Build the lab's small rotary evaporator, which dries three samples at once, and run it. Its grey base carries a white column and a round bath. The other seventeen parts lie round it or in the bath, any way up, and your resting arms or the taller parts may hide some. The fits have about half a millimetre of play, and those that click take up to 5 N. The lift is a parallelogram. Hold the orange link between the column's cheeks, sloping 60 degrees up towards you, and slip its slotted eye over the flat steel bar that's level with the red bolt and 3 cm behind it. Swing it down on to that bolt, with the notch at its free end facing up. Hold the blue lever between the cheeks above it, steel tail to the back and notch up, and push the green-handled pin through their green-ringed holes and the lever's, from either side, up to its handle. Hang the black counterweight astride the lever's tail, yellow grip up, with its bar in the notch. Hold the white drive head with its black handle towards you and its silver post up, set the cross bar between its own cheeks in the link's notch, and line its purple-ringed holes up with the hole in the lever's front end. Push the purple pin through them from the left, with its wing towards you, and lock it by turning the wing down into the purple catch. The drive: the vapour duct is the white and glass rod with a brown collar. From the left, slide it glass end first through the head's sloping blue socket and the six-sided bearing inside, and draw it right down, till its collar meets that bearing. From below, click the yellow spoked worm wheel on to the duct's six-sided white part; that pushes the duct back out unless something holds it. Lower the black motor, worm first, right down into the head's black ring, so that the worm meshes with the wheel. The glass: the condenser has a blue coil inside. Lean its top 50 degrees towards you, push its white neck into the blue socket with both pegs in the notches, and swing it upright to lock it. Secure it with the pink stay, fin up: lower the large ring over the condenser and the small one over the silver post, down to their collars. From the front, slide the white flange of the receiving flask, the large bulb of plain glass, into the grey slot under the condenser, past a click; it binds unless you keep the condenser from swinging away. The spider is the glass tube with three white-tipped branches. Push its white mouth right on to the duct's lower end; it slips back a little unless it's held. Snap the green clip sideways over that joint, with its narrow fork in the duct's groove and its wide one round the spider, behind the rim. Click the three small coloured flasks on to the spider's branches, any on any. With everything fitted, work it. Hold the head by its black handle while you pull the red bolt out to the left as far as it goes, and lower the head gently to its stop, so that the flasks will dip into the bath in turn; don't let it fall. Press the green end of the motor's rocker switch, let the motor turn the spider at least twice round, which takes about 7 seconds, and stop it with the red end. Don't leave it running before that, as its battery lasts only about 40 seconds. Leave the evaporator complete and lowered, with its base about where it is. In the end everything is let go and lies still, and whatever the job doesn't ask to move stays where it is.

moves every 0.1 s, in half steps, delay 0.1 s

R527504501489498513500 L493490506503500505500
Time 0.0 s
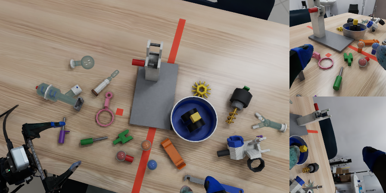C574 R518639254474508596530406516093e537598163 L455669275590495543543500410094e414627222

R557510503479496528500 L486480510506500509500
R576504505476490535500 L483472513509500510500
R584502504474488542500e558476522 L482474511507500512500e465470499
R588500503472490543500e541486520 L484474510507500511500e461466502
R590498505474492542500 L486476504505504511500
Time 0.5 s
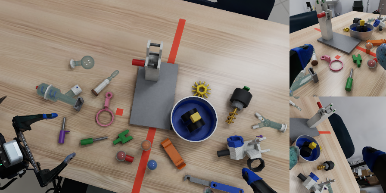C574 R536639255463517591559429537093e549595168 L451663280589499545545509411094e410623221

R582498505477492539500 L489476505507504511500
R578500506480494534500e530510527 L489474507507502511500
R564496508484496527500e515518519 L485468512507500512500e469464502
R557492512489500520500 L484466510509500512500e464460505
R533494508494500510500 L479454516511504520500
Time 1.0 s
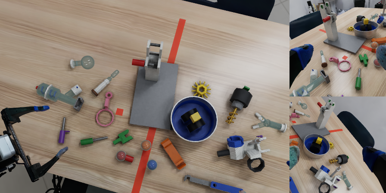C574 R552638256452519585574457552093e556595173 L448656283589504545544519412094e403615221

R515498502 L475442523515504525500
L470430529519504526500
Re490512494 L469434525517504526500
Re490514494 L476446519513504524500e470432510
R504498501 L485456514510504520500e476440513
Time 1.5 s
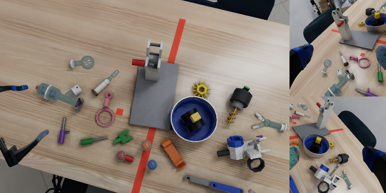C574 R554638257451519585574458552093e557595175 L441640290587516547538539416094e396604222

L496482501503504512500
L501496496
L503502495
L503500497
hold
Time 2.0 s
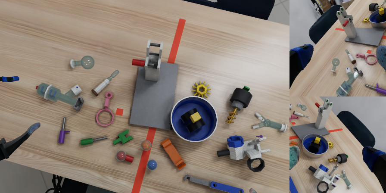C574 R554638257451519585574458552093e556596175 L440637291587519546535543417094e394598223

hold
hold
hold
hold
R483528505484506496460
R465554509467510494460
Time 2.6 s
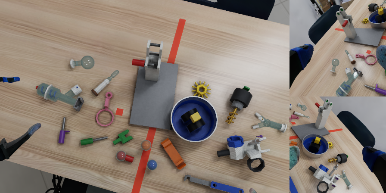C574 R554640257454525586574458552079e556597175 L440637291587519546534543417094e394598223

R441568512457508495471
R432578510452510492490
R428580511450510493500
R429578513450510493500
R431578514450510491500
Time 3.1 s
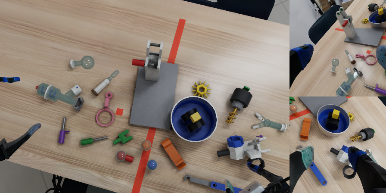C574 R540663259468565569578477558050e555603177 L440637291587519546534543417094e394598223

R432576516450510491500
R432574518452512492500
R432574518454512492500
R441568518459510492500
R448564516463510493500
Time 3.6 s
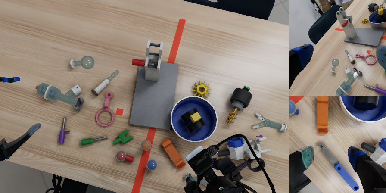C574 R524683261480591536582496557050e549622191 L440637291587519546534543417094e394598223

R464554512474506495500
R472546510482502496500
R488526503491502496500
R496510499
hold
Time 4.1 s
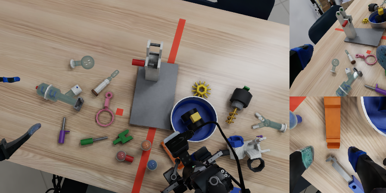C574 R519692263484596524584501554050e542631201 L440637291587519546534543417094e394598223

hold
R497512503501500502500
R495522505503498503500
R495524505505498503500
R496516501
R494514502
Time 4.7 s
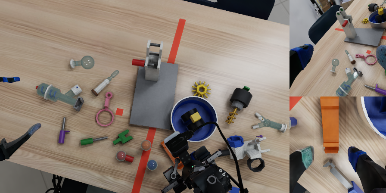C574 R519696264483595526584500554050e541631201 L440637291587519546534543417094e394598223

R495514503
R494514502
R494514502
R494516502
R495510503
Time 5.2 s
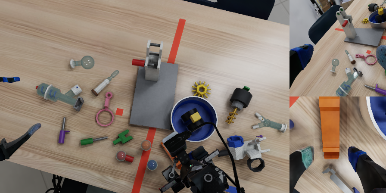C574 R518699265483595526584500554050e540632202 L440637291587519546534543417094e394598223

R496504501499498502460
R496500501501498502460
R498502501500500500465
R498500499500500500477
R498500499501500502477
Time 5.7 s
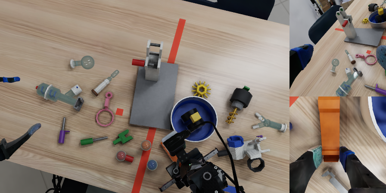C574 R518700265483595526584500555024e540632203 L440637291587519546534543417094e394598223

R498500499500500500477
hold
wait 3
R500472500
R500444500
R494430516514492496490
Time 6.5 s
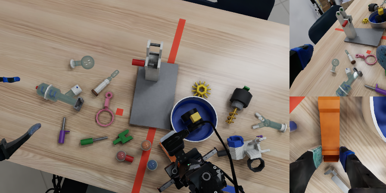C574 R516695265482595525583501555024e540632202 L440637291587519546534543417094e394598223

R494434524526484487490 Le494488510
R487438530534474481490 Le494486510
R480440532538470479490 L501502496
R477438537542468478490 L526508497511508503460
R477438537544468478490 L553514498525516508460
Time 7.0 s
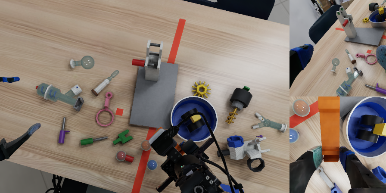C574 R514679274490586550567469567024e543630200 L441639290587520545533546417080e393598225

R477438537544468478490 L579512502536522509467
R477440537542470478490 L591508507542524510486
R477440537542470478490 L595508508544524509495
R478436541544468478490 L596506510546524508500
R479440537541468477490 L591504509543522505500
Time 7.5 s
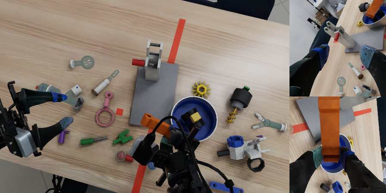C574 R508664284488564576538432563024e547628201 L463645289593519531508573432047e397607231

R481442536539470477490 L587500510542520503500
R482448532537474482490 L577500510538518502500
R483452529533476483490 L569500509532516502500
R487464522525480485490 L552500509525512502500
R490468517522484488490 L541500506519508501500
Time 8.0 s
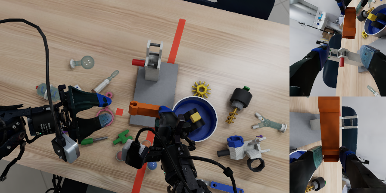C574 R503651291477541588512411544024e551626205 L482647289597516519494590456047e404618237

R496484509512492493490 L520500507511504501500
R501496504 L507498504
hold
hold
L496502499
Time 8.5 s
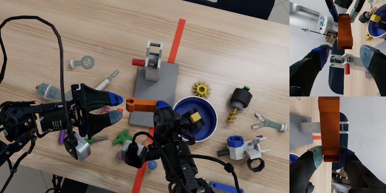C574 R503649292476537590508409540024e552626206 L485647290597516518492592461047e406621239

L496502499
hold
hold
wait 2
L513502503500498500491
L524502506500496500491
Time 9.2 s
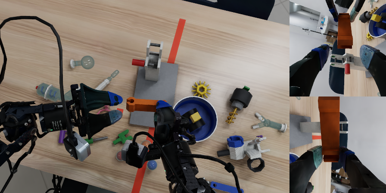C574 R503649292476537590508409540024e552626206 L485647290597516519493592461043e406621239

L526500505502496499495
L522498506
L520498505
L520498505
L518500506
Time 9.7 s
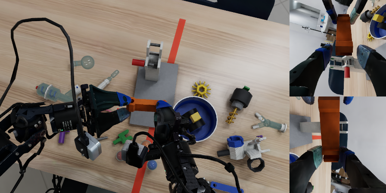C574 R503649292476537590508409540024e552626206 L490648291596516521494592461038e409624240

L516502506
L514502507
L510498506500500500462
L505496503500500500462
L501496504502500499477
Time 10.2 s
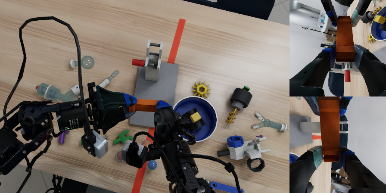C574 R503649292476537590508409540024e552626206 L492648292597516521494592461024e411625241

L501498502500500500478
L501498502500500500478
L501498502
L501498502
L501498502
hold
R498500501500500500514
R500500500500500500513
R500500500500500500510
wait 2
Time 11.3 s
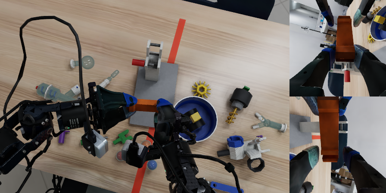C574 R503649292476537590508408539035e553625205 L492648292596516521493592460024e411625241

hold
R506492484
R512486468
R511484458
R512482460
R508488475 L491502490503512505490
R504496493 L482504480505524511490
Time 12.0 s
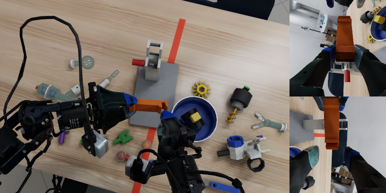C574 R505646285475537589507409540035e556621201 L492648292597516519492592461024e410624242

L478500458502534508490
L480494441498540501490
L489484428492536492490
R504498501 L499476426487530483490
L501472434490524480490
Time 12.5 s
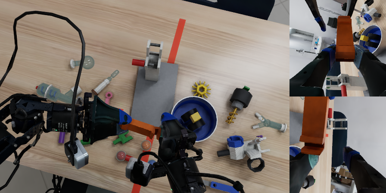C574 R505646285475537590507408540035e556621200 L489645278599512489484592463024e407621244

L500478440489520482490
L500480452490514484490
L500482463492512486490
R497498490502488508511 L500490477496508493490
R495496483502474514511 L501496489
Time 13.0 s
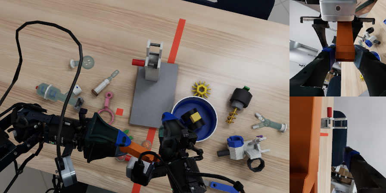C574 R505645284472535590508408538040e558618200 L489640269597500477490591459024e407621242

R499498471500462516506 L500498494
R499496467503456518500 L498500494
R502498462503454518500 L498500494
R504496460501454518500 L499500496
R506496461503454518500
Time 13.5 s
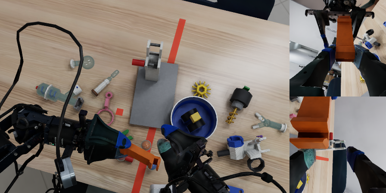C574 R503643274433524570510409540045e565608198 L489640268597500477490591459024e407621242

R505492464503454520500
R508492467503456520500
R509492471505460517500
R508494475504466515500
R504492478502468516500
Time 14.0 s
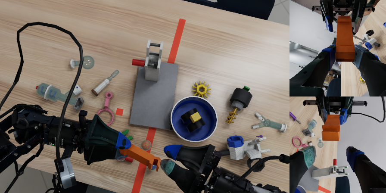C574 R503640264408508539509409541045e567606200 L489640268597500477491591459024e407621242

R506494482502472514500
R504494484501478512500
R502498491500488506500
hold
hold
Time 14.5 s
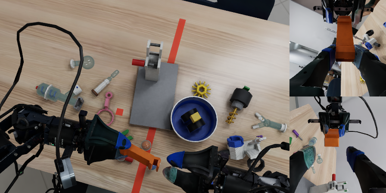C574 R504638261403500524510409540045e566609203 L489640268597500477491591459024e407621242

hold
hold
hold
hold
R486500502498502499491
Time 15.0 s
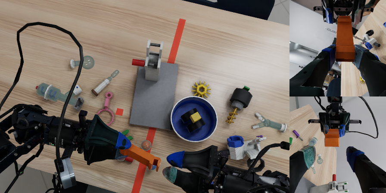C574 R504639261403500524510409541045e566610203 L489640268597500477491591459024e407621242

R476502502498504499491
R471500501499502498495
R477502500
R482498501
R482500503
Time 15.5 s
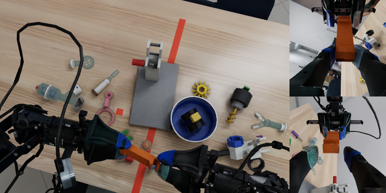C574 R499639262403502526510410542037e565611203 L489640268597500477491591459024e407621242

R483500505
R485500504
R486498504
R492498502500500500463
R496498501501500502463
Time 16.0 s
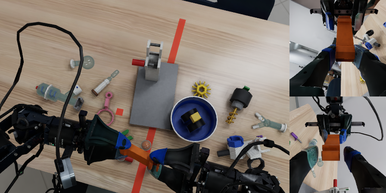C574 R496639262403501526510410542023e564613204 L489640268597500477490591459024e407621242

R498500501500500500477
R498500501500500500477
R498500501500500500477
hold
L500500500500500500514
L500500500500500500513
L500500500500500500510
hold
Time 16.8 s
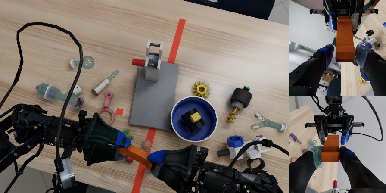C574 R496639263403501525510410542024e564613204 L489640268597500477490591459035e406621242

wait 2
L483500505
L463502510
L452506515
L451508519499496504500
R498498515491512505490 L449486520489484505540
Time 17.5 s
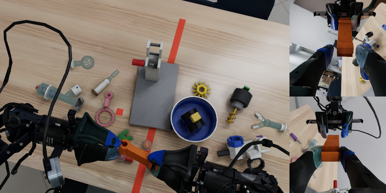C574 R496639263403501526510410542024e564613204 L483639268597497475492590458035e403616240

R498498530482526509490 L447466520479474506540
R497498534473534515490 L435454513471472508540
R495500536470538518490 L425452512468468511525
R498500540467542517490 L418456512462468514512
R498500540467542517490 L419462507459468515500
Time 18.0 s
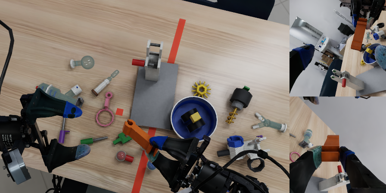C574 R496640273416502555534424555024e561615201 L467627275600497503504580440092e394601235

R498498540468542519490 L419488522452462513500e488436441
R498500540466542519490 L411508538445454513500
R499500542468542519490 L407538548447452512500
R501498541470542518490 L423554543461460508500
R501496541468544519490 L442556540469468508500e506522484
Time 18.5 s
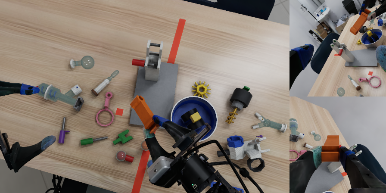C574 R497642285442514581565448555024e554622199 L450629284594509532522555420093e391591227

R501494543468544519490 L450546538475472507500e508528483
R501494543470544518490 L460528536485476504500
R503496543470544518490 L467524530486482504500
R504494545470544520490 L481514515492490502500
R502496545470544518490 L491506506
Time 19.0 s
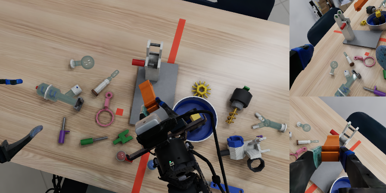C574 R498644295475536590590474536024e540631204 L441638290587519545534543416093e392594225

R502498545470544518490
R501502543469544517490
R503504543469544517490 Le503510495
R503502543469544517490 Le503510495
R501504541471538516490e464486588 L499500504
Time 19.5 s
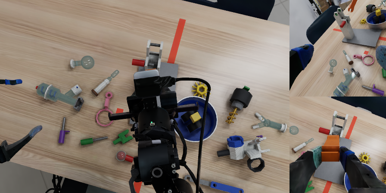C574 R499645306503560580600493502024e522636220 L441638290587519545534542416093e392594225

R496504538473534515490e477478585
R498514540484522509490
R496522540491512506490
R504520524495506503490
R505506509
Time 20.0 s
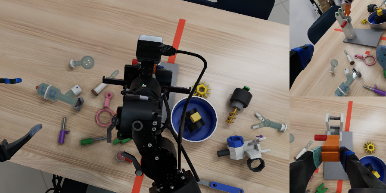C574 R500649314511571569599499485024e516633233 L441638291587519545534542416093e392595225

hold
hold
hold
hold
hold
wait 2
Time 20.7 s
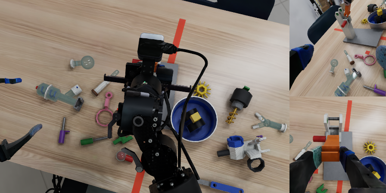C574 R499648314511571570599500485024e516633234 L441638291587519545534542416093e392595225

R501498504
R500496508
R501494512500502500490
R501492512501502502490
R502496508e514494513
Re512498507
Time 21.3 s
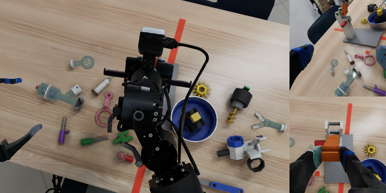C574 R499646317510570570599503483024e516632236 L441638291587519545534542416093e392595225

R504502499
R501504498
R501504498
R501504498
R501504498
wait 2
R507504502
R512506505
R509504504
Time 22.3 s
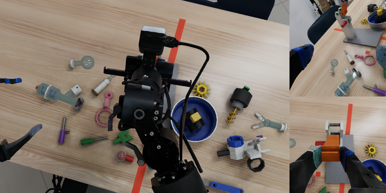C574 R500647317510571570599502483024e517631237 L441638291587519545534542416093e392595225

R505498503
hold
hold
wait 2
R497496503
R491494505
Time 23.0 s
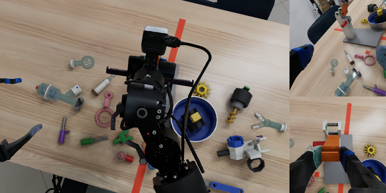C574 R501647317511571570599502483024e517631237 L441638291587519545534542416093e392595225

R493496504
R494500502
hold
hold
hold
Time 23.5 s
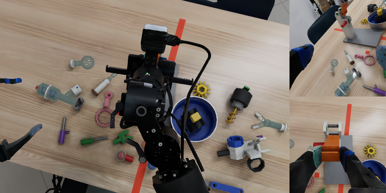C574 R500647318511571570599502483024e517631237 L441638291587519545534542416093e392595225

hold
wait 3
R498500499499508498490
R498500499499514498490
R493500498499514498490
R498500499501516498490
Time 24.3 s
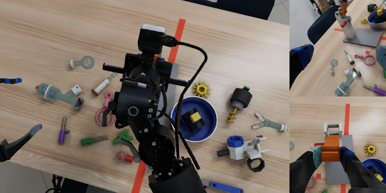C574 R499647318517570569597501476024e516630239 L441638291587519545534542416093e392595225

R501500504499510498490
R503500510
R500498508
R495498503
R490498503
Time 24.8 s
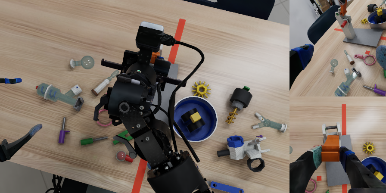C574 R499647319520570568596500472024e517629241 L441638291587519545534542416093e392595225

R492500502502498501490
R496500501
hold
hold
R496500499
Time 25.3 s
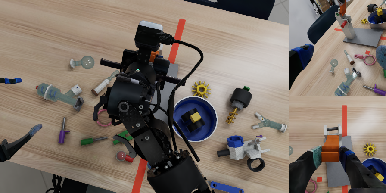C574 R499646319520570569596500473024e518629241 L441638291587519545534542416093e392595225

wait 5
R502508501498490501490
R507512504499482502490
R509514504497482503490
R507512502496488501490
R502512501
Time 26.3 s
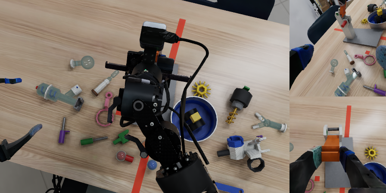C574 R500648320511570570599501483024e520630240 L441638291587519545534542416093e392595225

R501514502
R499518502
R497518503
R498512501
R498508499
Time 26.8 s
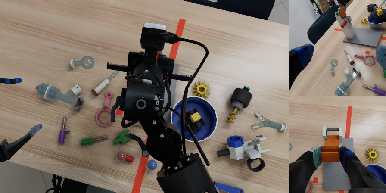C574 R500650321511570571599501483024e520630239 L441638291587519545534542416093e392595225

R497506497
R498506499
R498506499
R498506499
R497504497
R498502499
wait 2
R498504501
R498508501
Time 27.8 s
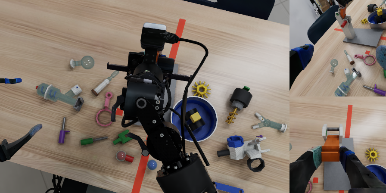C574 R500651321511570570599501483024e520630239 L441638291587519545534542416093e392595225

R497510503
R497512505
R500508506
R500506508
R500502506
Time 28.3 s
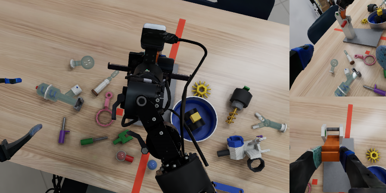C574 R501653322511570570599501483024e519630239 L441638291587519545534542416093e392595225

hold
hold
hold
R498504501
R496510501
R496510501
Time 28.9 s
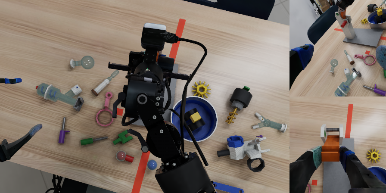C574 R501654323511570570599501483024e519630240 L441638291587519545534542416093e392595225

R499510502
R499512502
R498508501
R498506499
R498506499
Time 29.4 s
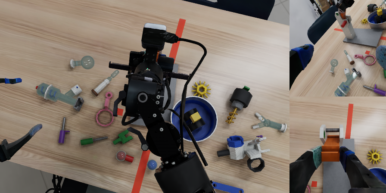C574 R501655323511570570599501483024e519630239 L441638291587519545534542416093e392595225

R498506499
R498506499
R498506499
R498506499
R498506499
R498506499
R498506499
R498506501
R498506499
R498506499
R499506496508498498490
R502506491515500496490
R501508489519498495490
R501508489519498495490
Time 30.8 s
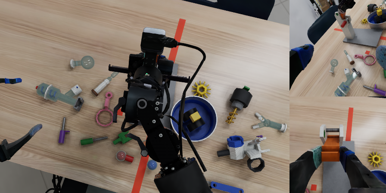C574 R500656323512563576599501484024e519632236 L441638291587519545534542416093e392595225

R501512487519500495490
R499512488521500494490
R498514486521500494490
R500514485521500494490
R501516487523500494490
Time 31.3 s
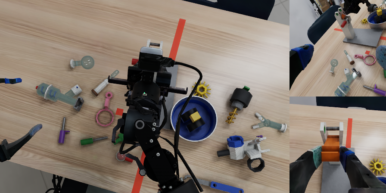C574 R500657321514546588599502484024e518635228 L441638291587519545534542416093e392595225

R501516489523500494490
R499514490523498494490
R497514488526498495490
R497514490525498493490
R497516490523498494490
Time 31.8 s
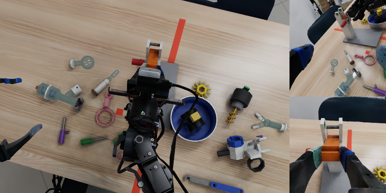C574 R500659319515524596599503484024e516636222 L441638291587519545534542416093e392595225

R498516492525498493490
R498514492525498491490
R497512495513498494490
R497506497
hold
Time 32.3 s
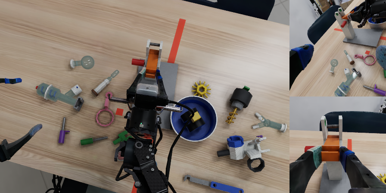C574 R500661318516509598599504484024e513636221 L441638291587519545534542416093e392595225

hold
hold
hold
hold
hold
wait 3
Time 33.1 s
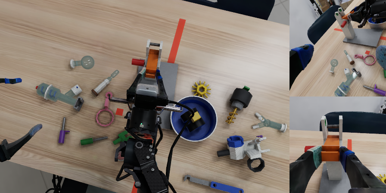C574 R500661318515508598599503484024e513636221 L441638291587519545534542416093e392595225

hold
R499502498499500498514
R499502498500500500512
R500502500500500500509
R509496504
R509494504
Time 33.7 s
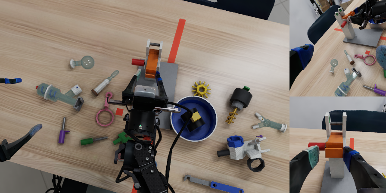C574 R498662317513510599599503487034e513636220 L441638291587519545534542416093e392595225

R509496502
R507496502
R505498503
R505498503
hold
hold
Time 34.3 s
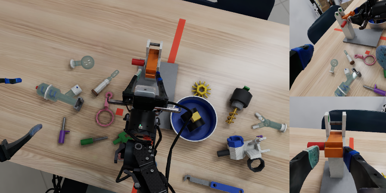C574 R498662317514509599599502486034e513636219 L441638291587519545534542416093e392595225

hold
R499496480
R495496458
R489500445
R489502445
R513508449490486492507
R537520451480476489507
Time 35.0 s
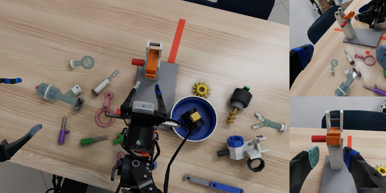C574 R498661306511511599599501489037e518636210 L441638291587519545534542416093e392595225

R559524443476468481500
R556522437474462480500
R561524432472458479500
R562524430472458479500
R566526429471460477500
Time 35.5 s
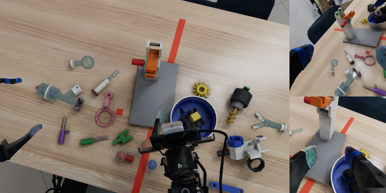C574 R514668291484534593596483523041e542629199 L441638291587519545534542416093e392595225

R563526427469458477500
R563528427469458477500
R566528429471458477500
R563530427470458479500
R568530428469460477500
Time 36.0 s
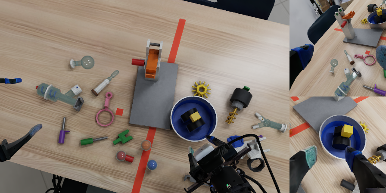C574 R530676272461561569575477562041e561613195 L441638291587519545534542416093e392595225

R572530429471460477500
R570530429471458477500
R570532429469460477500
R569530432471462477500
R564528437473468478500
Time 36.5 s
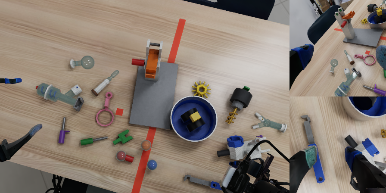C574 R546683255457583535542484589041e568603198 L441638291587519545534542416093e392595225

R561526440474472482500
R544528455480480487500
R531530469485486490500
R512520484493492496500
R500508494
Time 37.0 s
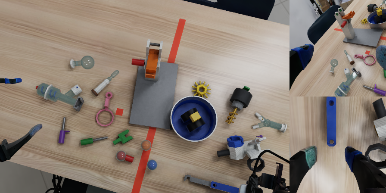C574 R557689246462591516525493597041e568603200 L441638291587519545534542416093e392595225

R501502496
R498502494
R498502494
R498502494
R499502496
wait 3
R497514503
R493524506
R490524509502502501500
R494516508
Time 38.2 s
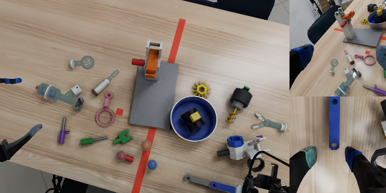C574 R555693245462591515525494597041e568606202 L441638291587519545534542416093e392595225

R497514505
R496512507e502502516
R496512507e503500518
R498512507
R502514506
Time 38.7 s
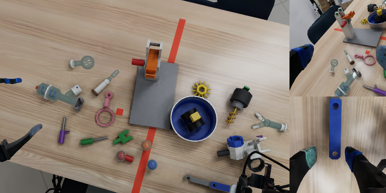C574 R554697246461591516524494597041e567608204 L441638291587520545534542416093e392595225

R497510505
R501504504502500499460
R503500505502500499460
R501500504502500499474
R501500504500500500485
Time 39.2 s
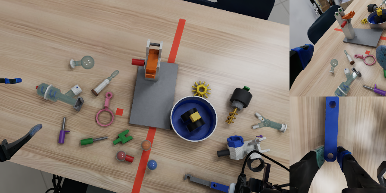C574 R553698246462591516525494597016e566609204 L441638291587520545534542416093e392595225

R501500504500500500485
R501500502500500500485
hold
hold
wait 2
R501470502 L504530493489502507460
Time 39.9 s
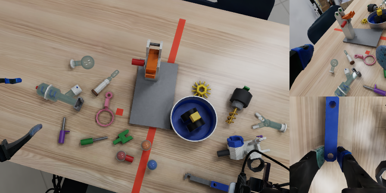C574 R554698247462591516525493597016e567608204 L441638291587520545534542416093e392595226

R499442502 L507562486477502516460
R489434530509504502490 L513592478465502524460
R476446550514508505490 L516604475462504527473
R461448579520512511490 L520610474460504529485
R455444597524514514490 L519610478460504529500
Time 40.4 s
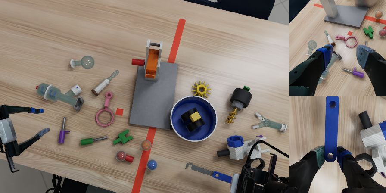C574 R551685255461589524530487594016e569603203 L443662284579551533526521406033e393599230

R455434611528518513490e502504522 L520602482462502527500
R451426610529518517490e502504524 L522598488465500524500e525558531
R451418604527516518490 L523582492472500520500e525552533
R452414598526516520490 L519572495476502519500
R451400594527516522490 L522552504486500510500
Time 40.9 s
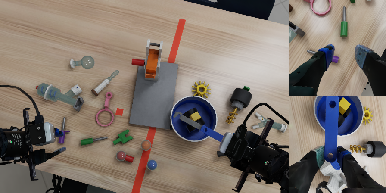C574 R540668281457576549548473584016e569605208 L446687277564576511522495403033e398610236

R453396587525516522490 L526542503491500505500
R453390581524514527490 L517524502e509510525
R454386574524516529490e501500527 L509508502e497492526
R461388570519522534490e499502529 L497500503
R464394568513526540490 L492498508
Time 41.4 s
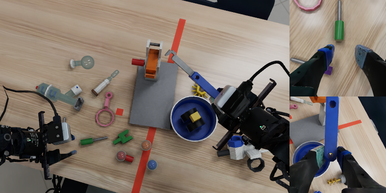C574 R530642301451554569568474569016e567608213 L450693277563577507522491403033e401615240

R476426558503530543490 L496500501
R487450553498532546490 Le494488516
R496482540489532544490 Le493486520
R501496533483532544490 L495498503
R498508523479528545490 L498498507
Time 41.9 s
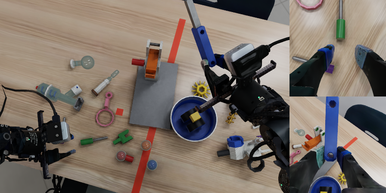C574 R526632313455541580588508546016e564613220 L450693277563578506522491403033e400613242

R493516519477526547490
R489526511473524547490
R483528507471520547490 Le496488516
R478526502472516549490e460542505 Le496488518
R475526498472514549490e452546500
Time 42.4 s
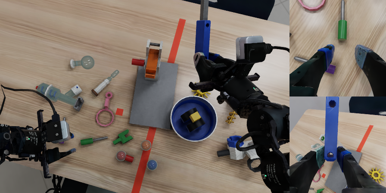C574 R522638316454541578582552521016e557620222 L450693277563578506522490403033e400612244

R467524492472510551490 L499498504
R464524489472508551490
R460520488472506551490e448536499
R455516487472504551490e436540501
R450508484473502553490
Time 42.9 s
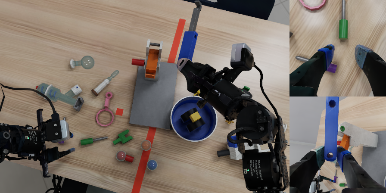C574 R512644313441537571551586497016e545629223 L450692277563578507522491403033e400611245

R452504482475500552490 Le498490515
R452500484477498552490 Le498490515
R454496483478498549490
R463492485483498544490
R467490486486498539490
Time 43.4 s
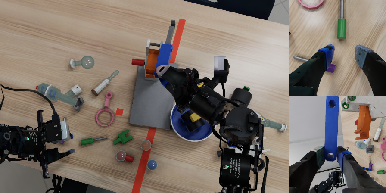C574 R500644309426524564512597478016e530635223 L449693277563578507522491403033e400610246

R475488490490498532490
R477490490491498527490
R488492495496500516490
R497496497500500506490e484500500
R501496498
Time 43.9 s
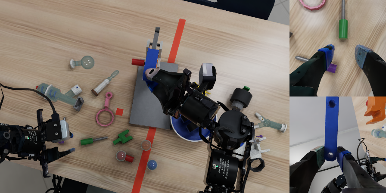C574 R496643308423515562496596472016e523636223 L449692277563578507522491403033e399610246

R499496498
R499496498
R501496498
R502496499
R500496500
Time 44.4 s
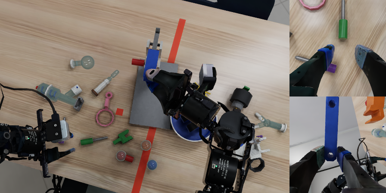C574 R496643307423515562495596472016e522636224 L450692277563578507522491403033e400611247

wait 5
L511508503498500501500
L518516506494500502500
L524516506494498500500
L520510505
L515510500
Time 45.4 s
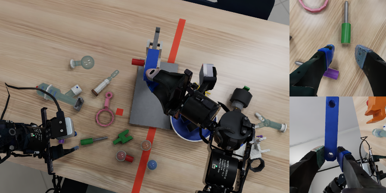C574 R496643307423514562495596472016e522636224 L452694279562578506523489403033e402613248

L510514499
L512516497e510506516
L512514499e511506518
L511512503
L510508508
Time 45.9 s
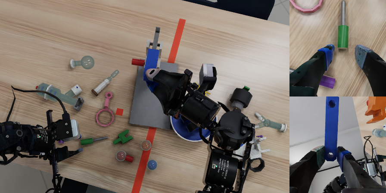C574 R496642307423514562495596472016e522636224 L454698279562578505523488403033e403615250

L508504500500502500468
L504502499500502500468
L503502497500502500483
L501502498498500501487
L501502498498500501487
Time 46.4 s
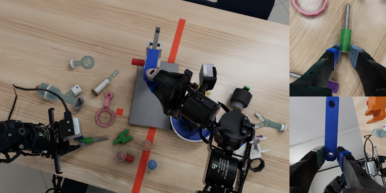C574 R496642307423514562495596472016e522636224 L455698279562578505523488403015e404615250

L502500499500500500487
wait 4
R501520504 L500472500
R504540507502498499490 L500444500
R503536503 L502430516510504499490
R503512503e480498511 L502432537518508499490
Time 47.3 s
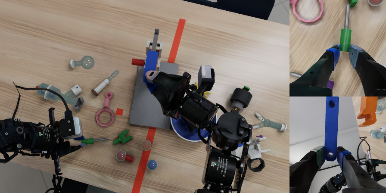C574 R496648308422513561495596472016e521636224 L456690279562578505521489403015e401611250

Re478498510 L513426563531512498490
R499498504 L521418587543516497490
L529408602550520495490
L530408604552520494490
L536418612554520492490
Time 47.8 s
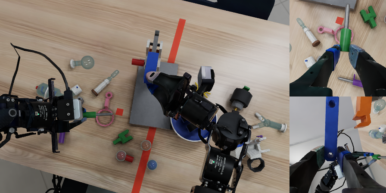C574 R496647308422513561495596473016e519636225 L461672298566572521507522403015e400606254

L538430618554520494490
L540446620554520492490
L544454617551520490490
L542464603544516493490
L542466588538514494490
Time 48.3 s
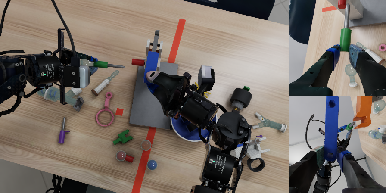C574 R496648308422514561496596473016e519635226 L470660325574555537493562422015e407610262

L546476554524512496490
L549482530514508498490
L534490510508504498490
L515496502
hold
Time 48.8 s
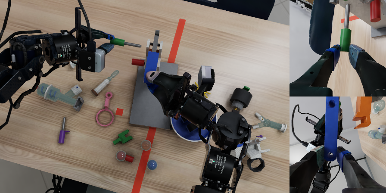C574 R496648308422514561496596473016e519635226 L478656333578549539490571431015e415613268

hold
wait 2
R501504504502502501490
R502508508
R501510510503500503490
R499508511
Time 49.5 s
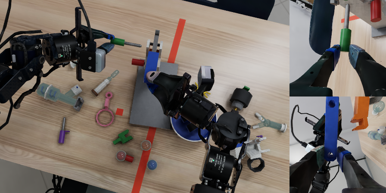C574 R496649309422512561495597475016e519635226 L478656333578549539490571431015e415613268

R500506506
hold
hold
hold
hold
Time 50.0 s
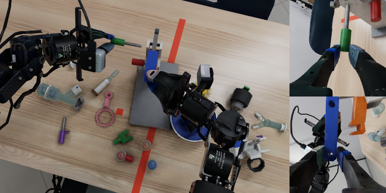C574 R496650310422511561495597475016e519635227 L478656333578549539490571431015e415613268

R499500502502508499490
R495504503501514498490
R492506500499516496490
R492504502499516496490
R499502504501510498490
R504504507
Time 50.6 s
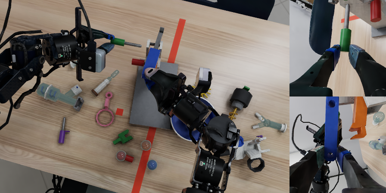C574 R495650311430512571493597477016e515636225 L478656333578549539490571431015e415613268

R498504507
R489500505
R488500503
R490500503
R498502501500496500490
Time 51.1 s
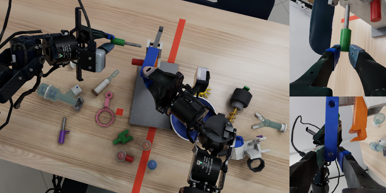C574 R495651312431512571493597477016e515635225 L478656333578549539490571431015e415613268

R504502501500492500490
R507502504500492500490
R507500504500492500490
R508500506501492502490
R510500506502492501490
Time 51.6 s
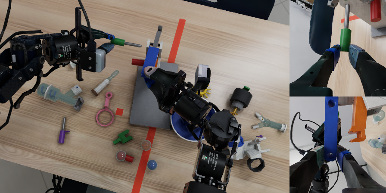C574 R495651312425511565494597477016e518635228 L478656333578549539490571431015e415613268

R510500506501494502490
R512500505501494502490
R510500506
R506500507e494496510
R505500505e491498506
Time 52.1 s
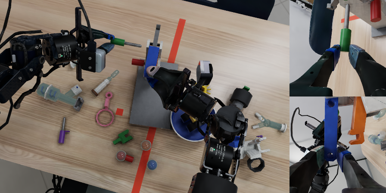C574 R496651312421510561494597477016e520634231 L478656333578549539490571431015e415613268

R505500505
R505500505
R505500505
R505500503
R503500503
R503500503
R503500503
R505500503
R503500503
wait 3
R502502508498498501490
R504502514
R501500512500496500490
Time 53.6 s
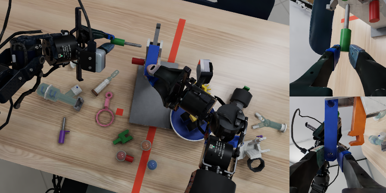C574 R497651315422510561493597476016e520633233 L478656333578549539490571431015e415613268

R499502504
R501502504
hold
R498502492
R497502490
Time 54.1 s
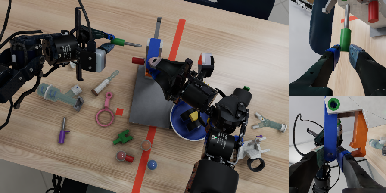C574 R498651317422510562493597476016e521631237 L478656333578549539490571431015e415613268

R497502490
R497502490
R497502488
R497502490
R498502492
R498502494
R499502496
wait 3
R499500496
hold
hold
R495502495496502499490
R492504494491502498490
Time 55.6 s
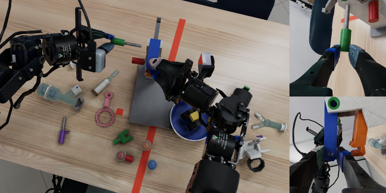C574 R498651317421510561494597476016e521632236 L478656333578549539490571431015e415613268

R491504496
R491504498
R492504500
R492502500
R490500503
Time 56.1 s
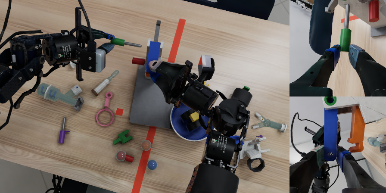C574 R498652316422512561495596474016e521632235 L478656333578549539490571431015e415613268

R490500503
R496502501
hold
hold
hold
hold
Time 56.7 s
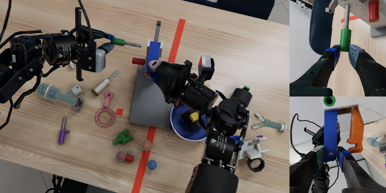C574 R498652316422513561495596473016e521632235 L478656333578549539490571431015e415613268

hold
L505498503498500494490
L510496506499500490490
L510496506499500490490
L511496503498500492490
L505498503
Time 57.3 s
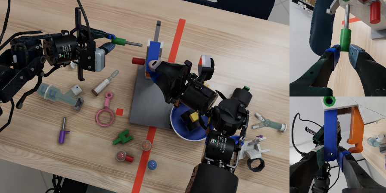C574 R498652316422513561495596473016e521632235 L479657333580546539493571430015e416613268

L502496501
L502496501
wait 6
L501502498501498502490
L505502497499496504490
L503504495
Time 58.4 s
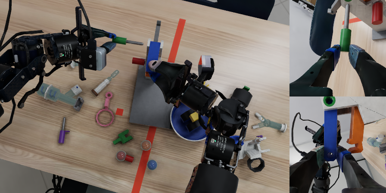C574 R498652316422513561495596473016e521632235 L480656334579546540494571430015e416614269

L501502496
L498502499
hold
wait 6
L504498501
L511496501
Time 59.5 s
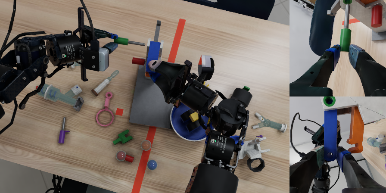C574 R498652316422513561495596473016e521632235 L480657333579547540494571430015e416614268

L514498498
L515502494
L515498496
L515494500501502498490
L516496498
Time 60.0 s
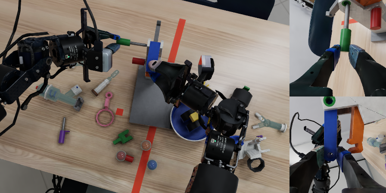C574 R498652316422513561495596473016e521632235 L481657333578548541494570429015e417614268

L517504493500502500490
L516504491
L516500491
L516498491
L516498491
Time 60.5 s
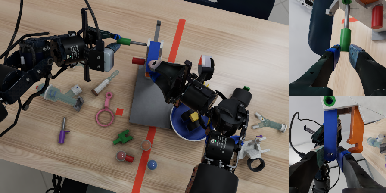C574 R498652316422513561495596473016e521632235 L482657333577549542494571430015e417614269

L516498491
L516498491
L514498492
L515496494
L513496494
L511494495
L509496495
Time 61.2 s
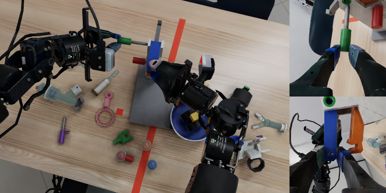C574 R498652316423513562495596474016e521632235 L482657334577549542494571430015e417614269

L509496495
L509496495
L509496495
L509496495
L509496495
L509496495
L509496495
L509496495
L500496500
L492496502499500498490
L487498506
L481498507502498501490
L480498510
L475502509
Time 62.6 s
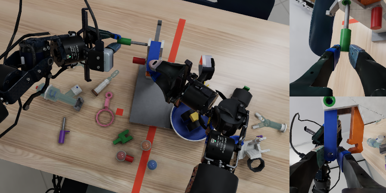C574 R498652316422513562495596474016e521632235 L482657333578547541494571430015e417614269

L469508508
L465512509500496506490
L467512509498496507490
L472510510500494506490
L475510509500494506490
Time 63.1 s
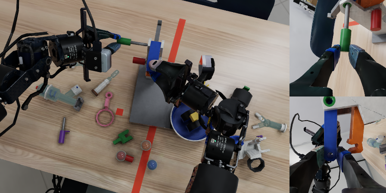C574 R498652316422513562495596474016e521632235 L482656333580545540494572431015e417614268

L473508509500494506490
L472508512500494506490
L472510512500494508490
L481508507500496506490
L487504506
L491504505
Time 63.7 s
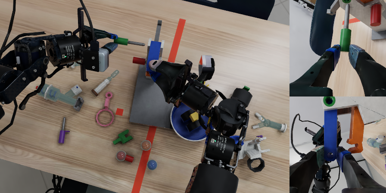C574 R498652316422513562495596474016e521632235 L480657333578547541494571430015e416614268

L495502503
hold
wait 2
L506490500
L511482501501500498490
L511482503
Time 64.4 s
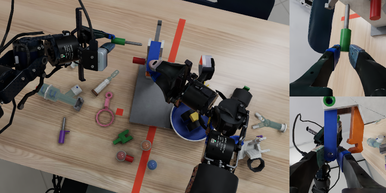C574 R498652316422513562495596474016e521632235 L479657334577549541493571429015e416614268

L509488502
L506494500
L504494501
L504494499
L504496499
L504498499
hold
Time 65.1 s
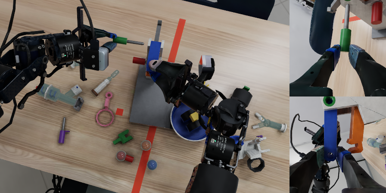C574 R498652316422513562495596474016e521632235 L479656334578548541493571430015e416614268

hold
L506502498
L511504495499502498490
L509504495
L506504498
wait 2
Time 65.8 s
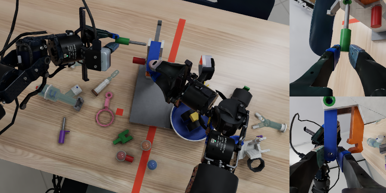C574 R498652316422513562495596474016e521632235 L481656333578547540494571430014e416614269

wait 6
L502498499
L506492500
L510498497
L511504493498502501490
L514498496499502498490
L513492503
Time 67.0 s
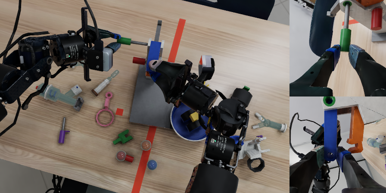C574 R498652316422513562495596474016e521632235 L482656333578547540494571430014e417614269

L512498499
L511502495501500502490
L508506492
L507502494
L507500496
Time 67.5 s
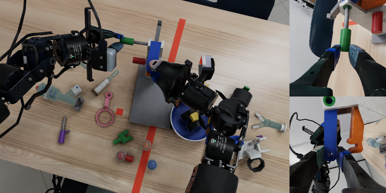C574 R498652316422513562495596474016e521632235 L483656333578547541494571430014e418614269

L507500496
L507498496
L505498497
L507498496
L507500496
L505500497
L503498497
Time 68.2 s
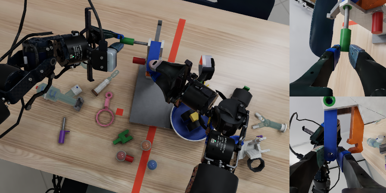C574 R498652316422513562495596474016e521632235 L484657333578548541494571430014e418615269

L503500497
L503500497
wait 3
L503498503499504496490
L504498507498508494490
L505500505498508494490
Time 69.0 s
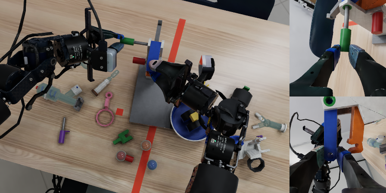C574 R498652316422513562495596474016e521632235 L484657334579546540494571430014e418615269

L507498504498508494490
L507498502499506496490
L507496502
L504496501
L504496501
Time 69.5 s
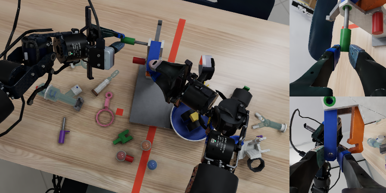C574 R498652316422513562495596474016e521632235 L484657334582545537493571430014e420615271

L504496501
L504496501
L504496501
L504496499
L504498499
hold
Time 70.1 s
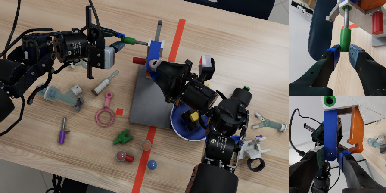C574 R498652316423513562495596474016e521632235 L484657334582545536492570429014e420614271

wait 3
L492498502
L487498506502498499490
L483496507
L479498506
L475500507
L469502508
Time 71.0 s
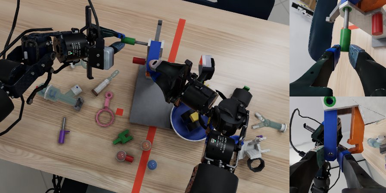C574 R498652316422513562495596474016e521632235 L484657333583544535492571430014e420614271

L466504511
L468504513501496504490
L470504512502494506490
L473504514502494506490
L473504514502494506490
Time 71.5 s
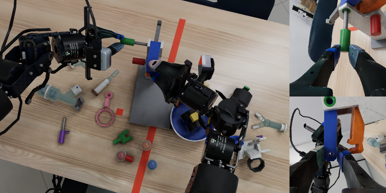C574 R498652316422513561495596474016e521632235 L484657333584543534492571430014e420614271

L473504514502494506490
L473504514501494504490
L478504512499494504490
L488504507
L493504504
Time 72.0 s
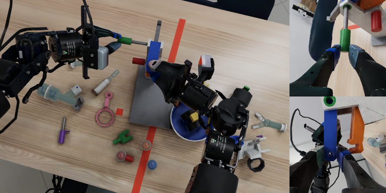C574 R498652316422513561495596474016e521632235 L482656334583544534492571430014e419614271

L494504502
L496504501
hold
hold
hold
hold
R501498502501502502490
R501498504
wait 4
R501496502501502502490
R501494502503502503490
R501496502
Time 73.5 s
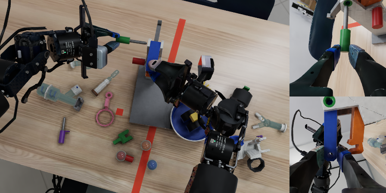C574 R498652316423512562493596474016e520632235 L481657334583544535492571430014e419614271

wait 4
R501502498499498498490
R503504495
R503504497
R501502498
R501502496
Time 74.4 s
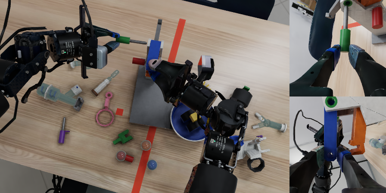C574 R498651316423511563493596475016e520632235 L481657334583544535492571430014e419614271

R501502498
hold
R499502496497496497490
R499502496
hold
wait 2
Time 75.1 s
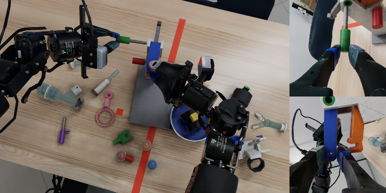C574 R498652316422512561494596474016e521632235 L481657334583544535492571430014e419614271

hold
L505500497499504498490
L511498493499508496490
L509496495
L508496498
L506498498
L504500499
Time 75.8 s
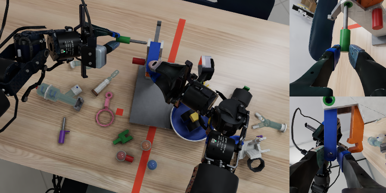C574 R498652316422512561494596473016e521632235 L481656334584543533492570429014e420614271

L504500499
hold
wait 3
L501502498500502500490
hold
hold
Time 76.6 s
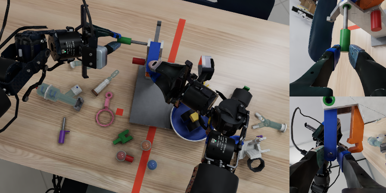C574 R498652316422512561494596473016e521632235 L482657333584543532491570429014e420614271

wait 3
L504500499
L508500498499502498490
L513498494
L512500497
L512500497
L512500497
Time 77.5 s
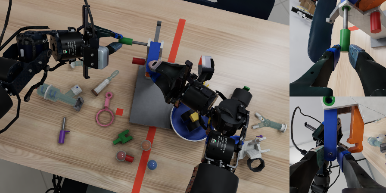C574 R498652316422512561494596473016e521632235 L483657333585543531491570429014e421614272

L512500497
L510500497
L509498495
L509498495
L509498495
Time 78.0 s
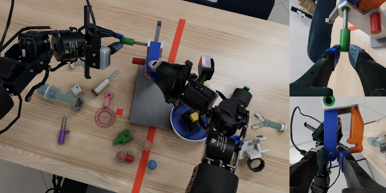C574 R498652316422512561494596473016e521632235 L484657333584544532490570429014e421614272

L510496497
L510496497
L509496495
L509498495
L508498498
L504498499
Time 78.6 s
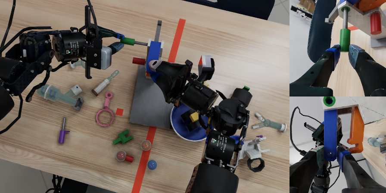C574 R498652316422512561494596473016e521632235 L484657333584544532490570429014e421614272

hold
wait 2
L504498501499502498490
L507496502501504498490
L507498502
L505496503
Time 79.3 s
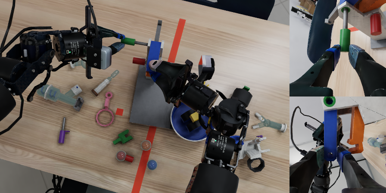C574 R498652316422512561494596474016e521632235 L484657334585543531491570429014e422614272

L504496501
L502496501
L502496501
L502496501
L502498501
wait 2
L515496496499500498490
L527496493
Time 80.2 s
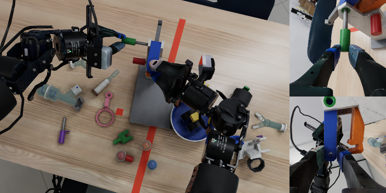C574 R498652316422512562494596474016e521632235 L485657334585543531490570430014e422614272

L528496490
L523500492
L524500489
R496500499 L528500488
R496500499 L527500486
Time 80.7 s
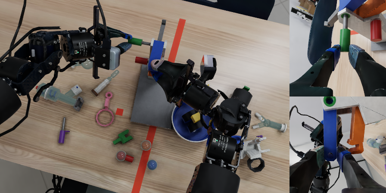C574 R499652317423513562495596474016e521632235 L489657333584544532490571430014e423615273

R493500498 L524500487
R493498498 L523500486
R493498498 L523500486
R493500498 L526500487497504497490
R493500498 L529498486497504497490
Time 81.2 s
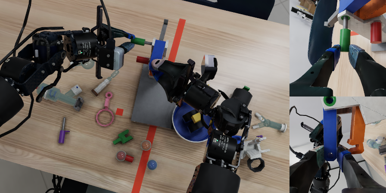C574 R499652317423513563495596474016e521632235 L490657333584544533490571430014e424615273

R493498498 L527500485497504497490
R491500496 L523498486497504495490
R491500496 L521496486497506495490
R491500496 L521496484497506495490
R491500496 L521496484497504495490
R489500497 L521496486497504495490
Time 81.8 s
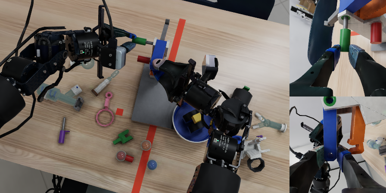C574 R500652317423513563495596474016e521632235 L491657334583545533490571430014e424615273

R489500497 L521496486498506494490
R489498497 L521496484498506494490
R489498497 L521496484497506495490
R489498497 L521498484497506495490
R489498497 L521498484497506495490
R489498497 L521498484497506495490
R489498497 L521496484497506495490
R489498497 L515498486491508496490
R489498497 L510500489485508498490
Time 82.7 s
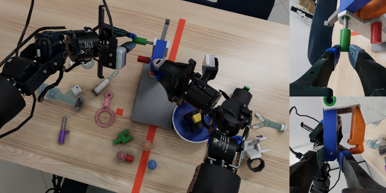C574 R500652317424513563495596474016e521632235 L491657334583545532490570429014e425615273

R489498497 L506500492485510498490
R489498497 L500500494485510498490
R489498497 L497500495485510500490
R489498497 L493500498484508502490
R491500496 L496502499490504503490
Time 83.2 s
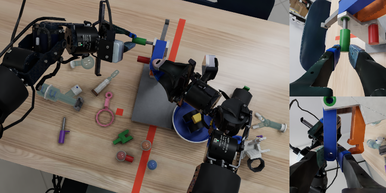C574 R500652317423513563495596474016e521632235 L491657333585548521485561422014e427613276

R491500498 L499504502
R491500498 L494508500508498498490
R491500498 L490508501515498496490
R491498498 L490508501517496495490
R491500498 L489510497516498498490
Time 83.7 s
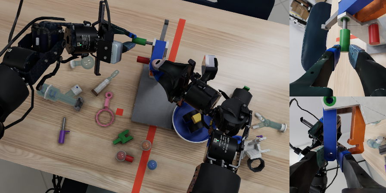C574 R499652317423513562495596474016e521632235 L491657333586544524486567427014e428613276

R491500498 L489510497516498498490
R491500498 L489510499516496498490
R491500498 L491510496516498498490
R491498498 L491508496515498496490
R491500498 L489506497506498498490
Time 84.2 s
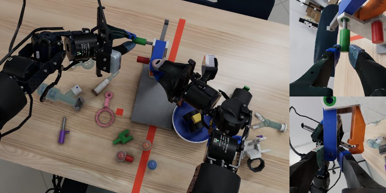C574 R499652317423513562495596474016e521632235 L491657333588536531489579440014e426615274

R491500498 L488504495
R491500498 L493504498491498505490
R493500498 L498506499483500505490
R494500500 L498508499479502506490
R494500500 L498504501481500505490
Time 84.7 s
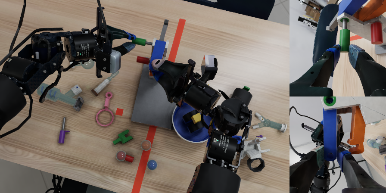C574 R499652317423513562495596474016e521632235 L491657333588539528488574433014e426615274

R494500500 L498502501488500503490
R494500500 L498502501
R494500500 L498504501
R494500500 L496504501
R494500500 L496504501
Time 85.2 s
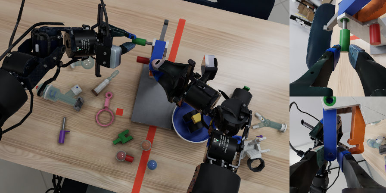C574 R499652317423513562495596474016e521632235 L491657333587542526487570430014e427614275

R494500500 L498504499
R494500500 L498504499
R494500500 L498504501
R494500500 L498504501
R493500498
R493500498
R494500500
R494500500
R494500500 L508502498501502502490
R494500500 L516502498501506502490
R494500500 L522500496500508500490
R494500500 L528500495500508500490
R493500498 L531498492
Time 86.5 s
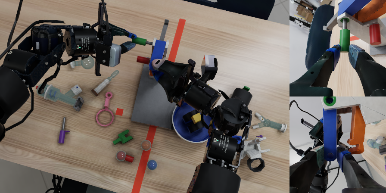C574 R500652317423513563495596474016e521632235 L491657334588542524486569429014e428614276

R491498496 L534498487499504496490
R491498496 L533498485501504496490
R488498495 L535494484501506496490
R488498495 L533496485501506496490
R488498495 L531496483499506496490
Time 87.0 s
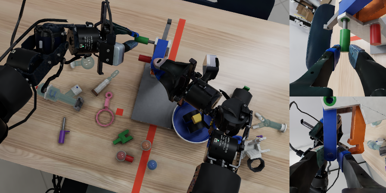C574 R500652317424513564494596474016e522632235 L492657334587543525486570429014e429614276

R488498493 L531494483499506496490
R486498493 L531494483500506494490
R486498493 L529494484500506494490
R486498493 L527496485498506494490
R486498493 L527496485498506494490
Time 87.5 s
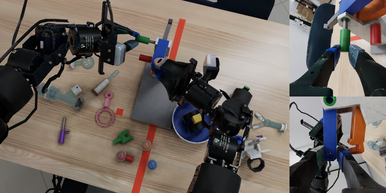C574 R500652317424513564494596474016e522632235 L493657334587543525486570430014e430614276

R486498493 L527496485499506496490
R486498493 L527496485499506496490
R486498493 L527496485499506496490
R486498493 L527496485499506496490
R486498493 L527494485498506494490
R486498493 L529494484500508494490
R486498493 L527496485501506496490
R486498493501494502490 L524494487495508497490
R486498493 L522494490489510499490
R486498493 L518494491485512500490
R486498493501494502490 L515492494487510499490
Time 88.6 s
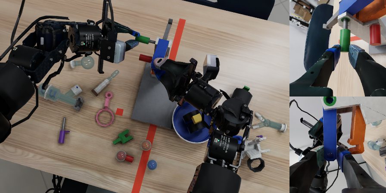C574 R500652317424513564494596474016e522632235 L493657335587545521484565426014e432612278

R486498493501494502490 L511492495488510501490
R486498493501494502490 L507494496488510501490
R486498493 L509498495494506500490
R486498493501494502490 L510500497
R486498493501494502490 L508498498509502495490
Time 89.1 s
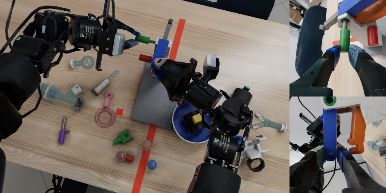C574 R500652317424513564494596474016e522632235 L493657335587547514480559422014e436611280

R486498493 L504498499517500493490
R486498493501494502490 L503498497518500491490
R486498493501494502490 L504502493518502491490
R486498493501494502490 L502502493519502495490
R486498493501494502490 L502504493518502497490
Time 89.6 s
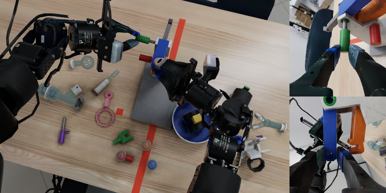C574 R500652317424513564494596474016e522632235 L493657335589540520484571432014e433613278

R486498493501494502490 L502504493517502495490
R486498493501494502490 L502504493519502495490
R486498493 L502500491510500497490
R486498493501494502490 L501498489
R486498493501494502490 L506498490492504502490
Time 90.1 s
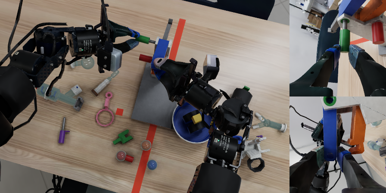C574 R500652317424513564494596474016e522632235 L493657335590535526486579441014e432614277

R486498493501494502490 L509500494484506502490
R486498493 L509498495480504503490
R486498493 L509498495483504505490
R486498493 L507498496490504503490
R486498493 L507498496
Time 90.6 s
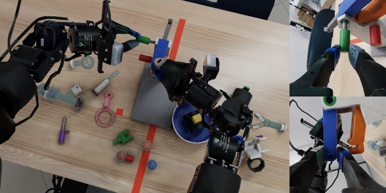C574 R500652317424513564494596474016e522632235 L493657334589541520484570430014e433613278

R486498493 L507498496
R486498493 L507498496
R486498493 L507498496
R486498493 L507498496
R486498493 L507498496
R486498493 L507498496
R486498493 L507498496
R486498493 L507498496
R486498493 L509498495
R486498493 L507498496
R486498493 L507498496
R486498493 L515500496502504499490
R486498493 L522500496502506499490
R486498493 L526502495500508500490
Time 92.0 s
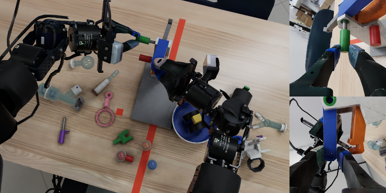C574 R500652317424513564494596474016e522632235 L493657334589541519484569430014e434612278

R486498493 L531500492499506498490
R486498493501494502490 L536498486
R483498492501494502490 L532496487
R481498491501492502490 L531496485498506494490
R480498489500492500490 L533498483498506494490
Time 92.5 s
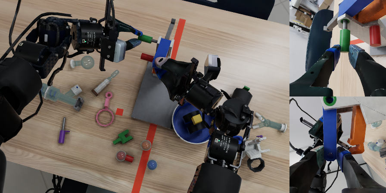C574 R501652318425513565494596474016e522632235 L494657335589541519483569430014e436612279

R481498491502492499490 L531498485499506496490
R480500489501490502490 L531498483499506496490
R478500489501490502490 L531498483499506496490
R478498489502490501490 L531496483499506496490
R478498489501490502490 L531498483499506496490
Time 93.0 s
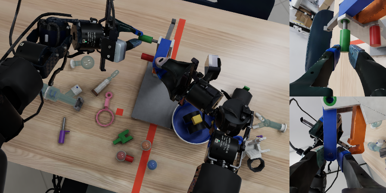C574 R501652318425513565494596474016e522632235 L495657335589541519483569430014e436612279

R480498489501490502490 L531496483501506496490
R478498489501490502490 L528498482499506496490
R478498489501490502490 L528498482499506496490
R478498489501490502490 L528498482499508496490
R478498489501490502490 L528498482498508494490
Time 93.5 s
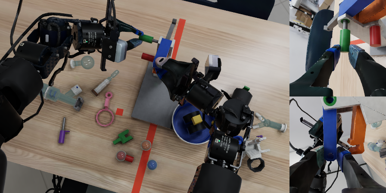C574 R501652318426513565494596474016e522632235 L495657335589541519483569430014e436612279

R478498489501490502490 L527498485499506496490
R478498489501490502490 L527498485499506496490
R478498489501490502490 L528496482499506496490
R478498489501490502490 L527496485499506496490
R478498489501490502490 L528496482499506496490
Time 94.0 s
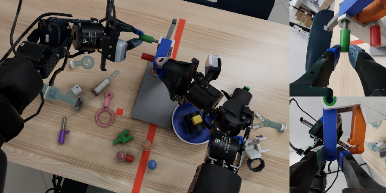C574 R501652318426513565494596474016e522632235 L495657335589541519483569430014e437612279

R478498489501490502490 L527498485499506496490
R478498489501490502490 L525496485495510497490
R478498489501490502490 L520496490489510499490
R478498489501490502490 L517494493488510501490
R478498489500490500490 L515494496488510501490
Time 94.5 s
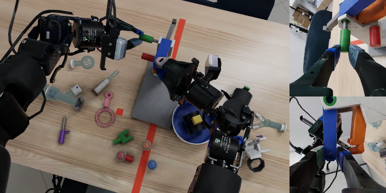C574 R501652318426513565494596474016e522632235 L495657335589543515481565427014e441611281

R478498489501490502490 L512494497488510501490
R478498489501490502490 L509492495489504505490
R478498489501490502490 L511494495494504502490
R478498489501490502490 L509496494
R478498489501490502490 L508498492
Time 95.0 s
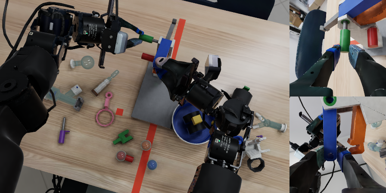C574 R501652318426513565494596474016e522632235 L495657335588546511478559423014e447608282

R478498489501490502490 L508498492
R478498489501490502490 L508498492
R478498489501490502490 L509498494
R478498489501490502490 L509498494
R478498489501490502490 L509498494
R478498489501490502490 L507498494
R478498489501490502490 L507496494
R478498489501490502490 L507496494
R478498489501490502490 L507496496
R478498489501490502490 L507496496
R478498489501490502490 L507498496
R478498489501490502490 L507498494
R478498489501490502490 L507498494
R476498488500488500490 L502496491499498498490
R474498486500486500490 L495496489499496498490
R471498485500484500490 L487500483499492498490e409522479
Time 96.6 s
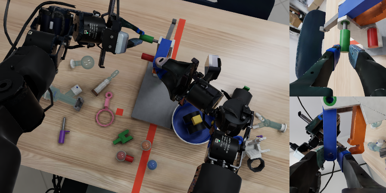C574 R501652318425513565494596474016e522632235 L495657335587548511477560423014e443609281

R469500484500482500490 L480500480499492496490
R469498485501482502490 L478502481497492497490
R472500487500484500490 L483502482497494497490
R474500488500486500490 L485502481498494499490
R477500490500486500490 L485502483498494499490
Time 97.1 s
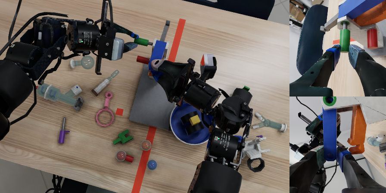C574 R498652316420513559495596473016e522632236 L491657332586547519484561422014e429612277

R479500491500488500490 L488502485
R481502493499490498490 L488502485495496497490
R482500494501490498490 L488500485497494497490
R484502494501490498490 L488502485
R488502495500494500490 L493500488e485492498
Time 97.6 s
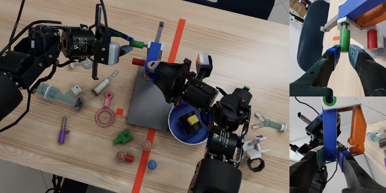C574 R496652315417513554497596472016e523631237 L489657331586546523488561421014e424613274

R491502496 L498498492e490490503
R491500498 L500498494
R494500500 L500496494
R494500500 L500498494
R494500500 L501498496
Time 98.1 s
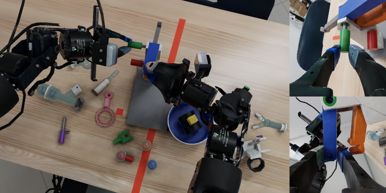C574 R496652314416513553497596472016e523631238 L488657330586546523489560421014e423612274

R494500502 L501498498
R494500502
R494500502
R494500502
R494500502
R494500502
R494500502
R494500502 L510500497500504500490
R495500503 L516500498499508498490
R497500503 L516500498499508498490
R496500501 L520500497500506500490
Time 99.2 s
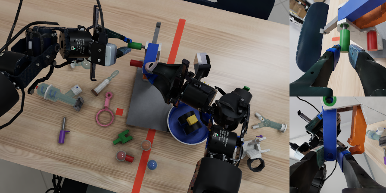C574 R495652314416513553497596472016e523631238 L488657330587545520487560421014e424612275

R494502502 L524502498500508500490
R497500503 L528502495499506498490
R496500501 L531502492
R494500500 L532500489
R494500502 L532498489
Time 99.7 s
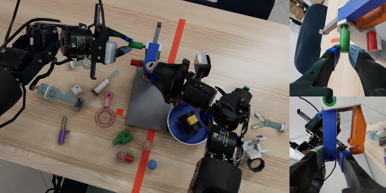C574 R496652315417513554497596472016e523631238 L489657330587546518486559420014e426612276

R492500500 L530500490
R492500500 L528500490
R492500500 L528500490
R492500500 L527500491
R491500498 L527500491
R491500498 L528500490
R492500500 L527500491
R492500500 L527500491
R492500500 L527500491
R491500498 L527500491
R491500498 L527500491
R492500500 L528500490
R492500500 L527500491
R492500500 L527500491
R491500498 L527502493
R491500498 L528502495
R492500500 L528504495
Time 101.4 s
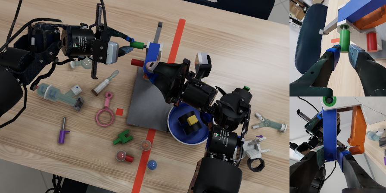C574 R496652315417513554497596472016e523631238 L490657331587545518486559420014e426612276

R492500500 L529504494
R491500498 L529506494
R491500498 L529504492
R489500499 L527504491
R489500497 L527504491
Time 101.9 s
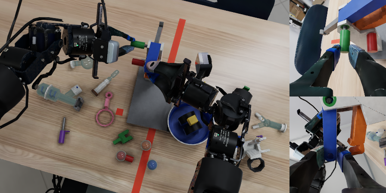C574 R496652315417513554497596472016e523631238 L490657331588545518486559420014e427612276

R489500497 L527504491
R489500497 L527504491
R489500497 L527504491
R489500497 L527504491
R489500497 L527504491
R489500497 L527504491
R489500497 L527504491
R489500497 L527504491
R489500497 L527504491
R489500497 L527504491
R489500497 L527504491
R489500497 L527504491
R493500498 L521502492
R496500499 L515500494
R495500497 L515502494
R497502497500500500490 L511498495
R499502498 L505496497499502498490
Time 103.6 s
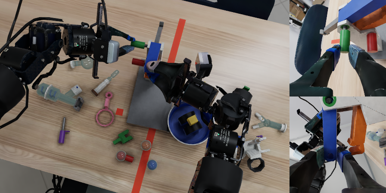C574 R496652315417513554496596472016e523631238 L490656331588545518486559421014e427612276

R499502498 L505496497
R499502498500500500516 L505498497
R500500500500500500516 L506498498
R503502503499502498512 L506498498
R522506513499510496500 L506498498
R523506515501512496500 L505498497
R518504512501510496500 L506498498
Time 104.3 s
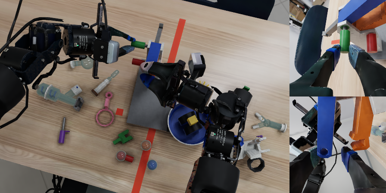C574 R493651313415511551496596472030e522631238 L490656331588545518486559420014e427612276

R512502507 L506498498
R507502504 L504498499
R505502503 L504500499
L504500499
L504500499
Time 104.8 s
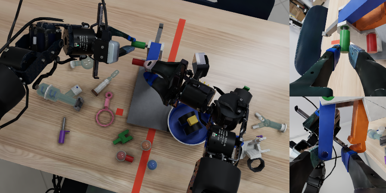C574 R495652314416512553497596472030e522631238 L490656331588545517486559420014e427612277

L504500499
L504500499
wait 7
L507500496499504498490
L511498493500506500490
L511498495
L512498497500506500490
L513498494
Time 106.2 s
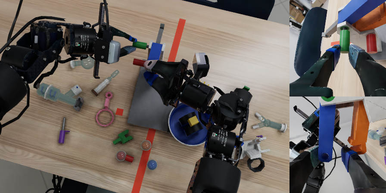C574 R495652314416512553497596472030e522631238 L492656330588544515484559421014e428612277

L514500492498502499490
L511498495
L507498496
L507500496
L505500497
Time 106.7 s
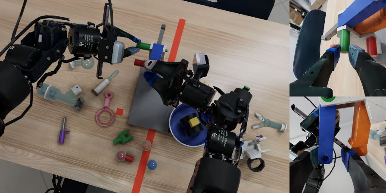C574 R495652314416512553497596472030e522631238 L494656329588545514483558421014e429612277

L503500497
L503500497
L503500497
L503500497
L503500497
L503500497
L503500497
L503500497
L503500497
L503500497
L503500497
R500500500500500500507 L503500497499500498514
R500500500500500500507 L503500497499500498512
L503500497500500500508
L478514518505492509500
L476514519502492508500
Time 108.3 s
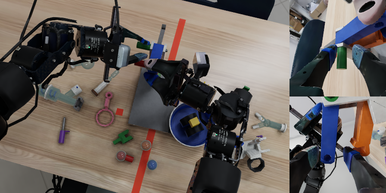C574 R495651314416512553497596473036e522631238 L498654326591541509482558420025e430612277

L484508510501494504500
L489504507
L493504504
L497500505
hold
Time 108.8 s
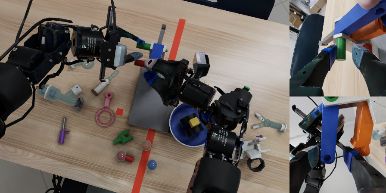C574 R495651314416512553497596473036e523631237 L496656327590543511482557420025e428612277

hold
R518498489 L481490499
R536496478498500501500 L460480496
R549492473 L448476497
R543484474 L447476496
R536482472510498491500 L470486496
R533484468519496476500 L487494499
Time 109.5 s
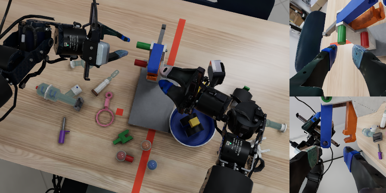C574 R505652309417516554501596473036e527633232 L485652327589544513483558421025e420609274

R535482460524494465500 L504472484496496499520
R536480455527492460500 L515446469492492500520
R537478451527490455500 L519422445487490499510
R536478449527490453500 L514416430484486502500e437464467
R536480447527488453500 L533440413478480504500e452468474
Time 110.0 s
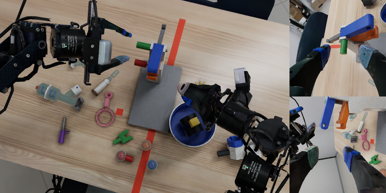C574 R516649299425535556538592492036e532634221 L490638318588545517491550414044e413608270

R536482447527488455500 L545468403473476507500
R538482448527490453500e540490433 L563506396465474507500
R538482448527490453500e544482426 L570536398461470508500
R536482447524490452500 L579552392458470507500
R534484448525490454500 L585552386457472503500
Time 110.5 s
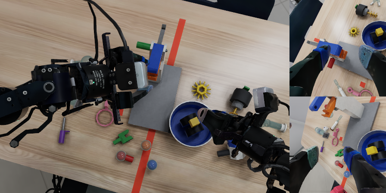C574 R528647286441552562573567514036e540632205 L502640300575558532520527406044e413610267

R538482448525492454500 L581572408463480502500
R538484448523492455500e516468427 L575592430469486500500
R535484453523492455500e512466428 L556608460476486502500
R531486452520492457500 L546608471482490503500e558558460
R522484459517490464500 L538596479486492502500e551548457
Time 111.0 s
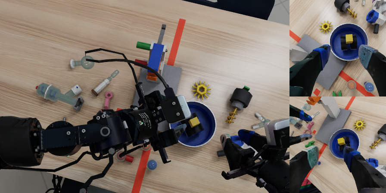C574 R540645274462559571592526528036e542626189 L517662287568567530535506407044e429624265

R519484464516490469500 L536584478484492500500
R511486470516492475500e496470455 L532560489490494501500
R504488476511492480500e505464457 L530544496494498502500
R495494483503492489500 L521522494
R494496493 L511506495e511508489
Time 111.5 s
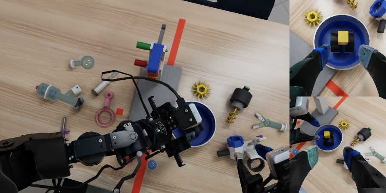C574 R544642268471558576594502535036e540621179 L523676286566570529540500409044e437630260

R493496498 L507498496e504506491
R494496500 L503500497
R494496500
R492496500
R494498500
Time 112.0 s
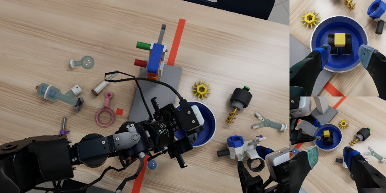C574 R544642268471558576594502535036e540620179 L524676286567569528539500408044e438631259

R496498501
hold
hold
hold
L504512507502496499500
L508522514502494501500
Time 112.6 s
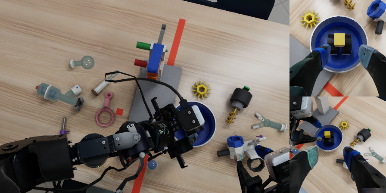C574 R544642268470558576594502535036e540620179 L524677286566569528540500408044e439631259

L510522516503494503500
L512512513
L513508509
L512506507
L514506507
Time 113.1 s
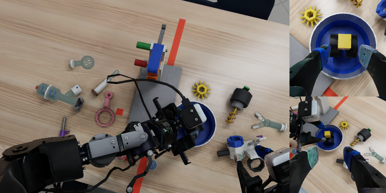C574 R544642268470558576594502535036e540620179 L526682288564571531543501410044e443632259

L514506507
L512506507
L510504506
L507500502502500499460
L505496503502500499460
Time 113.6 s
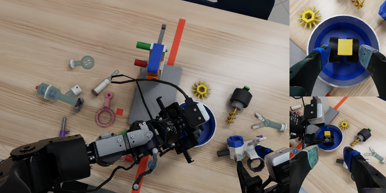C574 R544642268470558576594502535036e540620179 L528684289564571531543501410029e446632259

L503496503502502499472
L502496501501502498484
L502496501502500499484
L502496501502500499484
hold
L501496502
L501498502
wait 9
R522514519507506494540
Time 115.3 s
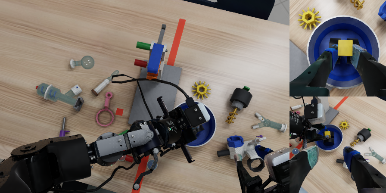C574 R544642268470558576594502535036e540621180 L528684289564571531543501410018e446632259

R546526540513512486540
R561538556519512476540e504522532
R567540563524508467522e515516533
R553540552524498458510
R539536544524490456500
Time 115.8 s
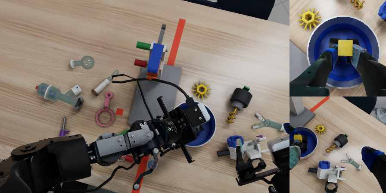C574 R557649280489548587591470529092e541625186 L528684289564570531543501410018e446632259

R514538538523480461500e541486516
R499542535521474461500e551482520
R469552546521470463500
R444554563527470470500
R415546568528468480500
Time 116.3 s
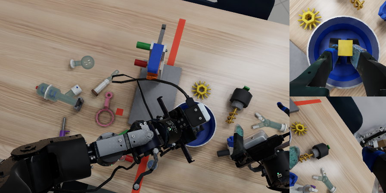C574 R553659293482531593567435535092e546626195 L528684289564570531543501410018e446632259

R404534567526468483500
R394518559524464483500
R438510531512478491500
R484504509503494497500
R504502499
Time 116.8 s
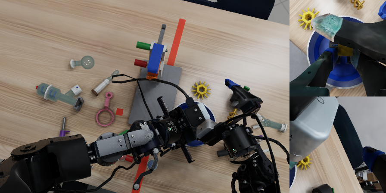C574 R534664304464519592553423536092e543631208 L528684289564570531543501410018e446632259

hold
hold
R475502509507488494500
R448500516512478491500
R460500513507484494500
R483500505
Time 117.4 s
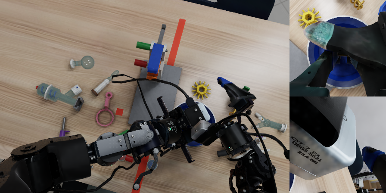C574 R530664306458517589545419536092e543631210 L528684289564570531543501410018e446632259

R492502500
R492502500
R492502500
R491502498
R493502498
R494502500
R494500500
R494502500
R496500499
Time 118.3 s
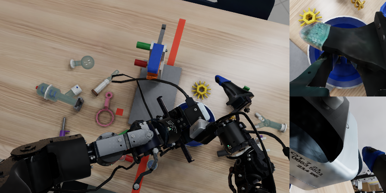C574 R530663306457516589545418536092e544631210 L528684289564570531543501410018e446632259

R496500499
R496500501
hold
hold
R496500499
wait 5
R506498490
R514494482
R529490463
R549486452
R563482448
R562478454
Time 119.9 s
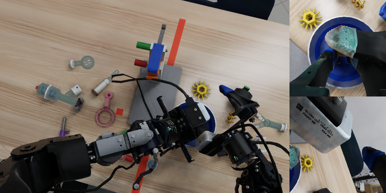C574 R534661297455516588546419538092e546629204 L528684289564570531543502410018e446632259

R553482459
R538488473
R536488478
R534486481
R535488482
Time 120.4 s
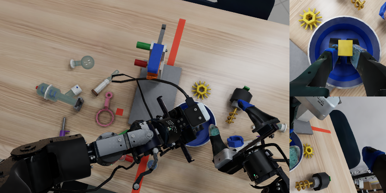C574 R541659289455516588546420538092e550625198 L528684289564570531543502410018e446632259

R529488486
R528488488
R527488491
R527488491
R525488491
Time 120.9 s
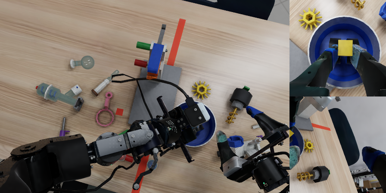C574 R544658286455516588546420538092e551624195 L528684289564570531543502410018e446632259

R525488491
R519490495
R518492499
R515492502
R517492502
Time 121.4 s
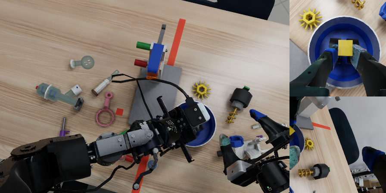C574 R545658285455517588546420539092e552623194 L528684289564570531543502410018e446632259

R517492502
R517492502
R511494501
R506498500
R504498501
hold
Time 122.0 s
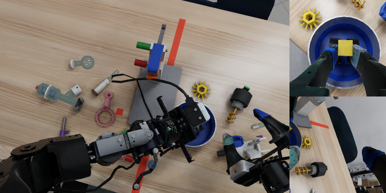C574 R547657285456517588545419537092e552622194 L528684289564570531543502410018e445632259

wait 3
L500470500
L500442500
L507420504503502495490
L514404515506500490490
L506390523508494490490
L499382527508488490490
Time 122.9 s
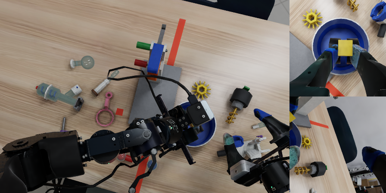C574 R547657285456517588545419537092e552622194 L526671288560574530544501410018e443630262

L492366533508484490490
L487354537508482492490
L483354554508476492490
L482360571510470491490e523468539
R472506520503496497500 L479380599510462491490e526468536
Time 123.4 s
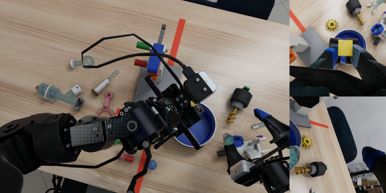C574 R547657285456517588545419537092e551623196 L519644296551576541562501422018e444624270

R444512538507490494500 L481396615511456489490
R412518557509482495500 L475410625511452493490
R400522568509480494500 L470414626509452495490
R399520572511482493500 L474426629511454493490
R404518567510482491500 L477442632511454493490
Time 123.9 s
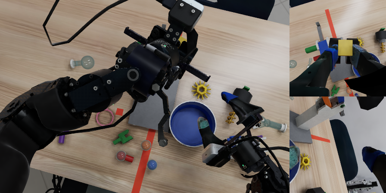C574 R527660298445512583535413536092e547629207 L512628324532575559588500452018e451616277

R418518557508484492500 L488494617509464495490
R429514550507486494500 L498532602507474496490
R444512538503490495500 L500554577503482497490
R453510527503492497500 L500550562503484497490
R475506515 L501532541507490496490
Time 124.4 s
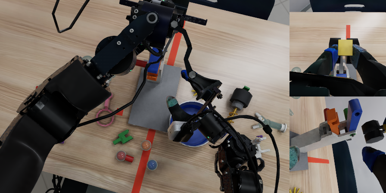C574 R511663310438510578527410533092e540632220 L509639347517573566597500475018e459612278

R489506505 L499524519506494498490
R496502499 L505502511508498498490
R496502499 L505490509508500498490
R495502497 L505478511510500497490
R495502497 L504474514510500497490
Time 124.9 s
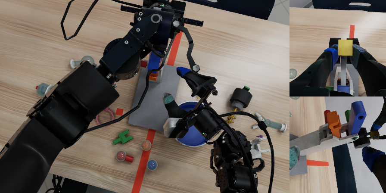C574 R510664311438510578527410533092e539632222 L508645347515574565598500478018e462612277

R496500499 L503474512510502497490
L505474511510502497490
L501480512508500498490
L498490509
L497492505
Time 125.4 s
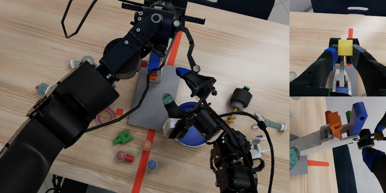C574 R510664310438511577526410534092e539632222 L509643349516572568597499478018e462612277

L499496502
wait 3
L498504499
L495510497
L497516497502500501490
L495518495
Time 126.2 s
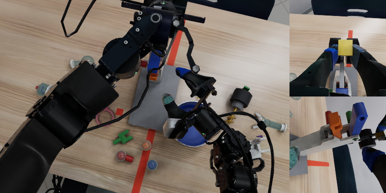C574 R510664310438511577526410534092e539632222 L509643349517570569597499477018e461613277

L498514494
L499508496
L499506498
L499506498
L499506498
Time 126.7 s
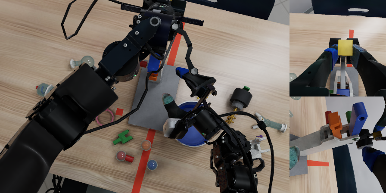C574 R510664310438511577526409534092e539632222 L509644348516570569597500477018e461614277

L499504498
hold
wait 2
L496500501498500494490
L494500502496500486490
L490502503496500485490
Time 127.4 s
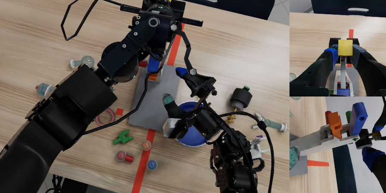C574 R510664310438511577526409534092e539632222 L508644348519571568597496477018e460615276

L488502501498500484490
L490504501498500484490
L490504501496500485490
L490504501496500485490
L490502501496500485490
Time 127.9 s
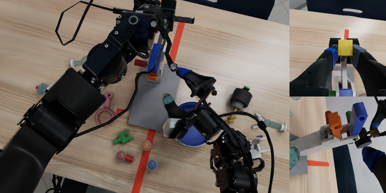C574 R510664310438511577526409534092e539632222 L506645349527569567596484478018e456617275

L498504499497502490490
L505506495
L503504495
L501504498
L508502498
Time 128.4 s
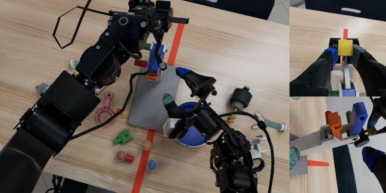C574 R510664310438511577526409534092e539632222 L505646348529569567596481478018e455619274

L513500494
L515502494
L517502493
L515502494499502504490e504492507
L513504494501500510490e505488509
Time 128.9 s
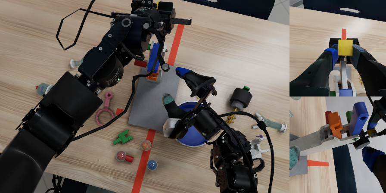C574 R510664310438511577526409534092e539632222 L506647348528569567596481479018e455619274

L510500497503502512490
L510500497503502512490
L510500497504502514490
L510500497502500514490
L510500497502500514490
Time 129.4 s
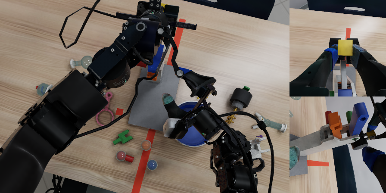C574 R510664310438511577526409534092e539632222 L507648347521570569597493478018e457617275

L512500497504502515490
L508500498503502510490
L506500498
hold
hold
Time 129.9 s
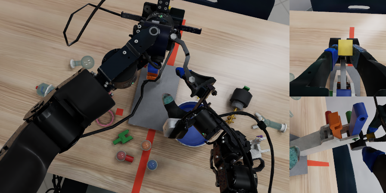C574 R510664310438511577526409534092e539632222 L508648347517570570597500477018e459615276

L502496499
hold
hold
hold
hold
hold
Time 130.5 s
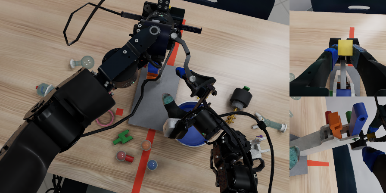C574 R510664310438511577526409534092e539632222 L508648347517570570597500477018e459615276

hold
L498508499
L495516497499498498490
L493520496
L495522491
L498520492
L498518492
L500520492498502501490
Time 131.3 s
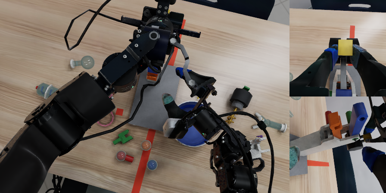C574 R510664310438511577526409534092e539632222 L508651346516569570597500477018e459617275

L500518492
L501510496
L499508496
L499506498
L499506498
L499506498
L499506498
L499506498
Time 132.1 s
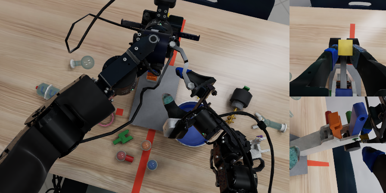C574 R510664310438511577526409534092e539632222 L508653345516570570597500477018e459618274

hold
hold
hold
hold
L499506498
L499512496
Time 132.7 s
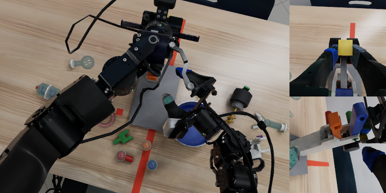C574 R510664310438511577526409534092e539632222 L508653345516570570597500477018e459618274

L500516494
L501514496
L501510496
L499508496
L499510496
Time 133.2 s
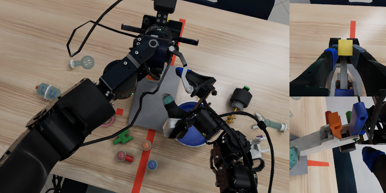C574 R510664310438511577526409534092e539632222 L508656344516570569597500477018e459619273

L499510496
L499506498
hold
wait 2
L499502498502500499514
L499502498502500499512
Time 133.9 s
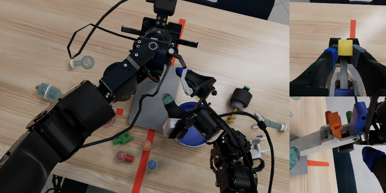C574 R510664310438511577526409534092e539632222 L508657344517569571597500477019e459619272

L499504496498500499509
L494516493492498500500
L493512496
L497508497
L497506497
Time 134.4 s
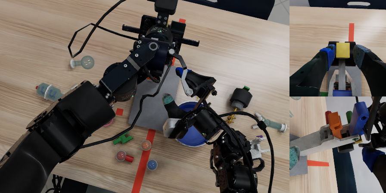C574 R510664310438511577526409534092e539632222 L509656344518568571597500476028e458620272

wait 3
L494486487501500502500
L491472473
L490462470
L487466466
R506502490497510513460 L490482480
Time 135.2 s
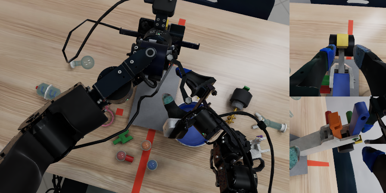C574 R510664310438511577526409534092e538633221 L507650338517569570597498477028e455621272

R511502480495522526460 L495494495e503512487
R516506469489530538462 L496502499e510512485
R520506466489534542481 L501506496
R523506463489538544493 L505504497
R523508461490538546500
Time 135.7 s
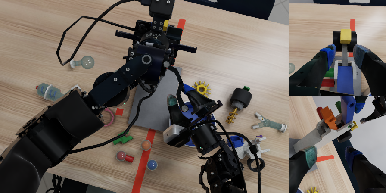C574 R514664304457500590560426528041e533635211 L506649337517569571597500477028e454623270

R525508460490538546500
R527506462489540544500
R525506462489538544500 Le511508489
R525508462490538546500 Le513508488
R527508462488540547500 L501504496
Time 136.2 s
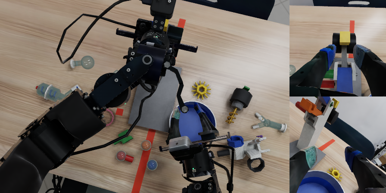C574 R521665295491497600591459507041e522635199 L506649337517568571597500477028e455624270

R525508460488538547500
R525510460490538546500e476486463
R525516462489538544500e483488469
R519522464489534542500
R526526464489538544500
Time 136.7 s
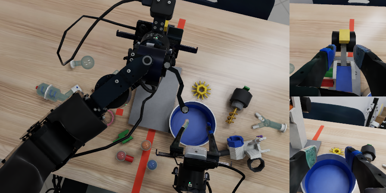C574 R527669286523510597597499477041e514633191 L506649337517568571597500477028e455624269

R528530466488538547500
R528532464488538547500e490492486
R526530464489538544500e499494488 Le510504491
R520530468489534542500 Le510504491
R524530467489538544500 L503502497
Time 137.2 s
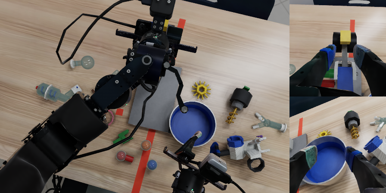C574 R534677278545534583577532445041e509631189 L506649337517568571597500477028e456624268

R526530466489540544500
R528532464489538544500e503500497
R528530464489538544500e514502496
R523526471489532538500
R520524476491530536500
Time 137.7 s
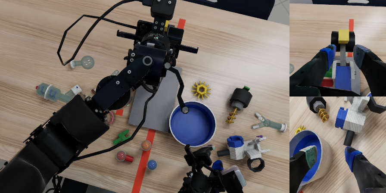C574 R541685269551561561538548421041e507630189 L506649337517568571597500477028e456625268

R521526486494524531500
R522528496498520523500e528514513
R515518500499512511500e529510507
R508508498
hold
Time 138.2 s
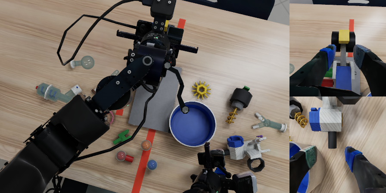C574 R545690268548571552518551416041e509632192 L506649337517568571597500477028e456625268

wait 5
R506510507
R512518513498498501500
R514518515
R513512511e529508509
R508512508e530506504
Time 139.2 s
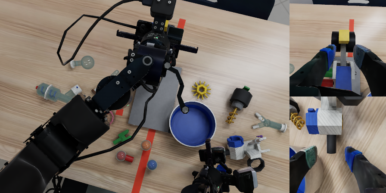C574 R546693270547572551517550415041e511634195 L506649337517568571597500477028e456625268

R508510508
R508510508
R508510508
R510510508
R508506506e520502505
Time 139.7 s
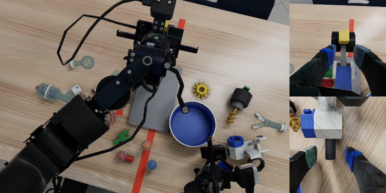C574 R548696272546572551518549415041e515635197 L506649337517568571597500477028e456625268

R507502502502500499460e516502500
R502500501501498498460
R500500500500500500475
R499500498500500500485
R500500500500500500485
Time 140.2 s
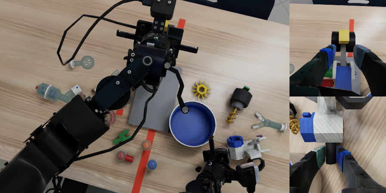C574 R549696272547571552518550415016e517634196 L506649337517568571597500477028e455626267

R500500500500500500485
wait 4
R500472500 L472492518512492493500
R498442501 L445482535523484484500
R480426510504486499490 L408478541532474479500
R459426517506472498490 L387476541536470480500
R430430517502458501490 L373478528536470486500
R411430516501448502490 L368480517533470491500e464530443
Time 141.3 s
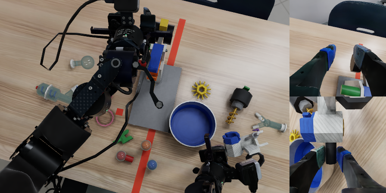C574 R540683273536574557531548418016e519633191 L487641347511542590599488494028e447631259

R401428518502442501490 L371510489527476499500e466532426
R401428518503444503490 L381540464519480501500
R399428517501444504490e499500502 L413582438502490506500
R401426516501444504490e504508515 L437604426492498508500
R402426520503444505490 L457610416486504508500
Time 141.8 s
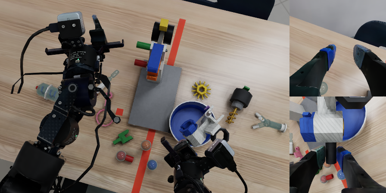C574 R513668274500577563566547442016e522632189 L463650339499529596599488505028e438636242

R405424523507446504490 L462608411483504507500
R422436519507454502490e507518550 L465598406483506505500
R430444517505460503490 L463594402483506505500
R445454513504468501490 L461586394483506505500e475482422
R455458510504474501490e476510535 L460582391480504503500
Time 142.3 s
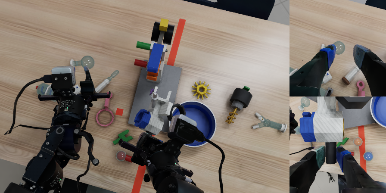C574 R493655277472577558582550473016e524635198 L455673317503540591600492500028e431635224

R477474508504486501490e462506512 L456574383480502503500
R491484506503496503490 L460564382482504501500
R505494505 L456554381482502501500
R501494502 L454546382484502502500
R499494504e478498494 L458534391486502502500
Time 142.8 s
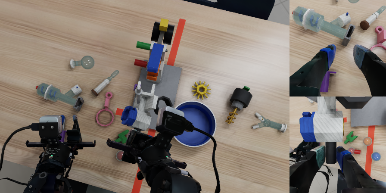C574 R490652278469576556584550478016e521636202 L446688289506552585600492498028e426628208

R499494504e475498492 L461528401486502502500
L469524430488500501500
L474526451490500501500
L486516477
L492506494
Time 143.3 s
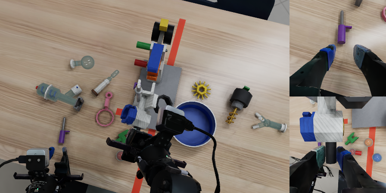C574 R490652278469576557583551479016e519636201 L440693274507559580600491498028e423622201

L496500501
L496500501
hold
hold
hold
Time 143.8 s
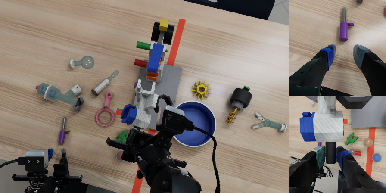C574 R490652278469576557583551479016e518636201 L440693274507559580600491498028e423622201

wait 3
L503508510502502506500
L505516517503502512500
L508516523503502512500
L513510517503502505500
L512508513
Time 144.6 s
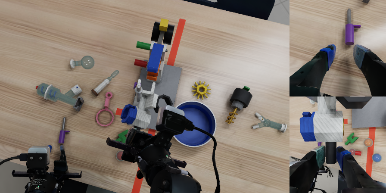C574 R490652278469576557583551479016e518636201 L438696277503558581600499497028e424624204

L509510512
L508510514
L510510514499500498500
L509508512
L509506510
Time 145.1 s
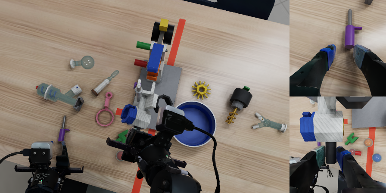C574 R490652278469576557583551479016e518636201 L438698280502558582600500498028e425626206

L509504504499502498472
L508502500499502498472
L508502498499500498486
L508502498498500499488
L506502498498500499488
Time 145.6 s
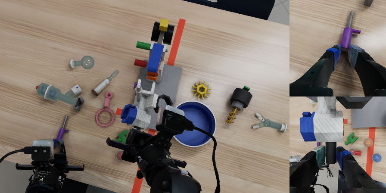C574 R490652278469576557583551479016e518636201 L438698281502558582600499498014e425627207

L506502498499500498488
L506502498
L504500499
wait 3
R506504515 L502474499
R512510530502502499490 L502446499
R511508524 L506434513507514504490
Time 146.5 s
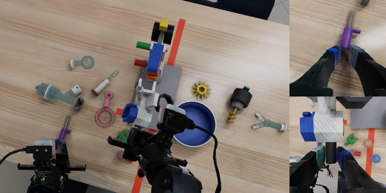C574 R491652281469576558584550478016e518636202 L441694280503559580600497498014e424626206

R503504510 L509436525515526508490
L516444537520538513490
L523452541523546515490
L529454546524552514490
L531450554528552513490
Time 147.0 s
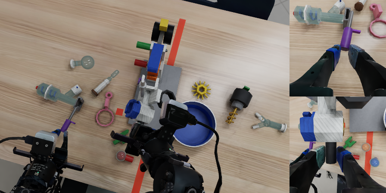C574 R492653282470576558584550478016e518636204 L446683286525551583594508466014e415622209

L531448556531552515490
L531448554529552515490
L530450552528552513490
L528450552528550513490
L528452552529550515490
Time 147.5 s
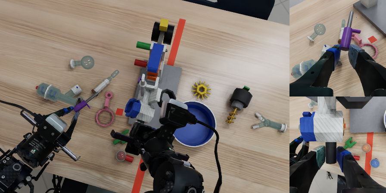C574 R492653282470576558584550478016e518636204 L456672297557537573568527432014e407621222

L529450554531550515490
L529450554529550515490
L529450554529550515490
L530448556530550513490
L531448556530550513490
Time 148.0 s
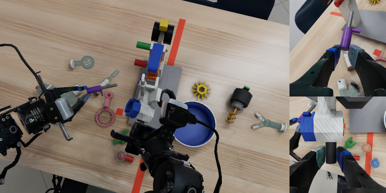C574 R492653282470576558584550478016e518636204 L465663307582533547528549417014e405619240

L532446558530548511490
L532446558529546509490
L529448554525542510490
L527450549523538508490
L532456535518526506490
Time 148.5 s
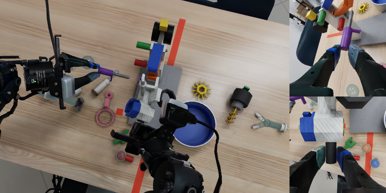C574 R492653282470576558584550478016e518636204 L472654316592536518489565425014e410618257

L537466523514516505490
L527480507508510500490
L511490501504506499490
L500496500
L499494502
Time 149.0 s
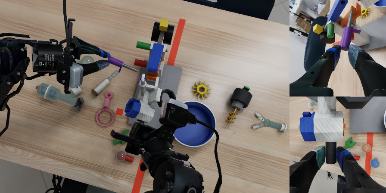C574 R492653282470576558584550478016e518636204 L477651319592538513482569430014e413616263

L500494500
L500496500
hold
hold
hold
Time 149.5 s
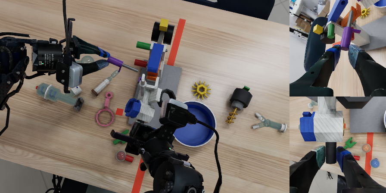C574 R492653282470576558584550478016e518636204 L477651319592537513482569430014e413616263

hold
R502498506
R503498512
R501498512
R503502510
R502502506
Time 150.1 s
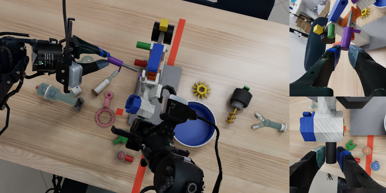C574 R492653284470575559584550478016e518637206 L477651319592537513482569430014e413616263

hold
hold
hold
R499500498498500499490
R498500501
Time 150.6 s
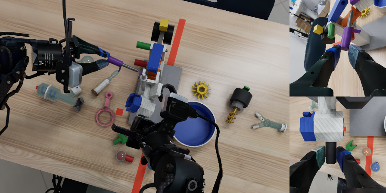C574 R492653285469576558584550478016e518637207 L477651319592537513482569430014e413616263

hold
hold
hold
hold
R502500501
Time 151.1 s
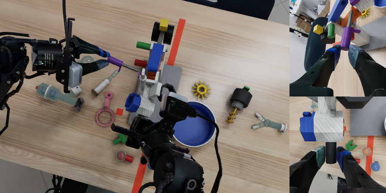C574 R492653285470576558584550478016e518637207 L477651319592537513482569430014e413616263

R505502503498502501490
R505502503
hold
hold
hold
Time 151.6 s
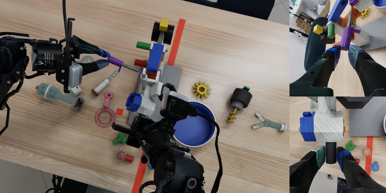C574 R493653285470576558584550477016e518637208 L477651319592537513482569430014e413616263

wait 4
R498500501
R498498501
R499498504
R501500510
R501500510
R503500512
R502500506e511500510
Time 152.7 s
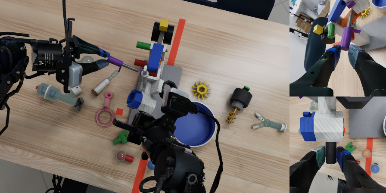C574 R493653287471576557584550477016e518637209 L477651319592537513482569430014e413616263

Re511500503
hold
hold
hold
R502500508
R504500514499498498490
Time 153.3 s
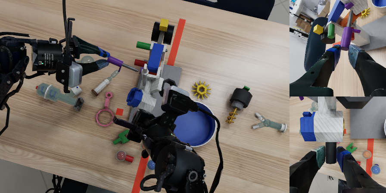C574 R493653288470576558583550477016e519637211 L477651319592537513482569430014e413616263

R503500512
R500500506
R500502506
R501502504
hold
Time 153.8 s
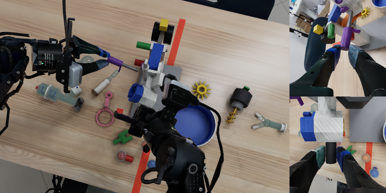C574 R494653290471577557584549477016e520637213 L477651319592537513482569430014e413616263

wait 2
R499504498
R499508498
R499510498498500501490
R499510498
R499512498
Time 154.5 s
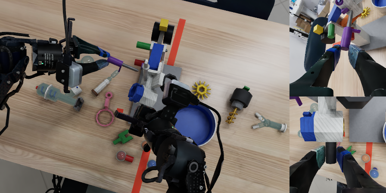C574 R494654290471577557584549477016e520637213 L477651319592537513482569430014e413616263

R499514498
R498510499
R499506498
R499504498
R500504500
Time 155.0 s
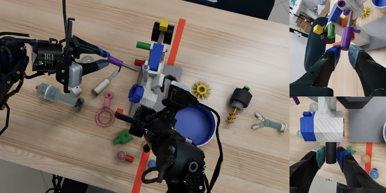C574 R494655290470577557584549477016e519637212 L477651319592537513482569430014e413616263

hold
R499504498
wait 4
R501506498498500501490
R501508498496500501490
R501506498
hold
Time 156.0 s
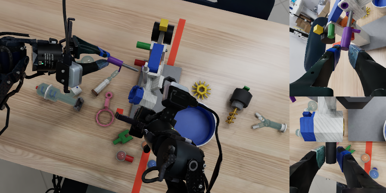C574 R494656290470577556584549477016e519637212 L477651319592537513482569430014e413616263

hold
hold
R500496500
R502494501499498502490
R502496499
R502496501
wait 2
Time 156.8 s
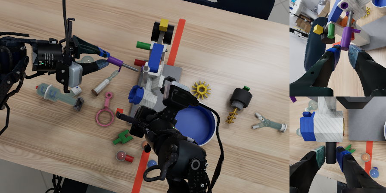C574 R494656290469577555583550477016e519637213 L477651319592537513482569430014e413616263

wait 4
R498498501
R496498501502502499490
R496498499
hold
hold
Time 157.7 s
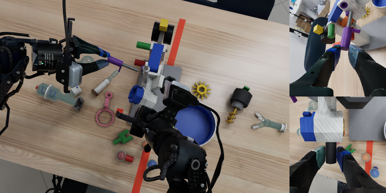C574 R494656290469577555583550477016e519637213 L477651319592537513482569430014e413616263

hold
hold
hold
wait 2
L496498499486494495490
L493496498473490491490
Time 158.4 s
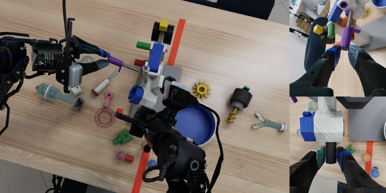C574 R493656290469577556583550477016e519637213 L477650318592537512483566427014e413616263

L486498502469486492490
L479502506469484494490
L493504504478486496490
L506504500487488497490e492492500
L510502497493494498490e492490502
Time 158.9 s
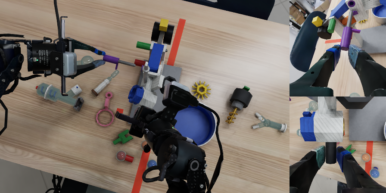C574 R493656290469577556583550477016e519637213 L475650320593533516498549413014e413617263

L502504493
hold
hold
hold
hold
hold
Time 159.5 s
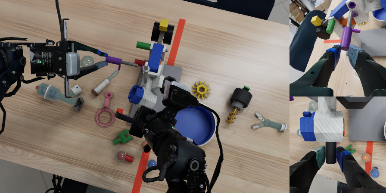C574 R493656290469577556583550477016e519637213 L476651319593534515497548412014e412616263

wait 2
L506500500
L513498501
L513498501
L514498498
L515500496e497488511
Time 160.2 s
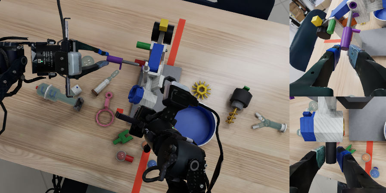C574 R493656290469577556583550477016e519637213 L477651319592535516497548412014e412616263

L513500494e496486509
L503502495
L499500502
hold
hold
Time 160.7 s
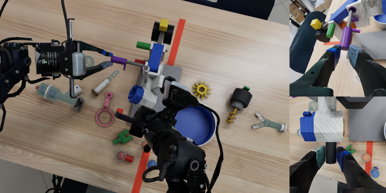C574 R493656290469577556583550477016e519637213 L479650319593534516497548412014e412614264

hold
L503504497
L505506495501502502490
L503504495
L503504495
L501504496
L501504496
L501502498
L501502498
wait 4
L504498499
L504496501501498498490
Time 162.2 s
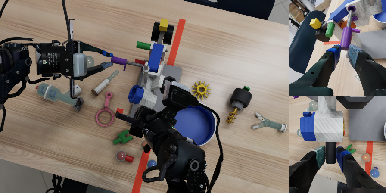C574 R493656290469577556583550477016e519637213 L479651318592535516496548413014e412614264

L506496500
L508498498
L510500497e496488509
L512500497e497484511
L508498500
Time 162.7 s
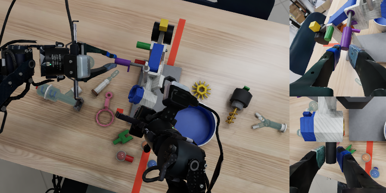C574 R493656290469577556583550476016e519637213 L482651317593533515497548412014e412614265

L504496501
hold
hold
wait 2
L504500501502500499490
L510500499
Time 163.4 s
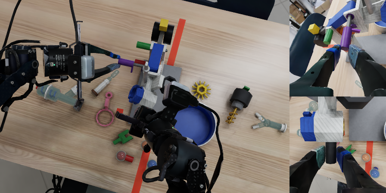C574 R493656290469577556583550476016e519637213 L483651317593534516497549413014e412613265

L512500499502502499490
L514500498504502499490
L516500498
L512500499e503492510
L506502500e500490508
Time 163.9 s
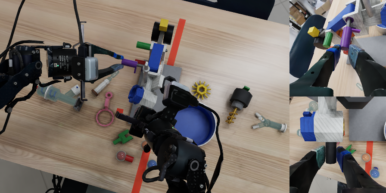C574 R493656290470577556583550476016e519637213 L486651317593533515497550414014e413613266

hold
hold
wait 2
L506500498
L512500499
L514502498
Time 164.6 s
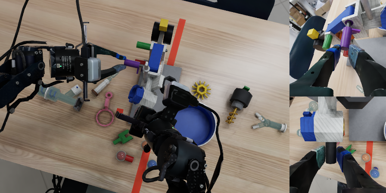C574 R493656290470577556583550476016e519637213 L486651317593533515496550414014e413612267

L516502498500502500490
L516502498
L514502498
L514502498
L514502498
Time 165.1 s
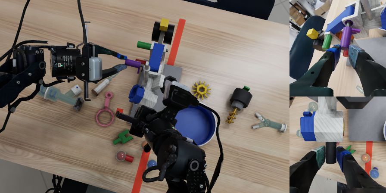C574 R494656290470577556583550476016e519637213 L486651317593534515496550414014e413613267

L514500496
L512500497
L512502497
L512502497
L512500497
L512500497
L512502497
L512502497
L512500497
L506500498
L500500500
L496500501
R500500500500500500514
R500500500500500500514
R500500500500500500511
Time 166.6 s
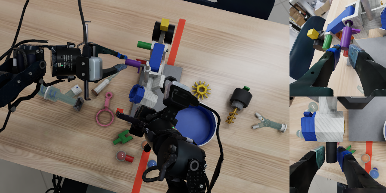C574 R494655290470577556583550476027e519637213 L486651317593534515495551414014e414613267

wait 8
L506500498
L511500495502502501490
L514502496
L515502496504500501490
L521502494
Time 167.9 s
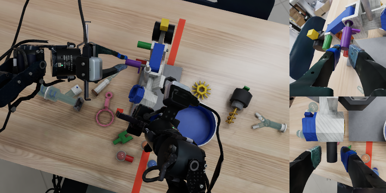C574 R494655290470577556583550476028e519637213 L487651317593534515495551414014e414612267

L523502494504502501490
L521502492e505496509
L517500493e504496507
L512502491
L511500493
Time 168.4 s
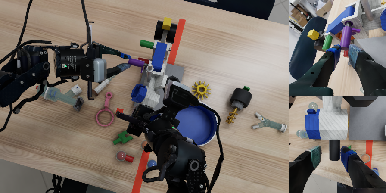C574 R494655290470577556583550476028e519637213 L488651317593534516495554416014e414612268

L511500493
L511500493
L511500493
L509500494
L509500494
L509500494
L509500494
L509500494
L509500494
L509500494
L509500494
L509500494
L509500494
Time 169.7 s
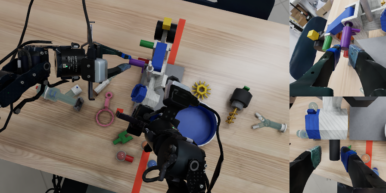C574 R494655290470577556583550476028e520637212 L489651317593534516495554416014e414612268

L507500494
R510478485499500498500 L509500494
R523456469501502498500 L507502494
R555470489511508480471 L507500494
R582500513515514465471 L507502496
R600518527519516456485 L507502496
R608518531522516451500 L507502494
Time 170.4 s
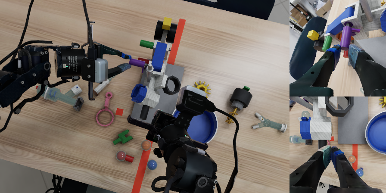C574 R508651290489575565590536474000e525637209 L489651317593534516495554416014e414612268

R609512527523514446500e507496473 L507502496
R606504524522510444500e503496474 L507502496
R596494518523504446500 L507502494
R588486518523500446500 L507502494
R579478516522496444500 L507502494
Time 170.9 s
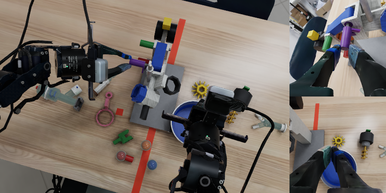C574 R533650297526553580596497471000e530635204 L489651317593534516495554416014e414612268

R570474514522492444500e523490479 L507500496
R557470512523488446500e523488479 L507500496
R548468508521486447500 L507502494
R535468505519482447500 L505502495
R526468505517478448500 L507502494
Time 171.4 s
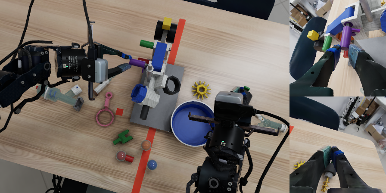C574 R546640301534518592588458476000e538632200 L489651317593534516495554416014e414612268

R513472503515474448500 L507502496
R506474500515470448500 L505500497
R493484496512466451500 L505500497
R488492493508464452500 L505502495
R479510491505460457500 L505502495
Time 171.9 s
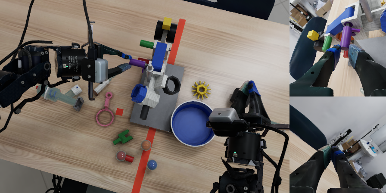C574 R546633301510494599567426489000e548626198 L489651317593534516495554416014e414612268

R473524493499458459500 L505502497
R469564506487454474500 L505500497
R466590521480450489500 L505502497
R460598529474456511500 L505502497
R455590535470464529500 L505502497
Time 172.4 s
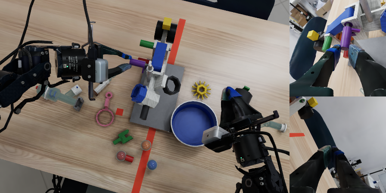C574 R536650302467505594553418523000e553624204 L489651317593534516495554416014e414612268

R440564532473466538500 L505502497
R439546529475468540500 L505502497
R436524523480470543500 L505502497
R435512521481474544500 L505502497
R439500518484476541500 L505502497
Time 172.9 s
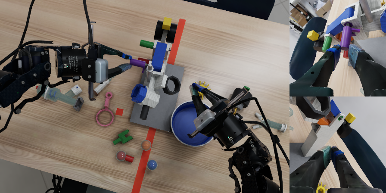C574 R519660308439505579567450555000e547628221 L489651317593534516495554416014e414612268

R443492517488478539500 L505502497
R455492525492488525500 L505502495
R463494531495494512500 L503502497
R478494520 L505500497
R494496508 L505502497
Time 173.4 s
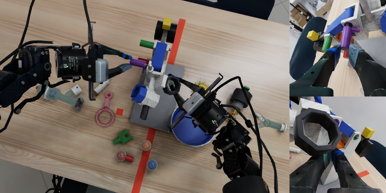C574 R507658314430496572568467565000e541629231 L489651317593534516495554416014e414612268

L503502497
L503502497
L503502497
L503502497
L503502497
L503502497
L503502497
L503502497
L503502497
L503502497
L503502497
R498500499501502502500 L503502497
R496500499 L503502497
R494500502 L505502497
R490500501 L507502496
R488500501 L507502496
R484500502 L509500494
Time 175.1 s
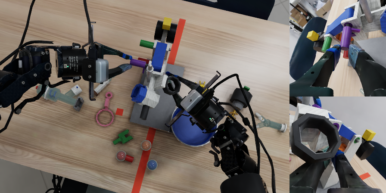C574 R507658314431496572569468565000e540629232 L489651317593534516495554416014e414612268

R482498503 L511500493
R480498503 L512500493
R476496504 L513500494e502494508
R472496503 L515498494e502494508
R471496501 L512500493
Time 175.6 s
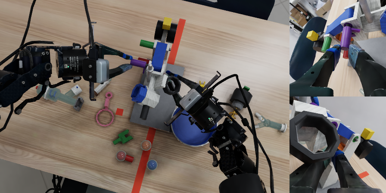C574 R507659315433497574571467563000e539629232 L489651317592534516494554416014e414611269

R471496499 L512498493
R471494499 L512500491
R473494499 L512502491
R471494499 L512500491
R471494499 L512500491
R471494499 L512500491
R471494499 L512500491
R473494499 L512500491
R471494499 L512500491
R471496499 L512500491
R470496498 L512500491
R472496497 L512500491
R470494498502494501500 L514500490486502502490
R471494499502494501500 L517500487472502505490
R470494498502494501500 L520498489469502506490
R470496498501494502500 L522496488469502506490
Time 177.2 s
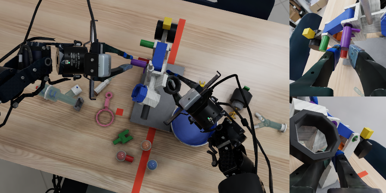C574 R507659315433497575571467562000e539629232 L490651317591541512494541409014e414610270

R470494498501494502500 L524496487493502498490
R470494498501494502500 L524496489522504490490
R470494498501494504500 L521502486530504488490e498504494
R470494496503492503500 L513502486530504488490e496506493
R470494496503492503500 L513502488530504490490
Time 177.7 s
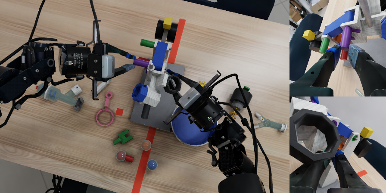C574 R507659316434497575572467561000e539629232 L491651317592536517495553415014e415611270

R469496494501492502500 L513504486528504490490
R469496494501492502500 L513504488530504488490
R470494496501492502500 L513504488530506488490
R470494496501492502500 L513504486515504494490
R470494496501492502500 L513504486
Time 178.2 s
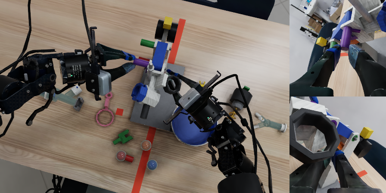C574 R507659316434497575572467561000e539629232 L491651317594524523498573432014e414612268

R470494496501492502500 L515500488
R469494494501492502500 L515500488
R469492494501492504500 L513500488
R470492496501492504500 L513502488
R470494496501492504500 L515502488
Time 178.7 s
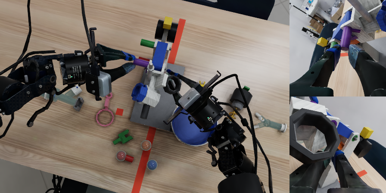C574 R507659316434497575572467561000e539629232 L491651317594524524498573432014e414613268

R470494496501492504500 L513502488
R469494494501492504500 L513502488
R469496494501492502500 L513502488
R470494496501492502500 L513502488
R470494496501492502500 L513502488
R470494496501492502500 L513502488
R470492496501492504500 L513502488513504494490
R470492496501492504500 L513500488527504491490
R470494496501492502500 L511504489530504490490
R470494496501492502500 L511504489530504490490
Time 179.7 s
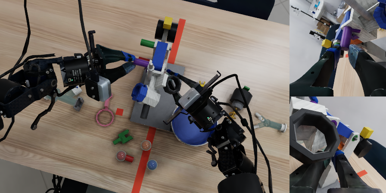C574 R507659316434497575572467561000e539629232 L491650317595517527501583445014e415614267

R470494496501492502500 L511504489530504490490
R470494496501492504500 L512504491530504488490
R469494494501492504500 L510504491530504490490
R469496494501492502500 L510504491530504490490
R470494496501492502500 L510504491530504490490
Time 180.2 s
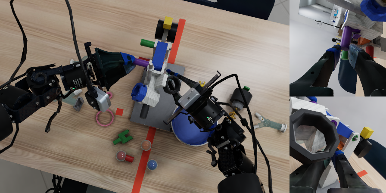C574 R507659316434497575572467561000e539629232 L491650318596500529508596473014e419618266

R472494495501492502500 L511504493532504489490
R472494495501492502500 L511504493533504491490e537530490
R472494495501492502500 L511504493531504492490e541530489
R472494495501492504500 L510506489515502494490
R472494495501492502500 L510506491
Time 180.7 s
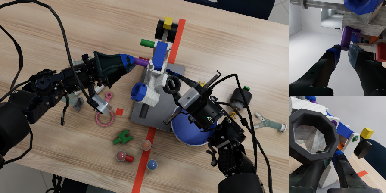C574 R507659316434497575572467562000e539629232 L491650318595485527515599499014e425623265

R469496494501492502500 L508506492
R469496494501492502500 L509504494
R472494495501492504500 L509504494
R472494495503492503500 L510504491
R471494493501492502500 L510504491
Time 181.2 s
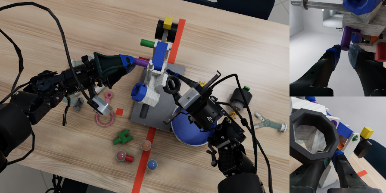C574 R507659316434497575572467561000e539629232 L491650318595485527516599499014e426624265

R469496494501492502500 L510502491
R470494496502492501500 L510502491
R472494495501492504500 L510502491
R469496494501492504500 L510504491
R469496494501492502500 L510504491
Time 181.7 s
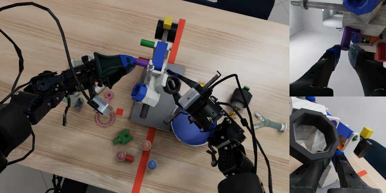C574 R507659316434497575572467561000e539629232 L491650318595485527516599499014e426624265

R469496494501492502500 L508504492
R470494496501492502500 L508504492
R468494496501490502500 L504502491500500500490
R465494495501490502500 L499502490500498500490
R463496493501488502500 L494502487500498500490
R461496492501488502500 L491500488501496502490
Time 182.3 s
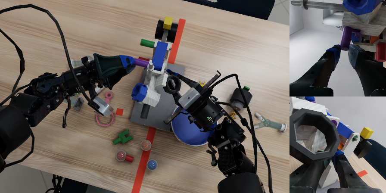C574 R507659316434497575572467562000e539629232 L491650317594485530516599499014e425624263

R459498492500486500500 L488502487501496502490
R456498491500486500500 L484502486501496502490e486512471
R456500491498486501500 L482502486502496501490e489514468
R459498492499486502500 L483506484502496501490
R463498493498488501500 L489504489
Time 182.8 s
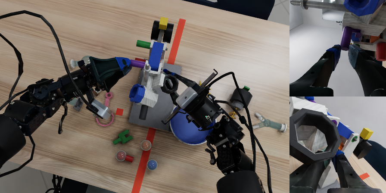C574 R505659316431497573569467564000e539629233 L488650316592485536516599499014e422625259

R467500492501490502500 L491502490
R469498492501492502500 L494502491
R471500491500492500500 L494502493
R471494493501492502500 L496502493
R471496493501492502500 L496504493
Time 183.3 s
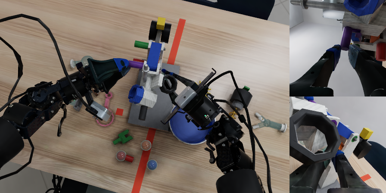C574 R504659316431498572568467565000e538629234 L488650316592485536516599500014e421626258

R472496495501492502500 L496502493
R474496495501492502500 L498502492
R476498494501494502500 L500504494
R478498494 L503504495
R478496496 L503502495
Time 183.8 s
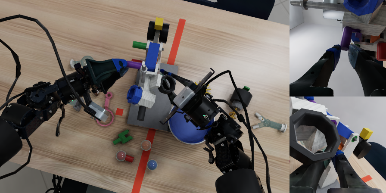C574 R503659315430498571568467565000e538629234 L487650316592485536515599501014e421625258

R478496496 L503502495
R480498495 L503502497
R480496495 L501502498
R478496496 L501502498
R478496496 L501502498
R480496495 L501502498
R478496496
R478496496
R485498498
R491498498501494502500
R495500497
R499502498
Le509512487
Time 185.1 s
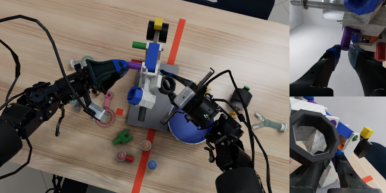C574 R504659315429497570567467567000e538629235 L487650316593486535515599501014e421626258

L502500499498500499514e509512487
L500500500499500496512
L499500502499498498508
L484494527498486501500
L487494520500492500500
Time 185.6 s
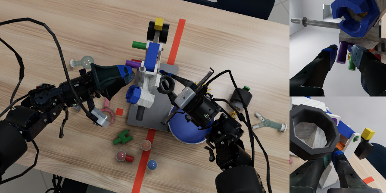C574 R503659315428497569566467567000e538628235 L490651312594485531516599499024e422627257

L489498513
L494498510
L496498507
L499498502
hold
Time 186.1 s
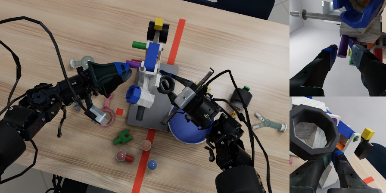C574 R503659315428497569566467567000e538628235 L488650313594485532516599500024e421627256

hold
R514502490 L480500495
R527502478 L460502490500498500500
R535500474 L448510485
R541502475 L449512480
R539498475 L470508487e495508474
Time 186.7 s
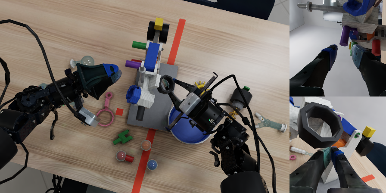C574 R506660310426498568564467569000e541629232 L480651312593485533516599500024e419627254

R539498477 L486506495e506512478
R530498488500506500500 L498512501485488498515
R518496497501506502500 L500524500470482498515
R511494501 L496530501461478500508
R513496503 L489534505455474502500
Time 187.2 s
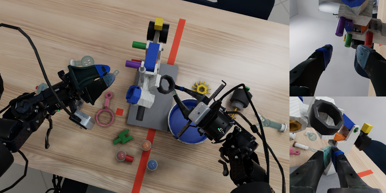C574 R509660307426497568565467569000e543629228 L478655313588492546516597484038e417628248

R513498503 L487534506455472502500
R513498503 L486538504452472500500e493504465
R511498503 L488538503452470500500e497506466
R507500502 L489536505452468500500
R504500501 L494536502452472498500
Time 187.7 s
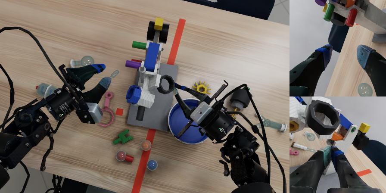C574 R511659307427497569566468568000e544629228 L474665316572520566523583450038e415628242

L493534504454470498500
L493534504452470500500
L495534503452472498500
L496532507454470498500
L498532507454470500500
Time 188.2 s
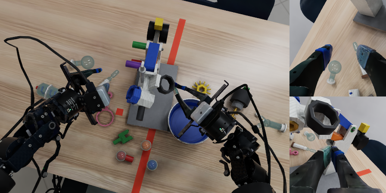C574 R511659307427496569566468568000e544629228 L470676317552552568540555427038e418630240

L503526510456470497500
L501526512456470497500
L501526512456470497500
L499530513456470497500
L503528512458474497500
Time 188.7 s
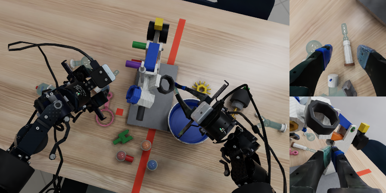C574 R511659307427497569566468568000e544629228 L468685318535578552560524424038e427633245

L505524511462476498500
L510524516470482498500
L513528517479486497500
L509516512489492499500
L508502506
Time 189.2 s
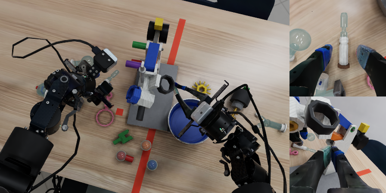C574 R511659307427497569566468568000e544629228 L468692320528589536571506430038e435634252

L505498503
hold
hold
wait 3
L503512505
L505522509498498499500
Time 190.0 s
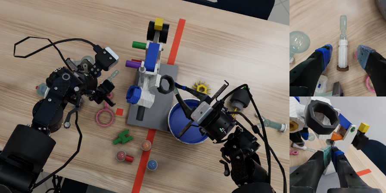C574 R511659307427497569566468568000e544629228 L469692321529589536572505430038e436633254

L506524509
L506514509
L508512506
L508512506
L507514504
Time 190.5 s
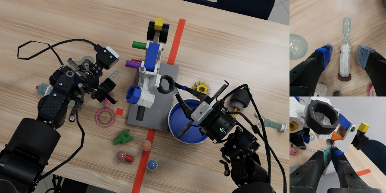C574 R511659307428497569566468568000e544629228 L469697323529589536573503432038e439632257

L507512504
L508512506
L505508505
L505502503500502500462
L502500501500502500462
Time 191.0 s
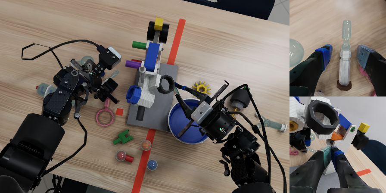C574 R511659307428497569566468568000e544629228 L470699324529589535573503432024e441631259

L502500499501502502477
L502500499501502502489
L504500499502502499489
L504500499500502500489
hold
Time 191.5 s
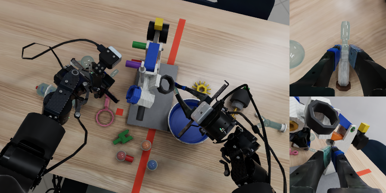C574 R511659307428497569566468568000e544629228 L471699324529589536573503432012e441631259

hold
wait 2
L500474500
L498446501
L482440488504488499490
L457454472503474503490
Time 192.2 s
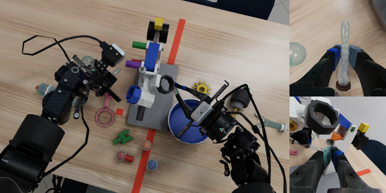C574 R511659307428497569566468568000e544629228 L472690324528589537574505433012e439633254

L435472437499460504490
L423478419499452504490
L416488409497448505490
L415492407497448505490
L419506412497448505490
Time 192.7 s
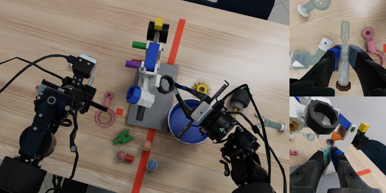C574 R511659307428497569566468568000e544629228 L454683308507589546595509469012e433636235

L421520415497446505490
L427530422497448505490
L431532429497450503490
L440536437497456503490
L446536444499462504490
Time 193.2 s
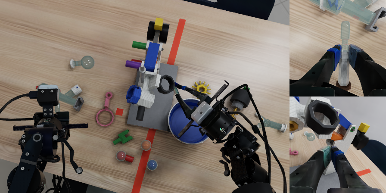C574 R511659307428497569566468568000e544629228 L436688292484589544598512513012e433635219

L467542463499478502490e496494485
L483550476494490502490e490498501
L489530490
L495510497
L497498503
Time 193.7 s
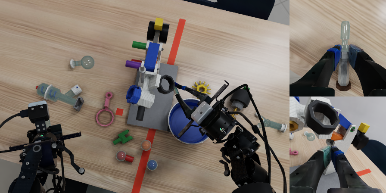C574 R511659307428497569566468568000e544629228 L432697286478589539596514524012e434634216

L497498505
L497500503
L497498503
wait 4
L499506498503500503490
L499512498504500507490
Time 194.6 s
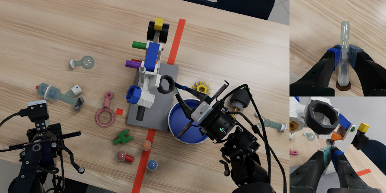C574 R511659307428497569566468568000e544629228 L431696287477588542596514524012e434634216

L501516496
L503516497499498498490
L502508501
L504504499
hold
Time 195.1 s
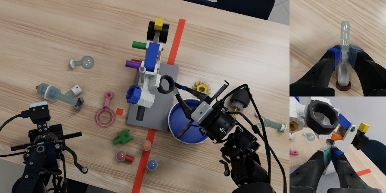C574 R511659307428497569566468568000e544629228 L431698287475587542596516525012e435634216

hold
L502500499500500500516
L502500499500500500516
L502500499500500500512
hold
hold
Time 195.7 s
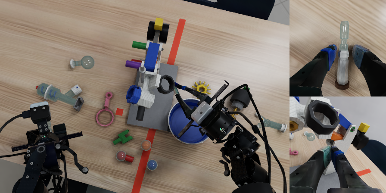C574 R511659307428497569566468568000e544629228 L432699287475587542596515525026e435634215

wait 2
L504486491
L510470483
L510462477
L512464474
L507480481
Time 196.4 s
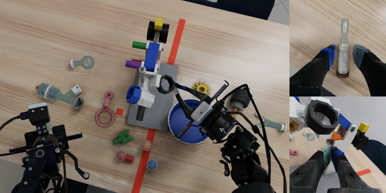C574 R511659307428497569566468568000e544629228 L433692284474587543595516525026e434633213

L504494491
L502502493
L501500496
hold
hold
hold
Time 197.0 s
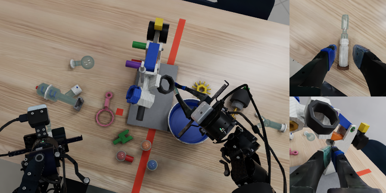C574 R511659307428497569566468568000e544629228 L433691283475587542596516525026e434632210

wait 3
L509498479496502507500
L517494456495504514500
L526494443493504512500
L523494440493502512500
L517502456494502510500
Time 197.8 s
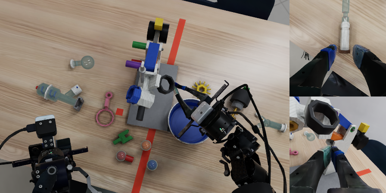C574 R511659307428497569566468568000e544629228 L436689274466585540594527523026e436630206

L510514466494502508500
L502512483
L502508491
hold
hold
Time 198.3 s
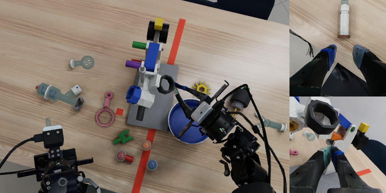C574 R511659307428497569566468568000e544629228 L438690270464585538593530522026e437629204

L493514504499500498500
L488526509
L486526510498498499500
L485518514
L487514514
L489512511
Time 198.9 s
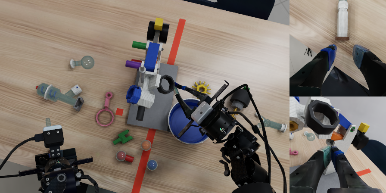C574 R511659307428497569566468568000e544629228 L437696271465586537593528522026e437630206

L489512511
L490512511
L490512511
L492508508
L494504508500500500474
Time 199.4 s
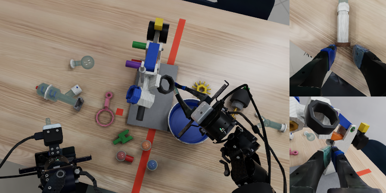C574 R511659307428497569566468568000e544629228 L435699272465586537593529521026e437631207

L495502505500500500474
L495500505502500499488
L495500503
L494500502
L496500501
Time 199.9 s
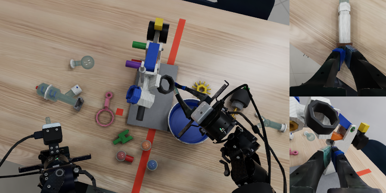C574 R511659307428497569566468568000e544629228 L435699273466586537594528521000e437631208

hold
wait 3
L500500500500500500534
L500500500500500500534
L500500500500500500524
L500500500500500500505
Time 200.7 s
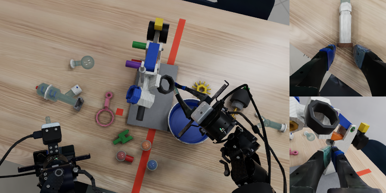C574 R511659307428497569566468568000e544629228 L434699273465586538593528522033e437631208

hold
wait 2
L508486492
L517470485
L518460483
L520460482
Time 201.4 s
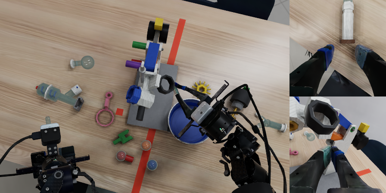C574 R511659307428497569566468568000e544629228 L436694271465586537593529521033e436630206

L511476487
L505492495
L501498498
L502496499
L502496499
L502496499
hold
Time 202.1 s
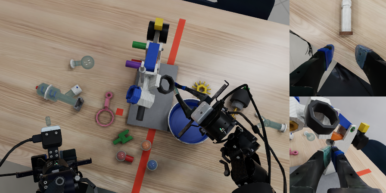C574 R511659307428497569566468568000e544629228 L437692270465586537593529521033e436628204

hold
R500500500500500500534
R500500500500500500534
R500500500499500498524
R500500500500500500505
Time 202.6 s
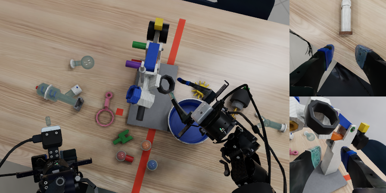C574 R511660307428497569566467568033e544629228 L437691270465586537593529522033e437628204

hold
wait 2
R510500489
R516500481
R522502480
R511498489
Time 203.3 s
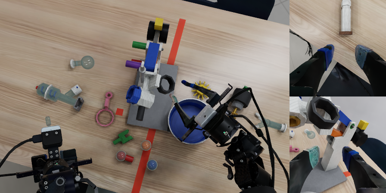C574 R514660305428497569566467568033e545629226 L437691270465586537593529522033e437628204

R508498492
R508498490
R511500487
R511500487
R511498489
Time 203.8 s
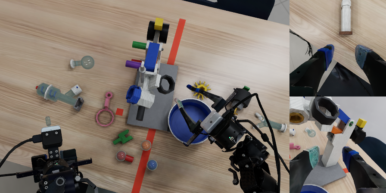C574 R516660302428497569566467567033e547628224 L437691270465586537593529522033e437628204

R510498491
R505498495
hold
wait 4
L502500506498498501500
L502498514498494499500
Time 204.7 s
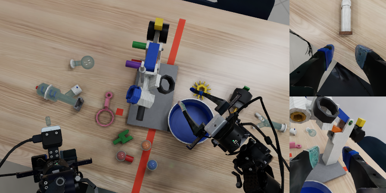C574 R518660301428497569566467568033e548628223 L437692269464586536593529522033e437629204

L502498516
L499498511
L499500502
L499500502
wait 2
L492510508
L489520513
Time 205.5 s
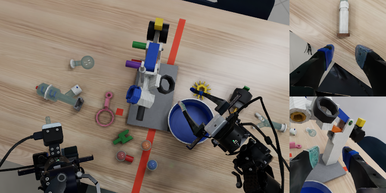C574 R518660301428497569566467568033e548628223 L438692271465587536593527523033e437630205

L485522512502500501500
L489514511
L489512507
L491512506
L489514507
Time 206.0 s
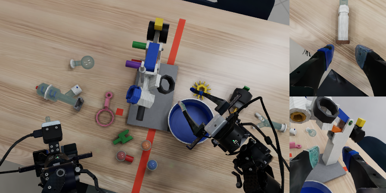C574 R518660301428497569566467568033e548628223 L436696273465586536593527524033e437631207

L490514509
L490512509
L491508506
L493504504501500502467
L494502502501500502467
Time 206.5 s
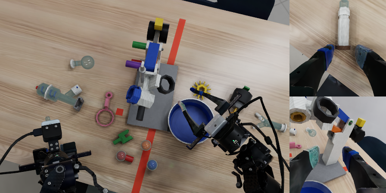C574 R518660301428497569566467568033e548628223 L435698274465586536593527524023e437632209

L496500501500500500479
L496500501500500500479
L496500501500500500479
hold
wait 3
R491470490504502501540 L498472501
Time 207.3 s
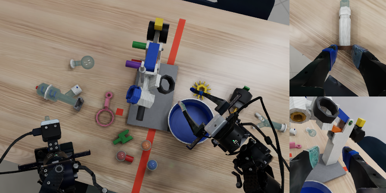C574 R518660301428497569566467568033e549628220 L435698274465586537593528524023e437632209

R484440477508504500540 L500444500
R472410464512502499540 L511438526507514502490
R464394460515502500526 L524450543509526502490
R446394454525506502513 L540458564513540501490
R433404450533512499500 L549458582517548502490
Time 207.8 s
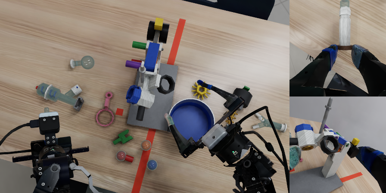C574 R512639293432488572570460559092e550627207 L438687281471585544596528510023e433631211

R422440448542516501500 L551458582518552504490
R417466454548518502500 L552458577516554506490
R436518476536514503500 L547460566515556510490
R455554495528510503500 L543460559514556513490
R480572511515510500500 L534464549511554518490
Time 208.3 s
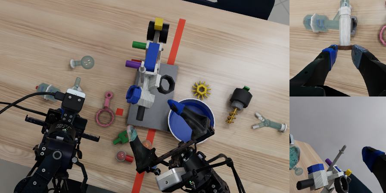C574 R496635285442462572577445532092e541630200 L450679297492578561588534468023e426632221

R487566514508504500500 L528466542511552520490
R495550512 L515472533509552525490
R494538510503502497500 L505476528505550528490
R494532508 L487480522502546532490
R492532508504502499500 L478480520501546535490
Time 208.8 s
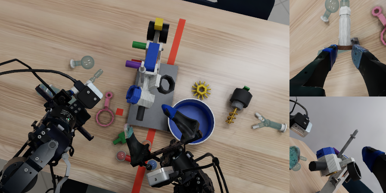C574 R494646287444458571578444528092e533635207 L453673305504576564556551435023e416629230

R491532506 L465478518500544537490
R491532506503502497500 L459474515498542538490
R495520505 L475454515497544534490
R497508505 L492436517498548532490
L527414518506552523490
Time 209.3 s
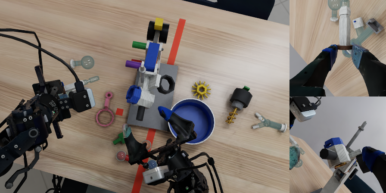C574 R493652287444457571577442526092e530636212 L447665307506581558508558419023e406621240

R496500501 L551402513509552516490
R496500501 L563400504511552511490e482458557
L558400499516550512490e476434566
L544414493517546516490
L531422492517540518490
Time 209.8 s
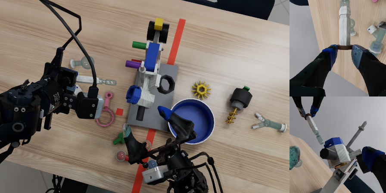C574 R493652288444457571577442525092e530636212 L460644306522579557466561429023e402611252

L533454491514526513490
L536476497513516509490
L528492497505508503490
L517494495
L506498498
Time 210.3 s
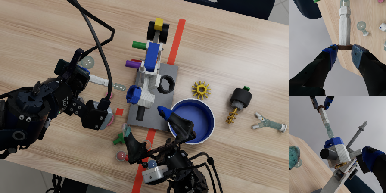C574 R492652288444457571577442525092e530636212 L465638305524577559453563438023e402605259

L505502497
L505502497
L503502497
hold
hold
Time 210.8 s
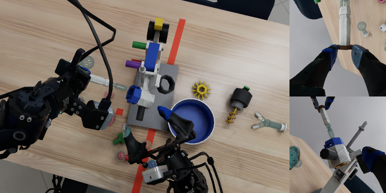C574 R492652288444457571577442525092e530636212 L465638304524577559452562438023e402605260

L505502497501502502490
L511504493503504503490
L514504490
L511502493e502486514
L505502497e499482513
L497494505
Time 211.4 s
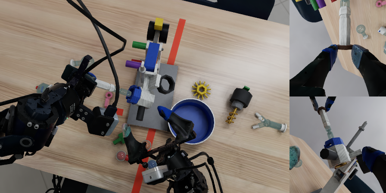C574 R492652288444457571577442525092e530636212 L468640302524577559450562439023e403605261

L497496505
hold
hold
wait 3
L506504498
L512508497
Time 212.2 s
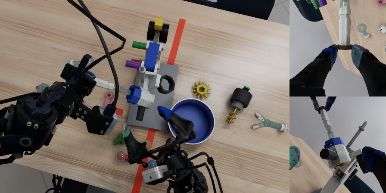C574 R492652288444457571577442525092e530636212 L468639303524577560450562440023e403604262

L515512496
L512510497e507490517
L510508497499500502490e508484521
L507502502
L511504503
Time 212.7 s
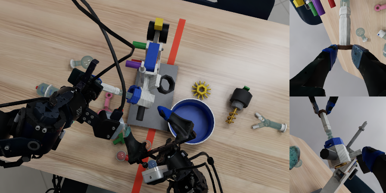C574 R492652288444457571577442525092e530636212 L470641302524577559450562440023e405603265

L512506499
L506504500e505492511
Le502490508
L499498504
hold
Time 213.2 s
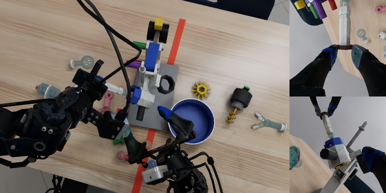C574 R492652288444457571577442525092e530636212 L472641302524577559449562440023e407603267

hold
hold
hold
L500502500
L502504501
L501504502
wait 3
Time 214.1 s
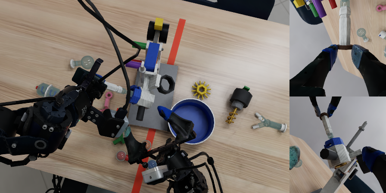C574 R492652288444457571577442525092e530636212 L472642302523577559450562440023e407603267

L503502497
L505504497
L507504496
L508504498
L510506497
L510506497
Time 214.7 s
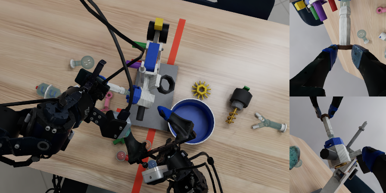C574 R492652288444457571577442525092e530636212 L474642302524577559449562440023e408604268

L510506497
L508506498
L506504498
L501502498
hold
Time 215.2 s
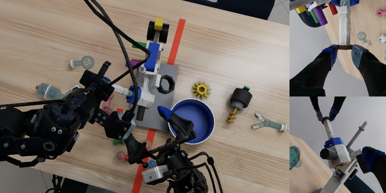C574 R492652288444457571577442525092e530636212 L475643302524577559449562440023e410606269

hold
L507506496
L515510496498498501490
L521514494
L520512497499498502490
L519512495
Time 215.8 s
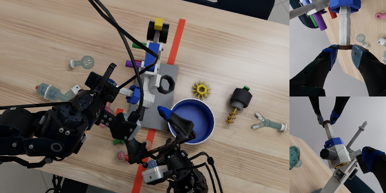C574 R492652288444457571577442525092e530636212 L478645301523577559450561439023e413608270

L517512495
L515510496
L512508497
L510506497
L510506497
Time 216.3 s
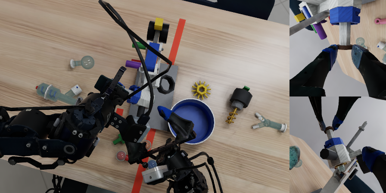C574 R492652288444457571577442525092e530636212 L481647300522578559450561439023e417611271

L510506497
L510506497
L506504498
hold
hold
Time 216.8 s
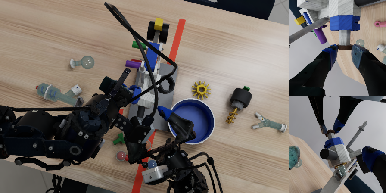C574 R492652288444457571577442525092e530636212 L483648300522578559450561439023e418612272

hold
L504504499
L506504498
L508506498499500498490
L508506498
L504504499
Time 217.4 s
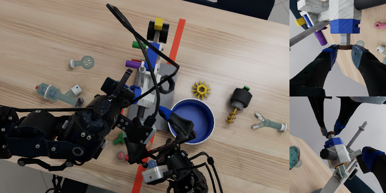C574 R492652288444457571577442525092e530636212 L484649300522577559450561439023e419612272

hold
hold
hold
L500500500500500500514
L500500500500500500512
L500500500500500500509
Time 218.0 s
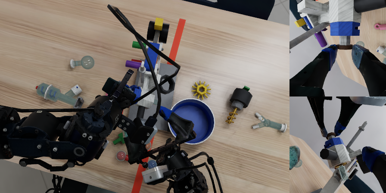C574 R492652288444457571577442525092e530636212 L484649300522577559450561439033e419613272

hold
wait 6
L495484491
L493468481
L493460475
L492458479
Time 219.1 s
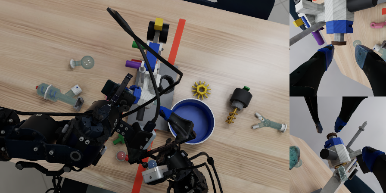C574 R492652288444457571577442525092e531636212 L483646296521579558449559438033e419612272

R520510505493500489500 L495472491
R540518510486498477500 L499486502
R554524508481498468460 L496496501
R553522506481498466460
R545518505482498470460
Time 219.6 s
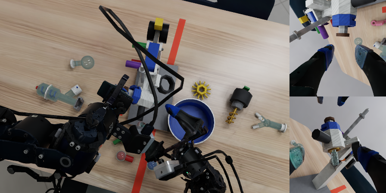C574 R502656290437477574565431533059e538634210 L483643295522578559450561438033e419610273

R538518502482498472472
R513512509489498480484
R494506518493498488495
R489502513497498495500
R495496505
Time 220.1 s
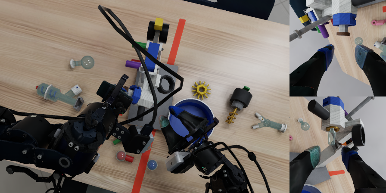C574 R506659293434494575553425540031e544631209 L482642295522578559450561438033e419610273

hold
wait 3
R492504508499500504500
R485506514500500508500
R486506516502500508500
R491504513502500506500
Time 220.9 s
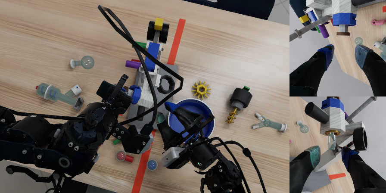C574 R503660294434492575555427541031e543632211 L482642295522578559450561438033e419610273

R495502512
R492500510
R490498511
R491498513
R496500509
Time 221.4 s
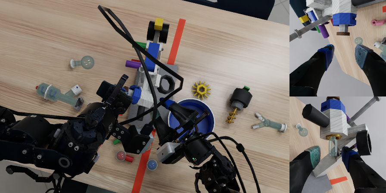C574 R500660297434490574557428540031e540633214 L482642295522578559450561438033e419610273

R501502504499502498469
R502502501499502498469
R502500499500500500484
R500502500498500501489
R500502500498500501489
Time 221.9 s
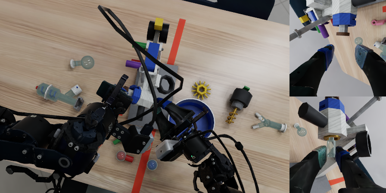C574 R501660298435490575557428540012e540633215 L482642295522578559450561438033e419610273

R502502499500500500489
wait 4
R501500498499500496490
R505502495498500492490
R505500497497498490490
R505498495497498490490
R507498496
R512500497
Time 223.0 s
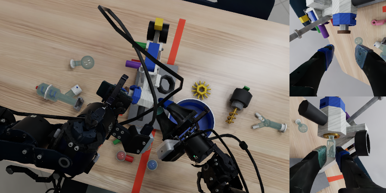C574 R502660297434495575552425541012e542632214 L482642295522578559450561438033e419610273

R515504500500502500490
R514504498
R514506496
R514506496
R512504499
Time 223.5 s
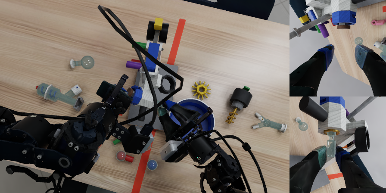C574 R504660297434495575552425541012e543632214 L482642295522578559450561438033e419610273

R510506497
R508506498
R508506498
R508506498
R508506498
R508504498
R508504498
R506504498
R506506498
R506504498
R506504498
R506504498
R506504498
R503506497
R501508498497500497490
R510510497
R518510497499502498490
R518512499
R518514499
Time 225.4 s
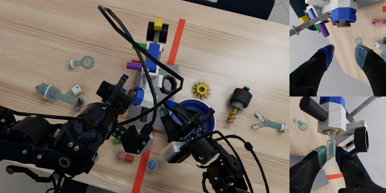C574 R505660297433493574552425540012e543632214 L482642295522578559450561438033e419610273

R522516498
R522518498497504497490
R525520500495504497490
R527522501495506495490
R525520502495506495490
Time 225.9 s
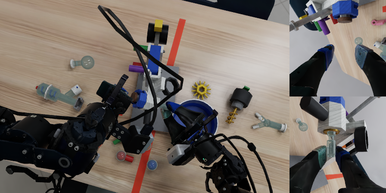C574 R506661296432492573552424540012e543632215 L482642295522578559450561438033e419610273

R521520503493506496490
R519520503493508496490
R519518503493508496490
R519518503495508495490
R518518504495508495490
R518518504493506496490
R518518504493506496490
R518518504493508496490
R518518504493508496490
R518518504493506496490
R518518504493506496490
R518518504493508496490
R518518504493508496490
R515514502498502499490
R510510499500496500490
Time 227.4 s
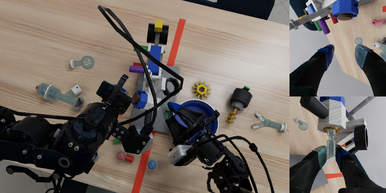C574 R507661295431491572552425540012e543631216 L482642295522578559450561438033e419610273

R516514500
R507504502502496501490
R503502505
R503502505
R503500505
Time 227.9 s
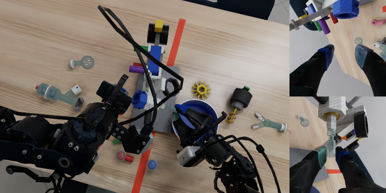C574 R511664295430491571552425541012e543631218 L482642295522578559450561438033e419610273

R505502503
R507504502
R507504502
R505506503
R505506503
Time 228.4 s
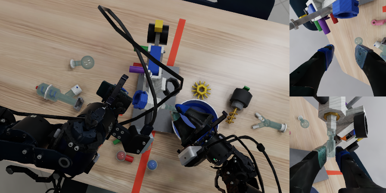C574 R511664295430490570552425541012e543631219 L482642295522578559450561438033e419610273

R505504503
R505506503
R505506503
R505504503
R504506501
R504504501
R504504501
R504504501
R504504501
R504504501
R499502502
R494498502
R494498502499502498514
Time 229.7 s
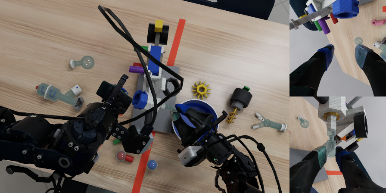C574 R511664295430491571551424541012e543631219 L482642295522578559450561438033e419610273

R497498503502502499512
R494496502502500501509
R481482499505494505500
R479480499508492506500
R481480499508492506500
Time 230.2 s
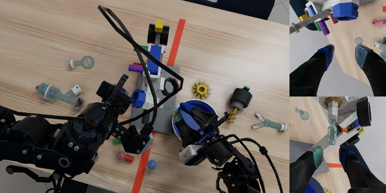C574 R513666295432495573551424541023e543631218 L482642295522578559450561438033e419610273

R487486499505496505500
R490488503
R492492500
R496496499
hold
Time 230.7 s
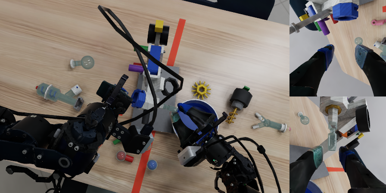C574 R512665295431492572551424541023e543631219 L482642295522578559450561438033e419610273

hold
hold
hold
R515500486 L505502503493488488511
R528500472 L508506506484478477511
R536504464499498498500 L507508512476470471506
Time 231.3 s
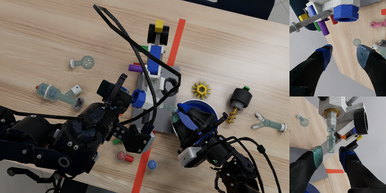C574 R514664293431491572551424540023e544631218 L484642295525579556459561432043e418610273

R533506460 L504510515473464470500
R521504478 L499508519473462468500
R508506490 L497508519473460468500
R503502497 L490508523473458468500e479490491
L490510523473458468500e477488490
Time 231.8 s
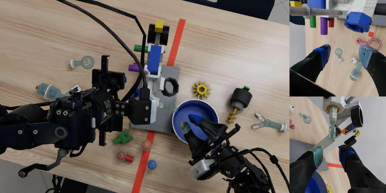C574 R518665288430492571550424541023e546630215 L485644298533583545503546412043e415611270

L477508531478456471500
L476506533480456470500
L467512530476456471500
L462514529476454471500
L452516531478452473500
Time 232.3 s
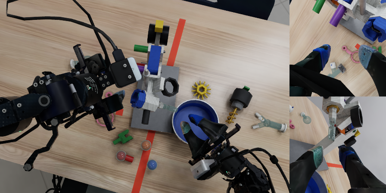C574 R518665288430491571550424541023e546630214 L480645305540582542547521414043e410610265

L448518530478452473500
L439520529479450475500
L435522528479450475500
L428526525481450476500
L424528525481448476500
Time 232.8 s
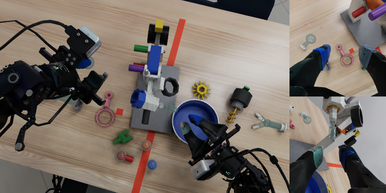C574 R518665288430491571550424541023e546630214 L468647313543578546580490441043e403608257

L422530519481448476500
L422532519483448476500
L427538515485450473500e493522452
L429542513484450471500e504538447
L438552502482450465500
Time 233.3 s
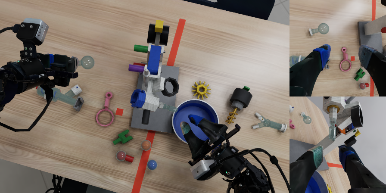C574 R518665288430491571550424541023e546630214 L451652320540573555591463483043e400610248

L445558496482452465500
L445560494485452467500
L448562491484450465500
L449570479482448465500
L452572474484448465500
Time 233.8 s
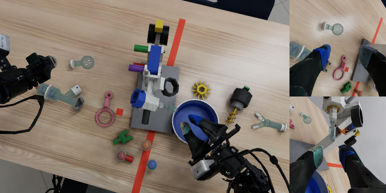C574 R518665288430491571550424541023e546630214 L437664320535569564575439524043e407621236

L453578463483450467500
L456582458483450467500
L463580454484452471500
L469578452483456474500
L480568464486466479500
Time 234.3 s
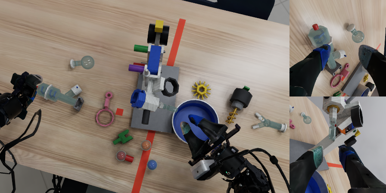C574 R518665288430491571550424541023e546630214 L426682312526569567542429557044e419631228

L489560476490474486500
L497532490494486493500e536516503
L500510500499494496500e524510504
L501500504
hold
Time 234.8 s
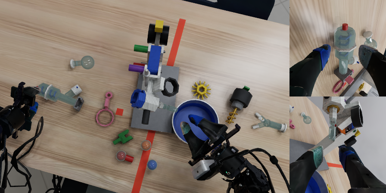C574 R518665288430491571550424541023e546630214 L424689309523571567531430564044e425634227

L499502498
L498502499
hold
L502510508
L509516516498500499500
L511518520
L509510516e527510524
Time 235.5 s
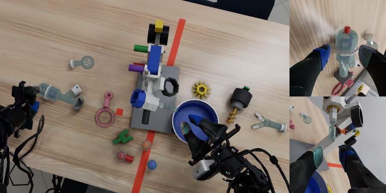C574 R518665288430491571550424541023e546630214 L425692311523571566528430566043e427635229

L506508513e530512519
L507508512
L509508512
L506508513
L506510513e523506523
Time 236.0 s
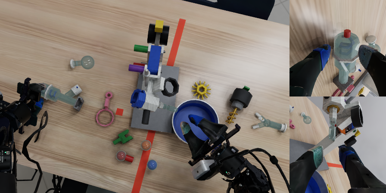C574 R518665288430491571550424541023e546630214 L426694314523571566529430565044e431636233

L503506510e524506519
L506502507501500498460
L505500503499502498460
L499502498498500501466
L499500498498500501466
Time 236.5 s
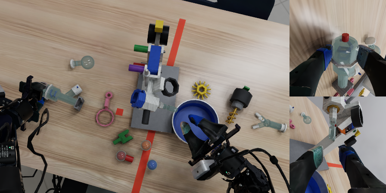C574 R518665288430491571550424541023e546630214 L427695315523571567530430564036e433637236

L499500498500500500466
hold
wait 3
R470488498505500511540 L501472502
R441478495510500522540 L500442500
R421468490514500529540 L506430500519508507490
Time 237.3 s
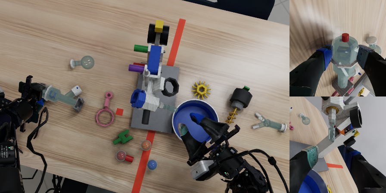C574 R514663288431485571556426538057e544631213 L426691314523573564529432567036e433637233

R421462490515502531536 L512438497531516515490
R437466490511504526523 L524456481538518517490
R452470492510504520509 L529458478546520519490
R467474494509504516500 L536460474546522517490
R474478497506504515500 L535462476546522519490
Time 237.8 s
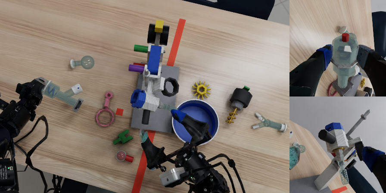C574 R499655286439464570571437530092e535635211 L431676313526548584550419531036e435636222

R474478497506504513500 L538458479548522518490
R474476497506504513500 L540458479546522517490
R485486498505504509500 L539458477548522516490e475486476
R494494500 L539460477548522516490e467486484
L536464474546526519490
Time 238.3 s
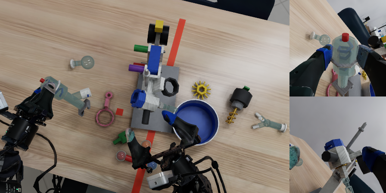C574 R495651285444456570577442526092e531636210 L442664308539511592565426482036e431633216

L533460475546524519490
L534458472547528521490
L533460470547530523490
L533458475549528522490
L534456479549526522490
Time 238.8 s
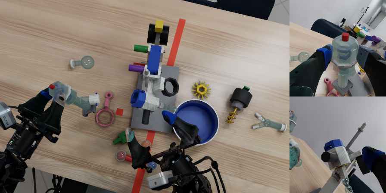C574 R495651285444456570577442526092e531636210 L450654301558482579568456441036e417628220

L533450483550524518490e472492541
L533452483550524518490e467486546
L534452481551528520490
L533450483552526517490
L533450483552524517490
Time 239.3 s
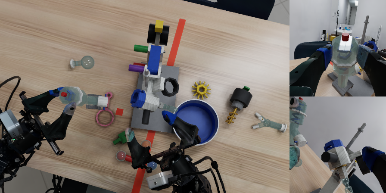C574 R495651285444456570577442525092e531636210 L459642295577463552556500417036e412626228

L534452481552524517490e478484543
L532452481550524518490e476482544
L534448481550528518490
L530452482547524514490
L530458482545522513490
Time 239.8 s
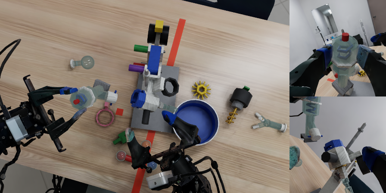C574 R495651285444456570577442525092e531636210 L467633291591463519535544417036e409624236

Re509498504 L535480484529514507490
Re511498503 L540496487517508502490
L527502491506506500490
R505500503 L511494495
L502492499
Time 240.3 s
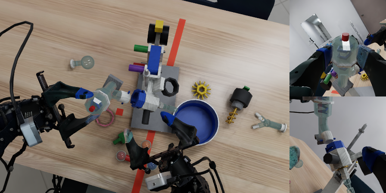C574 R494651284444456570578443526092e532636210 L474632288594467507526557422036e409624240

L502492499
L502494499
L499494498
L499494498
L499496498
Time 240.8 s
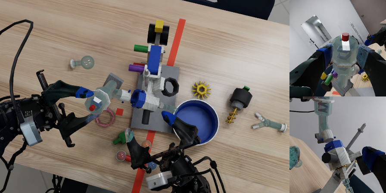C574 R494651285444456570578443525092e532635210 L474631288594466507527558423036e409624240

hold
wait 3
L506502500501500498490
L511506501503502497490
L509506502
L503502505
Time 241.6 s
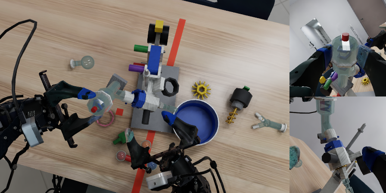C574 R494651285444456570578443525092e532635210 L475631288593464504526558423036e410625241

L501500504
hold
hold
hold
hold
hold
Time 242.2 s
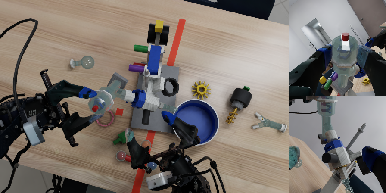C574 R494651285444456570578443525092e532635210 L475631288593464504526558423036e411625241

hold
L500504500
L501508502
L502506501
hold
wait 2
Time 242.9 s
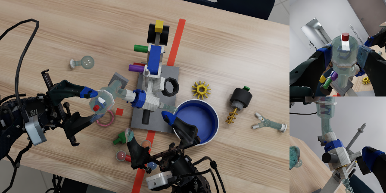C574 R494651285444456570578443525092e532635210 L476632288593464505526558423036e412625242

hold
L496500501497504497490
L495502503494508493490
L496502507494508493490
L496500509494508491490
L496500509494508491490
L496502509494508493490
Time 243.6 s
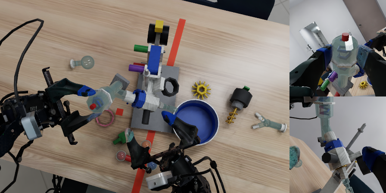C574 R494651285444456570578443525092e532635210 L474633289591458500524553419036e413626246

L503502505497506497490
L503506503
L502506506
L500506506
L498506507
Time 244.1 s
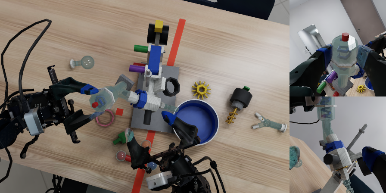C574 R494651285444456570578443525092e532635210 L476633290590456499524550417036e412623251

L496506507
L499504504502498501490
L500502500505494503490
L503500497503494505490
L505500497504492507490
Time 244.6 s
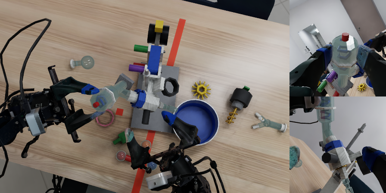C574 R494651285444456570578443525092e532635210 L476634290591458499524553419036e411622253

L505502495504492507490
L503502495502494506490
L501500496502494506490
L503500495502494506490
L503500495502494506490
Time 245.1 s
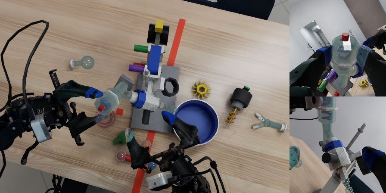C574 R494651285444456570578443525092e532635210 L478634288592462502525557422036e409621251

L503500495503494505490
hold
hold
hold
hold
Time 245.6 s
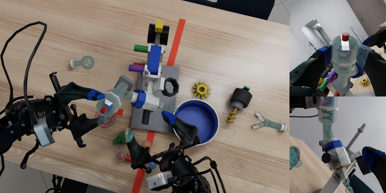C574 R494651285444456570578443525092e532635210 L479634288593464504526558423036e408620250

hold
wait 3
L504502499
L510504499
L512506499
L514508498
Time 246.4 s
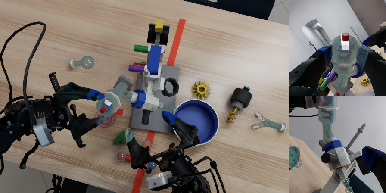C574 R494651285444456570578443525092e532635210 L479634288593464504526558423036e408620249

L510504499
L506500500
hold
hold
hold
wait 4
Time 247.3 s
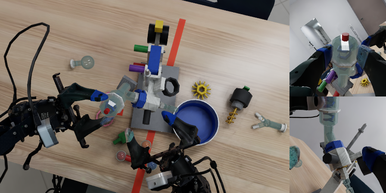C574 R494651285444456570578443525092e532635210 L480634287593464504526559423036e408620249

hold
L503496505490492501490
L505492511478486504490
L505496511471482506490
L505498511471482508490
L503500512471482508490
L504500514471482508490
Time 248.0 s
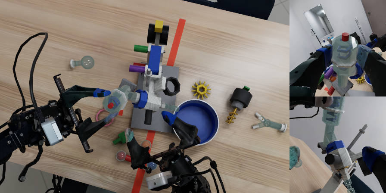C574 R494651285444456570578443525092e532635210 L482632290592469523535542416036e405618245

L504500514471484508490
L502502514471484508490
L502502514473482507490
L502504514473482507490
L501502512471484508490
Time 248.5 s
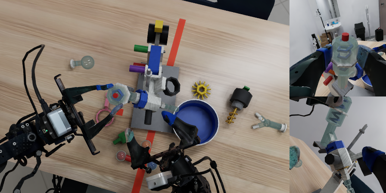C574 R494651285444456570578443525092e532635210 L484630293588480542546522414036e402615242

L501502512471484506490
L499504513472484505490
L499504513472484505490
L499502513472486505490
L499502513472486505490
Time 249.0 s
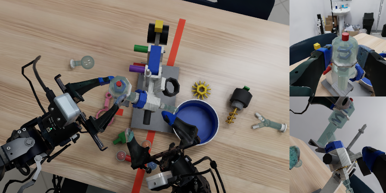C574 R494651285444456570578443525092e532635210 L485630297581496558558503419036e401614241

L500502506485492504490
hold
L499504496
L498504499
L498504499
L498504499
L498504499
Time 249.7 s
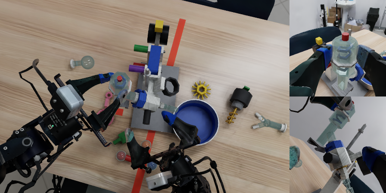C574 R494651285444456570578443525092e532635210 L485630298579500561561499421036e400614241

L498504499
hold
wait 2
L502500499500500500518
L502500499500500500518
L500500500500500500514
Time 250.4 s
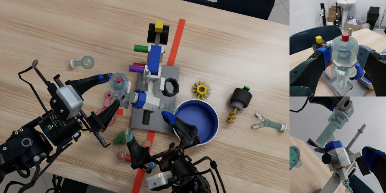C574 R494651285444456570578443525092e532635210 L485631298579502561561499421051e400613241

hold
hold
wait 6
L484498488
L469498475
L460502467
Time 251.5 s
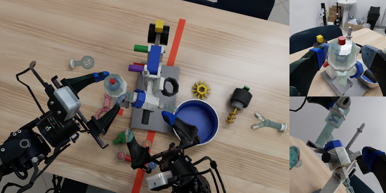C574 R494651285444456570578443525092e532635210 L482630297579501562562499421052e399611240

L458506466
L467538478491500513482
L474572488484498525482
L468600496481492536491
L456618497476490544500
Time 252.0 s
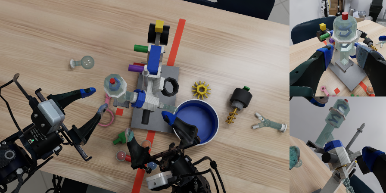C574 R494651285444456570578443525092e532635210 L473641293576516563564503423035e395605238

L448622508474480542500
L444620521476472542500
L452604538476462535500
L460590552481454528500
L482574550477452516500
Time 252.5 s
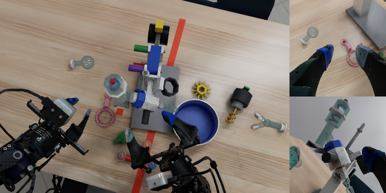C574 R494651285444456570578443525092e532635210 L458670300542555572581513442035e400613238

L497570542473452509500
L522560529469456502500
L538556517467458499500
L555542506467466494500e582560513
L565534497467472492500e583550509
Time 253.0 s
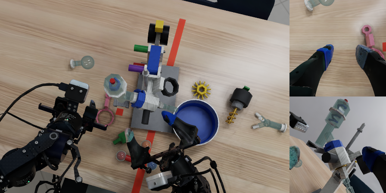C574 R494651285444456570578443525092e532635210 L460687304510578562596508474035e414627241

L564522493472478489500
L561512494477484490500
L533504499488490495500
L518498504e521510494
L504500501e511506489
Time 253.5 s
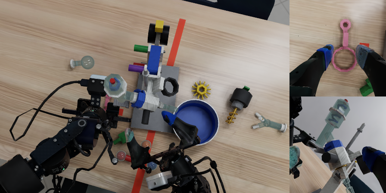C574 R494651285444456570578443525092e532635210 L470690303507586550599500486035e426634243

hold
L501504496
hold
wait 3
L500512508
L502520514498502501500
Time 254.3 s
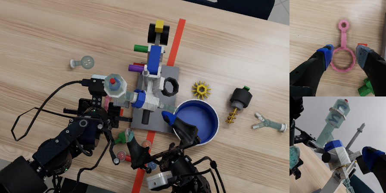C574 R494651285444456570578443525092e532635210 L470692303507587549599500486035e428634242

L502520516
L505508519e526508497
L504508514e527510491
L504512507
L504516501
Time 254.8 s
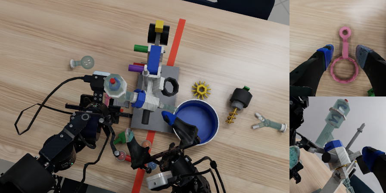C574 R494651285444456570578443525092e532635210 L470696306507587549599500485035e432636242

L502512508
L503510512
L503504512
L505498509500500500466e516504498
L504496507500500500466e513504494
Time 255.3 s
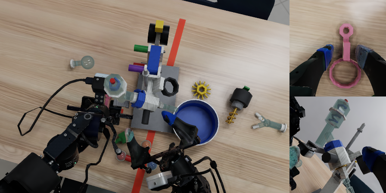C574 R494651285444456570578443525092e532635210 L470699307507587548599501484020e434636243

L503498503502498499481
L502500499500500500494
L500500500500500500494
L501500502500500500494
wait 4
R502468499503492495500 L488474503
R504436499506486490500 L479446506
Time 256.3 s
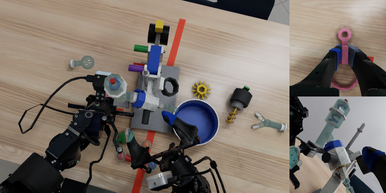C574 R495650285443457570577441526092e535634209 L470698307507588547599500485007e434636243

R501400496511480487500 L461436523503502503494
R495384491510476485500 L447440533503502505494
R497390495515470479500 L424440547501504512494e464484522
R501406502519466476500 L413432563500506516494e462478535
R511448524517468477500 L401420570501504518494
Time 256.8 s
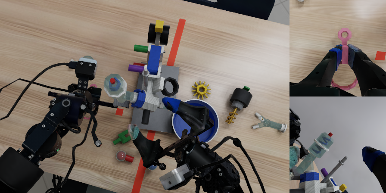C574 R495626285423462551559428536092e548628210 L456685313502590543598507482007e425632246

R513488534517468477500 L398412569501504520494
R518512537511474478500 L399400562503504520494
R519512534507480481500 L407392554503504518494
R511508520503490489500 L432378549504508514494
R504504507 L458368544506512509494
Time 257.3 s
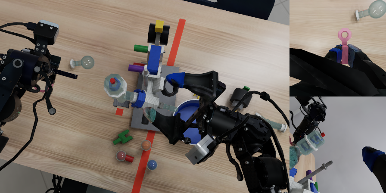C574 R500624292409472531538415536092e553624223 L434664324491592539595520476007e417624256

R497504497 L522376536509522495494
R497504497 L573390526508530483494
R497504497 L612410509506538478494e508468545
R497504497 L624420500506540478494e506462544
L620428484506542482494
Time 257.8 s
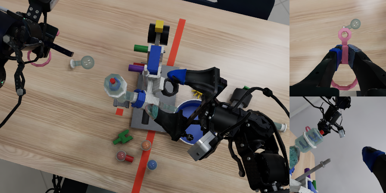C574 R500624292409472530538415537092e553624224 L452640327514590540587508451007e416615267

L614426478508540483494
L614430461507544486494
L613430451503548487494
L602432440504548491494
L592434434505548495494
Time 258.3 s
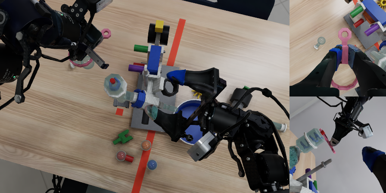C574 R499625292409472530538415537092e553624224 L479625317539587531564499423007e419607275

L575446430504544499494
L561456432504540501494
L538486450504528501494
L523514469502516501494
L508520483501506502494e492486500
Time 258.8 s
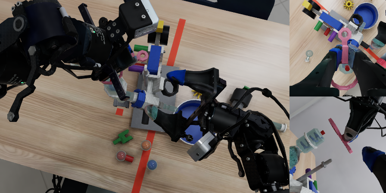C574 R499625292409472530538415537092e553624224 L491619304546586520541499409007e422600280

L503512489e490484501
L496498499
L498496501
hold
hold
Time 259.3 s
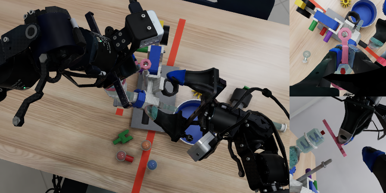C574 R499625292409472530538415537092e553624224 L492621302546587518539499408007e421599280

hold
hold
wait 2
L500504500
L499510502
L498512501
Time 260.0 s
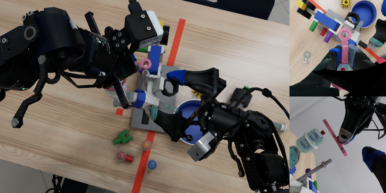C574 R499625292409472530538415537092e553624224 L492620302547586519539500408007e421598280

L498514499
L498518499e489490499
L499516498e489486499
L496506499
hold
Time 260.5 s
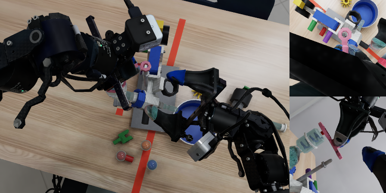C574 R499625292409472530538415537092e553624224 L492623302546586519539500408007e420598280

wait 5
L500504500
L498506501
L498508501
L498508499
L499512498
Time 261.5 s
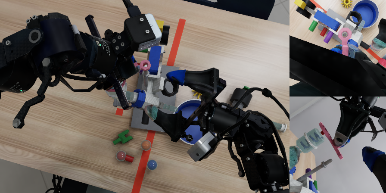C574 R499625292409472530538415537092e553624224 L492624302547586519539499408008e419597280

L500512500
L500514500
L498514501
L498512501
L498506501
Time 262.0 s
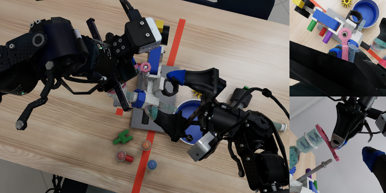C574 R499625292409472530538415537092e553624224 L492626302546586519539499408008e419598279

hold
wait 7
L500504500
L500508500
L500510500
L500512500
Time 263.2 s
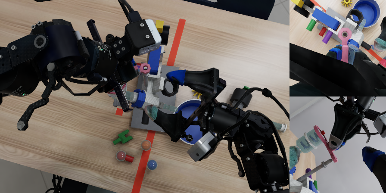C574 R499625292409472530538415537092e553624224 L492627302546586519539500408008e419599279

L500512500
L500514500
L500508500
L498504499
hold
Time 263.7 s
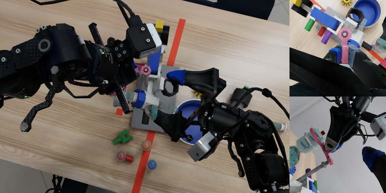C574 R499625292409472530538415537092e553624224 L492629302546586519539500408008e419600278

hold
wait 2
L502506499
L502510499501498502494
L502512499
L500512500
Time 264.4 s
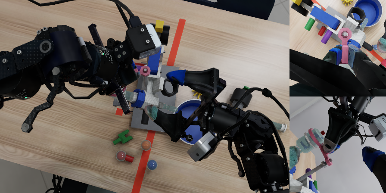C574 R499625292409472530538415537092e553624224 L492631302546587520539500408008e418600278

L500512500
L500510500
L502506499
hold
hold
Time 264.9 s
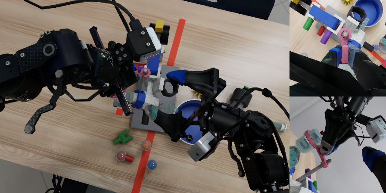C574 R499625292409472530538415537092e553624224 L492632302546587520539500408008e418601278

hold
L500500500
L500498500
L500498500500498500514
L500496500502498499512
L500496500502500499508
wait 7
L495486497
L490474494
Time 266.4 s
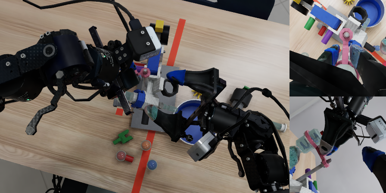C574 R499625292409472530538415537092e553624224 L492632302545587520540500408018e418600278

L484468496
L484464500
L482464501
L483466498
R517496531492516500479 L488478501
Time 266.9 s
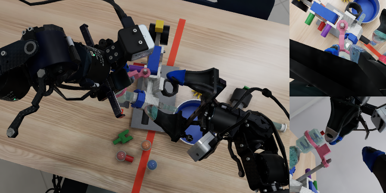C574 R499625292409472530538415537092e553624224 L488625300545587519539500408018e416598277

R534492559486532502479 L495490503
R553490575480542501489 L497496503
R560492579475546500500 L499496502
R572496576473548501500 L499496502
R579500570471548501500 L499496502
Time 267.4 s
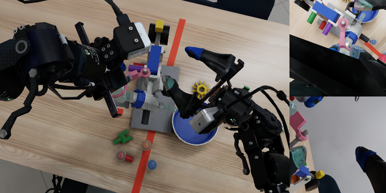C574 R512625310426482565552424538072e553624223 L488624300545587520539500408018e415597277

R582508561469546500500
R585512554467546501500
R582522544466546505500
R578528537467544507500
R569542533468544511500 Le496490499
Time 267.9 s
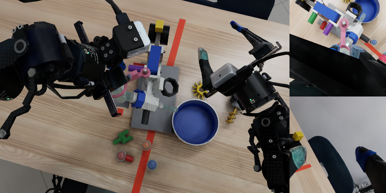C574 R534631324460506592569436534072e553624223 L488624300545587520540501408018e415597277

R560548532471544516500 Le496490499
R550562524470544520500
R546570519468546521500
R533578508467544523500
R525584500467540525500
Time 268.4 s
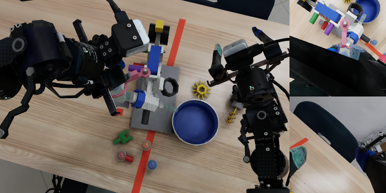C574 R546647330494530595588457519072e546628226 L487623300545587521540501408018e415596277

R515588488465538526500
R507592480462538527500
R492592471460536529500
R482592465460532529500
R472586458460528529500
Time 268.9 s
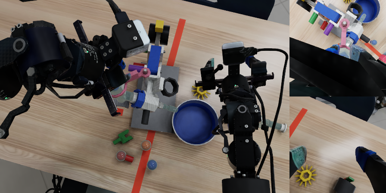C574 R546670324512561578598483499072e537631230 L487623300545587521540501408018e415596277

R464584452460528529500
R458572453464524526500
R456566452465520524500
R467554469474514517500
R477548483481510513500
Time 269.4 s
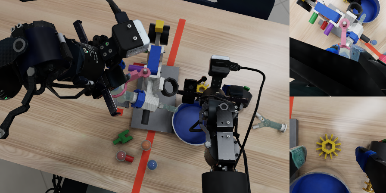C574 R536689313508584554599501484072e530632233 L487623300545587521540501408018e415595277

R490526494489506507500
R500506500
R503496503
R503496503
R503496505
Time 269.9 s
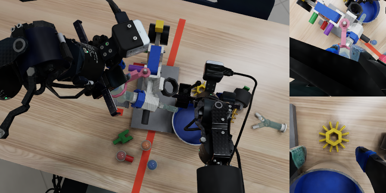C574 R535693312507587549598503482072e528632235 L487623300545587520540501408018e415595277

R503496503
hold
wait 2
R502512508502508499500
R504522514502514499500
R501526512500514500500
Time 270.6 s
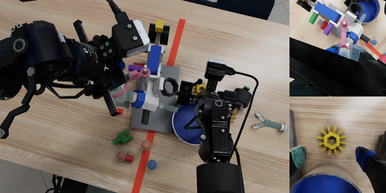C574 R535694314510586550597503476072e527631237 L487623300545587520540501408018e415595277

R503522510499512498500
R501514504498506499500
R499512502
R500512506
R498510507
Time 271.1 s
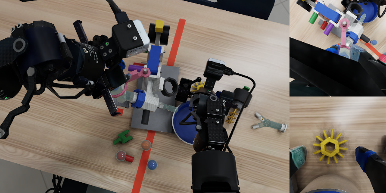C574 R537698315514586548595501470072e526628243 L487623300545587520540501408018e415595277

R497510505
R498512507e506484521
R497510505
R502504499499496498460
R498502499501498502460
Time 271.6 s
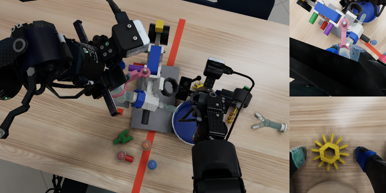C574 R537700317514586548595502469058e526624247 L487623300545587520540501408018e415595277

R496500501501498502460
R498502499500498500460
R498502499500498500460
R498502501500498500460
hold
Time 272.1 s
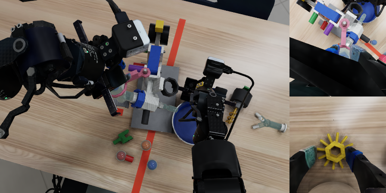C574 R536699317513586549595503470042e526624247 L487623300545587520540501408018e415595277

hold
hold
hold
R499494498
R501484498
R500466500
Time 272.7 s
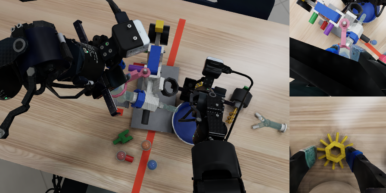C574 R534699316511587549596504471042e526626245 L487623300545587520540501408018e415595277

R505450505
R502442508
R500440508
R502462506
R502484506
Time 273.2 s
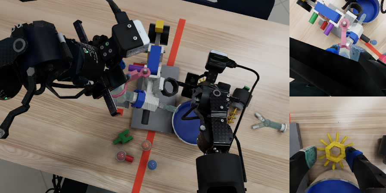C574 R535687318511586550596504471042e529629239 L487623300545587520540501408018e415595277

hold
R503500497
hold
hold
hold
hold
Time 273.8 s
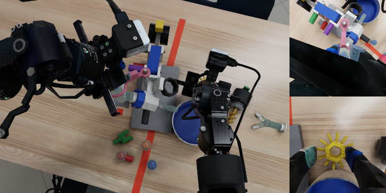C574 R535687317512586550596504471042e530630238 L487623300545587520540501408018e415596278

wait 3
R522482490505508505490 L530502504490492486540
R546464477508516508490 L558504509483486474540
R537450447505514517490 L573510509477482469540
R508442423502506524490 L576512507475480469524
R469456407495496528490 L552516532478472471512e540560495
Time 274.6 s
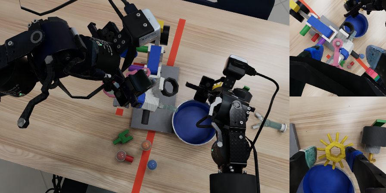C574 R541679306506587550592514464042e533632228 L500624303559579517550481416073e419600278

R443470401487490530490 L525522553483464474500e529564486
R419484408484486533490 L469530570493462488500
R409490417485484535490 L428530577505466503500
R400492427486486541490 L396524584515468510500
R394490437489486544490 L386526578520470513500e455508464
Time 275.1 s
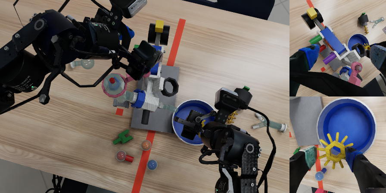C574 R521676283474590535588537471042e534635211 L492628320559573534569475432076e418607274

R389480449494490549490e486500464 L383546556524480520500e450512453
R387474456498492554490e486500464 L387566532525490524500
R400470460499496552490 L403590487524510527500
R412466466501500549490 L421604453522528529500
R429462475504504547490 L446608413511540526500
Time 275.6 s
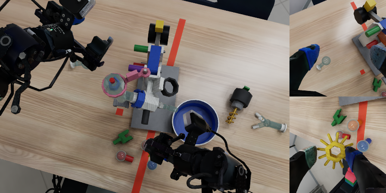C574 R494669270434570529564572473041e529635202 L469642327548569555571507430076e406606263

R444464478505508542490e488492464 L459600393503542520500
R462468483505510534490e497492466 L484580378495544512500
R473476482503506526490 L498570370487544506500
R486486493502504516490 L515550370484542496500
R497494503502504506490 L519540369481538491500
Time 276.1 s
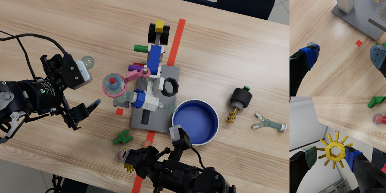C574 R484662265420549533542587472041e525634195 L467659299561572533539509408076e397601253

R502496506 L531524376479534485500
R502496506 L537512384477530483500
R502496506 L541500404481522482500
R502496506 L540494419483518482500
R499498504 L533490437486514485500
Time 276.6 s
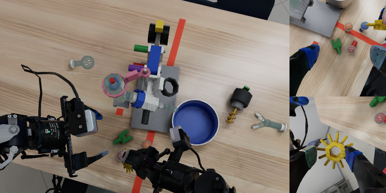C574 R485662266420549534541587472041e525634194 L476661274576565506516491402076e396601250

L527490453489510489500
L523490461491508490500e501514489
L523490461491508490500e503516489
L514494476494504493500
L507498488
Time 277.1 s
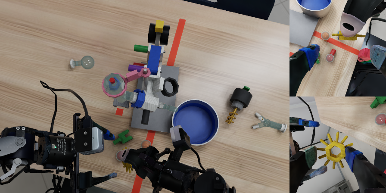C574 R484662266420548535540587472041e524634194 L481659265580559496509482402076e396603249

L503498495
L503498497
hold
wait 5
L513508501503502497491
L523516500503502497491
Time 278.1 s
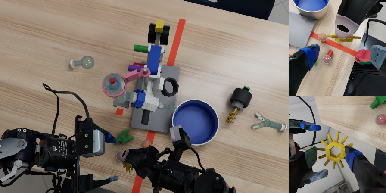C574 R484662266420548535540587472041e524634194 L482659264581558496507483402072e397604248

L525518500501502498495
L513512503
L511510501
L511512501
L513514501
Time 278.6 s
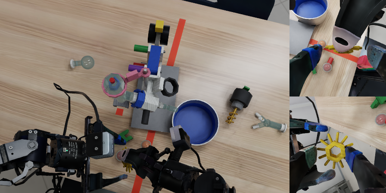C574 R484662266420548535540587472041e524634194 L487661264583556495506484402068e400609248

L511514501
L511512501
L509512502
L506506500500500500460
L502504499500500500460
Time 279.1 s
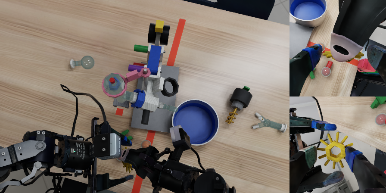C574 R484662266420548535540587472041e524634194 L489663265583556496506484401054e401612249

L499502498500502500460
L499502498501502502460
L499504498501500502460
hold
L497504497
L499502496
hold
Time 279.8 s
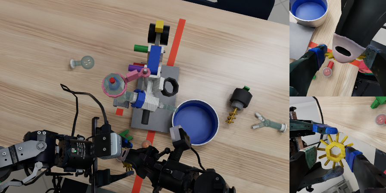C574 R484662266420548535541587473041e524634194 L489663265583556496506484401053e402612249

hold
R500498500500500500514
R500498500500500500513
R500498500500500500510
R504504499
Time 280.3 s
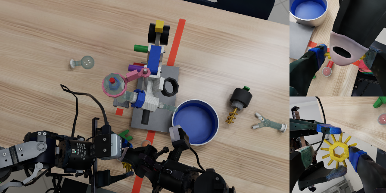C574 R484661266419547535539588473052e525634194 L489664264582557496506485401053e402613249

R504504499
R502502501
R517494493
R531486485
R539480483
R544482486 L493508506
R559488513503502489540 L486516510502498508490
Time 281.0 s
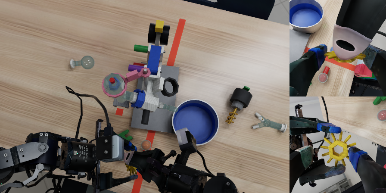C574 R491658264421549536541587472052e528633194 L489664264582558496506485401053e402613249

R555488535507498486540 L504494499
R575486563513500480526 L507492496
R590488573512500476507 L505496497
R600486579514500474500 L527500486512512497490
R602486580515500471500 L550504478524524496490
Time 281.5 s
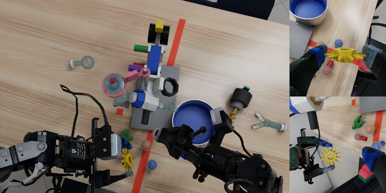C574 R511655279431559541556580480092e538632204 L490664264582557496504488401053e404615249

R597488578513500472500 L575500472533530491490
R592488573512500474500 L584498473539530492490
R576490558511498478500e544472550 L593490477544528493490
R563492549507498481500e538472540 L597482484547526491490
R550494538505500486500 L602468494551522489490
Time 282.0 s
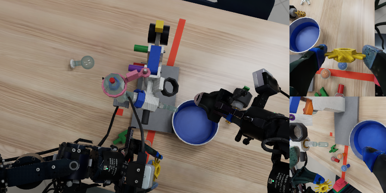C574 R533653296446569548573567487092e548628218 L509665258582556495478524406053e415625251

R537492531506500490500 L601462500553516488490
R521498515 L594460512554510492490e579538500
R505500503 L588462520553504496490e579534495
L565484534549494504490
L545508546549488512490
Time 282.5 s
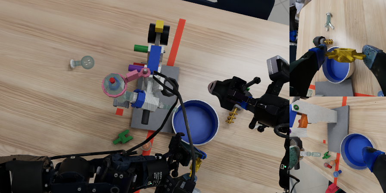C574 R538652300449570551576564488092e551626222 L529658264583552518474565429053e431632252

L520532553549486520490
Re510492497 L507540556545486523490e537512482
Re510492497 L493542558545486523490e529512476
L485542554544484524490
L482536550545486523490
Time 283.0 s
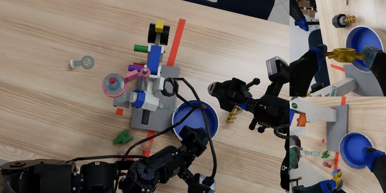C574 R538653299449570550577563489092e552625222 L528668280567553553466584458053e441635251

L486526549549490520490
L490512546550494518490e521506484
L491504544550498518490e518506481
L489500530542498511490
L490496525540500510490
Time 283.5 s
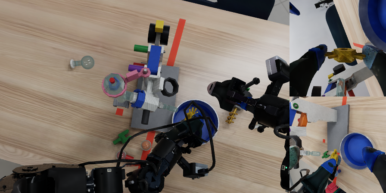C574 R538652299449570550577563489092e552625222 L524670292557533575454589495053e444636250

L482486519529500507490
L474478513516502504490
L481484507509502502490
L489494505
hold
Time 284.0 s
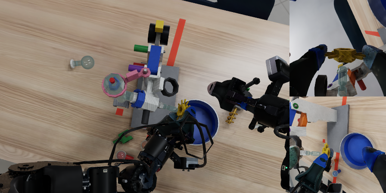C574 R538652299449570550577563489092e552625222 L520668295556525579451587507053e442635250

hold
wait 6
L497496497498500499490
L493492496496502499490
L493496498
L494502500
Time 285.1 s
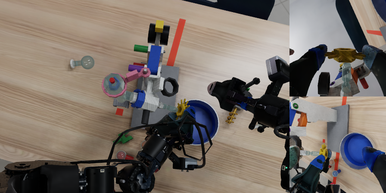C574 R538652299449570550577563489092e552625222 L519666294557524579452587508053e441635251

L498504499
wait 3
L499502498498502499490
L499500496499504498490
hold
hold
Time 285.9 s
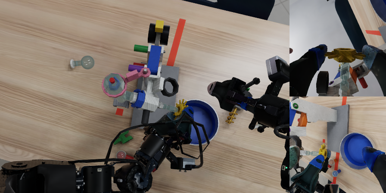C574 R538652299449570550577563489092e552625222 L519667294557525578452587508053e440635251

hold
hold
hold
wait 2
L499498498
L498498499
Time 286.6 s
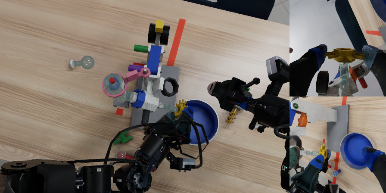C574 R538652299449570550577563489092e552625222 L519666294558524578452587508053e439635251

L494496502
L490496503
L488496503
L486496504
L490498503
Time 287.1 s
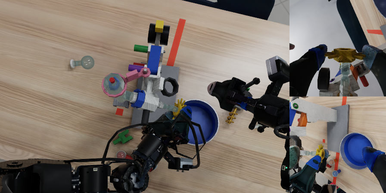C574 R538652299449570550577563489092e552625222 L517665294559524577453588509053e437634252

L497500503
hold
hold
L490494503499498498490
L483488505499500496490
L480490503
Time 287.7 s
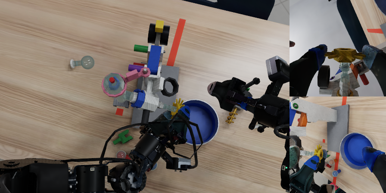C574 R538652299449570550577563489092e552625222 L516664294559524577453588508053e435634252

L480492503498500499490
L484494502
L488494503
L489496505
L487494506
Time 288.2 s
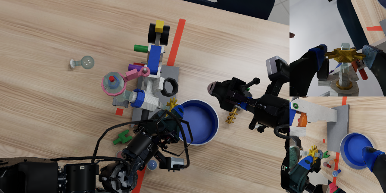C574 R538652299449570550577563489092e552625222 L513663294560524576454589508053e431633252

L485492504e485500490
L488494503e491502488
L494498502
hold
hold
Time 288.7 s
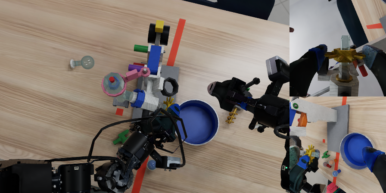C574 R538652299449570550577563489092e552625222 L511662294560524576454589508053e429633251

hold
L497498503
L495496503499502502490
L491496505
L489494505499502502490
L488496503
L488496503
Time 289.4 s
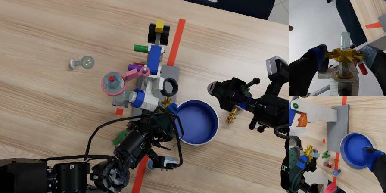C574 R538652299449570550577563489092e552625222 L509661294561527575453588507053e427632251

L489494505
L487492506
L491494505
L495496503
L497498503
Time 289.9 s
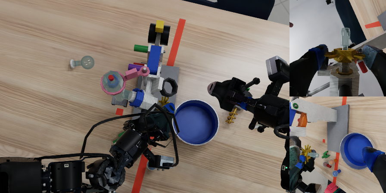C574 R538652299449570550577563489092e552625222 L508661294561527574453588507053e425631252

L497498503
L495496505
L495496505
L497498503
L497498503
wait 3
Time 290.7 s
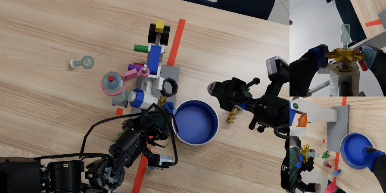C574 R538652299449570550577563489092e552625222 L507660295561527575453588507053e425631252

L496498499496498501490
L490494501492498500490
L486492504493498498490
L486492504
L488494503
L486494504
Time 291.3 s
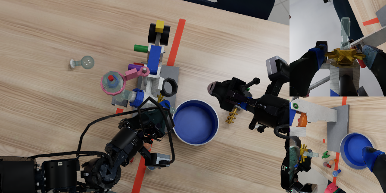C574 R538652299449570550577563489092e552625222 L505659295560530574452588503053e423630252

L492496502
L495496503
L497498503
L497498503
L497496503
L497498503
L497498503
L497498503
L497498503
L499498502
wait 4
L502500501
L506504500
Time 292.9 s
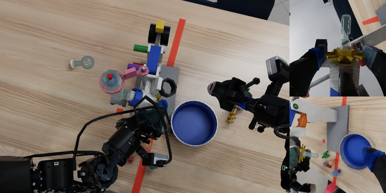C574 R538652299449570550577563489092e552625222 L504659295560530574452588503053e422629252

L506504500501500502514
L508500498500502500512
L505500497500502500509
L510506491
L510508489496506501500
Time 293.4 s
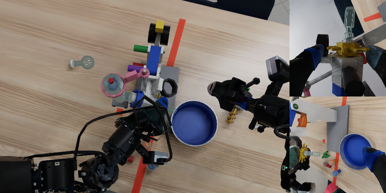C574 R538652299449570550577563489092e552625222 L503658297558528576453588504064e422629252

L510508489496506501500
L508506492
L505504495
L503502497
hold
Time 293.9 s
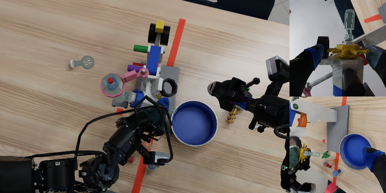C574 R538652299449570550577563489092e552625222 L504658296559529576453588504064e422629252

hold
hold
L492498486
L483494474
L477494467
L474494465
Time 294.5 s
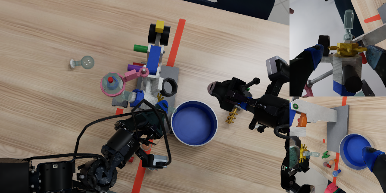C574 R538652299449570550577563489092e552625222 L502657293560528575453588504064e420629251

L474494465
L472494466
R514512498497514503460 L482498478
R529524494493530506460 L491502490
R543540484488542509460 L497502495
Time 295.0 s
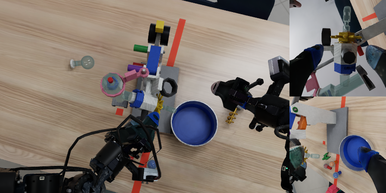C574 R541654300453570554574565481059e551626220 L498655288560529575453588504064e416627248

R548546479486548510468 L497500497
R552548478486552510480 L497502497
R553548475486552510493 L497500497
R552548478486552510500e465522485 L497500497
R552550478486552510500e463522493
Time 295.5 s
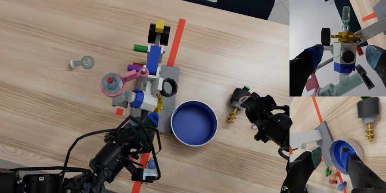C574 R555665295474574563551565444027e548629214 L498655288559529575453588504064e416627248

R550550476487552512500
R553552475485552512500
R553552475485554512500
R552550476485554512500
R550548476486552510500
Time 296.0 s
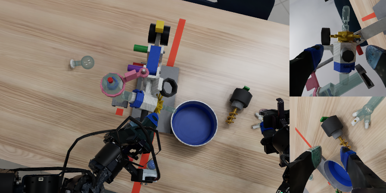C574 R569677290496580560511560421027e541632215 L498655287559529575453588504064e416627248

R551546480488550509500
R543544482489546511500e477506539
R539544483489542511500e480502543
R525542493492532510500
R516544500493522506500
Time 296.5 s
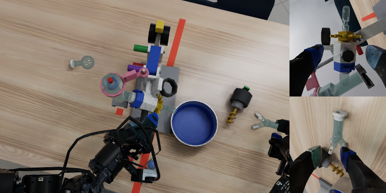C574 R582687286512585551476552418027e537633221 L498655287559529575453588504064e416627248

R504528501495510503500
R496510501
hold
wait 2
R502512508
R504522514
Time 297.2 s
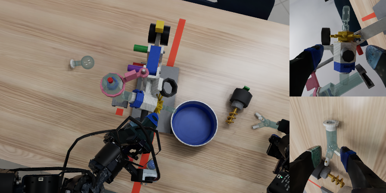C574 R582692287513587548471550418027e538632226 L498655287559529575453588504064e416627248

R504524514498500499500
R502518506
R503512505
R505512505
R506512507
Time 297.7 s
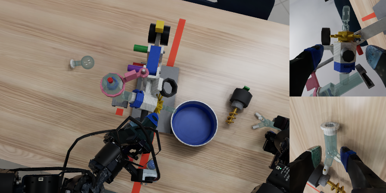C574 R582696289513587548471550418027e539630230 L498655287559529575453588504064e416627248

R503514505
R503516503
R502510501
R502504499500500500473
R502500499500500500473
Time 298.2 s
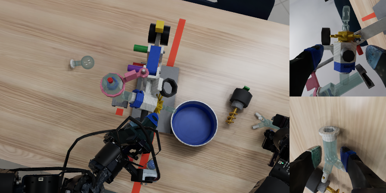C574 R583698291513587548471550418019e541628233 L498655287559529575453588504064e416627248

R501502498500500500482
R502502499500500500482
R501502498500500500482
hold
hold
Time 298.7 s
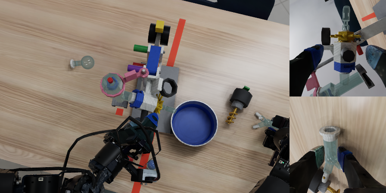C574 R583698291513587548471550418018e541628232 L498655287559529575453588504064e415626248

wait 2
R502472499 L494508487488512495530
R501444502 L486518473477524492530
R495432503503486489490 L474522464473530493517
R483440505506474482490 L469522461473532491500
R468454496504462476490 L468520459470534489500e453456488
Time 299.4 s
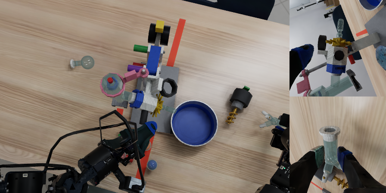C574 R583687290515585550481552417018e539631226 L496659279576535555461592495093e408620249

R460462496505456474490 L469520461471534491500e463462485
R458464497507452471490e477514454 L466520466475528490500
R457464495506450469490e480510458 L468522467475528492500
R456462497507452471490 L469516477480522495500
R453464496505452472490 L474508486486518493500
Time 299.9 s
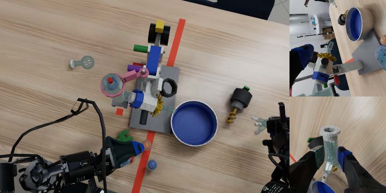C574 R572678289513579560530554422018e535634214 L490662267591535521468593483093e401613248

R457462495507452471490 L485506498493510498500
R459462494506452469490 L491506506
R457464493504450470490 L499500504e499504490
R455464493505450472490 Le499504488
R459466494504452470490
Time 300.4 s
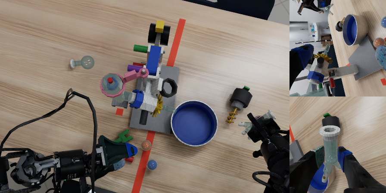C574 R562669288505573568572544447018e537633203 L488662267592535516468593481093e400611248

R457468493504452470490
R455474495505452472490
R458482499504452470490
R459494503506452469490
R460500505507452471490
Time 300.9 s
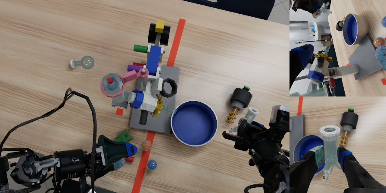C574 R551664287494570572597522486018e543630198 L488662267592534516469593481093e400611247

R460510505505452472490
R462512506505452472490
R462514506505452472490
R465510509507454471490
R463510510507454471490
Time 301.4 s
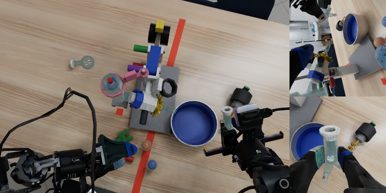C574 R541667288481570569595496530018e548627198 L488662267592534516469593481093e400611247

R463512510507452471490
R463512510507452471490
R463512510507454471490
R463510508505454472490
R465510507505454472490e532480535
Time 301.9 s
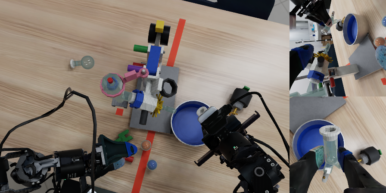C574 R530671289470572562569471566018e552625204 L488662267592534516469593481093e400611247

R470508510506458476490e533478537
R475508509506462476490
R472496510506476482490
R463486510504486491490
R473486509503494497490e509494518
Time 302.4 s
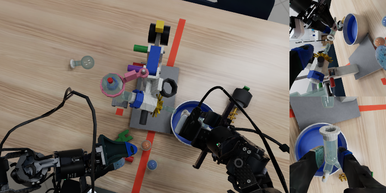C574 R523672290467576556542459581018e556623210 L488662267592535516469593481093e400611247

R488490507e512490513
R503496503
R503494505
R502494506
R502494506
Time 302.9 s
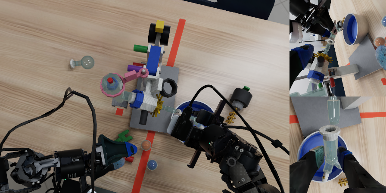C574 R521672290466576556541459581018e557622212 L488662267592535516469593481093e400611247

R501496504
hold
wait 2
R499498502
R495498503
R495498503
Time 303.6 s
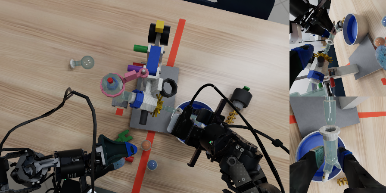C574 R521671291467576556541458581018e557622212 L488662267592535516469593481093e400611247

Re506494507
R496500499e506494507
hold
hold
hold
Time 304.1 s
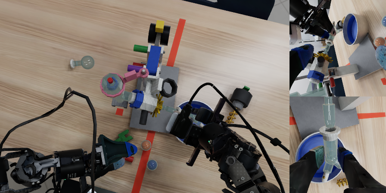C574 R521671291467576556541458581018e558621213 L488662267592535516469593481093e400611247

hold
R496500501
R490498503
R488496501
R486494502e509492512
R488494501e512488513
R492492502
R494496502
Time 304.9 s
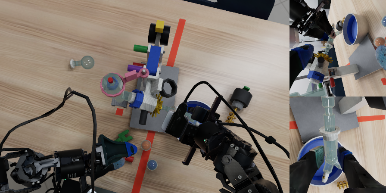C574 R518669292467576556541458581018e558621215 L488662267592535516469593481093e400611247

hold
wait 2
R492498500501498502490
R485494504501496504490
R483492505501496504490
R483494505
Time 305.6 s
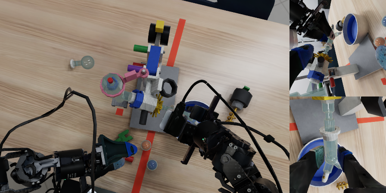C574 R516668293466575557541458581018e558620216 L488662267592535516469593481093e400611247

R486494504
R488492503502500501490e507492511
R488492501502498501490e509490510
R489494499
R490496501
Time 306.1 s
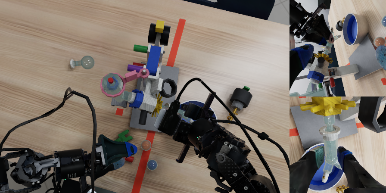C574 R514667293465575557540457581018e559620217 L488662267592535516469593481093e400611247

R494498500
R496498499
R496498499
R494498500
R496498499
R496498499
R496498499
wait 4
R500500500
R502502499
R502502499498500501514
R502502501498500501512
R502502501500500500509
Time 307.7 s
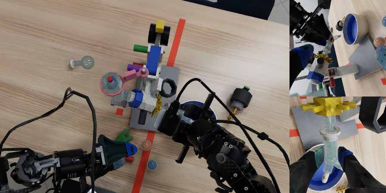C574 R513667293463574556541458581029e559620217 L488662267592535516469593481093e400611247

R511506501
R513508501498502494500
R512506499
R508504500
R506502500
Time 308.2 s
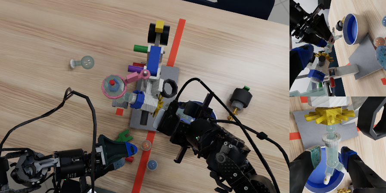C574 R513667293463573557541458581029e559620217 L488662267592535516469593481093e400611247

R504502501
hold
hold
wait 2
R508492492
R516482481499500498500
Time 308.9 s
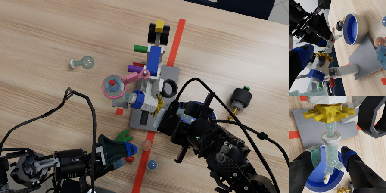C574 R514667293464574557540458581029e560619217 L488662267592535516469593481093e400611247

R515474479
R506474478
R506474478
R509474479498502501500
R503484487 L495508503490488501460
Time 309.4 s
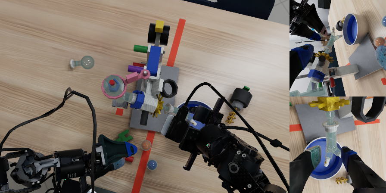C574 R518661288466575557540458581029e563615213 L488662267592535516469593481093e400611247

R497494495 L490516509478476502460
R497500497e507490502 L486524510468468504460
Re507490504 L484524510466464505462
L484526509464462503475
R496496501 L485528506462460504490
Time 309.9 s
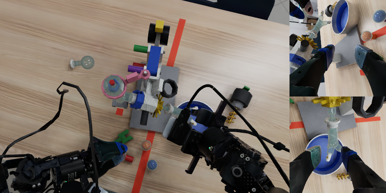C574 R518660287466576556540458581029e564613213 L484669270584545531474583450023e400612245

R496498499 L485526506460460505500
L487524506459460503500
L486524508461460502500
L486524508462462504500
L486526508462462504500
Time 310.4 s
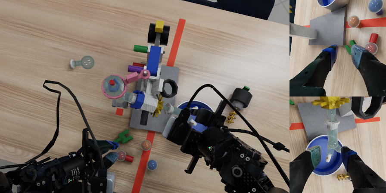C574 R518660287466575556541458581029e564613213 L479677272568562540495558418022e401615242

L488524509463460502500
L488524507461460502500
L486526508462460504500
L487526512464462503500e516522483
L488526509464462503500e519524485
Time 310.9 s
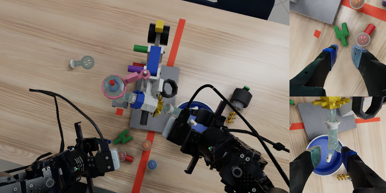C574 R518660287466575556541458581029e564613213 L475683274552577537525528407022e404618240

L488526507466464503500
L491524505468468502500
L497528511476474502500
L506530515484482502500
L507518511492490500500
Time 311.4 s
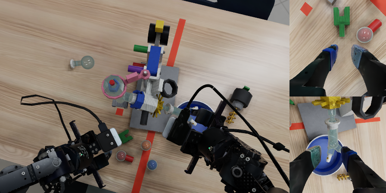C574 R518660287466575556541458581029e564613213 L472691275540588527548505412022e408623239

Re505492505 L506502509
Re505492505 L503498505
L501498504
L501498504
L501498504
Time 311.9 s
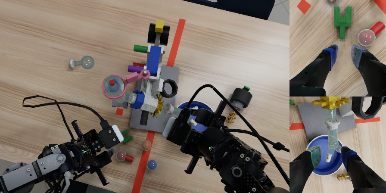C574 R518660287465575556541458581029e565612213 L473692276540588527549504413022e410624239

L501498504
hold
hold
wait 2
L505512505498500499500
L510520508
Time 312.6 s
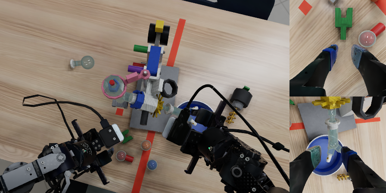C574 R518660287465575556541458581029e565612213 L473693276540588526549503413022e410625239

L511522510497500497500
L510514506
L505514505
L507514502
L509514502
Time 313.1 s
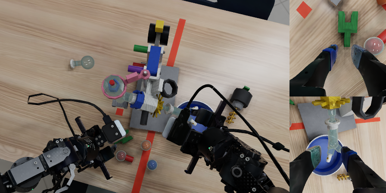C574 R518660287465575556541458581029e565612213 L475696279541587526551502414022e413627240

L509514502
L508514500
L506510498
L503506497500502500479
L501504496499502502479
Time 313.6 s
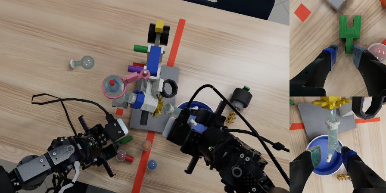C574 R518660287465575556541458581029e565612213 L476698280542587526551502414009e415628241

L501504496499502502492
L501502496500502500493
L499502496500502500493
L498504494499502502493
L499502496
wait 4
L499474498
L499446498
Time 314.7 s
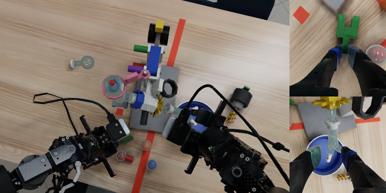C574 R518660287465575556541458581029e565612213 L476698279540588524549502413009e414627241

L473448507503496495493
L442468514502492493493
L416496518502488499493
L414510519502488499493
L443524513502492499493
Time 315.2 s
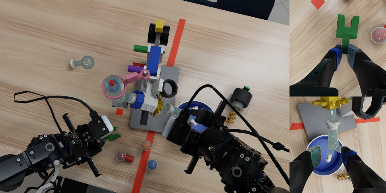C574 R518660287465575556541458581029e565612213 L466691280544586527553499415008e407622240

L463538510501494504493
L491524505
L503506505
L506496507
L506494507
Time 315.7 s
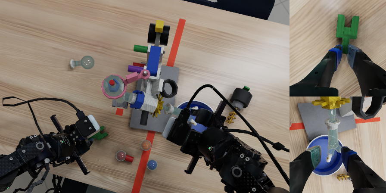C574 R518660287465575556541458581029e565612213 L460697281540587527556500417008e406621239

L504496507
L504496507
L504496507
L502496506
L501498504
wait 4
L501502502498490492493
L501506502496480486493
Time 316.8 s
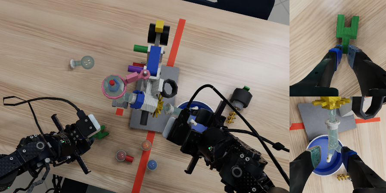C574 R518660287465575556541458581029e565612213 L461696282543586529557499418008e406621239

L497512497496486493493
L495516491
L498510494
L499506496
hold
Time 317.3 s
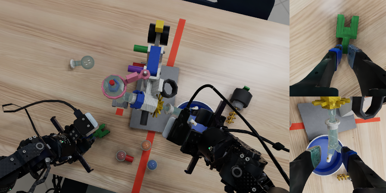C574 R518660287465575556541458581029e565612213 L461698282544585530562496422008e407622238

L497502497
L497502497
L498502499
hold
L498502499500502500516
L498502499500502500516
L498500501500500500512
hold
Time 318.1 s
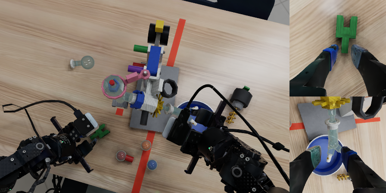C574 R518660287465575556541458581029e565612213 L461698282544585530562496422023e407622238

hold
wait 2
L495484495
L485468492
L480460487
L474462486
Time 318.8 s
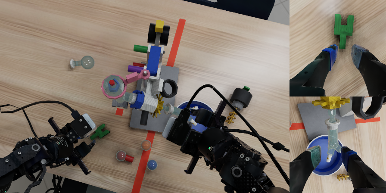C574 R518660287465575556541458581029e565612213 L460693281545584530562495422023e404619237

L483478490
L489494497
L496500499
hold
hold
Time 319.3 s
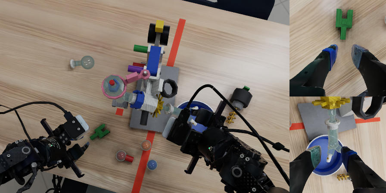C574 R518660287465575556541458581029e565612213 L457691279544585530562495421023e401615236

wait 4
L493502498512502491512
L488506495524506483512
L486520485521508486507
L491528482513508488500
L501518489506504492500
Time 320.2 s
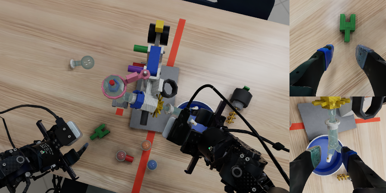C574 R518660287465575556541458581029e565612213 L456691281555572542558502419035e401615234

L503512489
L505504495
L503504495
L503502495
L503502495
L503502495
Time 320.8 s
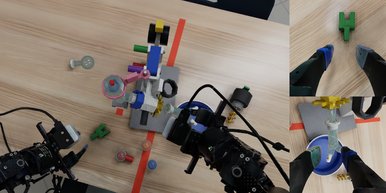C574 R518660287465575556541458581029e565612213 L456692279556572542558502419035e401616234

hold
hold
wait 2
L505512505501500502500
L512520507
L517520510499500502500
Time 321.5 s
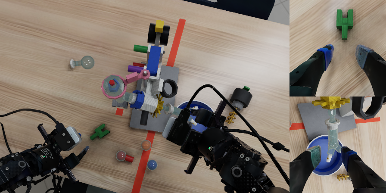C574 R518660287465575556541458581029e565612213 L457695279556572541558502418035e402617234

L513510509
L511508510
L508510508
L508510508
L508510508
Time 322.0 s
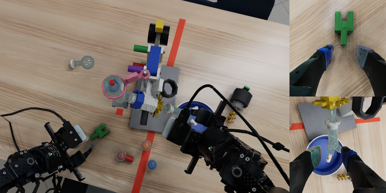C574 R518660287465575556541458581029e565612213 L459698280555573541558502418035e405621234

L509510510
L508506508
L506502507500498500465
L502500501500500500466
L501500502500500500480
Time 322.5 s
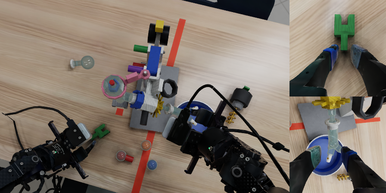C574 R518660287465575556541458581029e565612213 L461699281555573541558501419008e407622235

L499500502500500500493
L499500502500500500494
L499500502500500500494
hold
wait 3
R500500492510484499540 L500472500
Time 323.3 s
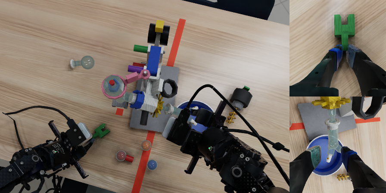C574 R518660287465575556541458581029e566611213 L461699282555573540558501418008e406622235

R499500482520470499540 L500444500
R501508465522460496540 L526440487494494485494
R498514453521454494530 L546454479489488474494
R500516452519454495517 L570468469484484463494
R500514454519454495506 L587470469479480454494
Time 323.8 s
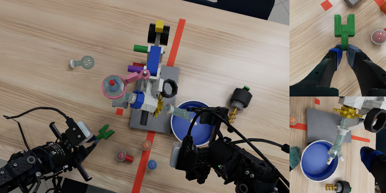C574 R516659280445563555510439579091e568606208 L468689278563568539562487423008e405620233

R499512459519458495500 L590464474478478450494
R500512461515462496500 L589460478480476449494
R501512467512470497500 L585454484480474449494
R505512472510476497500 L579452487478474448494
R504506484506486498500 L569452494478474450494
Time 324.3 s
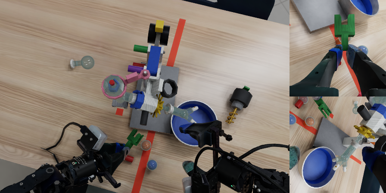C574 R515661271430556544484428567092e570602206 L490679272579544542561446442008e413626226

R504506493 L562450500479472452494
L553452506480472458494
R501504498 L544456511481474461494
L533464522488482472494
L525472533493488481494
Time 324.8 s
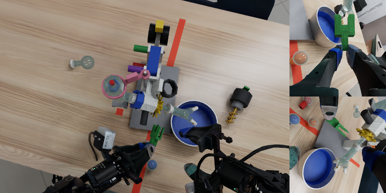C574 R515661270430557543483428567092e570602206 L503668274581523553547419463008e421631221

L513484526497492490494
L506490515
L499498504
L497498505
L499498504
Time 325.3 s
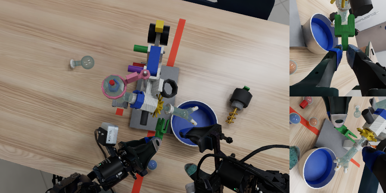C574 R516661270430557543483428567092e570602206 L504666277581520555544417466008e424632221

L497498505
hold
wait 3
L504504501503506503494
L509506504505510505494
L507504504505508503494
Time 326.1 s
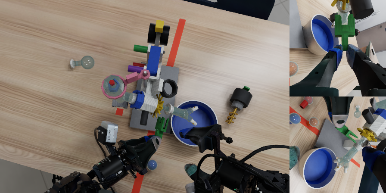C574 R516661270430557543483428567092e570602206 L505666278581520555545418464008e424632222

hold
hold
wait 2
L501502502
L498502507
L500500506
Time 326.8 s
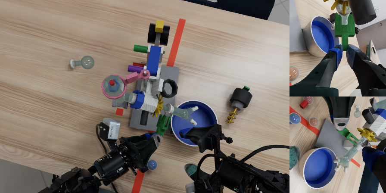C574 R516661270430557543483428567092e570602206 L505667279582520553544419462008e424633223

hold
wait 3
L501500502
L502500506
L502498508
L502498508
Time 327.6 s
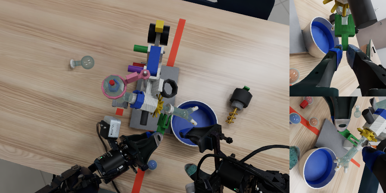C574 R516661270430557543483428567092e570602206 L505666280583520553544419462008e424633224

L503496510
L505496509
L502498506
hold
hold
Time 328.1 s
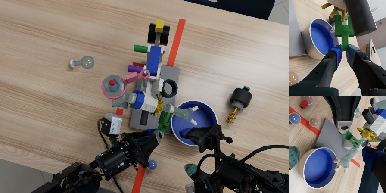C574 R516661270430557543483428567092e570602206 L506666281583520552544419461008e424633225

hold
L499500504
L499500504
L499500504
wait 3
L501500504
L502498506
L502498508
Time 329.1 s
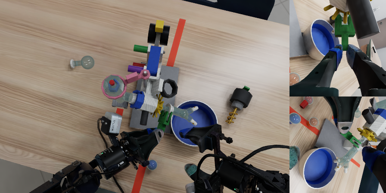C574 R516661270430557543483428567092e570602206 L506666282583520553544419462008e425633226

L503496510
L505496509
L505496511
L502498508
L499498504
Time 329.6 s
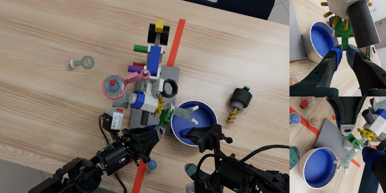C574 R516661270430557543483428567092e570602206 L507666283583520552544419461008e425634226

L499500504
L499498504
L499500504
L499500504
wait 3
L502496506500498500494
L505494511500496500494
L506492515498494501494
L507492517498494501494
L502494516
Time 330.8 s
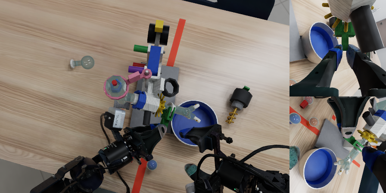C574 R516661270430557543483428567092e570602206 L508665284582521552545418463008e426634227

L499494513
L497494511
L501496502
L501496502
L501496502
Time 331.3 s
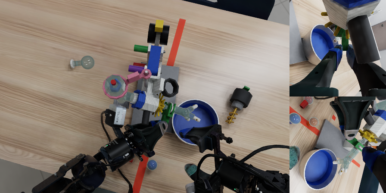C574 R516661270430557543483428567092e570602206 L508665286581521554545418464008e427635227

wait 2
L498498499
L497500497
L497502497500498500514
L499502496500498500512
L498504494500500500508
L502504491
L504504491
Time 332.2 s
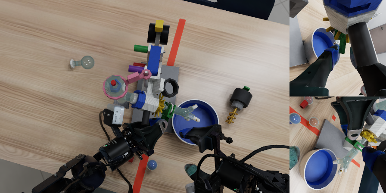C574 R516661270430557543483428567092e570602206 L507664287580520556546418464018e427634227

L502504493
L502502493
L503502495
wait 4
L487498491
L475496484
L469496477499502502500
L466494482
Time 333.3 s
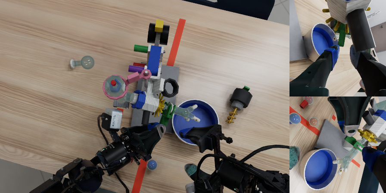C574 R516661270430557543483428567092e570602206 L505664283581521555545418464018e424633225

L466492482
L468494482
R482506501491512496460 L451500486505500505500
R465512499483526492460 L431508491511500511500
R446512492477532492460 L407512492520502520500
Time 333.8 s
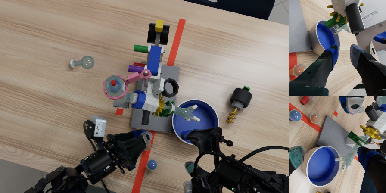C574 R514664271438563547487432572059e569605207 L495664280580521556547421461018e415627222

R441514487474534488464 L395506487525504522500
R438516484472536487477 L386492493532510527500
R433518481470536487492 L390478498536516528500
R433534481469534485500 L410464520542516526500
R434546485469534485500 L435458534545518523500
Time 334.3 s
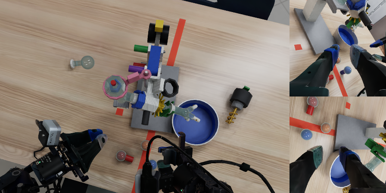C574 R501670268465582546507454588024e559618210 L470660280581519555556447437018e402615223

R439560487467536486500 L455448547549516520500
R447566494469536485500 L463448553549514520500
R453564494471532485500 L472446551546512517500
R459562492474530486500 L478446549545512515500
R470554498481522491500 L483448544540512512500e487478537
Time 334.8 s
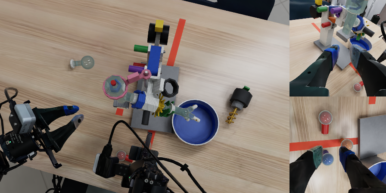C574 R487685266487594530531475592024e538633216 L462646291586509550551485415018e396608230

R481548499485512492500 L486452539536510511500e488476534
R494528500492506494500 L489460530532508510500
R500510500 L492466523525506508500
R501498504 L494480516514504505500
R501496504 L496490509507502502500
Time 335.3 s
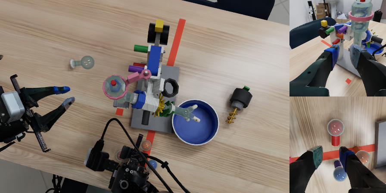C574 R485692265492597524535480592024e530636219 L460638296589504546546507411018e395604234

R501498504 L497496505
L499496504
L499498504
L499498504
hold
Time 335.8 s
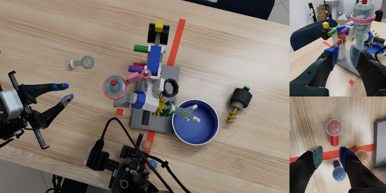C574 R485692265492597524535480592024e530636219 L460638297589503546546509411018e395604235

hold
hold
R502512508502502501500
R503522512503502503500
R505526511502502501500
R504518507
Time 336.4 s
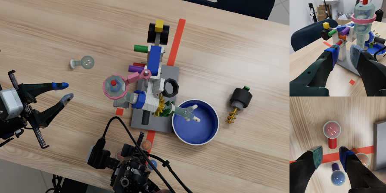C574 R485695267491596526536479591024e530636219 L460638297589503546545509411018e395604235

R500514506
R497514505
R499516502
R499516502
R499516502
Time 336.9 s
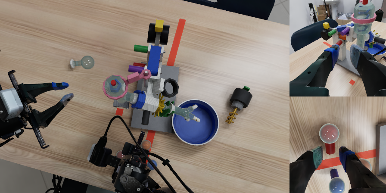C574 R485698268492596526537479591024e529636220 L460638297589503546545509411018e395604235

R499512502
R500506500500500500476
R498502501502500501476
R498502501502500501486
R499502498500498500485
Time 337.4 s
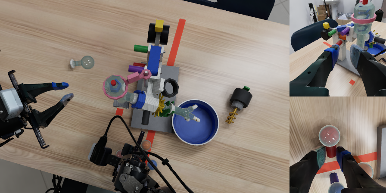C574 R485699269491596527537478590015e529636221 L460638297589503546545509411018e395604235

R499502498500498500485
hold
hold
hold
hold
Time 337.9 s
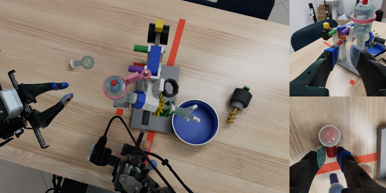C574 R485699269491596527537478590015e529636220 L460638297589503546545509411018e395605235

R500472500 L519478503507502496540
R500442500 L539456508514506492540
R474434488499504519490 L560430509522510488540
R455444477497506534490 L572412508527512486540
R447466463486514541490 L577398500533514485528
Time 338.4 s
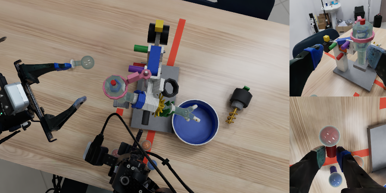C574 R480689266482595526540483590015e530636218 L469626299591493541541519411081e396607238

R445480463478520543490 L576388496535514484512
R453492463469526537490 L571382487538514486500
R461498461461530533490 L567378480542514487500
R465504462456528530490 L560380469544512488500
R471510460453524527490 L554378463544510488500
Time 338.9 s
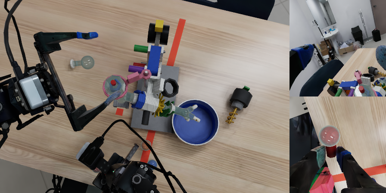C574 R468686256454588507558524578015e527636213 L485599296593474525535544417093e401613245

R470508467453524527490 L551380451547510490500
R469504469454524529490 L550382445549508491500
R468500473457524532490 L567430464536498505500
R467494476457524534490 L585474486523490517500
R466486482460526536490 L581532507501490527500
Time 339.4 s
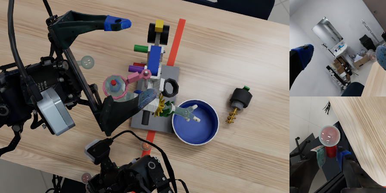C574 R460686249431571487558566547015e524637210 L501583290595474517531569435093e409618255

R468482490464528535490e498500499 L570568521487490528500
R517490508475540523490e525496477 L560598521480488532500
R566502524486550508490 L556608516478490535500
R611518520488554493490 L549612506481492538500
R619520510490552486490 L546616500484492540500
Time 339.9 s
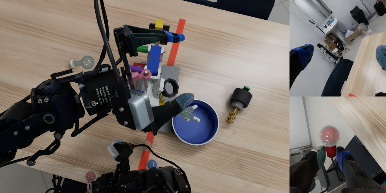C574 R468685251417556503556582511015e527635204 L515606295595507529518567428093e420623261

R612508516485554492490 L539618490486494541500
R595490522482554503490 L535620482487494543500
R586466529492546510490 L527610476493496543500
R584448527499536513490 L519602472496498540500
R589478516507508486490 L512584474499498533500
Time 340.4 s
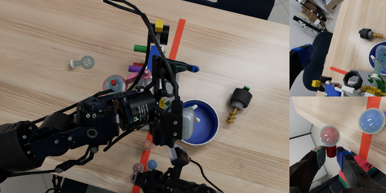C574 R493681257424556532552583478015e535631193 L521636292583544534497564423093e428627262

R590512503514482461490e527490501 L508574475500500531500
R593524498516472450490e531490508 L504556478500500525500
R595518506516472452490 L503546481499500521500
R607506515516476450490 L503524487499500511500
R612496524514480451490 L504510491
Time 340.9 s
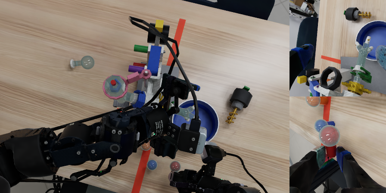C574 R517687257446580526583556499015e543627193 L522649289572560536486563424093e433629261

R603468551519496462490 L501502496
R591444577526512474490 L500502494
R572428592529520486490 L500502494
R560422600529522492490 L501502496e498494509
R540422611526522505490 L501502496e498494509
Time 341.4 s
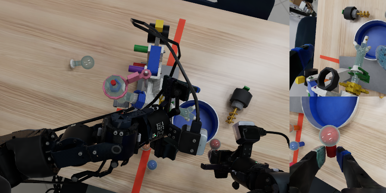C574 R539675275468583545593536500015e549626200 L522649288572560535485562423093e433629261

R525426616521524517490
R515452610511526532490
R509472603502526545490
R498506563493524552490
R486532526488520555490
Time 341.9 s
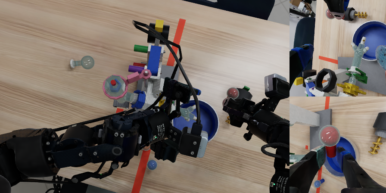C574 R543664301458567561577562485015e548629217 L522649288572560535485563424093e433629262

R482546503483520554490
R483538505483522554490
R483530505487524553490e464510536
R483530505487524553490e462508537
R481528505487526553490
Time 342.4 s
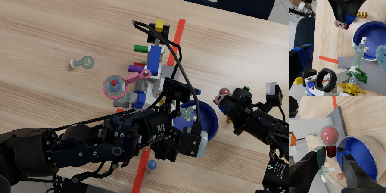C574 R538674301441552562536586463015e542630225 L522650288572560535485563423093e433628262

R485524504487526551490
R485514506487526545490
R485506512486524541490
R474494505491516527490e461514502
R467486492496510516490e445524481
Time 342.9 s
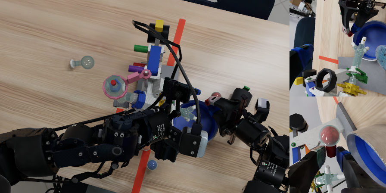C574 R534678303439539569497586449015e537631230 L522650288572560535485563423093e433628262

R478484494502506508490
R495494495
R502494499
R502496501
R502496501
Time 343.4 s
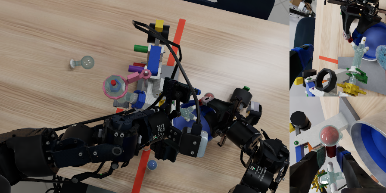C574 R531676302439536571492586450015e532633228 L522650288572560535485563423093e433628262

hold
hold
R497492495502492501490
R491486490505486503490
R497490495504490501490
R498496501
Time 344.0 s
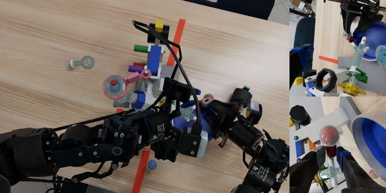C574 R530675300435534568494587451015e533633228 L522650288572560535485563423093e433628262

hold
hold
hold
R496496499501498502490
R489494497
R491496498
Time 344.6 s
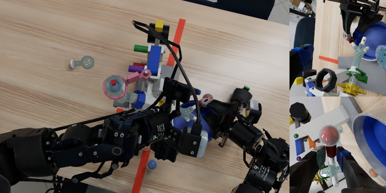C574 R530674300434534567494587451015e533633228 L522650288572560535485563423093e433628262

R496500499
R496502499
R496502499
hold
hold
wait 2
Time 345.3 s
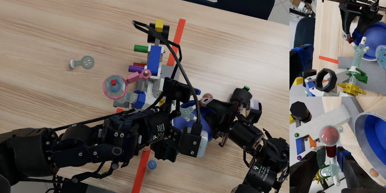C574 R529674300434533567494587451015e533633228 L522650288572560535485563423093e433628262

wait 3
R500498500501498502490
R501498498499498504490
R501500498
R503496503
R503496503
R505496503
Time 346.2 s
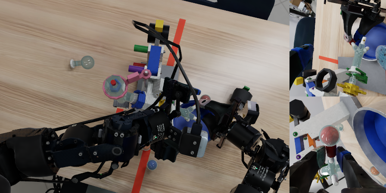C574 R528674300432532566493586450015e533633228 L522650288572560535485563423093e433628262

R502498501
hold
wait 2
R499498498499502502490
R498498499496504507490
R493498498497502505490
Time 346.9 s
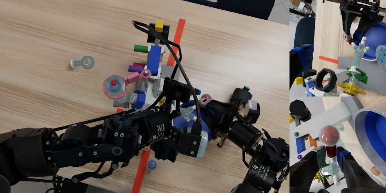C574 R529673300433532567491586450015e533633228 L522650288572560535485563423093e433628262

R492500494
R490498492
R490498492
R490498494
R493500498
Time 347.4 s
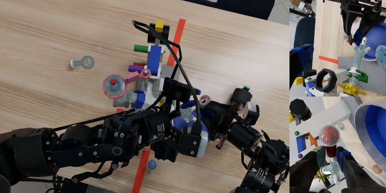C574 R527673299433532567491586449015e531634227 L522650288572560535485563423093e433628262

R496500499
R495500497
R495500497
R496500499
R496500499
hold
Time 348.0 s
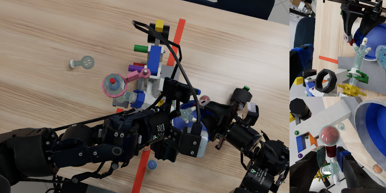C574 R527673299433532567491586449015e531634227 L522650288572560535485563423093e433628262

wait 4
R505502503
R510504506
R514504507
R517504508
R517506508501500496490
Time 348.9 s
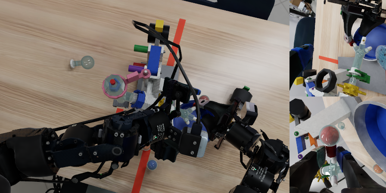C574 R527674299432531566489585449015e532633228 L522650288572560535485563423093e433628262

R514504507
R512502505
R509502502
R507502502
R509502502
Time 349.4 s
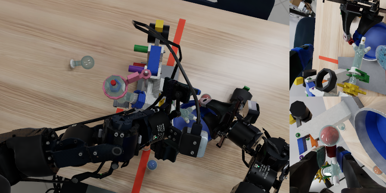C574 R528674300432531566489585449015e533632230 L522650288572560535485563423093e433628262

R509504502
R507502502
hold
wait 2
R498502499496500507490
R495504495492500515490
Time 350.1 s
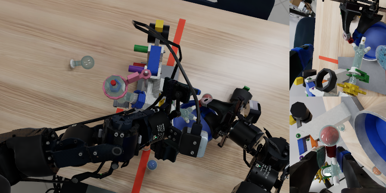C574 R529674300432531566489585448015e534632230 L522650288572560535485563423093e433628262

R495504495494502510490
hold
hold
hold
hold
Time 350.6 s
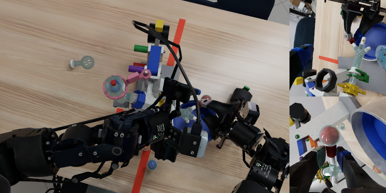C574 R529675300431531565487583446015e535632230 L522650288572560535485563423093e433628262

hold
hold
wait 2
R496498501499500502490
R492498500
R492498500
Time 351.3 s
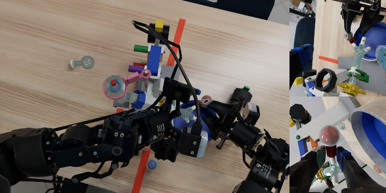C574 R529675300431531566485583446015e534632230 L522650288572560535485563423093e433628262

R496500499
hold
hold
R495498497
R493496496
R490496494
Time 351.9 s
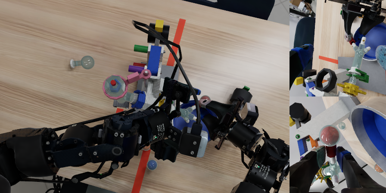C574 R528675299431531566485583446015e533633229 L522650288572560535485563423093e433628262

R491496496
R491494496
R490494494
R495496495
hold
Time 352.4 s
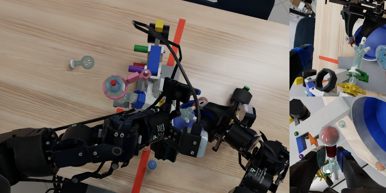C574 R526674298431531566485583446015e531634227 L522650288572560535485563423093e433628262

hold
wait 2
R495498497
R492498494
R488496493
R486494493499500498490
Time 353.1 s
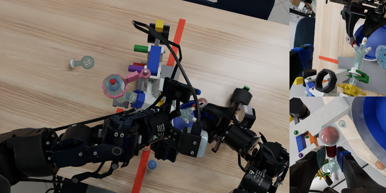C574 R525673297431531566485583446015e530634225 L522650288572560535485563423093e433628262

R486494493
R484492494
R486494495
R493498498
R494500500
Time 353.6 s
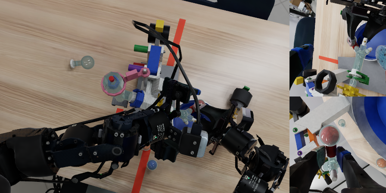C574 R524672296433532567485583446015e527635223 L522650288572560535485563423093e433628262

R494500500
R494500500
R494498500
R496498499
R496500499
R496500499
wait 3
R503502503
R507504504
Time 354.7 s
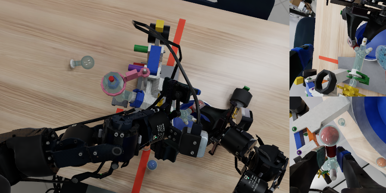C574 R523672296432532566485582445015e527635223 L522650288572560535485563423093e433628262

R507502504502500499514
R507500502501502498512
R506500500499502498508
R509502502
R509502502
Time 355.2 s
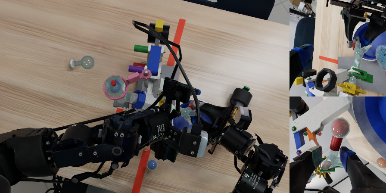C574 R523672296431531565485583446026e528635224 L522650288572560535485563423093e433628262

R509502502
R518498491
R526494483
R523494486
R522494488
R517494487
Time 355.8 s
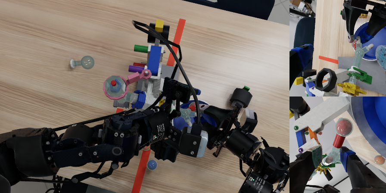C574 R526671294431531565486583446026e529635222 L522650288572560535485563423093e433628262

R521496484
R514498490
R512498493
R512496491
R515494488
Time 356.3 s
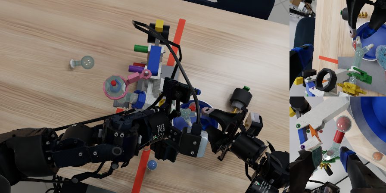C574 R529670292431531566486583446026e530635221 L522650288572560535485563423093e433628262

R515496488
R514496492
R509498495
R506498498
R505500497
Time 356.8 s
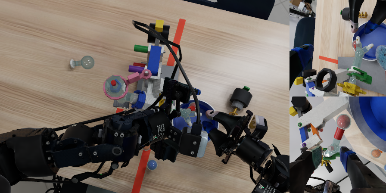C574 R530670290431531566486583446026e531635220 L522650288572560535485563423093e433628262

R505500497
R506500498
R504500499
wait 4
R516510506495502483527 L506476515504498493500
R530522511493500465527 L512450528509498487500
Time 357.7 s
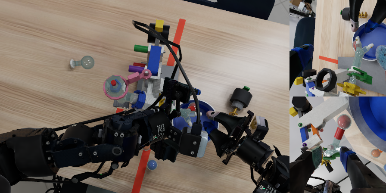C574 R532670290433534566487583445037e532635220 L522649288572560536485563424093e433628263

R545530515491498451515 L510424545515496479500
R550534516490498447500 L509402558518494474500
R561528519493498444500 L491394569522492475500
R564526516495496441500 L481388576525492477500
R571518516496494439500 L463392578526492481500
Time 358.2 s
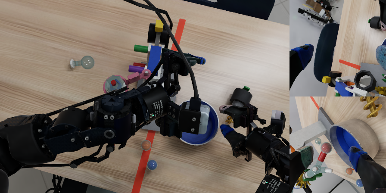C574 R546679293457567561525574437052e536634220 L522627302579539547502575434093e431624267

R571512518498494438500 L451396579526492481500
R574502522500494440500 L432412578521490486500
R572494522500492440500 L419426576516490490500
R573482524504490439500 L401474572498490494500
R569476527507488440500 L390518569481490499500
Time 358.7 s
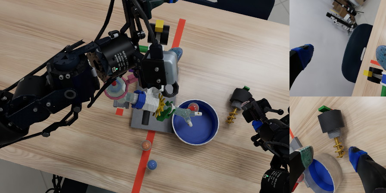C574 R565681297495581558562548438052e540632221 L507607319581521554516582445093e421617269

R565468528507488442500 L384560560468486502500
R560458532509486442500 L386578547461484500500
R553450536511482441500 L401600524459486503500
R545446538512480443500 L411612509458486505500
R536440540512478445500 L422620488459488509500
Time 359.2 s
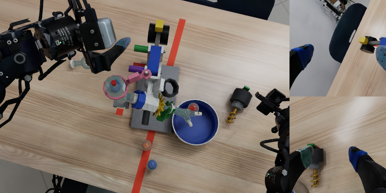C574 R581671303528570565585513449052e544630221 L483626328576539553522560423093e409612262

R529436540512478445500 L426618478464488514500e468482471
R517432541514476444500 L426614462471490516500e465476470
R507432542515472446500 L421612453475492521500
R493434543513468449500 L437594426482502519500
R486434541511468449500 L456576404492514517500
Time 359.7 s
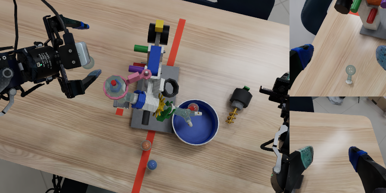C574 R587655313541544580591474468052e549628220 L465650320566558548523546414093e401608254

R473438538512466451500 L494544392492522502500
R464442536512464453500 L521520393491522488500
R454452531510462454500 L530502409491518484500
R448456528510460454500 L526502420490516484500
R437466521507456457500 L519498441493510488500
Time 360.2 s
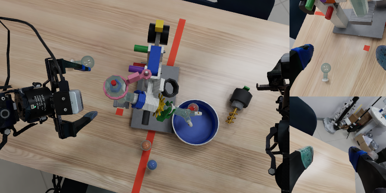C574 R578642321527520594579439490052e553625219 L469654298578553534512541409093e396602248

R430472517506456459500 L514498453494508491500
R426482509504454460500 L509498471497506495500
R421490505504452460500 L503502487
R420502495500452463500 L501502496
R416510487499452465500 L501502496
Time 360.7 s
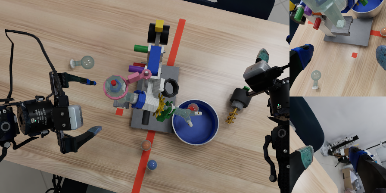C574 R559638322493512599551415514052e557621218 L471654293581551530510538408093e395600247

R419520476495450466500 L501502496
R419528468493448467500 L501502496
R427538458491448467500
R428544449490448470500
R442558437484450471500
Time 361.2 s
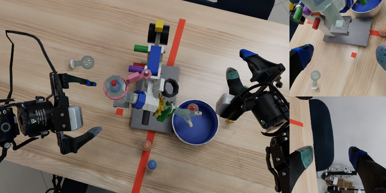C574 R540645313455524586513407533052e562617216 L471654292581551530510538408093e395600247

R452566430478452473500
R478580417469456471500
R499590409465460470500
R503592402462462475500e506492492
R497590397459464478500e500498494
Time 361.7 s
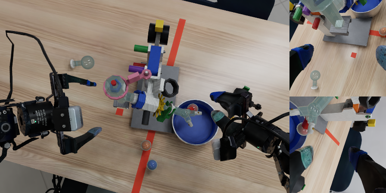C574 R533665291436555553474419552052e564613215 L471654292581551530510538408093e395600247

R460576405467460484500
R425566412473454491500
R400556442491452488500
R386548468508452485500
R397532492521458484500
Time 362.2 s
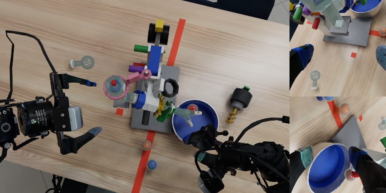C574 R514683272433572517440434544052e561617218 L471654292581551530510538408093e395600247

R409522501525464485500
R432518510523478492500
R445520513515486496500
R475514507507494496500
R492506500
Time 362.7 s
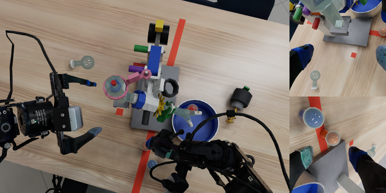C574 R499687274434573517431432525052e556622222 L471654292581551530510538408093e395600247

hold
R504504501
R504504501
hold
hold
R495514503501502496500
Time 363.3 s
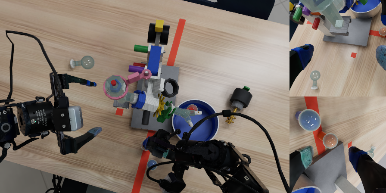C574 R499687274435574517431432525052e555623223 L471654292581551530510538408093e395600247

R489522507503504495500
R485520504503506495500
R489514499
R491512496e499498513
R490512503e498498517
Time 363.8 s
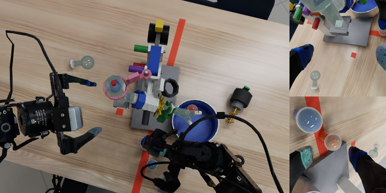C574 R498692275439576521428435526052e553624223 L471654292581551530510538408093e395600247

R489510507
R488506509
R487510506
R491506505
R494502502502500501460
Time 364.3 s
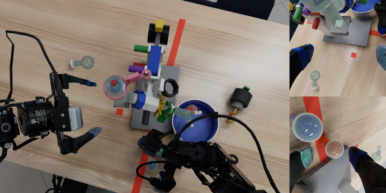C574 R496694276439576521428435526052e551625226 L471654292581551530510538408093e395600247

R496500501502500501460
R498500501500500500462
R502502499498500499474
R501504498498500499474
R501504498498500499474
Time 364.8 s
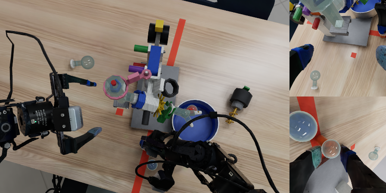C574 R495693277438575522429434525027e551625226 L471654292581551530510538408093e395600247

hold
hold
hold
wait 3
R504472499 L504508493514508507500
R504444499 L511516487528518513500
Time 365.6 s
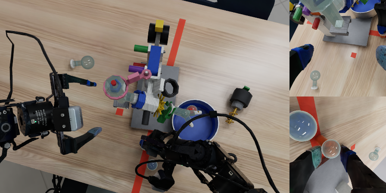C574 R496693276440577521428436527027e552624226 L471655293580551531507543410093e395601247

R527442501496504499490 L517518479533522514500
R550452507490510501490 L522512480534522512500
R572470506485514498490 L522508480532520510500
R578480504485514498490 L520506482529518507500
R559480505487512499490 L517504485524516506500
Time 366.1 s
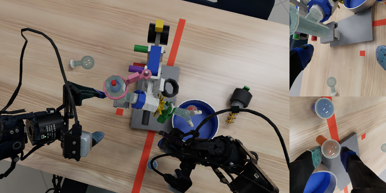C574 R510686274445582515428444541027e559618223 L475658288580551531485567428093e396603247

R549482506492512500490 L515504488522514504500
R533482506495508503490 L516500490521514503500
R530484504496508501490 L516500490519512503500
R527482507497508503490 L519498487524514504500
R526480505497506503490 L523496484528518503500
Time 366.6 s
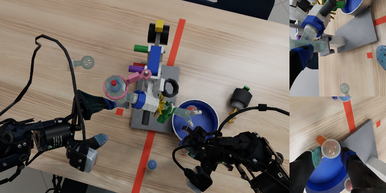C574 R521685273448585512431450553027e563614222 L479658285582549530473579445093e397606247

R527480507497506503490 L532496481533522499500
R524478506497508505490 L542498478539526498500
R526476505497508505490 L569514479534528495500
R530476504497508503490 L590528482527528491500
R541470506495512503490 L595526485515524488500
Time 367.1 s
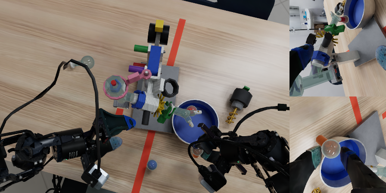C574 R529682272449585510435454561027e565611220 L492661278589539523465591478093e403614247

R549464504493516506490 L590520488508518490500
R568448500492524508490 L570512492504514493500
R582432497489530511490 L558508493503512495500e544536503
R591414499490536515490 L531504500501506498500e526522497
R587400500493538520490 L514498505
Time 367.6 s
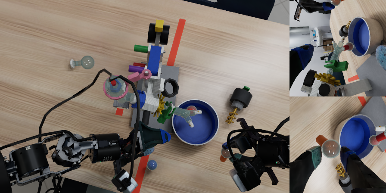C574 R547670269444582511456460580027e569603215 L508665274594534511468594486093e413625249

R575388501499540527490 L500500506
R563382504502540532490 L498502507
R530400511505534540490 L498502507
R505418519508530545490 L498502507
R474452526508524552490 L499502504
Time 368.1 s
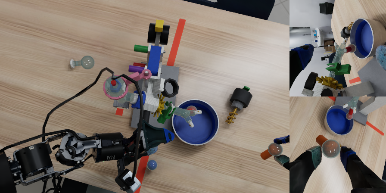C574 R559645270428562531500456590027e572596210 L508665275594533512468594486093e415626249

R458478528506520554490
R444500530500516556490
R440508531500518556490
R444512531498520554490
R450516528496522553490e482538519
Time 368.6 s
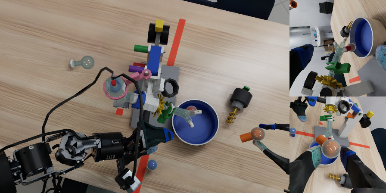C574 R547645277414523545537468587027e569604212 L507665275593534512468594486093e415626249

R458518528495524551490e480536518
R463526522492524546490
R469524523492528548490
R472530518490530548490
R477536516490532546490
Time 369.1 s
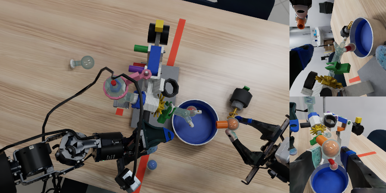C574 R538651283425491565565500576027e562616215 L507665275593534512468594486093e415626249

R479540514487532545490
R484546509485534543490
R486548504484536541490
R488554495482538540490e456534491
R491556490481538538490e456530491
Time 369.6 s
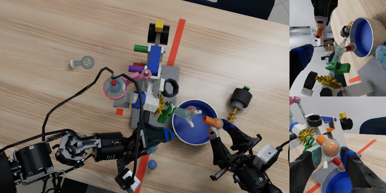C574 R535663285455478587577540550027e550627213 L507665275593534512468594486093e415626249

R485558483482534532490
R489554480482534527490
R493546481485530523490
R495542481487528520490
R492534486488526518490
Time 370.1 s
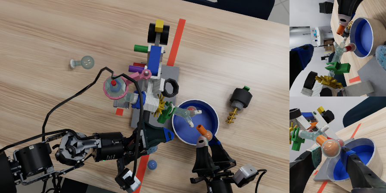C574 R532677280484486598574564521027e540633210 L507665275593534512468594486093e415626249

R489528489488522516490
R495510497494514508490
R501498504500506500490
R506494507
R506494507
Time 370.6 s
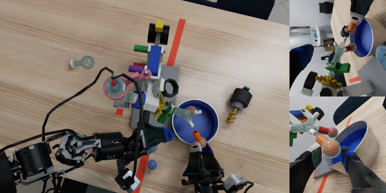C574 R529681278492492599569571511027e536634208 L507665275593534512468594486093e415626249

R505494505
R505494505
R505496505
R503498503
hold
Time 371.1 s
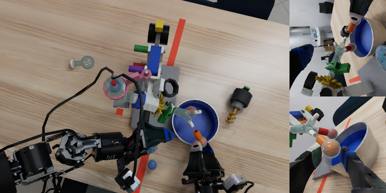C574 R530681278493492599570570511027e536634208 L507665275593534512468594486093e415626249

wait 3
R497492505499498496490
R495486512497496495490
R496488507
hold
R499502496
R499502496
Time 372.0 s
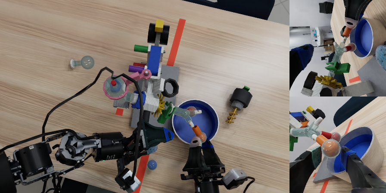C574 R529679280492492599572569511027e538633206 L507665275593534512468594486093e415626249

R499502496
R499502496
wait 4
R498498501499498498490
R499496502497498495490
hold
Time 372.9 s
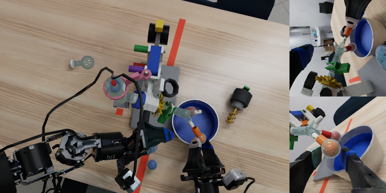C574 R529679280491494599573568511027e538633206 L507665275593534512468594486093e415626249

hold
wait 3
R498500501
R498498501
R497496503
R496496507
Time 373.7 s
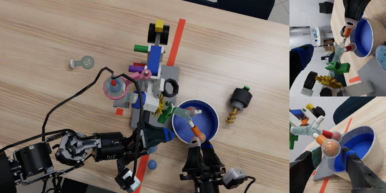C574 R528678280491494599573567511027e539633205 L507665275593534512468594486093e415626249

R494494510
R494492510
R496494507
hold
hold
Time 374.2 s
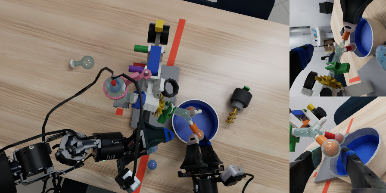C574 R527677282491494599573567511027e540633205 L507665275593534512468594486093e415626249

hold
R499498504
R496496509
R492492510499498498490
R490490511
R490490511
R489490511
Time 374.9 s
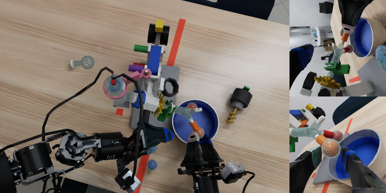C574 R528677283491496600574566509027e540632205 L507665275593534512468594486093e415626249

R490492509
R493492506
R495494503
R495494503
R497496503
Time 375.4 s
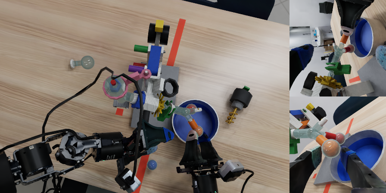C574 R527676284491496599574566510027e540632205 L507665275593534512468594486093e415626249

R497496503
R497496503
R497498503
R497498503
hold
hold
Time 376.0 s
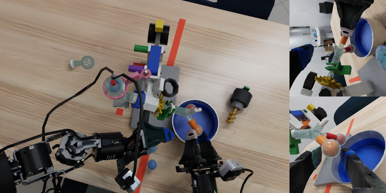C574 R526676284491496599574567510027e540632205 L507665275593534512468594486093e415626249

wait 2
R503502497
R504504493
R503504495499498498514
R503502497499500498512
R503502497500500500509
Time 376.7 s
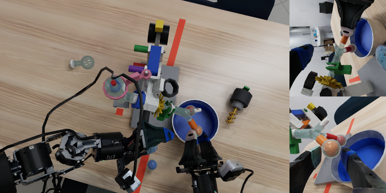C574 R526676284489495599574566511037e540632205 L507665275593534512468594486093e415626249

R505502497
R505502497
R503502497
R502504483
R502504468
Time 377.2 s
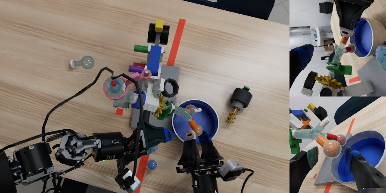C574 R527676284490494599574566511037e540632204 L507665275593534512468594486093e415626249

R499504473
R500504477
R500500477
R502504475
R500502484
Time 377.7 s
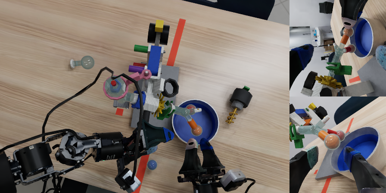C574 R527677278490495599574566511037e541631202 L507665275593534512468594486093e415626249

R501502487e512494499
R502500485e514494498
R502502485
R507500486
R503502487
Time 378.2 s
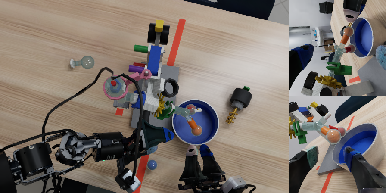C574 R527676275489494599574566512037e542631201 L507665275593534512468594486093e415626249

R501502489
R500502494
R501502496
R501502496
hold
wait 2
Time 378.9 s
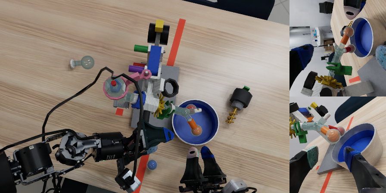C574 R528677274490495599574567511037e543630200 L507665275593534512468594486093e414625249

hold
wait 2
R488502495494488485515 L471482499496494507500
R477506490491478473515 L441462497493488514500
R469508485486470464508 L414454496493484519500
R462510483485468460500 L397462494490482525500
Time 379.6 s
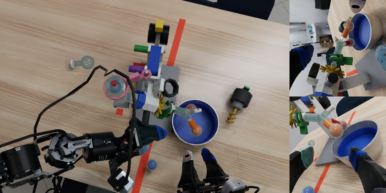C574 R524678272477504597582554518051e547627199 L499659275589541517462590479093e407619247

R464508481485466459500 L401488500491484527500
R460508482485464459500 L410512503491486527500
R462508481486464456500 L427522507492488523500
R462506481486464456500 L444518509494490516500
R463504485487464458500 L470508504498494509500
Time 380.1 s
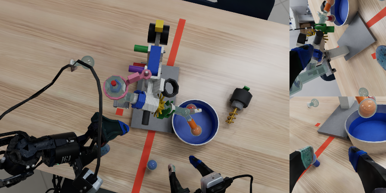C574 R514683265454533583589523540051e555621198 L479660276577559524450580467093e397606246

R463502487487464458500 L488502501
R463504487487466458500
R463504487489466459500e508492508
R466504490490468461500
R471502493490474463500
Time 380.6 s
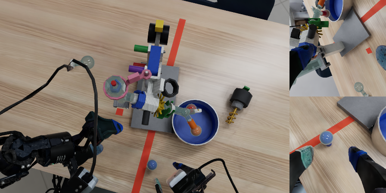C574 R506686259449562560575498566051e560617200 L478660277576560525449579466093e396604246

R476506504495480472500
R475512509494484479500
R484508510497492488500
R492500508
R499500502
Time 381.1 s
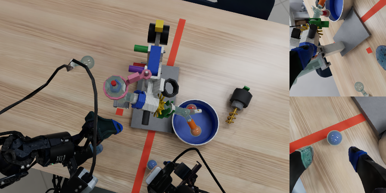C574 R502689259455572552566489574051e559619203 L478660277576560525449579466093e396603246

R499500502
hold
R499498504
hold
hold
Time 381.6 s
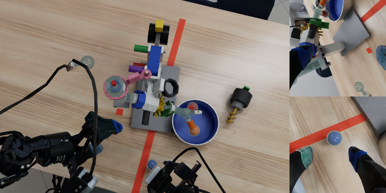C574 R502689259455573552566488574051e558620204 L478660277576560525449579466093e396603246

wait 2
R495508512501498504500
R491514519502496506500
R493516520
R498512515501498502500
R496510509
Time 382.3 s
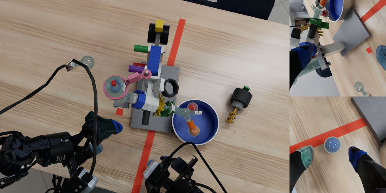C574 R500691263451571551564490576051e556622206 L478660277576560525449579466093e396603246

R496510507
R491512506e484514496
R491512506e484514496
R495512505
R498510501
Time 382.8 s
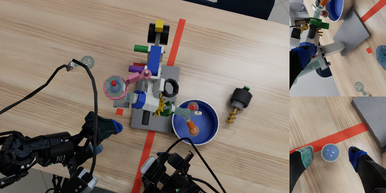C574 R498693265451571551564490576051e554624207 L478660277576560525449579466093e396603246

R500506500500500500460
R500502500500500500460
R500500500500500500462
R499500498500500500474
R499500498501500502474
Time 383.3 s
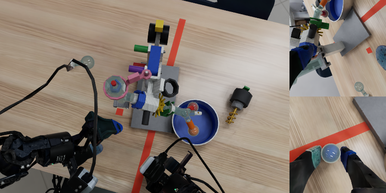C574 R498694265451571550564490576027e553625207 L478660277576560525449579466093e396603246

R500500500500500500474
hold
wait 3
R502472499 L515474500489496499500
R502442501 L530448502479490497500
R531450508492510494490 L553418506473486493500
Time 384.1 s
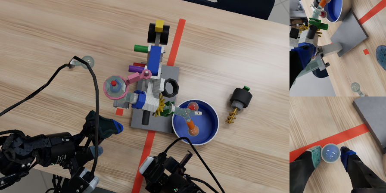C574 R498689265451571550563490577027e555623207 L480656276575563522450575457093e398606247

R561476511480518489490 L564406508467484492500
R596498510470526481490 L584412511461484488500
R613504513465530476490 L594426518459482486500
R617496504461532477490 L603436522457482487500e595558584
R615486498460534482490 L602448525457484493500
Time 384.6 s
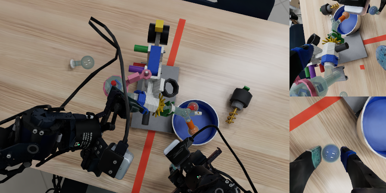C574 R521688265474590535579499562027e561617207 L497640278573568509463551423093e410616256

R610474502464538489490e516482504 L599452523457484493500
R599464513469544494490e510488508 L601450521456484491500
R582468528480552501490 L594468520457486495500e586484568
R564472539489556507490 L590482519457488495500e578478554
R551478544493556514490 L575506525464490497500
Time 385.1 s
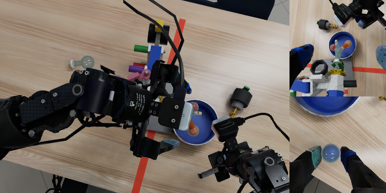C574 R544681269486597519597509525027e563614210 L518634283575566493478515404093e431620271

R539482544496556518490 L569520525468490498500
R529486540497556521490 L554528517475492498500
R524488537498554525490 L544522511481494497500
R519490532497552528490 L526512503489498499500
R514490529496550530490 L512504499e505486511
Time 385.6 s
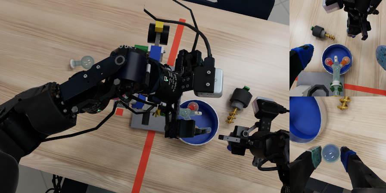C574 R551677279477594525593529477027e562617214 L529639288577563486487495401093e442619275

R507490527494548533490e474528513 L505498497e495484514
R503490526495548536490e468534513
R494494522496546540490 L499500504
R490498515492542541490
R488492516493540543490
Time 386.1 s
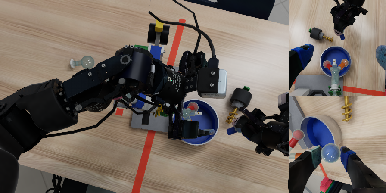C574 R551675286460585534563553443027e556622217 L530638287577562485485495401093e442618276

R486488518493540545490e465526518
R485486521496536547490e460528521
R477486521496534549490 Le494488510
R476488517496530547490 Le494486510
R474484517497526542490 L497502503
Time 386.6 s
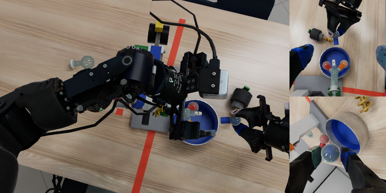C574 R546671291441566547518567428027e549628221 L530638287577562485484495401093e442617277

R466490513498518530490e461522510
R457496509498510517490e452526507
R468498504501504510490
R488496501
hold
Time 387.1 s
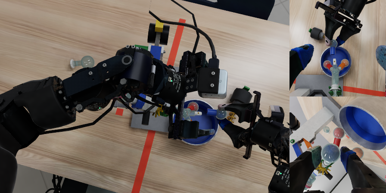C574 R539670293436557552501568427027e542631222 L530638287577562485484495401093e441616277

hold
hold
hold
R495500497499488498490
R490502494497478497490
R493502498499484496490
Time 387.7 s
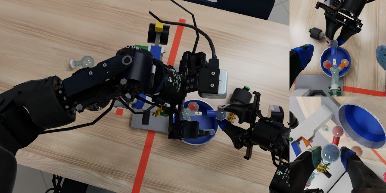C574 R538670292433558547507567426027e543631223 L530638287577562485484495401093e441616277

hold
hold
hold
R496502499
R490502503
R488502501
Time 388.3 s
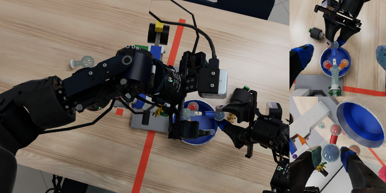C574 R537670292433558545509567427027e544630224 L530638287577562485485495401093e441616277

R490502501
R488502501
R488502501
R486502502
R486504502
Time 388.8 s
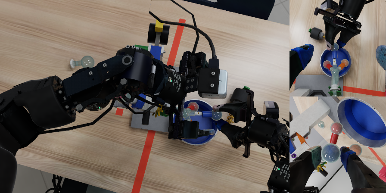C574 R535670292433558545510568427027e543630223 L530638287577562485485495401093e441616277

R490502501
R492500500
R494502500
R494502500
R494502500
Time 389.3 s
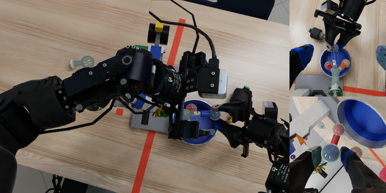C574 R535670293433559546510568427027e542631223 L530638287577562485485495401093e441616277

R494500500
R494500500
R496500499
R496500499
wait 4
R504500501
R510498499
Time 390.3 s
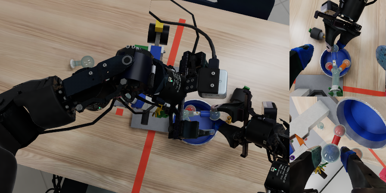C574 R535670292434559545510567427027e542631223 L530638287577562485485495401093e441616277

R515496500
R515496500
R519498503
R526498503
R523496502
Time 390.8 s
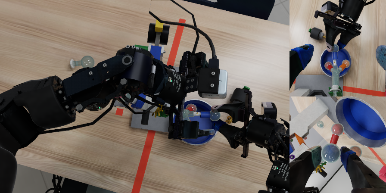C574 R535671292431558544510567426027e543630224 L530638287577562485485495401093e441616277

R519496503
R516496504503504495490
R516496504503504495490
R516496506
R516498504
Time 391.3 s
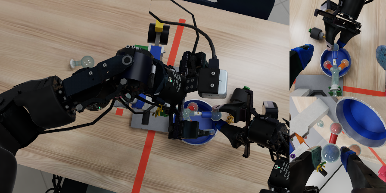C574 R536670292431558544510567427027e543630224 L530638287577562485485495401093e441616277

R513498503
R509498502
R505500503
R504500501
hold
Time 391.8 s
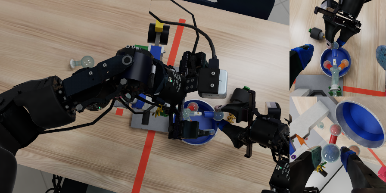C574 R537670292433559545510567427027e544630224 L530638287577562485485495401093e441616277

hold
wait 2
R496500501
R492502500499502498490
R490502501
R489502499498502499490
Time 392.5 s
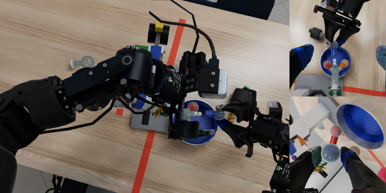C574 R537670292434560546511568427027e543630224 L530638287577562485485495401093e441616277

R487502499
R485502500
R485502500
R485504500
R489504499
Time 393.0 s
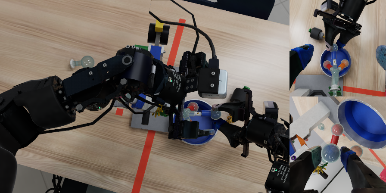C574 R535670293435560546510567427027e542631223 L530638287577562485485495401093e441616277

R491502498
R496500499
R496502499
R496502499
R496502499
R496500499
hold
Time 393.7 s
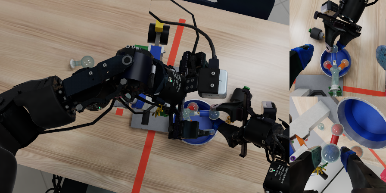C574 R534670293435560546510567426027e542631223 L530638287577562485485495401093e441616277

hold
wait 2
R494500500500494500490
R488502501501490502490
R486502502501494502490
R485502500
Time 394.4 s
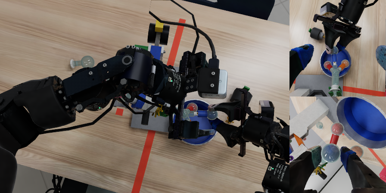C574 R533671293434560544512567427027e542631223 L530638287577562485485495401093e441616277

R482500501
R482502501
R487502499
R493500498
R494500500
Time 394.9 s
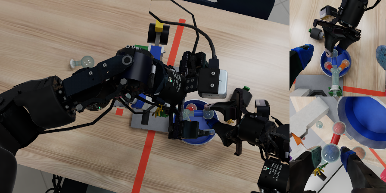C574 R531671293434560544512567427027e541632223 L530638287577562485485495401093e441616277

R494500500
R494500500
R494500500
R494500500
R496500499
R496500499
R496498499
R496498499
R496500499
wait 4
R502500499
R508500500
R508498500500500500514
R508498498500500500512
R508498500499500498509
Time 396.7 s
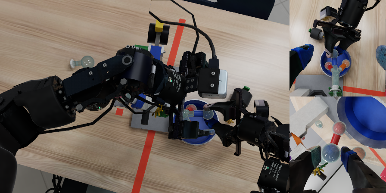C574 R529670293431558542512567427037e541632223 L530638287577562485485495401093e441616277

R519502503500504494500
R521504503500504494500
R521502503500504494500
R528494497501504496500
R537482490
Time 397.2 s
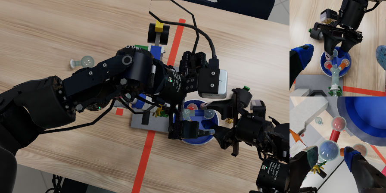C574 R530671292431559542512567427037e541631223 L530638287577562485485495401093e441616277

R538480486
R529480486499502498500
R527480485
R529478486
R521488492
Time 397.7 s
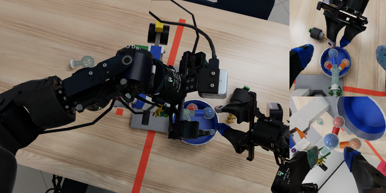C574 R537665289432560543512567427037e544630221 L530638287577562485485495401093e441616277

R510498497
hold
hold
L496490530510492497460
L489482561517484495460
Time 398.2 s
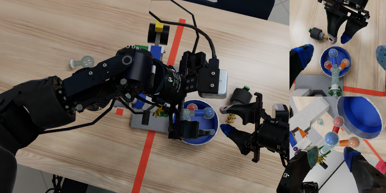C574 R538665289433560543513567427037e545630220 L530638288577562487486497401079e440616277

L479468591527478491460
L473456609534474489468
L461446618538472488481
L455438618540474487494
L444436616541472491500
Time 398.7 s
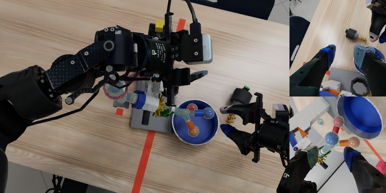C574 R539665289433560543512567427037e545630220 L524628313582553520507526404029e435612279

L437436614542472493500
L423456607539472500500
L408476605536470505500
L402526584525472516500
L400566566513474524500
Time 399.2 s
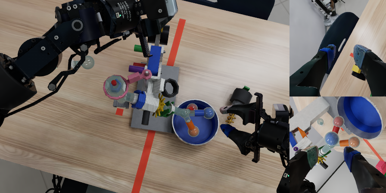C574 R539665289433560543512567427037e545630220 L505620339573542555527556422029e427609278

L407598539499478527500
L412618519491482529500
L418622503489486530500
L416622496487486530500
L417620483485488531500
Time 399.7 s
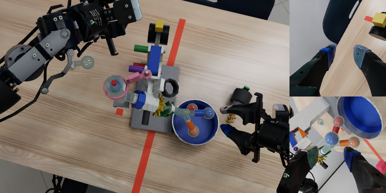C574 R539665289433560543512567427037e545630220 L484645346551559563526559424029e421610274

L415618477485488531500
L413614469485490531500
L411612462484492531500
L410606456484492531500
L409600454483494529500
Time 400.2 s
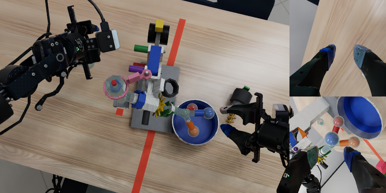C574 R539665289433560544512567427037e545630220 L463671339529576558517556419029e418613270

L420588455484496527500
L427578459488496524500e499520480
L451562472490498517500e506522484
L463556479491498513500
L491530488495500505500
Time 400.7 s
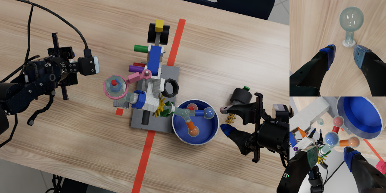C574 R539665289433560544512567427037e545630220 L446689332511585552510551414029e417616267

L502512493
L507504496
L505504497
L503504497
L503502497
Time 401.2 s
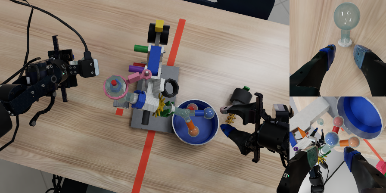C574 R539665289433560544512567427037e545630220 L446690331510586551509550414029e419618267

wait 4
L504512507501500498500
L506520513
L506520515
L509512512
L507508511
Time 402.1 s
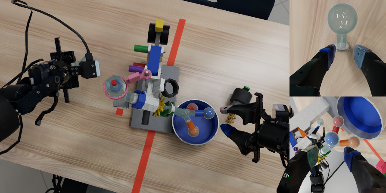C574 R539665289433560544512567427037e545630220 L447694332511586550510549414029e422619268

L503508512
L501510512
L506508513
L505510511
L505506511
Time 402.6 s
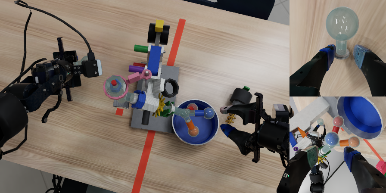C574 R539665289433560544512567427037e545630220 L447698334511586550510549414029e426620269

L502500508500500500472
L502498501500500500472
L500500500500500500486
L499500502500500500486
L499498502500500500486
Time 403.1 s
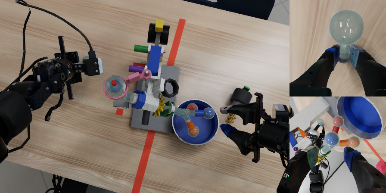C574 R539665289433560544512567427037e545630220 L448698335511585551511550414016e427620270

hold
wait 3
L500474500
L500448500
L481446491503506497490
L455456479504510499490
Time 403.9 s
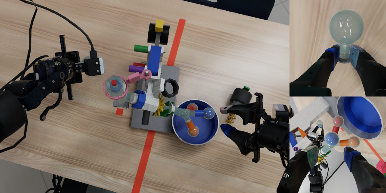C574 R539665289433560544512567427037e545630220 L449691334513585550507550413016e421617268

L423482452501518502490
L409496437501524502490
L398506430501526504490
L400508427499526504490
L417510437499522504490
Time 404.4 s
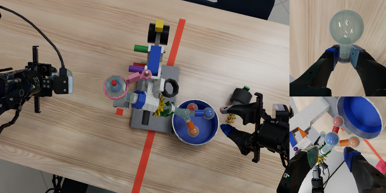C574 R539665289433560544512567427037e545630220 L431689320525585547490551414016e406610260

L430514448499518504490
L457526470499510502490
L476538486
L493524498
L510510499
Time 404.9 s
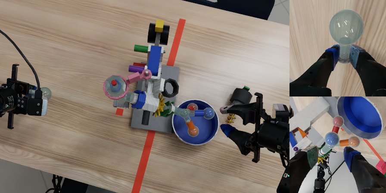C574 R539665289433560544512567427037e545630220 L421695313526586545481550415016e403608257

L507500502
hold
Le500506492
Le500506492
hold
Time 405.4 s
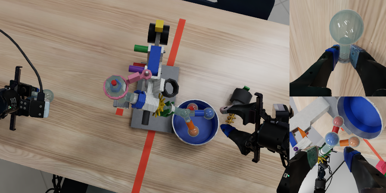C574 R539665289433560544512567427037e545630220 L422695313527586544481549415016e403610257

hold
hold
L499504504504500499490
L498510507506498498490
L499512504506496498490
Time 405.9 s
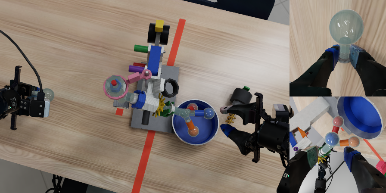C574 R539665289433560544512567427037e545630220 L421696313527584546482552416016e404611256

L502512499
L501514498498500501490
L499510498
L499506498
L501504498
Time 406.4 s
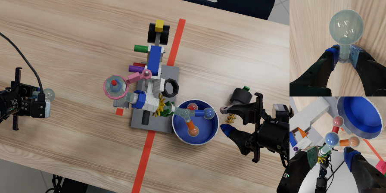C574 R539665289433560544512567427037e545630220 L422698314528583548483553417016e405613257

L501504498
L501504496
L501504498
L501504498
L501502498
hold
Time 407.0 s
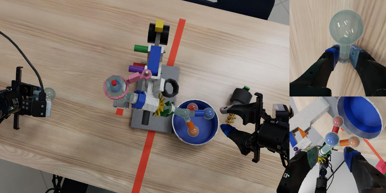C574 R539665289433560544512567427037e545630220 L422698314528583548483553417016e406613257

hold
L498500499500500500514
L498500499500500500507
hold
hold
hold
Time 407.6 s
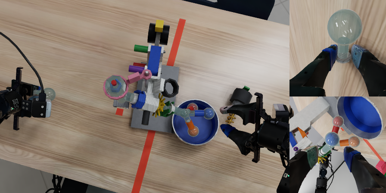C574 R539665289433560544512567427037e545630220 L422698314528584547483553417023e405612256

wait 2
L494484493
L490468486
L483460482
L479460483
L485474490
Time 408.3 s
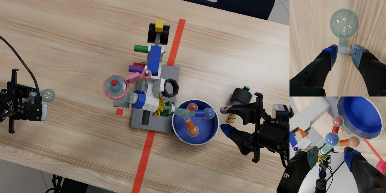C574 R539665289433560544512567427037e545630220 L420692310528584547482552417023e401608254

L491488498
L496496501
hold
hold
L501498504
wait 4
L500496500498486492506
L501494498492470486506
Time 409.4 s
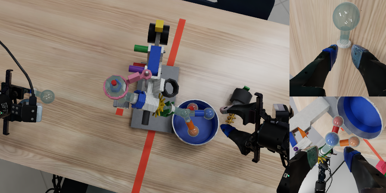C574 R539665289433560544512567427037e545630220 L419690310528583548487553416024e399605253

L500494494486462479500
L498492492484458477500
L494490493484454477500
L497488490483454476500
L495490491483454474500
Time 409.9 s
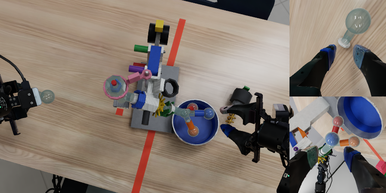C574 R539665289433560544512567427037e545630220 L419688310527584548532539414027e398604251

L495490491483454474500
L494490491483452476500
L497490488483452476500
L495490489483454476500
L495490489483454476500
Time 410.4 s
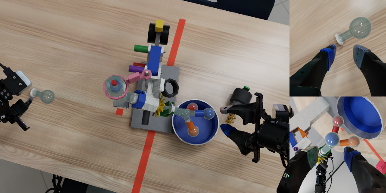C574 R539665289433560544512567427037e545630220 L419685308527584547573513433027e396602249

L494490491483454476500
L495490491481454474500
L496492493481452476500
L497494495483454476500
L498500494483454474500e501516479
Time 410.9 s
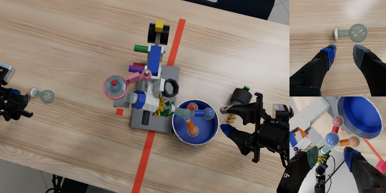C574 R539665289433560544512567427037e545630220 L419682307528585546595485471027e396602247

L497506495483452476500e505536465
L501514489482452472500
L505524480478452471500
L502522485480450472500
L508520490482450470500
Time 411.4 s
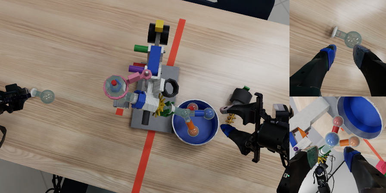C574 R539665289433560544512567427037e545630220 L418682308527585545592463515027e399611240

L506518492482450470500
L507516494483450469500
L510514497483450469500
L510514499483450469500
L511510503486450471500
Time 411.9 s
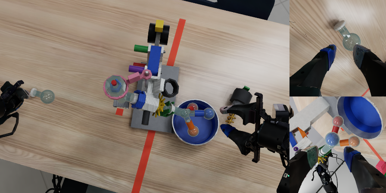C574 R539665289433560544512567427037e545630220 L418685307528586543564450558027e408623235

L509510504486452471500
L511510503486456473500
L511510503487458474500
L517516508490468480500
L518524512493478483500
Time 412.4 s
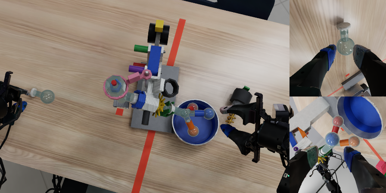C574 R539665289433560544512567427037e545630220 L419688308529585544527449581027e416630235

L515518508495488489500e533518516
L505506505499494496500e523512508
L507500504
L506502500
hold
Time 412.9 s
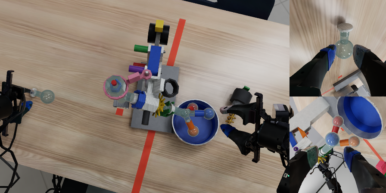C574 R539665289433560544512567427037e545630220 L420690309530584544520449584027e421632237

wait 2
L506510507
L509520512498502501500
L511522511
L509514510e526510518
L506512507e529510515
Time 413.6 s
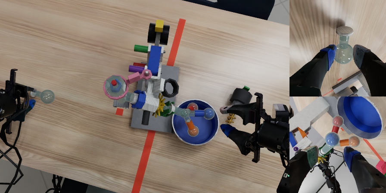C574 R539665289433560544512567427037e545630220 L421693310529586543522450584027e423633240

L511512510
L513512509
L508512508
L506514507e519504516
L505510505e520504511
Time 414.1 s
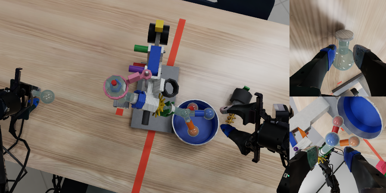C574 R539665289433560544512567427037e545630220 L422696312529585543522450584027e426634243

L507504504501498498473
L505500503502500499473
L501502498500500500486
L501500498500500500486
L501502498500500500486
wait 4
R472494495507502496540 L502470499
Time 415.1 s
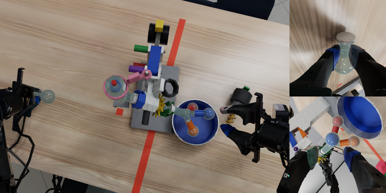C574 R539665289433560544512567427037e543631218 L423697313530585544520449584015e428634243

R445488490514502492540 L502442499
R415480483522502490540 L506440498516512512490
R402472481528502488521 L510452491528518521490
R394468476530504488509 L537472469535524524490
R394466476531506485500e398508434 L556480460539528523490
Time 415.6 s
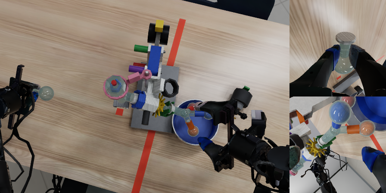C574 R520660285440557557516578440092e531634206 L427685312526579555536439571015e430635233

R399468479529504486500e405496440 L567484457541530520490
R407468484526502489500 L565482458541530522490
R424472485522504490500 L566482460541528522490
R432474487519502495500 L564480462541528522490
R449480489515502496500e494484462 L566480460541530522490
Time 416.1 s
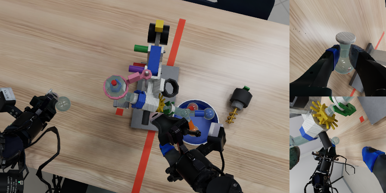C574 R498654280448549570523587456092e513633193 L442679304528558577564429531015e436634215

R461484492512502497500e512486468 L565480458544530524490e476472448
R478490494506500498500 L565480458543530522490e462472460
R489492499 L564482454542534524490
R499496502e524500496 L559482457542532526490
Re528500497 L561484459542530524490
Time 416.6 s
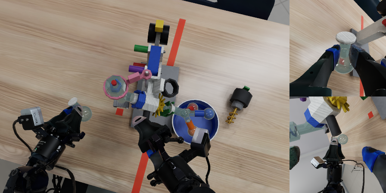C574 R493652279450546573523589460092e513631188 L459671296540530587580443483015e433629206

L564482462541530522490e468492504
L567480464543532522490e464496512
L569478463544536525490
L565478466544532524490
L557474472543528520490
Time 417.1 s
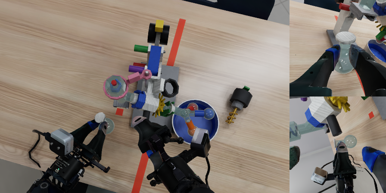C574 R493652279450546573523589460092e516631188 L475666286559507581579475444015e429628207

L548478477538526519490
Re514500498 L529486501526518514490
Re514500498 L518490522519512509490
L508492523512506505490
L505492511506504500490
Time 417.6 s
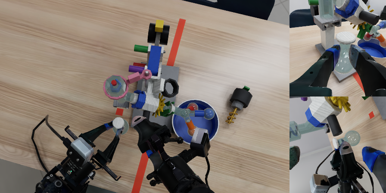C574 R493652279450546573524589460092e517631188 L483663286569498573573496431015e428630211

hold
hold
hold
hold
hold
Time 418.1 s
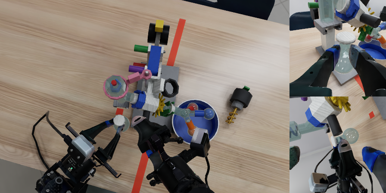C574 R493652279450546573523589460092e517631188 L483663286569498572572497431015e428631212

hold
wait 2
L500500506499498498490
L499500513
L499500511
L499500513497498497490
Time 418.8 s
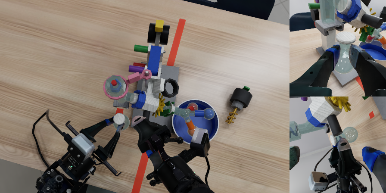C574 R493652279450546573523589460092e517631188 L483663288569497572572497431015e428631213

L500502515
L499500513
L500498506
hold
hold
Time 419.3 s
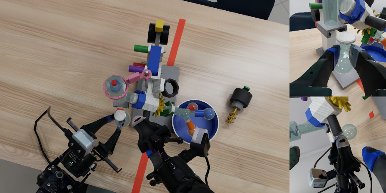C574 R493652279450546573523589460092e517631188 L483663289569498572572495431015e429632214

hold
L499500504499500498490
L502498506
L500496508
L498498509501500496490
L498500509
L499500511
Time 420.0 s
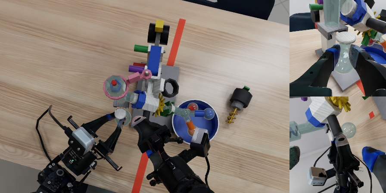C574 R493652279450546573523589460092e517631188 L483663290570496572571493430015e429632215

L500494506
L499490502
L499496502
L502496506
L498500509
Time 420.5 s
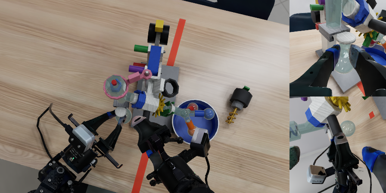C574 R493652279450546573523589460092e517631188 L484662291570496572571493430015e429633216

L496500509499498502490e490500509
L499498511e492500510
L505500509501502502490
L504498507
L501498504
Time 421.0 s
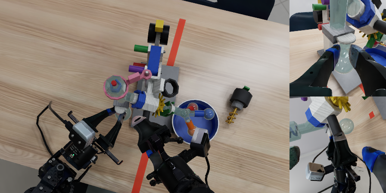C574 R493652279450546573523589460092e517631188 L483662293569497572572493431015e429633217

hold
hold
L499498511
L499498521501500502490
L501498518
L503498512508502500490
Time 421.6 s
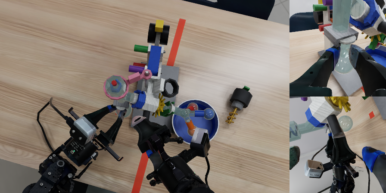C574 R493652279450546573523589460092e517631188 L484662295569498572572494431015e429633219

L505498509512506499490
L505494511514508498490
L501498512512508499490
L503498512510508499490
L504496514510506499490
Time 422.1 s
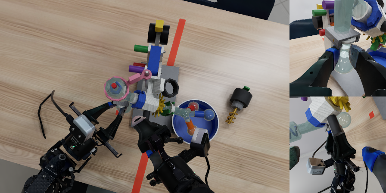C574 R493652279450546573523589460092e517631188 L484662297573490568568499427015e429635224

L504496514510504499490
L504496514508504500490
L504496514508504500490
L504496515508504500490
L506496513506502500490
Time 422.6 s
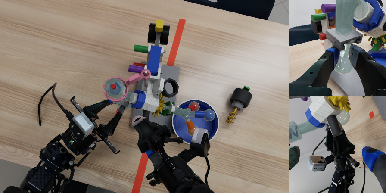C574 R493652279450546573523589460092e517631188 L484662299576485564565503424015e429635228

L505496511
L505496509
L503496510
L505496509
L504494507
L502494508
L502496508
L502496508
L505496509
L504496507
L502496508
L504496507
L503496510496500501490
L501496512490500503490
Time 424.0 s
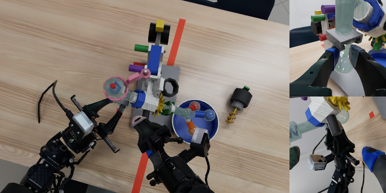C574 R493652279450546573523589460092e517631188 L485662300576485563565503424015e429635229

L498496509494500502490
hold
hold
hold
L499500498490496503490
L498500492485492506490
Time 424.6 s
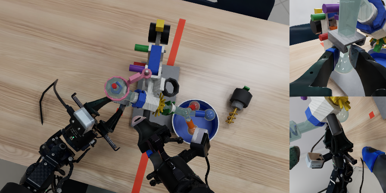C574 R493652279450546573523589460092e517631188 L485662300576490564564500423015e429635228

L498500486481490505490
L498500484480488501490
L499500488487492499490
L500500492
L498500494
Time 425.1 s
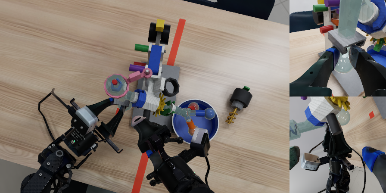C574 R493652279450546573523589460092e517631188 L485662299572500570570494428015e428634222

L499500496
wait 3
L499498498501500498514
L499498498501500498507
hold
L499506498
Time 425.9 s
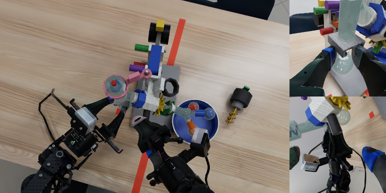C574 R493652279450546573523589460092e517631188 L485661299571498570570494429022e428634221

L500504500
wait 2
L489500489
L478500479
L472502474
L474502480
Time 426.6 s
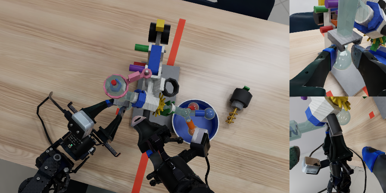C574 R493652279450546573523589460092e517631188 L482662296571499570570493429022e427633220

L479502483
L487502489
L489502490
L489498490
L487500489
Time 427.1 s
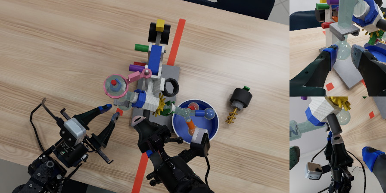C574 R493652279450546573523589460092e517631188 L479662293571499570570493429022e425631217

L485500490
L485500490
L490500494
L495500497
hold
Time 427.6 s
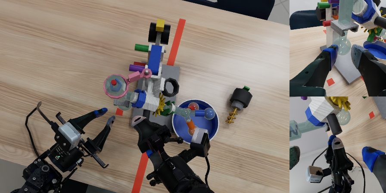C574 R493652279450546573523589460092e518631188 L477662291571499570570493429022e423630216

hold
hold
R527518501497498488481
R553534504494498479481
R586544510492500469490
R605548513491502465500
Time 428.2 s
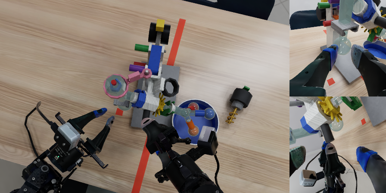C574 R502657280455554571534584459074e523632190 L477662291571499570570493429022e423630216

R623538519492506463500
R625528520494506462500e540502527
R630512521496510462500e538500527
R630502521497512466500
R629488519498512468500
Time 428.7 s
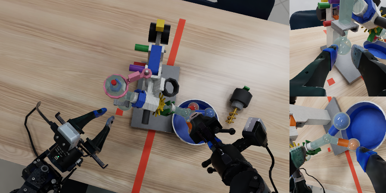C574 R534663285480568571556567452074e535632196 L477662291571499570570493429022e423630216

R629480519498512468500
R627468518500514469500
R626460516501516471500
R623452513501518471500
R622448509501518471500e532486529
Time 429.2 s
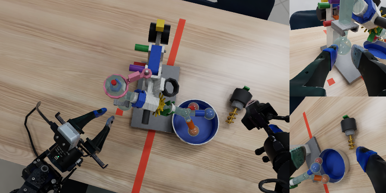C574 R565654290508570571566550444074e547628202 L477662291571499570570493429022e423630216

R619448505501518471500e529486530
R619448505501520473500
R592502504490516478500
R567556503481514482500
R503602510473500493500
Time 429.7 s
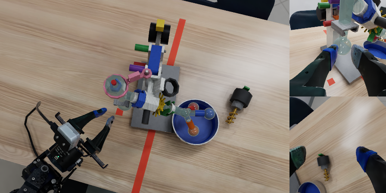C574 R592650291535569564566530431074e553625209 L477662291571499570570493429022e423630216

R457616516471490499500
R426608526473482499500
R418600528474480497500
R411584530476476496500
R407574531476474496500
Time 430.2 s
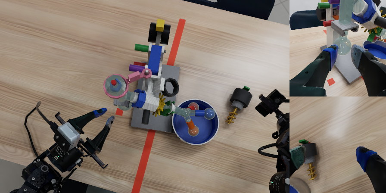C574 R576676296529581550576512436074e548628218 L477662291571499570570493429022e423630216

R417556530482474494500e462514543
R425546528484476494500e461512539
R446542523488482495500
R463538522491486496500
R484524510495494497500
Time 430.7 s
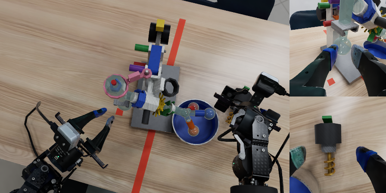C574 R560688303526586545587500450074e541631227 L477662291571499570570493429022e423630216

R493508504
hold
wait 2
R502514508501498502500
R505524511
R506526509
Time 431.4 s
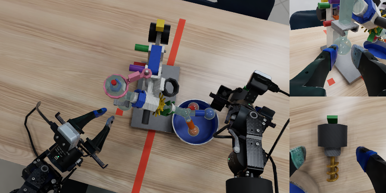C574 R560691305525586545588499452074e539630230 L477662291571499570570493429022e423630216

R504520507
R502514508
R502512508
R502512508
R502514506
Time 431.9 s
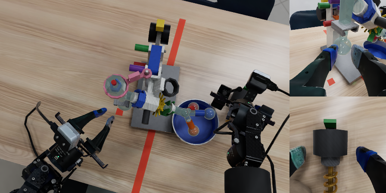C574 R561695307525586545588499452074e538629235 L477662291571499570570493429022e423630216

R502514508
R502510506
R501504502501502504460
R498500501501502504460
R498500501501500502460
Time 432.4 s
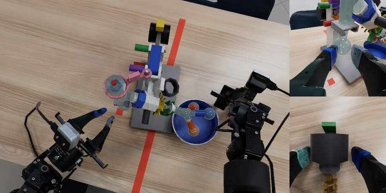C574 R562697308525586545588500452048e537627238 L477662291571499570570493429022e423630216

R500500500500500500460
R500500500501502502460
R500500500501500502460
hold
hold
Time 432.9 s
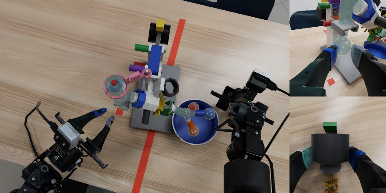C574 R562697308524586545588501452048e538628237 L477662291571499570570493429022e423630216

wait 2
R498472501
R498446501
R508428492
R516422483507502496490
R518424450
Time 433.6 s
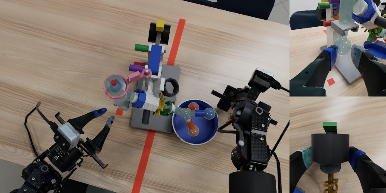C574 R561687304522587543588502452048e542629228 L477662291571499570570493429022e423630216

R518422427
R524434413505500495490
R525448408505498495490
R528506420
R532554435e485500444
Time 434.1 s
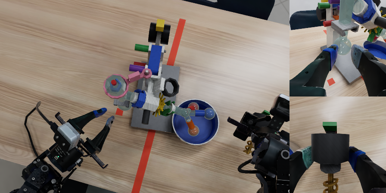C574 R567677282523587544588501453048e548628208 L477662291571499570570493429022e423630216

R528572449e479508466
R524570456
R517554479
R513544494
R505522503
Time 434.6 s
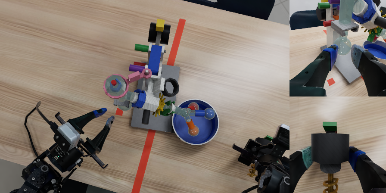C574 R571694272523587543588501452048e545629201 L477662291571499570570493429022e423630216

R504502507
R505492511
R507492511
R506492509
R506492509
R504494507
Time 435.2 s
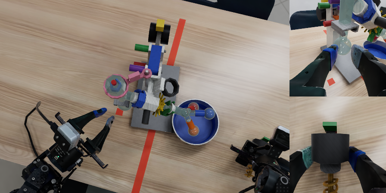C574 R570695273522587544588502452048e545630202 L477662291571499570570493429022e423630216

R503494505
R501496502
hold
hold
hold
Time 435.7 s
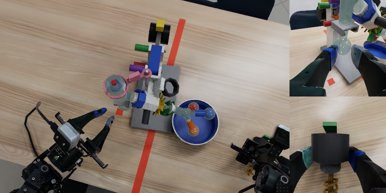C574 R570694274523586545588502452048e545630202 L477662291571499570570493429022e423630216

hold
R502506499
R502510499499498498490
R499514498
R498514501
R498512501
R497512503
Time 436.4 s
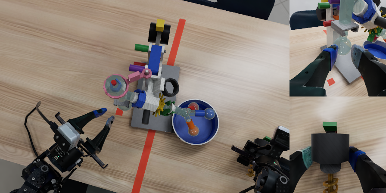C574 R572697273525586544588499452048e545630203 L477662291571499570570493429022e423630216

R495508503
R497504503
R496502501
R496502501
R496502501
R496502501
R496502501
R496502501
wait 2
R498502499500500500516
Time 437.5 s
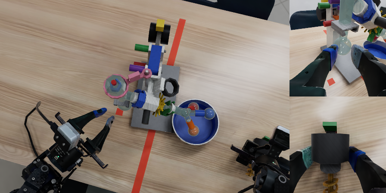C574 R572697273525586545588499453048e544630203 L477662291571499570570493429022e423630216

R498502499500500500516
R499502498500500500513
R501502496
hold
R501502498
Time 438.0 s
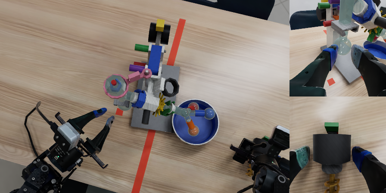C574 R571697274524586545588500453062e544630202 L477662291571499570570493429022e423630216

hold
R499484490
R497468480
R496460476
R492462477
R493478488
R497492497
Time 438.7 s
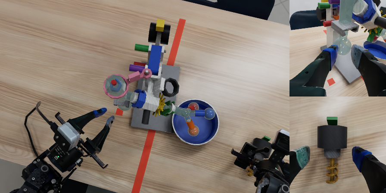C574 R569689270524585547589500454062e545628197 L477662291571499570570493429022e423630216

hold
hold
hold
hold
hold
hold
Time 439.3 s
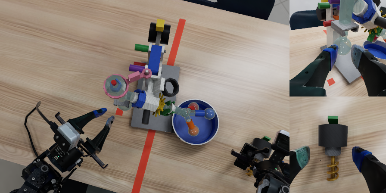C574 R569689270524585546588500453062e546628198 L477662291571499570570493429022e423630216

R502500506486502508511
R504502515473502514511
R512494528469500517506
R511494524462500521500
R512492522462500521500
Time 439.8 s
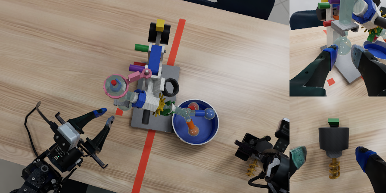C574 R570689272513596523588500452073e549627209 L477662291571499570570493429022e423630216

R513490524466498519500
R510498516471500516500
R507506512476502513500
R503510503486500508500
R502504501494498502500
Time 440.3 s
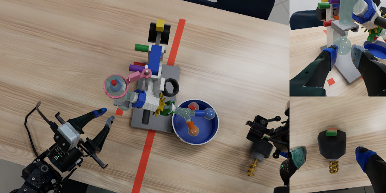C574 R573688276500600502587500451073e552624226 L477662291571499570570493429022e423630216

hold
hold
hold
R496502501
hold
hold
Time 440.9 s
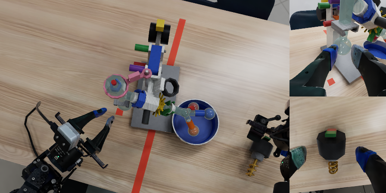C574 R573689276501600501588500452073e552623228 L477662291571499570570493429022e423630216

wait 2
R499516498
R499526498
R499528498
R501518502
R502516501
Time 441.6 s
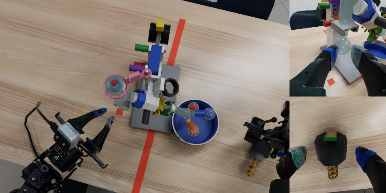C574 R573693275500600499588500452073e551623230 L477662291571499570570493429022e423630216

R502516501
R502516499
R501514502
R501514502
R501510502
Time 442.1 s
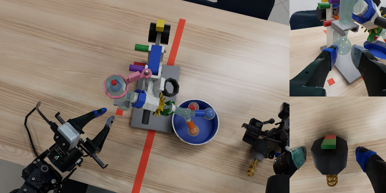C574 R573697275500600500588500452073e550623232 L477662291571499570570493429022e423630216

R500504500500500500460
R502500501502500499460
R503500503502500499460
R502500501501500498460
R502500501501500498460
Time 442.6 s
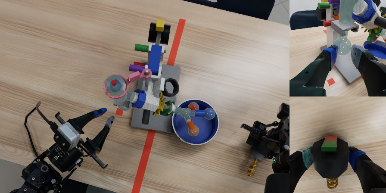C574 R573698275500600499588500453048e550623232 L477662291571499570570493429022e423630216

R503500503502500499460
hold
hold
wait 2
R501472502 L473484501505506511540
R501442502 L446468500512514522540
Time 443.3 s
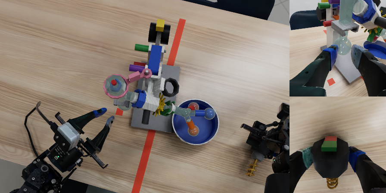C574 R572697276501600500588499453048e550624229 L476660291573499569569495427036e419628216

R486424510514502498490 L415450500519520532540
R475422523531502498490 L404442497522524537538
R447420527544500501490 L402440497523526539526
R435414528551502499490 L405442494521528538510
R432408533557502497490 L418452495518524535500
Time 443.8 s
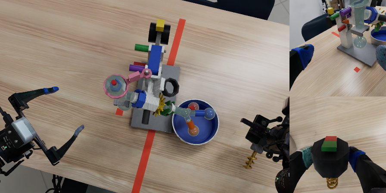C574 R565678281504596528587511451048e550627215 L453646291583509555551527419093e403614218

R431406535559502497490 L430462494515520531500e446412529
R433408535559502497490 L448472493509518525500e460424527
R428410532560502499490 L461478494505516519500
R432408531560504499490 L478490496503508512500
R434406532559504497490 L489502497
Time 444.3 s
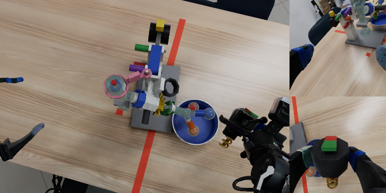C574 R549656290509568573586532459048e541631200 L441637291587519545534544417093e394599223

R434406532560504499490 L497506497e494486510
R432406533560502499490 Le493484512
R430410531559500497490
R432410531557502497490
R436420525551502499490
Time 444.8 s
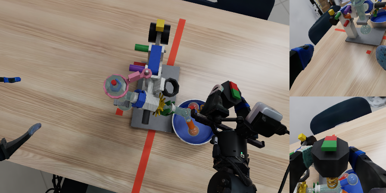C574 R534634298516523596585546475048e527634196 L441637291587520545533544417093e393597224

R442424524549500499490
R451468517531498500490
R457502511516498500490e500502508
R475508507508498500490e512502505
R489498505
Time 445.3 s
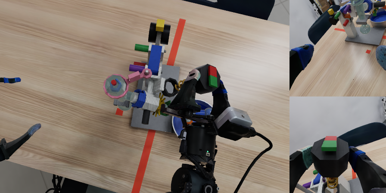C574 R523628302517500599585551486048e520635197 L441637291587520545533544416093e393596224

R499488502
R497486503
R497488503
R499488502
R498490501
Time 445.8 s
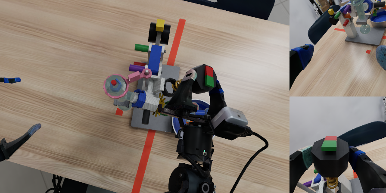C574 R523628302517499599585551486048e521635198 L441637291587520545533544416093e393596224

R498492501
R498494501
hold
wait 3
R498504501
R494510502
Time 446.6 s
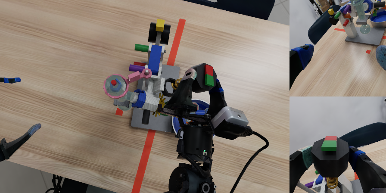C574 R523626302516497599585551487048e521635198 L441637291587520545533544416093e393596224

R492516502498500499490
R494516502e519500503
R498508501e519500503
R502504501
R502506499
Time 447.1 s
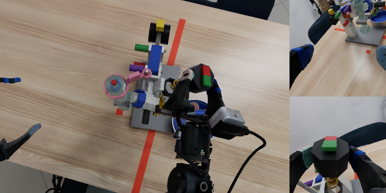C574 R522628303516497599586550488048e523635198 L441637291587520545533544416093e393596224

R500506500
R500506500
R500504500
hold
hold
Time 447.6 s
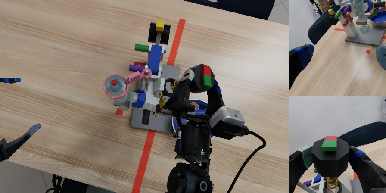C574 R522628303516498599586550487048e523635198 L441637291587520545533544416093e393596224

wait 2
R496504501
R494508502
R490516503
R486520504
R483524505e508502508
R483522505498498501490e515502508
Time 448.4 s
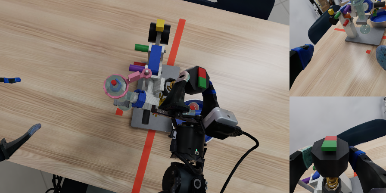C574 R519633303517498599585551486048e522635199 L441637291587520545533544416093e393596224

R490516503
R494512502
R497510503
R493510504
R492508502
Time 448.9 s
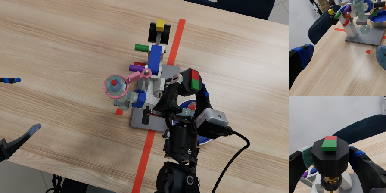C574 R518637304517500599585550485048e523635200 L441637291587520545533544416093e393596224

R490508503e512500507
R490508503e515500508
R494506502
hold
hold
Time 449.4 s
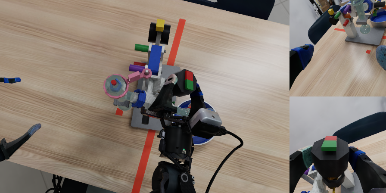C574 R516639304516500599585551486048e524636201 L441637291587520545533544416093e393596224

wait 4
R498502501
R498506501
R498506501
R496502501
hold
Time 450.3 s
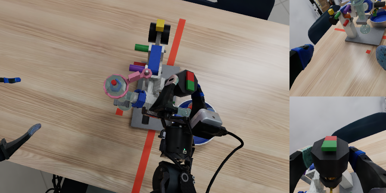C574 R516639304517500599585550486048e524636201 L441637291587520545533544416093e393596224

hold
hold
R496502499
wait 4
R498502501
R496504501
R494508502
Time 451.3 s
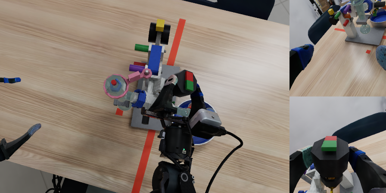C574 R516640304516500599585550486048e524636201 L441637291587520545533544416093e393596224

R494510502
R492512502
R490514503e509500510
R492512502e512500507
R494510502
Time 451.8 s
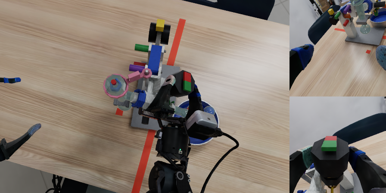C574 R515641304517497598586550486048e524636202 L441637291587520545533544416093e393596224

R496510501
R494510502
R494510502
R496510501
R496508501
R496506501
R496506501
R496504501
R498504501
R498504499
R498504499
R498506501
R498506501
R498504499
R498504499
R498504499
R504496499
R510488499500500500490
R514484498
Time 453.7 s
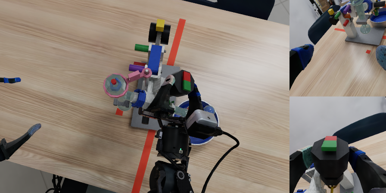C574 R515641304516499599586550487048e526636202 L441637291587520545533544416093e393596224

R518476497
R516478498504504499490
R514478498508506498490
R512482497508506498490
R514482496507506496490
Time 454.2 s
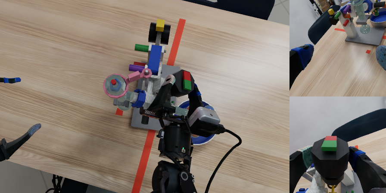C574 R515641304514502599585550487048e527636202 L441637291587520545533544416093e393596224

R514484496507506496490
R514482498508506498490
R510488499504504499490
R506492498
R504496499
hold
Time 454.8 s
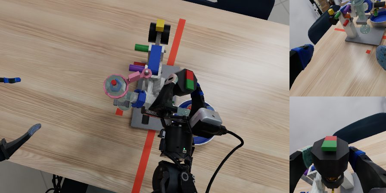C574 R516639304516499599585550486048e526636202 L441637291587520545533544416093e393596224

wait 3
R498502501
R494506500
R494508500
R494508500
R496504499
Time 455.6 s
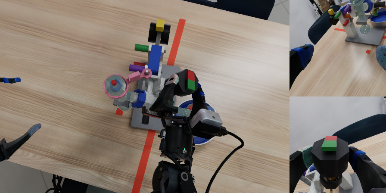C574 R517639304517499598586549486048e526636202 L441637291587520545533544416093e393596224

R496502499
R496502501
R496502501
R496502501
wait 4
R498502501
R496504501
R494506502
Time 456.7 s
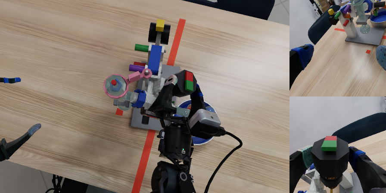C574 R516640304517500599586550486048e526636202 L441637291587520545533544416093e393596224

R492508502
R494510502
R494512502
R494510502
R496510501
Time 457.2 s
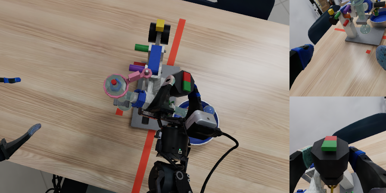C574 R515641304518497598586549486048e525636202 L441637291587520545533544416093e393596224

R496510501
R496508501
R494508502
R496510501
R496506501
R496504501
R496504501
R498504501
R498504499
R498504501
R498504501
R498504499
R498504499
R498504499
R498504501
R504496499
R510486499500500500490
R514482498
R518476497
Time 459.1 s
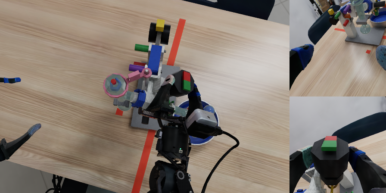C574 R515641304516500599586550486048e525636202 L441637291587520545533544416093e393596224

R514478496
R514480496506504498490
R514488496505506497490
R514490496505506497490
R514490496505506497490
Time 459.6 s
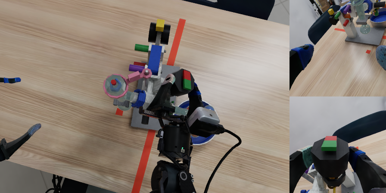C574 R515640304515501599586550487048e526636202 L441637291587520545533544416093e393596224

R514488496505506497490
R510492497
R506492498
R504496499
R502496499
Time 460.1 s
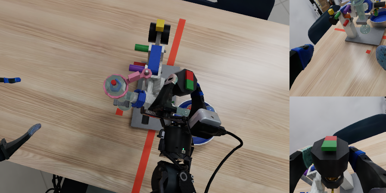C574 R516638304517498599586549486048e526636202 L441637291587520545533544416093e393596224

hold
hold
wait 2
R498506501500498500490
R494510500499498502490
R494510500
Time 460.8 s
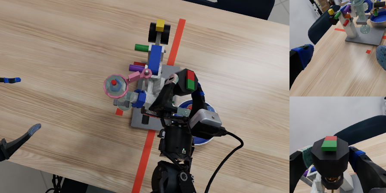C574 R516638304517498598586549486048e526636202 L441637291587520545533544416093e393596224

R496508499
R496504501
R496504501
R496502501
R496502501
R496502501
hold
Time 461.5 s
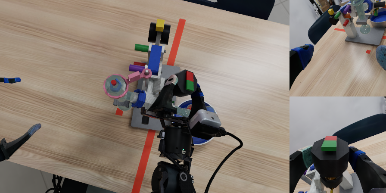C574 R516639304517499599586550486048e526636202 L441637291587520545533544416093e393596224

hold
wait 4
R498502501
R496504501
R496508501
R494508502
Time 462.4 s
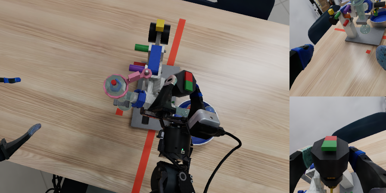C574 R516640304517499599585550486048e525636202 L441637291587520545533544416093e393596224

R492510502
R492510502
R494510502
R494508502
R494508500
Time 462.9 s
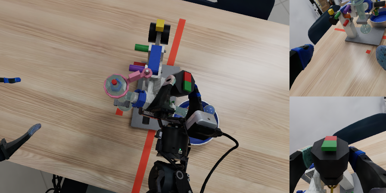C574 R515641304518497598585550486048e525636203 L441637291587520545533544416093e393596224

R494508500
R494508502
R494508502
R494506500
R494504500
R496504501
R496504501e509500504
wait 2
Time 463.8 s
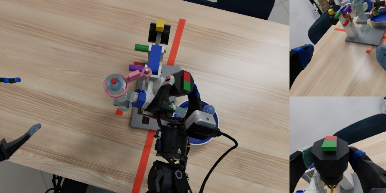C574 R515641304518497598586549486048e525636203 L441637291587520545533544416093e393596224

hold
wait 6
R502496499
R506490500500500500490
R508488500
R512484499
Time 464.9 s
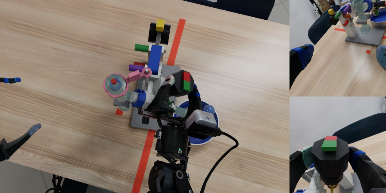C574 R515641304517499599586550486048e526636203 L441637291587520545533544416093e393596224

R514482498
R514478498
R514480498506504498490
R514482498506504498490
R512486499506504498490
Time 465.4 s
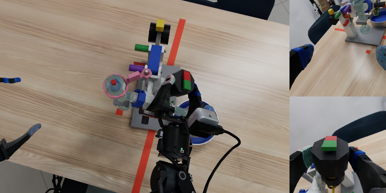C574 R515640304515500599586550487048e527636203 L441637291587520545533544416093e393596224

R512486499506504498490
R512488499504504499490
R512488499504504499490
R510490499
R508494498
R504496499
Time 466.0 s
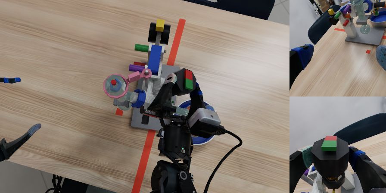C574 R516638304516499599585550486048e527636203 L441637291587520545533544416093e393596224

hold
hold
hold
R498504499
R495508497
R495510497
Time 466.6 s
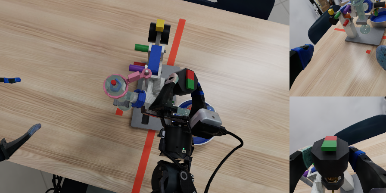C574 R517638304518497598585550486048e527636203 L441637291587520545533544416093e393596224

R495512497
R494506500
R494506500
R496506499
R496506499
R496504501
R498504501
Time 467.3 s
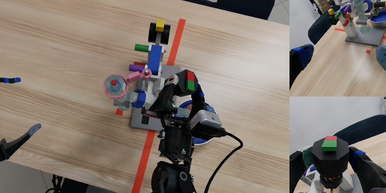C574 R517639304518498598586550486048e527636202 L441637291587520545533544416093e393596224

hold
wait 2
R496502501
R494502500
R496500499
hold
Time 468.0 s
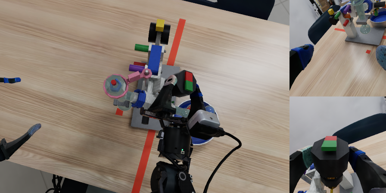C574 R516640304517498599586550486048e527636202 L441637291587520545533544416093e393596224

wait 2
R500500500
R498502501500498500490
R496506501
R494510502
R494512502
R492510502
R494508502
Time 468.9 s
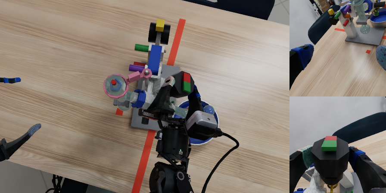C574 R515641304517498599586550487048e526636203 L441637291587520545533544416093e393596224

R494506502
R496502501
R497502503
hold
hold
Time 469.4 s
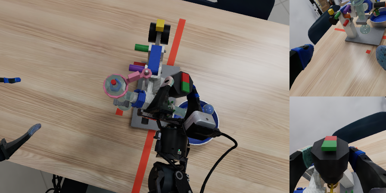C574 R514642304516498599586550487048e526636203 L441637291587520545533544416093e393596224

hold
hold
hold
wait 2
R498504501
R496506501
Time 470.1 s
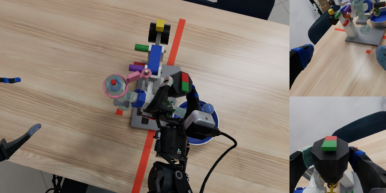C574 R514642304516499599586550486048e526636203 L441637291587520545533544416093e393596224

R494510502
R494508502
R496508501
R498504501
hold
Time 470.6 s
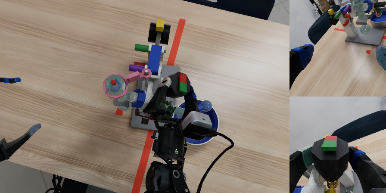C574 R513644304517498599586550486048e525636204 L441637291587520545533544416093e393596224

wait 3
R500500500
R500498500
R502498499501500502514
R502498499501500502514
R502498499501500502511
R505506497
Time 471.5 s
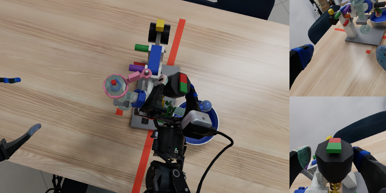C574 R513642305515496599585551489060e525636203 L441637291587520545533544416093e393596224

R505508497
R505506497
R503506497
R499504482
R498504469
R498504468
R499502480
R498502484
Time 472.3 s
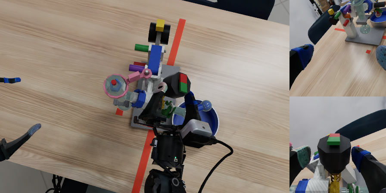C574 R512643300516497599585552488060e525635199 L441637291587520545533544416093e393596224

R500502484
R499504482
R497504482
R497504482
R497504482
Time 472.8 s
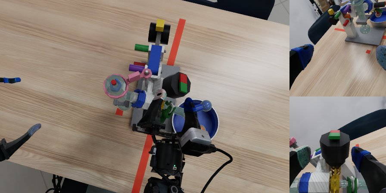C574 R512643296516497599585552488060e525634197 L441637291587520545533544416093e393596224

R499504488
R500502494
R501502498
R501502498
R501504498
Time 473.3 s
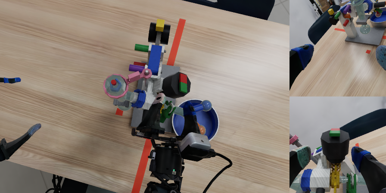C574 R512643295516497599585552488060e527634195 L441637291587520545533544416093e393597224

R501504498
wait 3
R495488491501496481472 L481500528504484501460
R489472482503494466472 L461502554507466502460
R486462477505492457484 L441502572509450502460
R485460473506490453500 L431502576508444500469
R487468474505490449500e520486476 L420502573507442496482
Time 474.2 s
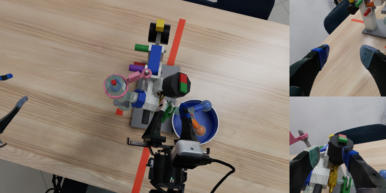C574 R509636290509489599597523493033e531632193 L430638303569519570555548432035e395601222

R486478477504490447500e510486475 L417504568504440493494
R493494481504492447500 L414512556499440490500
R492504486506490447500 L415514547496442485500
R492512486506490445500e509490487 L419524536492442479500
R490516486504490445500e500492484 L423530529492444477500
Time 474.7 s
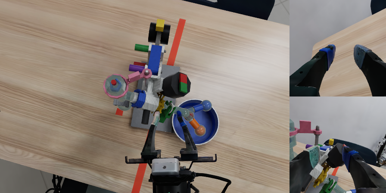C574 R505633285491481598596472503033e537629189 L408642317526517595586541469029e399609221

R494520487500492446500 L434540518486448473500
R491518488502490446500 L442546514485450469500
R491516488504490445500 L456554506482454465500
R491516488504490445500e501492487 L468562502481456461500
R491514488506490445500e495492483 L485566500480460458500
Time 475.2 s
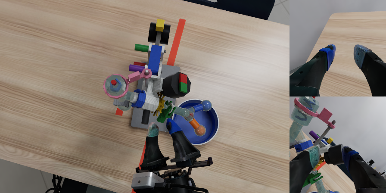C574 R502637281473485595569428508033e540626187 L393654320490531595599514506029e405618222

R495516489504492447500 L499570496480464456500
R494520491504492447500 L520572497479470452500
R494528491506492445500 L534574497478474450500
R495542495506492447500 L555568498478478448500
R498556499504492447500 L568566498477480446500
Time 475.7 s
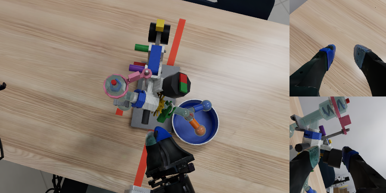C574 R499643278460495592526403506033e541625186 L397673318484557581592478533029e412626226

R502562506502494452500 L586556504479486446500
R502558508503494456500 L597550505481490443500
R497542521504498468500 L610538508482496441500
R492528533503500481500 L618530508480498441500
R495512526502500491500 L627514512483502443500
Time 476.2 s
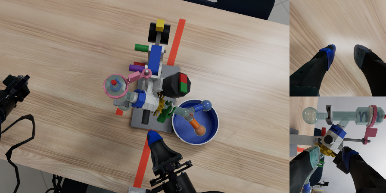C574 R497655281455506589491400502033e542627189 L420685317511573567569446548029e421632232

R503506512e518500520 L634502514485504442500e556524531
R503502503e523496517 L638488513485508442500e560522532
R503500503 L640474514486508440500
R503498505 L639456515490510440500
R503498505 L636448511490514440500
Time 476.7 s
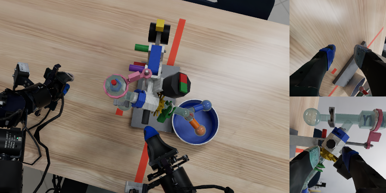C574 R497656282455507589490401502033e543627193 L453682319552566554540425553029e432636239

R503500503e519496516 L630438507493518442500e562506531
R503500503e524494519 L623430504494518446500e566504532
L607428507495514452500
L594434504497516457500
L572458508499510471500
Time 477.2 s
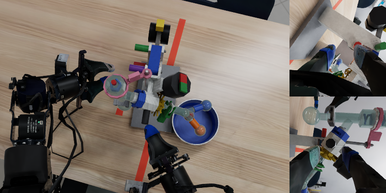C574 R497655282455507589490401503033e545627195 L481667318583540539514417554029e443637245

L561478511500506484500e542494524
Re516496514 L537488507500504492500e531496515
Re516496512 L518490506500502494500
L505494505
L501498502
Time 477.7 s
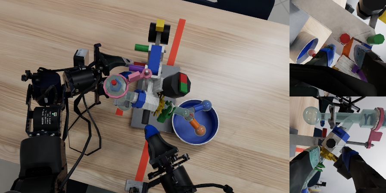C574 R497656282455507589489401503033e547627196 L489664319587533536510417555029e449636248

hold
hold
hold
hold
hold
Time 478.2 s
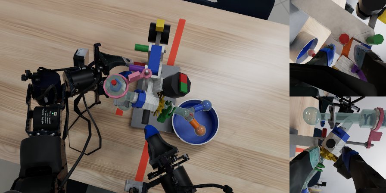C574 R497656282455507589490401503033e547627196 L489664319587533536509417555029e449636249

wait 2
R497502511 L509504504
R494502518500502500500 L517508508
R495504520 L517508508
R493506514 L516506506
R493506514e504504524 L516504506
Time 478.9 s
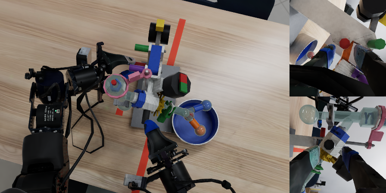C574 R497655286457506590490401502033e546628199 L491665321587533536509417554029e450635250

R491506513e507502525 L516504506
R493504514 L516504506
R495506514 L516506504
R496504507 L513502503
R495502503500500500467 L508500500501500502471
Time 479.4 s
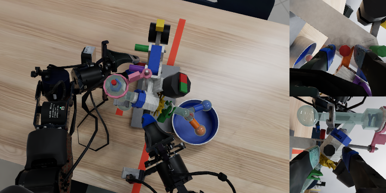C574 R495656289456506590490401502033e547629202 L493666322587533536508417555029e451635252

R498504501500500500467e505498509 L506500498501500502471
R498504501500500500482e506498509 L505500497501500502486
R498502501498500501485 L506500498500500500486
R498502501498500501485 L506500498500500500486
R498502499500500500485 L504502499
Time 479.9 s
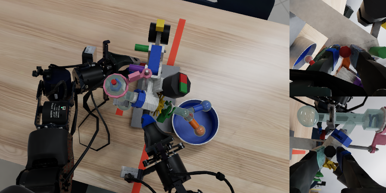C574 R495656289457506590490401502015e547629203 L493667322587533537509417555016e451634252

L504500499
L504500499
L504500499
L504502499
L504502499
L503500497
hold
L504500499
L504500499
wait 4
R500498500
R502494499
R502494499 L494498502
L486498504
L486498504
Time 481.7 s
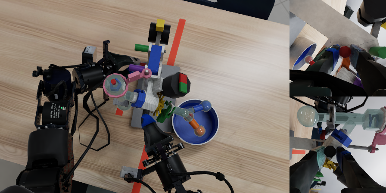C574 R495656289457506590490401502015e547629204 L493667322587534537509417555016e451635252

Re514494513 L483498505
Re514494515 L477498506
L477498506
L472498505
L469498506
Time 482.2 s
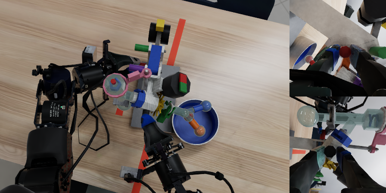C574 R495656289457507590490401502015e548628205 L493667323587534536509417555016e451634253

L469498506e495498505
L474498505e499498504
Re509496512 L483498505
Re509496510 L486500504
L484500502
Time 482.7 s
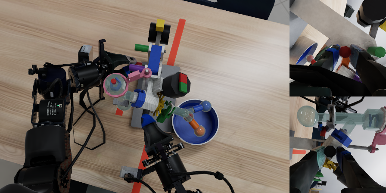C574 R495656289457507590490401503015e549628206 L491667323587534536509417555016e450634253

L485498504
L488498503
L490500503
L494500502
L496500501
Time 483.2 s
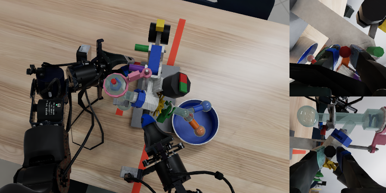C574 R495656288457507590490401504015e549627206 L489667323587534536509417555016e450634253

hold
R498494501
R498496501
hold
hold
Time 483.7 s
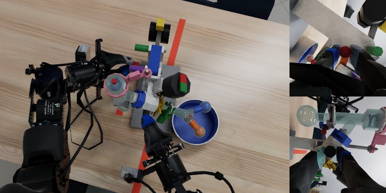C574 R495656288457507590490401503015e550627206 L489667323587534536509417555016e450634253

hold
L496498501
L492500502
L492500502
L494500502
L492500502
L494500502
L492500502
L494500502
L494502502
L494500502
L494500502
L494500502
L494500502
L494500502
L494500502
L494500502500498500514
L494500502500498500511
L496500501500498500508
L509500495
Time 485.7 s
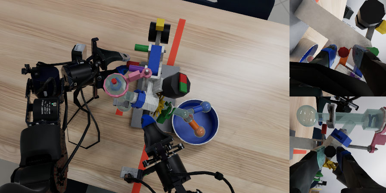C574 R495656288457507590490401503015e550627206 L487667324586534537509417555026e449634254

L509500495
L508500498
L498496492
L488492487
L477490485
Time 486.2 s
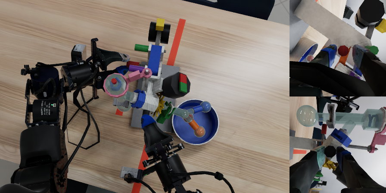C574 R495656288457507590490401503015e550627206 L486665323587533537509417555026e448635253

L472492487
L466494490
L465496493
L470496496
L481498499
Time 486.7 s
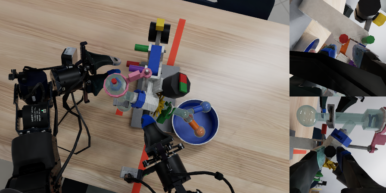C574 R495656288457507590490401503015e550627206 L480664320587533536509417555026e446636250

L483498498
L482496496
L481496497
L481496499
L481496499
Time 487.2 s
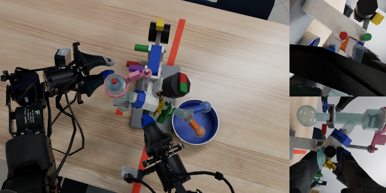C574 R495656288457507590490401503015e550627206 L477663319587533536509417555026e444636249

L483498498
L489500499
L494500500
hold
hold
R499508498
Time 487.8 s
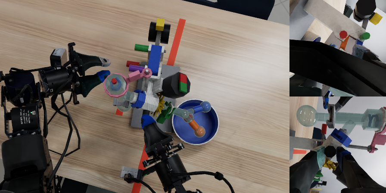C574 R495656288457507590490401503015e549628206 L475662319587533537509417555026e443636249

R499516496
R499524496
R498528494
R501532498
R501532498
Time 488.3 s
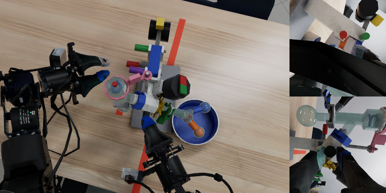C574 R495658288457504590491400500015e548628207 L475662319587533537509417555026e443636249

R500534500493502498490
R501536502493500498490e496504516
R501536502493500498490e498504517
R501532502492500494490
R503524503493502496490
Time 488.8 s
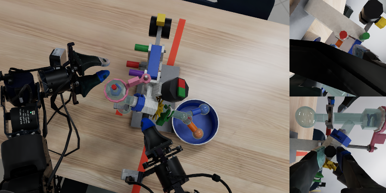C574 R495663288457505590491400501015e547629209 L475662319587533537509417555026e443636249

R505520505
R505522505
R503524505495502497490
R503518503495502497490
R505514503
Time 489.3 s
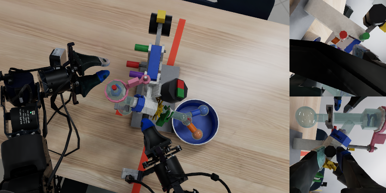C574 R495665288457505590491400501015e546630209 L475662319587533537509417555026e443636249

R504512501
R504512501
R504512501
R504512501
R504510501
R502508501
R502506501
R502504501
R502504501
R502504501
R502504499
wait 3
R500500500
R500498500
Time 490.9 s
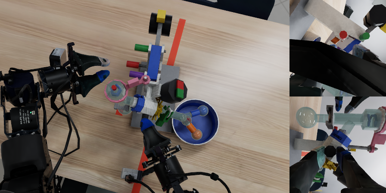C574 R494665288456506590491400502015e546630210 L475662319587533537509417555026e443636249

R500498500498500501520
R502498499500500500520
R500496500502500501515
R498492499
R499492498
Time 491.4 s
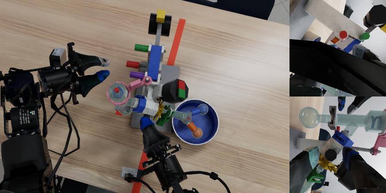C574 R495666289457508590490401504034e546630210 L475662319587533537509417555026e443636249

R499494498
R499496498
hold
hold
hold
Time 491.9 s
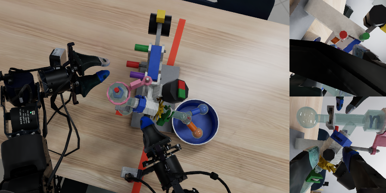C574 R495665289457506590491400503034e547629209 L475662319587533537509417555026e443636249

hold
R506498484
R514496465
R518498458500498500500
R516496459
R533514460493496489466
R551534457486494479466
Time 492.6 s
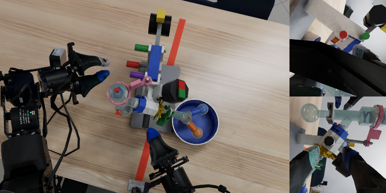C574 R500665280456507589488401503020e552625205 L475662319587533537509417555026e443636249

R575552449481490468480
R585562440474486465500
R597572445469484463500
R603576452469482463500
R608546508481480460500
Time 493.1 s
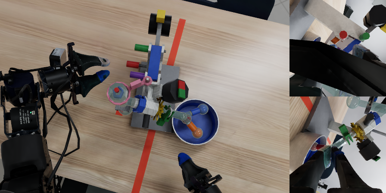C574 R521680267451539578459411518000e562615203 L475662319587533537509417555026e443636249

R609512560493478458500
R590476604501480465500
R574466613498482469500
R544444619494482477500
R526434619491484482500
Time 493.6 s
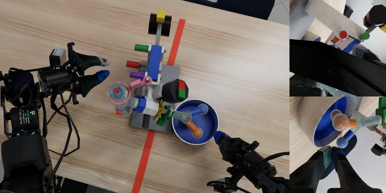C574 R541678288452560564430430513000e565610214 L475662319587533537509417555026e443636249

R489416613490482492500
R467412600482484496500
R433410566477474498500
R412412536472464497500
R412422497468458490500
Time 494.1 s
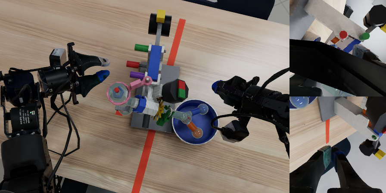C574 R530657307443572539424435510000e564606232 L475662319587533537509417555026e443636249

R417426477469456485500
R443442457474460480500
R465454454480464478500
R473490462485474483500
R476516480493486489500
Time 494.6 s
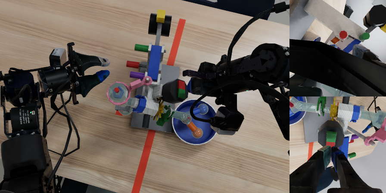C574 R517644298448585505415448496000e561599243 L475662319587533537509417555026e443636249

R484520488495494495500
R494510493
R499504496
R499504496
R499504496
R499504498
R499504498
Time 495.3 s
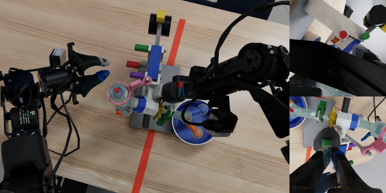C574 R515646297449586501414450494000e560599245 L475662319587533537509417555026e443636249

hold
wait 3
R504508501
R511516501
R504518501
R497512503
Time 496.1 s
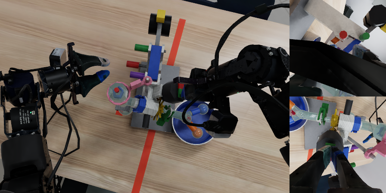C574 R516649296450586501414450495000e560599245 L475662319587533537509417555026e443636249

R492510502
R495510503
R494512502
R495514503
R501500504
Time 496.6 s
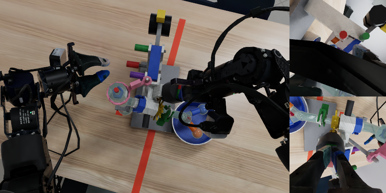C574 R515651296449586500414450495000e560600245 L475662319587533537509417555026e443636249

R507488502504502501500
R511480501
R515476500
R512482515
R506488523
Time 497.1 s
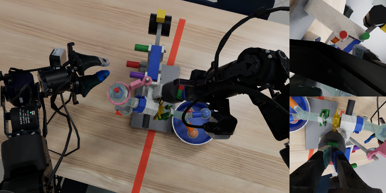C574 R517649297450587502413450495000e560599245 L475662319587533537509417555026e443636249

R505494526
R502494516
R506494513
R504494515
R503494518
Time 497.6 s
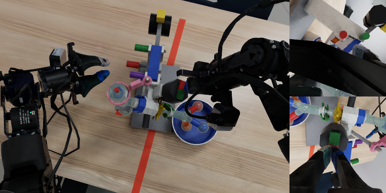C574 R517648301450586502414450496000e558599247 L475662319587533537509417555026e443636249

R503494518
R505494517
R503494512
R502496506
R502496501
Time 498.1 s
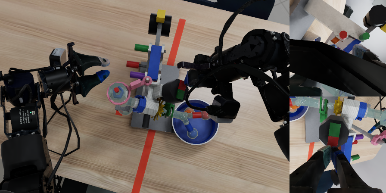C574 R518648304449586502414449496000e556598249 L475662319587533537509417555026e443636249

R501496502
R501496502
R501494502
R501496502
hold
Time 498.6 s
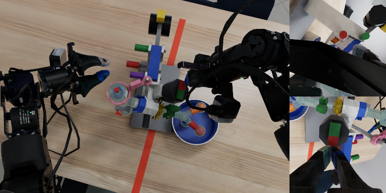C574 R518648304449586502414449495000e556598249 L475662319587533537509417555026e443636249

hold
hold
hold
hold
hold
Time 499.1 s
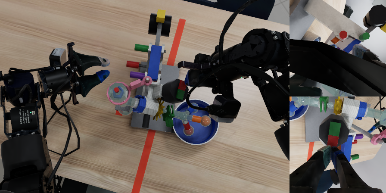C574 R518648304449586502414449495000e556598249 L475662319587533537509417555026e443636249

hold
hold
hold
hold
hold
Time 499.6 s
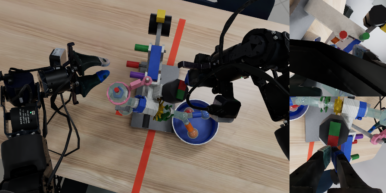C574 R518648304449586502414449495000e556598249 L475662319587533537509417555026e443636249

hold
hold
hold
hold
hold
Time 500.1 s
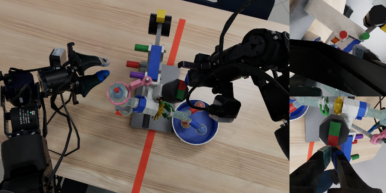C574 R518648304449586502414449495000e556598249 L475662319587533537509417555026e443636249

hold
hold
hold
hold
hold
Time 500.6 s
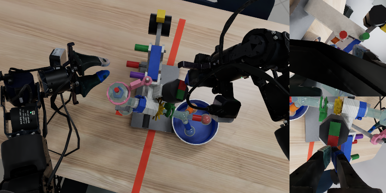C574 R518648304449586502414449495000e556598249 L475662319587533537509417555026e443636249

hold
hold
hold
hold
hold
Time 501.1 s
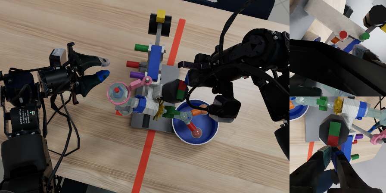C574 R518648304449586502414449495000e556598249 L475662319587533537509417555026e443636249

hold
hold
hold
hold
hold
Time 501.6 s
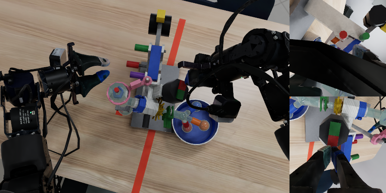C574 R518648304449586502414449495000e556598250 L475662319587533537509417555026e443636249

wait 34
R498504501498498499500
R496510501
R492512502
R494514502
R492514500
R492516500
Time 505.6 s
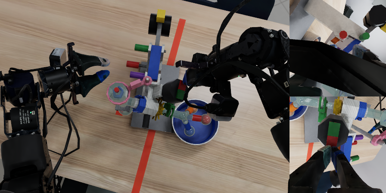C574 R517649304449586501414450495000e555599251 L475662319587533537509417555026e443636249

R492518500
R489520499
R497504497
R507488494
R513480494
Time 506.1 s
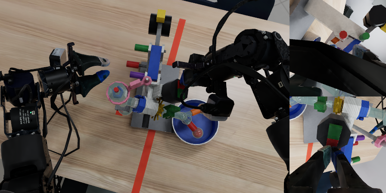C574 R516650304450586501414450495000e555599251 L475662319587533537509417555026e443636249

R514476498
R514472498
R514470496
R516468498
R516468498
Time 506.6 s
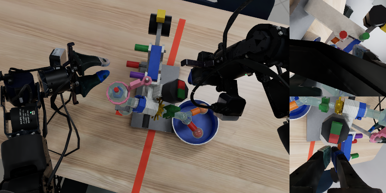C574 R520644303450587500413450494000e557597250 L475662319587533537509417555026e443636249

R508480500
R502492499
hold
hold
hold
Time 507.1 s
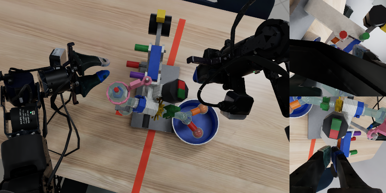C574 R521642303450587501413450494000e558595249 L475662319587533537509417555026e443636249

hold
R506484498501502502540
R515468500501502502540
R521460503502500499540
R519460503502500499525
R513476501502500499511
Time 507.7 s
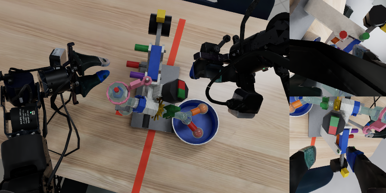C574 R524635303450587501414450494052e559593249 L475662319587533537509417555026e443636249

R507492502
hold
hold
hold
hold
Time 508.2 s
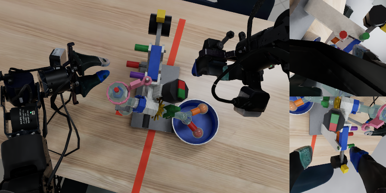C574 R525634303450587502414450494055e560592248 L475662319587533537509417555026e443636249

hold
hold
hold
hold
hold
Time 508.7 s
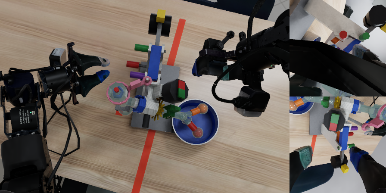C574 R525634303450587502414450494055e560592248 L475662319587533537509417555026e443636249

hold
hold
hold
hold
hold
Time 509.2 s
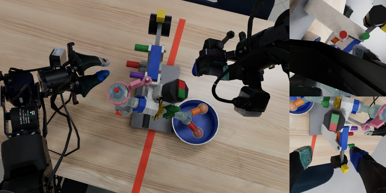C574 R525634303450587502414450494055e560592248 L475662319587533537509417555026e443636249

done
